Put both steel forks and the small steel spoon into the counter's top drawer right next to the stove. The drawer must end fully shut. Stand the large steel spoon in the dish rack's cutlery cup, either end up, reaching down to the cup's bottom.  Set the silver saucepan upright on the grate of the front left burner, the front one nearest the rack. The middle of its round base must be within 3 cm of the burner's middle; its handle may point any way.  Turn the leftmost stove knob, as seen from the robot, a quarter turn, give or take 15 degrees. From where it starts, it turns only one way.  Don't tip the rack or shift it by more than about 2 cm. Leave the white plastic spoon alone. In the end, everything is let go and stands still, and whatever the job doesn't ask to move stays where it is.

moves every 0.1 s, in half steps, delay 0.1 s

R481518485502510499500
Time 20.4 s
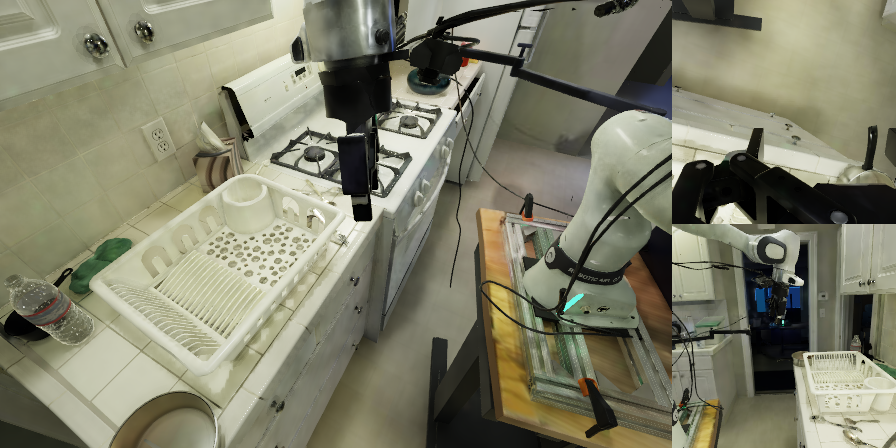C545 R512571323514595472482475405085e620492350

R461536473504522498500
R462536471504522498500
R453546464504526495490
R446550459506530494490
R437554454507536496491
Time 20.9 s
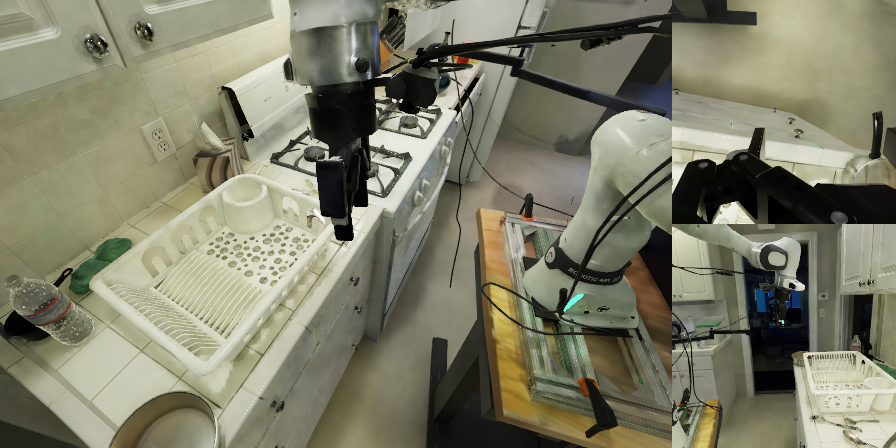C545 R506577319512595472472476407079e616492350

R450540466507526496500
R448542467507526496493
R442544468509530495494
R433550464509536495494
R448538471507526496500
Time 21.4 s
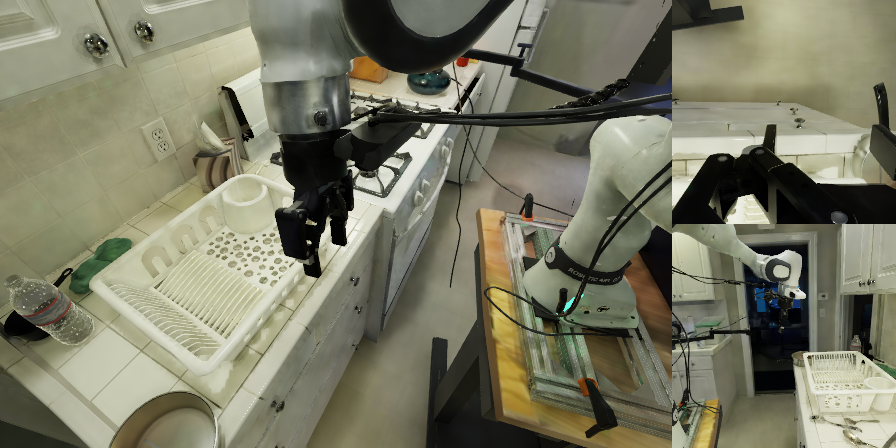C545 R497586312509596473455480413068e607494349

R446542468509526495494
R442546468510530497494
R433552461510536497500
R449540468507526496500
R446544468507526496494
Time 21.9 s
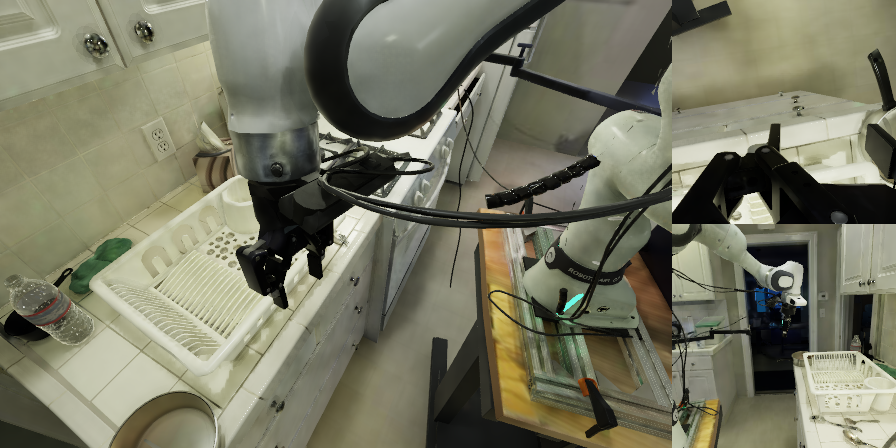C545 R488595306506597475439484422062e596498348

R439546467509530495493
R431552460509536495495
R446542468507526496500
R444546467507528496494
R439548467508530498494
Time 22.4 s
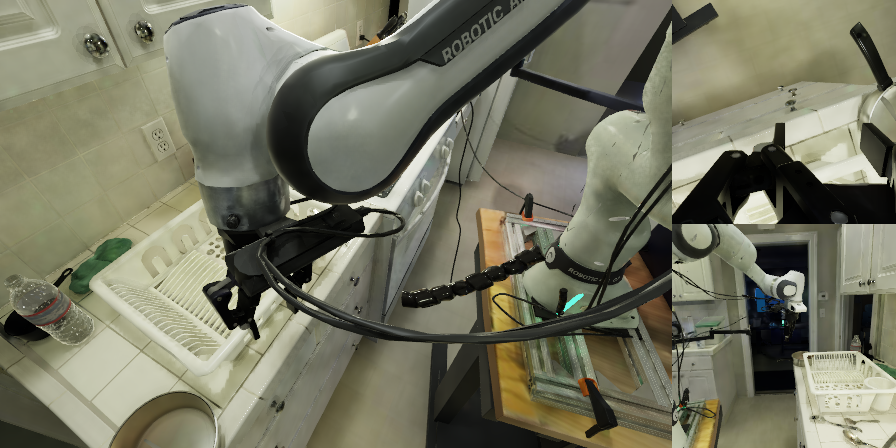C545 R479603299505597477427488433055e586503346

R430554463510536497495
R446542472508526498500
R443548470507528496493
R436550471509532495493
R433552468510534497494
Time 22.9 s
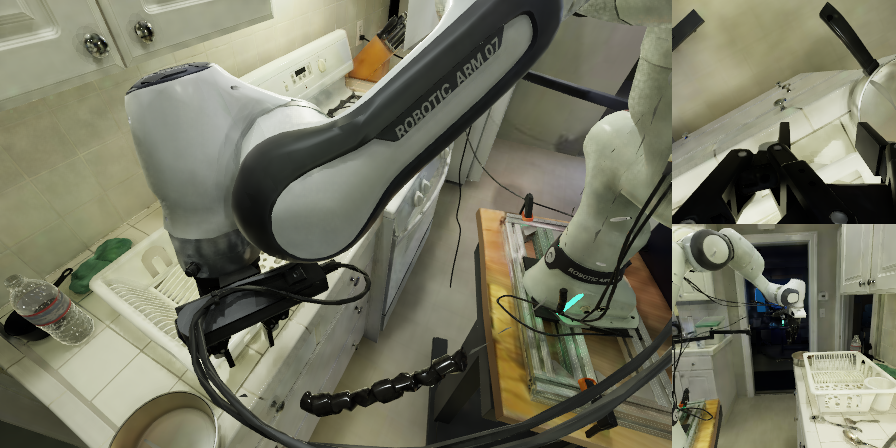C545 R471611292503598479416491447046e577510343

R442544472510526497500
R447542474508524498494
R453536480508522498494
R456530485508520498494
R461526487508518498500
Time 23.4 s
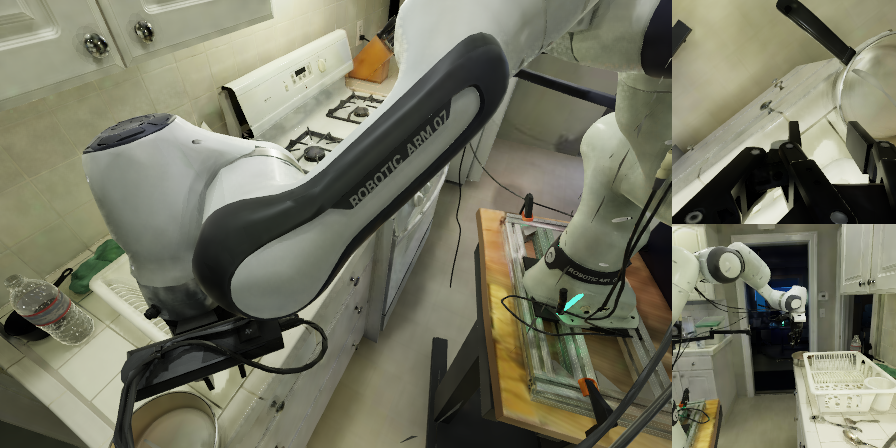C545 R462619287501598482409494460036e568518339

R469524489508516498500
R476520493507512496500
R480518497507510496500
R483516498507510496500
R484514500507510496500
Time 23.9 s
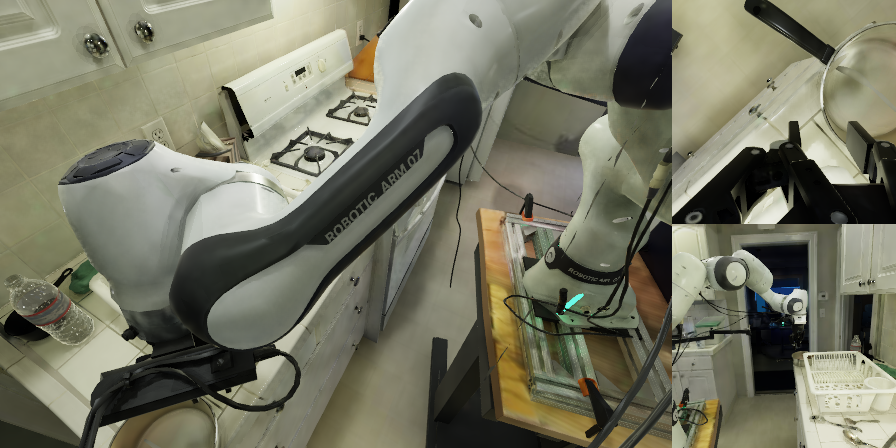C545 R457623284500599483406494467036e564523336

R486514499507510496500
R491512500507508496500
R496508505507506496500
R499506507507504496500
R500504509507504496500
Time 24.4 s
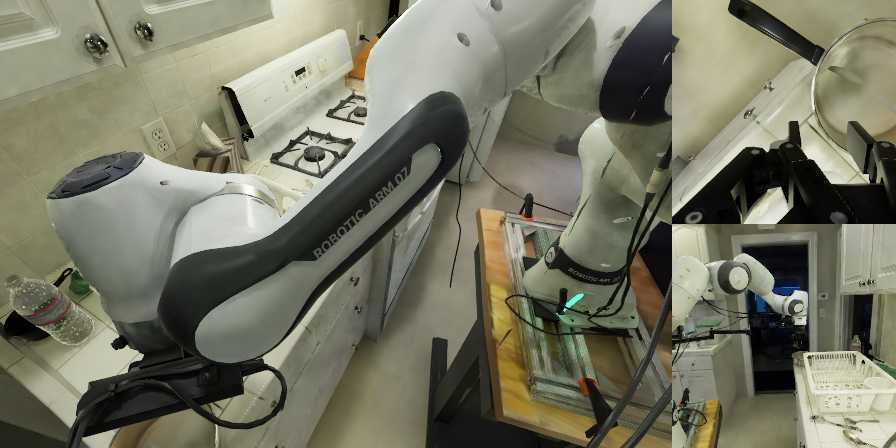C545 R455624282500599483405495470036e563526335

R502502508505502497500
R502502508505502497500
R501504506
R500504504
hold
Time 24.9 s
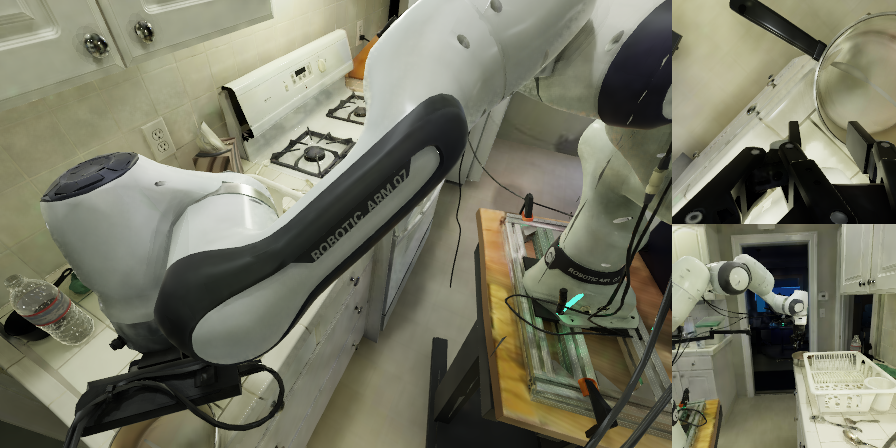C545 R455624283501599485404496471036e562526334

hold
hold
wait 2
R501526488
R499554478
R498558476
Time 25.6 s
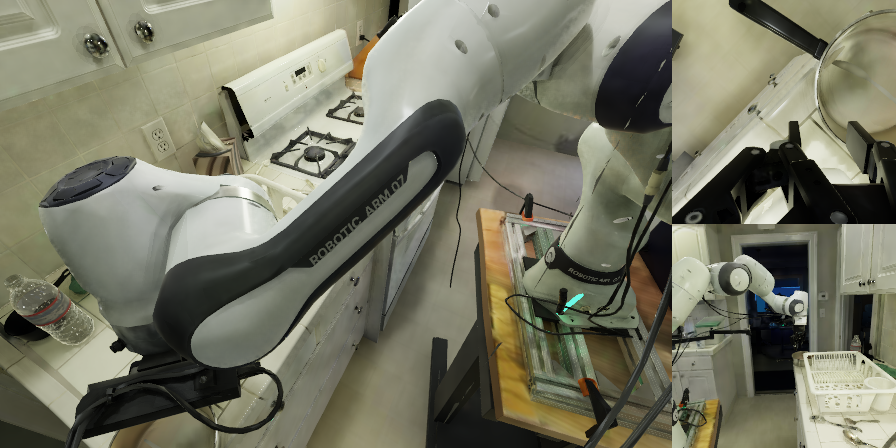C545 R455626283501599486404497471036e562528334

R493572470
R487580468
R486566474
R486560478
R486550483
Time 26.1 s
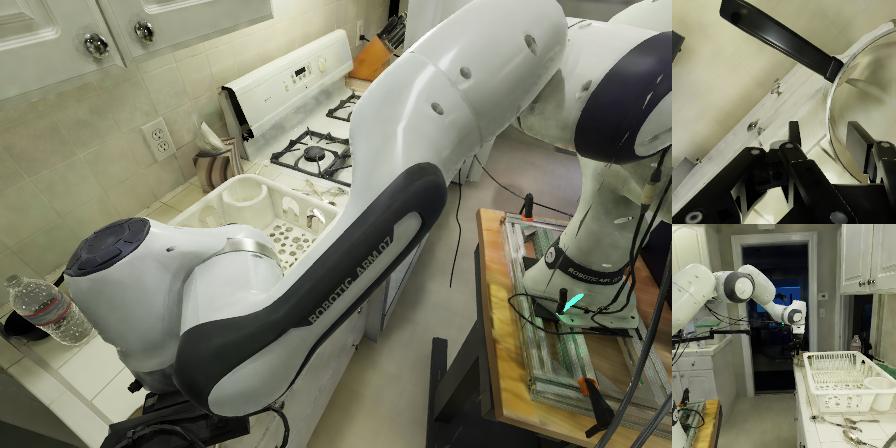C545 R457639278503599486404499471036e559534331

R486542487
R487538489
R486530491
R487522493
R488512495498502505464
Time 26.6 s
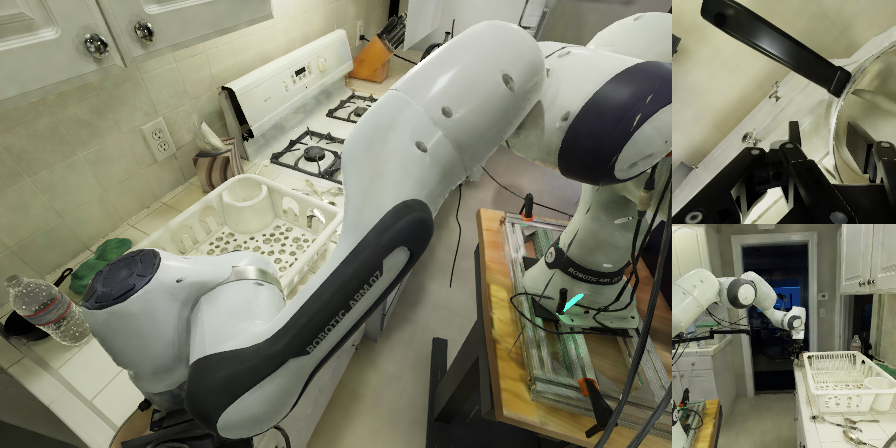C545 R456647276503599486404499471036e557538329

R488506495500502504464
R491502496500502504467
R491500496500502504476
R494502497499500503486
R496504497499500503491
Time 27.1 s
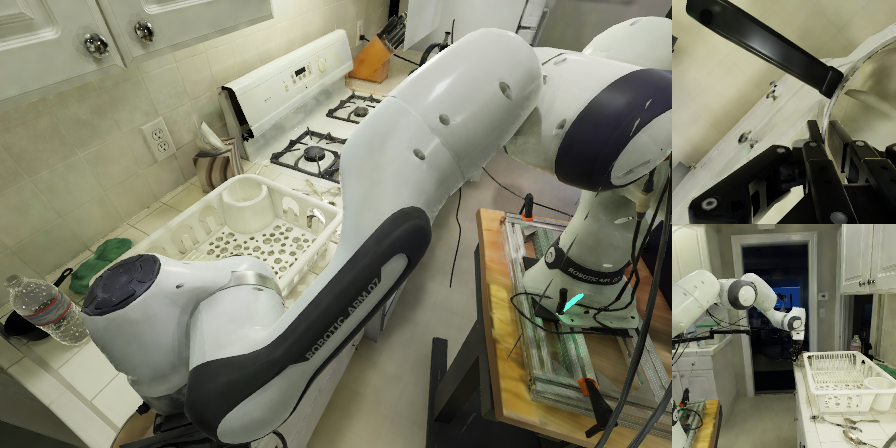C545 R455648276502599487404498471009e556539329

R498504496499500503491
R499506498499500503492
R502506499
R504506500
R505506502
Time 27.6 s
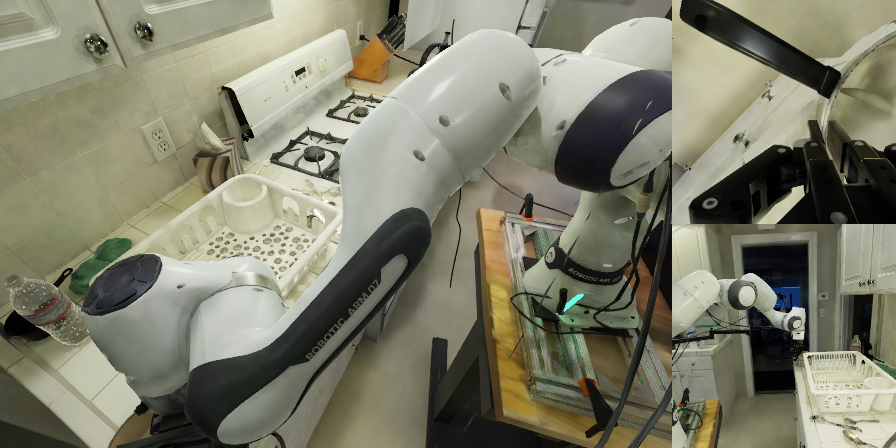C545 R454648276500599486404496471008e556539329

R505506502
R505478502
R506452503
R506418503
R506386503
R509396504
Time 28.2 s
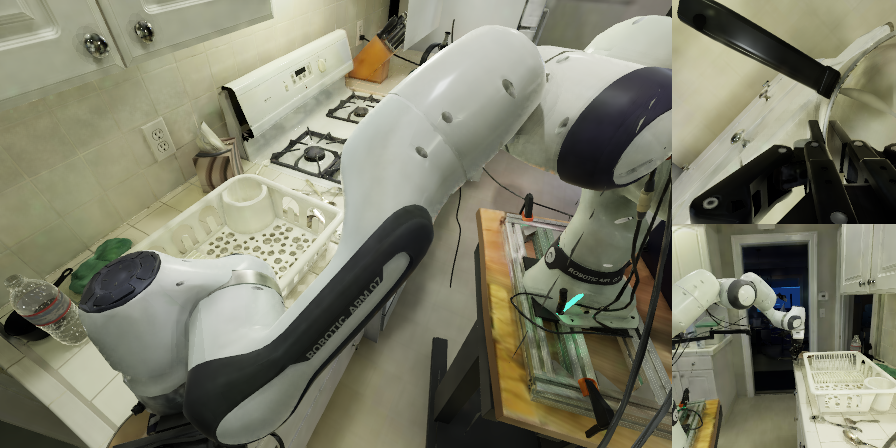C545 R454645275499599486404495471007e557538329

R510418506500500496494
R508444507499500498494
R507462505499500498494
R507468505
R506468503
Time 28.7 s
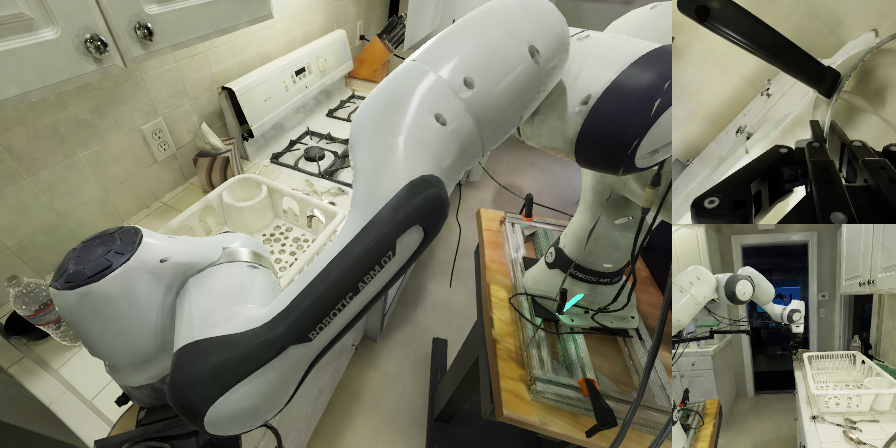C545 R454637275500599486404496471006e559535329

R505468504
R505472504
R504482503
R505494502
R504504500
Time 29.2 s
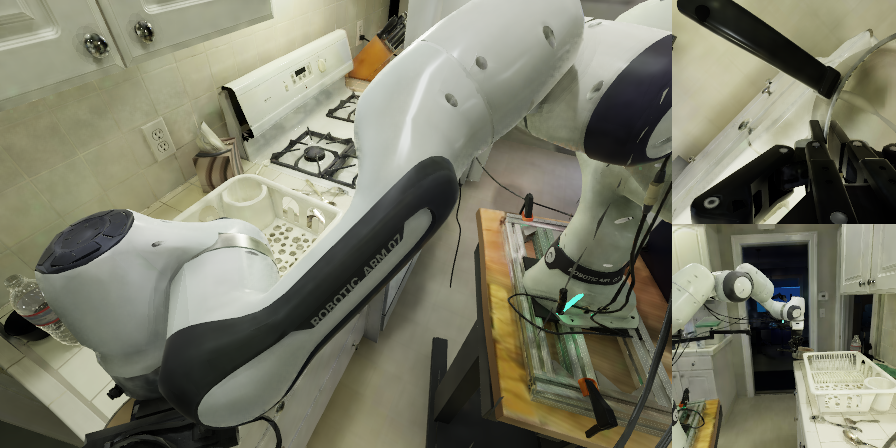C545 R454633276500599487404496471006e560532330

R504508498
R500506496
R497502495
R494500494
R495500496
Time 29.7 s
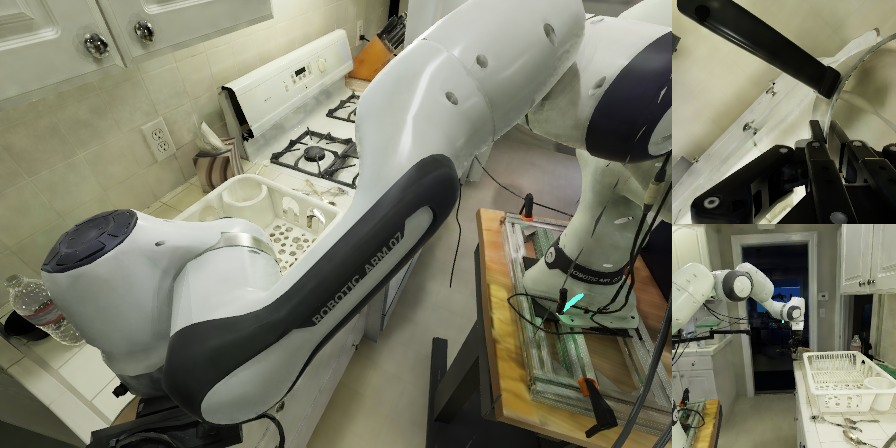C545 R456633276501599487404497471006e560532330

R494500497
R494500497
R494500497
R494500497
R496500497
R496500497
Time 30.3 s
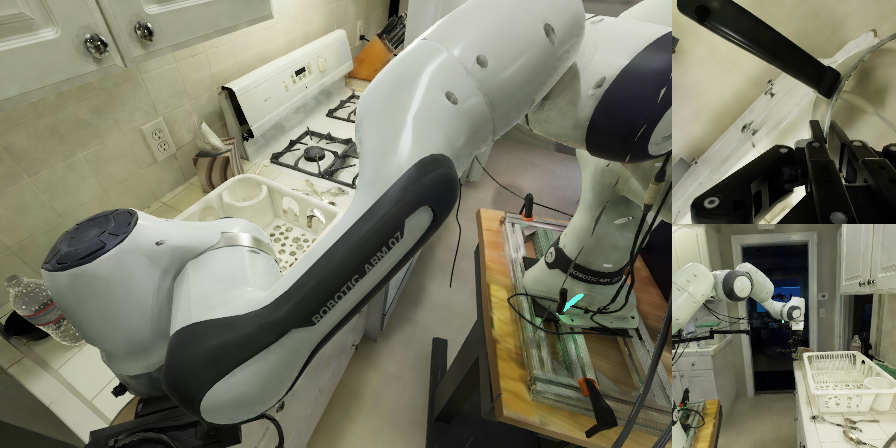C545 R455633276501599486404497471006e560532330

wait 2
R497460499
R497420499
R504380507
R513354516501496497494
R525374541500490496494
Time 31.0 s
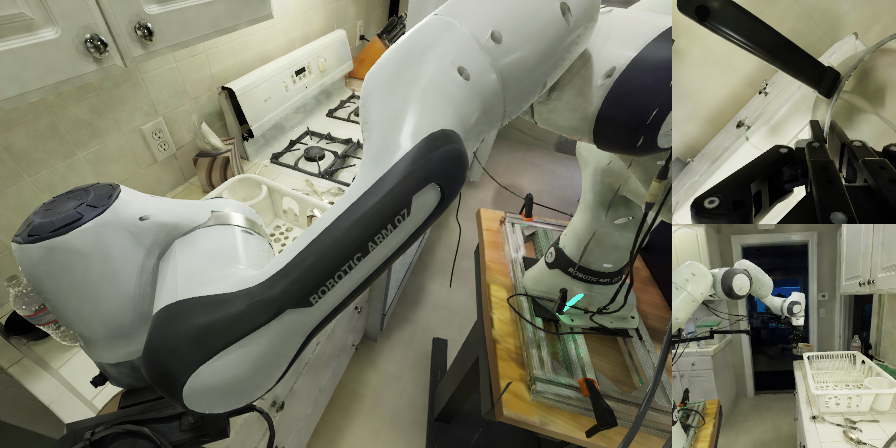C545 R453623276499599485404495471006e561530331

R533404566500486496494
R535444570500486496494
R545478583502484495494
R552498588502482495494
R556504592500480496494
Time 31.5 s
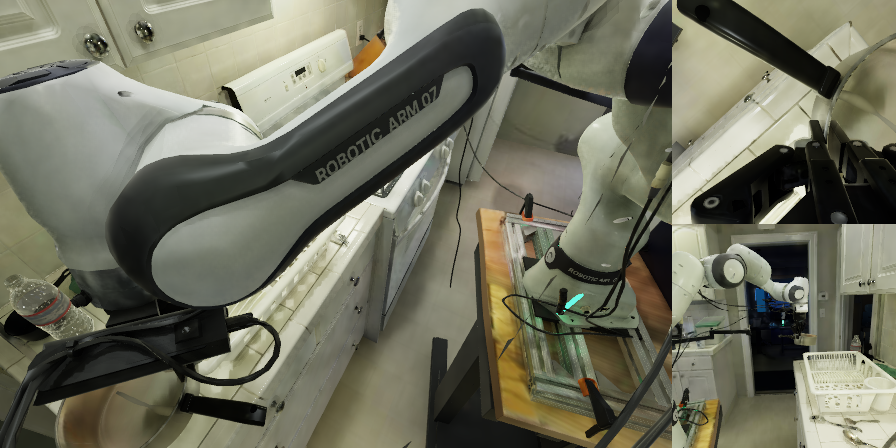C545 R455608286499599485407494464006e567521336

R551500573501484497494
R549498574500484500494
R550496575498482501494
R552496583498480501494
R545496571498484501494
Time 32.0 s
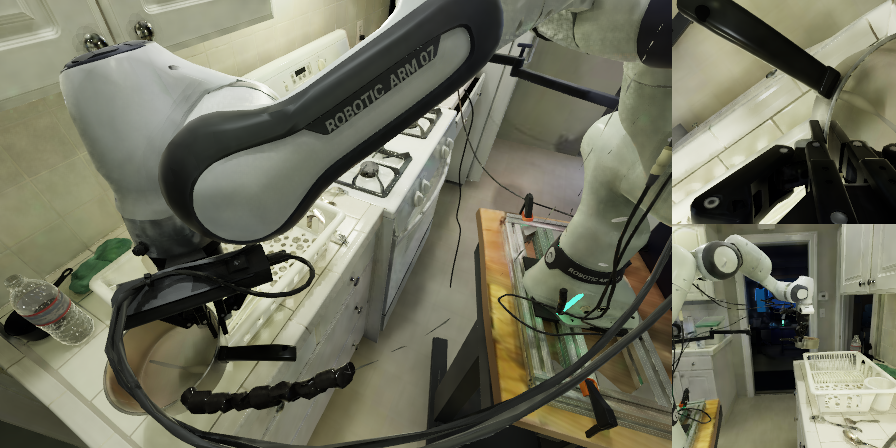C545 R460609301503599485411495454006e571515342

R544496574498484501494
R545496576499482503494
R547496584499480503494
R543496568499484503494
R542494570498484501494
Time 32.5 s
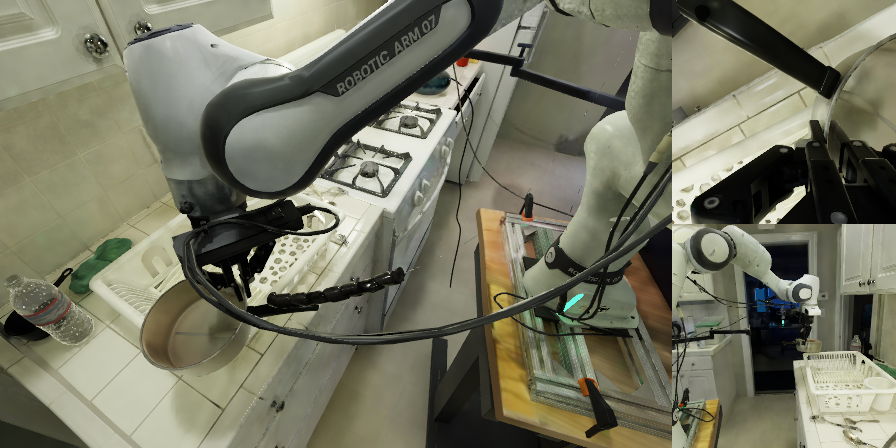C545 R465609316504599484417494445006e576510347

R544494574498482501494
R546496585499480503494
R540496569501484502494
R540496574501484502494
R541494576499482503494
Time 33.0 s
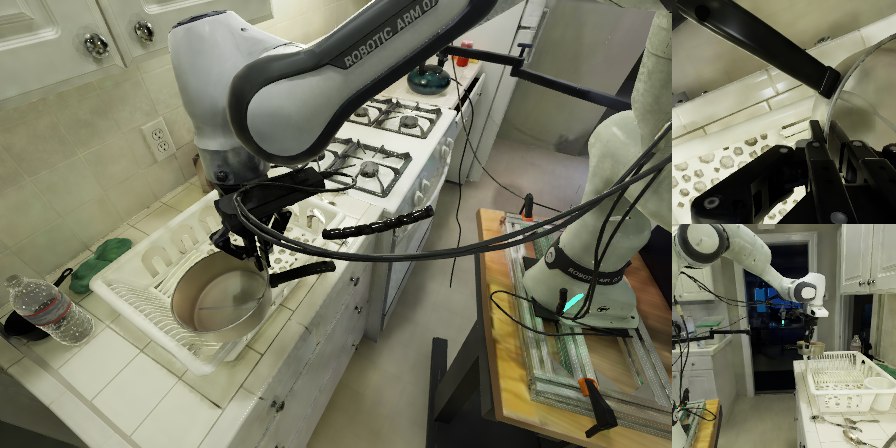C545 R470609330505599484423493436006e580506352

R544494585499480503494
R536494571499484503494
R538494575499484503494
R539494577499484503494
R543496584498482501494
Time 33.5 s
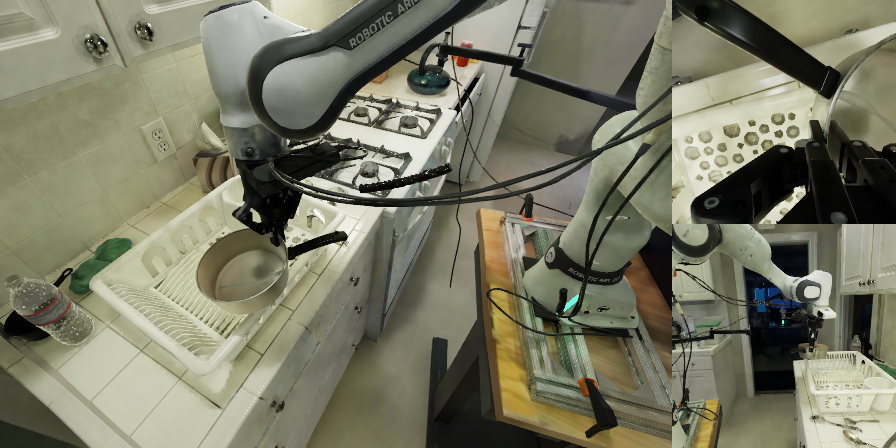C545 R474609344506598483431492428006e584504355

R538494570500484500494
R539494572500484500494
R541494576500482500494
R545492583500480500494
R541492569500484500494
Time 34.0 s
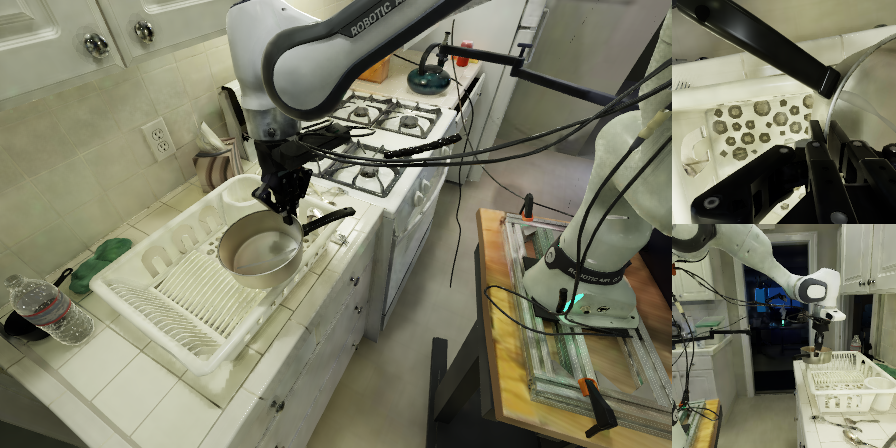C545 R478610359506598483439491421006e586503358

R543492572499484498494
R546492573499482498494
R549492583499480498494
R543490568499484498494
R542490570499482498494
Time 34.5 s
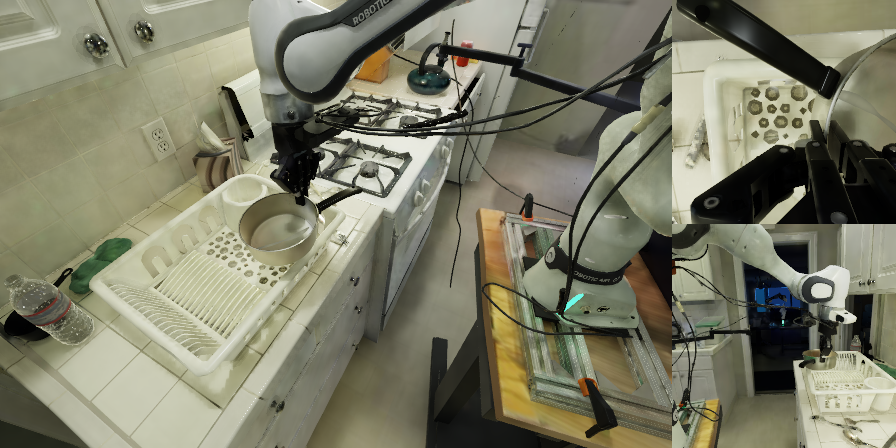C545 R483610373507598484448489415006e589502361

R544490574499482498494
R546490582499480498494
R543490568498484496494
R542492570500482496494
R542490573501480497494
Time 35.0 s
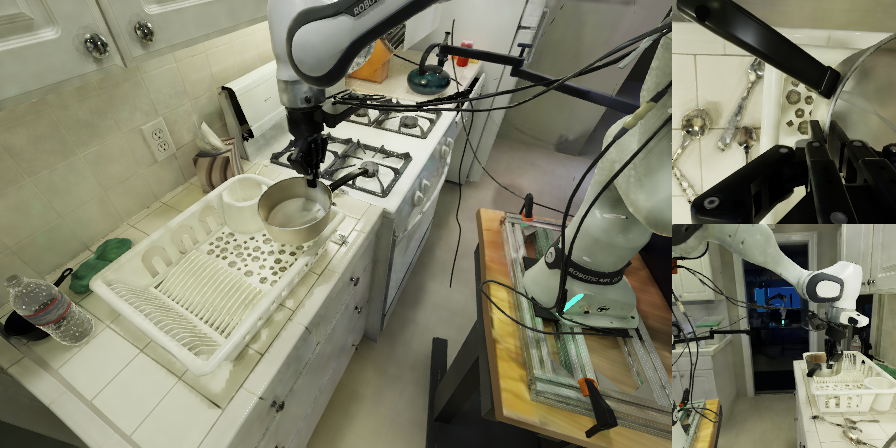C545 R488610388507598483457488411006e590502364

R542490582501478497494
R537490569501482497494
R538490575500482496494
R536490580502480495494
R538490591503478496494
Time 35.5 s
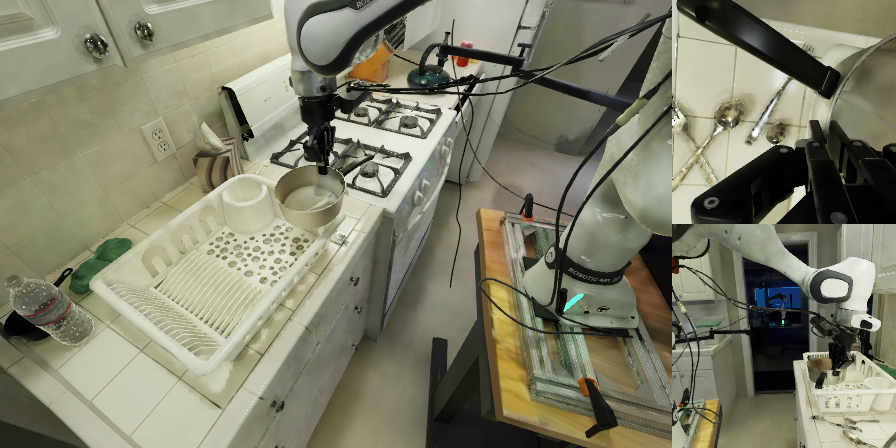C545 R493610401508598483467486407006e591502367

R530492577503482496494
R530496581502482495494
R530500586503480494494
R532504597503478494494
R527504583503482494494
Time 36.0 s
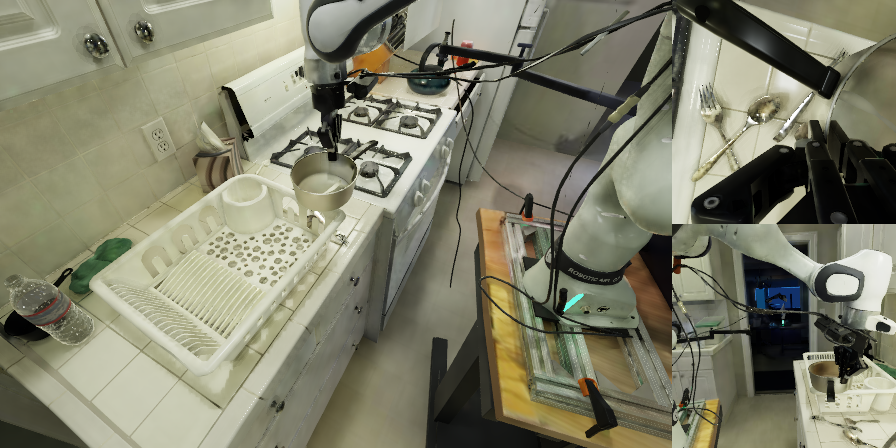C545 R498610414508598482477485404006e592502371

R526506586502480492494
R528508590504478491494
R528510598504476491494
R524508582505482493494
R526512586503482494494
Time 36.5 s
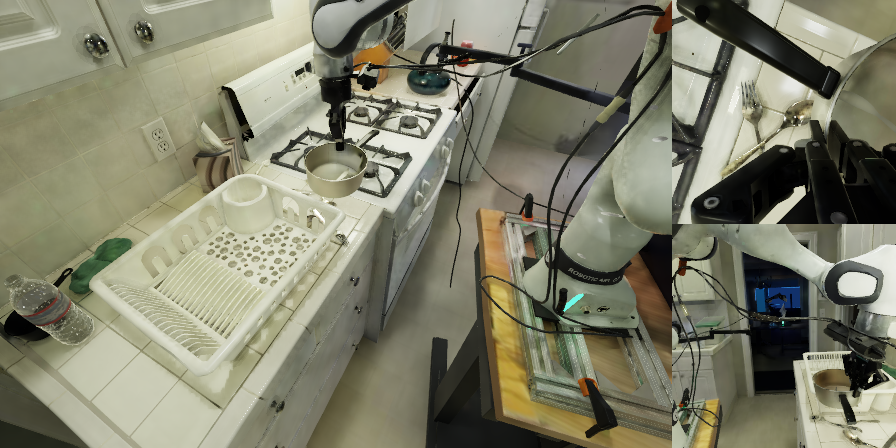C545 R503611429509598483488485402006e590505375

R528512590502480492494
R531514599502478492494
R527512583504482491494
R526516586504480491494
R527518588504478491494
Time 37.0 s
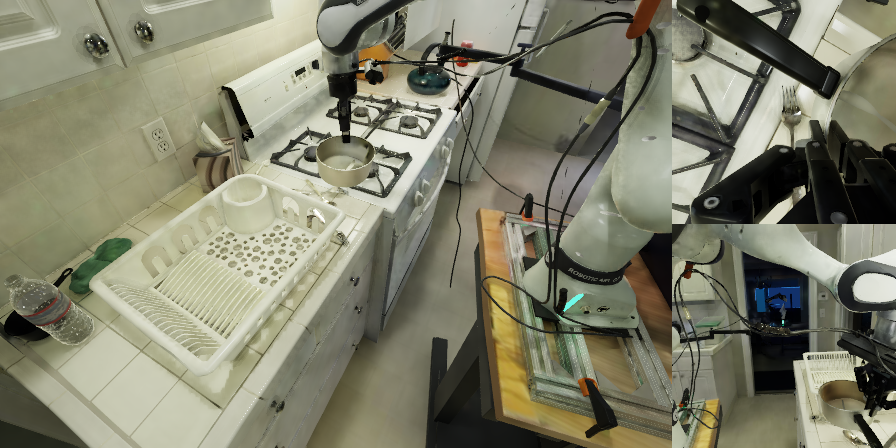C545 R507614443510598484498484401006e587508381

R529522596504476491494
R526518582504482491494
R526520586504482491494
R527522588503480489494
R529524596503478489494
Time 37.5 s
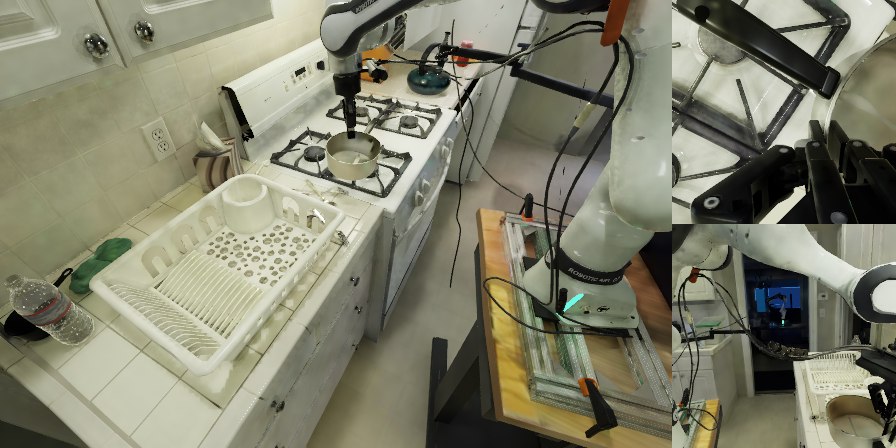C545 R510619456511598486509485401006e585513387

R526520582501482490494
R526524586502482492494
R528526590504480491494
R530528598504478491494
R526522582503480489494
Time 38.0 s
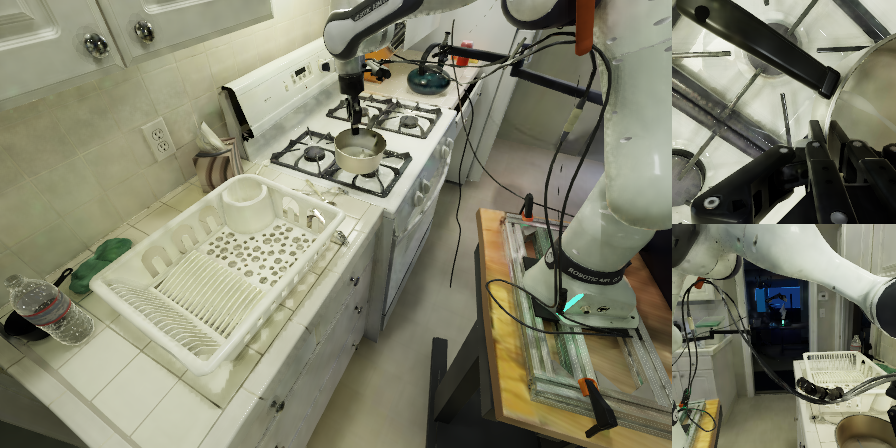C545 R514623470512599488519486403006e583519394

R527524583503480489494
R526526586503480489494
R529530596503478489494
R526524577501482490494
R524534569501484490494
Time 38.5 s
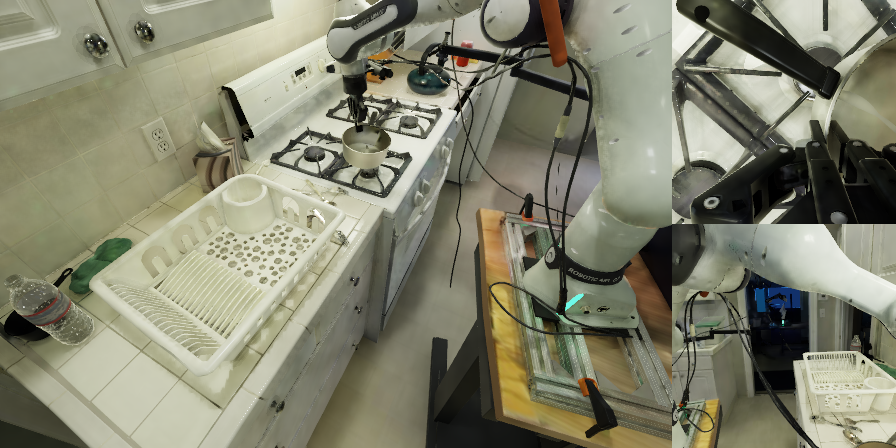C545 R518628484513599490530486406006e581527401

R520538558503486489494
R517540552504488491494
R514542538504490491494
R511538528504494491494
R508534523504494491494
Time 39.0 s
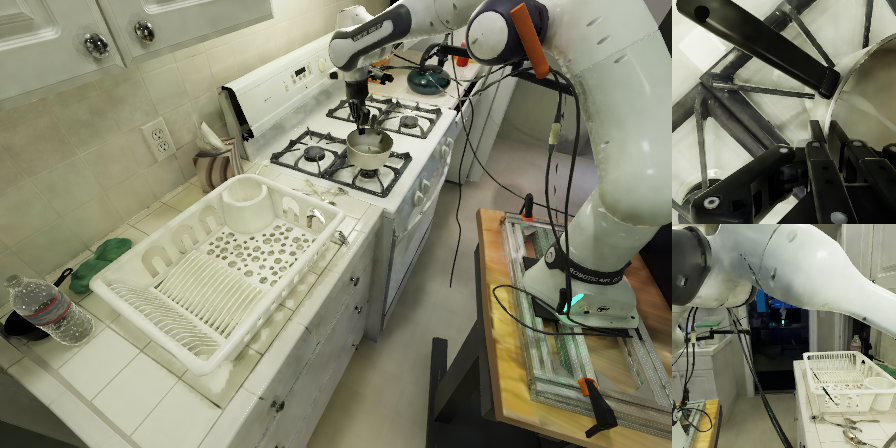C545 R520636491515598490535485407006e580535406

R506528520505496493494
R506520520505496493494
R507520517505496493494
R509524516505496493494
R509530516505496493494
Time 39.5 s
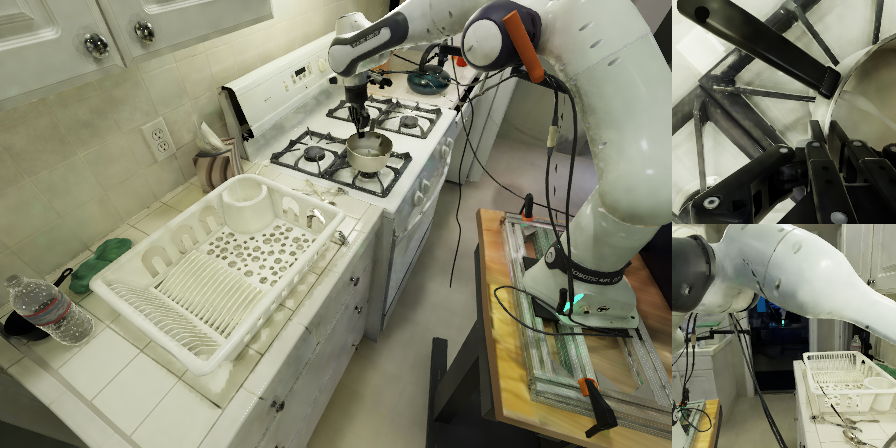C545 R520639492515598490535485408006e579537407

R509534516505496493494
R509534516505496493494
R509534516505496493494
R509532516505496493494
R510530515505496493494
R510528515505496493494
R510528515505496493494
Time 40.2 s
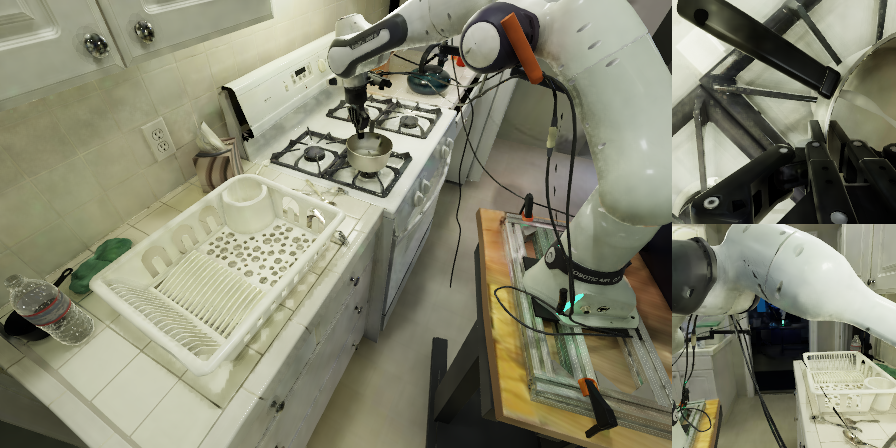C545 R520640492515598490535485408007e579538407

R509524513506496494494
R506518511
R505514509
R505514509
R506514506
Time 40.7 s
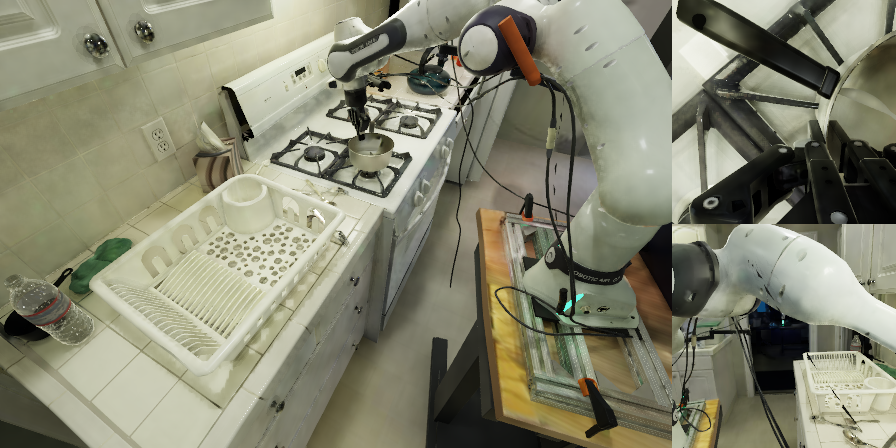C545 R520642493517598492537486408007e578539408

R504510503
R503508501
R503508501
R503508501
R503508501
R503508501
R503508501
R503508501
R503508501
R503508501
R503508501
R503508501499502498529
R503508501499502498529
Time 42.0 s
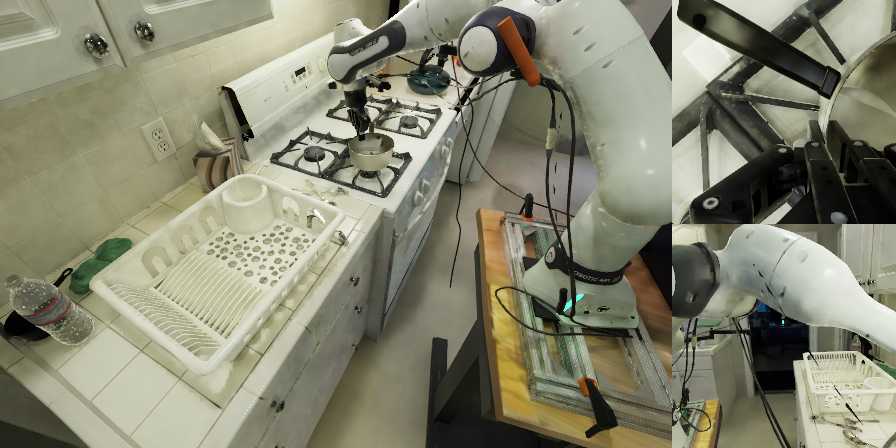C545 R520642494518598493537486408008e578540408

R503508501499502498528
R500496500500502500519
R497482499500502500510
R496476497
R498478496
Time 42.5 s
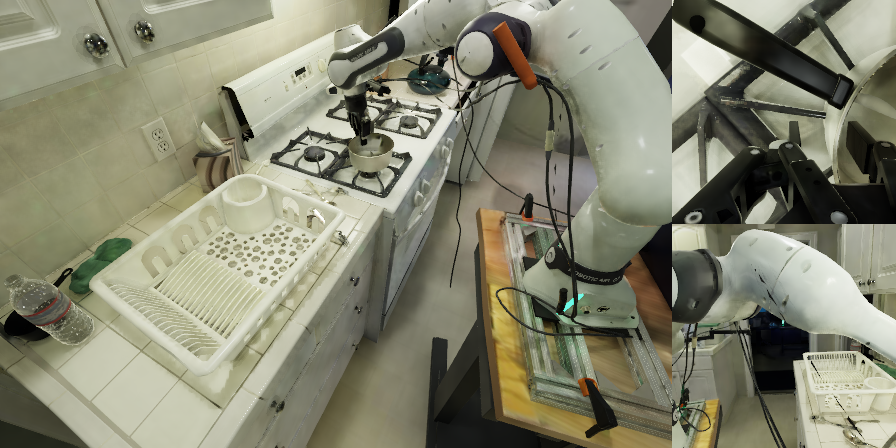C545 R521645495518598493537486408037e578542408

R502484492
R505490488
R505494488
R504498491
R502500492
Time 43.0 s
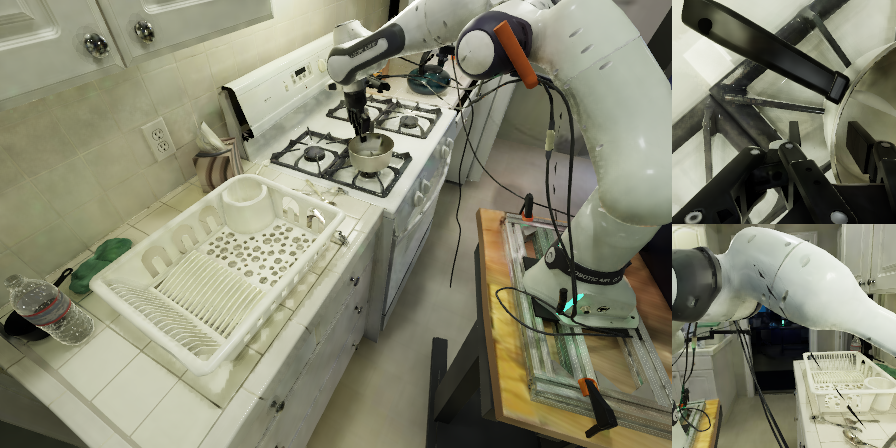C545 R521643495518598493537486408037e578541408

R502502495
R495466498
R488430499
R490412494501506502500
R496410488502510504500
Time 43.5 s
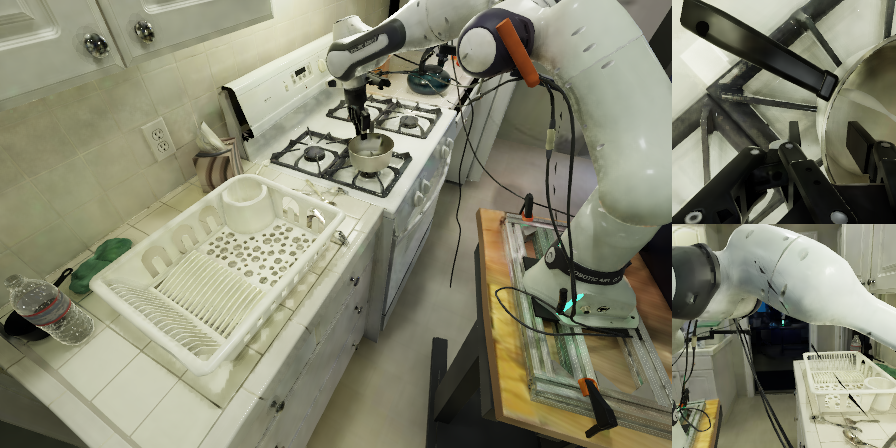C545 R520638494519598492536485408037e578539407

R518440465505522504494
R539474442506530506494
R539496442503526505495
R547508431504530507494
R552508424506534511494
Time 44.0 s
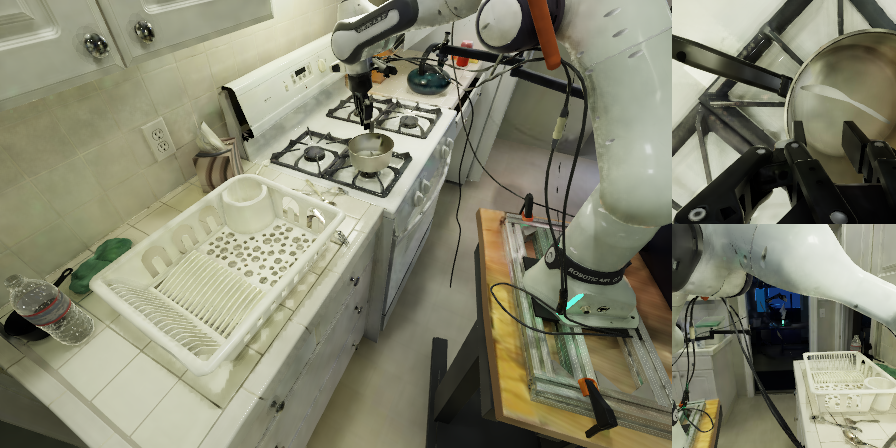C545 R524629489517598492524488404030e582528402

R549508431506532511494
R552504424508534511495
R555502420508538511495
R547500427508534511500
R550500423507536512495
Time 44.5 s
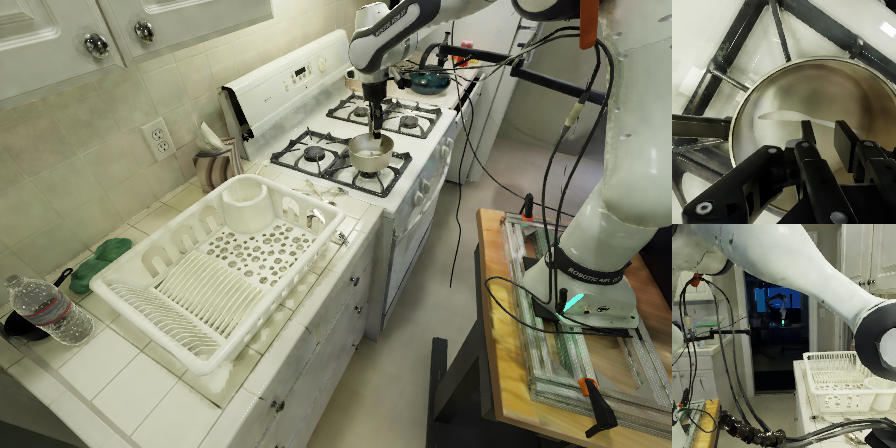C545 R533631477513599493503492400019e588515394

R551498422509538513495
R545498432509534513500
R549498431509534513495
R551498430509538513495
R544496438509534513500
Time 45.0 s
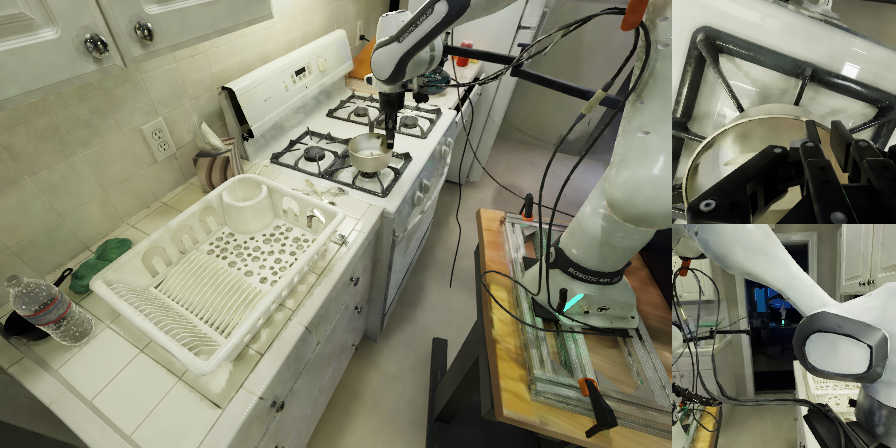C545 R543632464509599494482496402010e596505385

R550504441509534513495
R555512446509534513495
R556516452508534511500
R558530469508528511500
R558542485508524511500
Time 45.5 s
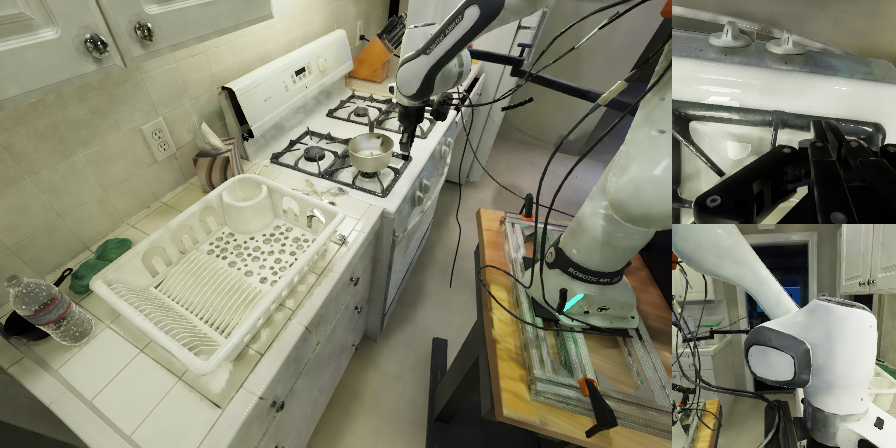C545 R554636453505600496462498407003e604499378

R556550499507520510500
R554558516507516508490
R549562533506510506497
R544564544506506506498
R532552546505500504500
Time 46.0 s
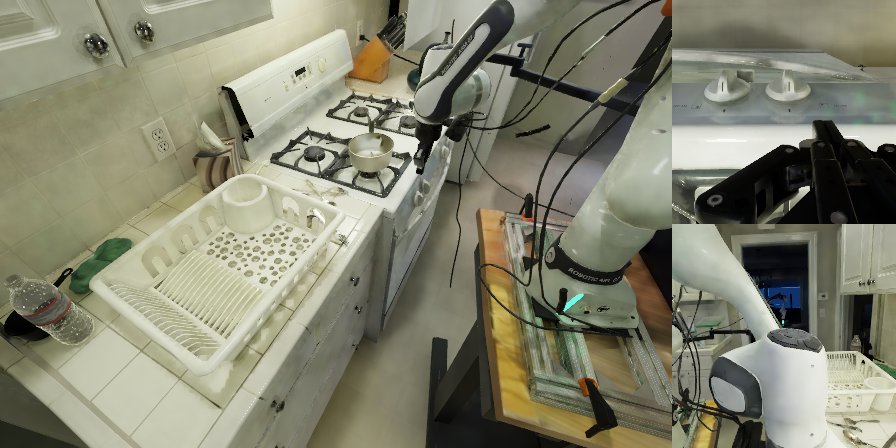C545 R565646449502600498452499412000e605499379

R526548548505498504500
R517542545505498504500
R513538545505498504500
R509534543505496504500
R505528543505496504500
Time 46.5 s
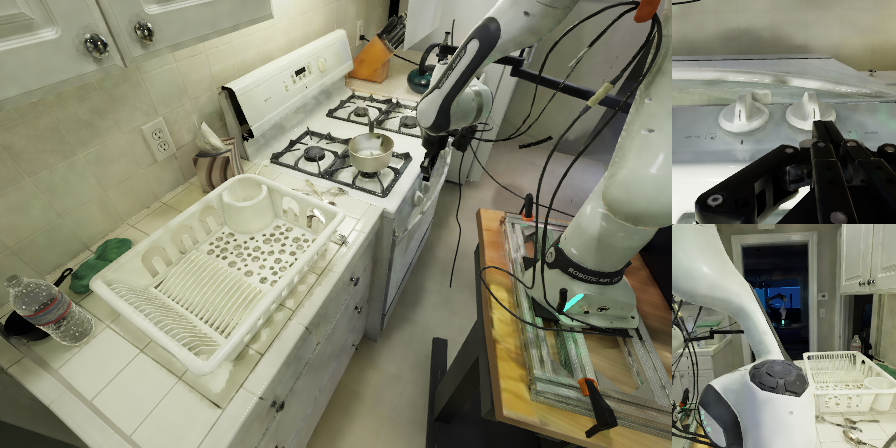C545 R572655452502600498451499413000e602503384

R500524543505496504500
R498520542505498504500
R498518542505498504500
R499518539505496504500
R499518539505496504500
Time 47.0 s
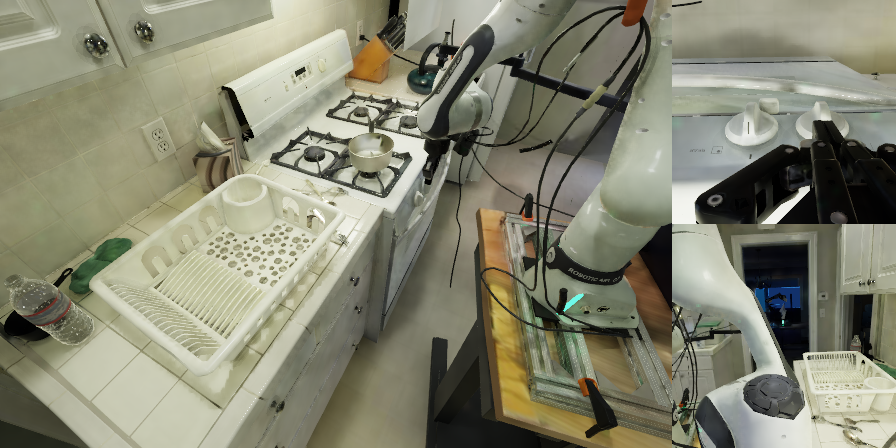C545 R575659453502600498451499413000e600505387

R496514539506496506500
R493510538506498506500
R489506535505498504500
R489504535505498504500
R488504533505498504500
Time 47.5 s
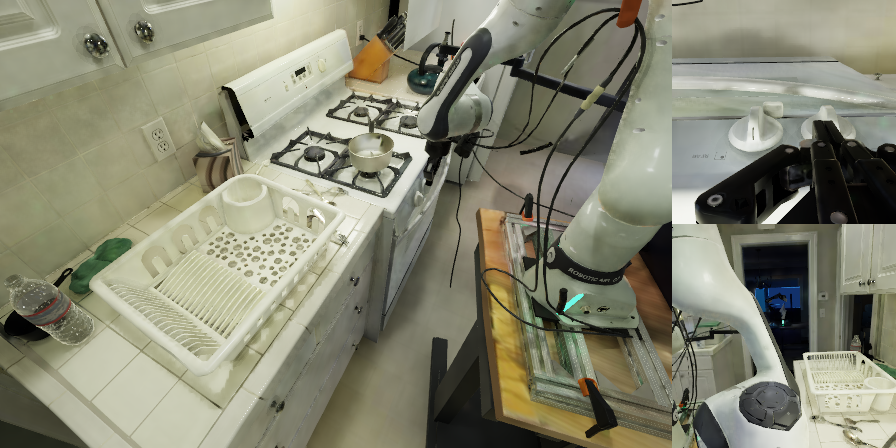C545 R576660454502600498451499413000e600506389

R490504533505498504500
R492504527
R497504520
R499504510
R499502503
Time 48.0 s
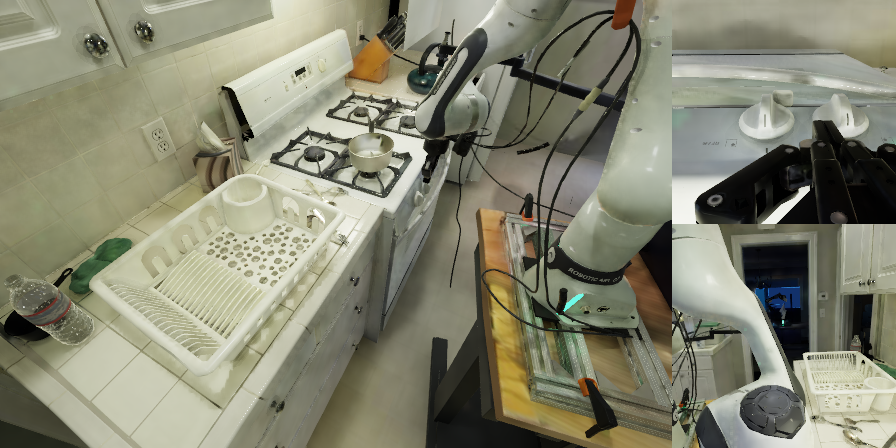C545 R574661458500600500452500412000e599507390

hold
hold
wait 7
R502520495
R503542494
R503562489
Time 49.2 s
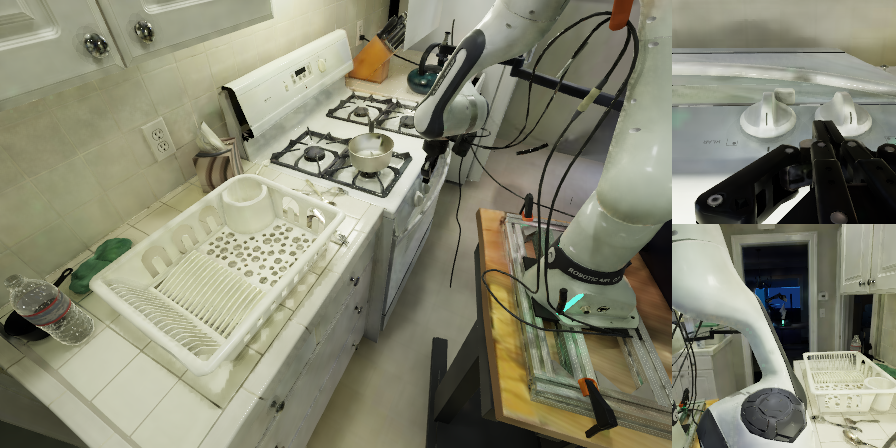C545 R574661459500600500452500412000e599508391

R504574486
R506560490
R500540487
R491522484
R484508479
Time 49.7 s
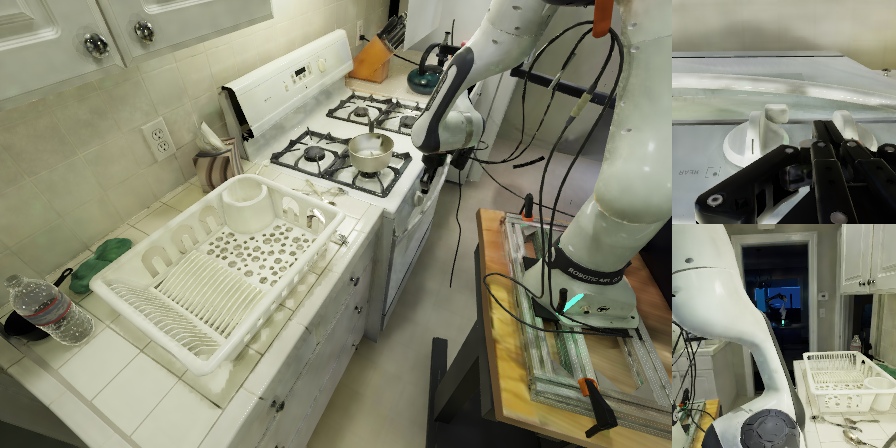C545 R574671456500600500452500412000e596512396

R482502475
R489502479
R490504473
R488504470
R489506467
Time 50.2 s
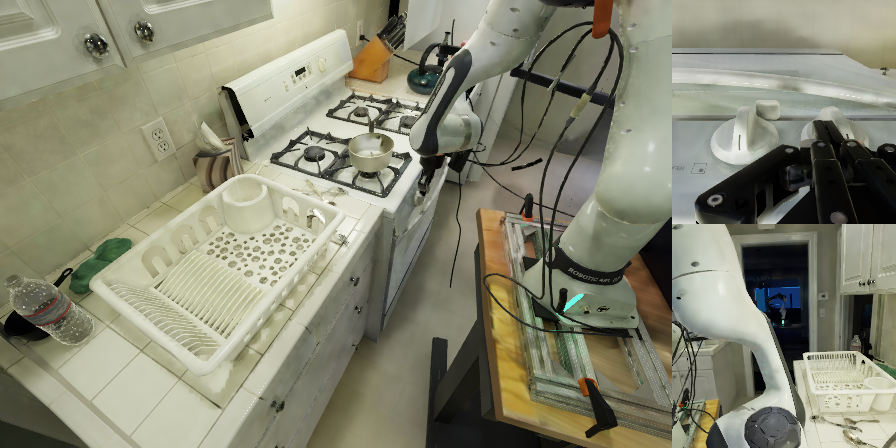C545 R572671454499600500453500412000e595512396

R491510466
R492514468
R495516469
R496516472
R496516472
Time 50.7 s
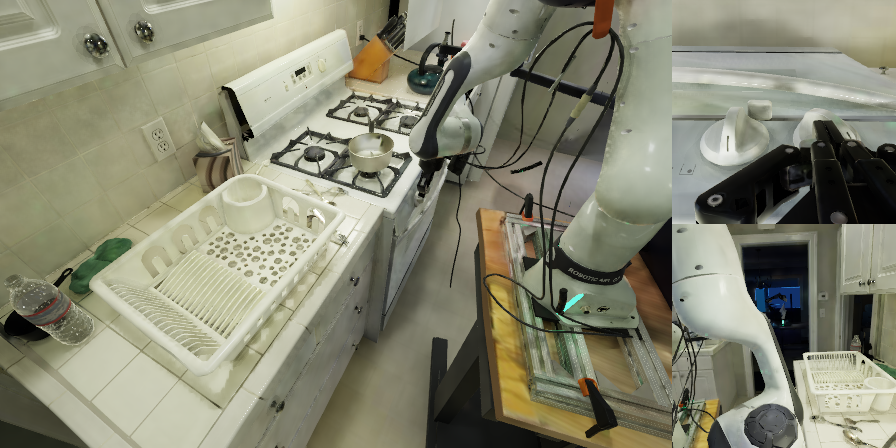C545 R572672453499600501453501412000e595512395

R496516472
R496516472
R496516472
R497514474
R499514478
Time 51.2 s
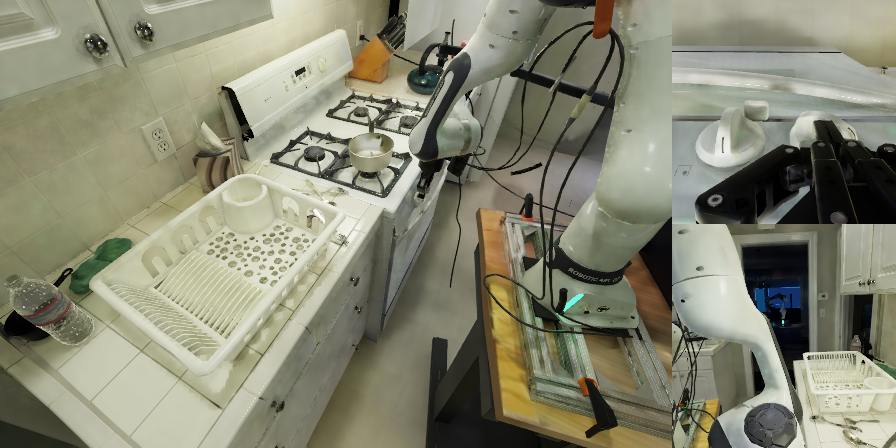C545 R571672452499600501453501412000e594512395

R501510486
R504508495
R507506501
R508506502
R508502507
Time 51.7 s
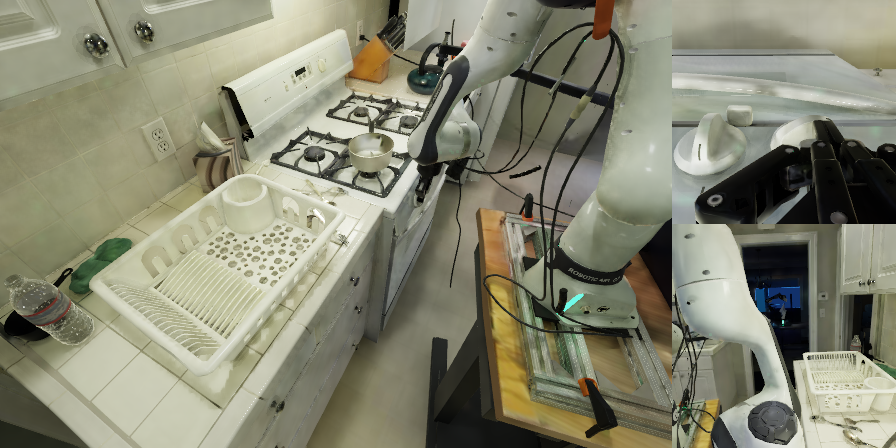C545 R570673448500600500452500412000e593513395

R508498511
R503492519
R501488522
R499486523
R499486523
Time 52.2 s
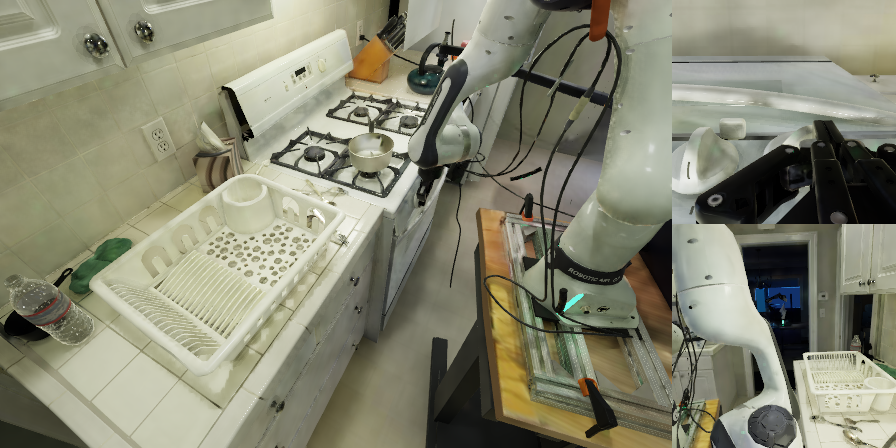C545 R571675446501600498452499412000e593513395

R498486522
R499488519
R500490516
R502494512
R504498507
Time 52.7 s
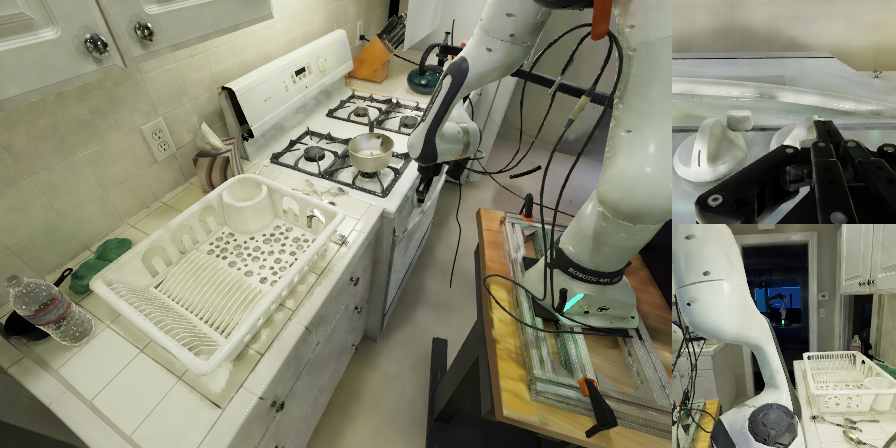C545 R571674448500600499452499412000e593513395

R505500504
R505502502
R505502502
R505504502
R506494503
R506486506
R508486511
R512488514
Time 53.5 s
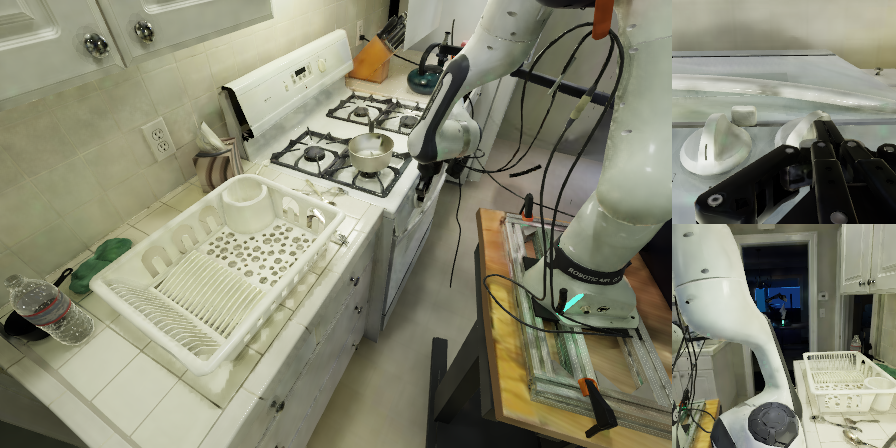C545 R571673450500600500451500413000e594512395

R511492512
R509502509
R505508502497494499500
R501512493497494499500
R494518485496494497500
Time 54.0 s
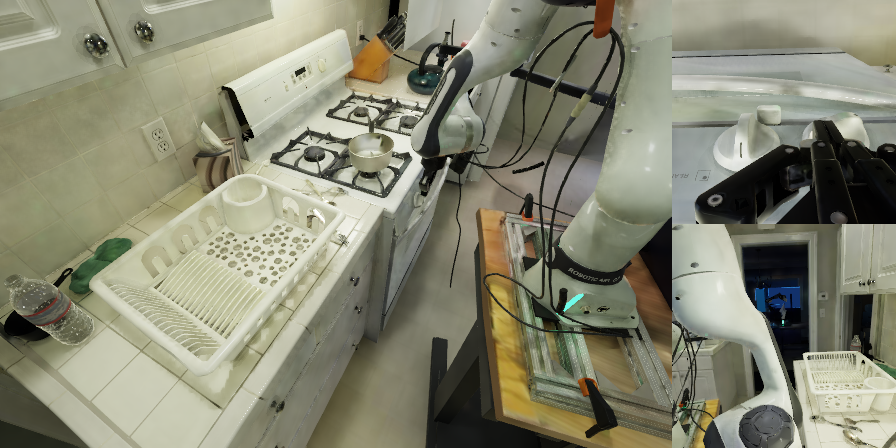C545 R574671454499600502450501413000e595512395

R487518480496494497500
R484518479497494499500
R484518479497494499500
R484518479497494499500
R484518479497494499500
R482516480497494499500
R482514480497494499500
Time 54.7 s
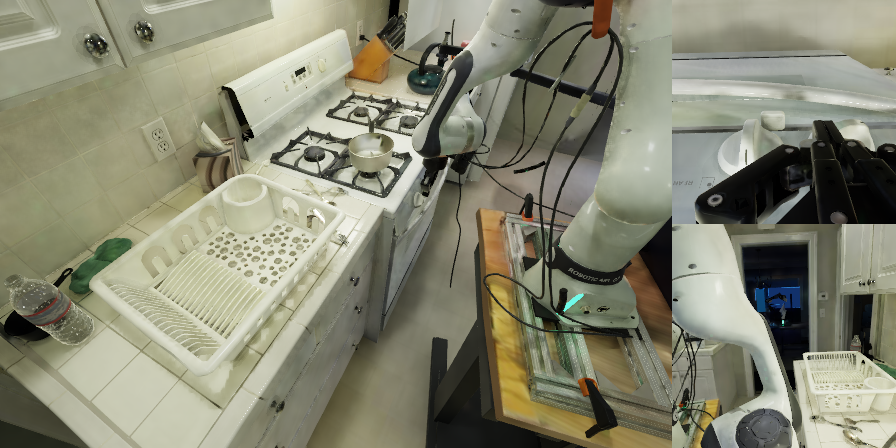C545 R575672454500600501450501413000e595512396

R482512483497494499500
R482512483
R486510487
R493506492
R497506495
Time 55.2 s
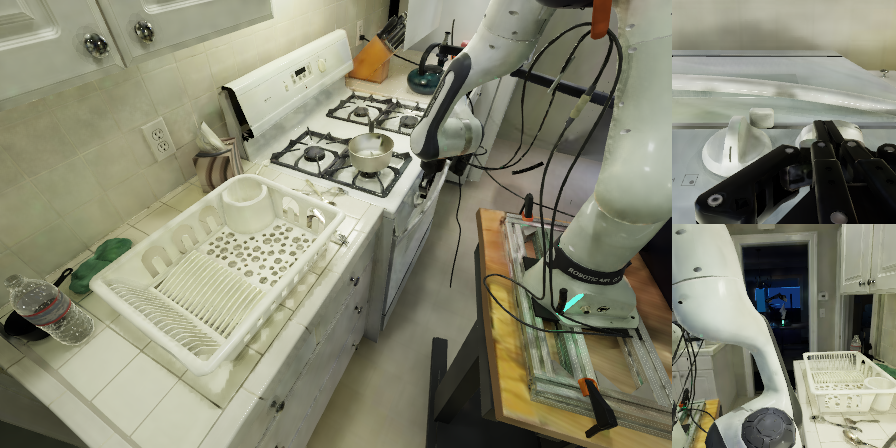C545 R573673453500600501453500412000e595513396

R497506495
R499506494
R499506494
R499506494
R499506494
R499506494
R499506494
R499506494
R499506494
R494482485
R489458476
R480448454502502499514
R475438436504504498505
R471440420509506500512
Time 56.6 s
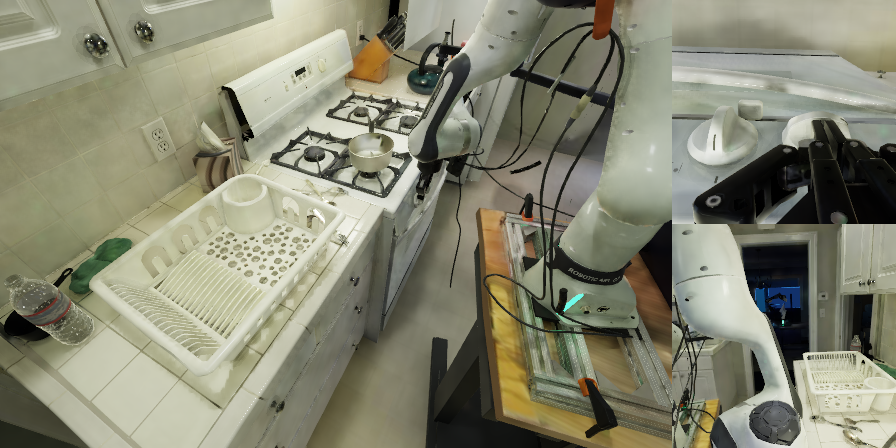C545 R570671450500600501455501411007e593512393

R468448411512506501500
R466456407514506501508
R470464407514506501510
R472468410516506500510
R471470413516506500510
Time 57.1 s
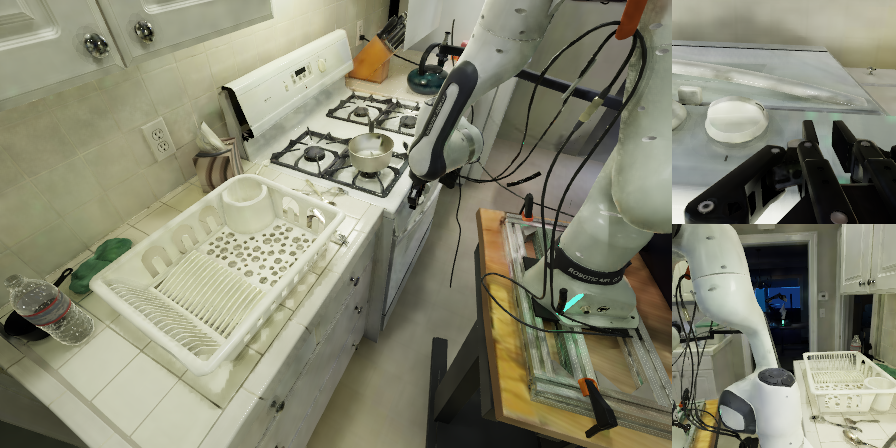C545 R561668434502600508456508411018e589507381

R483470439512506501500
R480472438511506503511
R478472439511508503511
R474472430513508502508
R479476443509506504500
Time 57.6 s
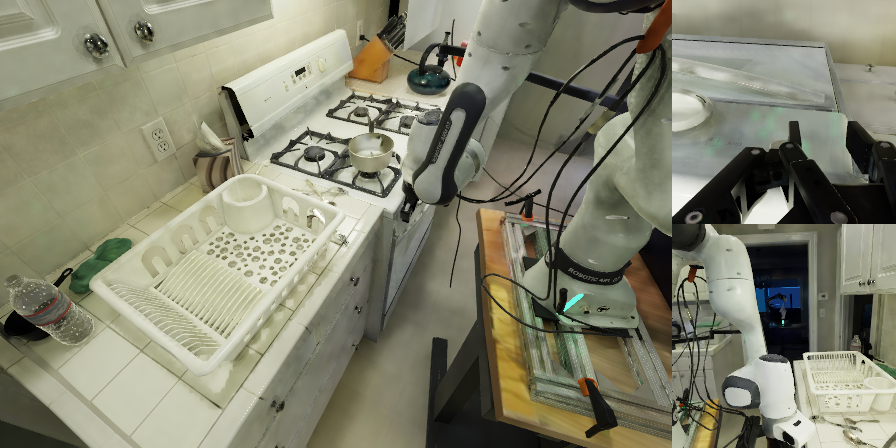C545 R554666421504599516456516411036e583506367

R474482439509506504509
R475486441512506505509
R470488436514508504509
R479490452511508503500
R475496450514508506506
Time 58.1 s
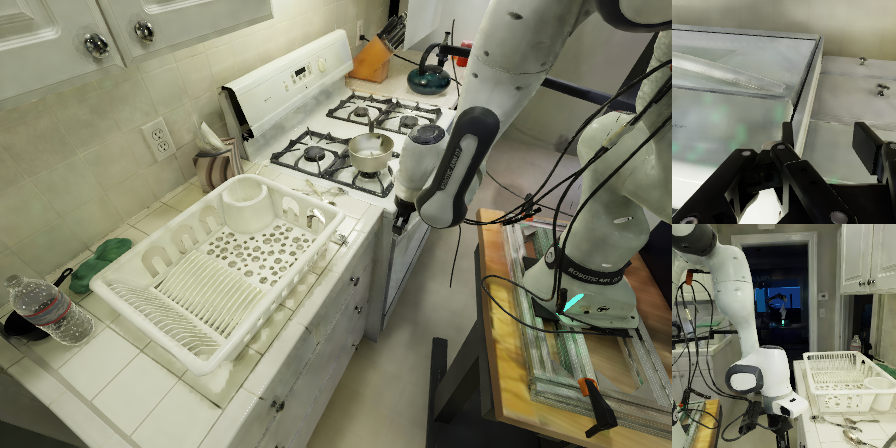C545 R546665407503598522458521412045e580507352

R472500452515508508506
R465504444518506508505
R475502459513506507500
R469506460516506509500
R461510462517506511500
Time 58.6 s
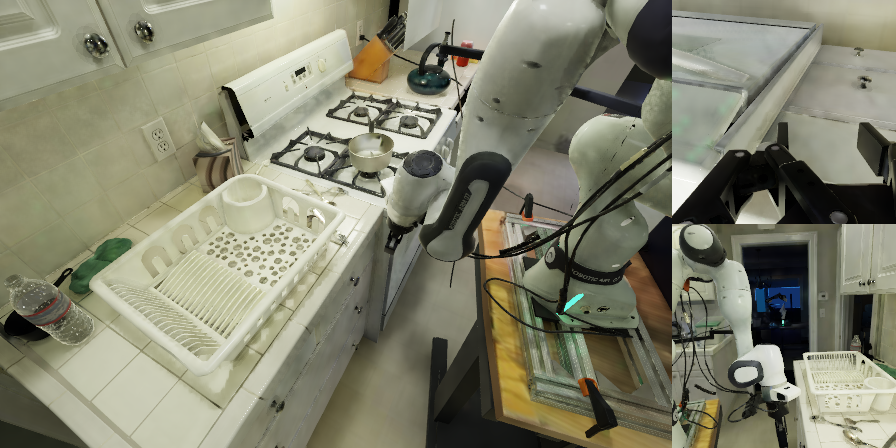C545 R540667394500595530459528413052e576511336

R449514455519504515500
R460510467516504512500
R456520465517502514500
R453526464518502517500
R445532457521502518500
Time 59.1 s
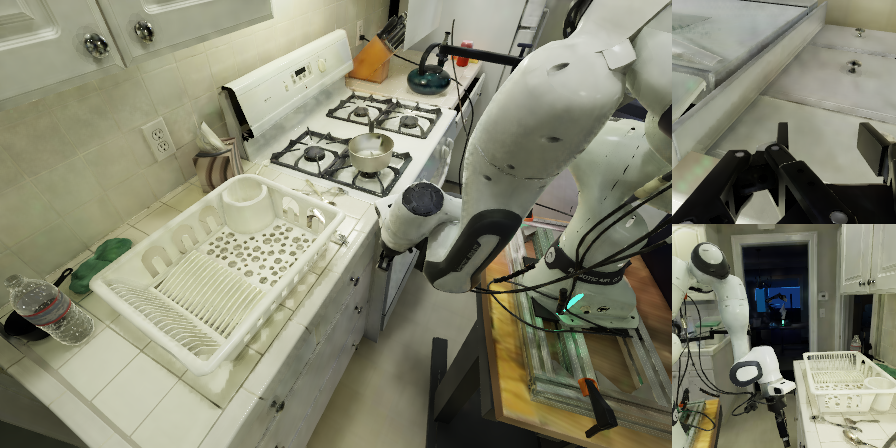C545 R533671385494592539460534415052e575519320

R456524469517502516500
R451528467518502517500
R444532469519500519500
R441534466519500519500
R439544483517500518500
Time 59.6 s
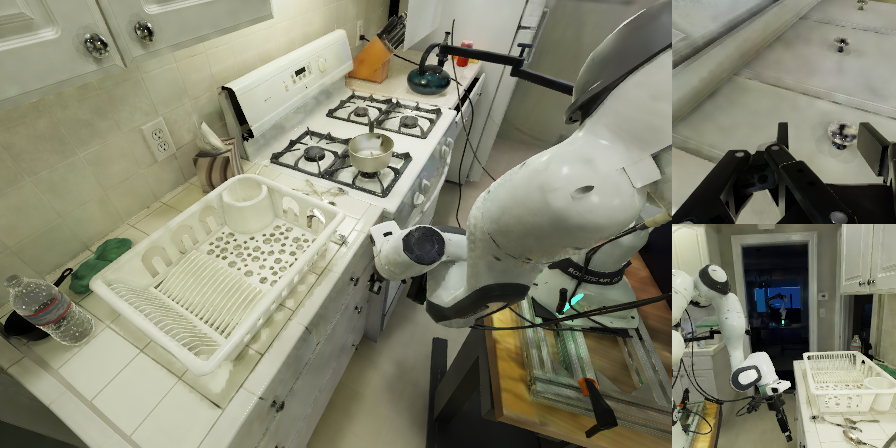C545 R525678376486587548460540417052e575533304

R443550504513502516500
R453538518509504513500
R459530533506506511500
R463524533500506509500
R467520531498508508500
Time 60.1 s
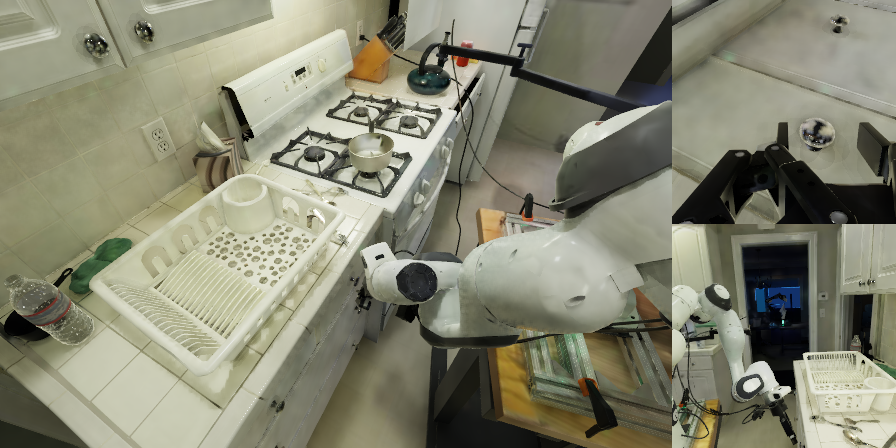C545 R519687375481581555461545419052e574549294

R470514525496508509500
R475508520497506506500
R481506515497506506500
R483504511497504506500
R483504511496504505500
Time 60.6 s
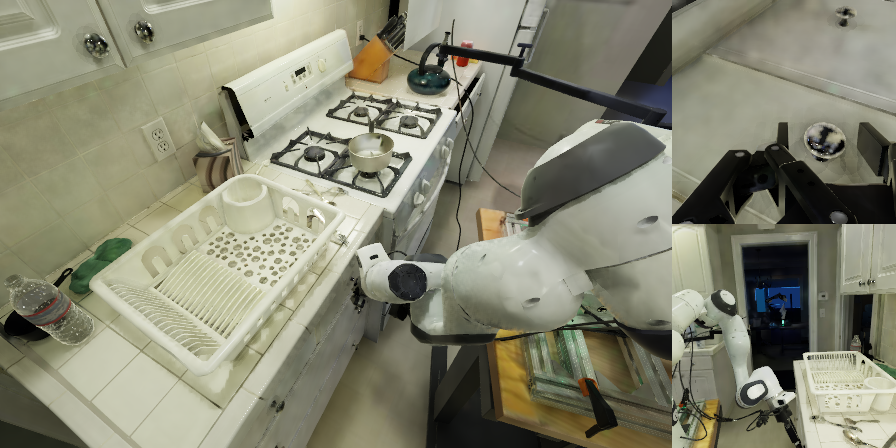C545 R516692379480581555460545420052e569555297

R484502513496504505500
R482500512496506505500
R482494509496504505500
R485490506496504505500
R486488503497504504500
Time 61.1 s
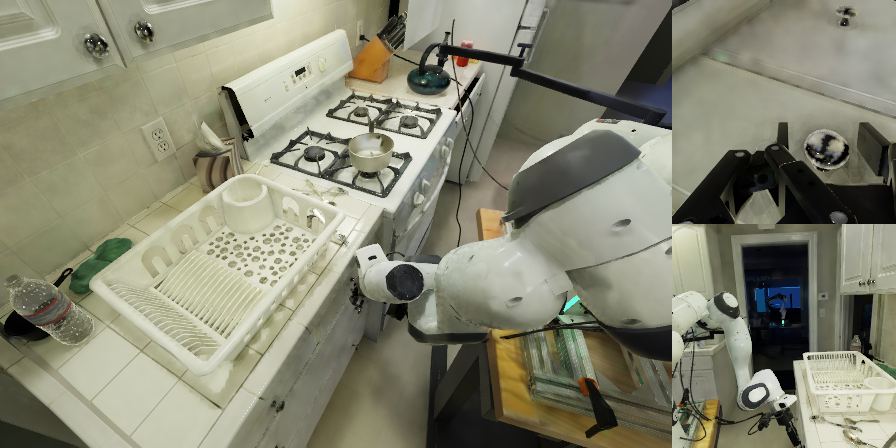C545 R515695381480581555459544420052e567557298

R488488502
R488486502
R491486505
R494486506
R496488502
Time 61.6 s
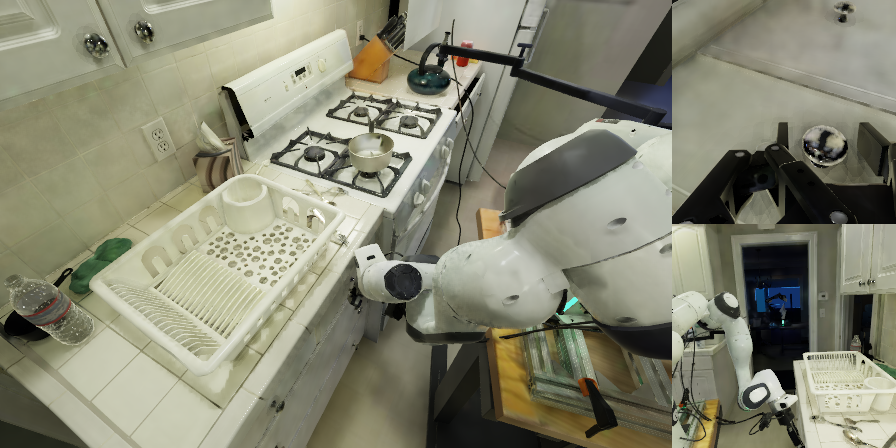C545 R514695381480581555458543420052e567557299

R497490499
R501492497
R504494498
R504496500
R504498500
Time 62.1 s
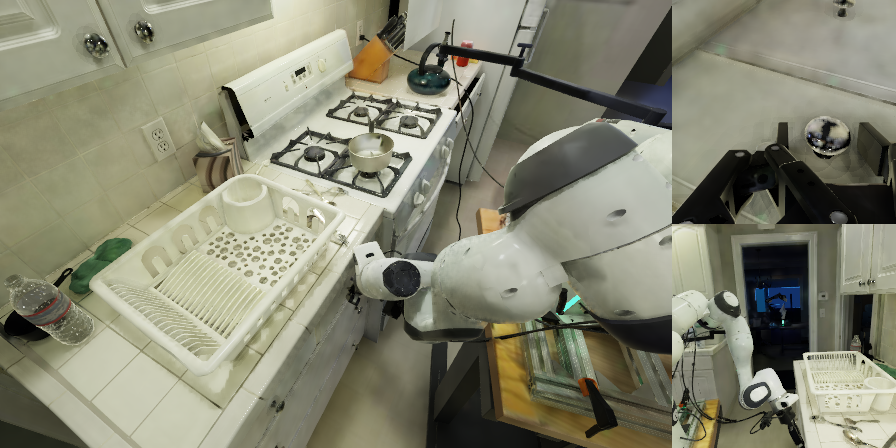C545 R513694381479581554457542420052e567556300

R504498500
R504498500
R504500500
R504500500
R504500500
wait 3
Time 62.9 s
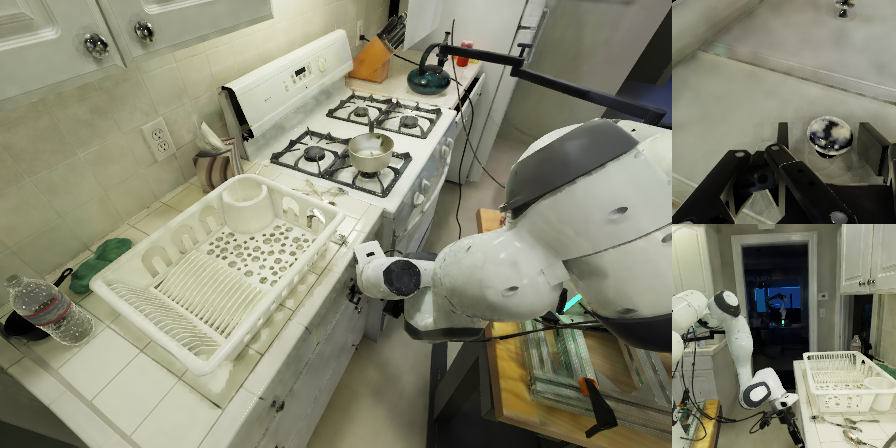C545 R514693381480581554457542420052e567555300

hold
R502502495500500500491
R501504493500500500491
R501504493500500500460
R502504495500500500460
R501504497500500500461
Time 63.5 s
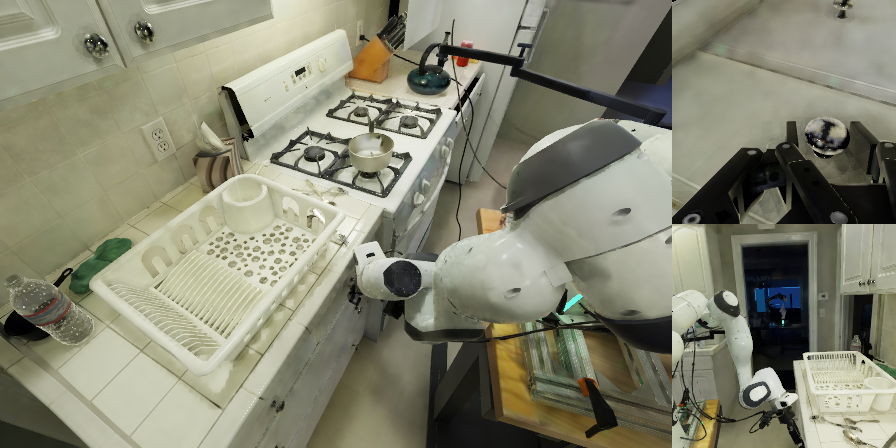C545 R514693381480581554457543420036e567555299

R502502499500500500469
R502502499500500500469
R502502499500500500469
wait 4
R521502489
R542502477
R567502464498502496490
R590502452496504493490
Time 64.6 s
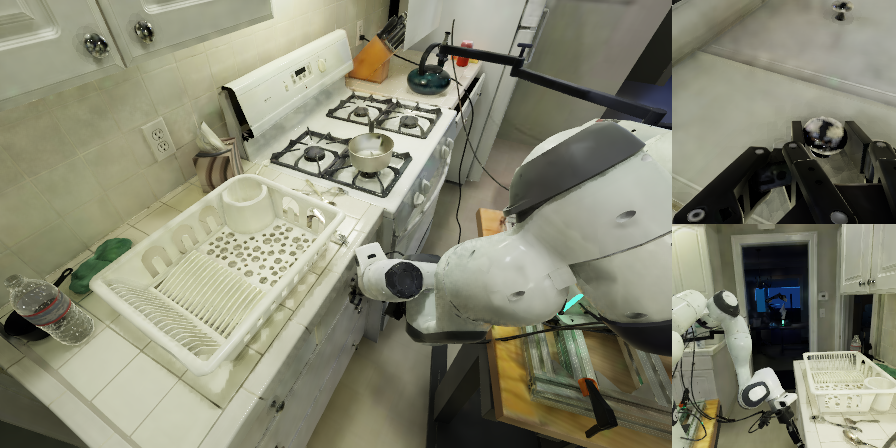C545 R515693380480581554457543420032e568555298

R581504456493506492490
R588504453492508489490
R592504451490510485490
R586504454490510485490
R593502450489512483490
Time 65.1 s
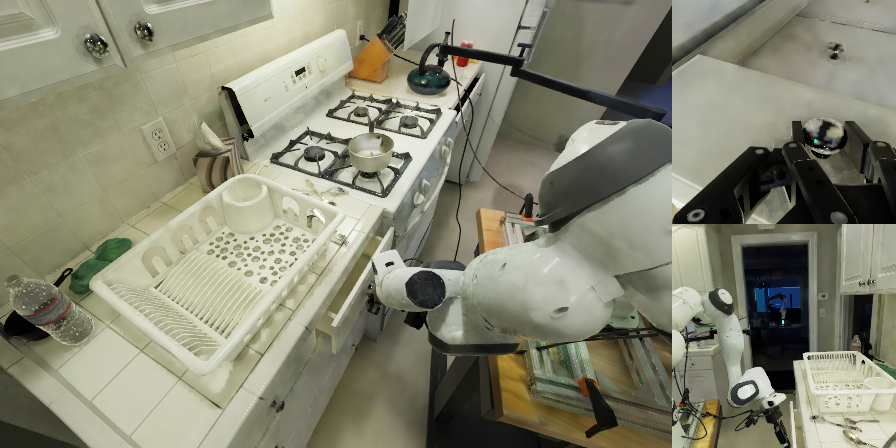C545 R527693373484583553458543420032e573551294

R600502446488514482490
R595502449488514482490
R599502447488514482490
R599502444488516482490
R591502449489514483490
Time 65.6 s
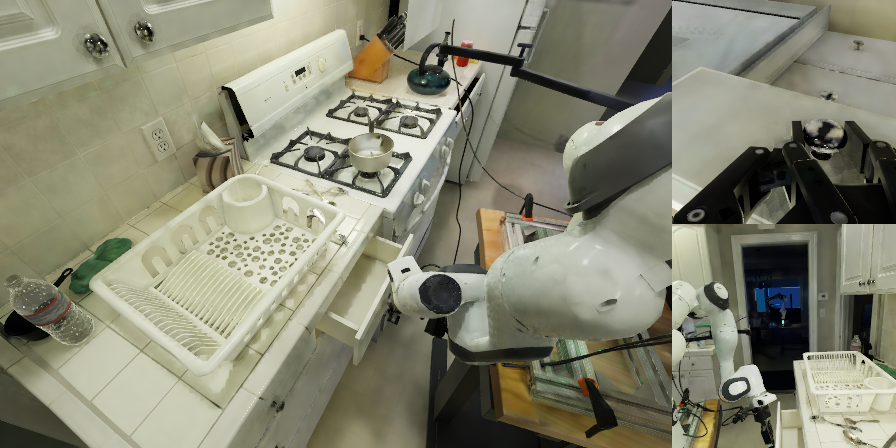C545 R542693366495587550459543420032e577544294

R585502452492512489490
R575500457494510494490
R564500463496510497490
R547500473497508499490
R540500476498508501490
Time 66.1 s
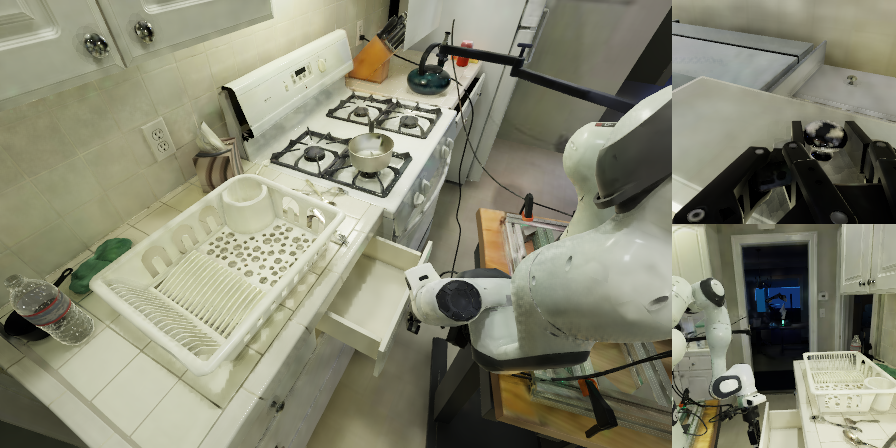C545 R554694359502588547460543419032e581539293

R533500480498508501490
R529500482498508501490
R527500483498508501490
R527500483499506503490
R527500483497506504490
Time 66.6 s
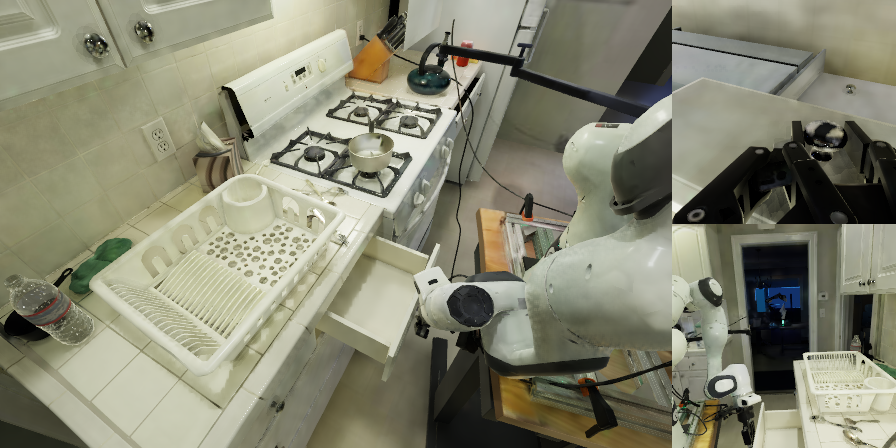C545 R559694357503588546460544419032e584538292

R527500483497506504490
R524500485499506503490
R517500489499506503490
R510500493499506503490
R508500493499506503490
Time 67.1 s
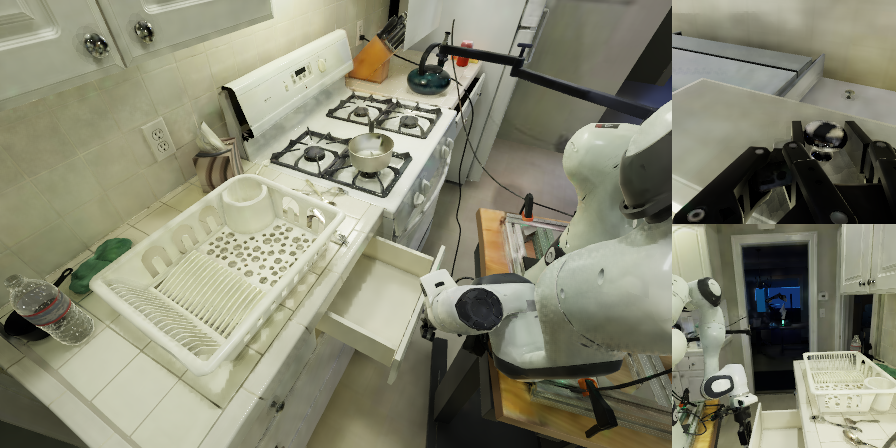C545 R562694355503589546460543419032e585538291

R506500494499506503490
R506500494499506503490
R506500494499506503490
R504500495499506503490
R503500496499506503490
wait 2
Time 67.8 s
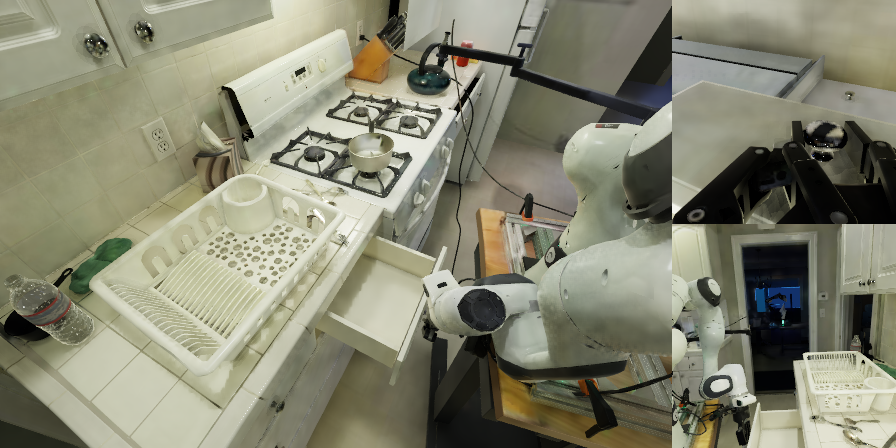C545 R563694354503589546458543420032e585537291

R496500500
R496500500
R496500500
R496500500
R496500500
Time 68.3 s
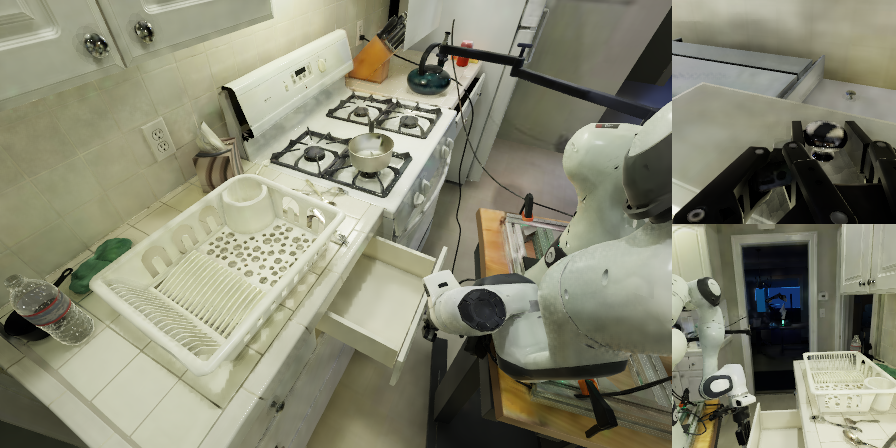C545 R563694354503589546457543421032e585537291

R496500500
R496500500
R496500500500498500517
R496500500500498500517
R496500500500498500517
R496500500500498500509
hold
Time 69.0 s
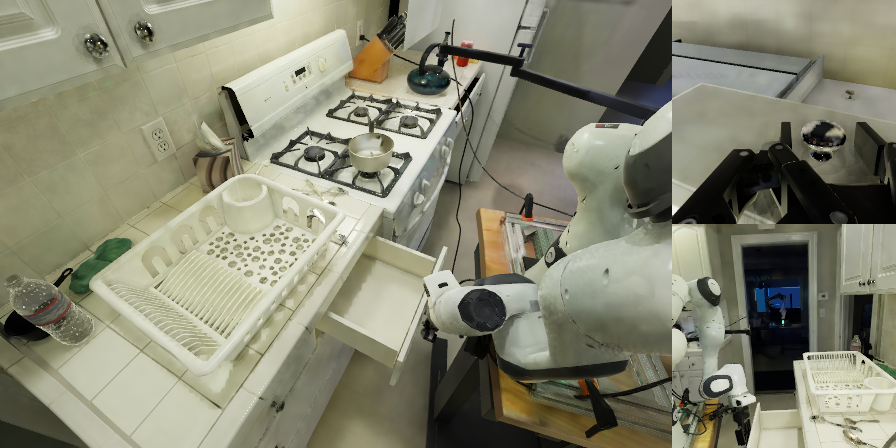C545 R563694354503589546456542421048e586537291

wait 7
R501478488
R505456475
R509420466498498501500
R519390460
R525360466492502502500
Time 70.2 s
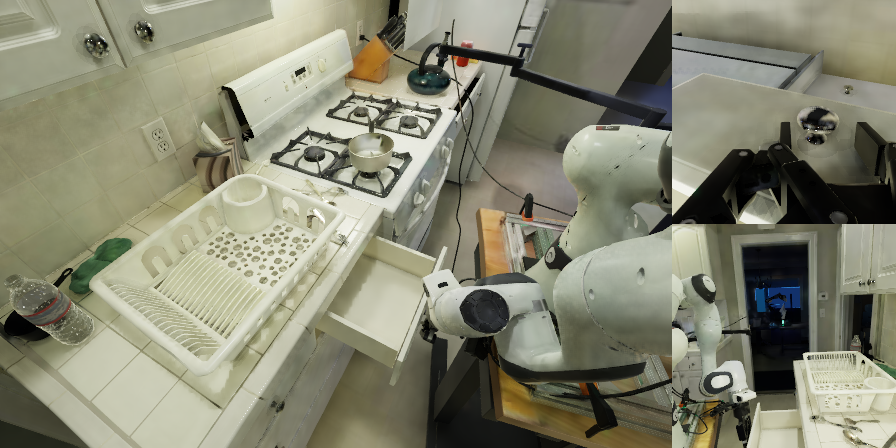C545 R561689352502588547458543420048e593533290

R530342472488504502500
R531344490483508502500
R531352506479510500500e664372607
R519390531478514498500e600404598
R505422547478514496500e545432583
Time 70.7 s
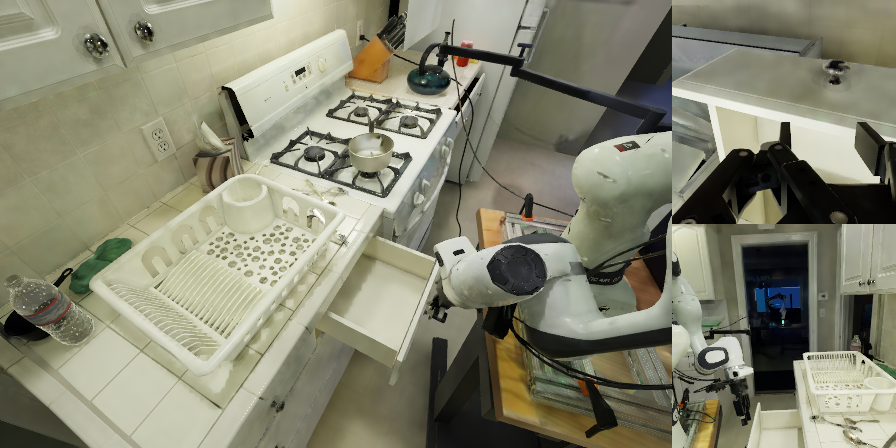C545 R560662352499590544455539420048e619513297

R488448554479512495500
R473468560480512497495
R461478562481512499495
R451482565482514501500
R453488543485510501500
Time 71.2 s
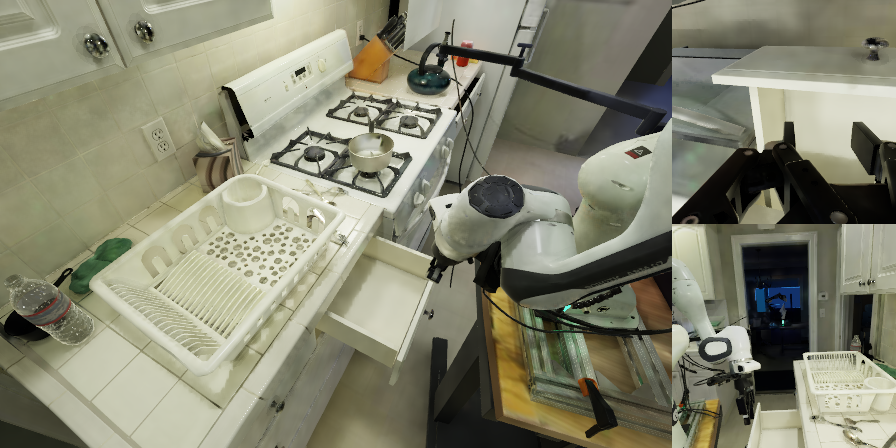C545 R560653366505593536450533420043e621505307

R443486542484510504500
R437484548484510504500
R430482560484510504500e433490549
R438484545484508504500e447492540
R436482550484510504495
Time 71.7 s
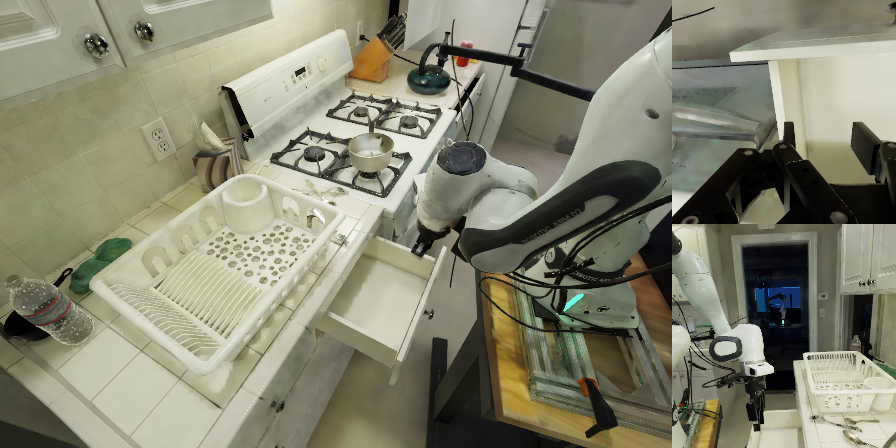C545 R555651379509595529444529422043e609503315

R433482552484512504495
R428480561484512504500
R436484546487508505500
R435484548487508505500
R434484551486510503500
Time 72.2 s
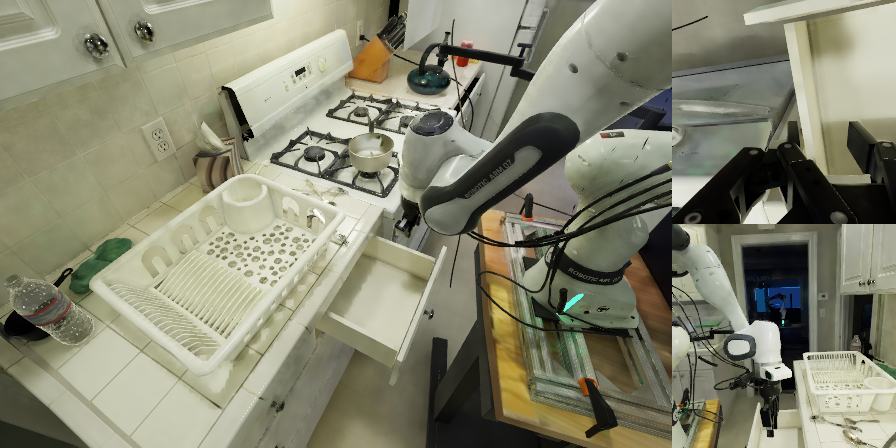C545 R549648391511597522438524425038e599502323

R428482561486510503500
R435482548488508502500
R433480552486508503495
R429480554486508503495
R425478563486510503500
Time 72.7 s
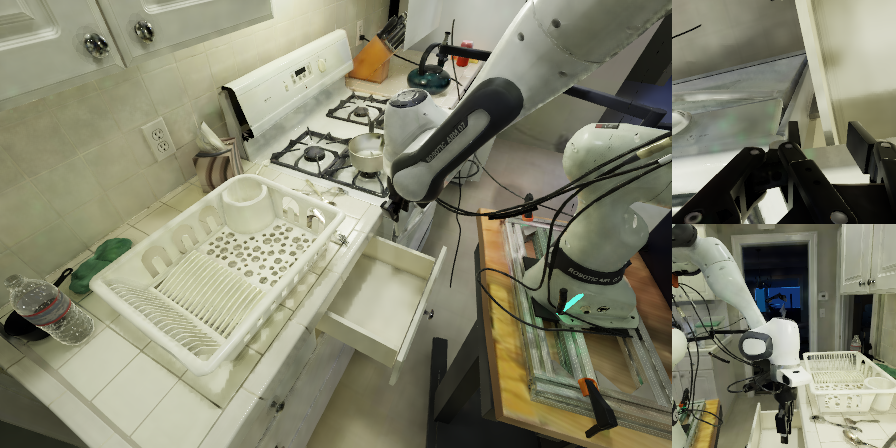C545 R542647403512598515433519428035e591503332

R435480548488508504500
R432480550489508501500
R425482550489508501500
R417484556488510499500
R429488545491506500500
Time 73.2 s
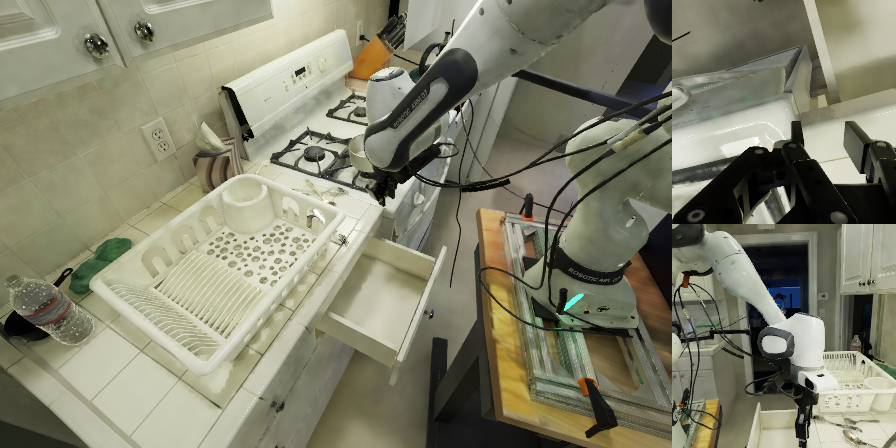C545 R534644415512599507428514432033e584504341

R424492545490508499500
R418496542490510499500
R407496546488510499500
R421500535490508499500
R417504536490508499500
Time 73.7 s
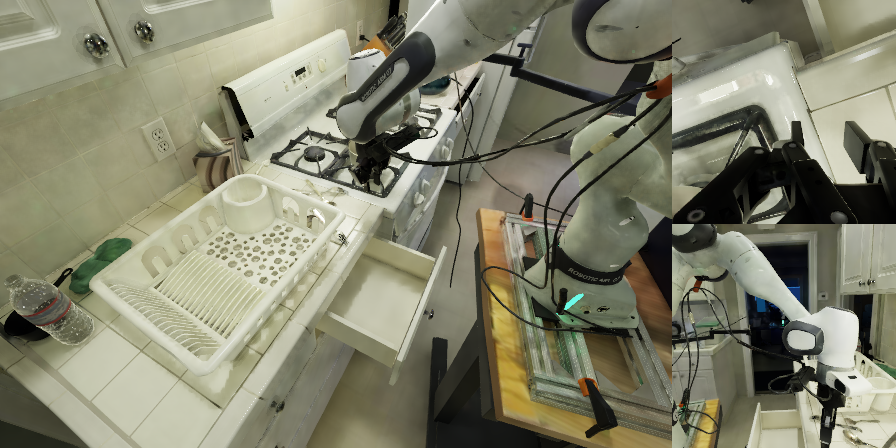C545 R524641426513599500423510436033e576510347

R410506535489508497500
R398506539487510498500
R415508528490508499500e446558538
R411512530490510499500e445564546
R408512527487512498500
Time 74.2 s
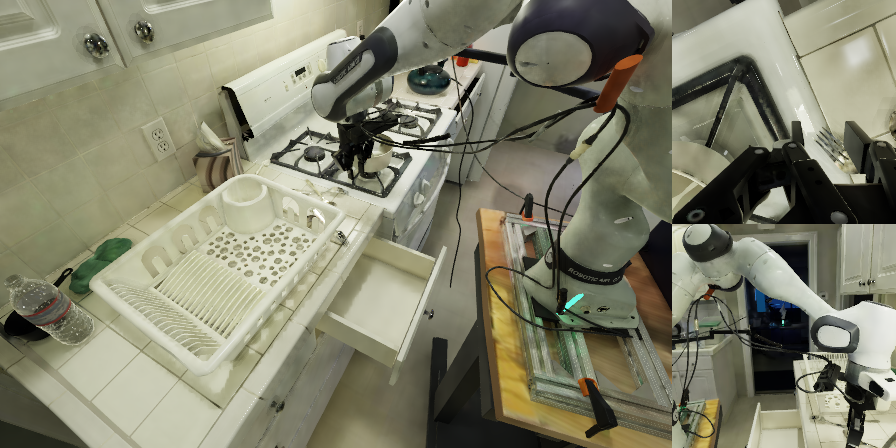C545 R513639436513599494420507440033e567518355

R396510531486514499500
R409512522489512497500
R408514522489512497500
R403518523486514496500
R397518524486514496500
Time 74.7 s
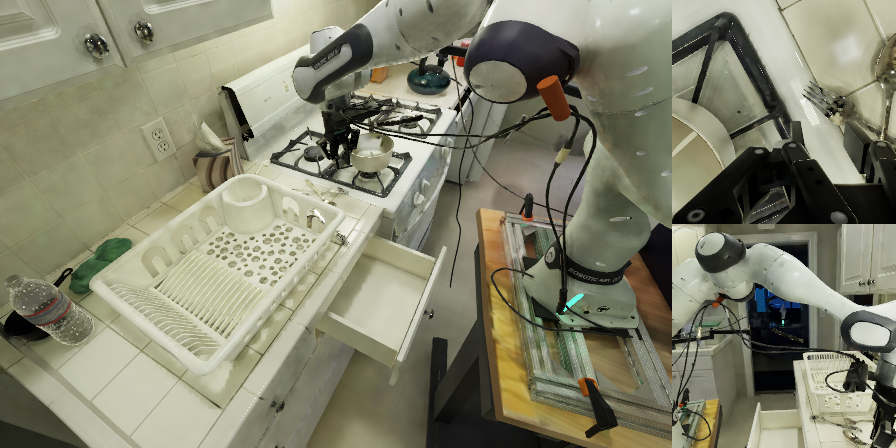C545 R503636445513598487417504445033e562526365

R409520517487512498500
R416524513489510497500
R420526504489510497500
R424524498489508497500
R427524491490508499500
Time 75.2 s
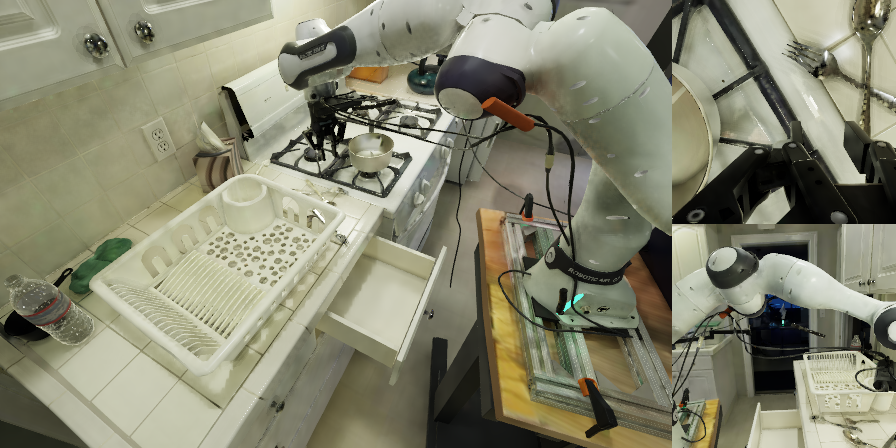C545 R493635454513598482413502450033e558537376

R434526488490506499500
R440526482490506499500
R446526479490506499500
R448528476490504499500
R450528475492504498500
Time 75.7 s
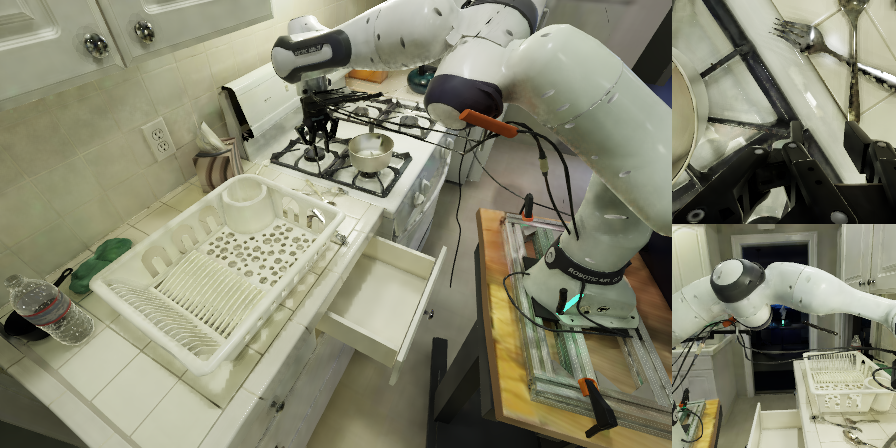C545 R487635458512597480412501453033e558546384

R449528473492504498500
R453528468493504499500
R460528465491504500500
R465528460491502500500
R468528458491502500500
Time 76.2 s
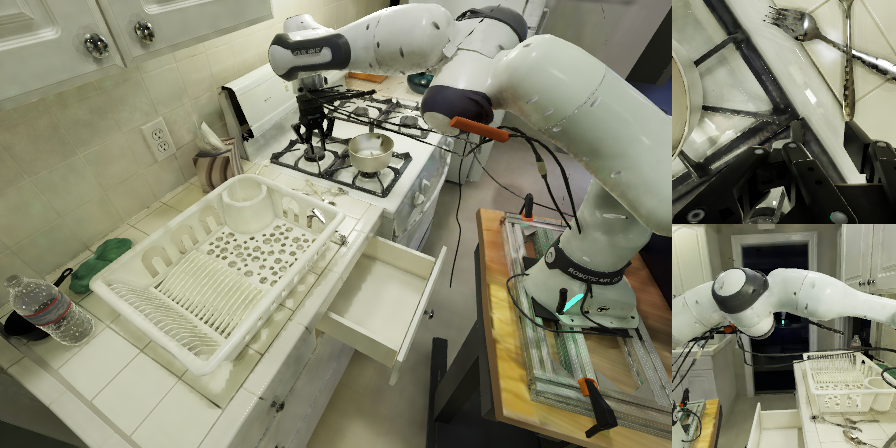C545 R485635460513597479411501454033e558551389

R470528457493502499500
R469528455493502499500
R476524463495502498500
R485518476
R494508489
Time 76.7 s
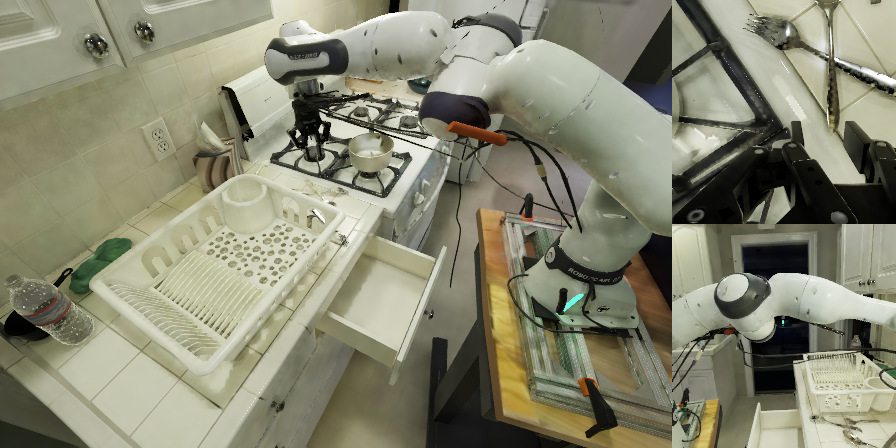C545 R481638456512596476411500454033e557554389

hold
R501494502
R503494501
R504494503
R504496503
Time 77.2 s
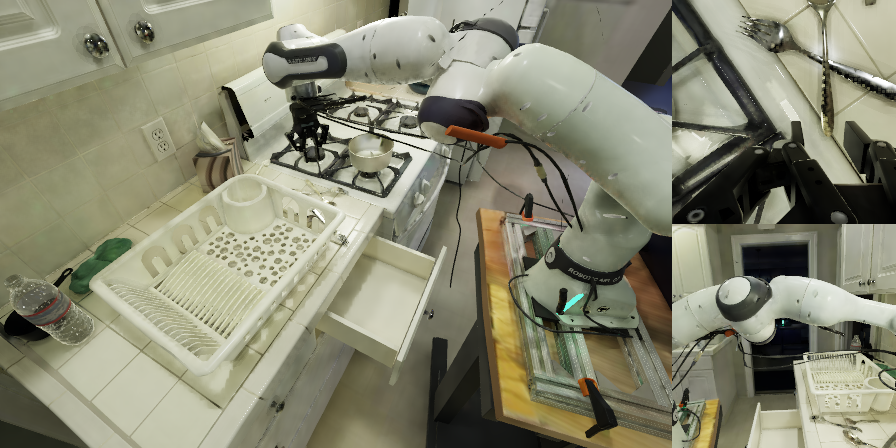C545 R480639455513596476411500455033e557555389

R504496503
R503496501
R502496499
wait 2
R497526486498496501500
R493552474498492501500
R490566469500492500500
R488578470500490500500
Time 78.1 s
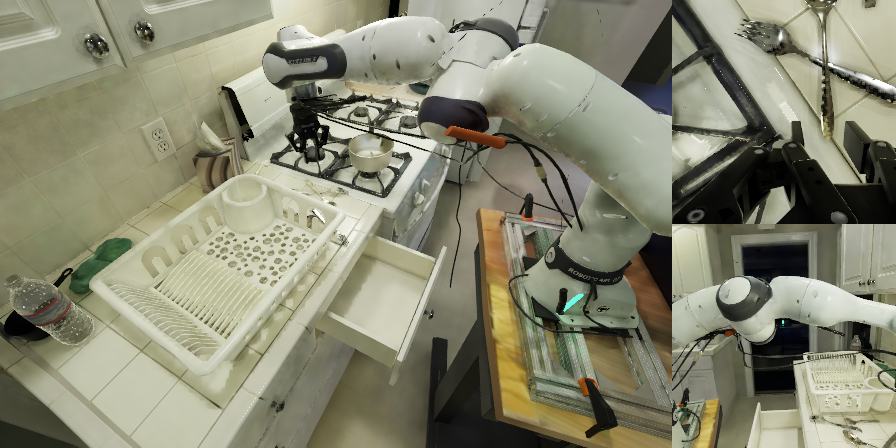C545 R480640453513596475411500455033e557555389

R488578474501488502500
R490570481502490504500
R492560489502490504500
R495550491502492504500
R497542495502494504500
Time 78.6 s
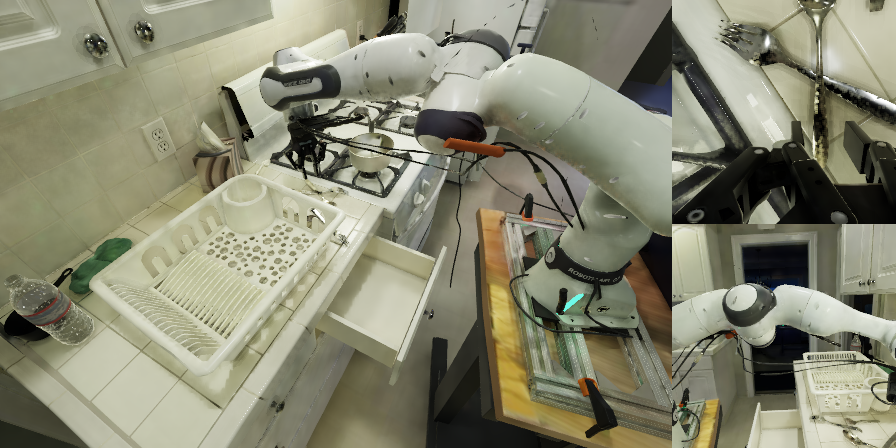C545 R479650448515596475412501452033e555559386

R497538495503494505500
R499536494503494505500
R499532494502494504500
R500532496502494504500
R497532499502494504500
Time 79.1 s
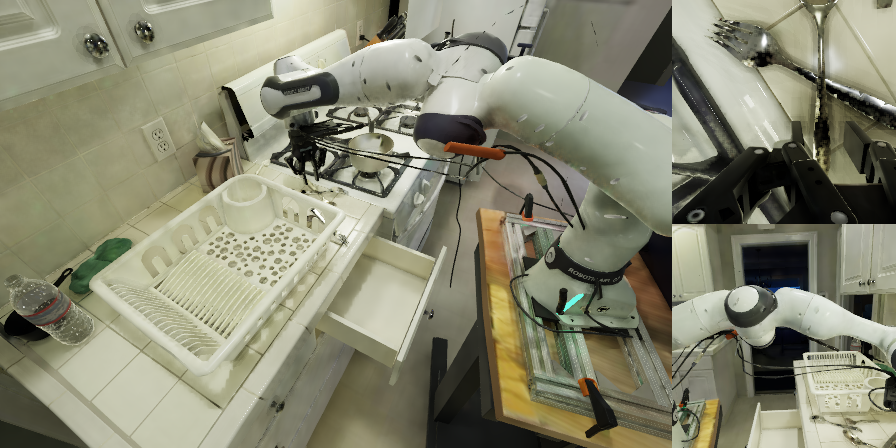C545 R479655447515596475413501451033e554560385

R498528501502494504500
R496526502502496504500
R496522502500496504500
R496520500501496506500
R495518503503494505500
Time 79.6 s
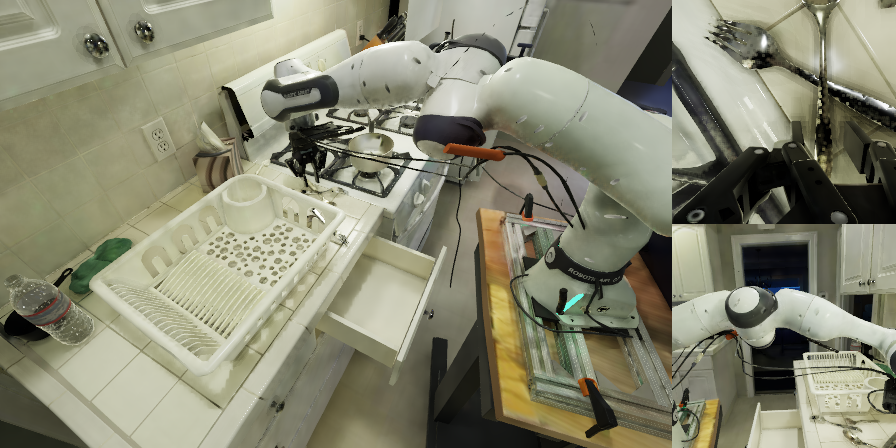C545 R480656447516596475413502451033e554560385

R496518502502494504500
R497514499
R499510498
R500506500
R501504502
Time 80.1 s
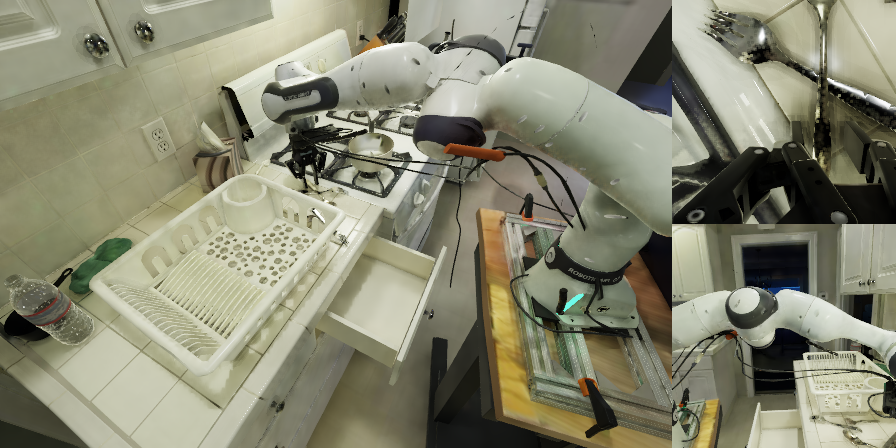C545 R479658447514596476414500449033e554560384

R501504502
R503504501
R503504501
R503504501
R503504501
R503504501
R503504501
R503504501
R503500501
R501496502
R503496501502500499468
R503496501500500500468
R503496501500500500470
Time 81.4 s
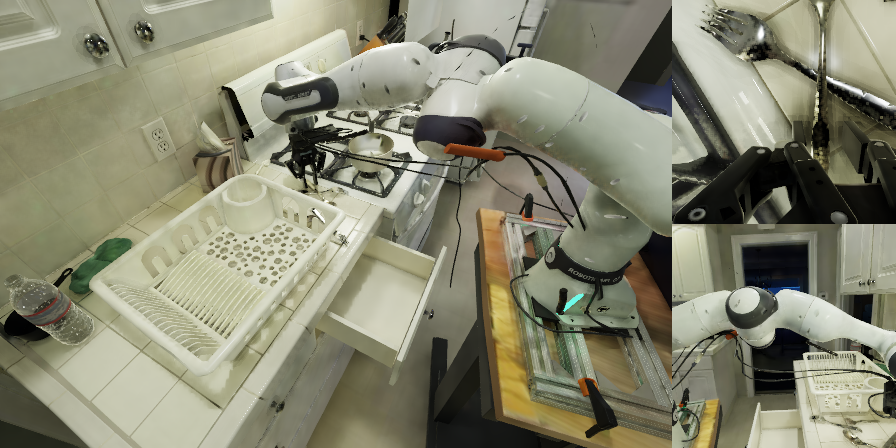C545 R478658447514596476414500449025e554560384

R507498501499502498480
R506494499499500498488
R506494499499500498488
R506494499499500498488
R506494499
R506494499
R506494499
R506494499
R508476502
R508458507
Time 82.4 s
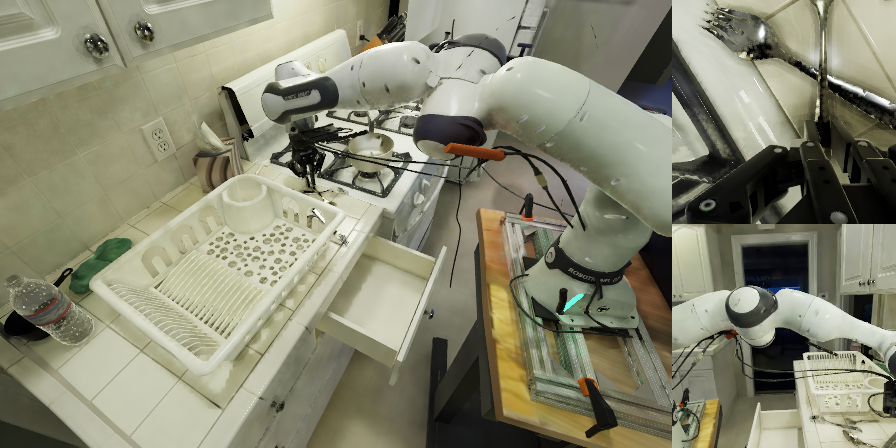C545 R479657447514596477414500449013e554559384

R508434511
R509412513
R507424510
R508446507
R506470503
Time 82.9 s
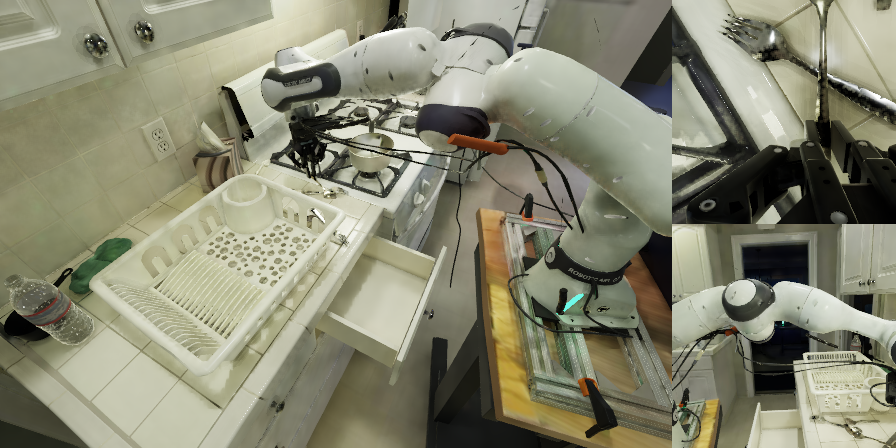C545 R480649449514596477414500449013e554556384

R505486502
R505490502
R504488503
R502488504
R500488504
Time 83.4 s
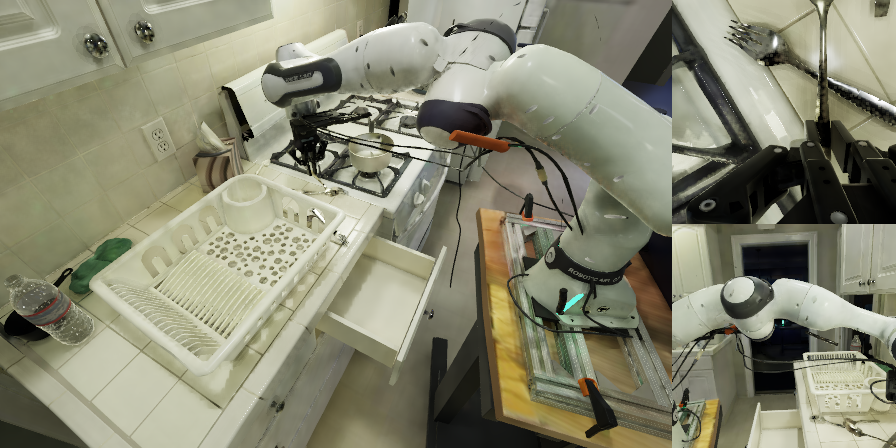C545 R481647449514596476414500449013e555554384

R497490504
R496494502
R496498502
hold
hold
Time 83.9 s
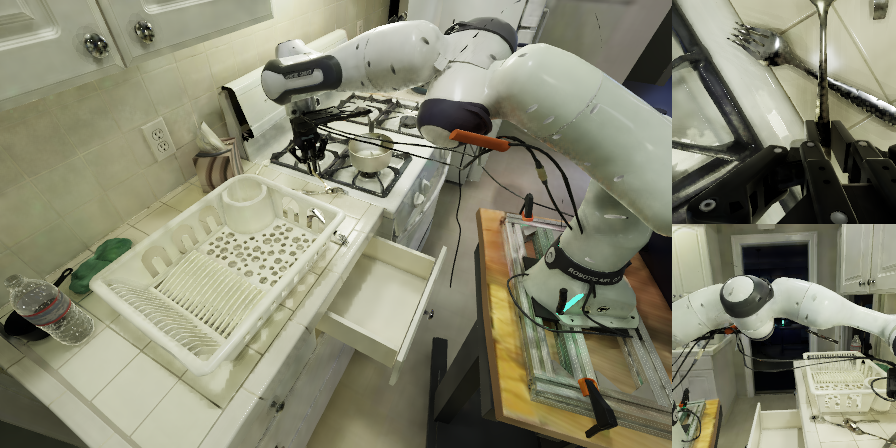C545 R481646449514596476414500449013e555553384

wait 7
R496482493509496509490
R494460485516492517490
R494432472526486527490
R501408452530484534490
R512396434529482537490
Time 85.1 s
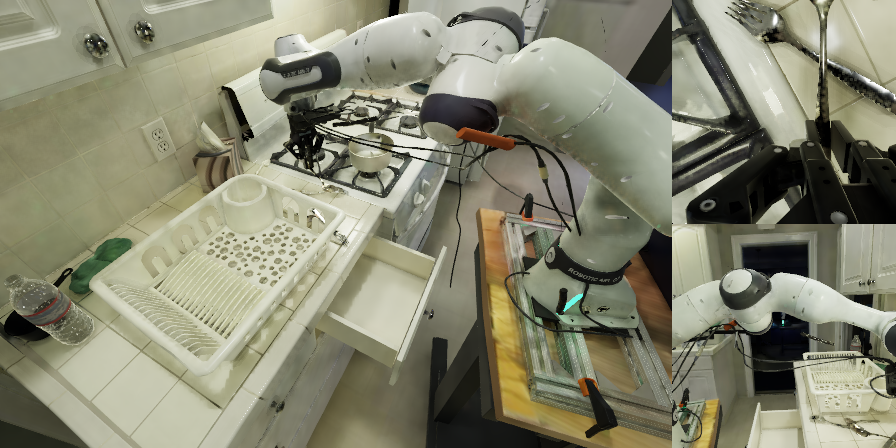C545 R476641452508599487417499444013e555547377

R525396425527482538490
R536404424525482539490
R542410425525482539490
R543414429525480539490
R541414428527480538490
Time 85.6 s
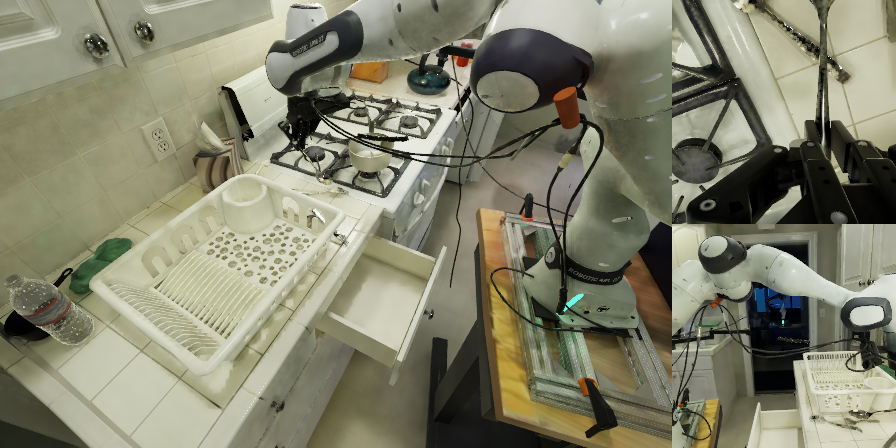C545 R472621445484598511425495434013e563524357

R536414428527478538490
R534414427527478538490e638386487
R520416428525476539490e631402502
R511418428525476539490
R490430431522478536490
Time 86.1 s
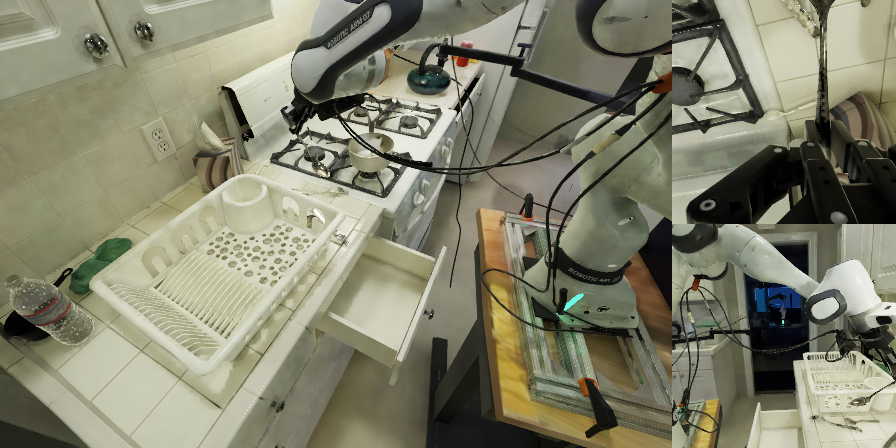C545 R471603438460587529436496424013e578508348

R473444433522480532490
R463458440520482528490
R448474451515486524490
R440486460510490519490
R432488471510494515490
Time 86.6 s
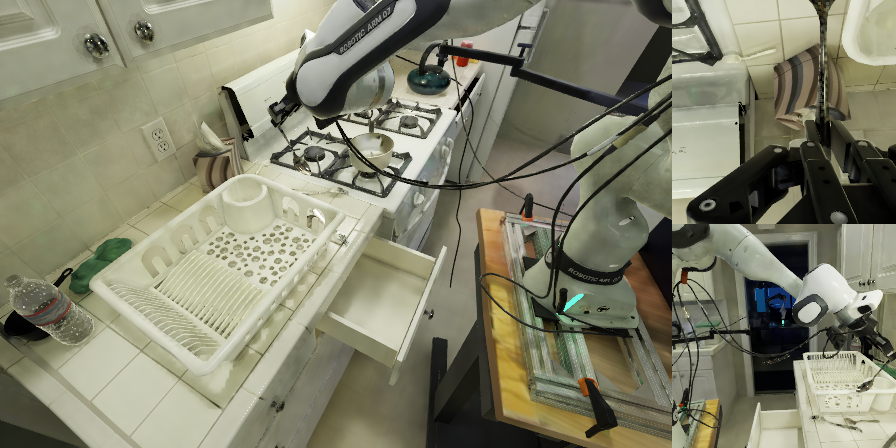C545 R461593427442574534446497416013e584504349

R444490485508496511490
R435494489508498511490
R428500489511498512490
R416500488512498514490
R432502491510500510490
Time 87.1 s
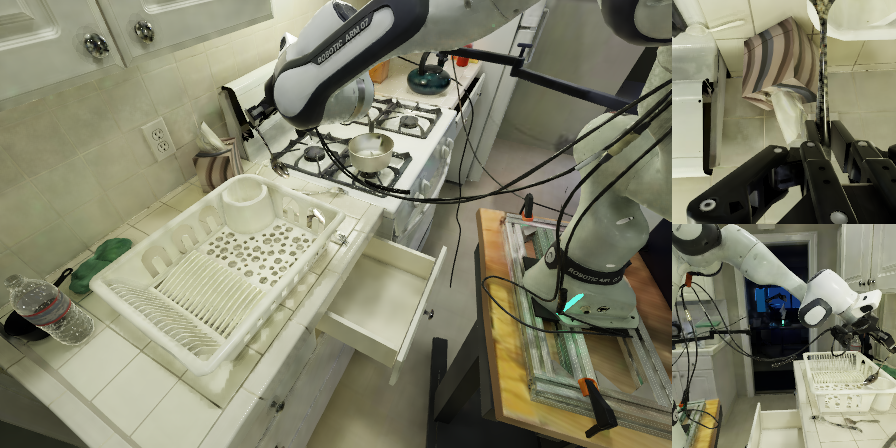C545 R448591421436569534450497413013e578508348

R429504491508500511490
R424502489509500513490
R413500486510500515490
R432502491507502512490
R437522493507502512490
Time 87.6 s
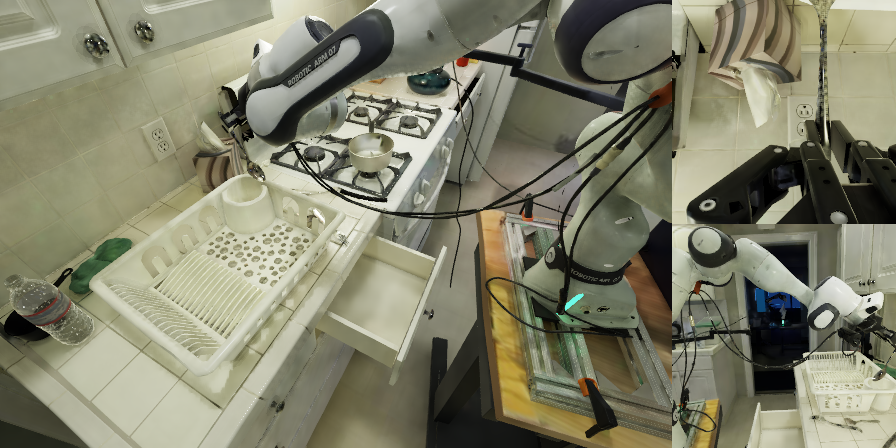C545 R434592417432564536454500411012e569516347

R442538493505502513490
R458562498504504512490
R476582502502504508490
R491572505501506506490
R501572506501504506490
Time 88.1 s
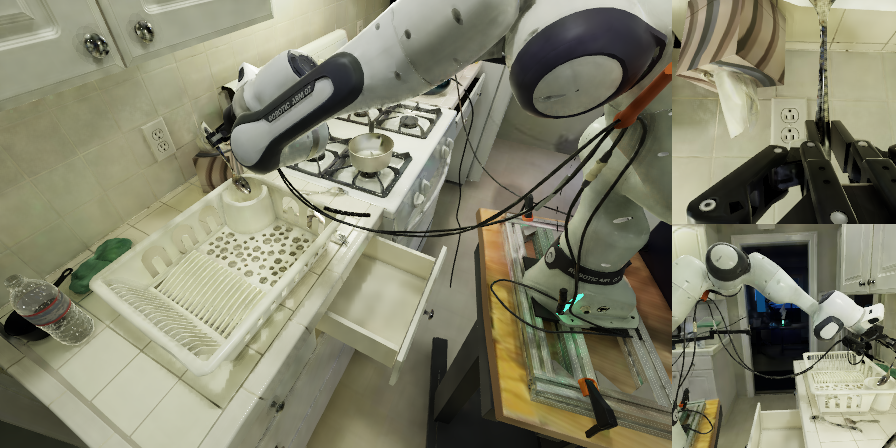C545 R425602415430561536455501411012e562525348

R505564504501504506490e480528531
R506560503501502506490
R506540503
R505532502
R504526500
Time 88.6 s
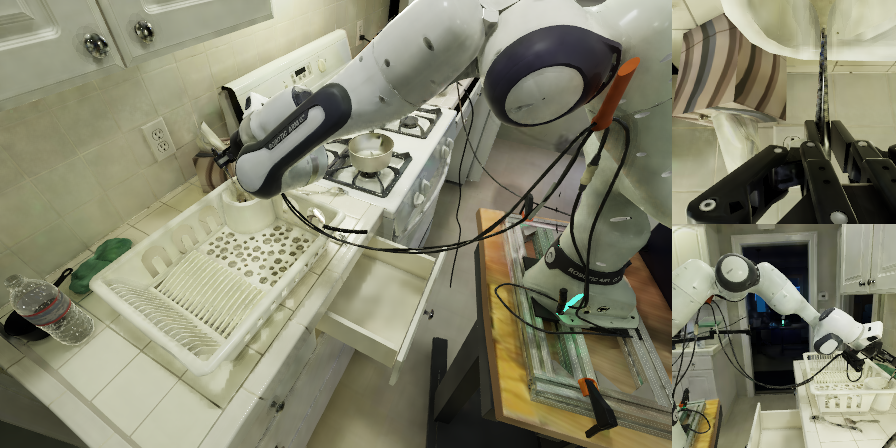C545 R425614415429560537453499412012e557531353

R504526500
R506524499
R505518502
R505514502
R504512500
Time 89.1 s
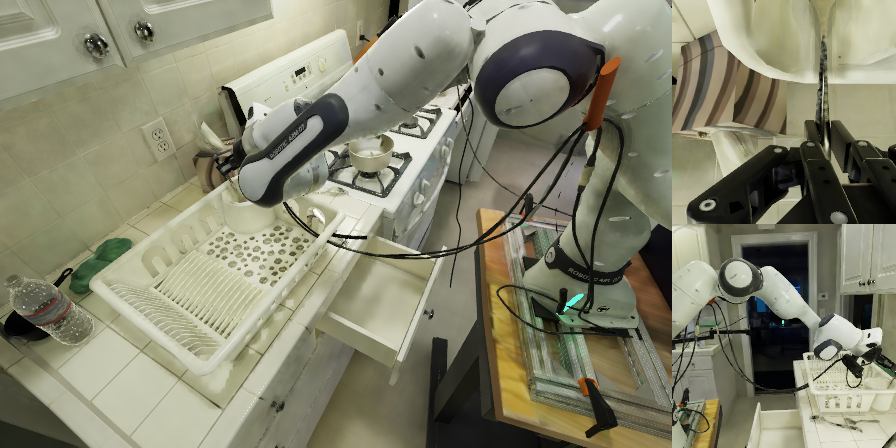C545 R425619415429560537453499412012e556533356

R504514500
R506516499
R507516501
R505512502
R505508502
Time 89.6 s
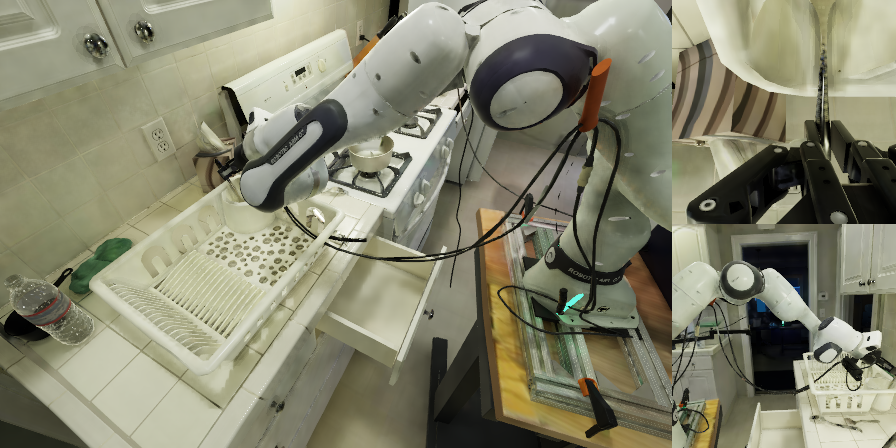C545 R425622415429560537454499411012e555534357

R505502502
R505502502
R505502502
R505502502
R505502502
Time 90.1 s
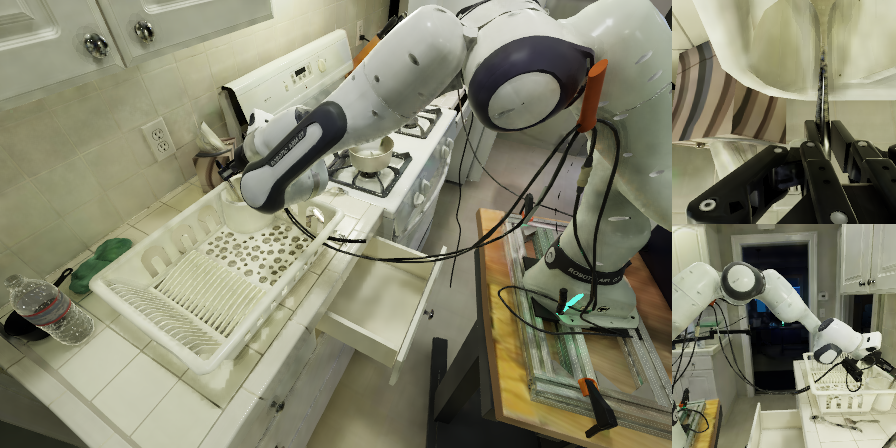C545 R425622415429560537453499411012e555535357

R507502501
R507500501
R507500501
R506500499
R506500499
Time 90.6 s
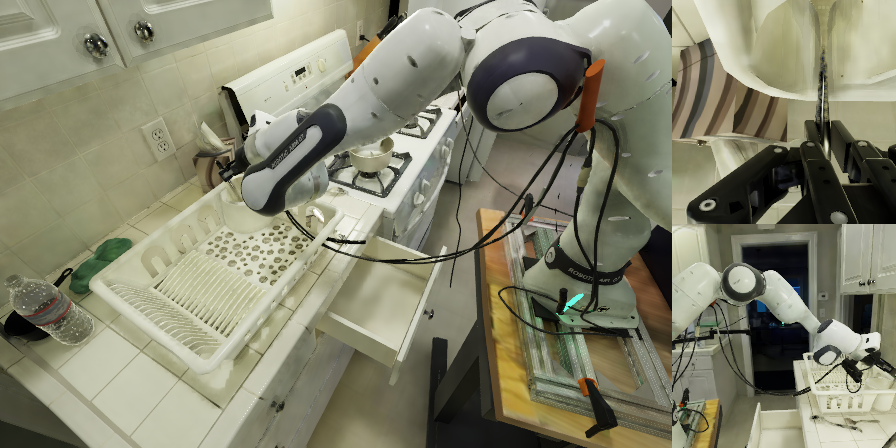C545 R425623416428558538453500412012e555535357

R505500497
R505500497
R505500497499500498520
R505500497499500498520
R505500497499500498520
R504498498499500498511
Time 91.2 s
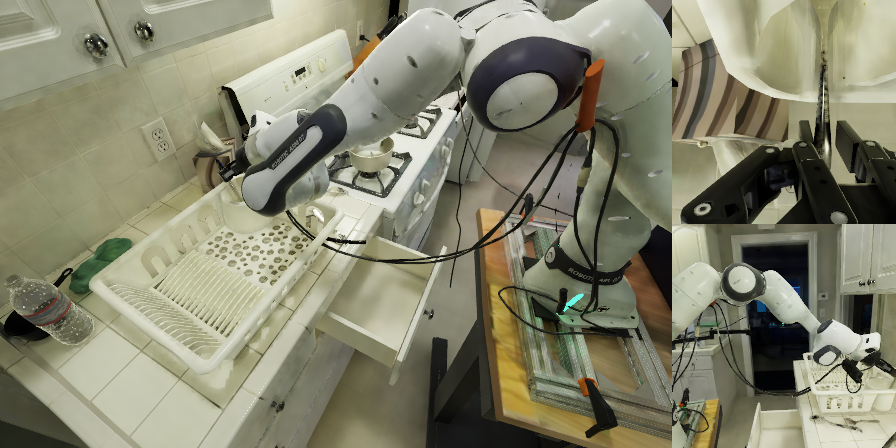C545 R426623416428559538453500412025e555535357

R501496497
R501494497
R501496497
hold
hold
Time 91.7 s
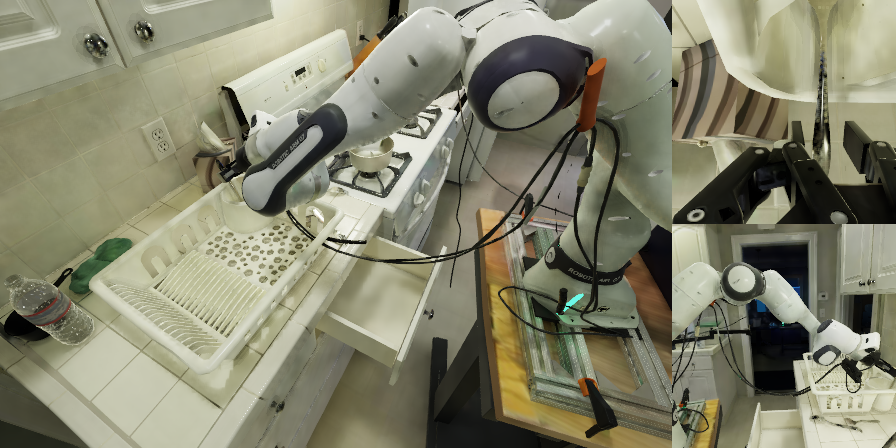C545 R426623415428559538453500412032e555535357

hold
hold
hold
R527480488
R552458474
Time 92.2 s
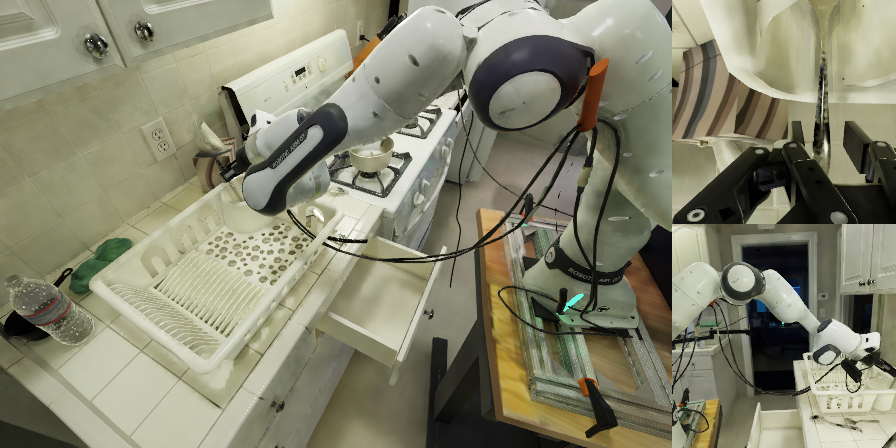C545 R426623415429559538454501411032e556534357

R576456482497496490500
R590458495495490482500
R595478517491484471500
R595494537491478462500
R572500536493482470500
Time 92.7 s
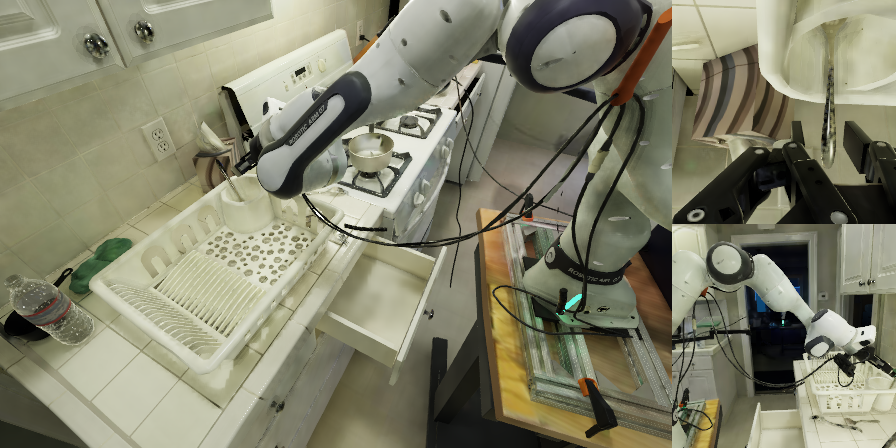C545 R438618415434567533457502410032e563523357

R567504544495482469500
R564512543494478467500
R545510533496482475500
R548506542496482472500
R553508549496480468500
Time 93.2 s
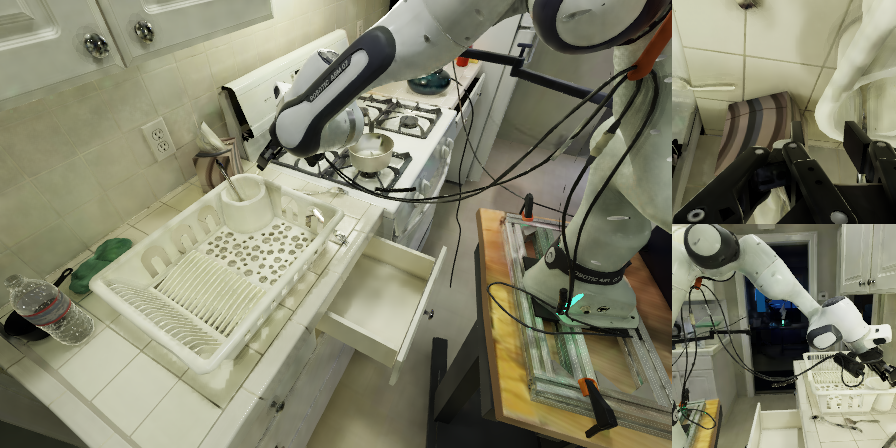C545 R452620423447582522468504405032e571515362

R540504540497482474500
R542504548496482472500
R542508552496478468500
R525506546499482478500
R524510553498482476500
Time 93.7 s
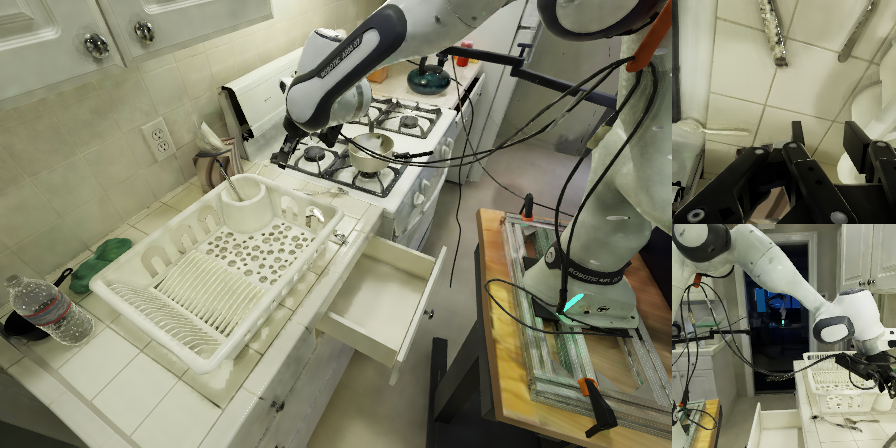C545 R464624429463592511480504402032e574512365

R529520555497478470500
R530534556497476465500
R521542559498478467500
R510546556501482472500
R496548548503484476500
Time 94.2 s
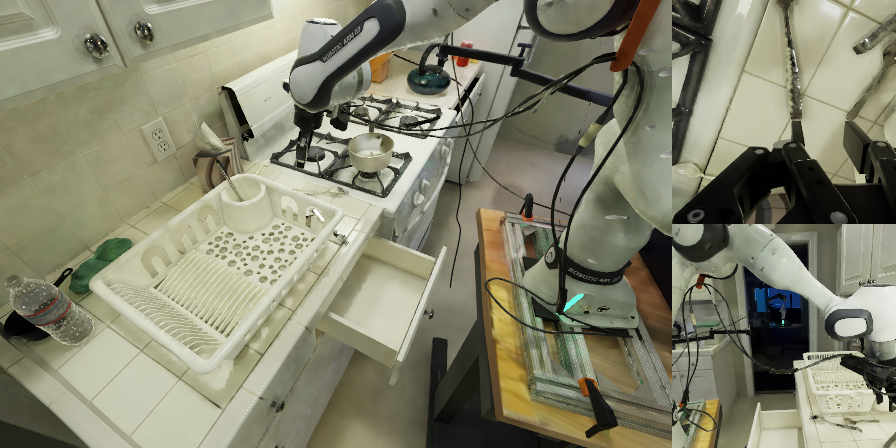C545 R475628434482598502493500400032e574514369

R489544542503486480500
R484538538503488485500
R481532537505490488500
R481528537506492490500
R480524535505492493500
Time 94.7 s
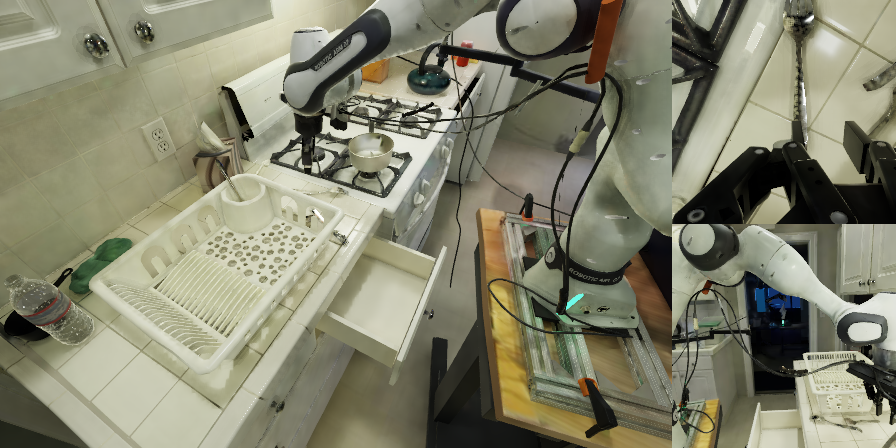C545 R479634437495600498500498400032e569519372

R482524535505492493500e478538526
R482524535505492493500
R480520531504494495500
R476516527505496497500
R472512524504496500500
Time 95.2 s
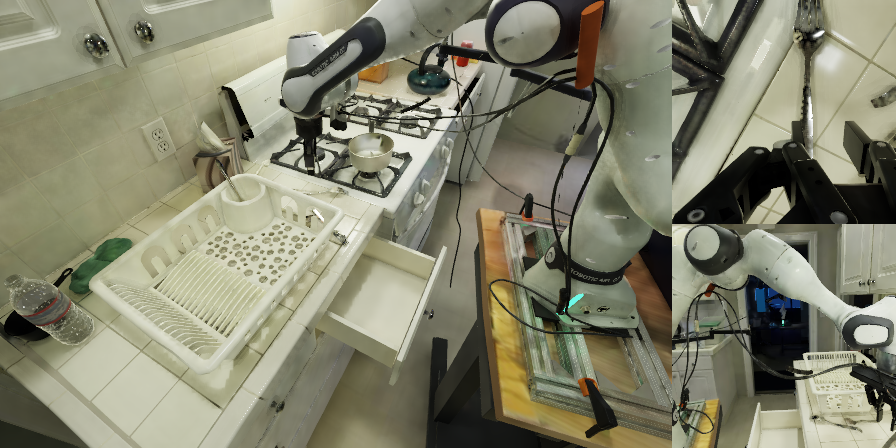C545 R481637438500600498503498400032e568522373

R471510522
R471510522
R473510521
R475508520
R479504516
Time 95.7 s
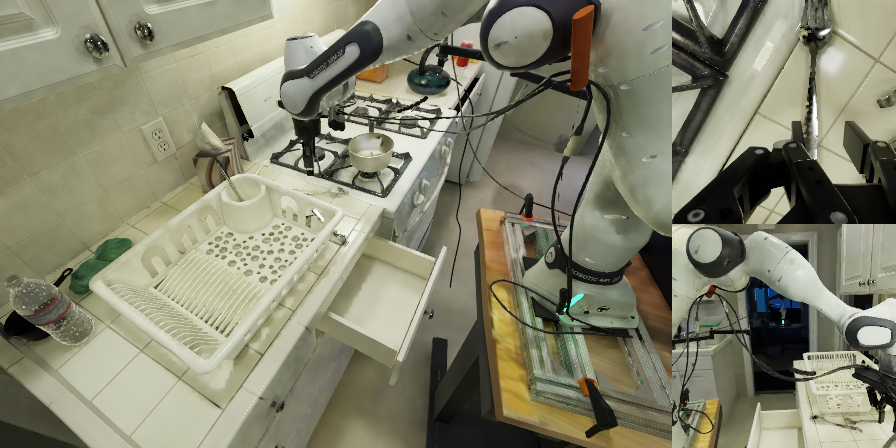C545 R480638440501600499504498400032e567523374

R482500509
R490496503
R496496500
R501496497
R504498498
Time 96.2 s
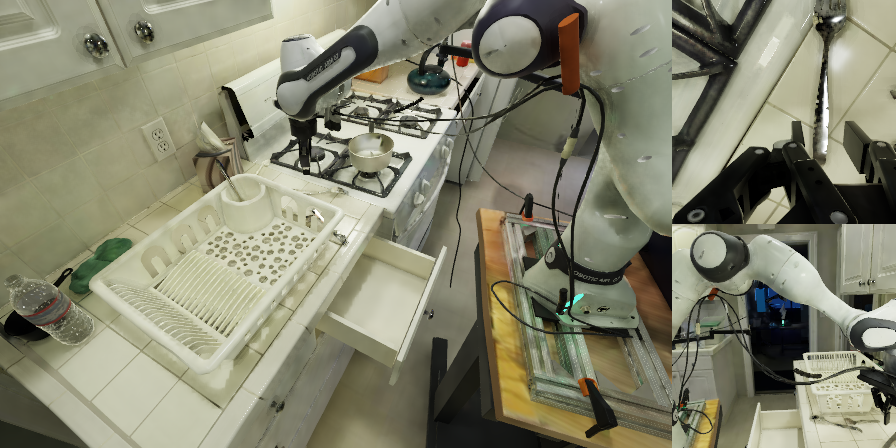C545 R477639442500600500505500400032e565526376

R504498498
R504498498
R504498498
R504498498
R504498498
R504498498
R504498498
R501528490
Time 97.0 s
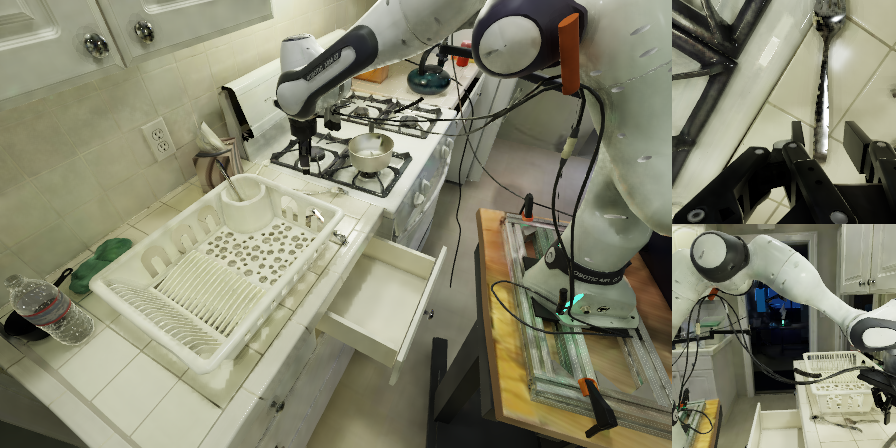C545 R477639441500600500505500400032e565526376

R499554485
R496566484
R492574486
R490570490
R489560492
R488544495
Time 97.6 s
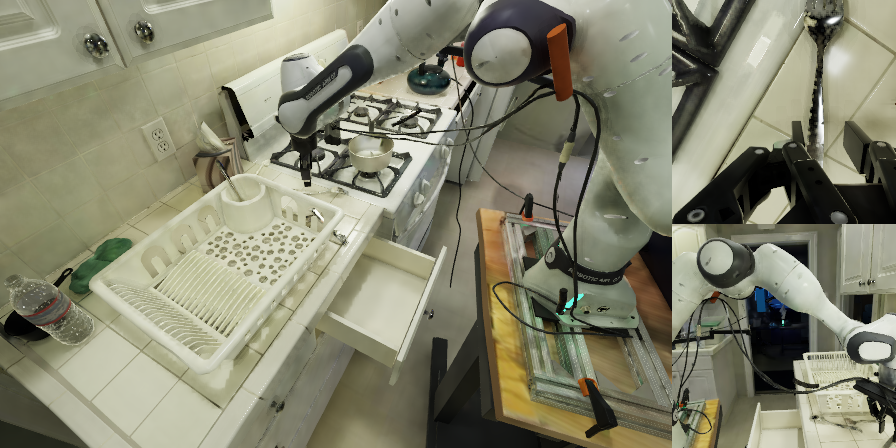C545 R478649439502600500505500400032e563529376

R489536497
R488530499
R488528499
R488528499
R488528499
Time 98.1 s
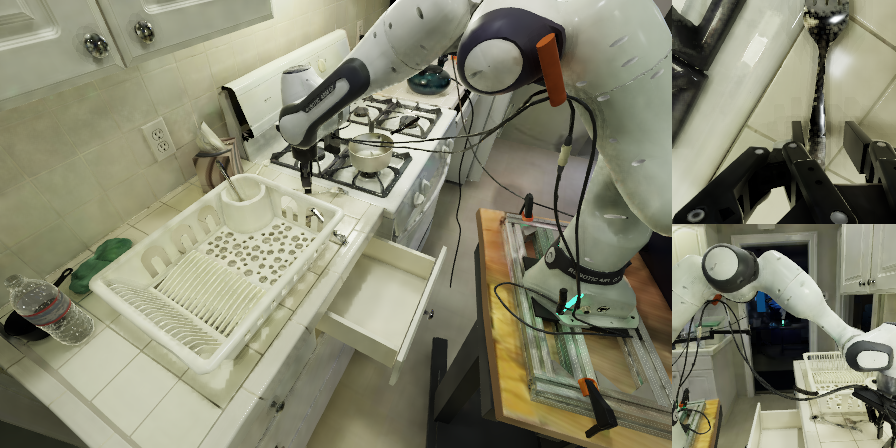C545 R478654438502600500506500400032e561531376

R488528499
R487528500
R487524500
R487518500
R487514500498502505500
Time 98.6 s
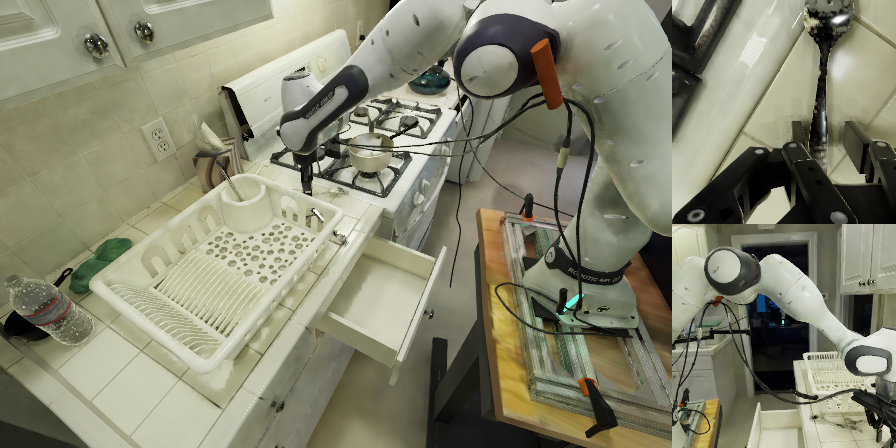C545 R478657438503600501506501400032e561533376

R485510501498502505500
R485510501498502505500
R485510501498502505500
R488508502
R490506503
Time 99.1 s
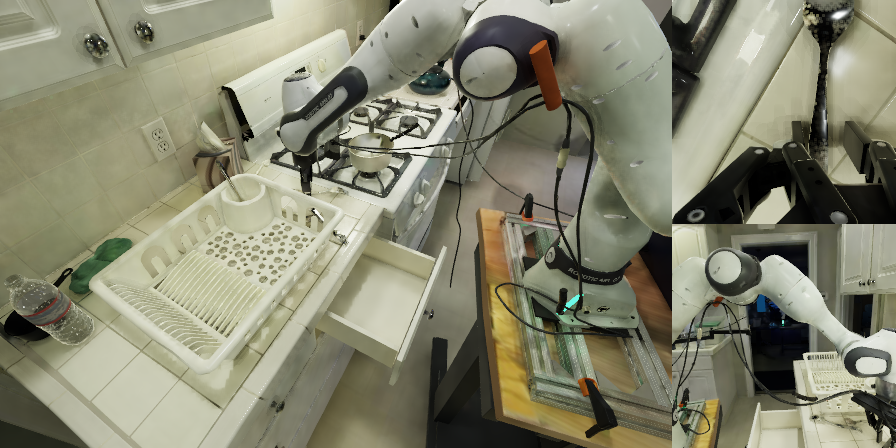C545 R477658438501600501505501400032e560533376

R493504504
R496504502
hold
hold
hold
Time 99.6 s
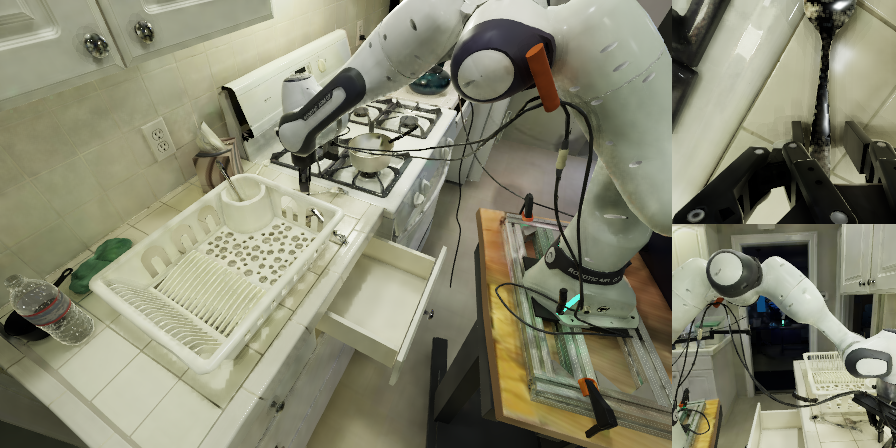C545 R476658438500600500504500400032e560534376

hold
hold
hold
hold
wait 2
R503502501500500500468
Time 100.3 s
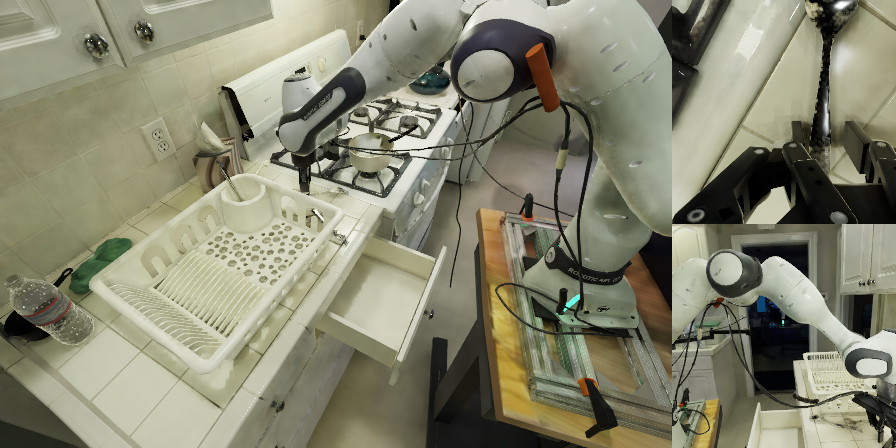C545 R476658438500600500505500400032e560534376

R503502501500500500468
R503504501500500500471
R504504500499500498481
R504500500499500498487
R504500500499500498488
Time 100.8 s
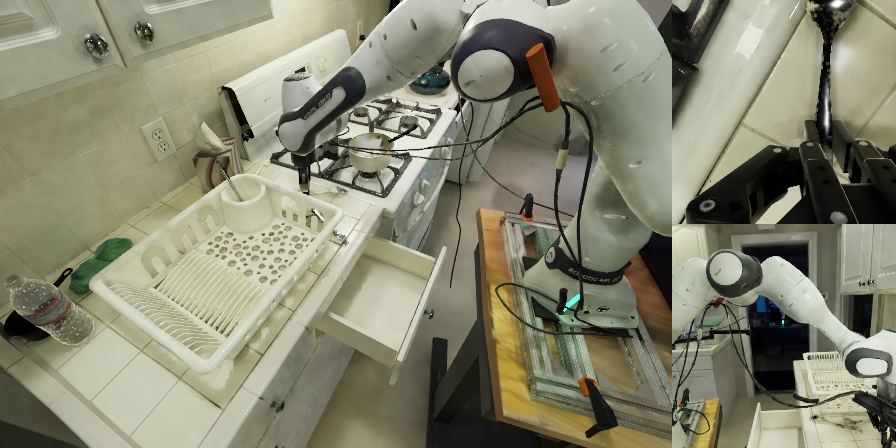C545 R476658438500600500505500400013e560534377

R504500500499500498488
R504500500
R504500500
R504500500
R504500500
R506480503
R508460507
R510432510
R509406513
R506410506
R504426500
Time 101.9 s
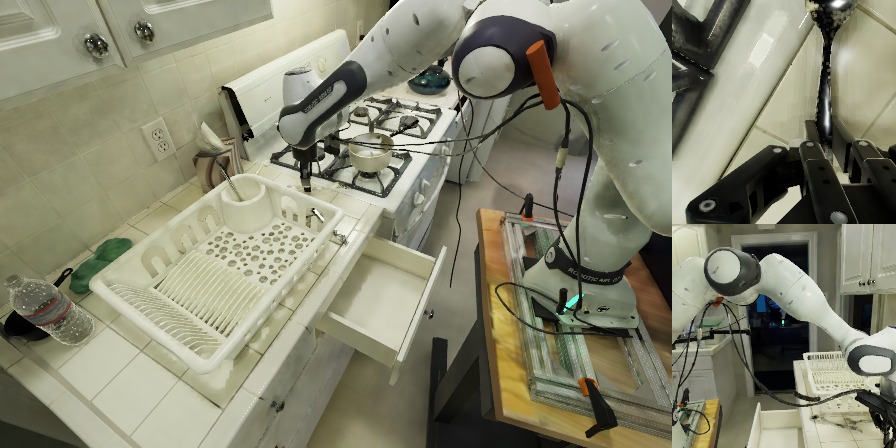C545 R477654440500600499504499400013e561533377

R506446494
R508462493
R508470493
R508470493
R508470493
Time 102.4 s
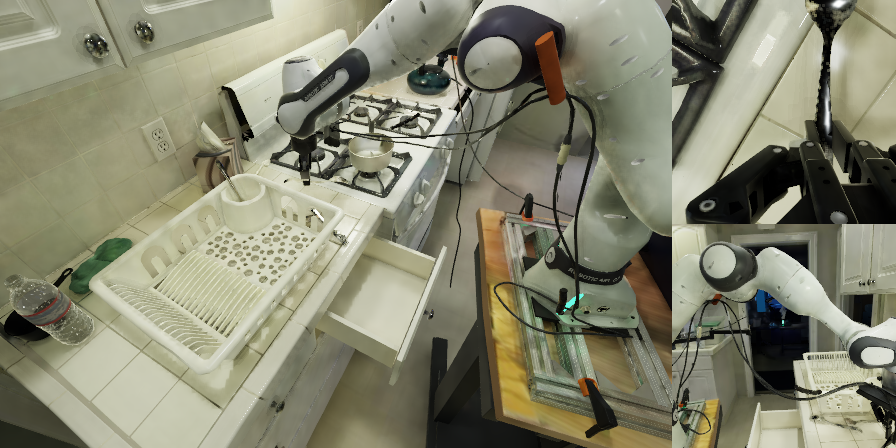C545 R476649441500600499505499400013e562531377

R508476493
R508484493
R506496494
R504502495
R502506499
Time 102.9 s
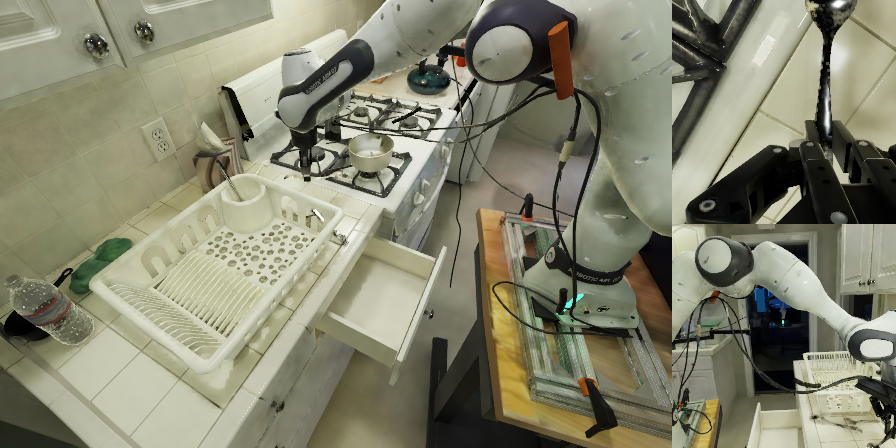C545 R477645440500600499506499400013e564528376

R499504503
R496502505
R496500505
R495500503
R495502503
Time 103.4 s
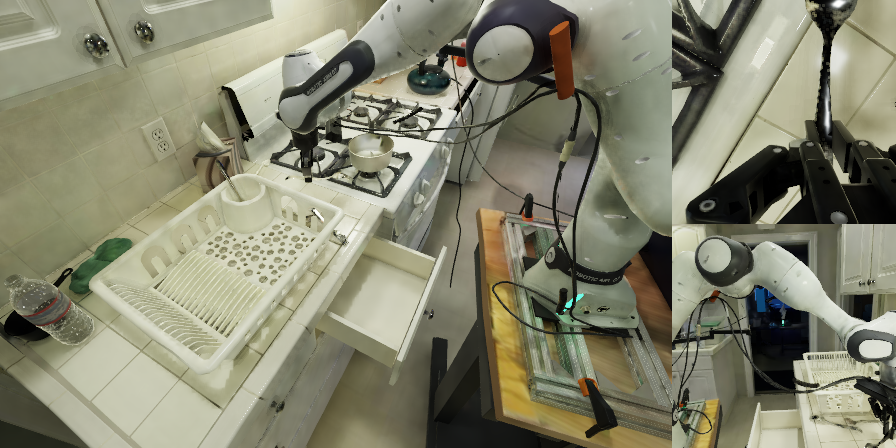C545 R478646440501600499505499400013e564528376

R495502503
R495502503
R495502503
R495502503
R496502502
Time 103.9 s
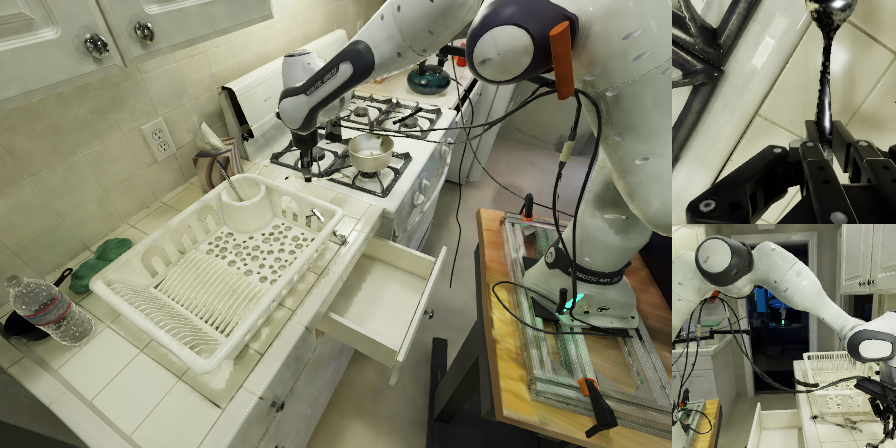C545 R478646440500600499505499400013e564528376

R496502502
hold
R520504482500496500490
R544504463500490500490
R553504455500488500490
R571498441498484501490
R581490436498480501490
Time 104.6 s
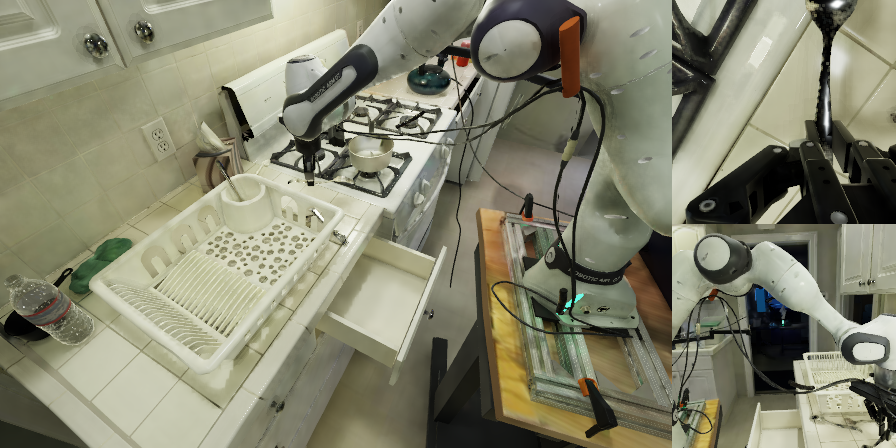C545 R481648437501600501507501400013e565525374

R594488429496478502490
R576484443496482502490
R579484439496482502490
R580486439496480502490
R587488430496478502490
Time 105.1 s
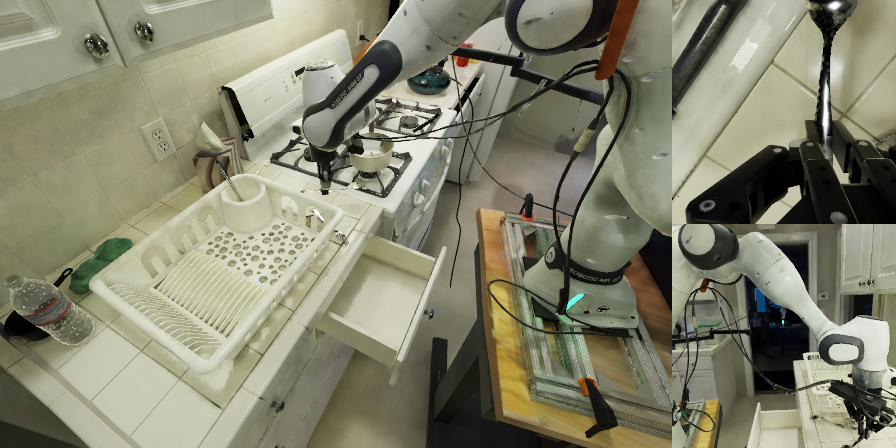C545 R492649428501600501516501401013e571517370

R572488443496482502490
R573486442496482502490
R576486439497480504490
R585486434499478503490
R568486445499482503490
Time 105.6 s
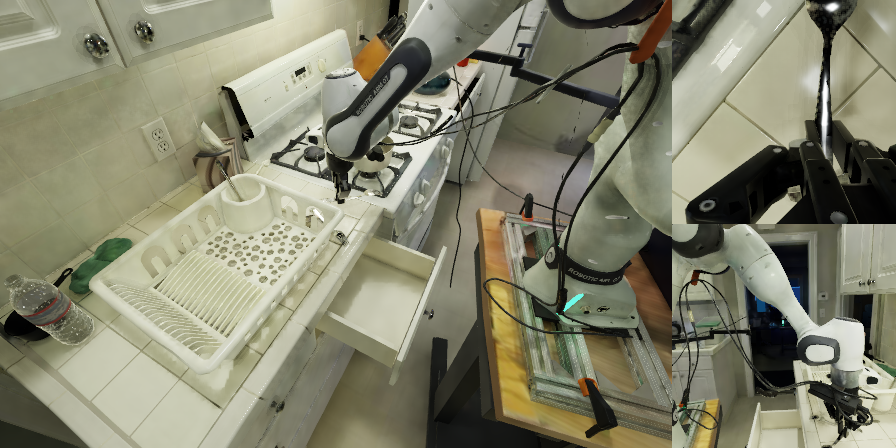C545 R504649418501600501525501403013e578510367

R568484441496482502490
R572484439497480504490
R578486433497478504490
R563486448497484504490
R558484439497482504490
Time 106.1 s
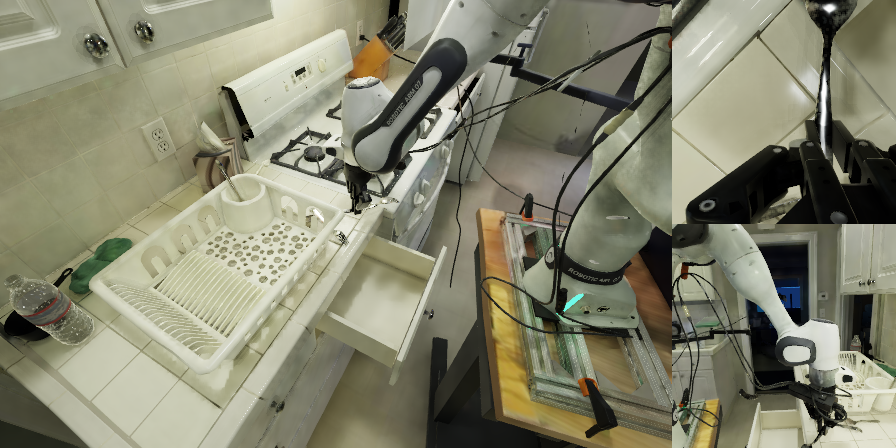C545 R515650408502600501534500406013e586504364

R556484431497480504490
R559486420497478504490
R546486437497482504490
R540486431497482504490
R532488424497482504490
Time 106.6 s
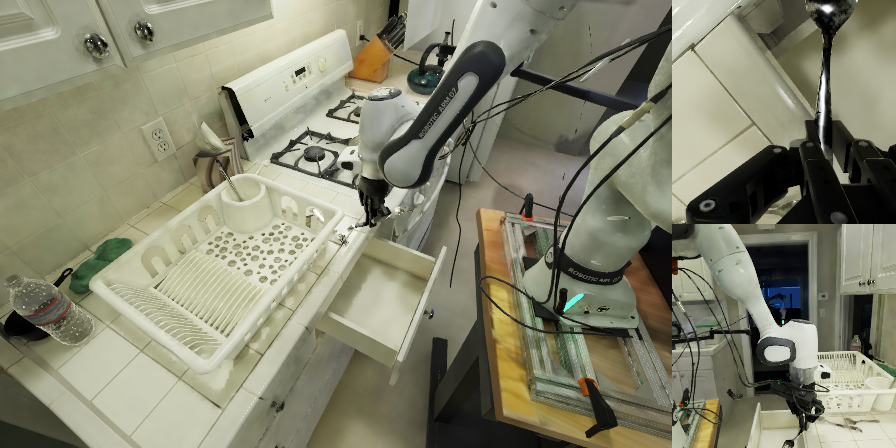C545 R524650396502600501543500410013e592500361

R532490412497482504490
R524488430497486504490
R520492428497488504490
R518496424499486503490
R517502414499484503490
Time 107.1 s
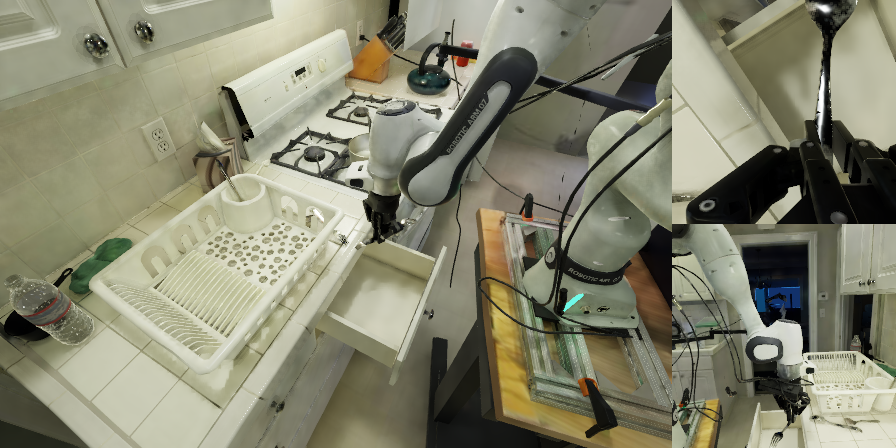C545 R528651383502600500553499415013e596498359

R514500433499488503490
R511518440497488504490
R510534447499488503490
R509542454499488503490
R507564467498490501490
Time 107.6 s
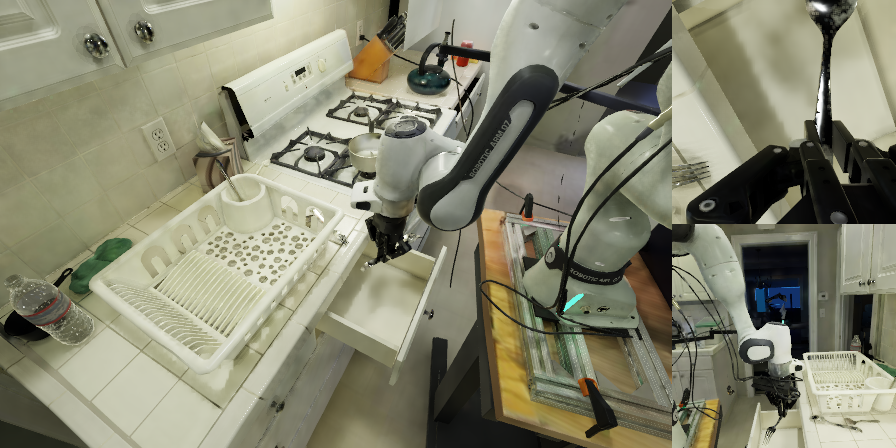C545 R530655370501600501561500421013e595498356

R503582480498492501490
R501594493498492501490
R499602503497492499490
R494606510497494499490
R488606511497494499490
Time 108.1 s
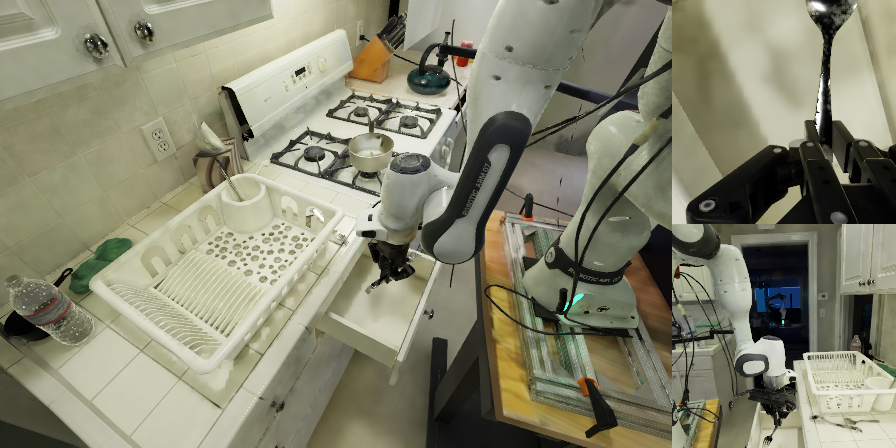C545 R532669365500600501565500424013e582506355

R485608510
R484606509
R486598508
R486578508
R486566508
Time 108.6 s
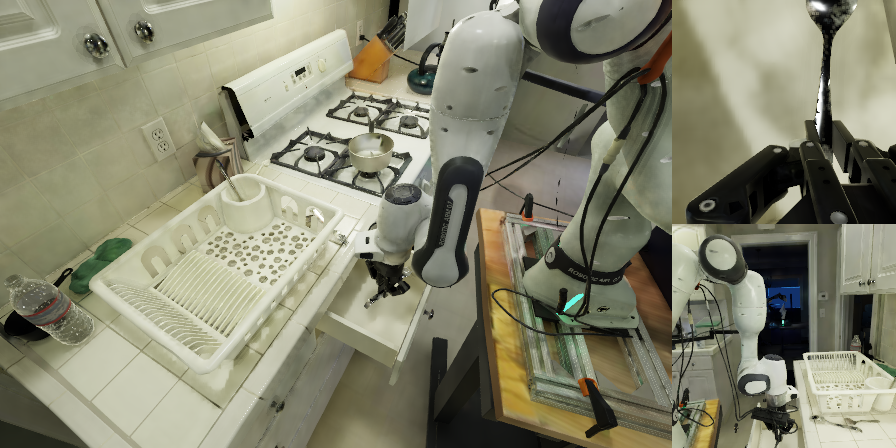C545 R532687365501600500567500425013e566519358

R486554508
R488546507
R490538507
R490528507
R492524507
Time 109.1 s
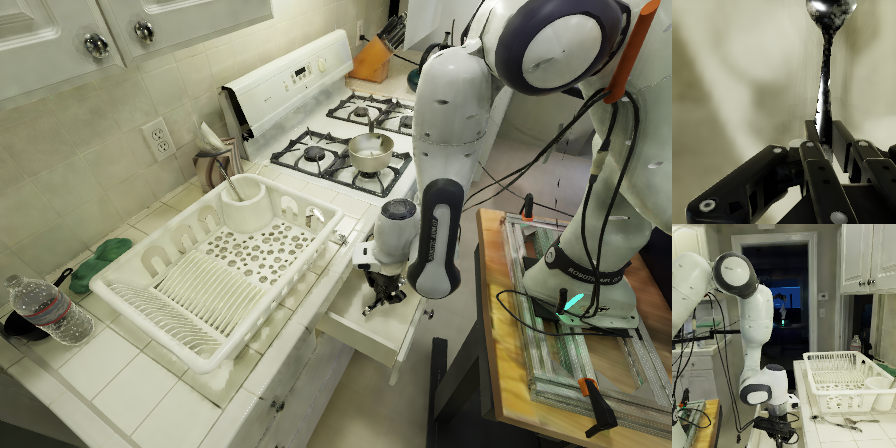C545 R532695365501600500567500425013e560528360

R492522507
R493522508
R493524508
R493524508
R495520507
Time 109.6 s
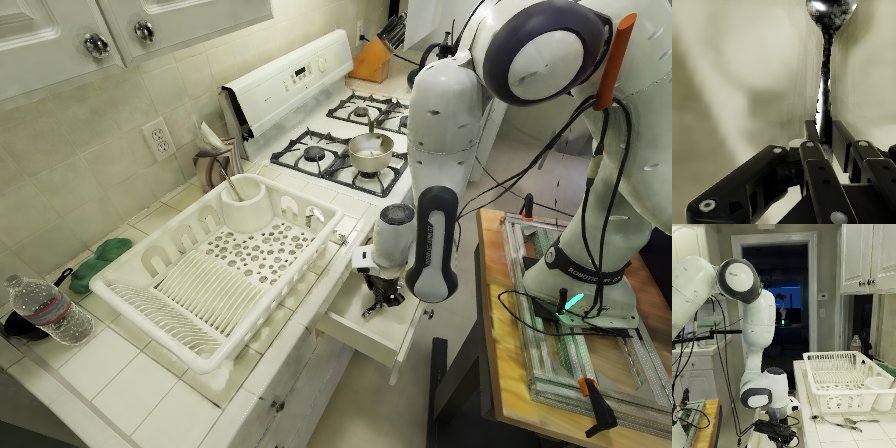C545 R531699365501600500566500425013e558531360

R495514507
R495508507
R495504507
R495504507
R495502507
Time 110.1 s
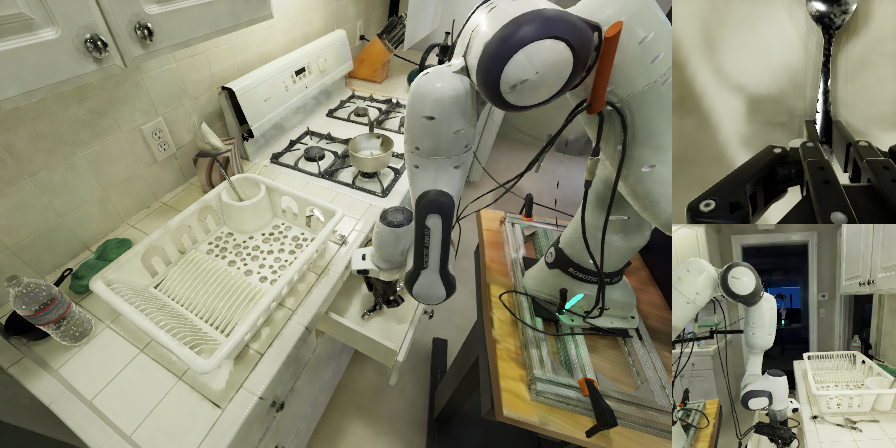C545 R531701365500600500567500425013e557533361

R497502504
hold
hold
hold
hold
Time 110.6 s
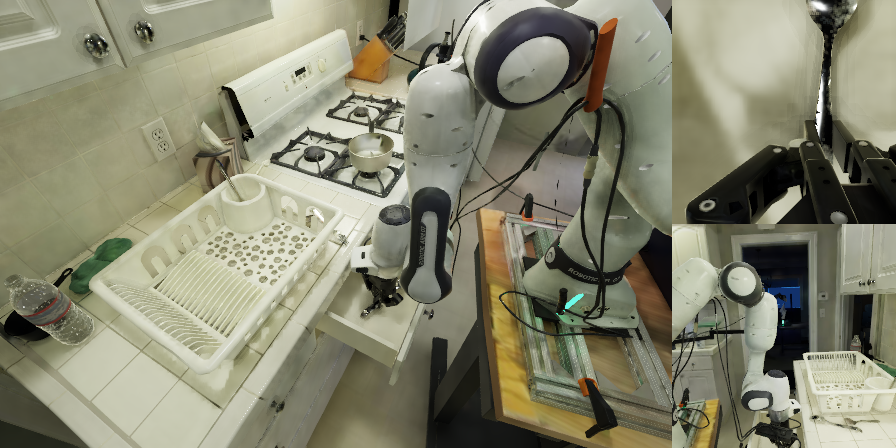C545 R531701366500600500567500425013e557533362

R501502497500500500514
R502502499500500500511
R502502499500500500511
R500500500500500500509
hold
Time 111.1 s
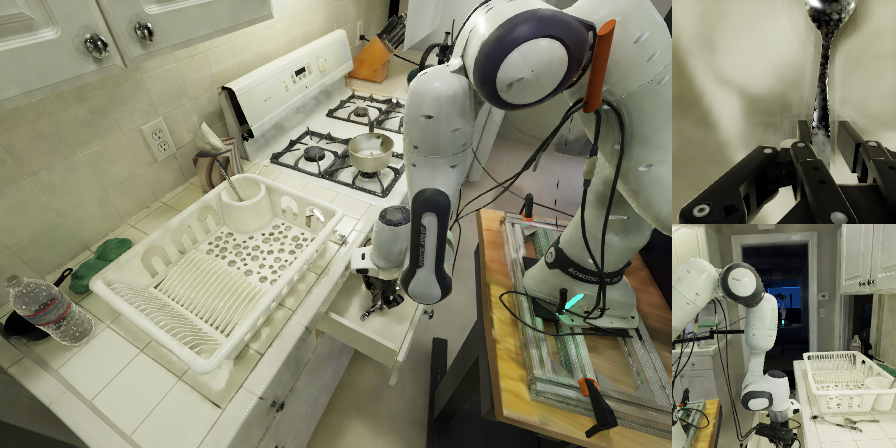C545 R531701366500600499567499426024e557533362

hold
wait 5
R501458502
R501418502499498503500
R503374501494496506523
R511340499489492506523
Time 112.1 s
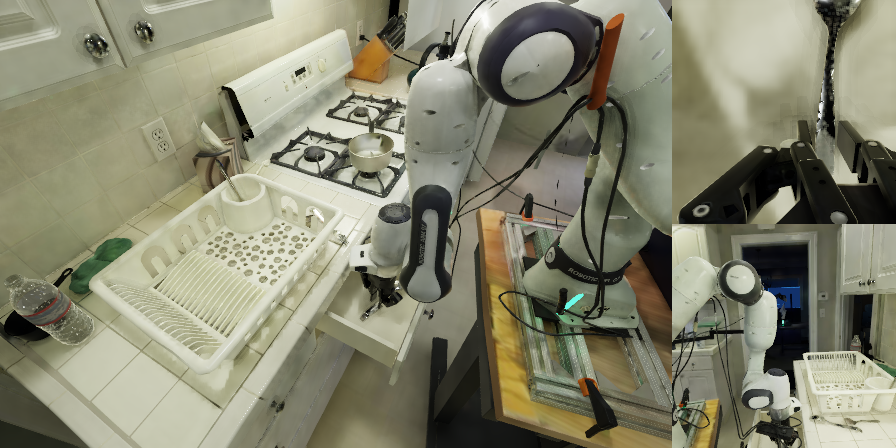C545 R529698366498600500567501426025e559530363

R518322499483488507540
R524362503487488505532
R526362511488486507523
R523366526488484507528
R516358539485480510519
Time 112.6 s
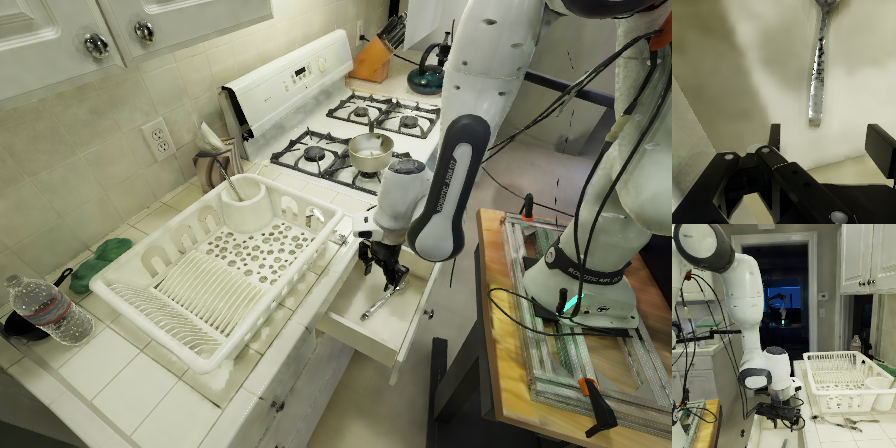C545 R527673366492599490570498428066e579511370

R502362576486480512516e657424522
R500372605484480513507e639436505
R496394611486482512500e607454497
R488412609485482510500e577470495
R480428593487484509500
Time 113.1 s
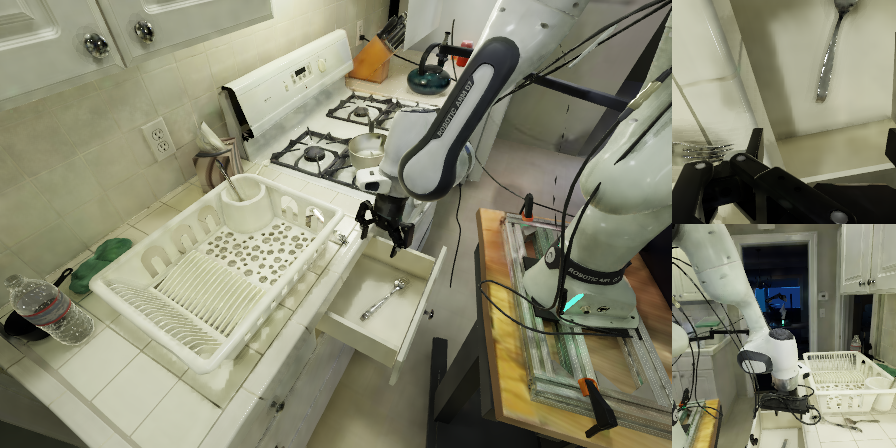C545 R526653380485597479576498435085e600500377

R462446573489486508500
R450454559487486509500
R439458556487486509500
R451472540488490507500
R441484538488490507500
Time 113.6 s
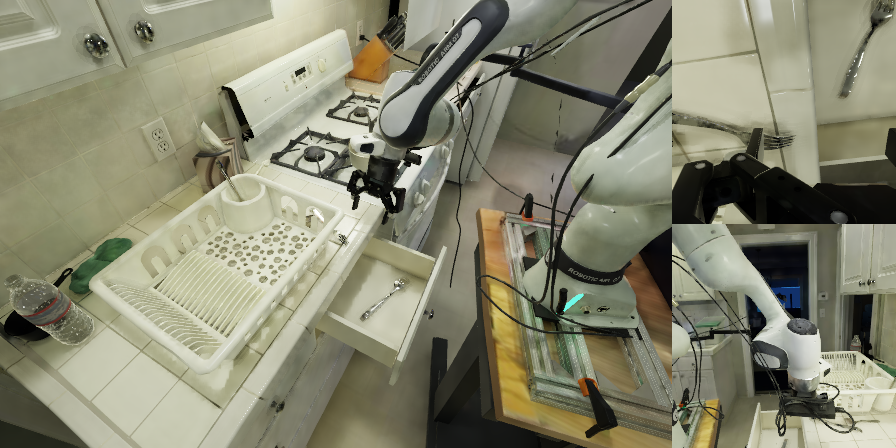C545 R519643395481594472581499441085e606500380

R433492536486488508500
R419496539484486509500
R433500532487490505500
R426508526487490505500
R418514521487488505500
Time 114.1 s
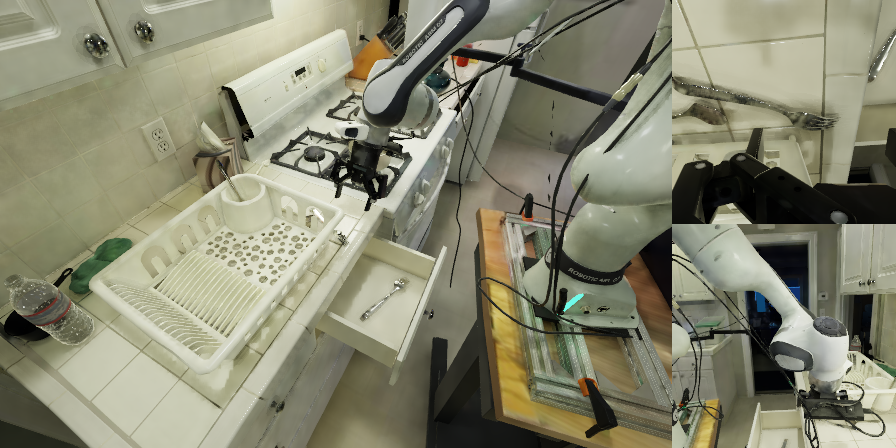C545 R508640402477591465583500445085e605505390

R412514518487488505500
R426514515490490503500
R436516516492492502500
R445516516494492501500
R451514515493492499500
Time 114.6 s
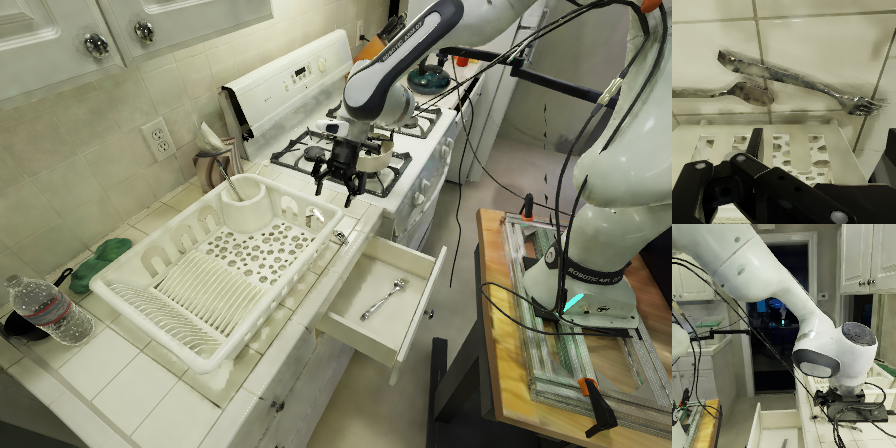C545 R495641404474587458586501449085e600513400

R457514514495492498500
R464514513496494497500
R472516511496494497500
R477516508498494496500
R480516509498494496500
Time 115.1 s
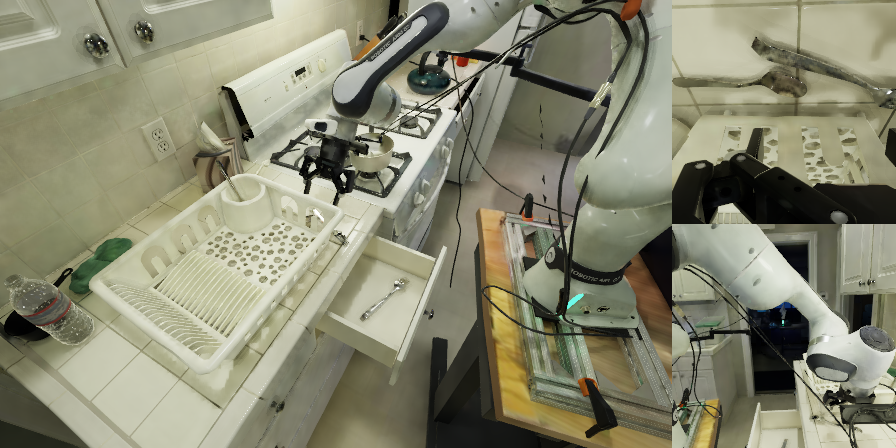C545 R487641406473585454587501451085e597518404

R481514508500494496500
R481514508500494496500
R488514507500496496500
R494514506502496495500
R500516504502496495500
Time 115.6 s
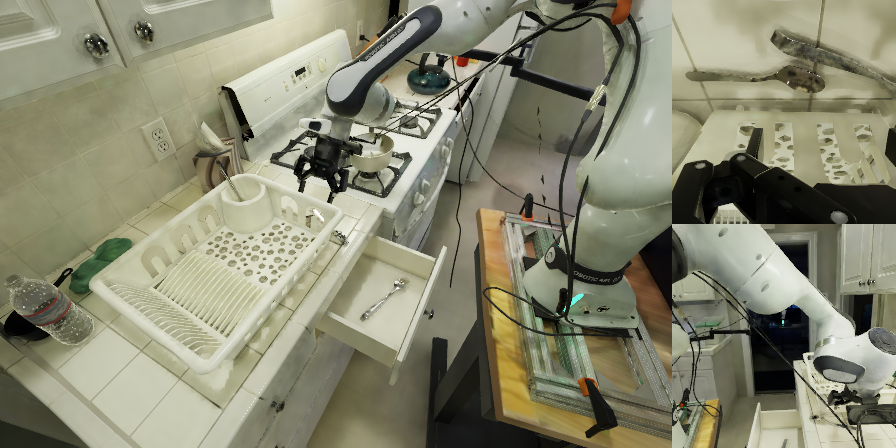C545 R484641407472584453587501451085e595521406

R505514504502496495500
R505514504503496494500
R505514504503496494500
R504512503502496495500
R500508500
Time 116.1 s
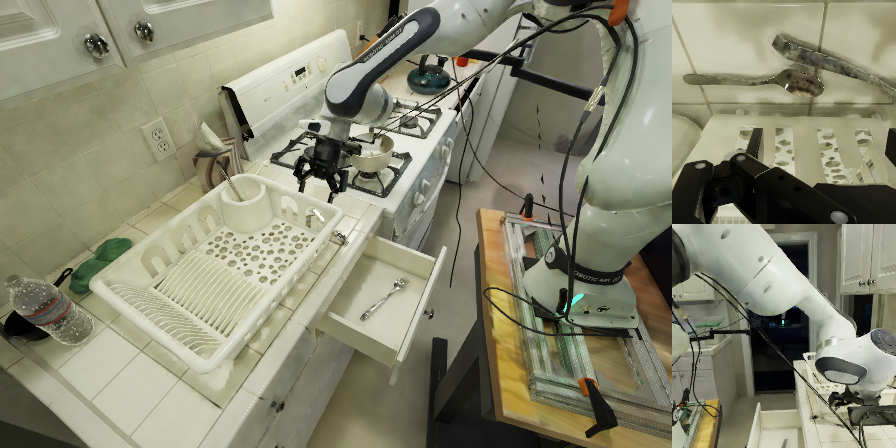C545 R484642407474584453588501453085e595522406

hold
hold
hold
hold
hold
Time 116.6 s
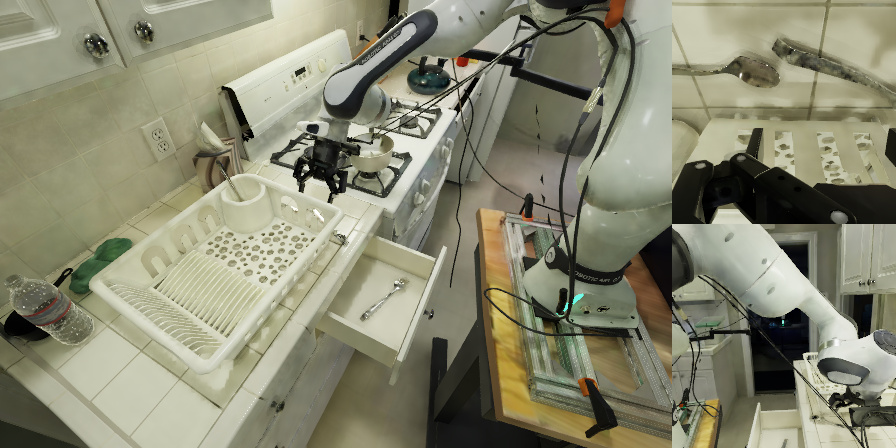C545 R484643407475585453589500454085e594523406

R510508485500514500479
R522520473500528500479
R534530457501540502460
R545534444501548502468
R552530445501548502461
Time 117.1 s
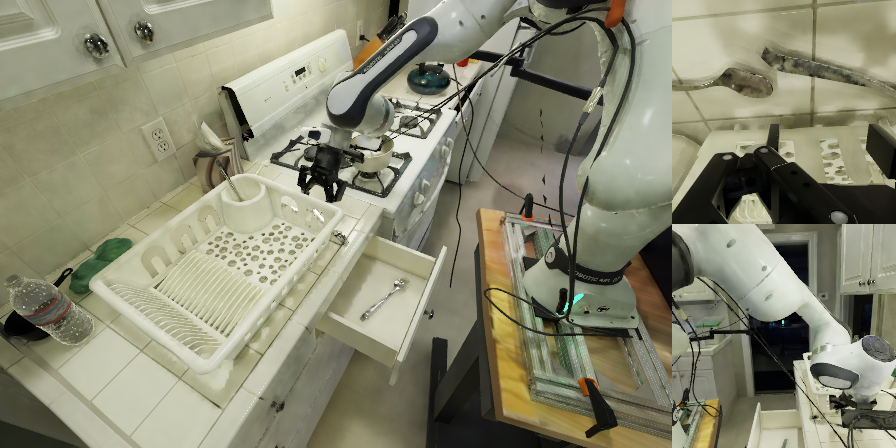C545 R484648405470584455582499443059e594522406

R556526452502546499471
R549524469504532498479
R539524484504520500489
R528516494504512500500
R519510501503508501500
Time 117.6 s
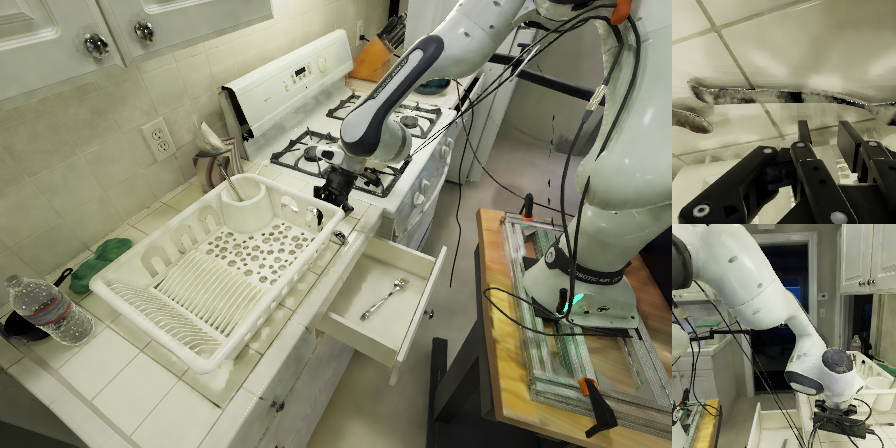C545 R489655397462585462569499428023e595521406

R519504510503508501500
R519502519503506501500
R530500538501506502500
R540500553
R547498566
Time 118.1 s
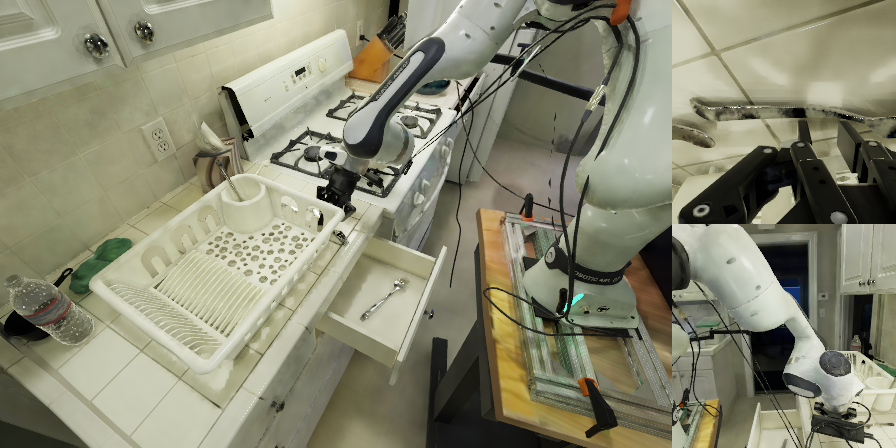C545 R491656400462585464567499426023e596521407

R550498568
R545492558
R536486546
R521468523502502499500
R511454503503508496500
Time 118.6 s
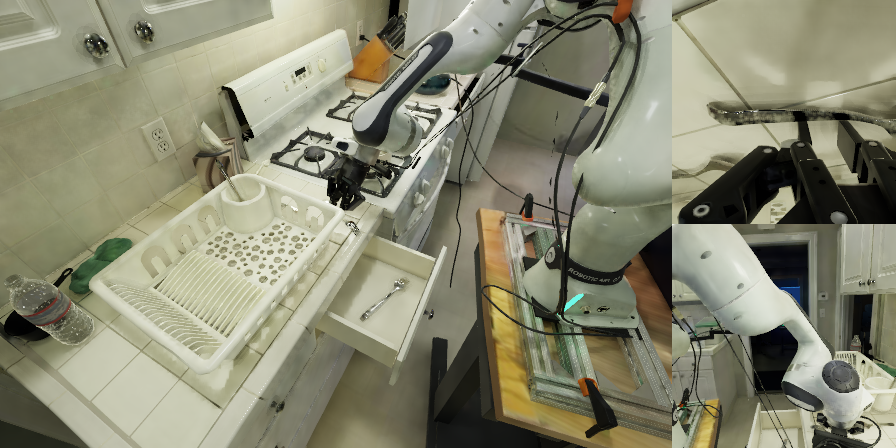C545 R498656411461585464565498424023e601521409

R508450493503522489500
R509452491502536483500
R515460490503546480500
R522468495504550478500
R528476501506554477500
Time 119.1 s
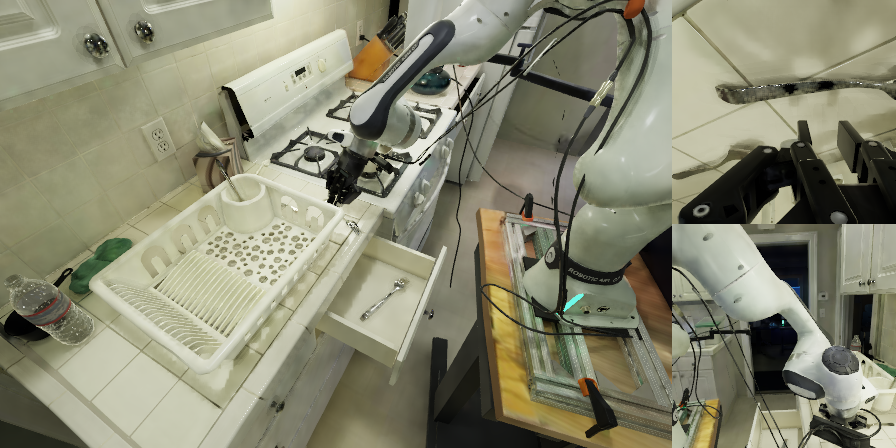C545 R496650412461587469552493415023e599516403

R531478506506556477500
R530480509506556477500
R530480509507556478500
R528480510505556479500
R529480507505556479500
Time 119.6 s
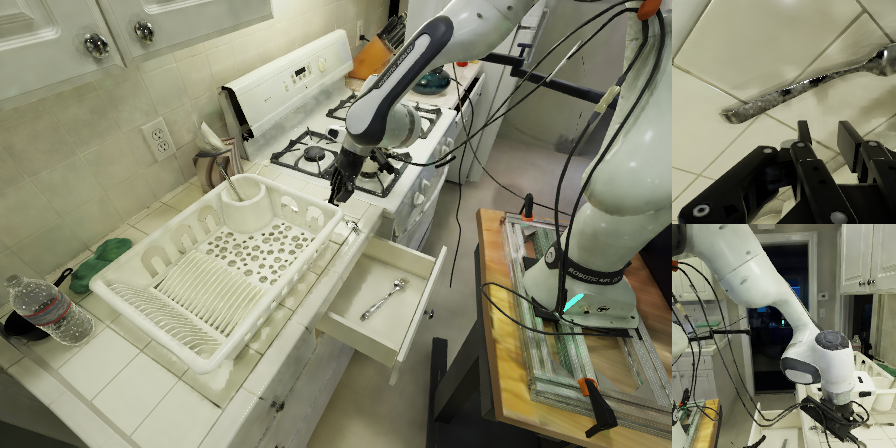C545 R496648413467592481520487403023e594510391

R529482507505554479500
R531484506504552478500
R530484504504552478505
R531486504501552477505
R529484503501552477505
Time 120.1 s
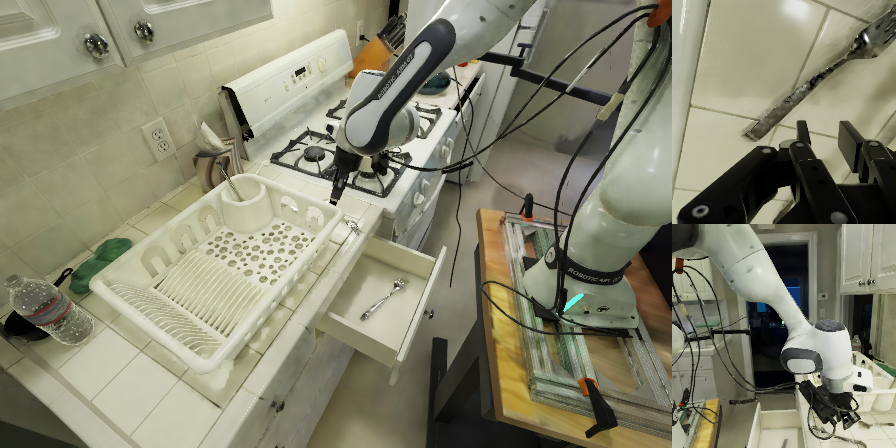C545 R497646414475596492484488402027e589507381

R526484502499552478500
R522484504500552479500
R520486503499552480500
R520488503498552479500
R518490504498552479500
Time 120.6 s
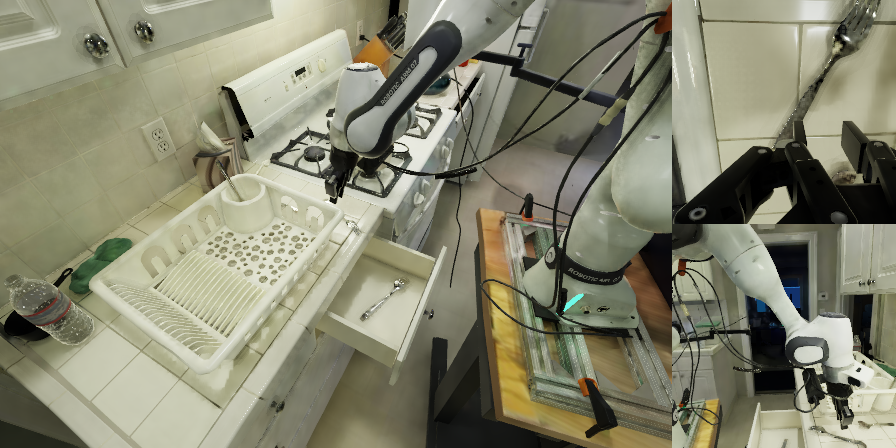C545 R500644415487599499452492413029e588506375

R518490504499552478500
R515492503499552478500
R513496502499536485500
R509502500500520491500
R509510500499508494500
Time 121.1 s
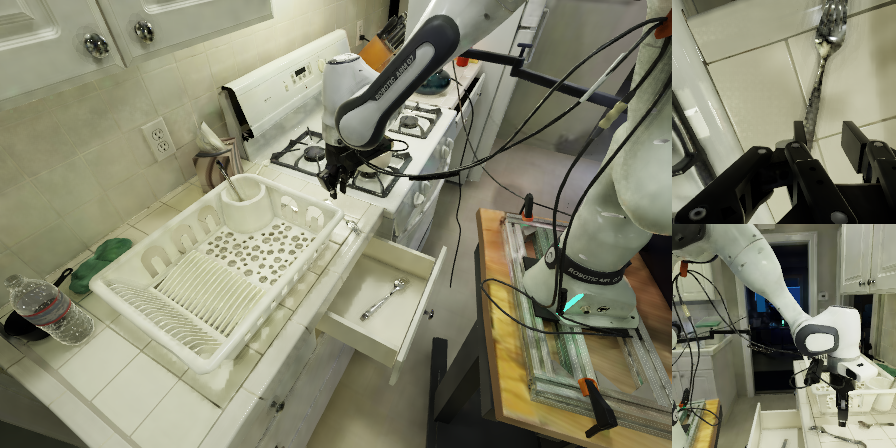C545 R501641416498600500428499431029e586506373

R511512499
R511514499
R510512497
R508510498
R505506497
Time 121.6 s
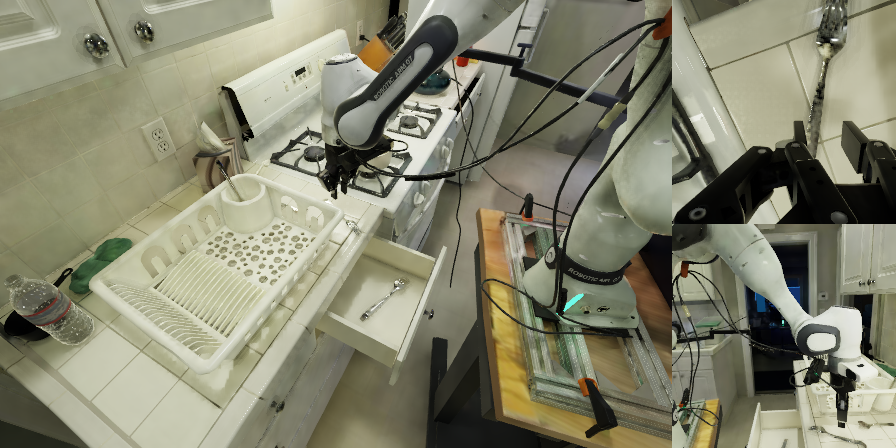C545 R502642417500600500426500433029e586506373

R504502498
hold
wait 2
R497524495501506502500
R493542492501510502500
R491552491501510502500
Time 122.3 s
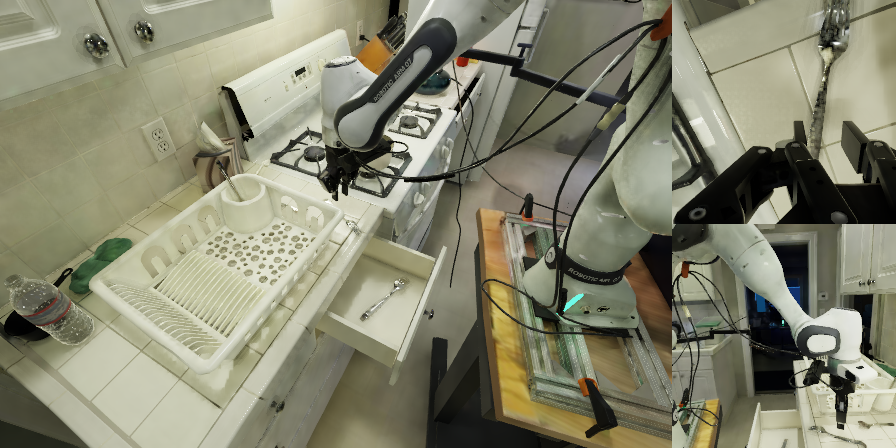C545 R502643416501600500425501434029e585507373

R488556491501510502500
R486552494502508504500
R485542497500506504500
R485534501
R486528503
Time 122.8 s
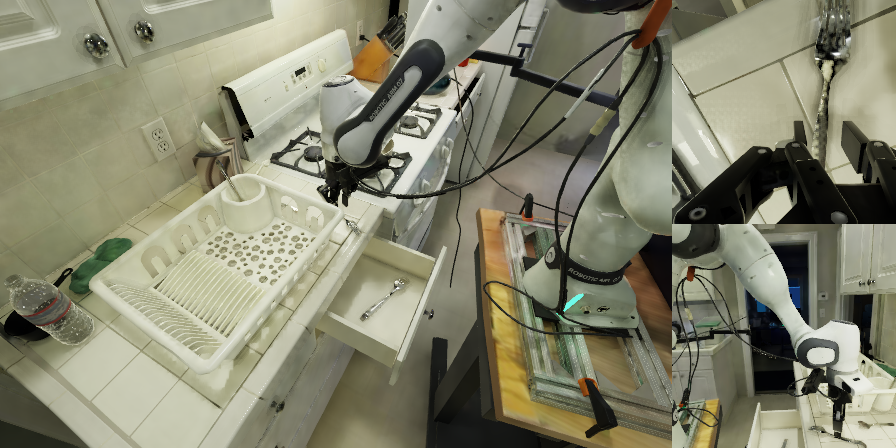C545 R502652414502600499422501438029e580510374

R485524501
R487524500
R487518500
R487518500
R487518500
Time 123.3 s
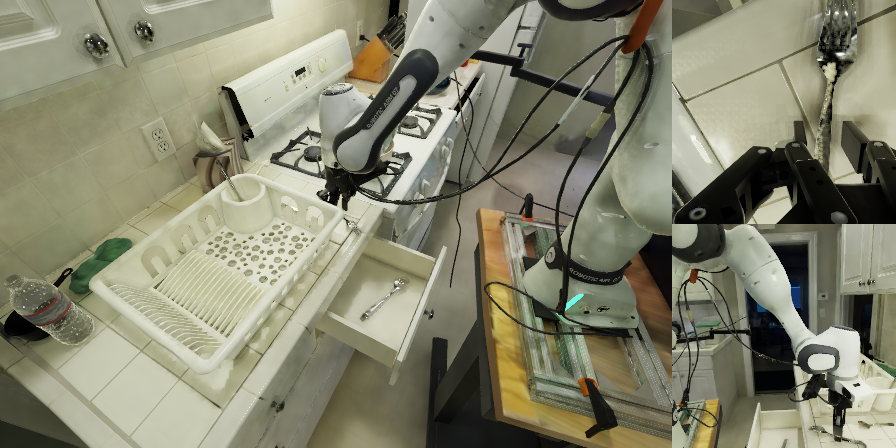C545 R502656415502600500421502438029e578512375

R488514499
R488510499
R488506499
R488504499
R488504499
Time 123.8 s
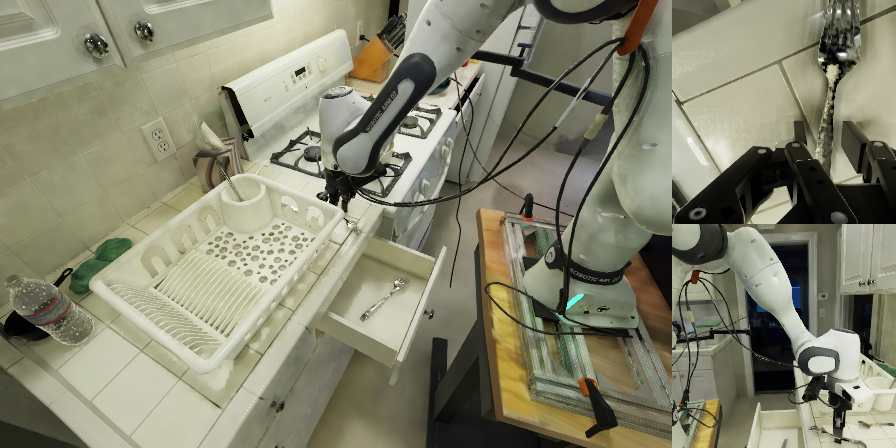C545 R502657415502600500421501438029e577513376

R490504499
R494504497
R496502497
R498500496
hold
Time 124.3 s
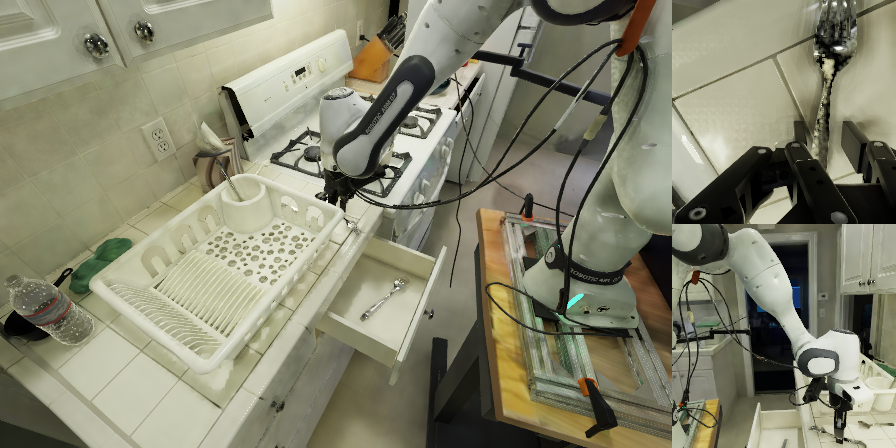C545 R501658415500600500421500438029e577513376

hold
hold
hold
hold
R501500502500498500471
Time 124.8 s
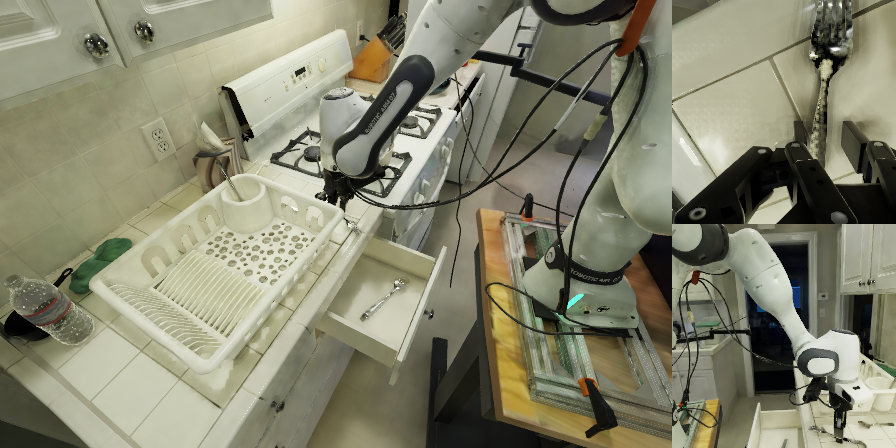C545 R500658414500600500421500439029e577513376

R501500502500498500471
R500500500500498500474
R504494498500498500484
R504494498500498500490
R504494500500498500490
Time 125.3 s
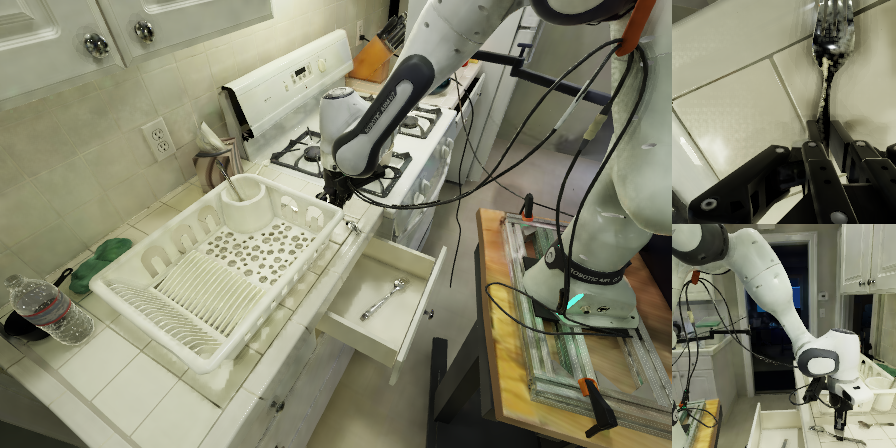C545 R500658415500600500421500439011e577513376

R504494500500498500490
R504494500
R504494500
R504494500
R504494500
R506474503
R508456507
R512432509
R519416510
R521432505
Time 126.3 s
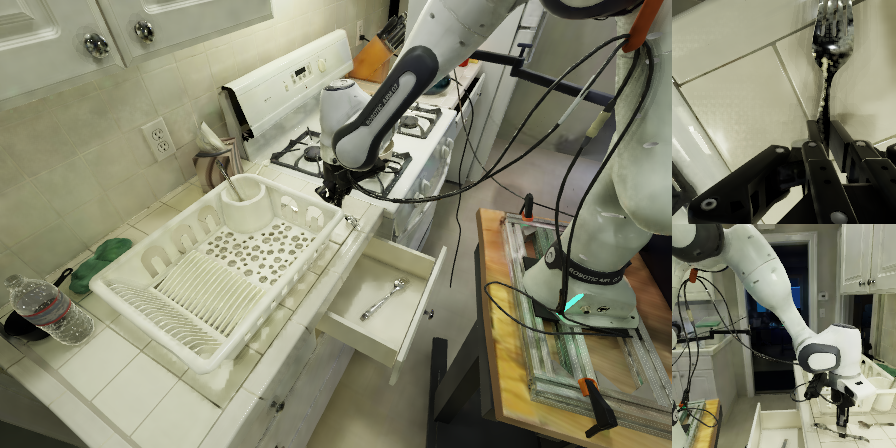C545 R500652417498600500421499439011e579511376

R520456499
R520482494
R518498491
R518504491
R514504492
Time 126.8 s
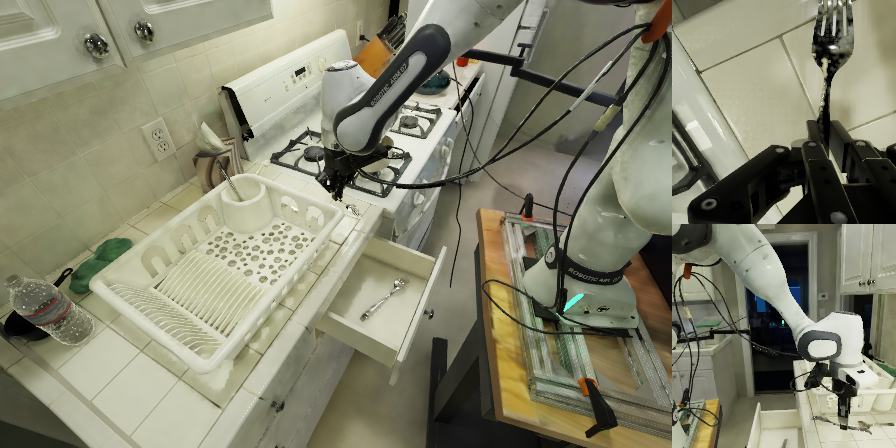C545 R500645418498600500421499439010e584508374

R511500494
R507498496
R504496498
R502496499
hold
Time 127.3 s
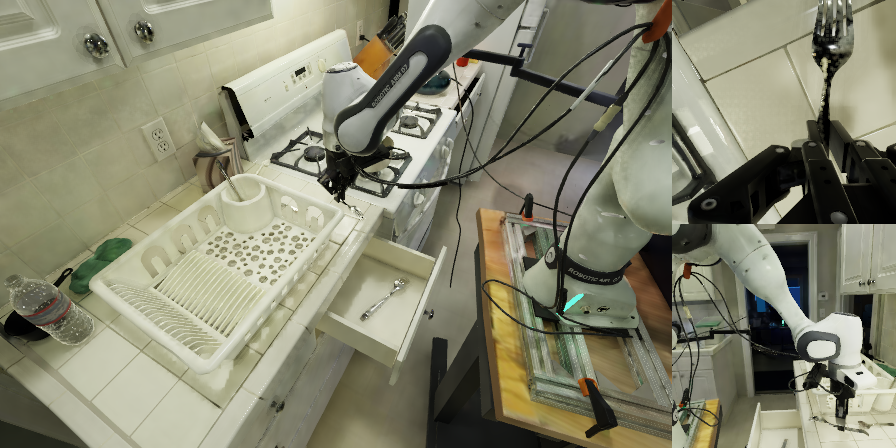C545 R502646417500600499421499439010e584508374

hold
hold
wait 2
R524504485502486499490
R549506469502472499490
R571506455502462499490
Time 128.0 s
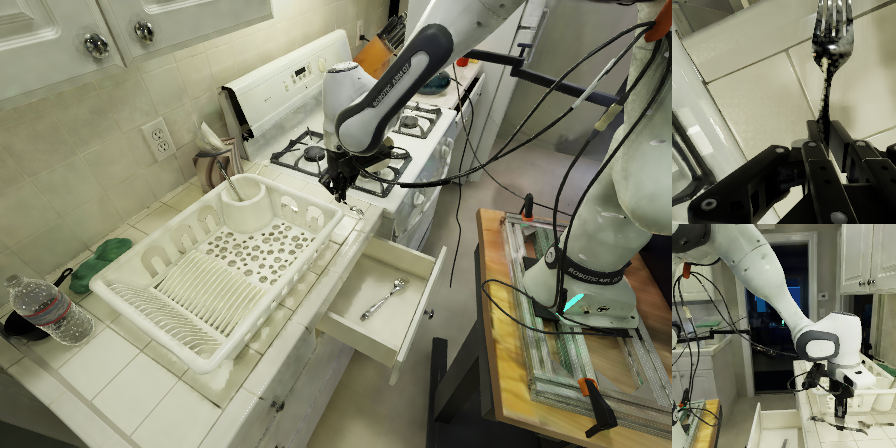C545 R504646416501600499423500436010e585507373

R580504450502458504490
R567500460503464505490
R566498458503462505490
R567498455503458505490
R554496464503466505490
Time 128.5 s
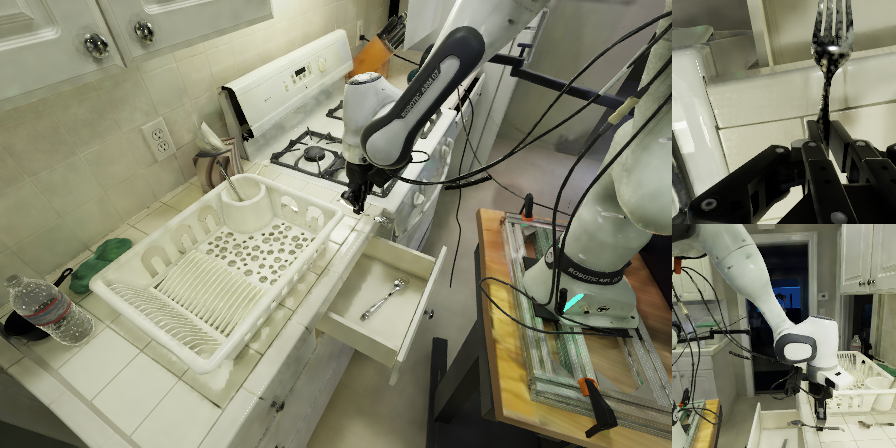C545 R516648406502600498441500419011e591502370

R549496456503462505490
R547496448503458505490
R533496460504466507490
R528498451504464507490
R523498442504460507490
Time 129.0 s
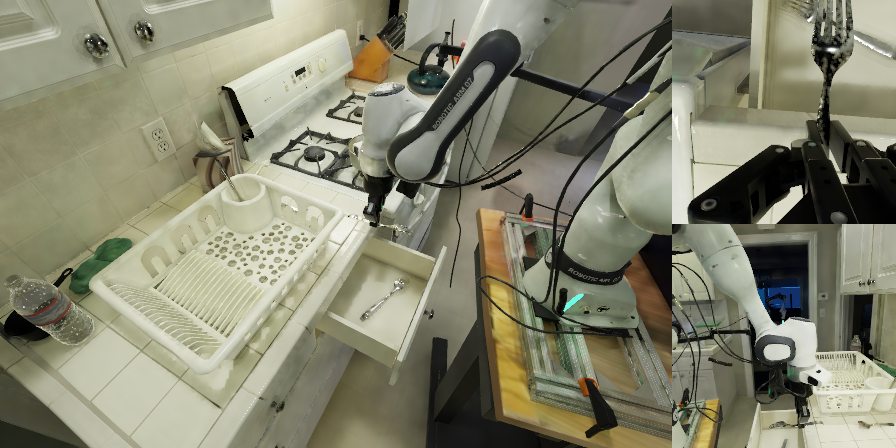C545 R526649395502600498463499407011e597498366

R516496453503468505490
R508496443503466505490
R502496436504462507490
R497496445504466507490
R494496435504464507490
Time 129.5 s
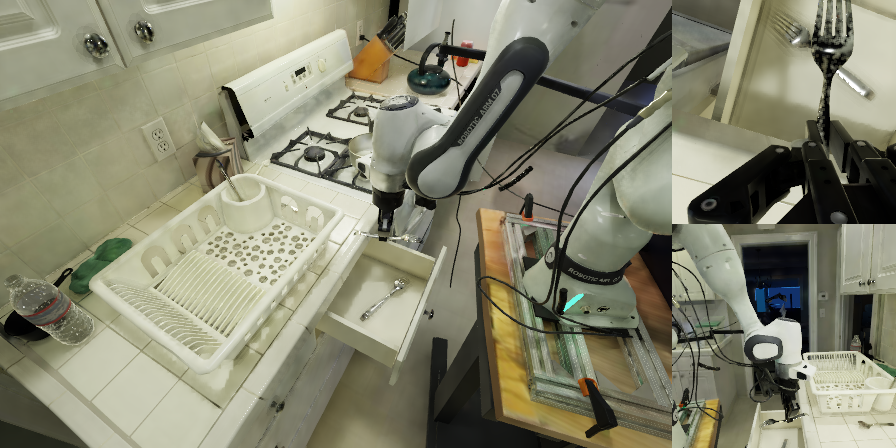C545 R530650382503600498485499401011e600497363

R491496428504460507490
R487496439504466507490
R486502432501462506490
R486506428501458506490
R485506442501466506490
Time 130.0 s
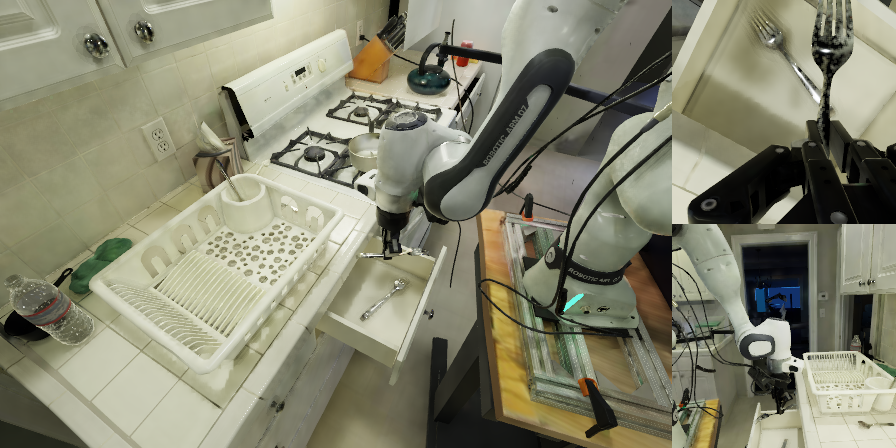C545 R531651368503600499510499400011e601496359

R485524442501464506490
R483542443499460507490
R483542455499468507490
R481562465498470505490
R479580477498472505490
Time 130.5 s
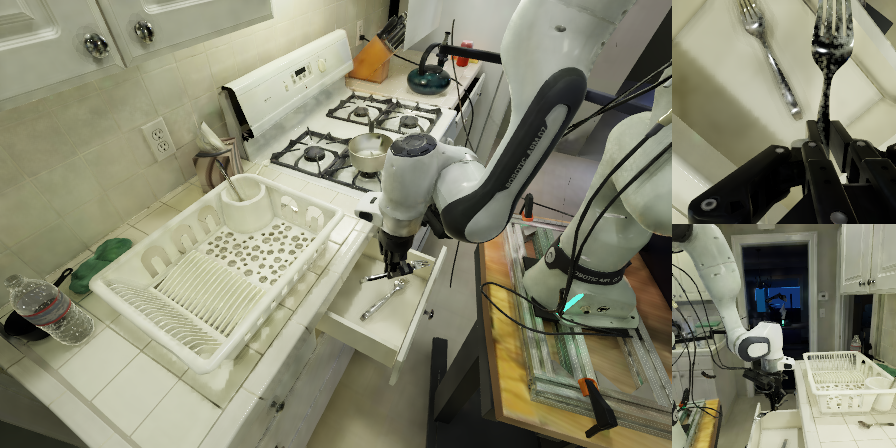C545 R532655358502600501533500406011e597498358

R476592486497474504490
R475604491497480504490
R469612494497484504490e376582501
R467616497497488504490
R467592497497492504490
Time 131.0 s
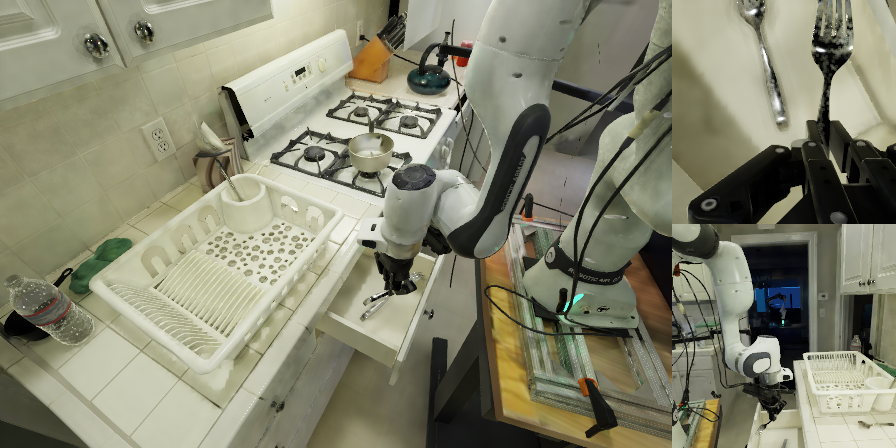C545 R534669355502600500550500413011e583505361

R469592501
R469594505
R470596507500498504490
R472584504
R474578503
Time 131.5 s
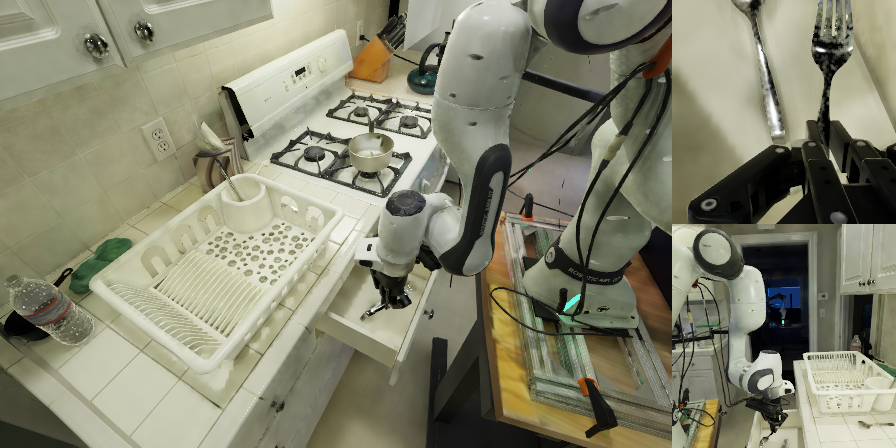C545 R533684355502600499553498415011e569517359

R475570504
R475562504
R476556506500504504490
R478544505500504504490
R478538505501506506490
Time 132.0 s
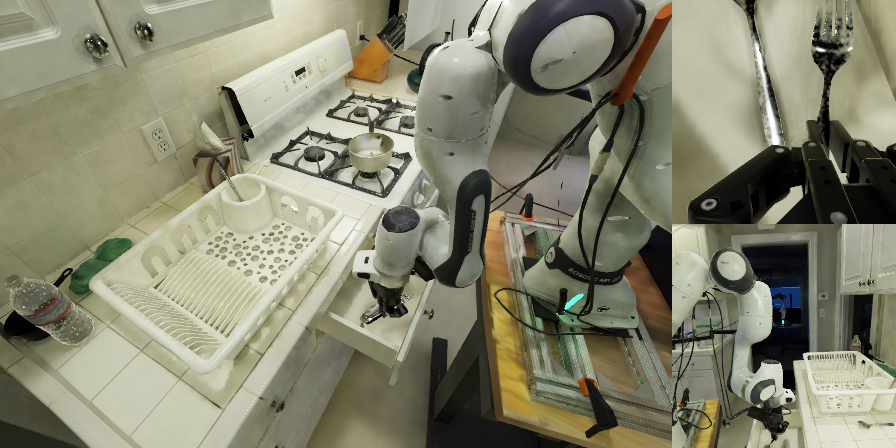C545 R533693355502600499555498416010e561526357

R478534505503506505490
R480534504502504504490
R480536501502504504490
R480536504500506504490
R480532506500506504490
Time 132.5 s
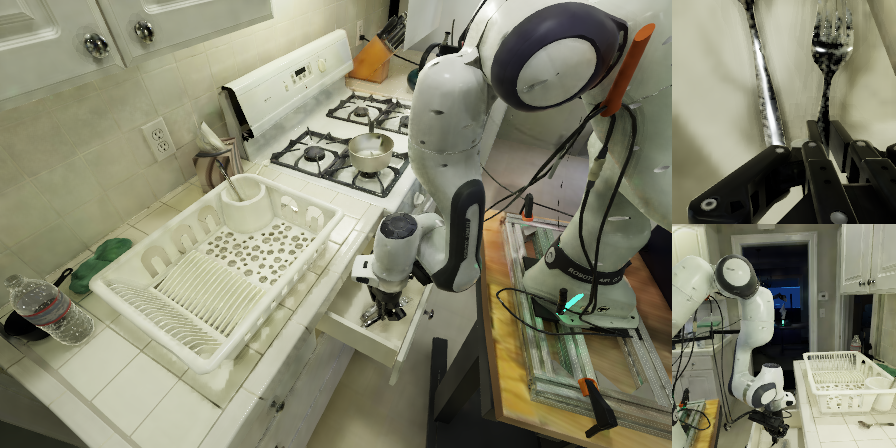C545 R532697355502600500555498417010e558529356

R482526505500506504490
R482520505500506504490
R482516505500506504490
R482514505500506504490
R482514505500506504490
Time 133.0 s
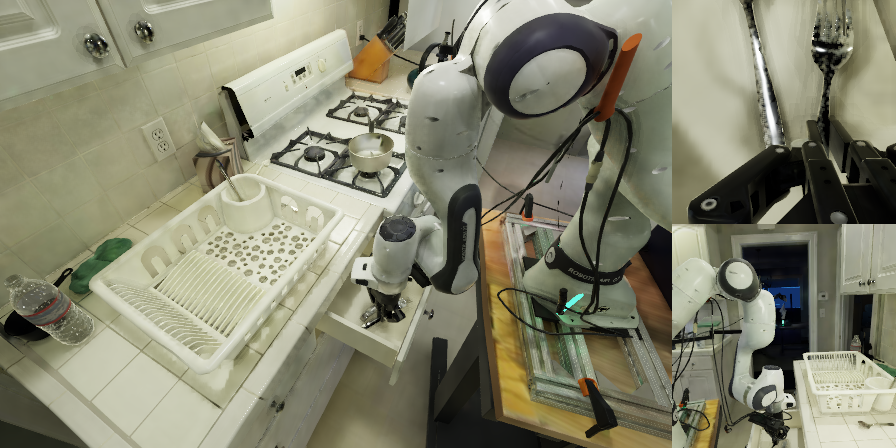C545 R532699355502600500555498416010e557531356

R487514505500504504490
R492512502
R496508500
hold
hold
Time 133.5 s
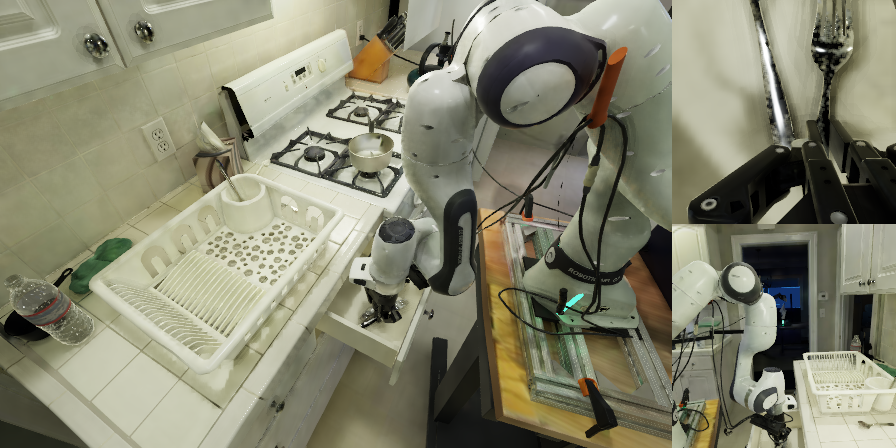C545 R530701355500600500553500415010e556534355

R500496500
R503496501
R503496501
R503496501
R503496501
R502496499
R502496499
R502496499
R502496499500500500514
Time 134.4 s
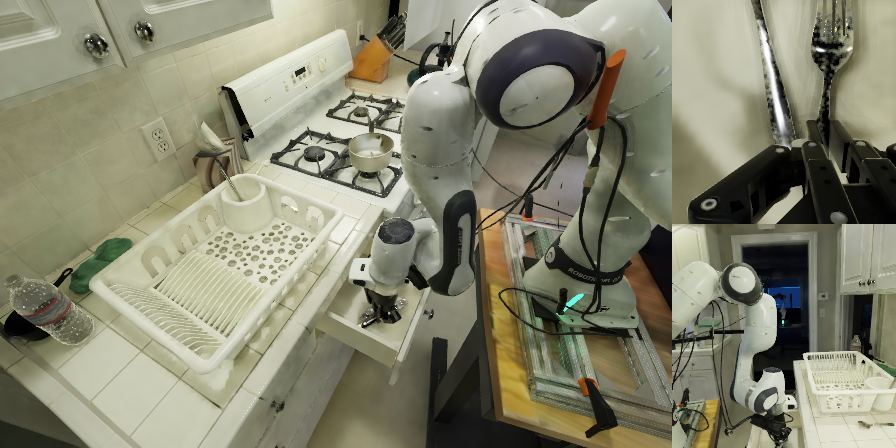C545 R530701355500600500553500415010e556534355

R502496499500500500513
R502496499500500500513
R502496499
R503496501
R503496501
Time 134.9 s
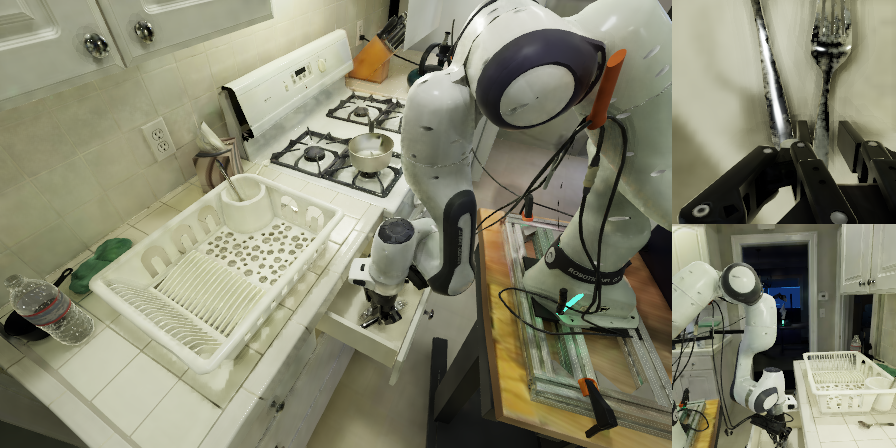C545 R529701355500600500553500415024e556534355

R503498501
hold
hold
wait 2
R500460500
R500418500
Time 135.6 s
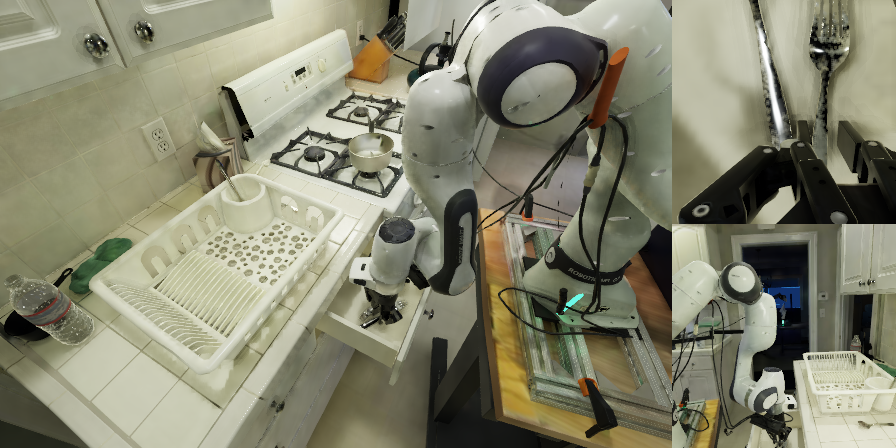C545 R530701355500600500553500415024e557532356

R500374500497502504516
R505344502497506506516
R508328507495506507526
R511322512495506507517
R506330537494506510521
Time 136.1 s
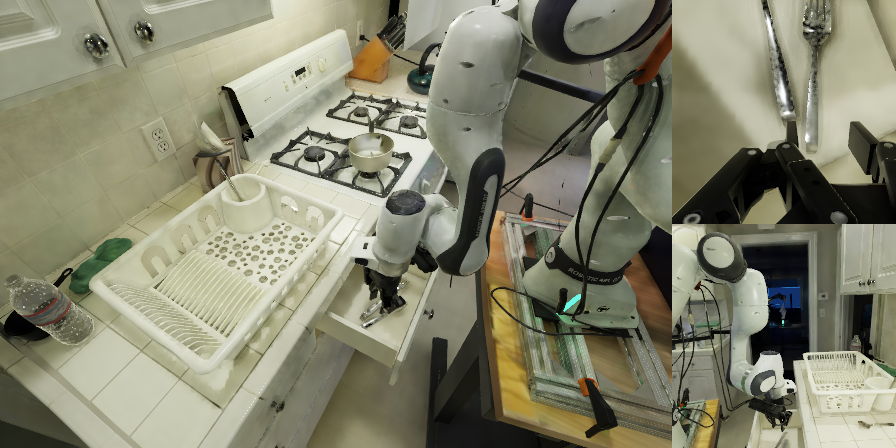C545 R527680354495600497551500414042e570516360

R498340564495504512515
R496376589497502511508
R493406597498502508500e611450520
R486428596498500508500
R486452567
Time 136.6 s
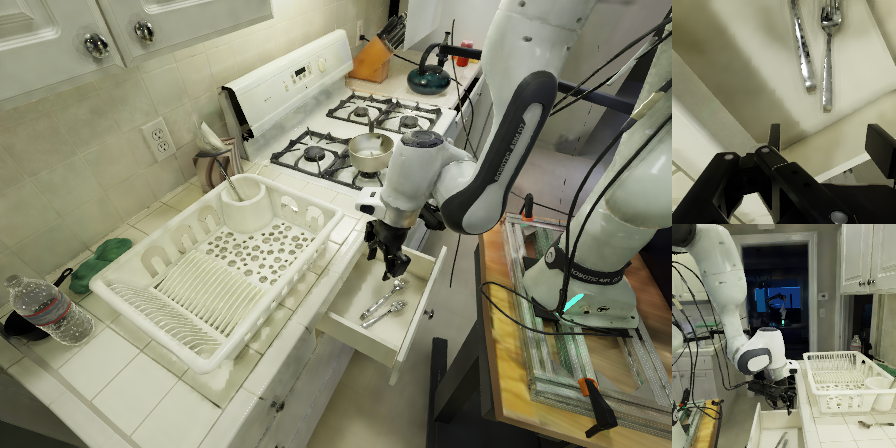C545 R526656366487599494547500411062e595500369

R480462561498498505500
R473464560497498506500
R464460572495500507500
R462464561497500506500
R450464563495500507500
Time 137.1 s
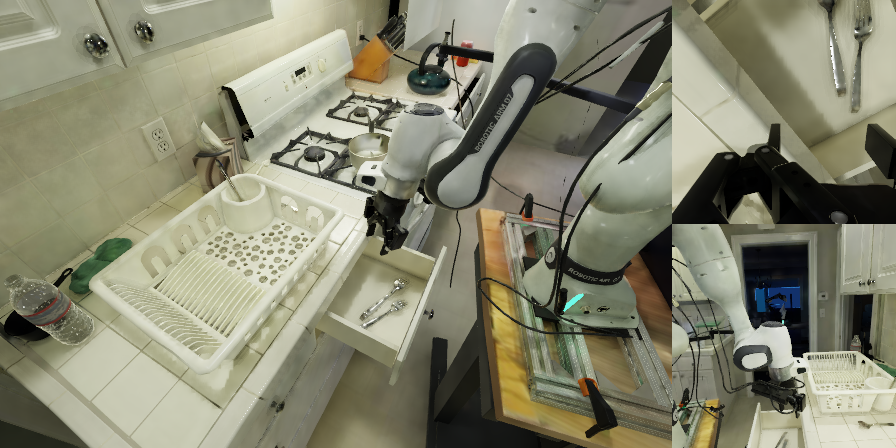C545 R525650379484598493545501411062e602498371

R439464564493498508500
R429460570492500511500
R434468554491500509500
R425472551490500510500
R417476552488500511500
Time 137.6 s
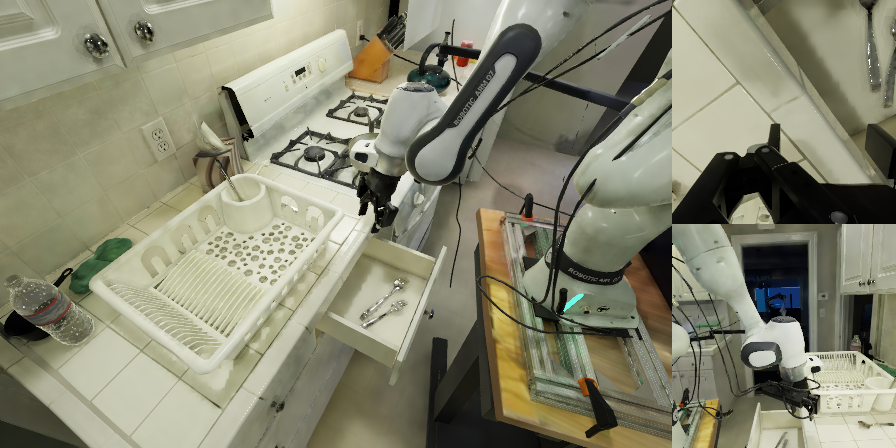C545 R519645392481598494544503410062e605498375

R408476561489500513500
R421482552488500511500
R415486553490498510500
R408490552490498510500
R397490558491498512500
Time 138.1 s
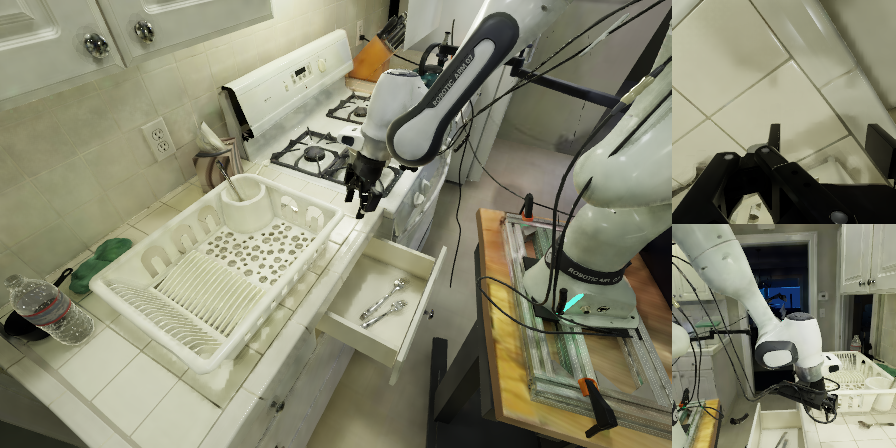C545 R510642402477597492542502409062e604501382

R411492546490498510500
R409494547490500510500
R407494550491500509500
R398494559492500511500
R412496547491500509500
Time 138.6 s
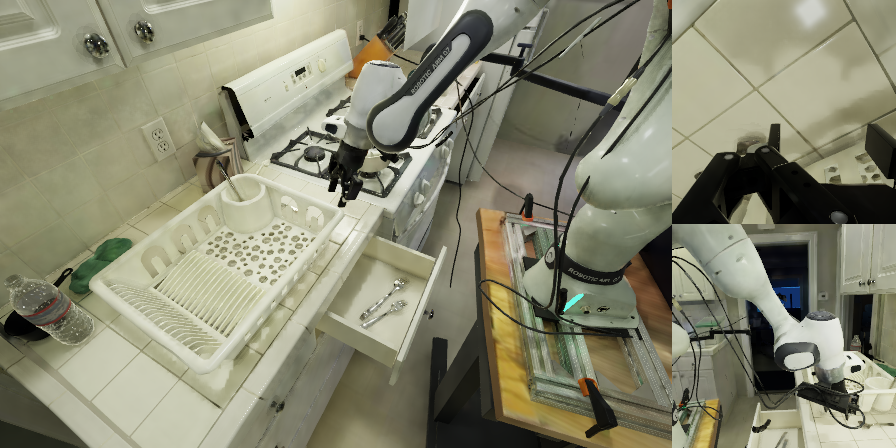C545 R498640411472595490541502409062e600506390

R411498550491500509500
R409498554491500509500
R404496558491500509500
R416498550490500507500
R421500547490500507500
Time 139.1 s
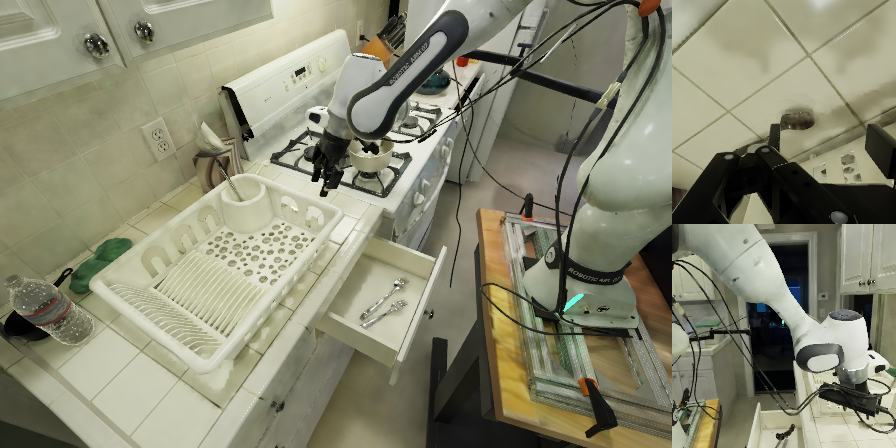C545 R485639419468594488539502408062e596512396

R429502541492500507500
R435504540495500507500
R441504534495500507500
R448504530494498506500
R455504526494498506500
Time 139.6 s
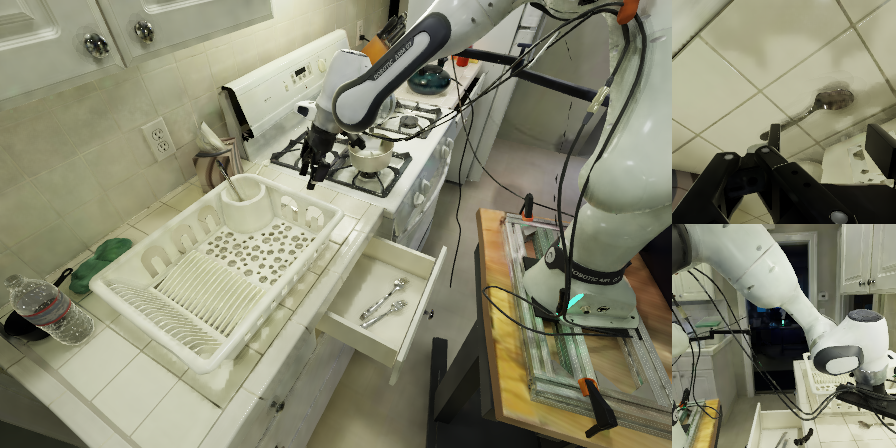C545 R477638425465593487538501408062e593517401

R459504525496498505500
R463504524496498505500
R464504522
R465504523
R467504520
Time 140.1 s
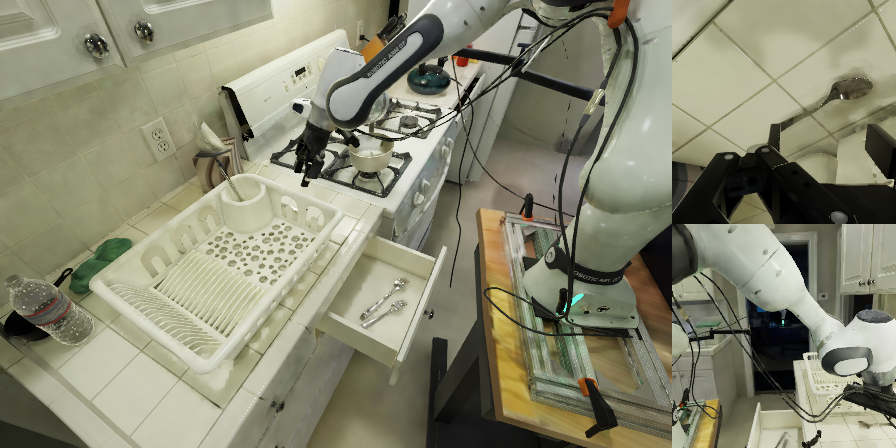C545 R473638428464592486537501407062e592520403

R473506517
R478506514
R482506512
R483506511
R485506510
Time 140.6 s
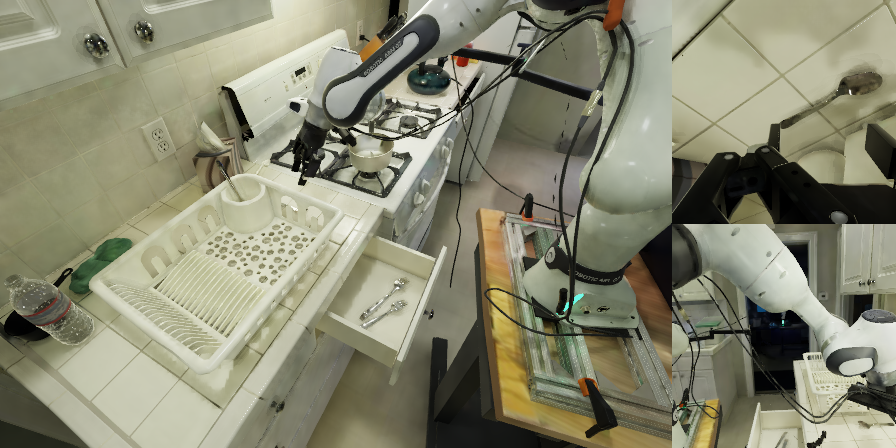C545 R471638429463592486538501407062e591522404

R489506506
R494502501
hold
R499496498
R501496497
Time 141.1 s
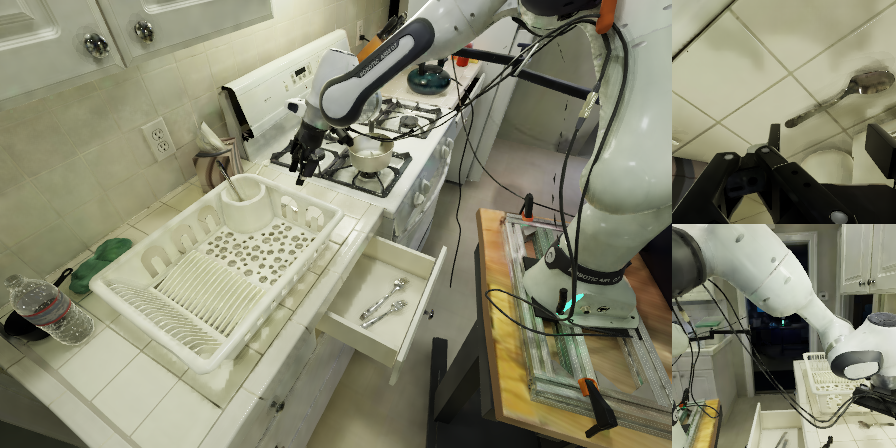C545 R469639430463591484539500408062e590524405

R503496496
R503498496
R504498498
R504498498
R504498498
R504498498
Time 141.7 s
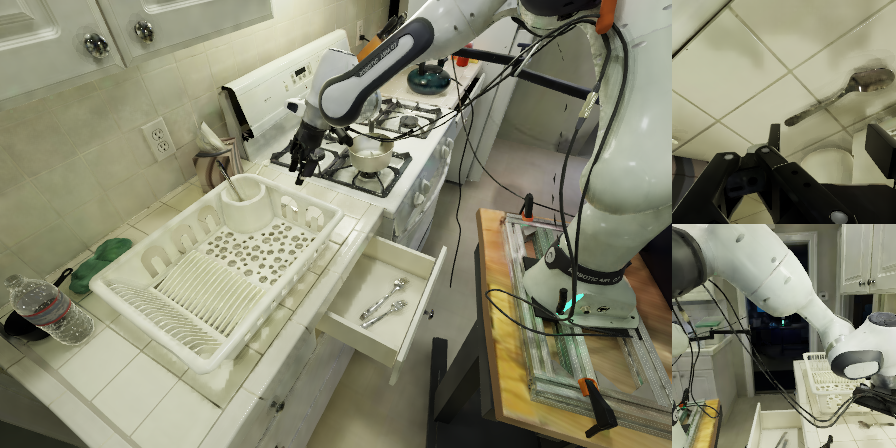C545 R469638430463591484539500408062e589524405

R504498498
R490524490500498500500
R476548481500496500500
R473554480
R463564481501494502500
R458562489502494504500
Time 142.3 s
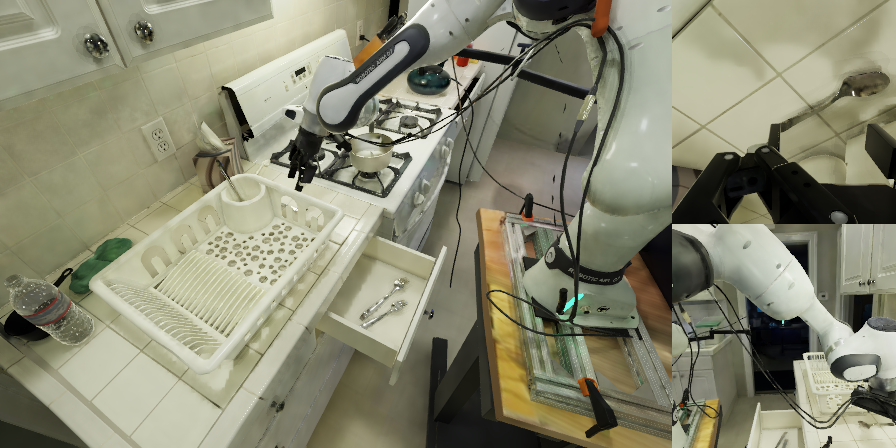C545 R468643427465592483540498409062e587526405

R457558496503496505500
R459554499503496505500
R463548504505498504500
R467540506505498504500
R471534509505500504500
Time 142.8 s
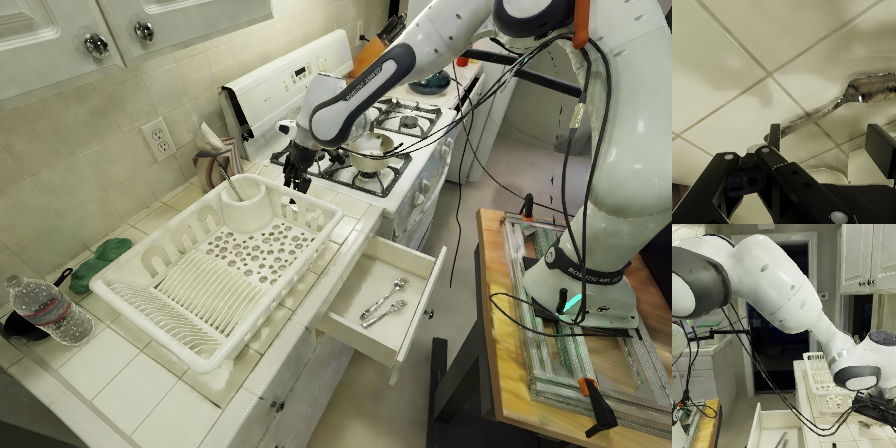C545 R464651423465592481543497410062e582532406

R473530508
R477528508
R480528509
R480530509
R480528509
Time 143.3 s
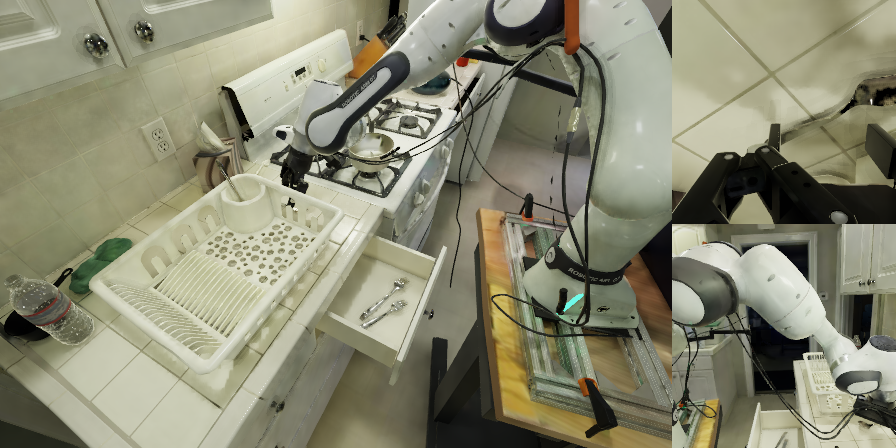C545 R462654423465592480543497410062e580535406

R482524509
R484520509
R485516510
R487514509
R487514509
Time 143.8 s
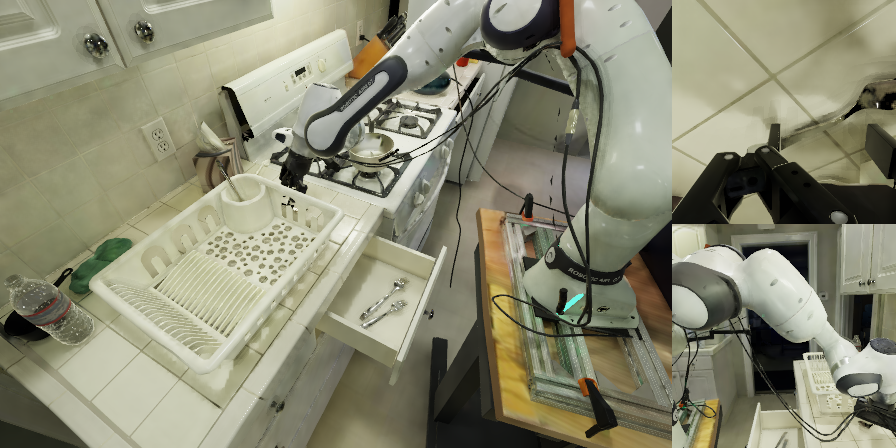C545 R461656422465591480543497410062e579537406

R487514509
R490514507
R493510504
R495506503
hold
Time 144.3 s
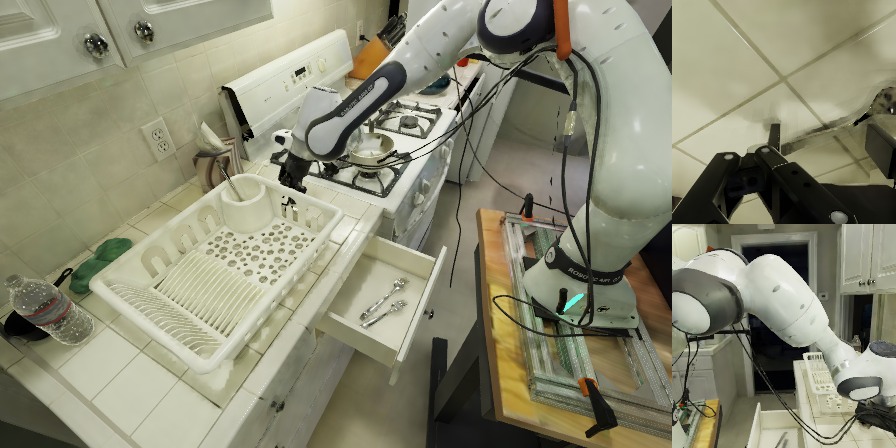C545 R459658424463591482544500410062e578538407

hold
R502496499
R502496499
R504498498
R504498498
R504498498
R504498498
R504498498
R504498500
R504496500500498500490
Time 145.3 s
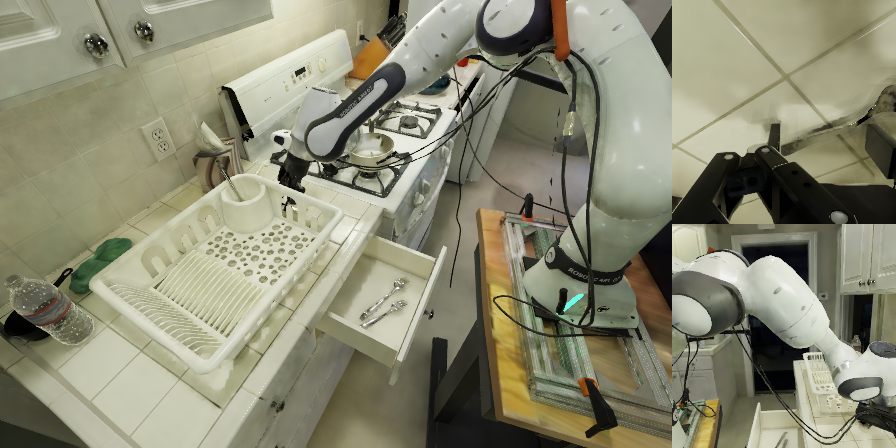C545 R459658424463591482543500410062e578539407

R504494500500498500490
R507492501500498500482
R507490501500498500490
R507490501499498498481
R509490500499498498489
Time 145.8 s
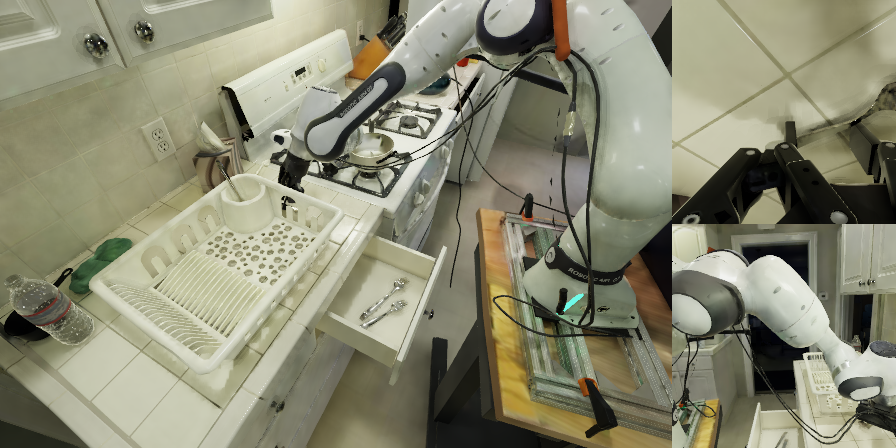C545 R459657424463591483543500410041e578539407

R511492499499498498461
R511494499499498498470
R512496496499498498471
R512498496499498498481
R513502495498498496490
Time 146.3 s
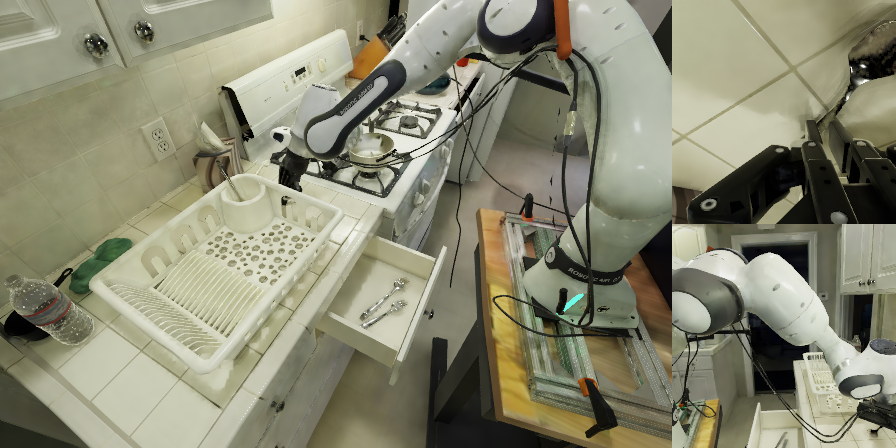C545 R458656425462591483543501410009e578538407

R513502495498498496494
R512502496498498496494
R512502496497500499494
R507502496
R504502495
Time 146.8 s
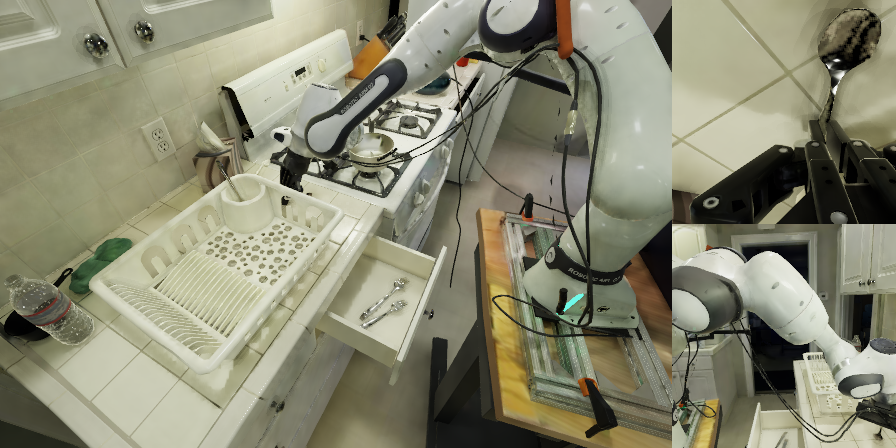C545 R459656424464592483543500410007e579538407

R501502497
R498502496
R498484501
R500464504
R503440510
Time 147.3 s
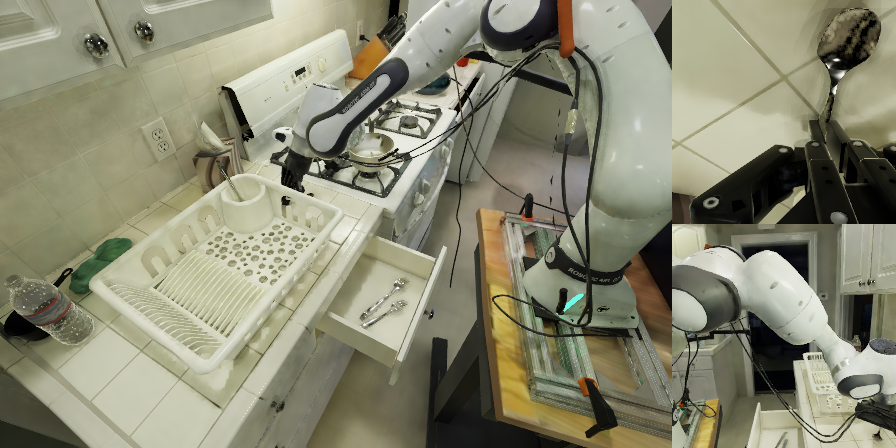C545 R460656424464591482543499410007e580537407

R504416516
R503426514
R500446509
R498470501
R494484497
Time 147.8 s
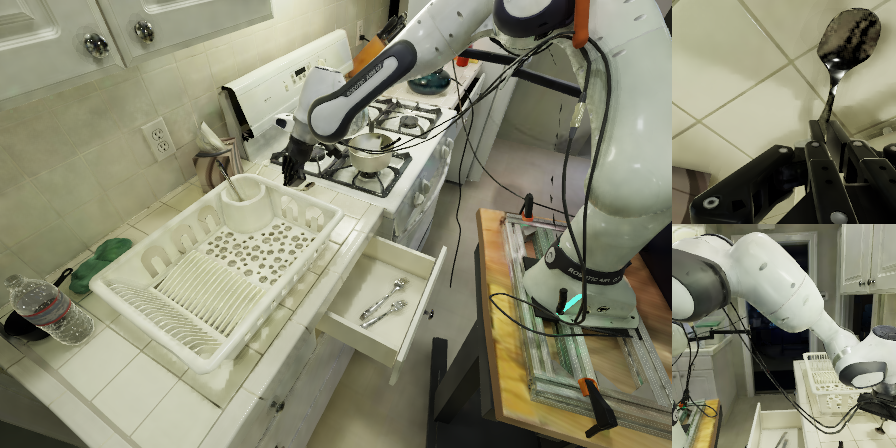C545 R462647426464592483543500410007e583532407

R492488498
R489486501
R488484504
R490486503
R491490505
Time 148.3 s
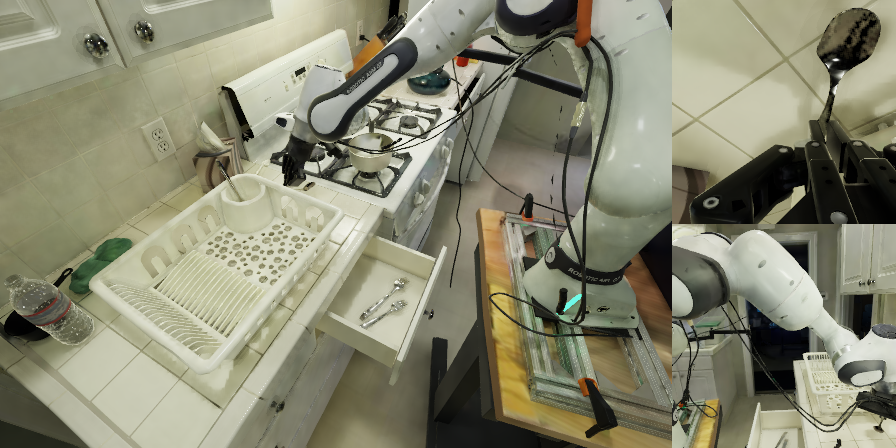C545 R462646426464591482542499409007e583531406

R493496504
R495500503
R496502502
R496502502
R496502502
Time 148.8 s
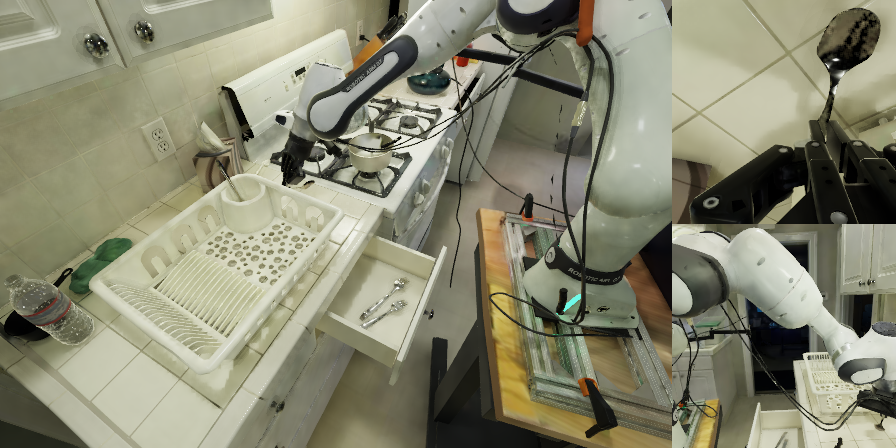C545 R461645426463591482543500410007e583531406

R496502502
R496504502
R496504502
R498504501
R498504501
R498504501
R524506485502496499494
R550506471501492497494
R563504466501492497494
R582500458504492498494
R596492455505492497494
R609490448505490497494
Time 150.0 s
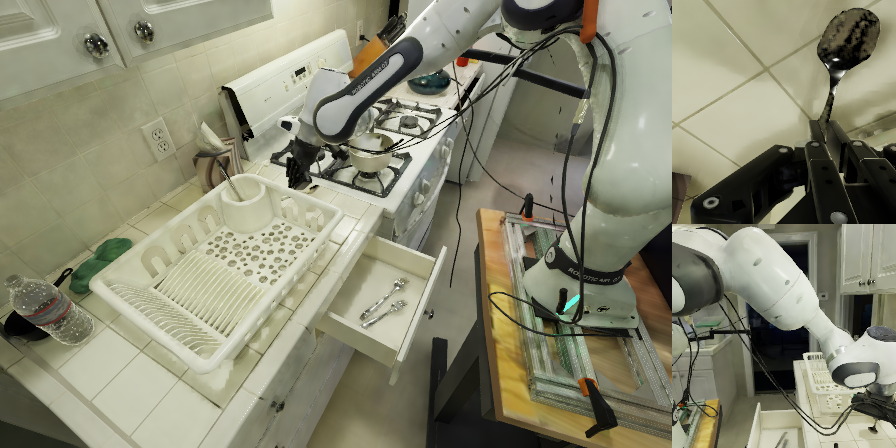C545 R467648422465591480547499412007e586529407

R594488456505492497494
R596488455505492497494
R600488453508492498494
R606488448508492498494
R591488458508494498494
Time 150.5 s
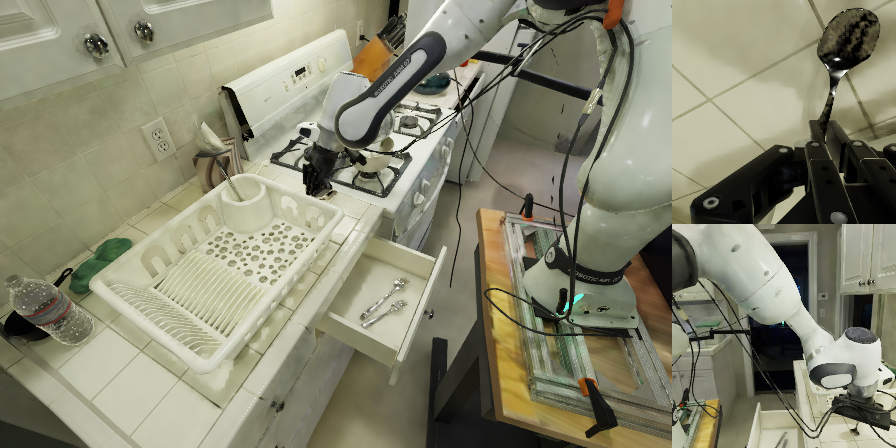C545 R481648415467592478552498415007e593522405

R595488458507492496494
R597488457507492496494
R603490451508490498494
R588490462508494498494
R592490460508492498494
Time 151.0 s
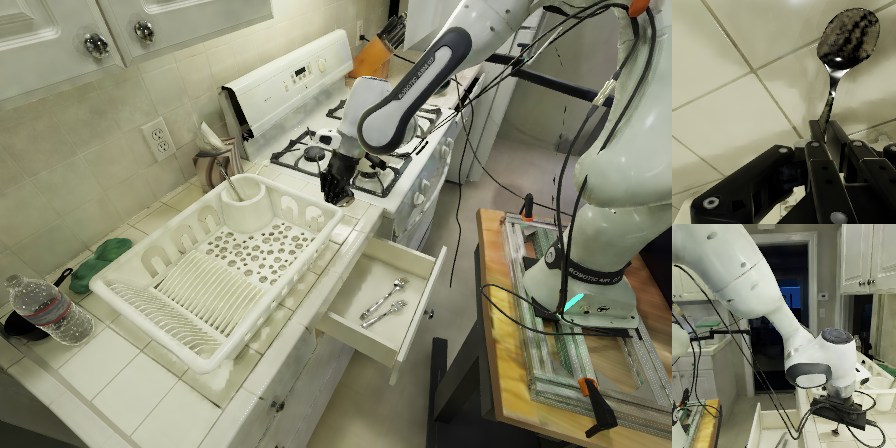C545 R494649407470592477557498418007e600515403

R594490459508492498494
R600490453510490497494
R588492464510494497494
R584494457512492496494
R581494447512492496494
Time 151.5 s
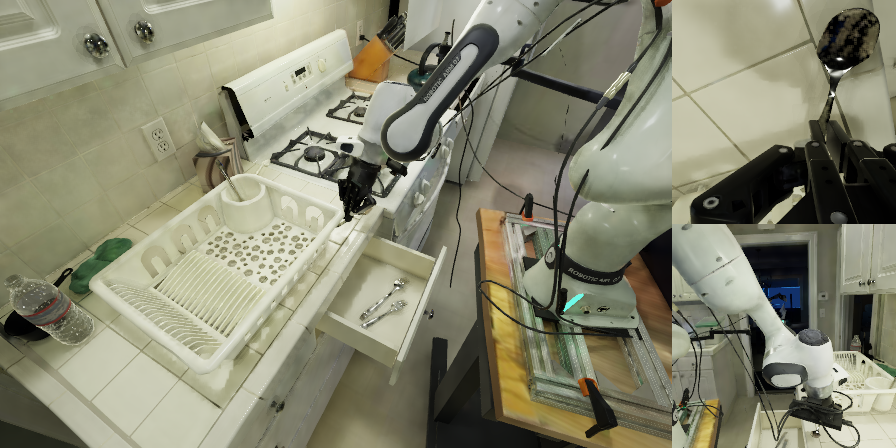C545 R508649399472593475561498421007e607510400

R584494437512490496494
R571494450512492498494
R564496445512492498494
R555498438512490498494
R551500425512490496494
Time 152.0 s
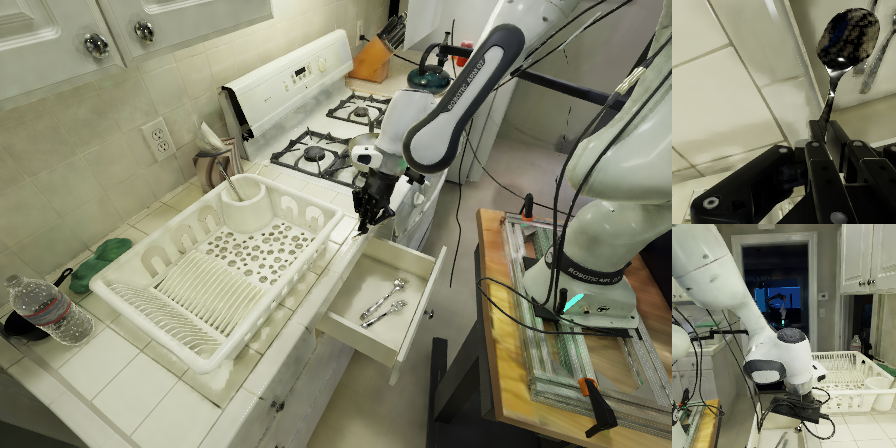C545 R518649387474593474566498425007e611506395

R543500441512492496494
R536500440514494497494
R527500436514494497494
R522502422514494497494
R518500440512496496494
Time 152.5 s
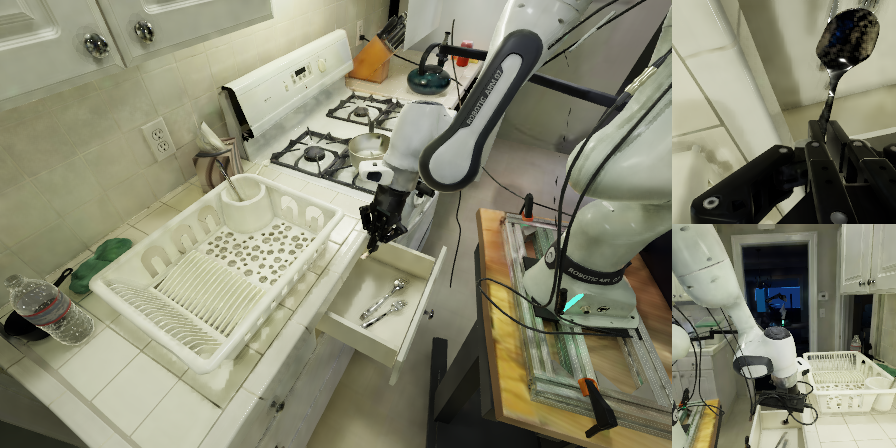C545 R522650372477594473572498431007e609503390

R515508440512498498494
R514518438512498498494
R514526429512496498494
R512520446512498498494
R509536461511498499494
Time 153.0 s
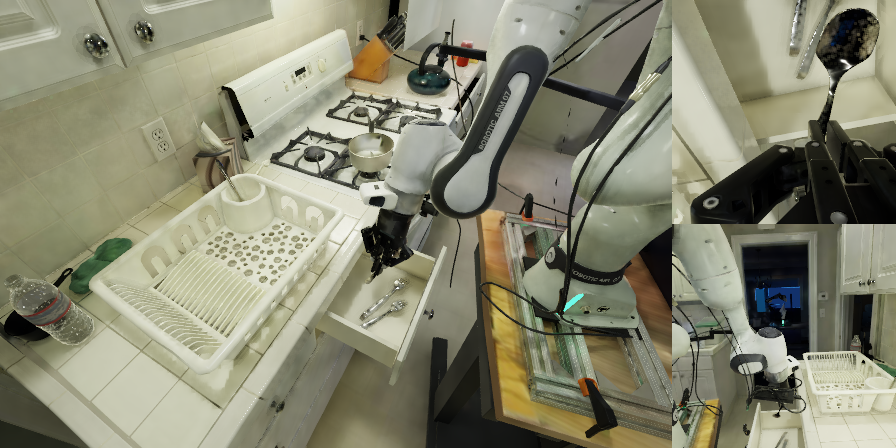C545 R524653357481595474576497435007e601503385

R508554477511498499494
R507562483509498500494
R499572482507498501494
R493582488
R492592493
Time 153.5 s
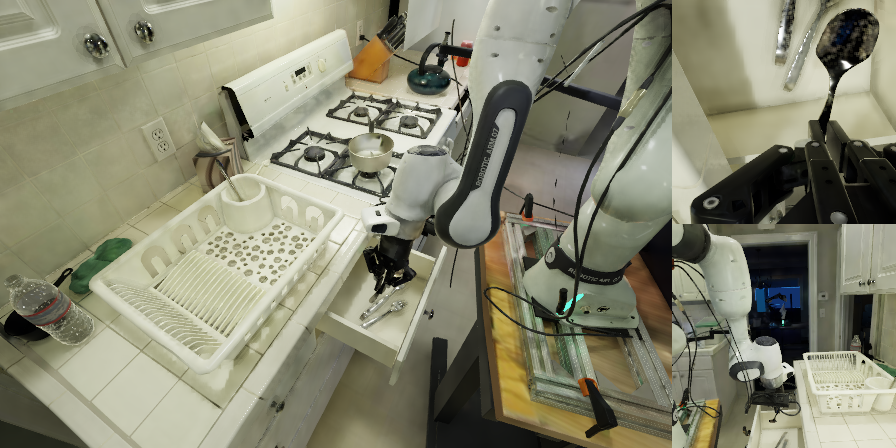C545 R526664353483596478579499438007e588508381

R493574495
R493578495498500501494
R492582498
R490584499
R492572498
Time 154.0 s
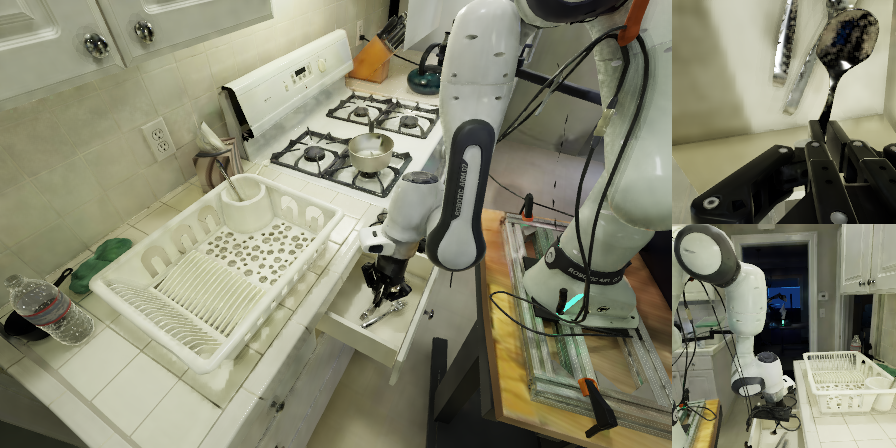C545 R526679352484596478578499438007e574519382

R493564495
R493554495
R493546495
R493538495
R493526495
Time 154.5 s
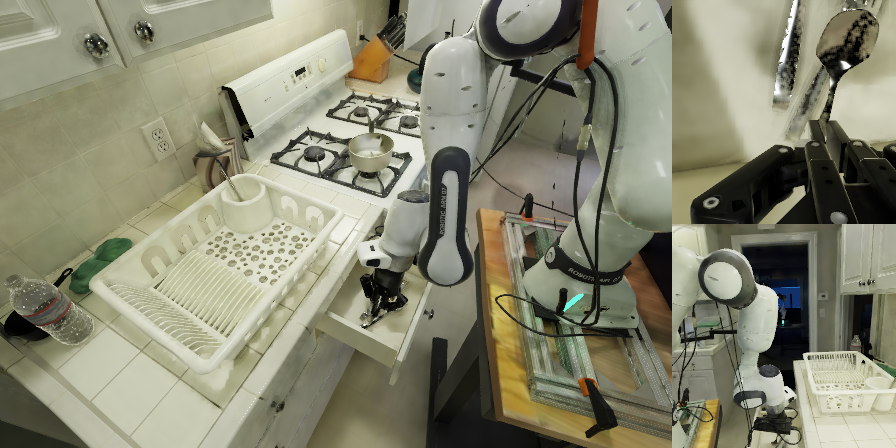C545 R526690352484596477578498438007e566530385

R494520497
R495516496
R496516497
R498518496
R498518496
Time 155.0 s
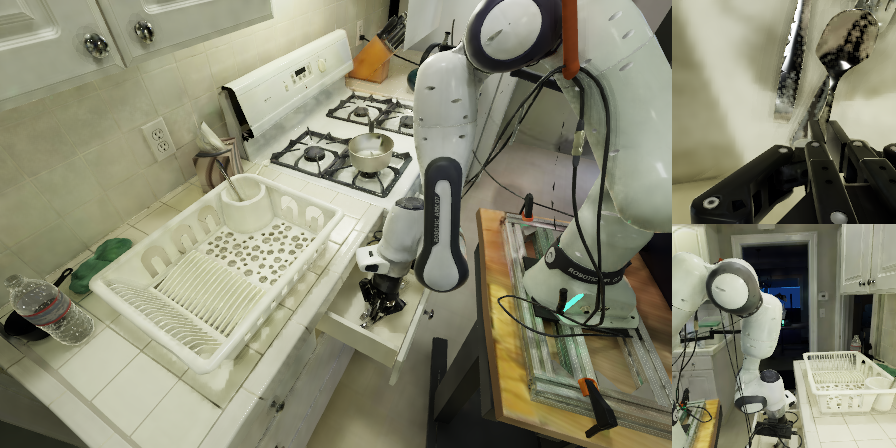C545 R526695352484596477578498438007e564535386

R497514495
R497508495
R497502495
R497498495
R498496496
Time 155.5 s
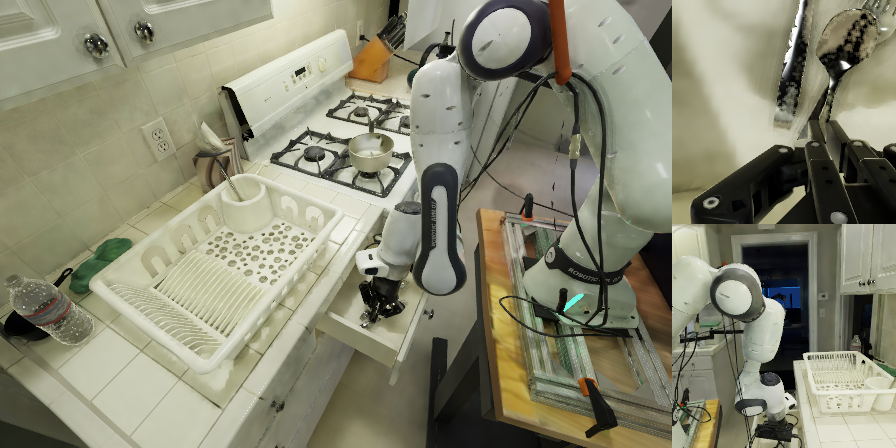C545 R526697352484596477578498438007e562537386

R498496496
R501496497
R504496498
R504498500
R504498500
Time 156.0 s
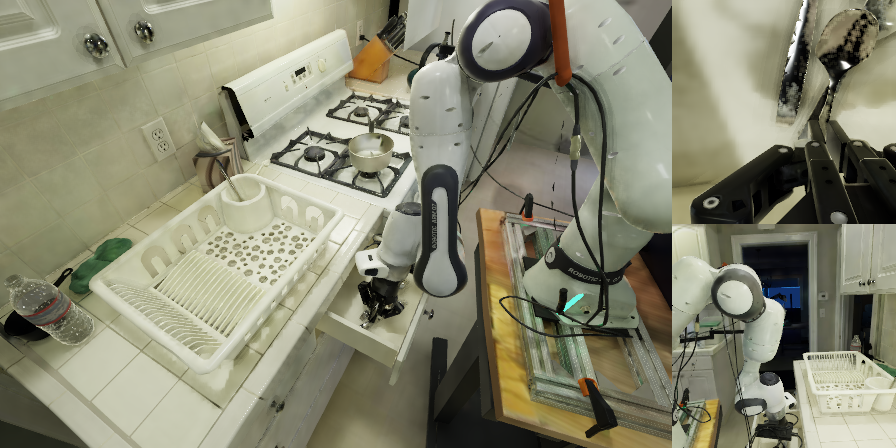C545 R525697352483596478579500438007e562537385

R504498500
R504496498
R504496498
hold
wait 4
R497496499500500500517
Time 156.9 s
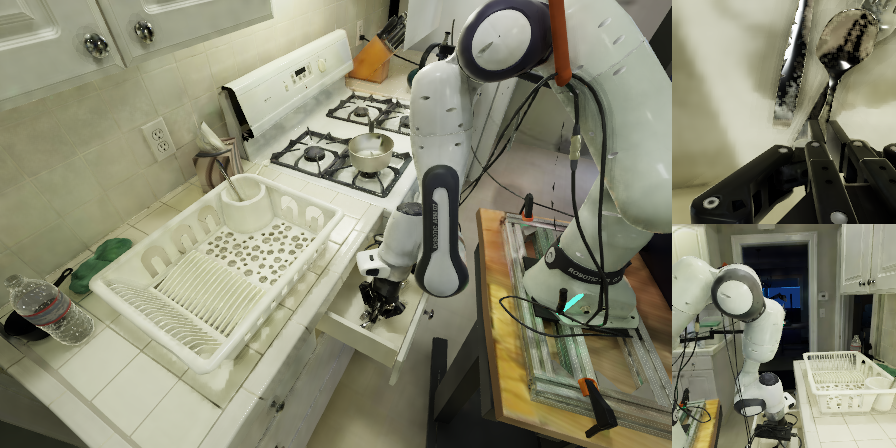C545 R526697352483596478579500438007e562537385

R497496499500498500517
R497496499500498500516
R499498498500498500513
hold
hold
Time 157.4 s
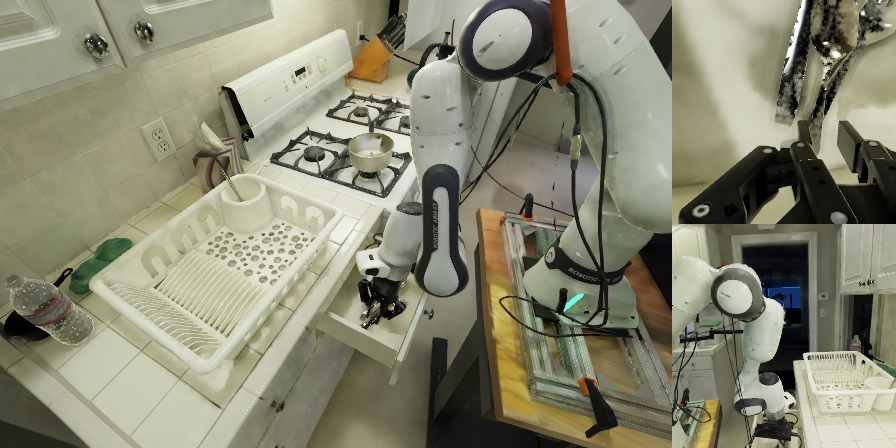C545 R525697352483596478579500438024e562537385

hold
hold
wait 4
R503458501502506499500
R504418500504512498500
R508394498510526497493
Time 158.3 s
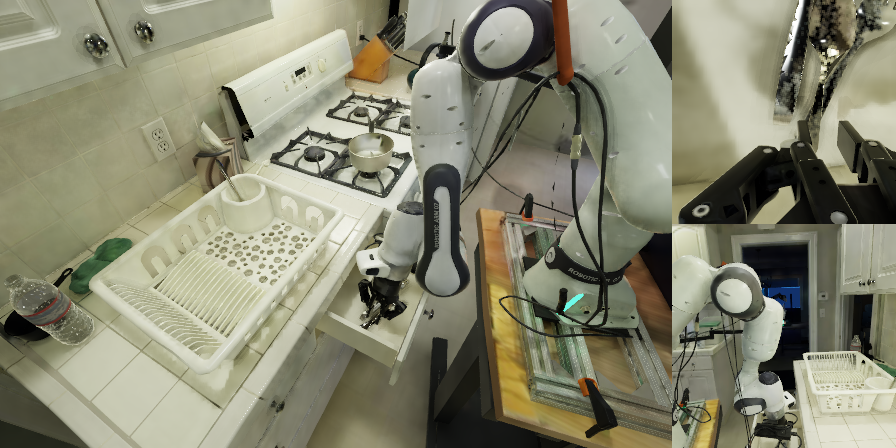C545 R525695352483596478578500437024e563535383

R514384497515538494493
R520388494519546492489
R521394489519548492494
R523400492520550494490
R526406497520552494495
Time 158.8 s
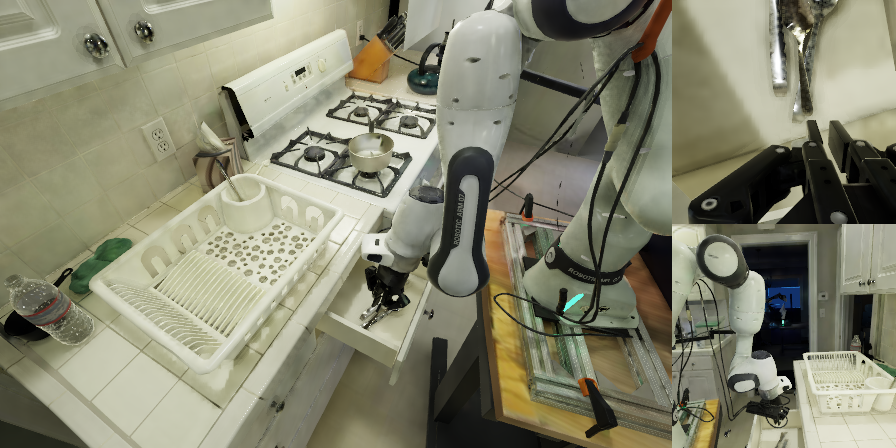C545 R526678351482598491560504420010e570517366

R535416497520554494493
R541424492518554495500
R557442483516554496500e608458326
R574456481518558495500e619476320
R591470478520562496500e626492316
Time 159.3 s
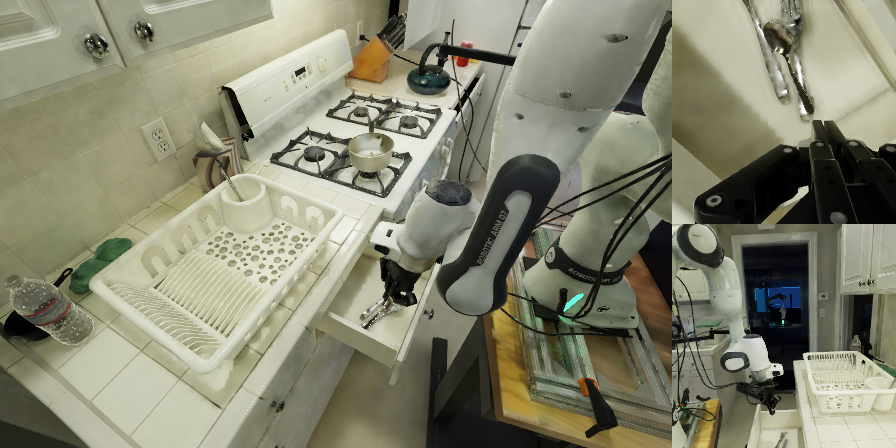C545 R532666349486599507536512407002e584505339

R605478475523566497500e641506311
R589482479521558500499e627510336
R594484481525562500499e646522333
R595486483529564503499e662532333
R570486492528552505499e643536357
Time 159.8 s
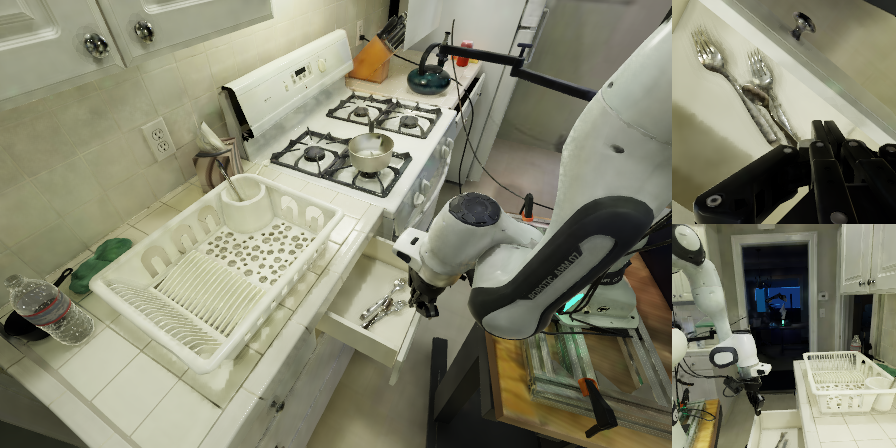C545 R547664344496599515513515402002e599504320

R570488494529552507499e651544367
R564492497530552509499e651552380
R534494504525536509499
R518514517524530510499
R512536523519528510499
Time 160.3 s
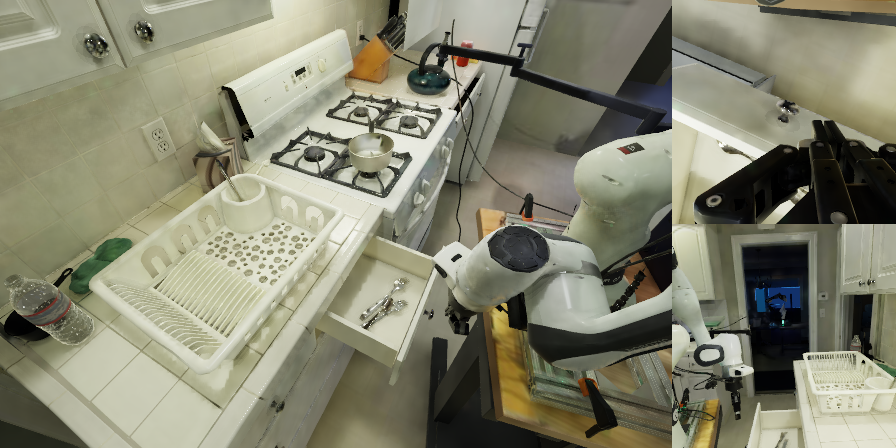C545 R567665339506596527484528405002e621508303

R502534521514522509499
R490554524508514507499
R478572526504506507499
R468568524502502508499
R465576532503498505499e397586444
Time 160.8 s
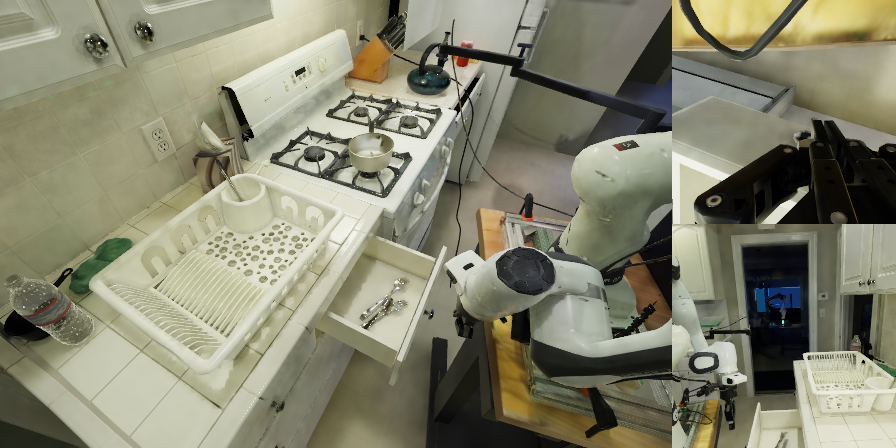C545 R573672342509594532471533410002e619515294

R465576532503496505499e403592450
R470576532503494505499
R472570533505492504499
R475562534506492503499
R478554530507492505499
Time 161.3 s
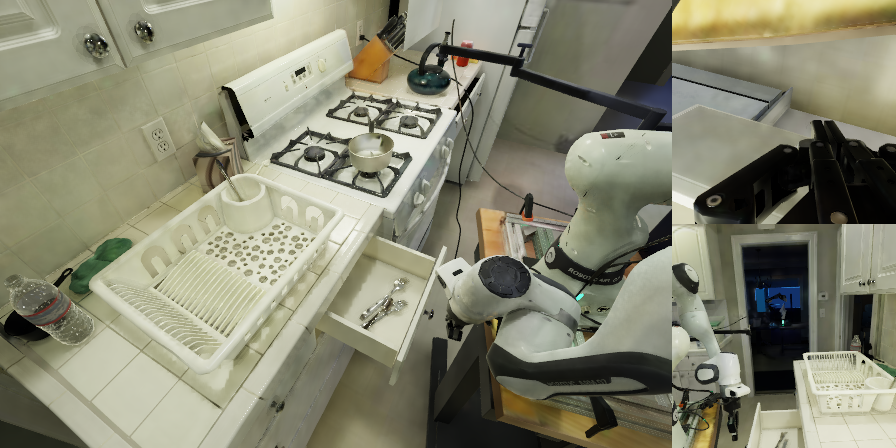C545 R572683346509595530469531410002e606526288

R481546528507492505499
R483540527506492503499
R485536526506492503499
R486534525505492502499
R488534525505494502499
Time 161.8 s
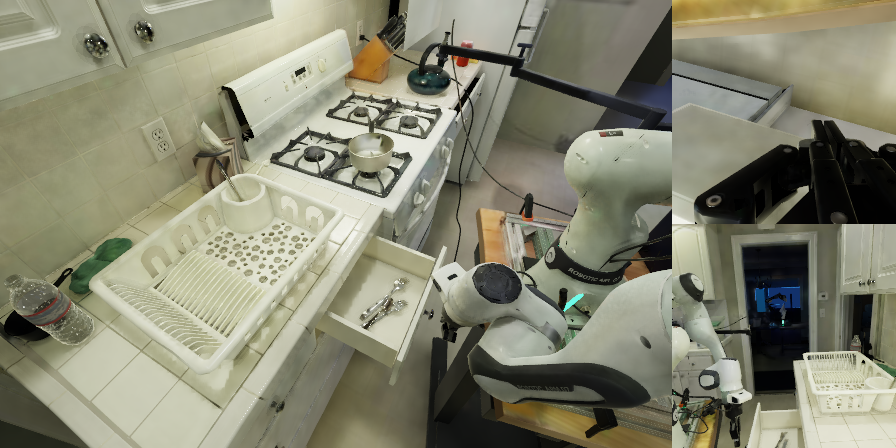C545 R571689348507595531470532410002e602534284

R491536525505494502499
R494532523504494500499
R495526521504494500499
R494522519
R495518516
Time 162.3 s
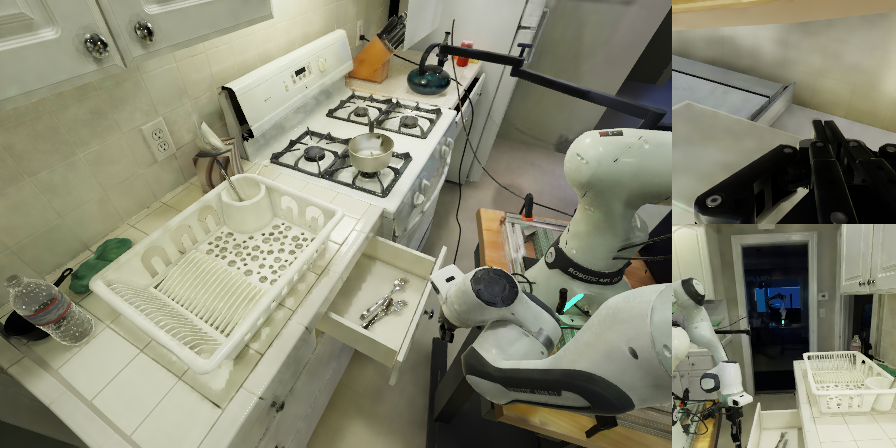C545 R570691349507594532470533410002e602538282

R495516516
R495516516
R495514516
R494508514
R494504510
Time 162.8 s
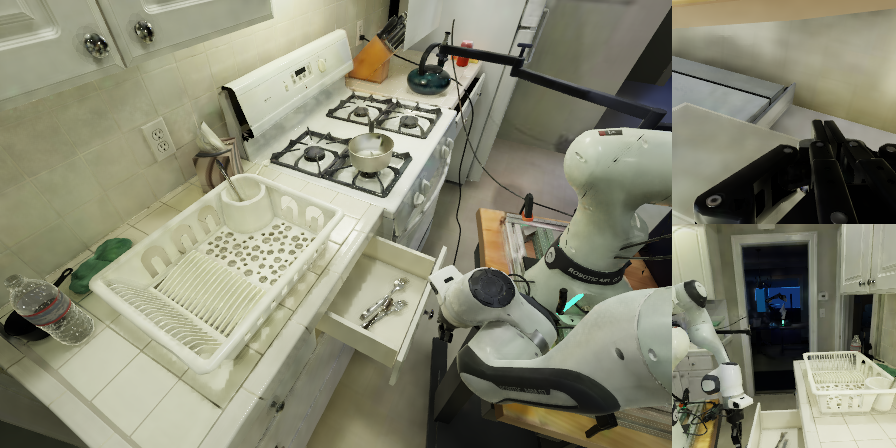C545 R570693350507594533470533410002e600540282

R496500502
R499496498
R501496497
R501496497
R501496497
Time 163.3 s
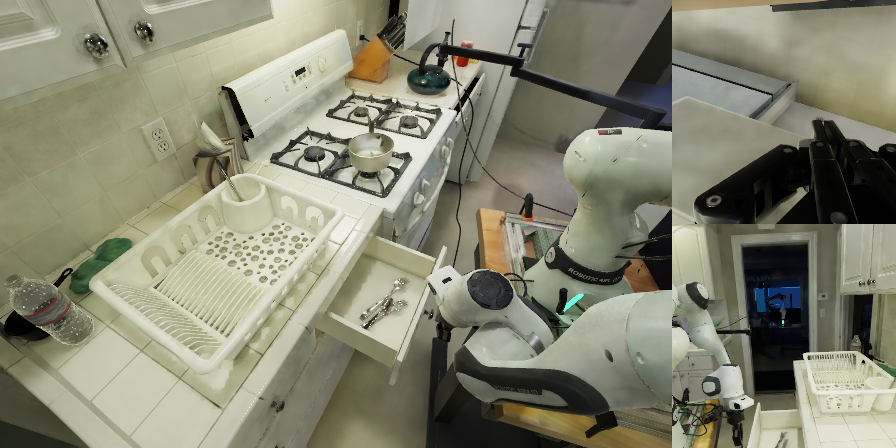C545 R570694351506594534472534410002e599542282

R501496497
R501496497
R501496497
R501496497
R501496497
R502496499
R502496499
R500496500
R501496502
R501496502
R489496508
R476496515
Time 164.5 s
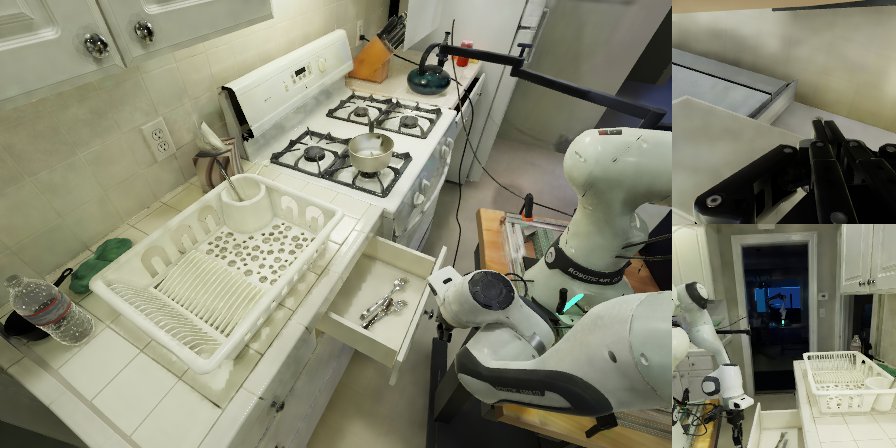C545 R570694351506594534472534410002e599542282

R458498523
R445502529501498502499
R423504539503496505499
R404506549505494509499
R407508550507494508499
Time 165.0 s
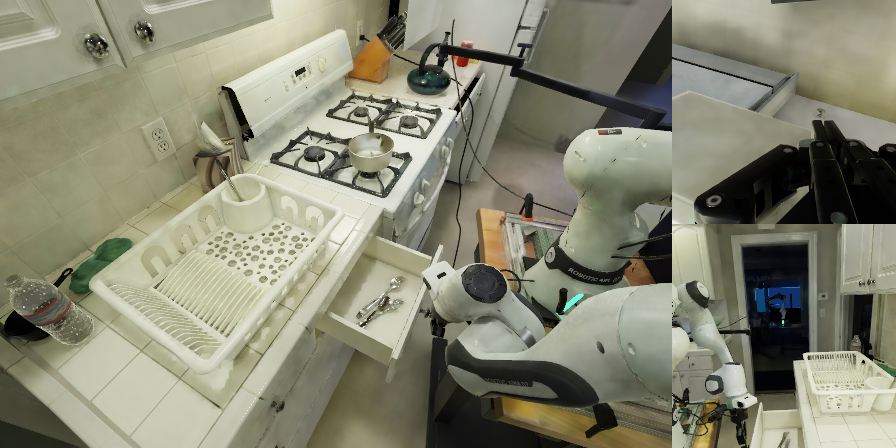C545 R565692353504594534471533410002e597542282

R399512557507494510499
R394514560509492509499
R406514553508492507499
R402514555509492509499
R397514558509492509499
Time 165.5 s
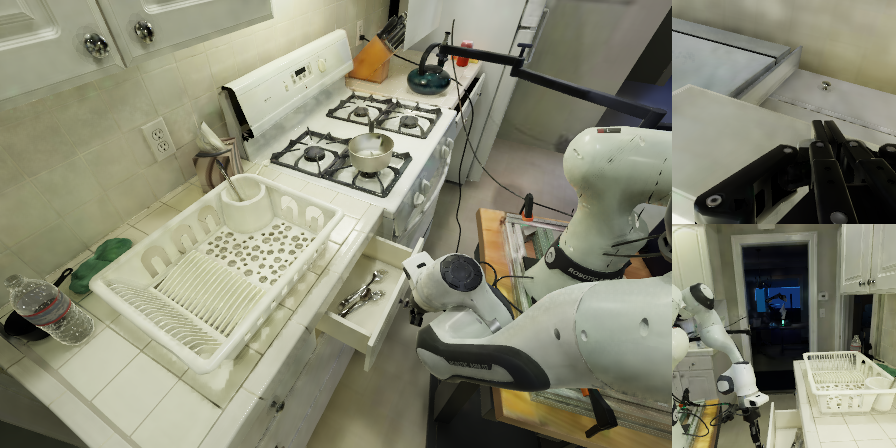C545 R551692360498593536470534411002e592546283

R409516551509492509499
R402516555509492509499
R395516559510490510499e453564509
R408516552507492510499
R402514555507492510499
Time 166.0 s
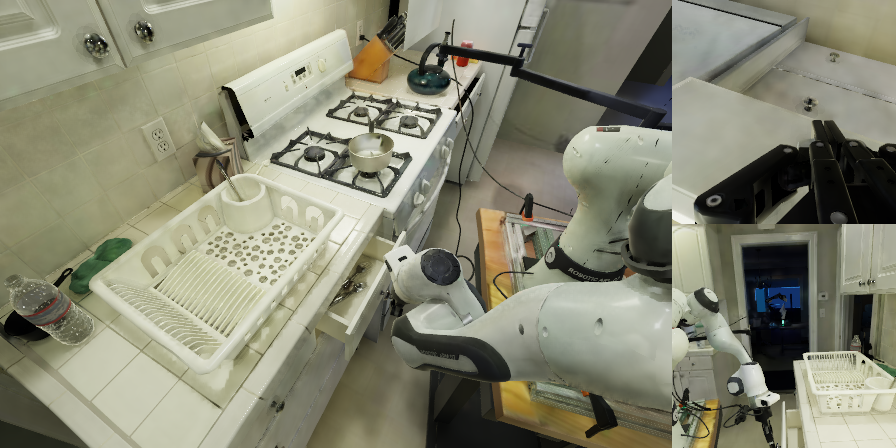C545 R539692367493592539470535411002e587552284

R404514554509492509499
R409514551509492509499
R418514546508492507499
R427514542507492505499
R445514532506492503499
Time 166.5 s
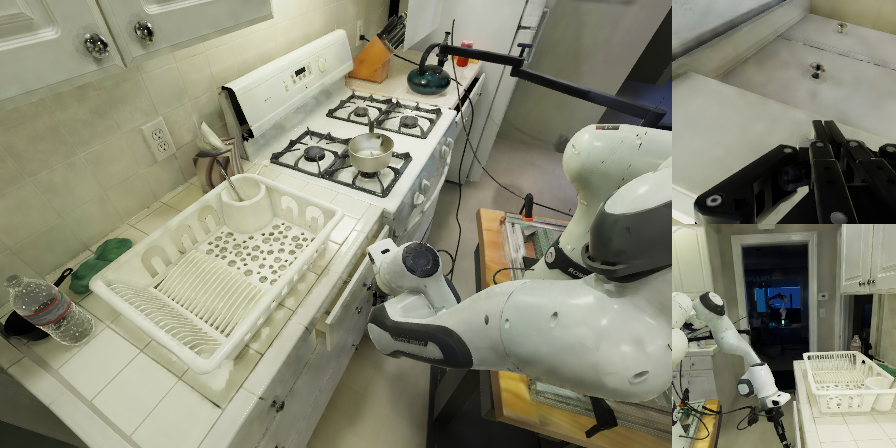C545 R527692373488590541469536412002e582556286

R450514529505494502499
R453514527504494500499
R455514526504494498499
R460514524504494498499
R460514524504494498499
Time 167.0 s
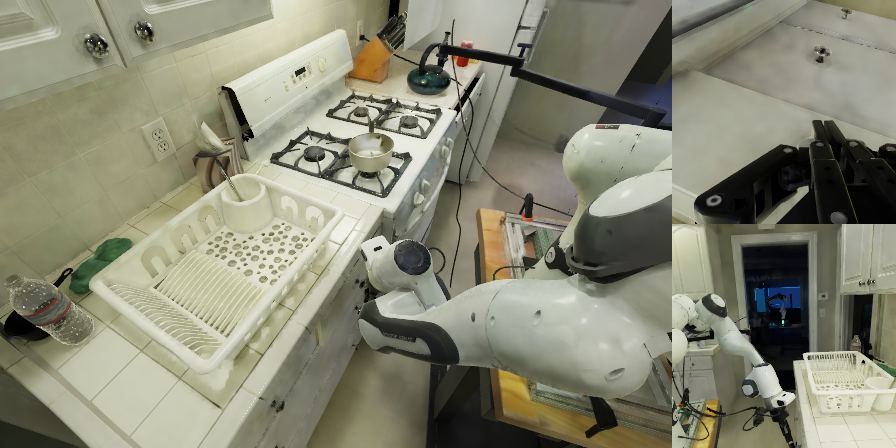C545 R523692375486590542469536412002e580559287

R460514524504494498499
R459514525503494496499
R459514525503494496499
R462514523503494496499
R467514520503494496499
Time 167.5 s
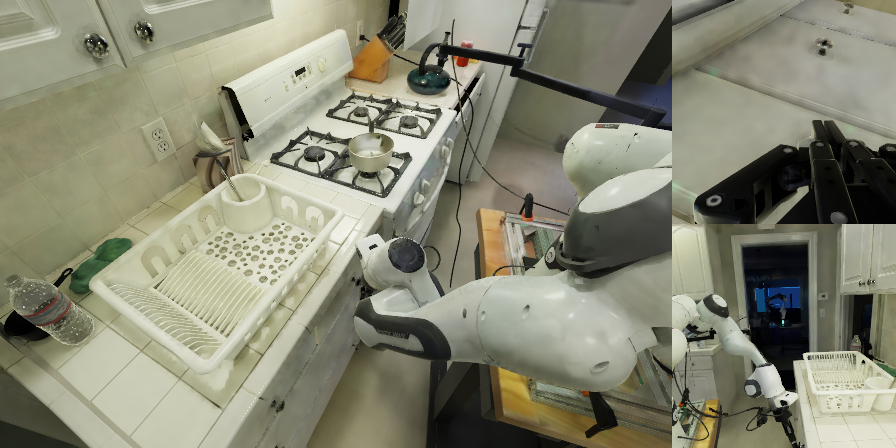C545 R520692377486590542469536412002e578559288

R473514517503494496499
R476514515503494496499
R476514515503496496499
R476514515503496496499
R476514515
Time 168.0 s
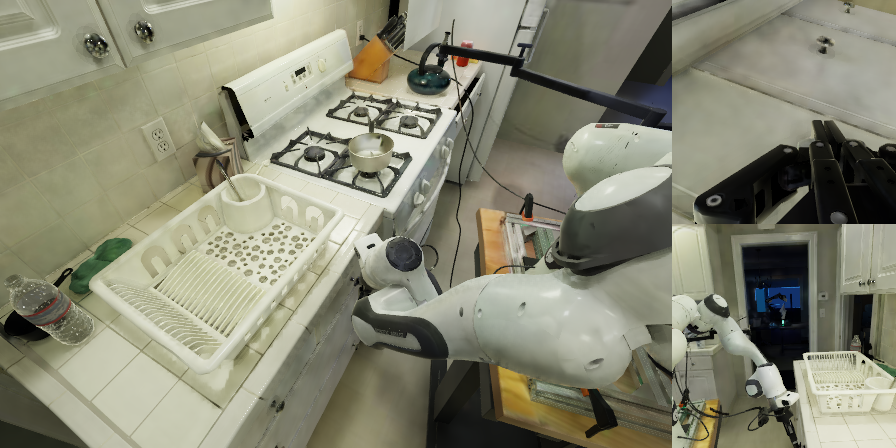C545 R519692377486590542470536412002e577560288

R476512515
R475512516
R475512516
R475512516
R475510516
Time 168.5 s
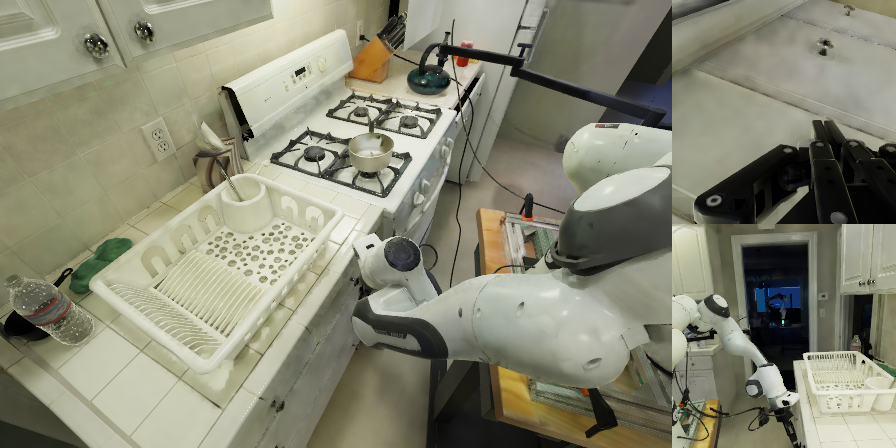C545 R519693377487590541471537411002e577560288

R474506514
R474504514
R474502514505498504499
R474500514505498504499
R474500514505498504499
R474500514505498504499
R474500514505498504499
R474500514505498504499
R474500514505498504499
R492484493505498504499
R509470475505498504499
R511468474505498504499
R533446452505498504514
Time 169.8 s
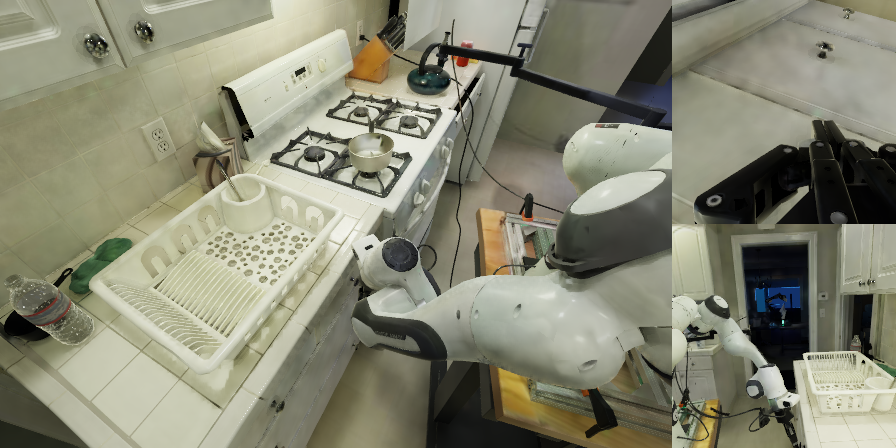C545 R519693377487590541472537411002e578560288

R557428433502498504509
R575406423500500500540
R588392419496500497532
R594382422495502496540
R600378428493502495540
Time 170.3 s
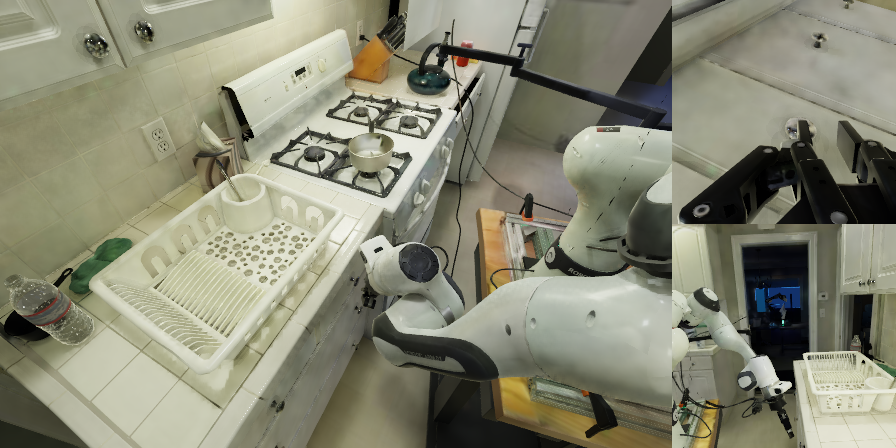C545 R521681369483588545472539413027e588551284

R590412447493502495540
R582452463491504491540
R569484481493504490535
R553498492493504492526e510458519
R541502496494502494517e502468517
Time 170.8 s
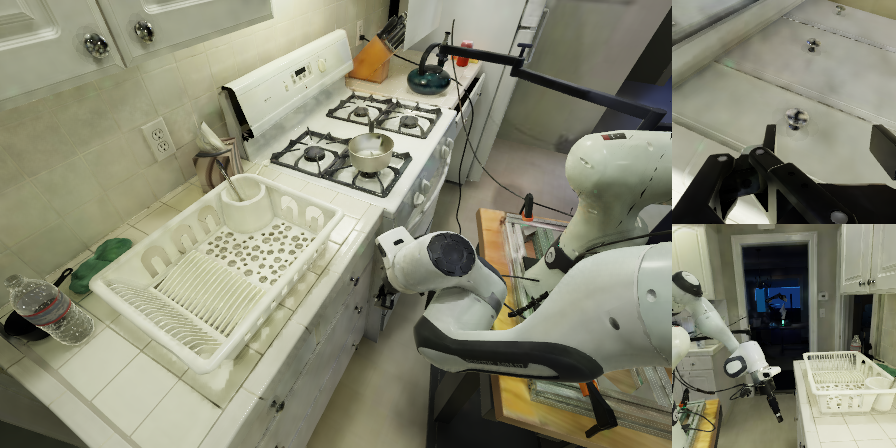C545 R528668361483588545471539412072e603536283

R537502494494502494509
R531502490494500494500
R523502488495500496500
R514502488
R507502492
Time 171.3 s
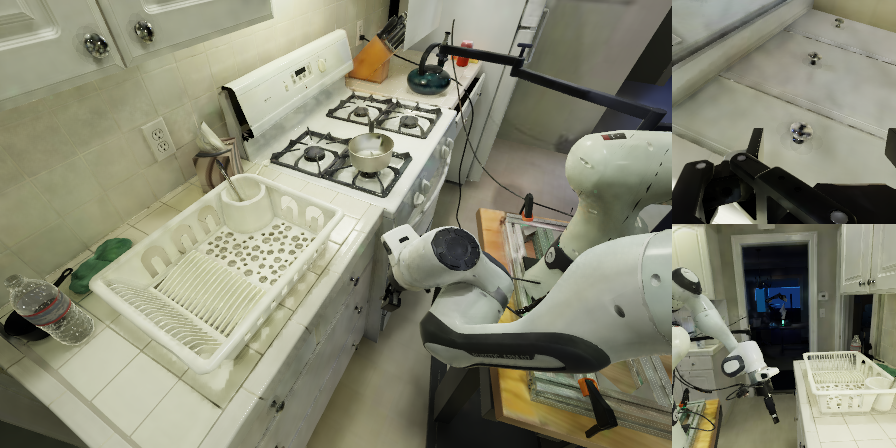C545 R532667361486589543471538412085e603533285

R501502497
hold
R497500504
R496500505
R496500505
R497500506
R497500506
R497500506
R496500505
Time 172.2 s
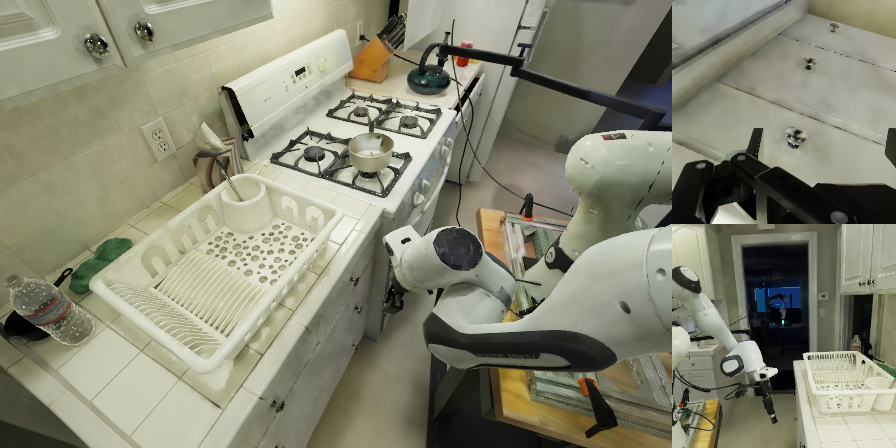C545 R533668360486590542471537411085e603532285

R496500502
R496500500
R496500500
R495500498
R496500497
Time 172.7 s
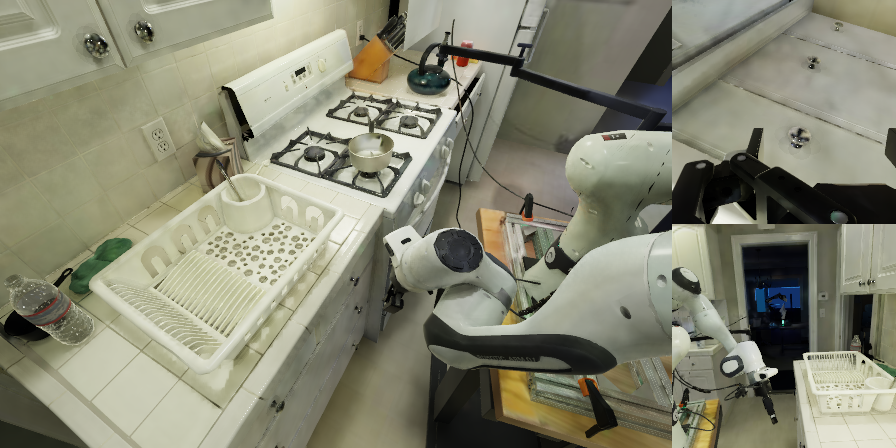C545 R533668361486589543472538412085e604533285

R496500497
hold
hold
hold
hold
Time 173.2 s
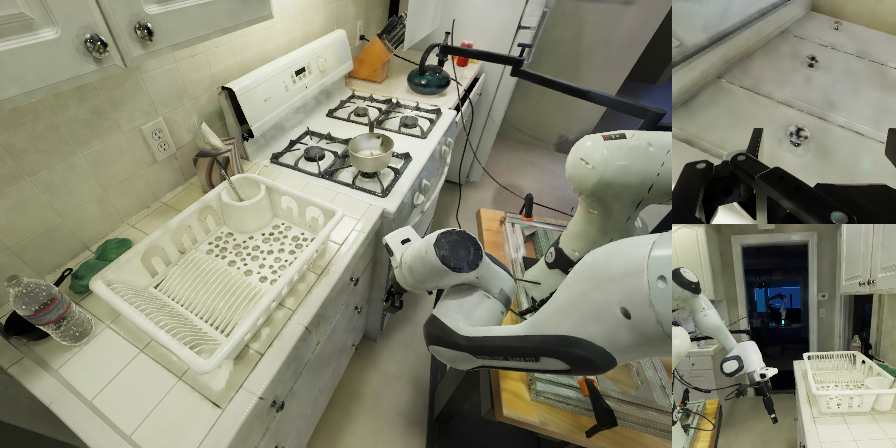C545 R533668361486589543472538412085e604533285

hold
hold
hold
hold
hold
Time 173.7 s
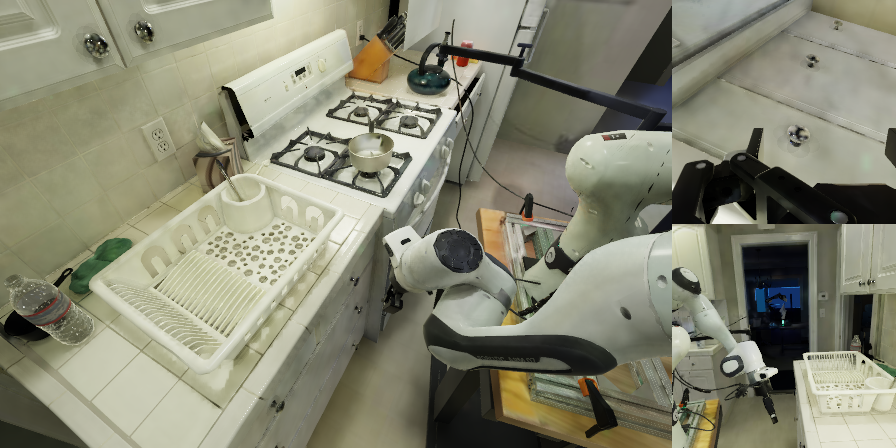C545 R533668361486589543472538412085e604533285

done
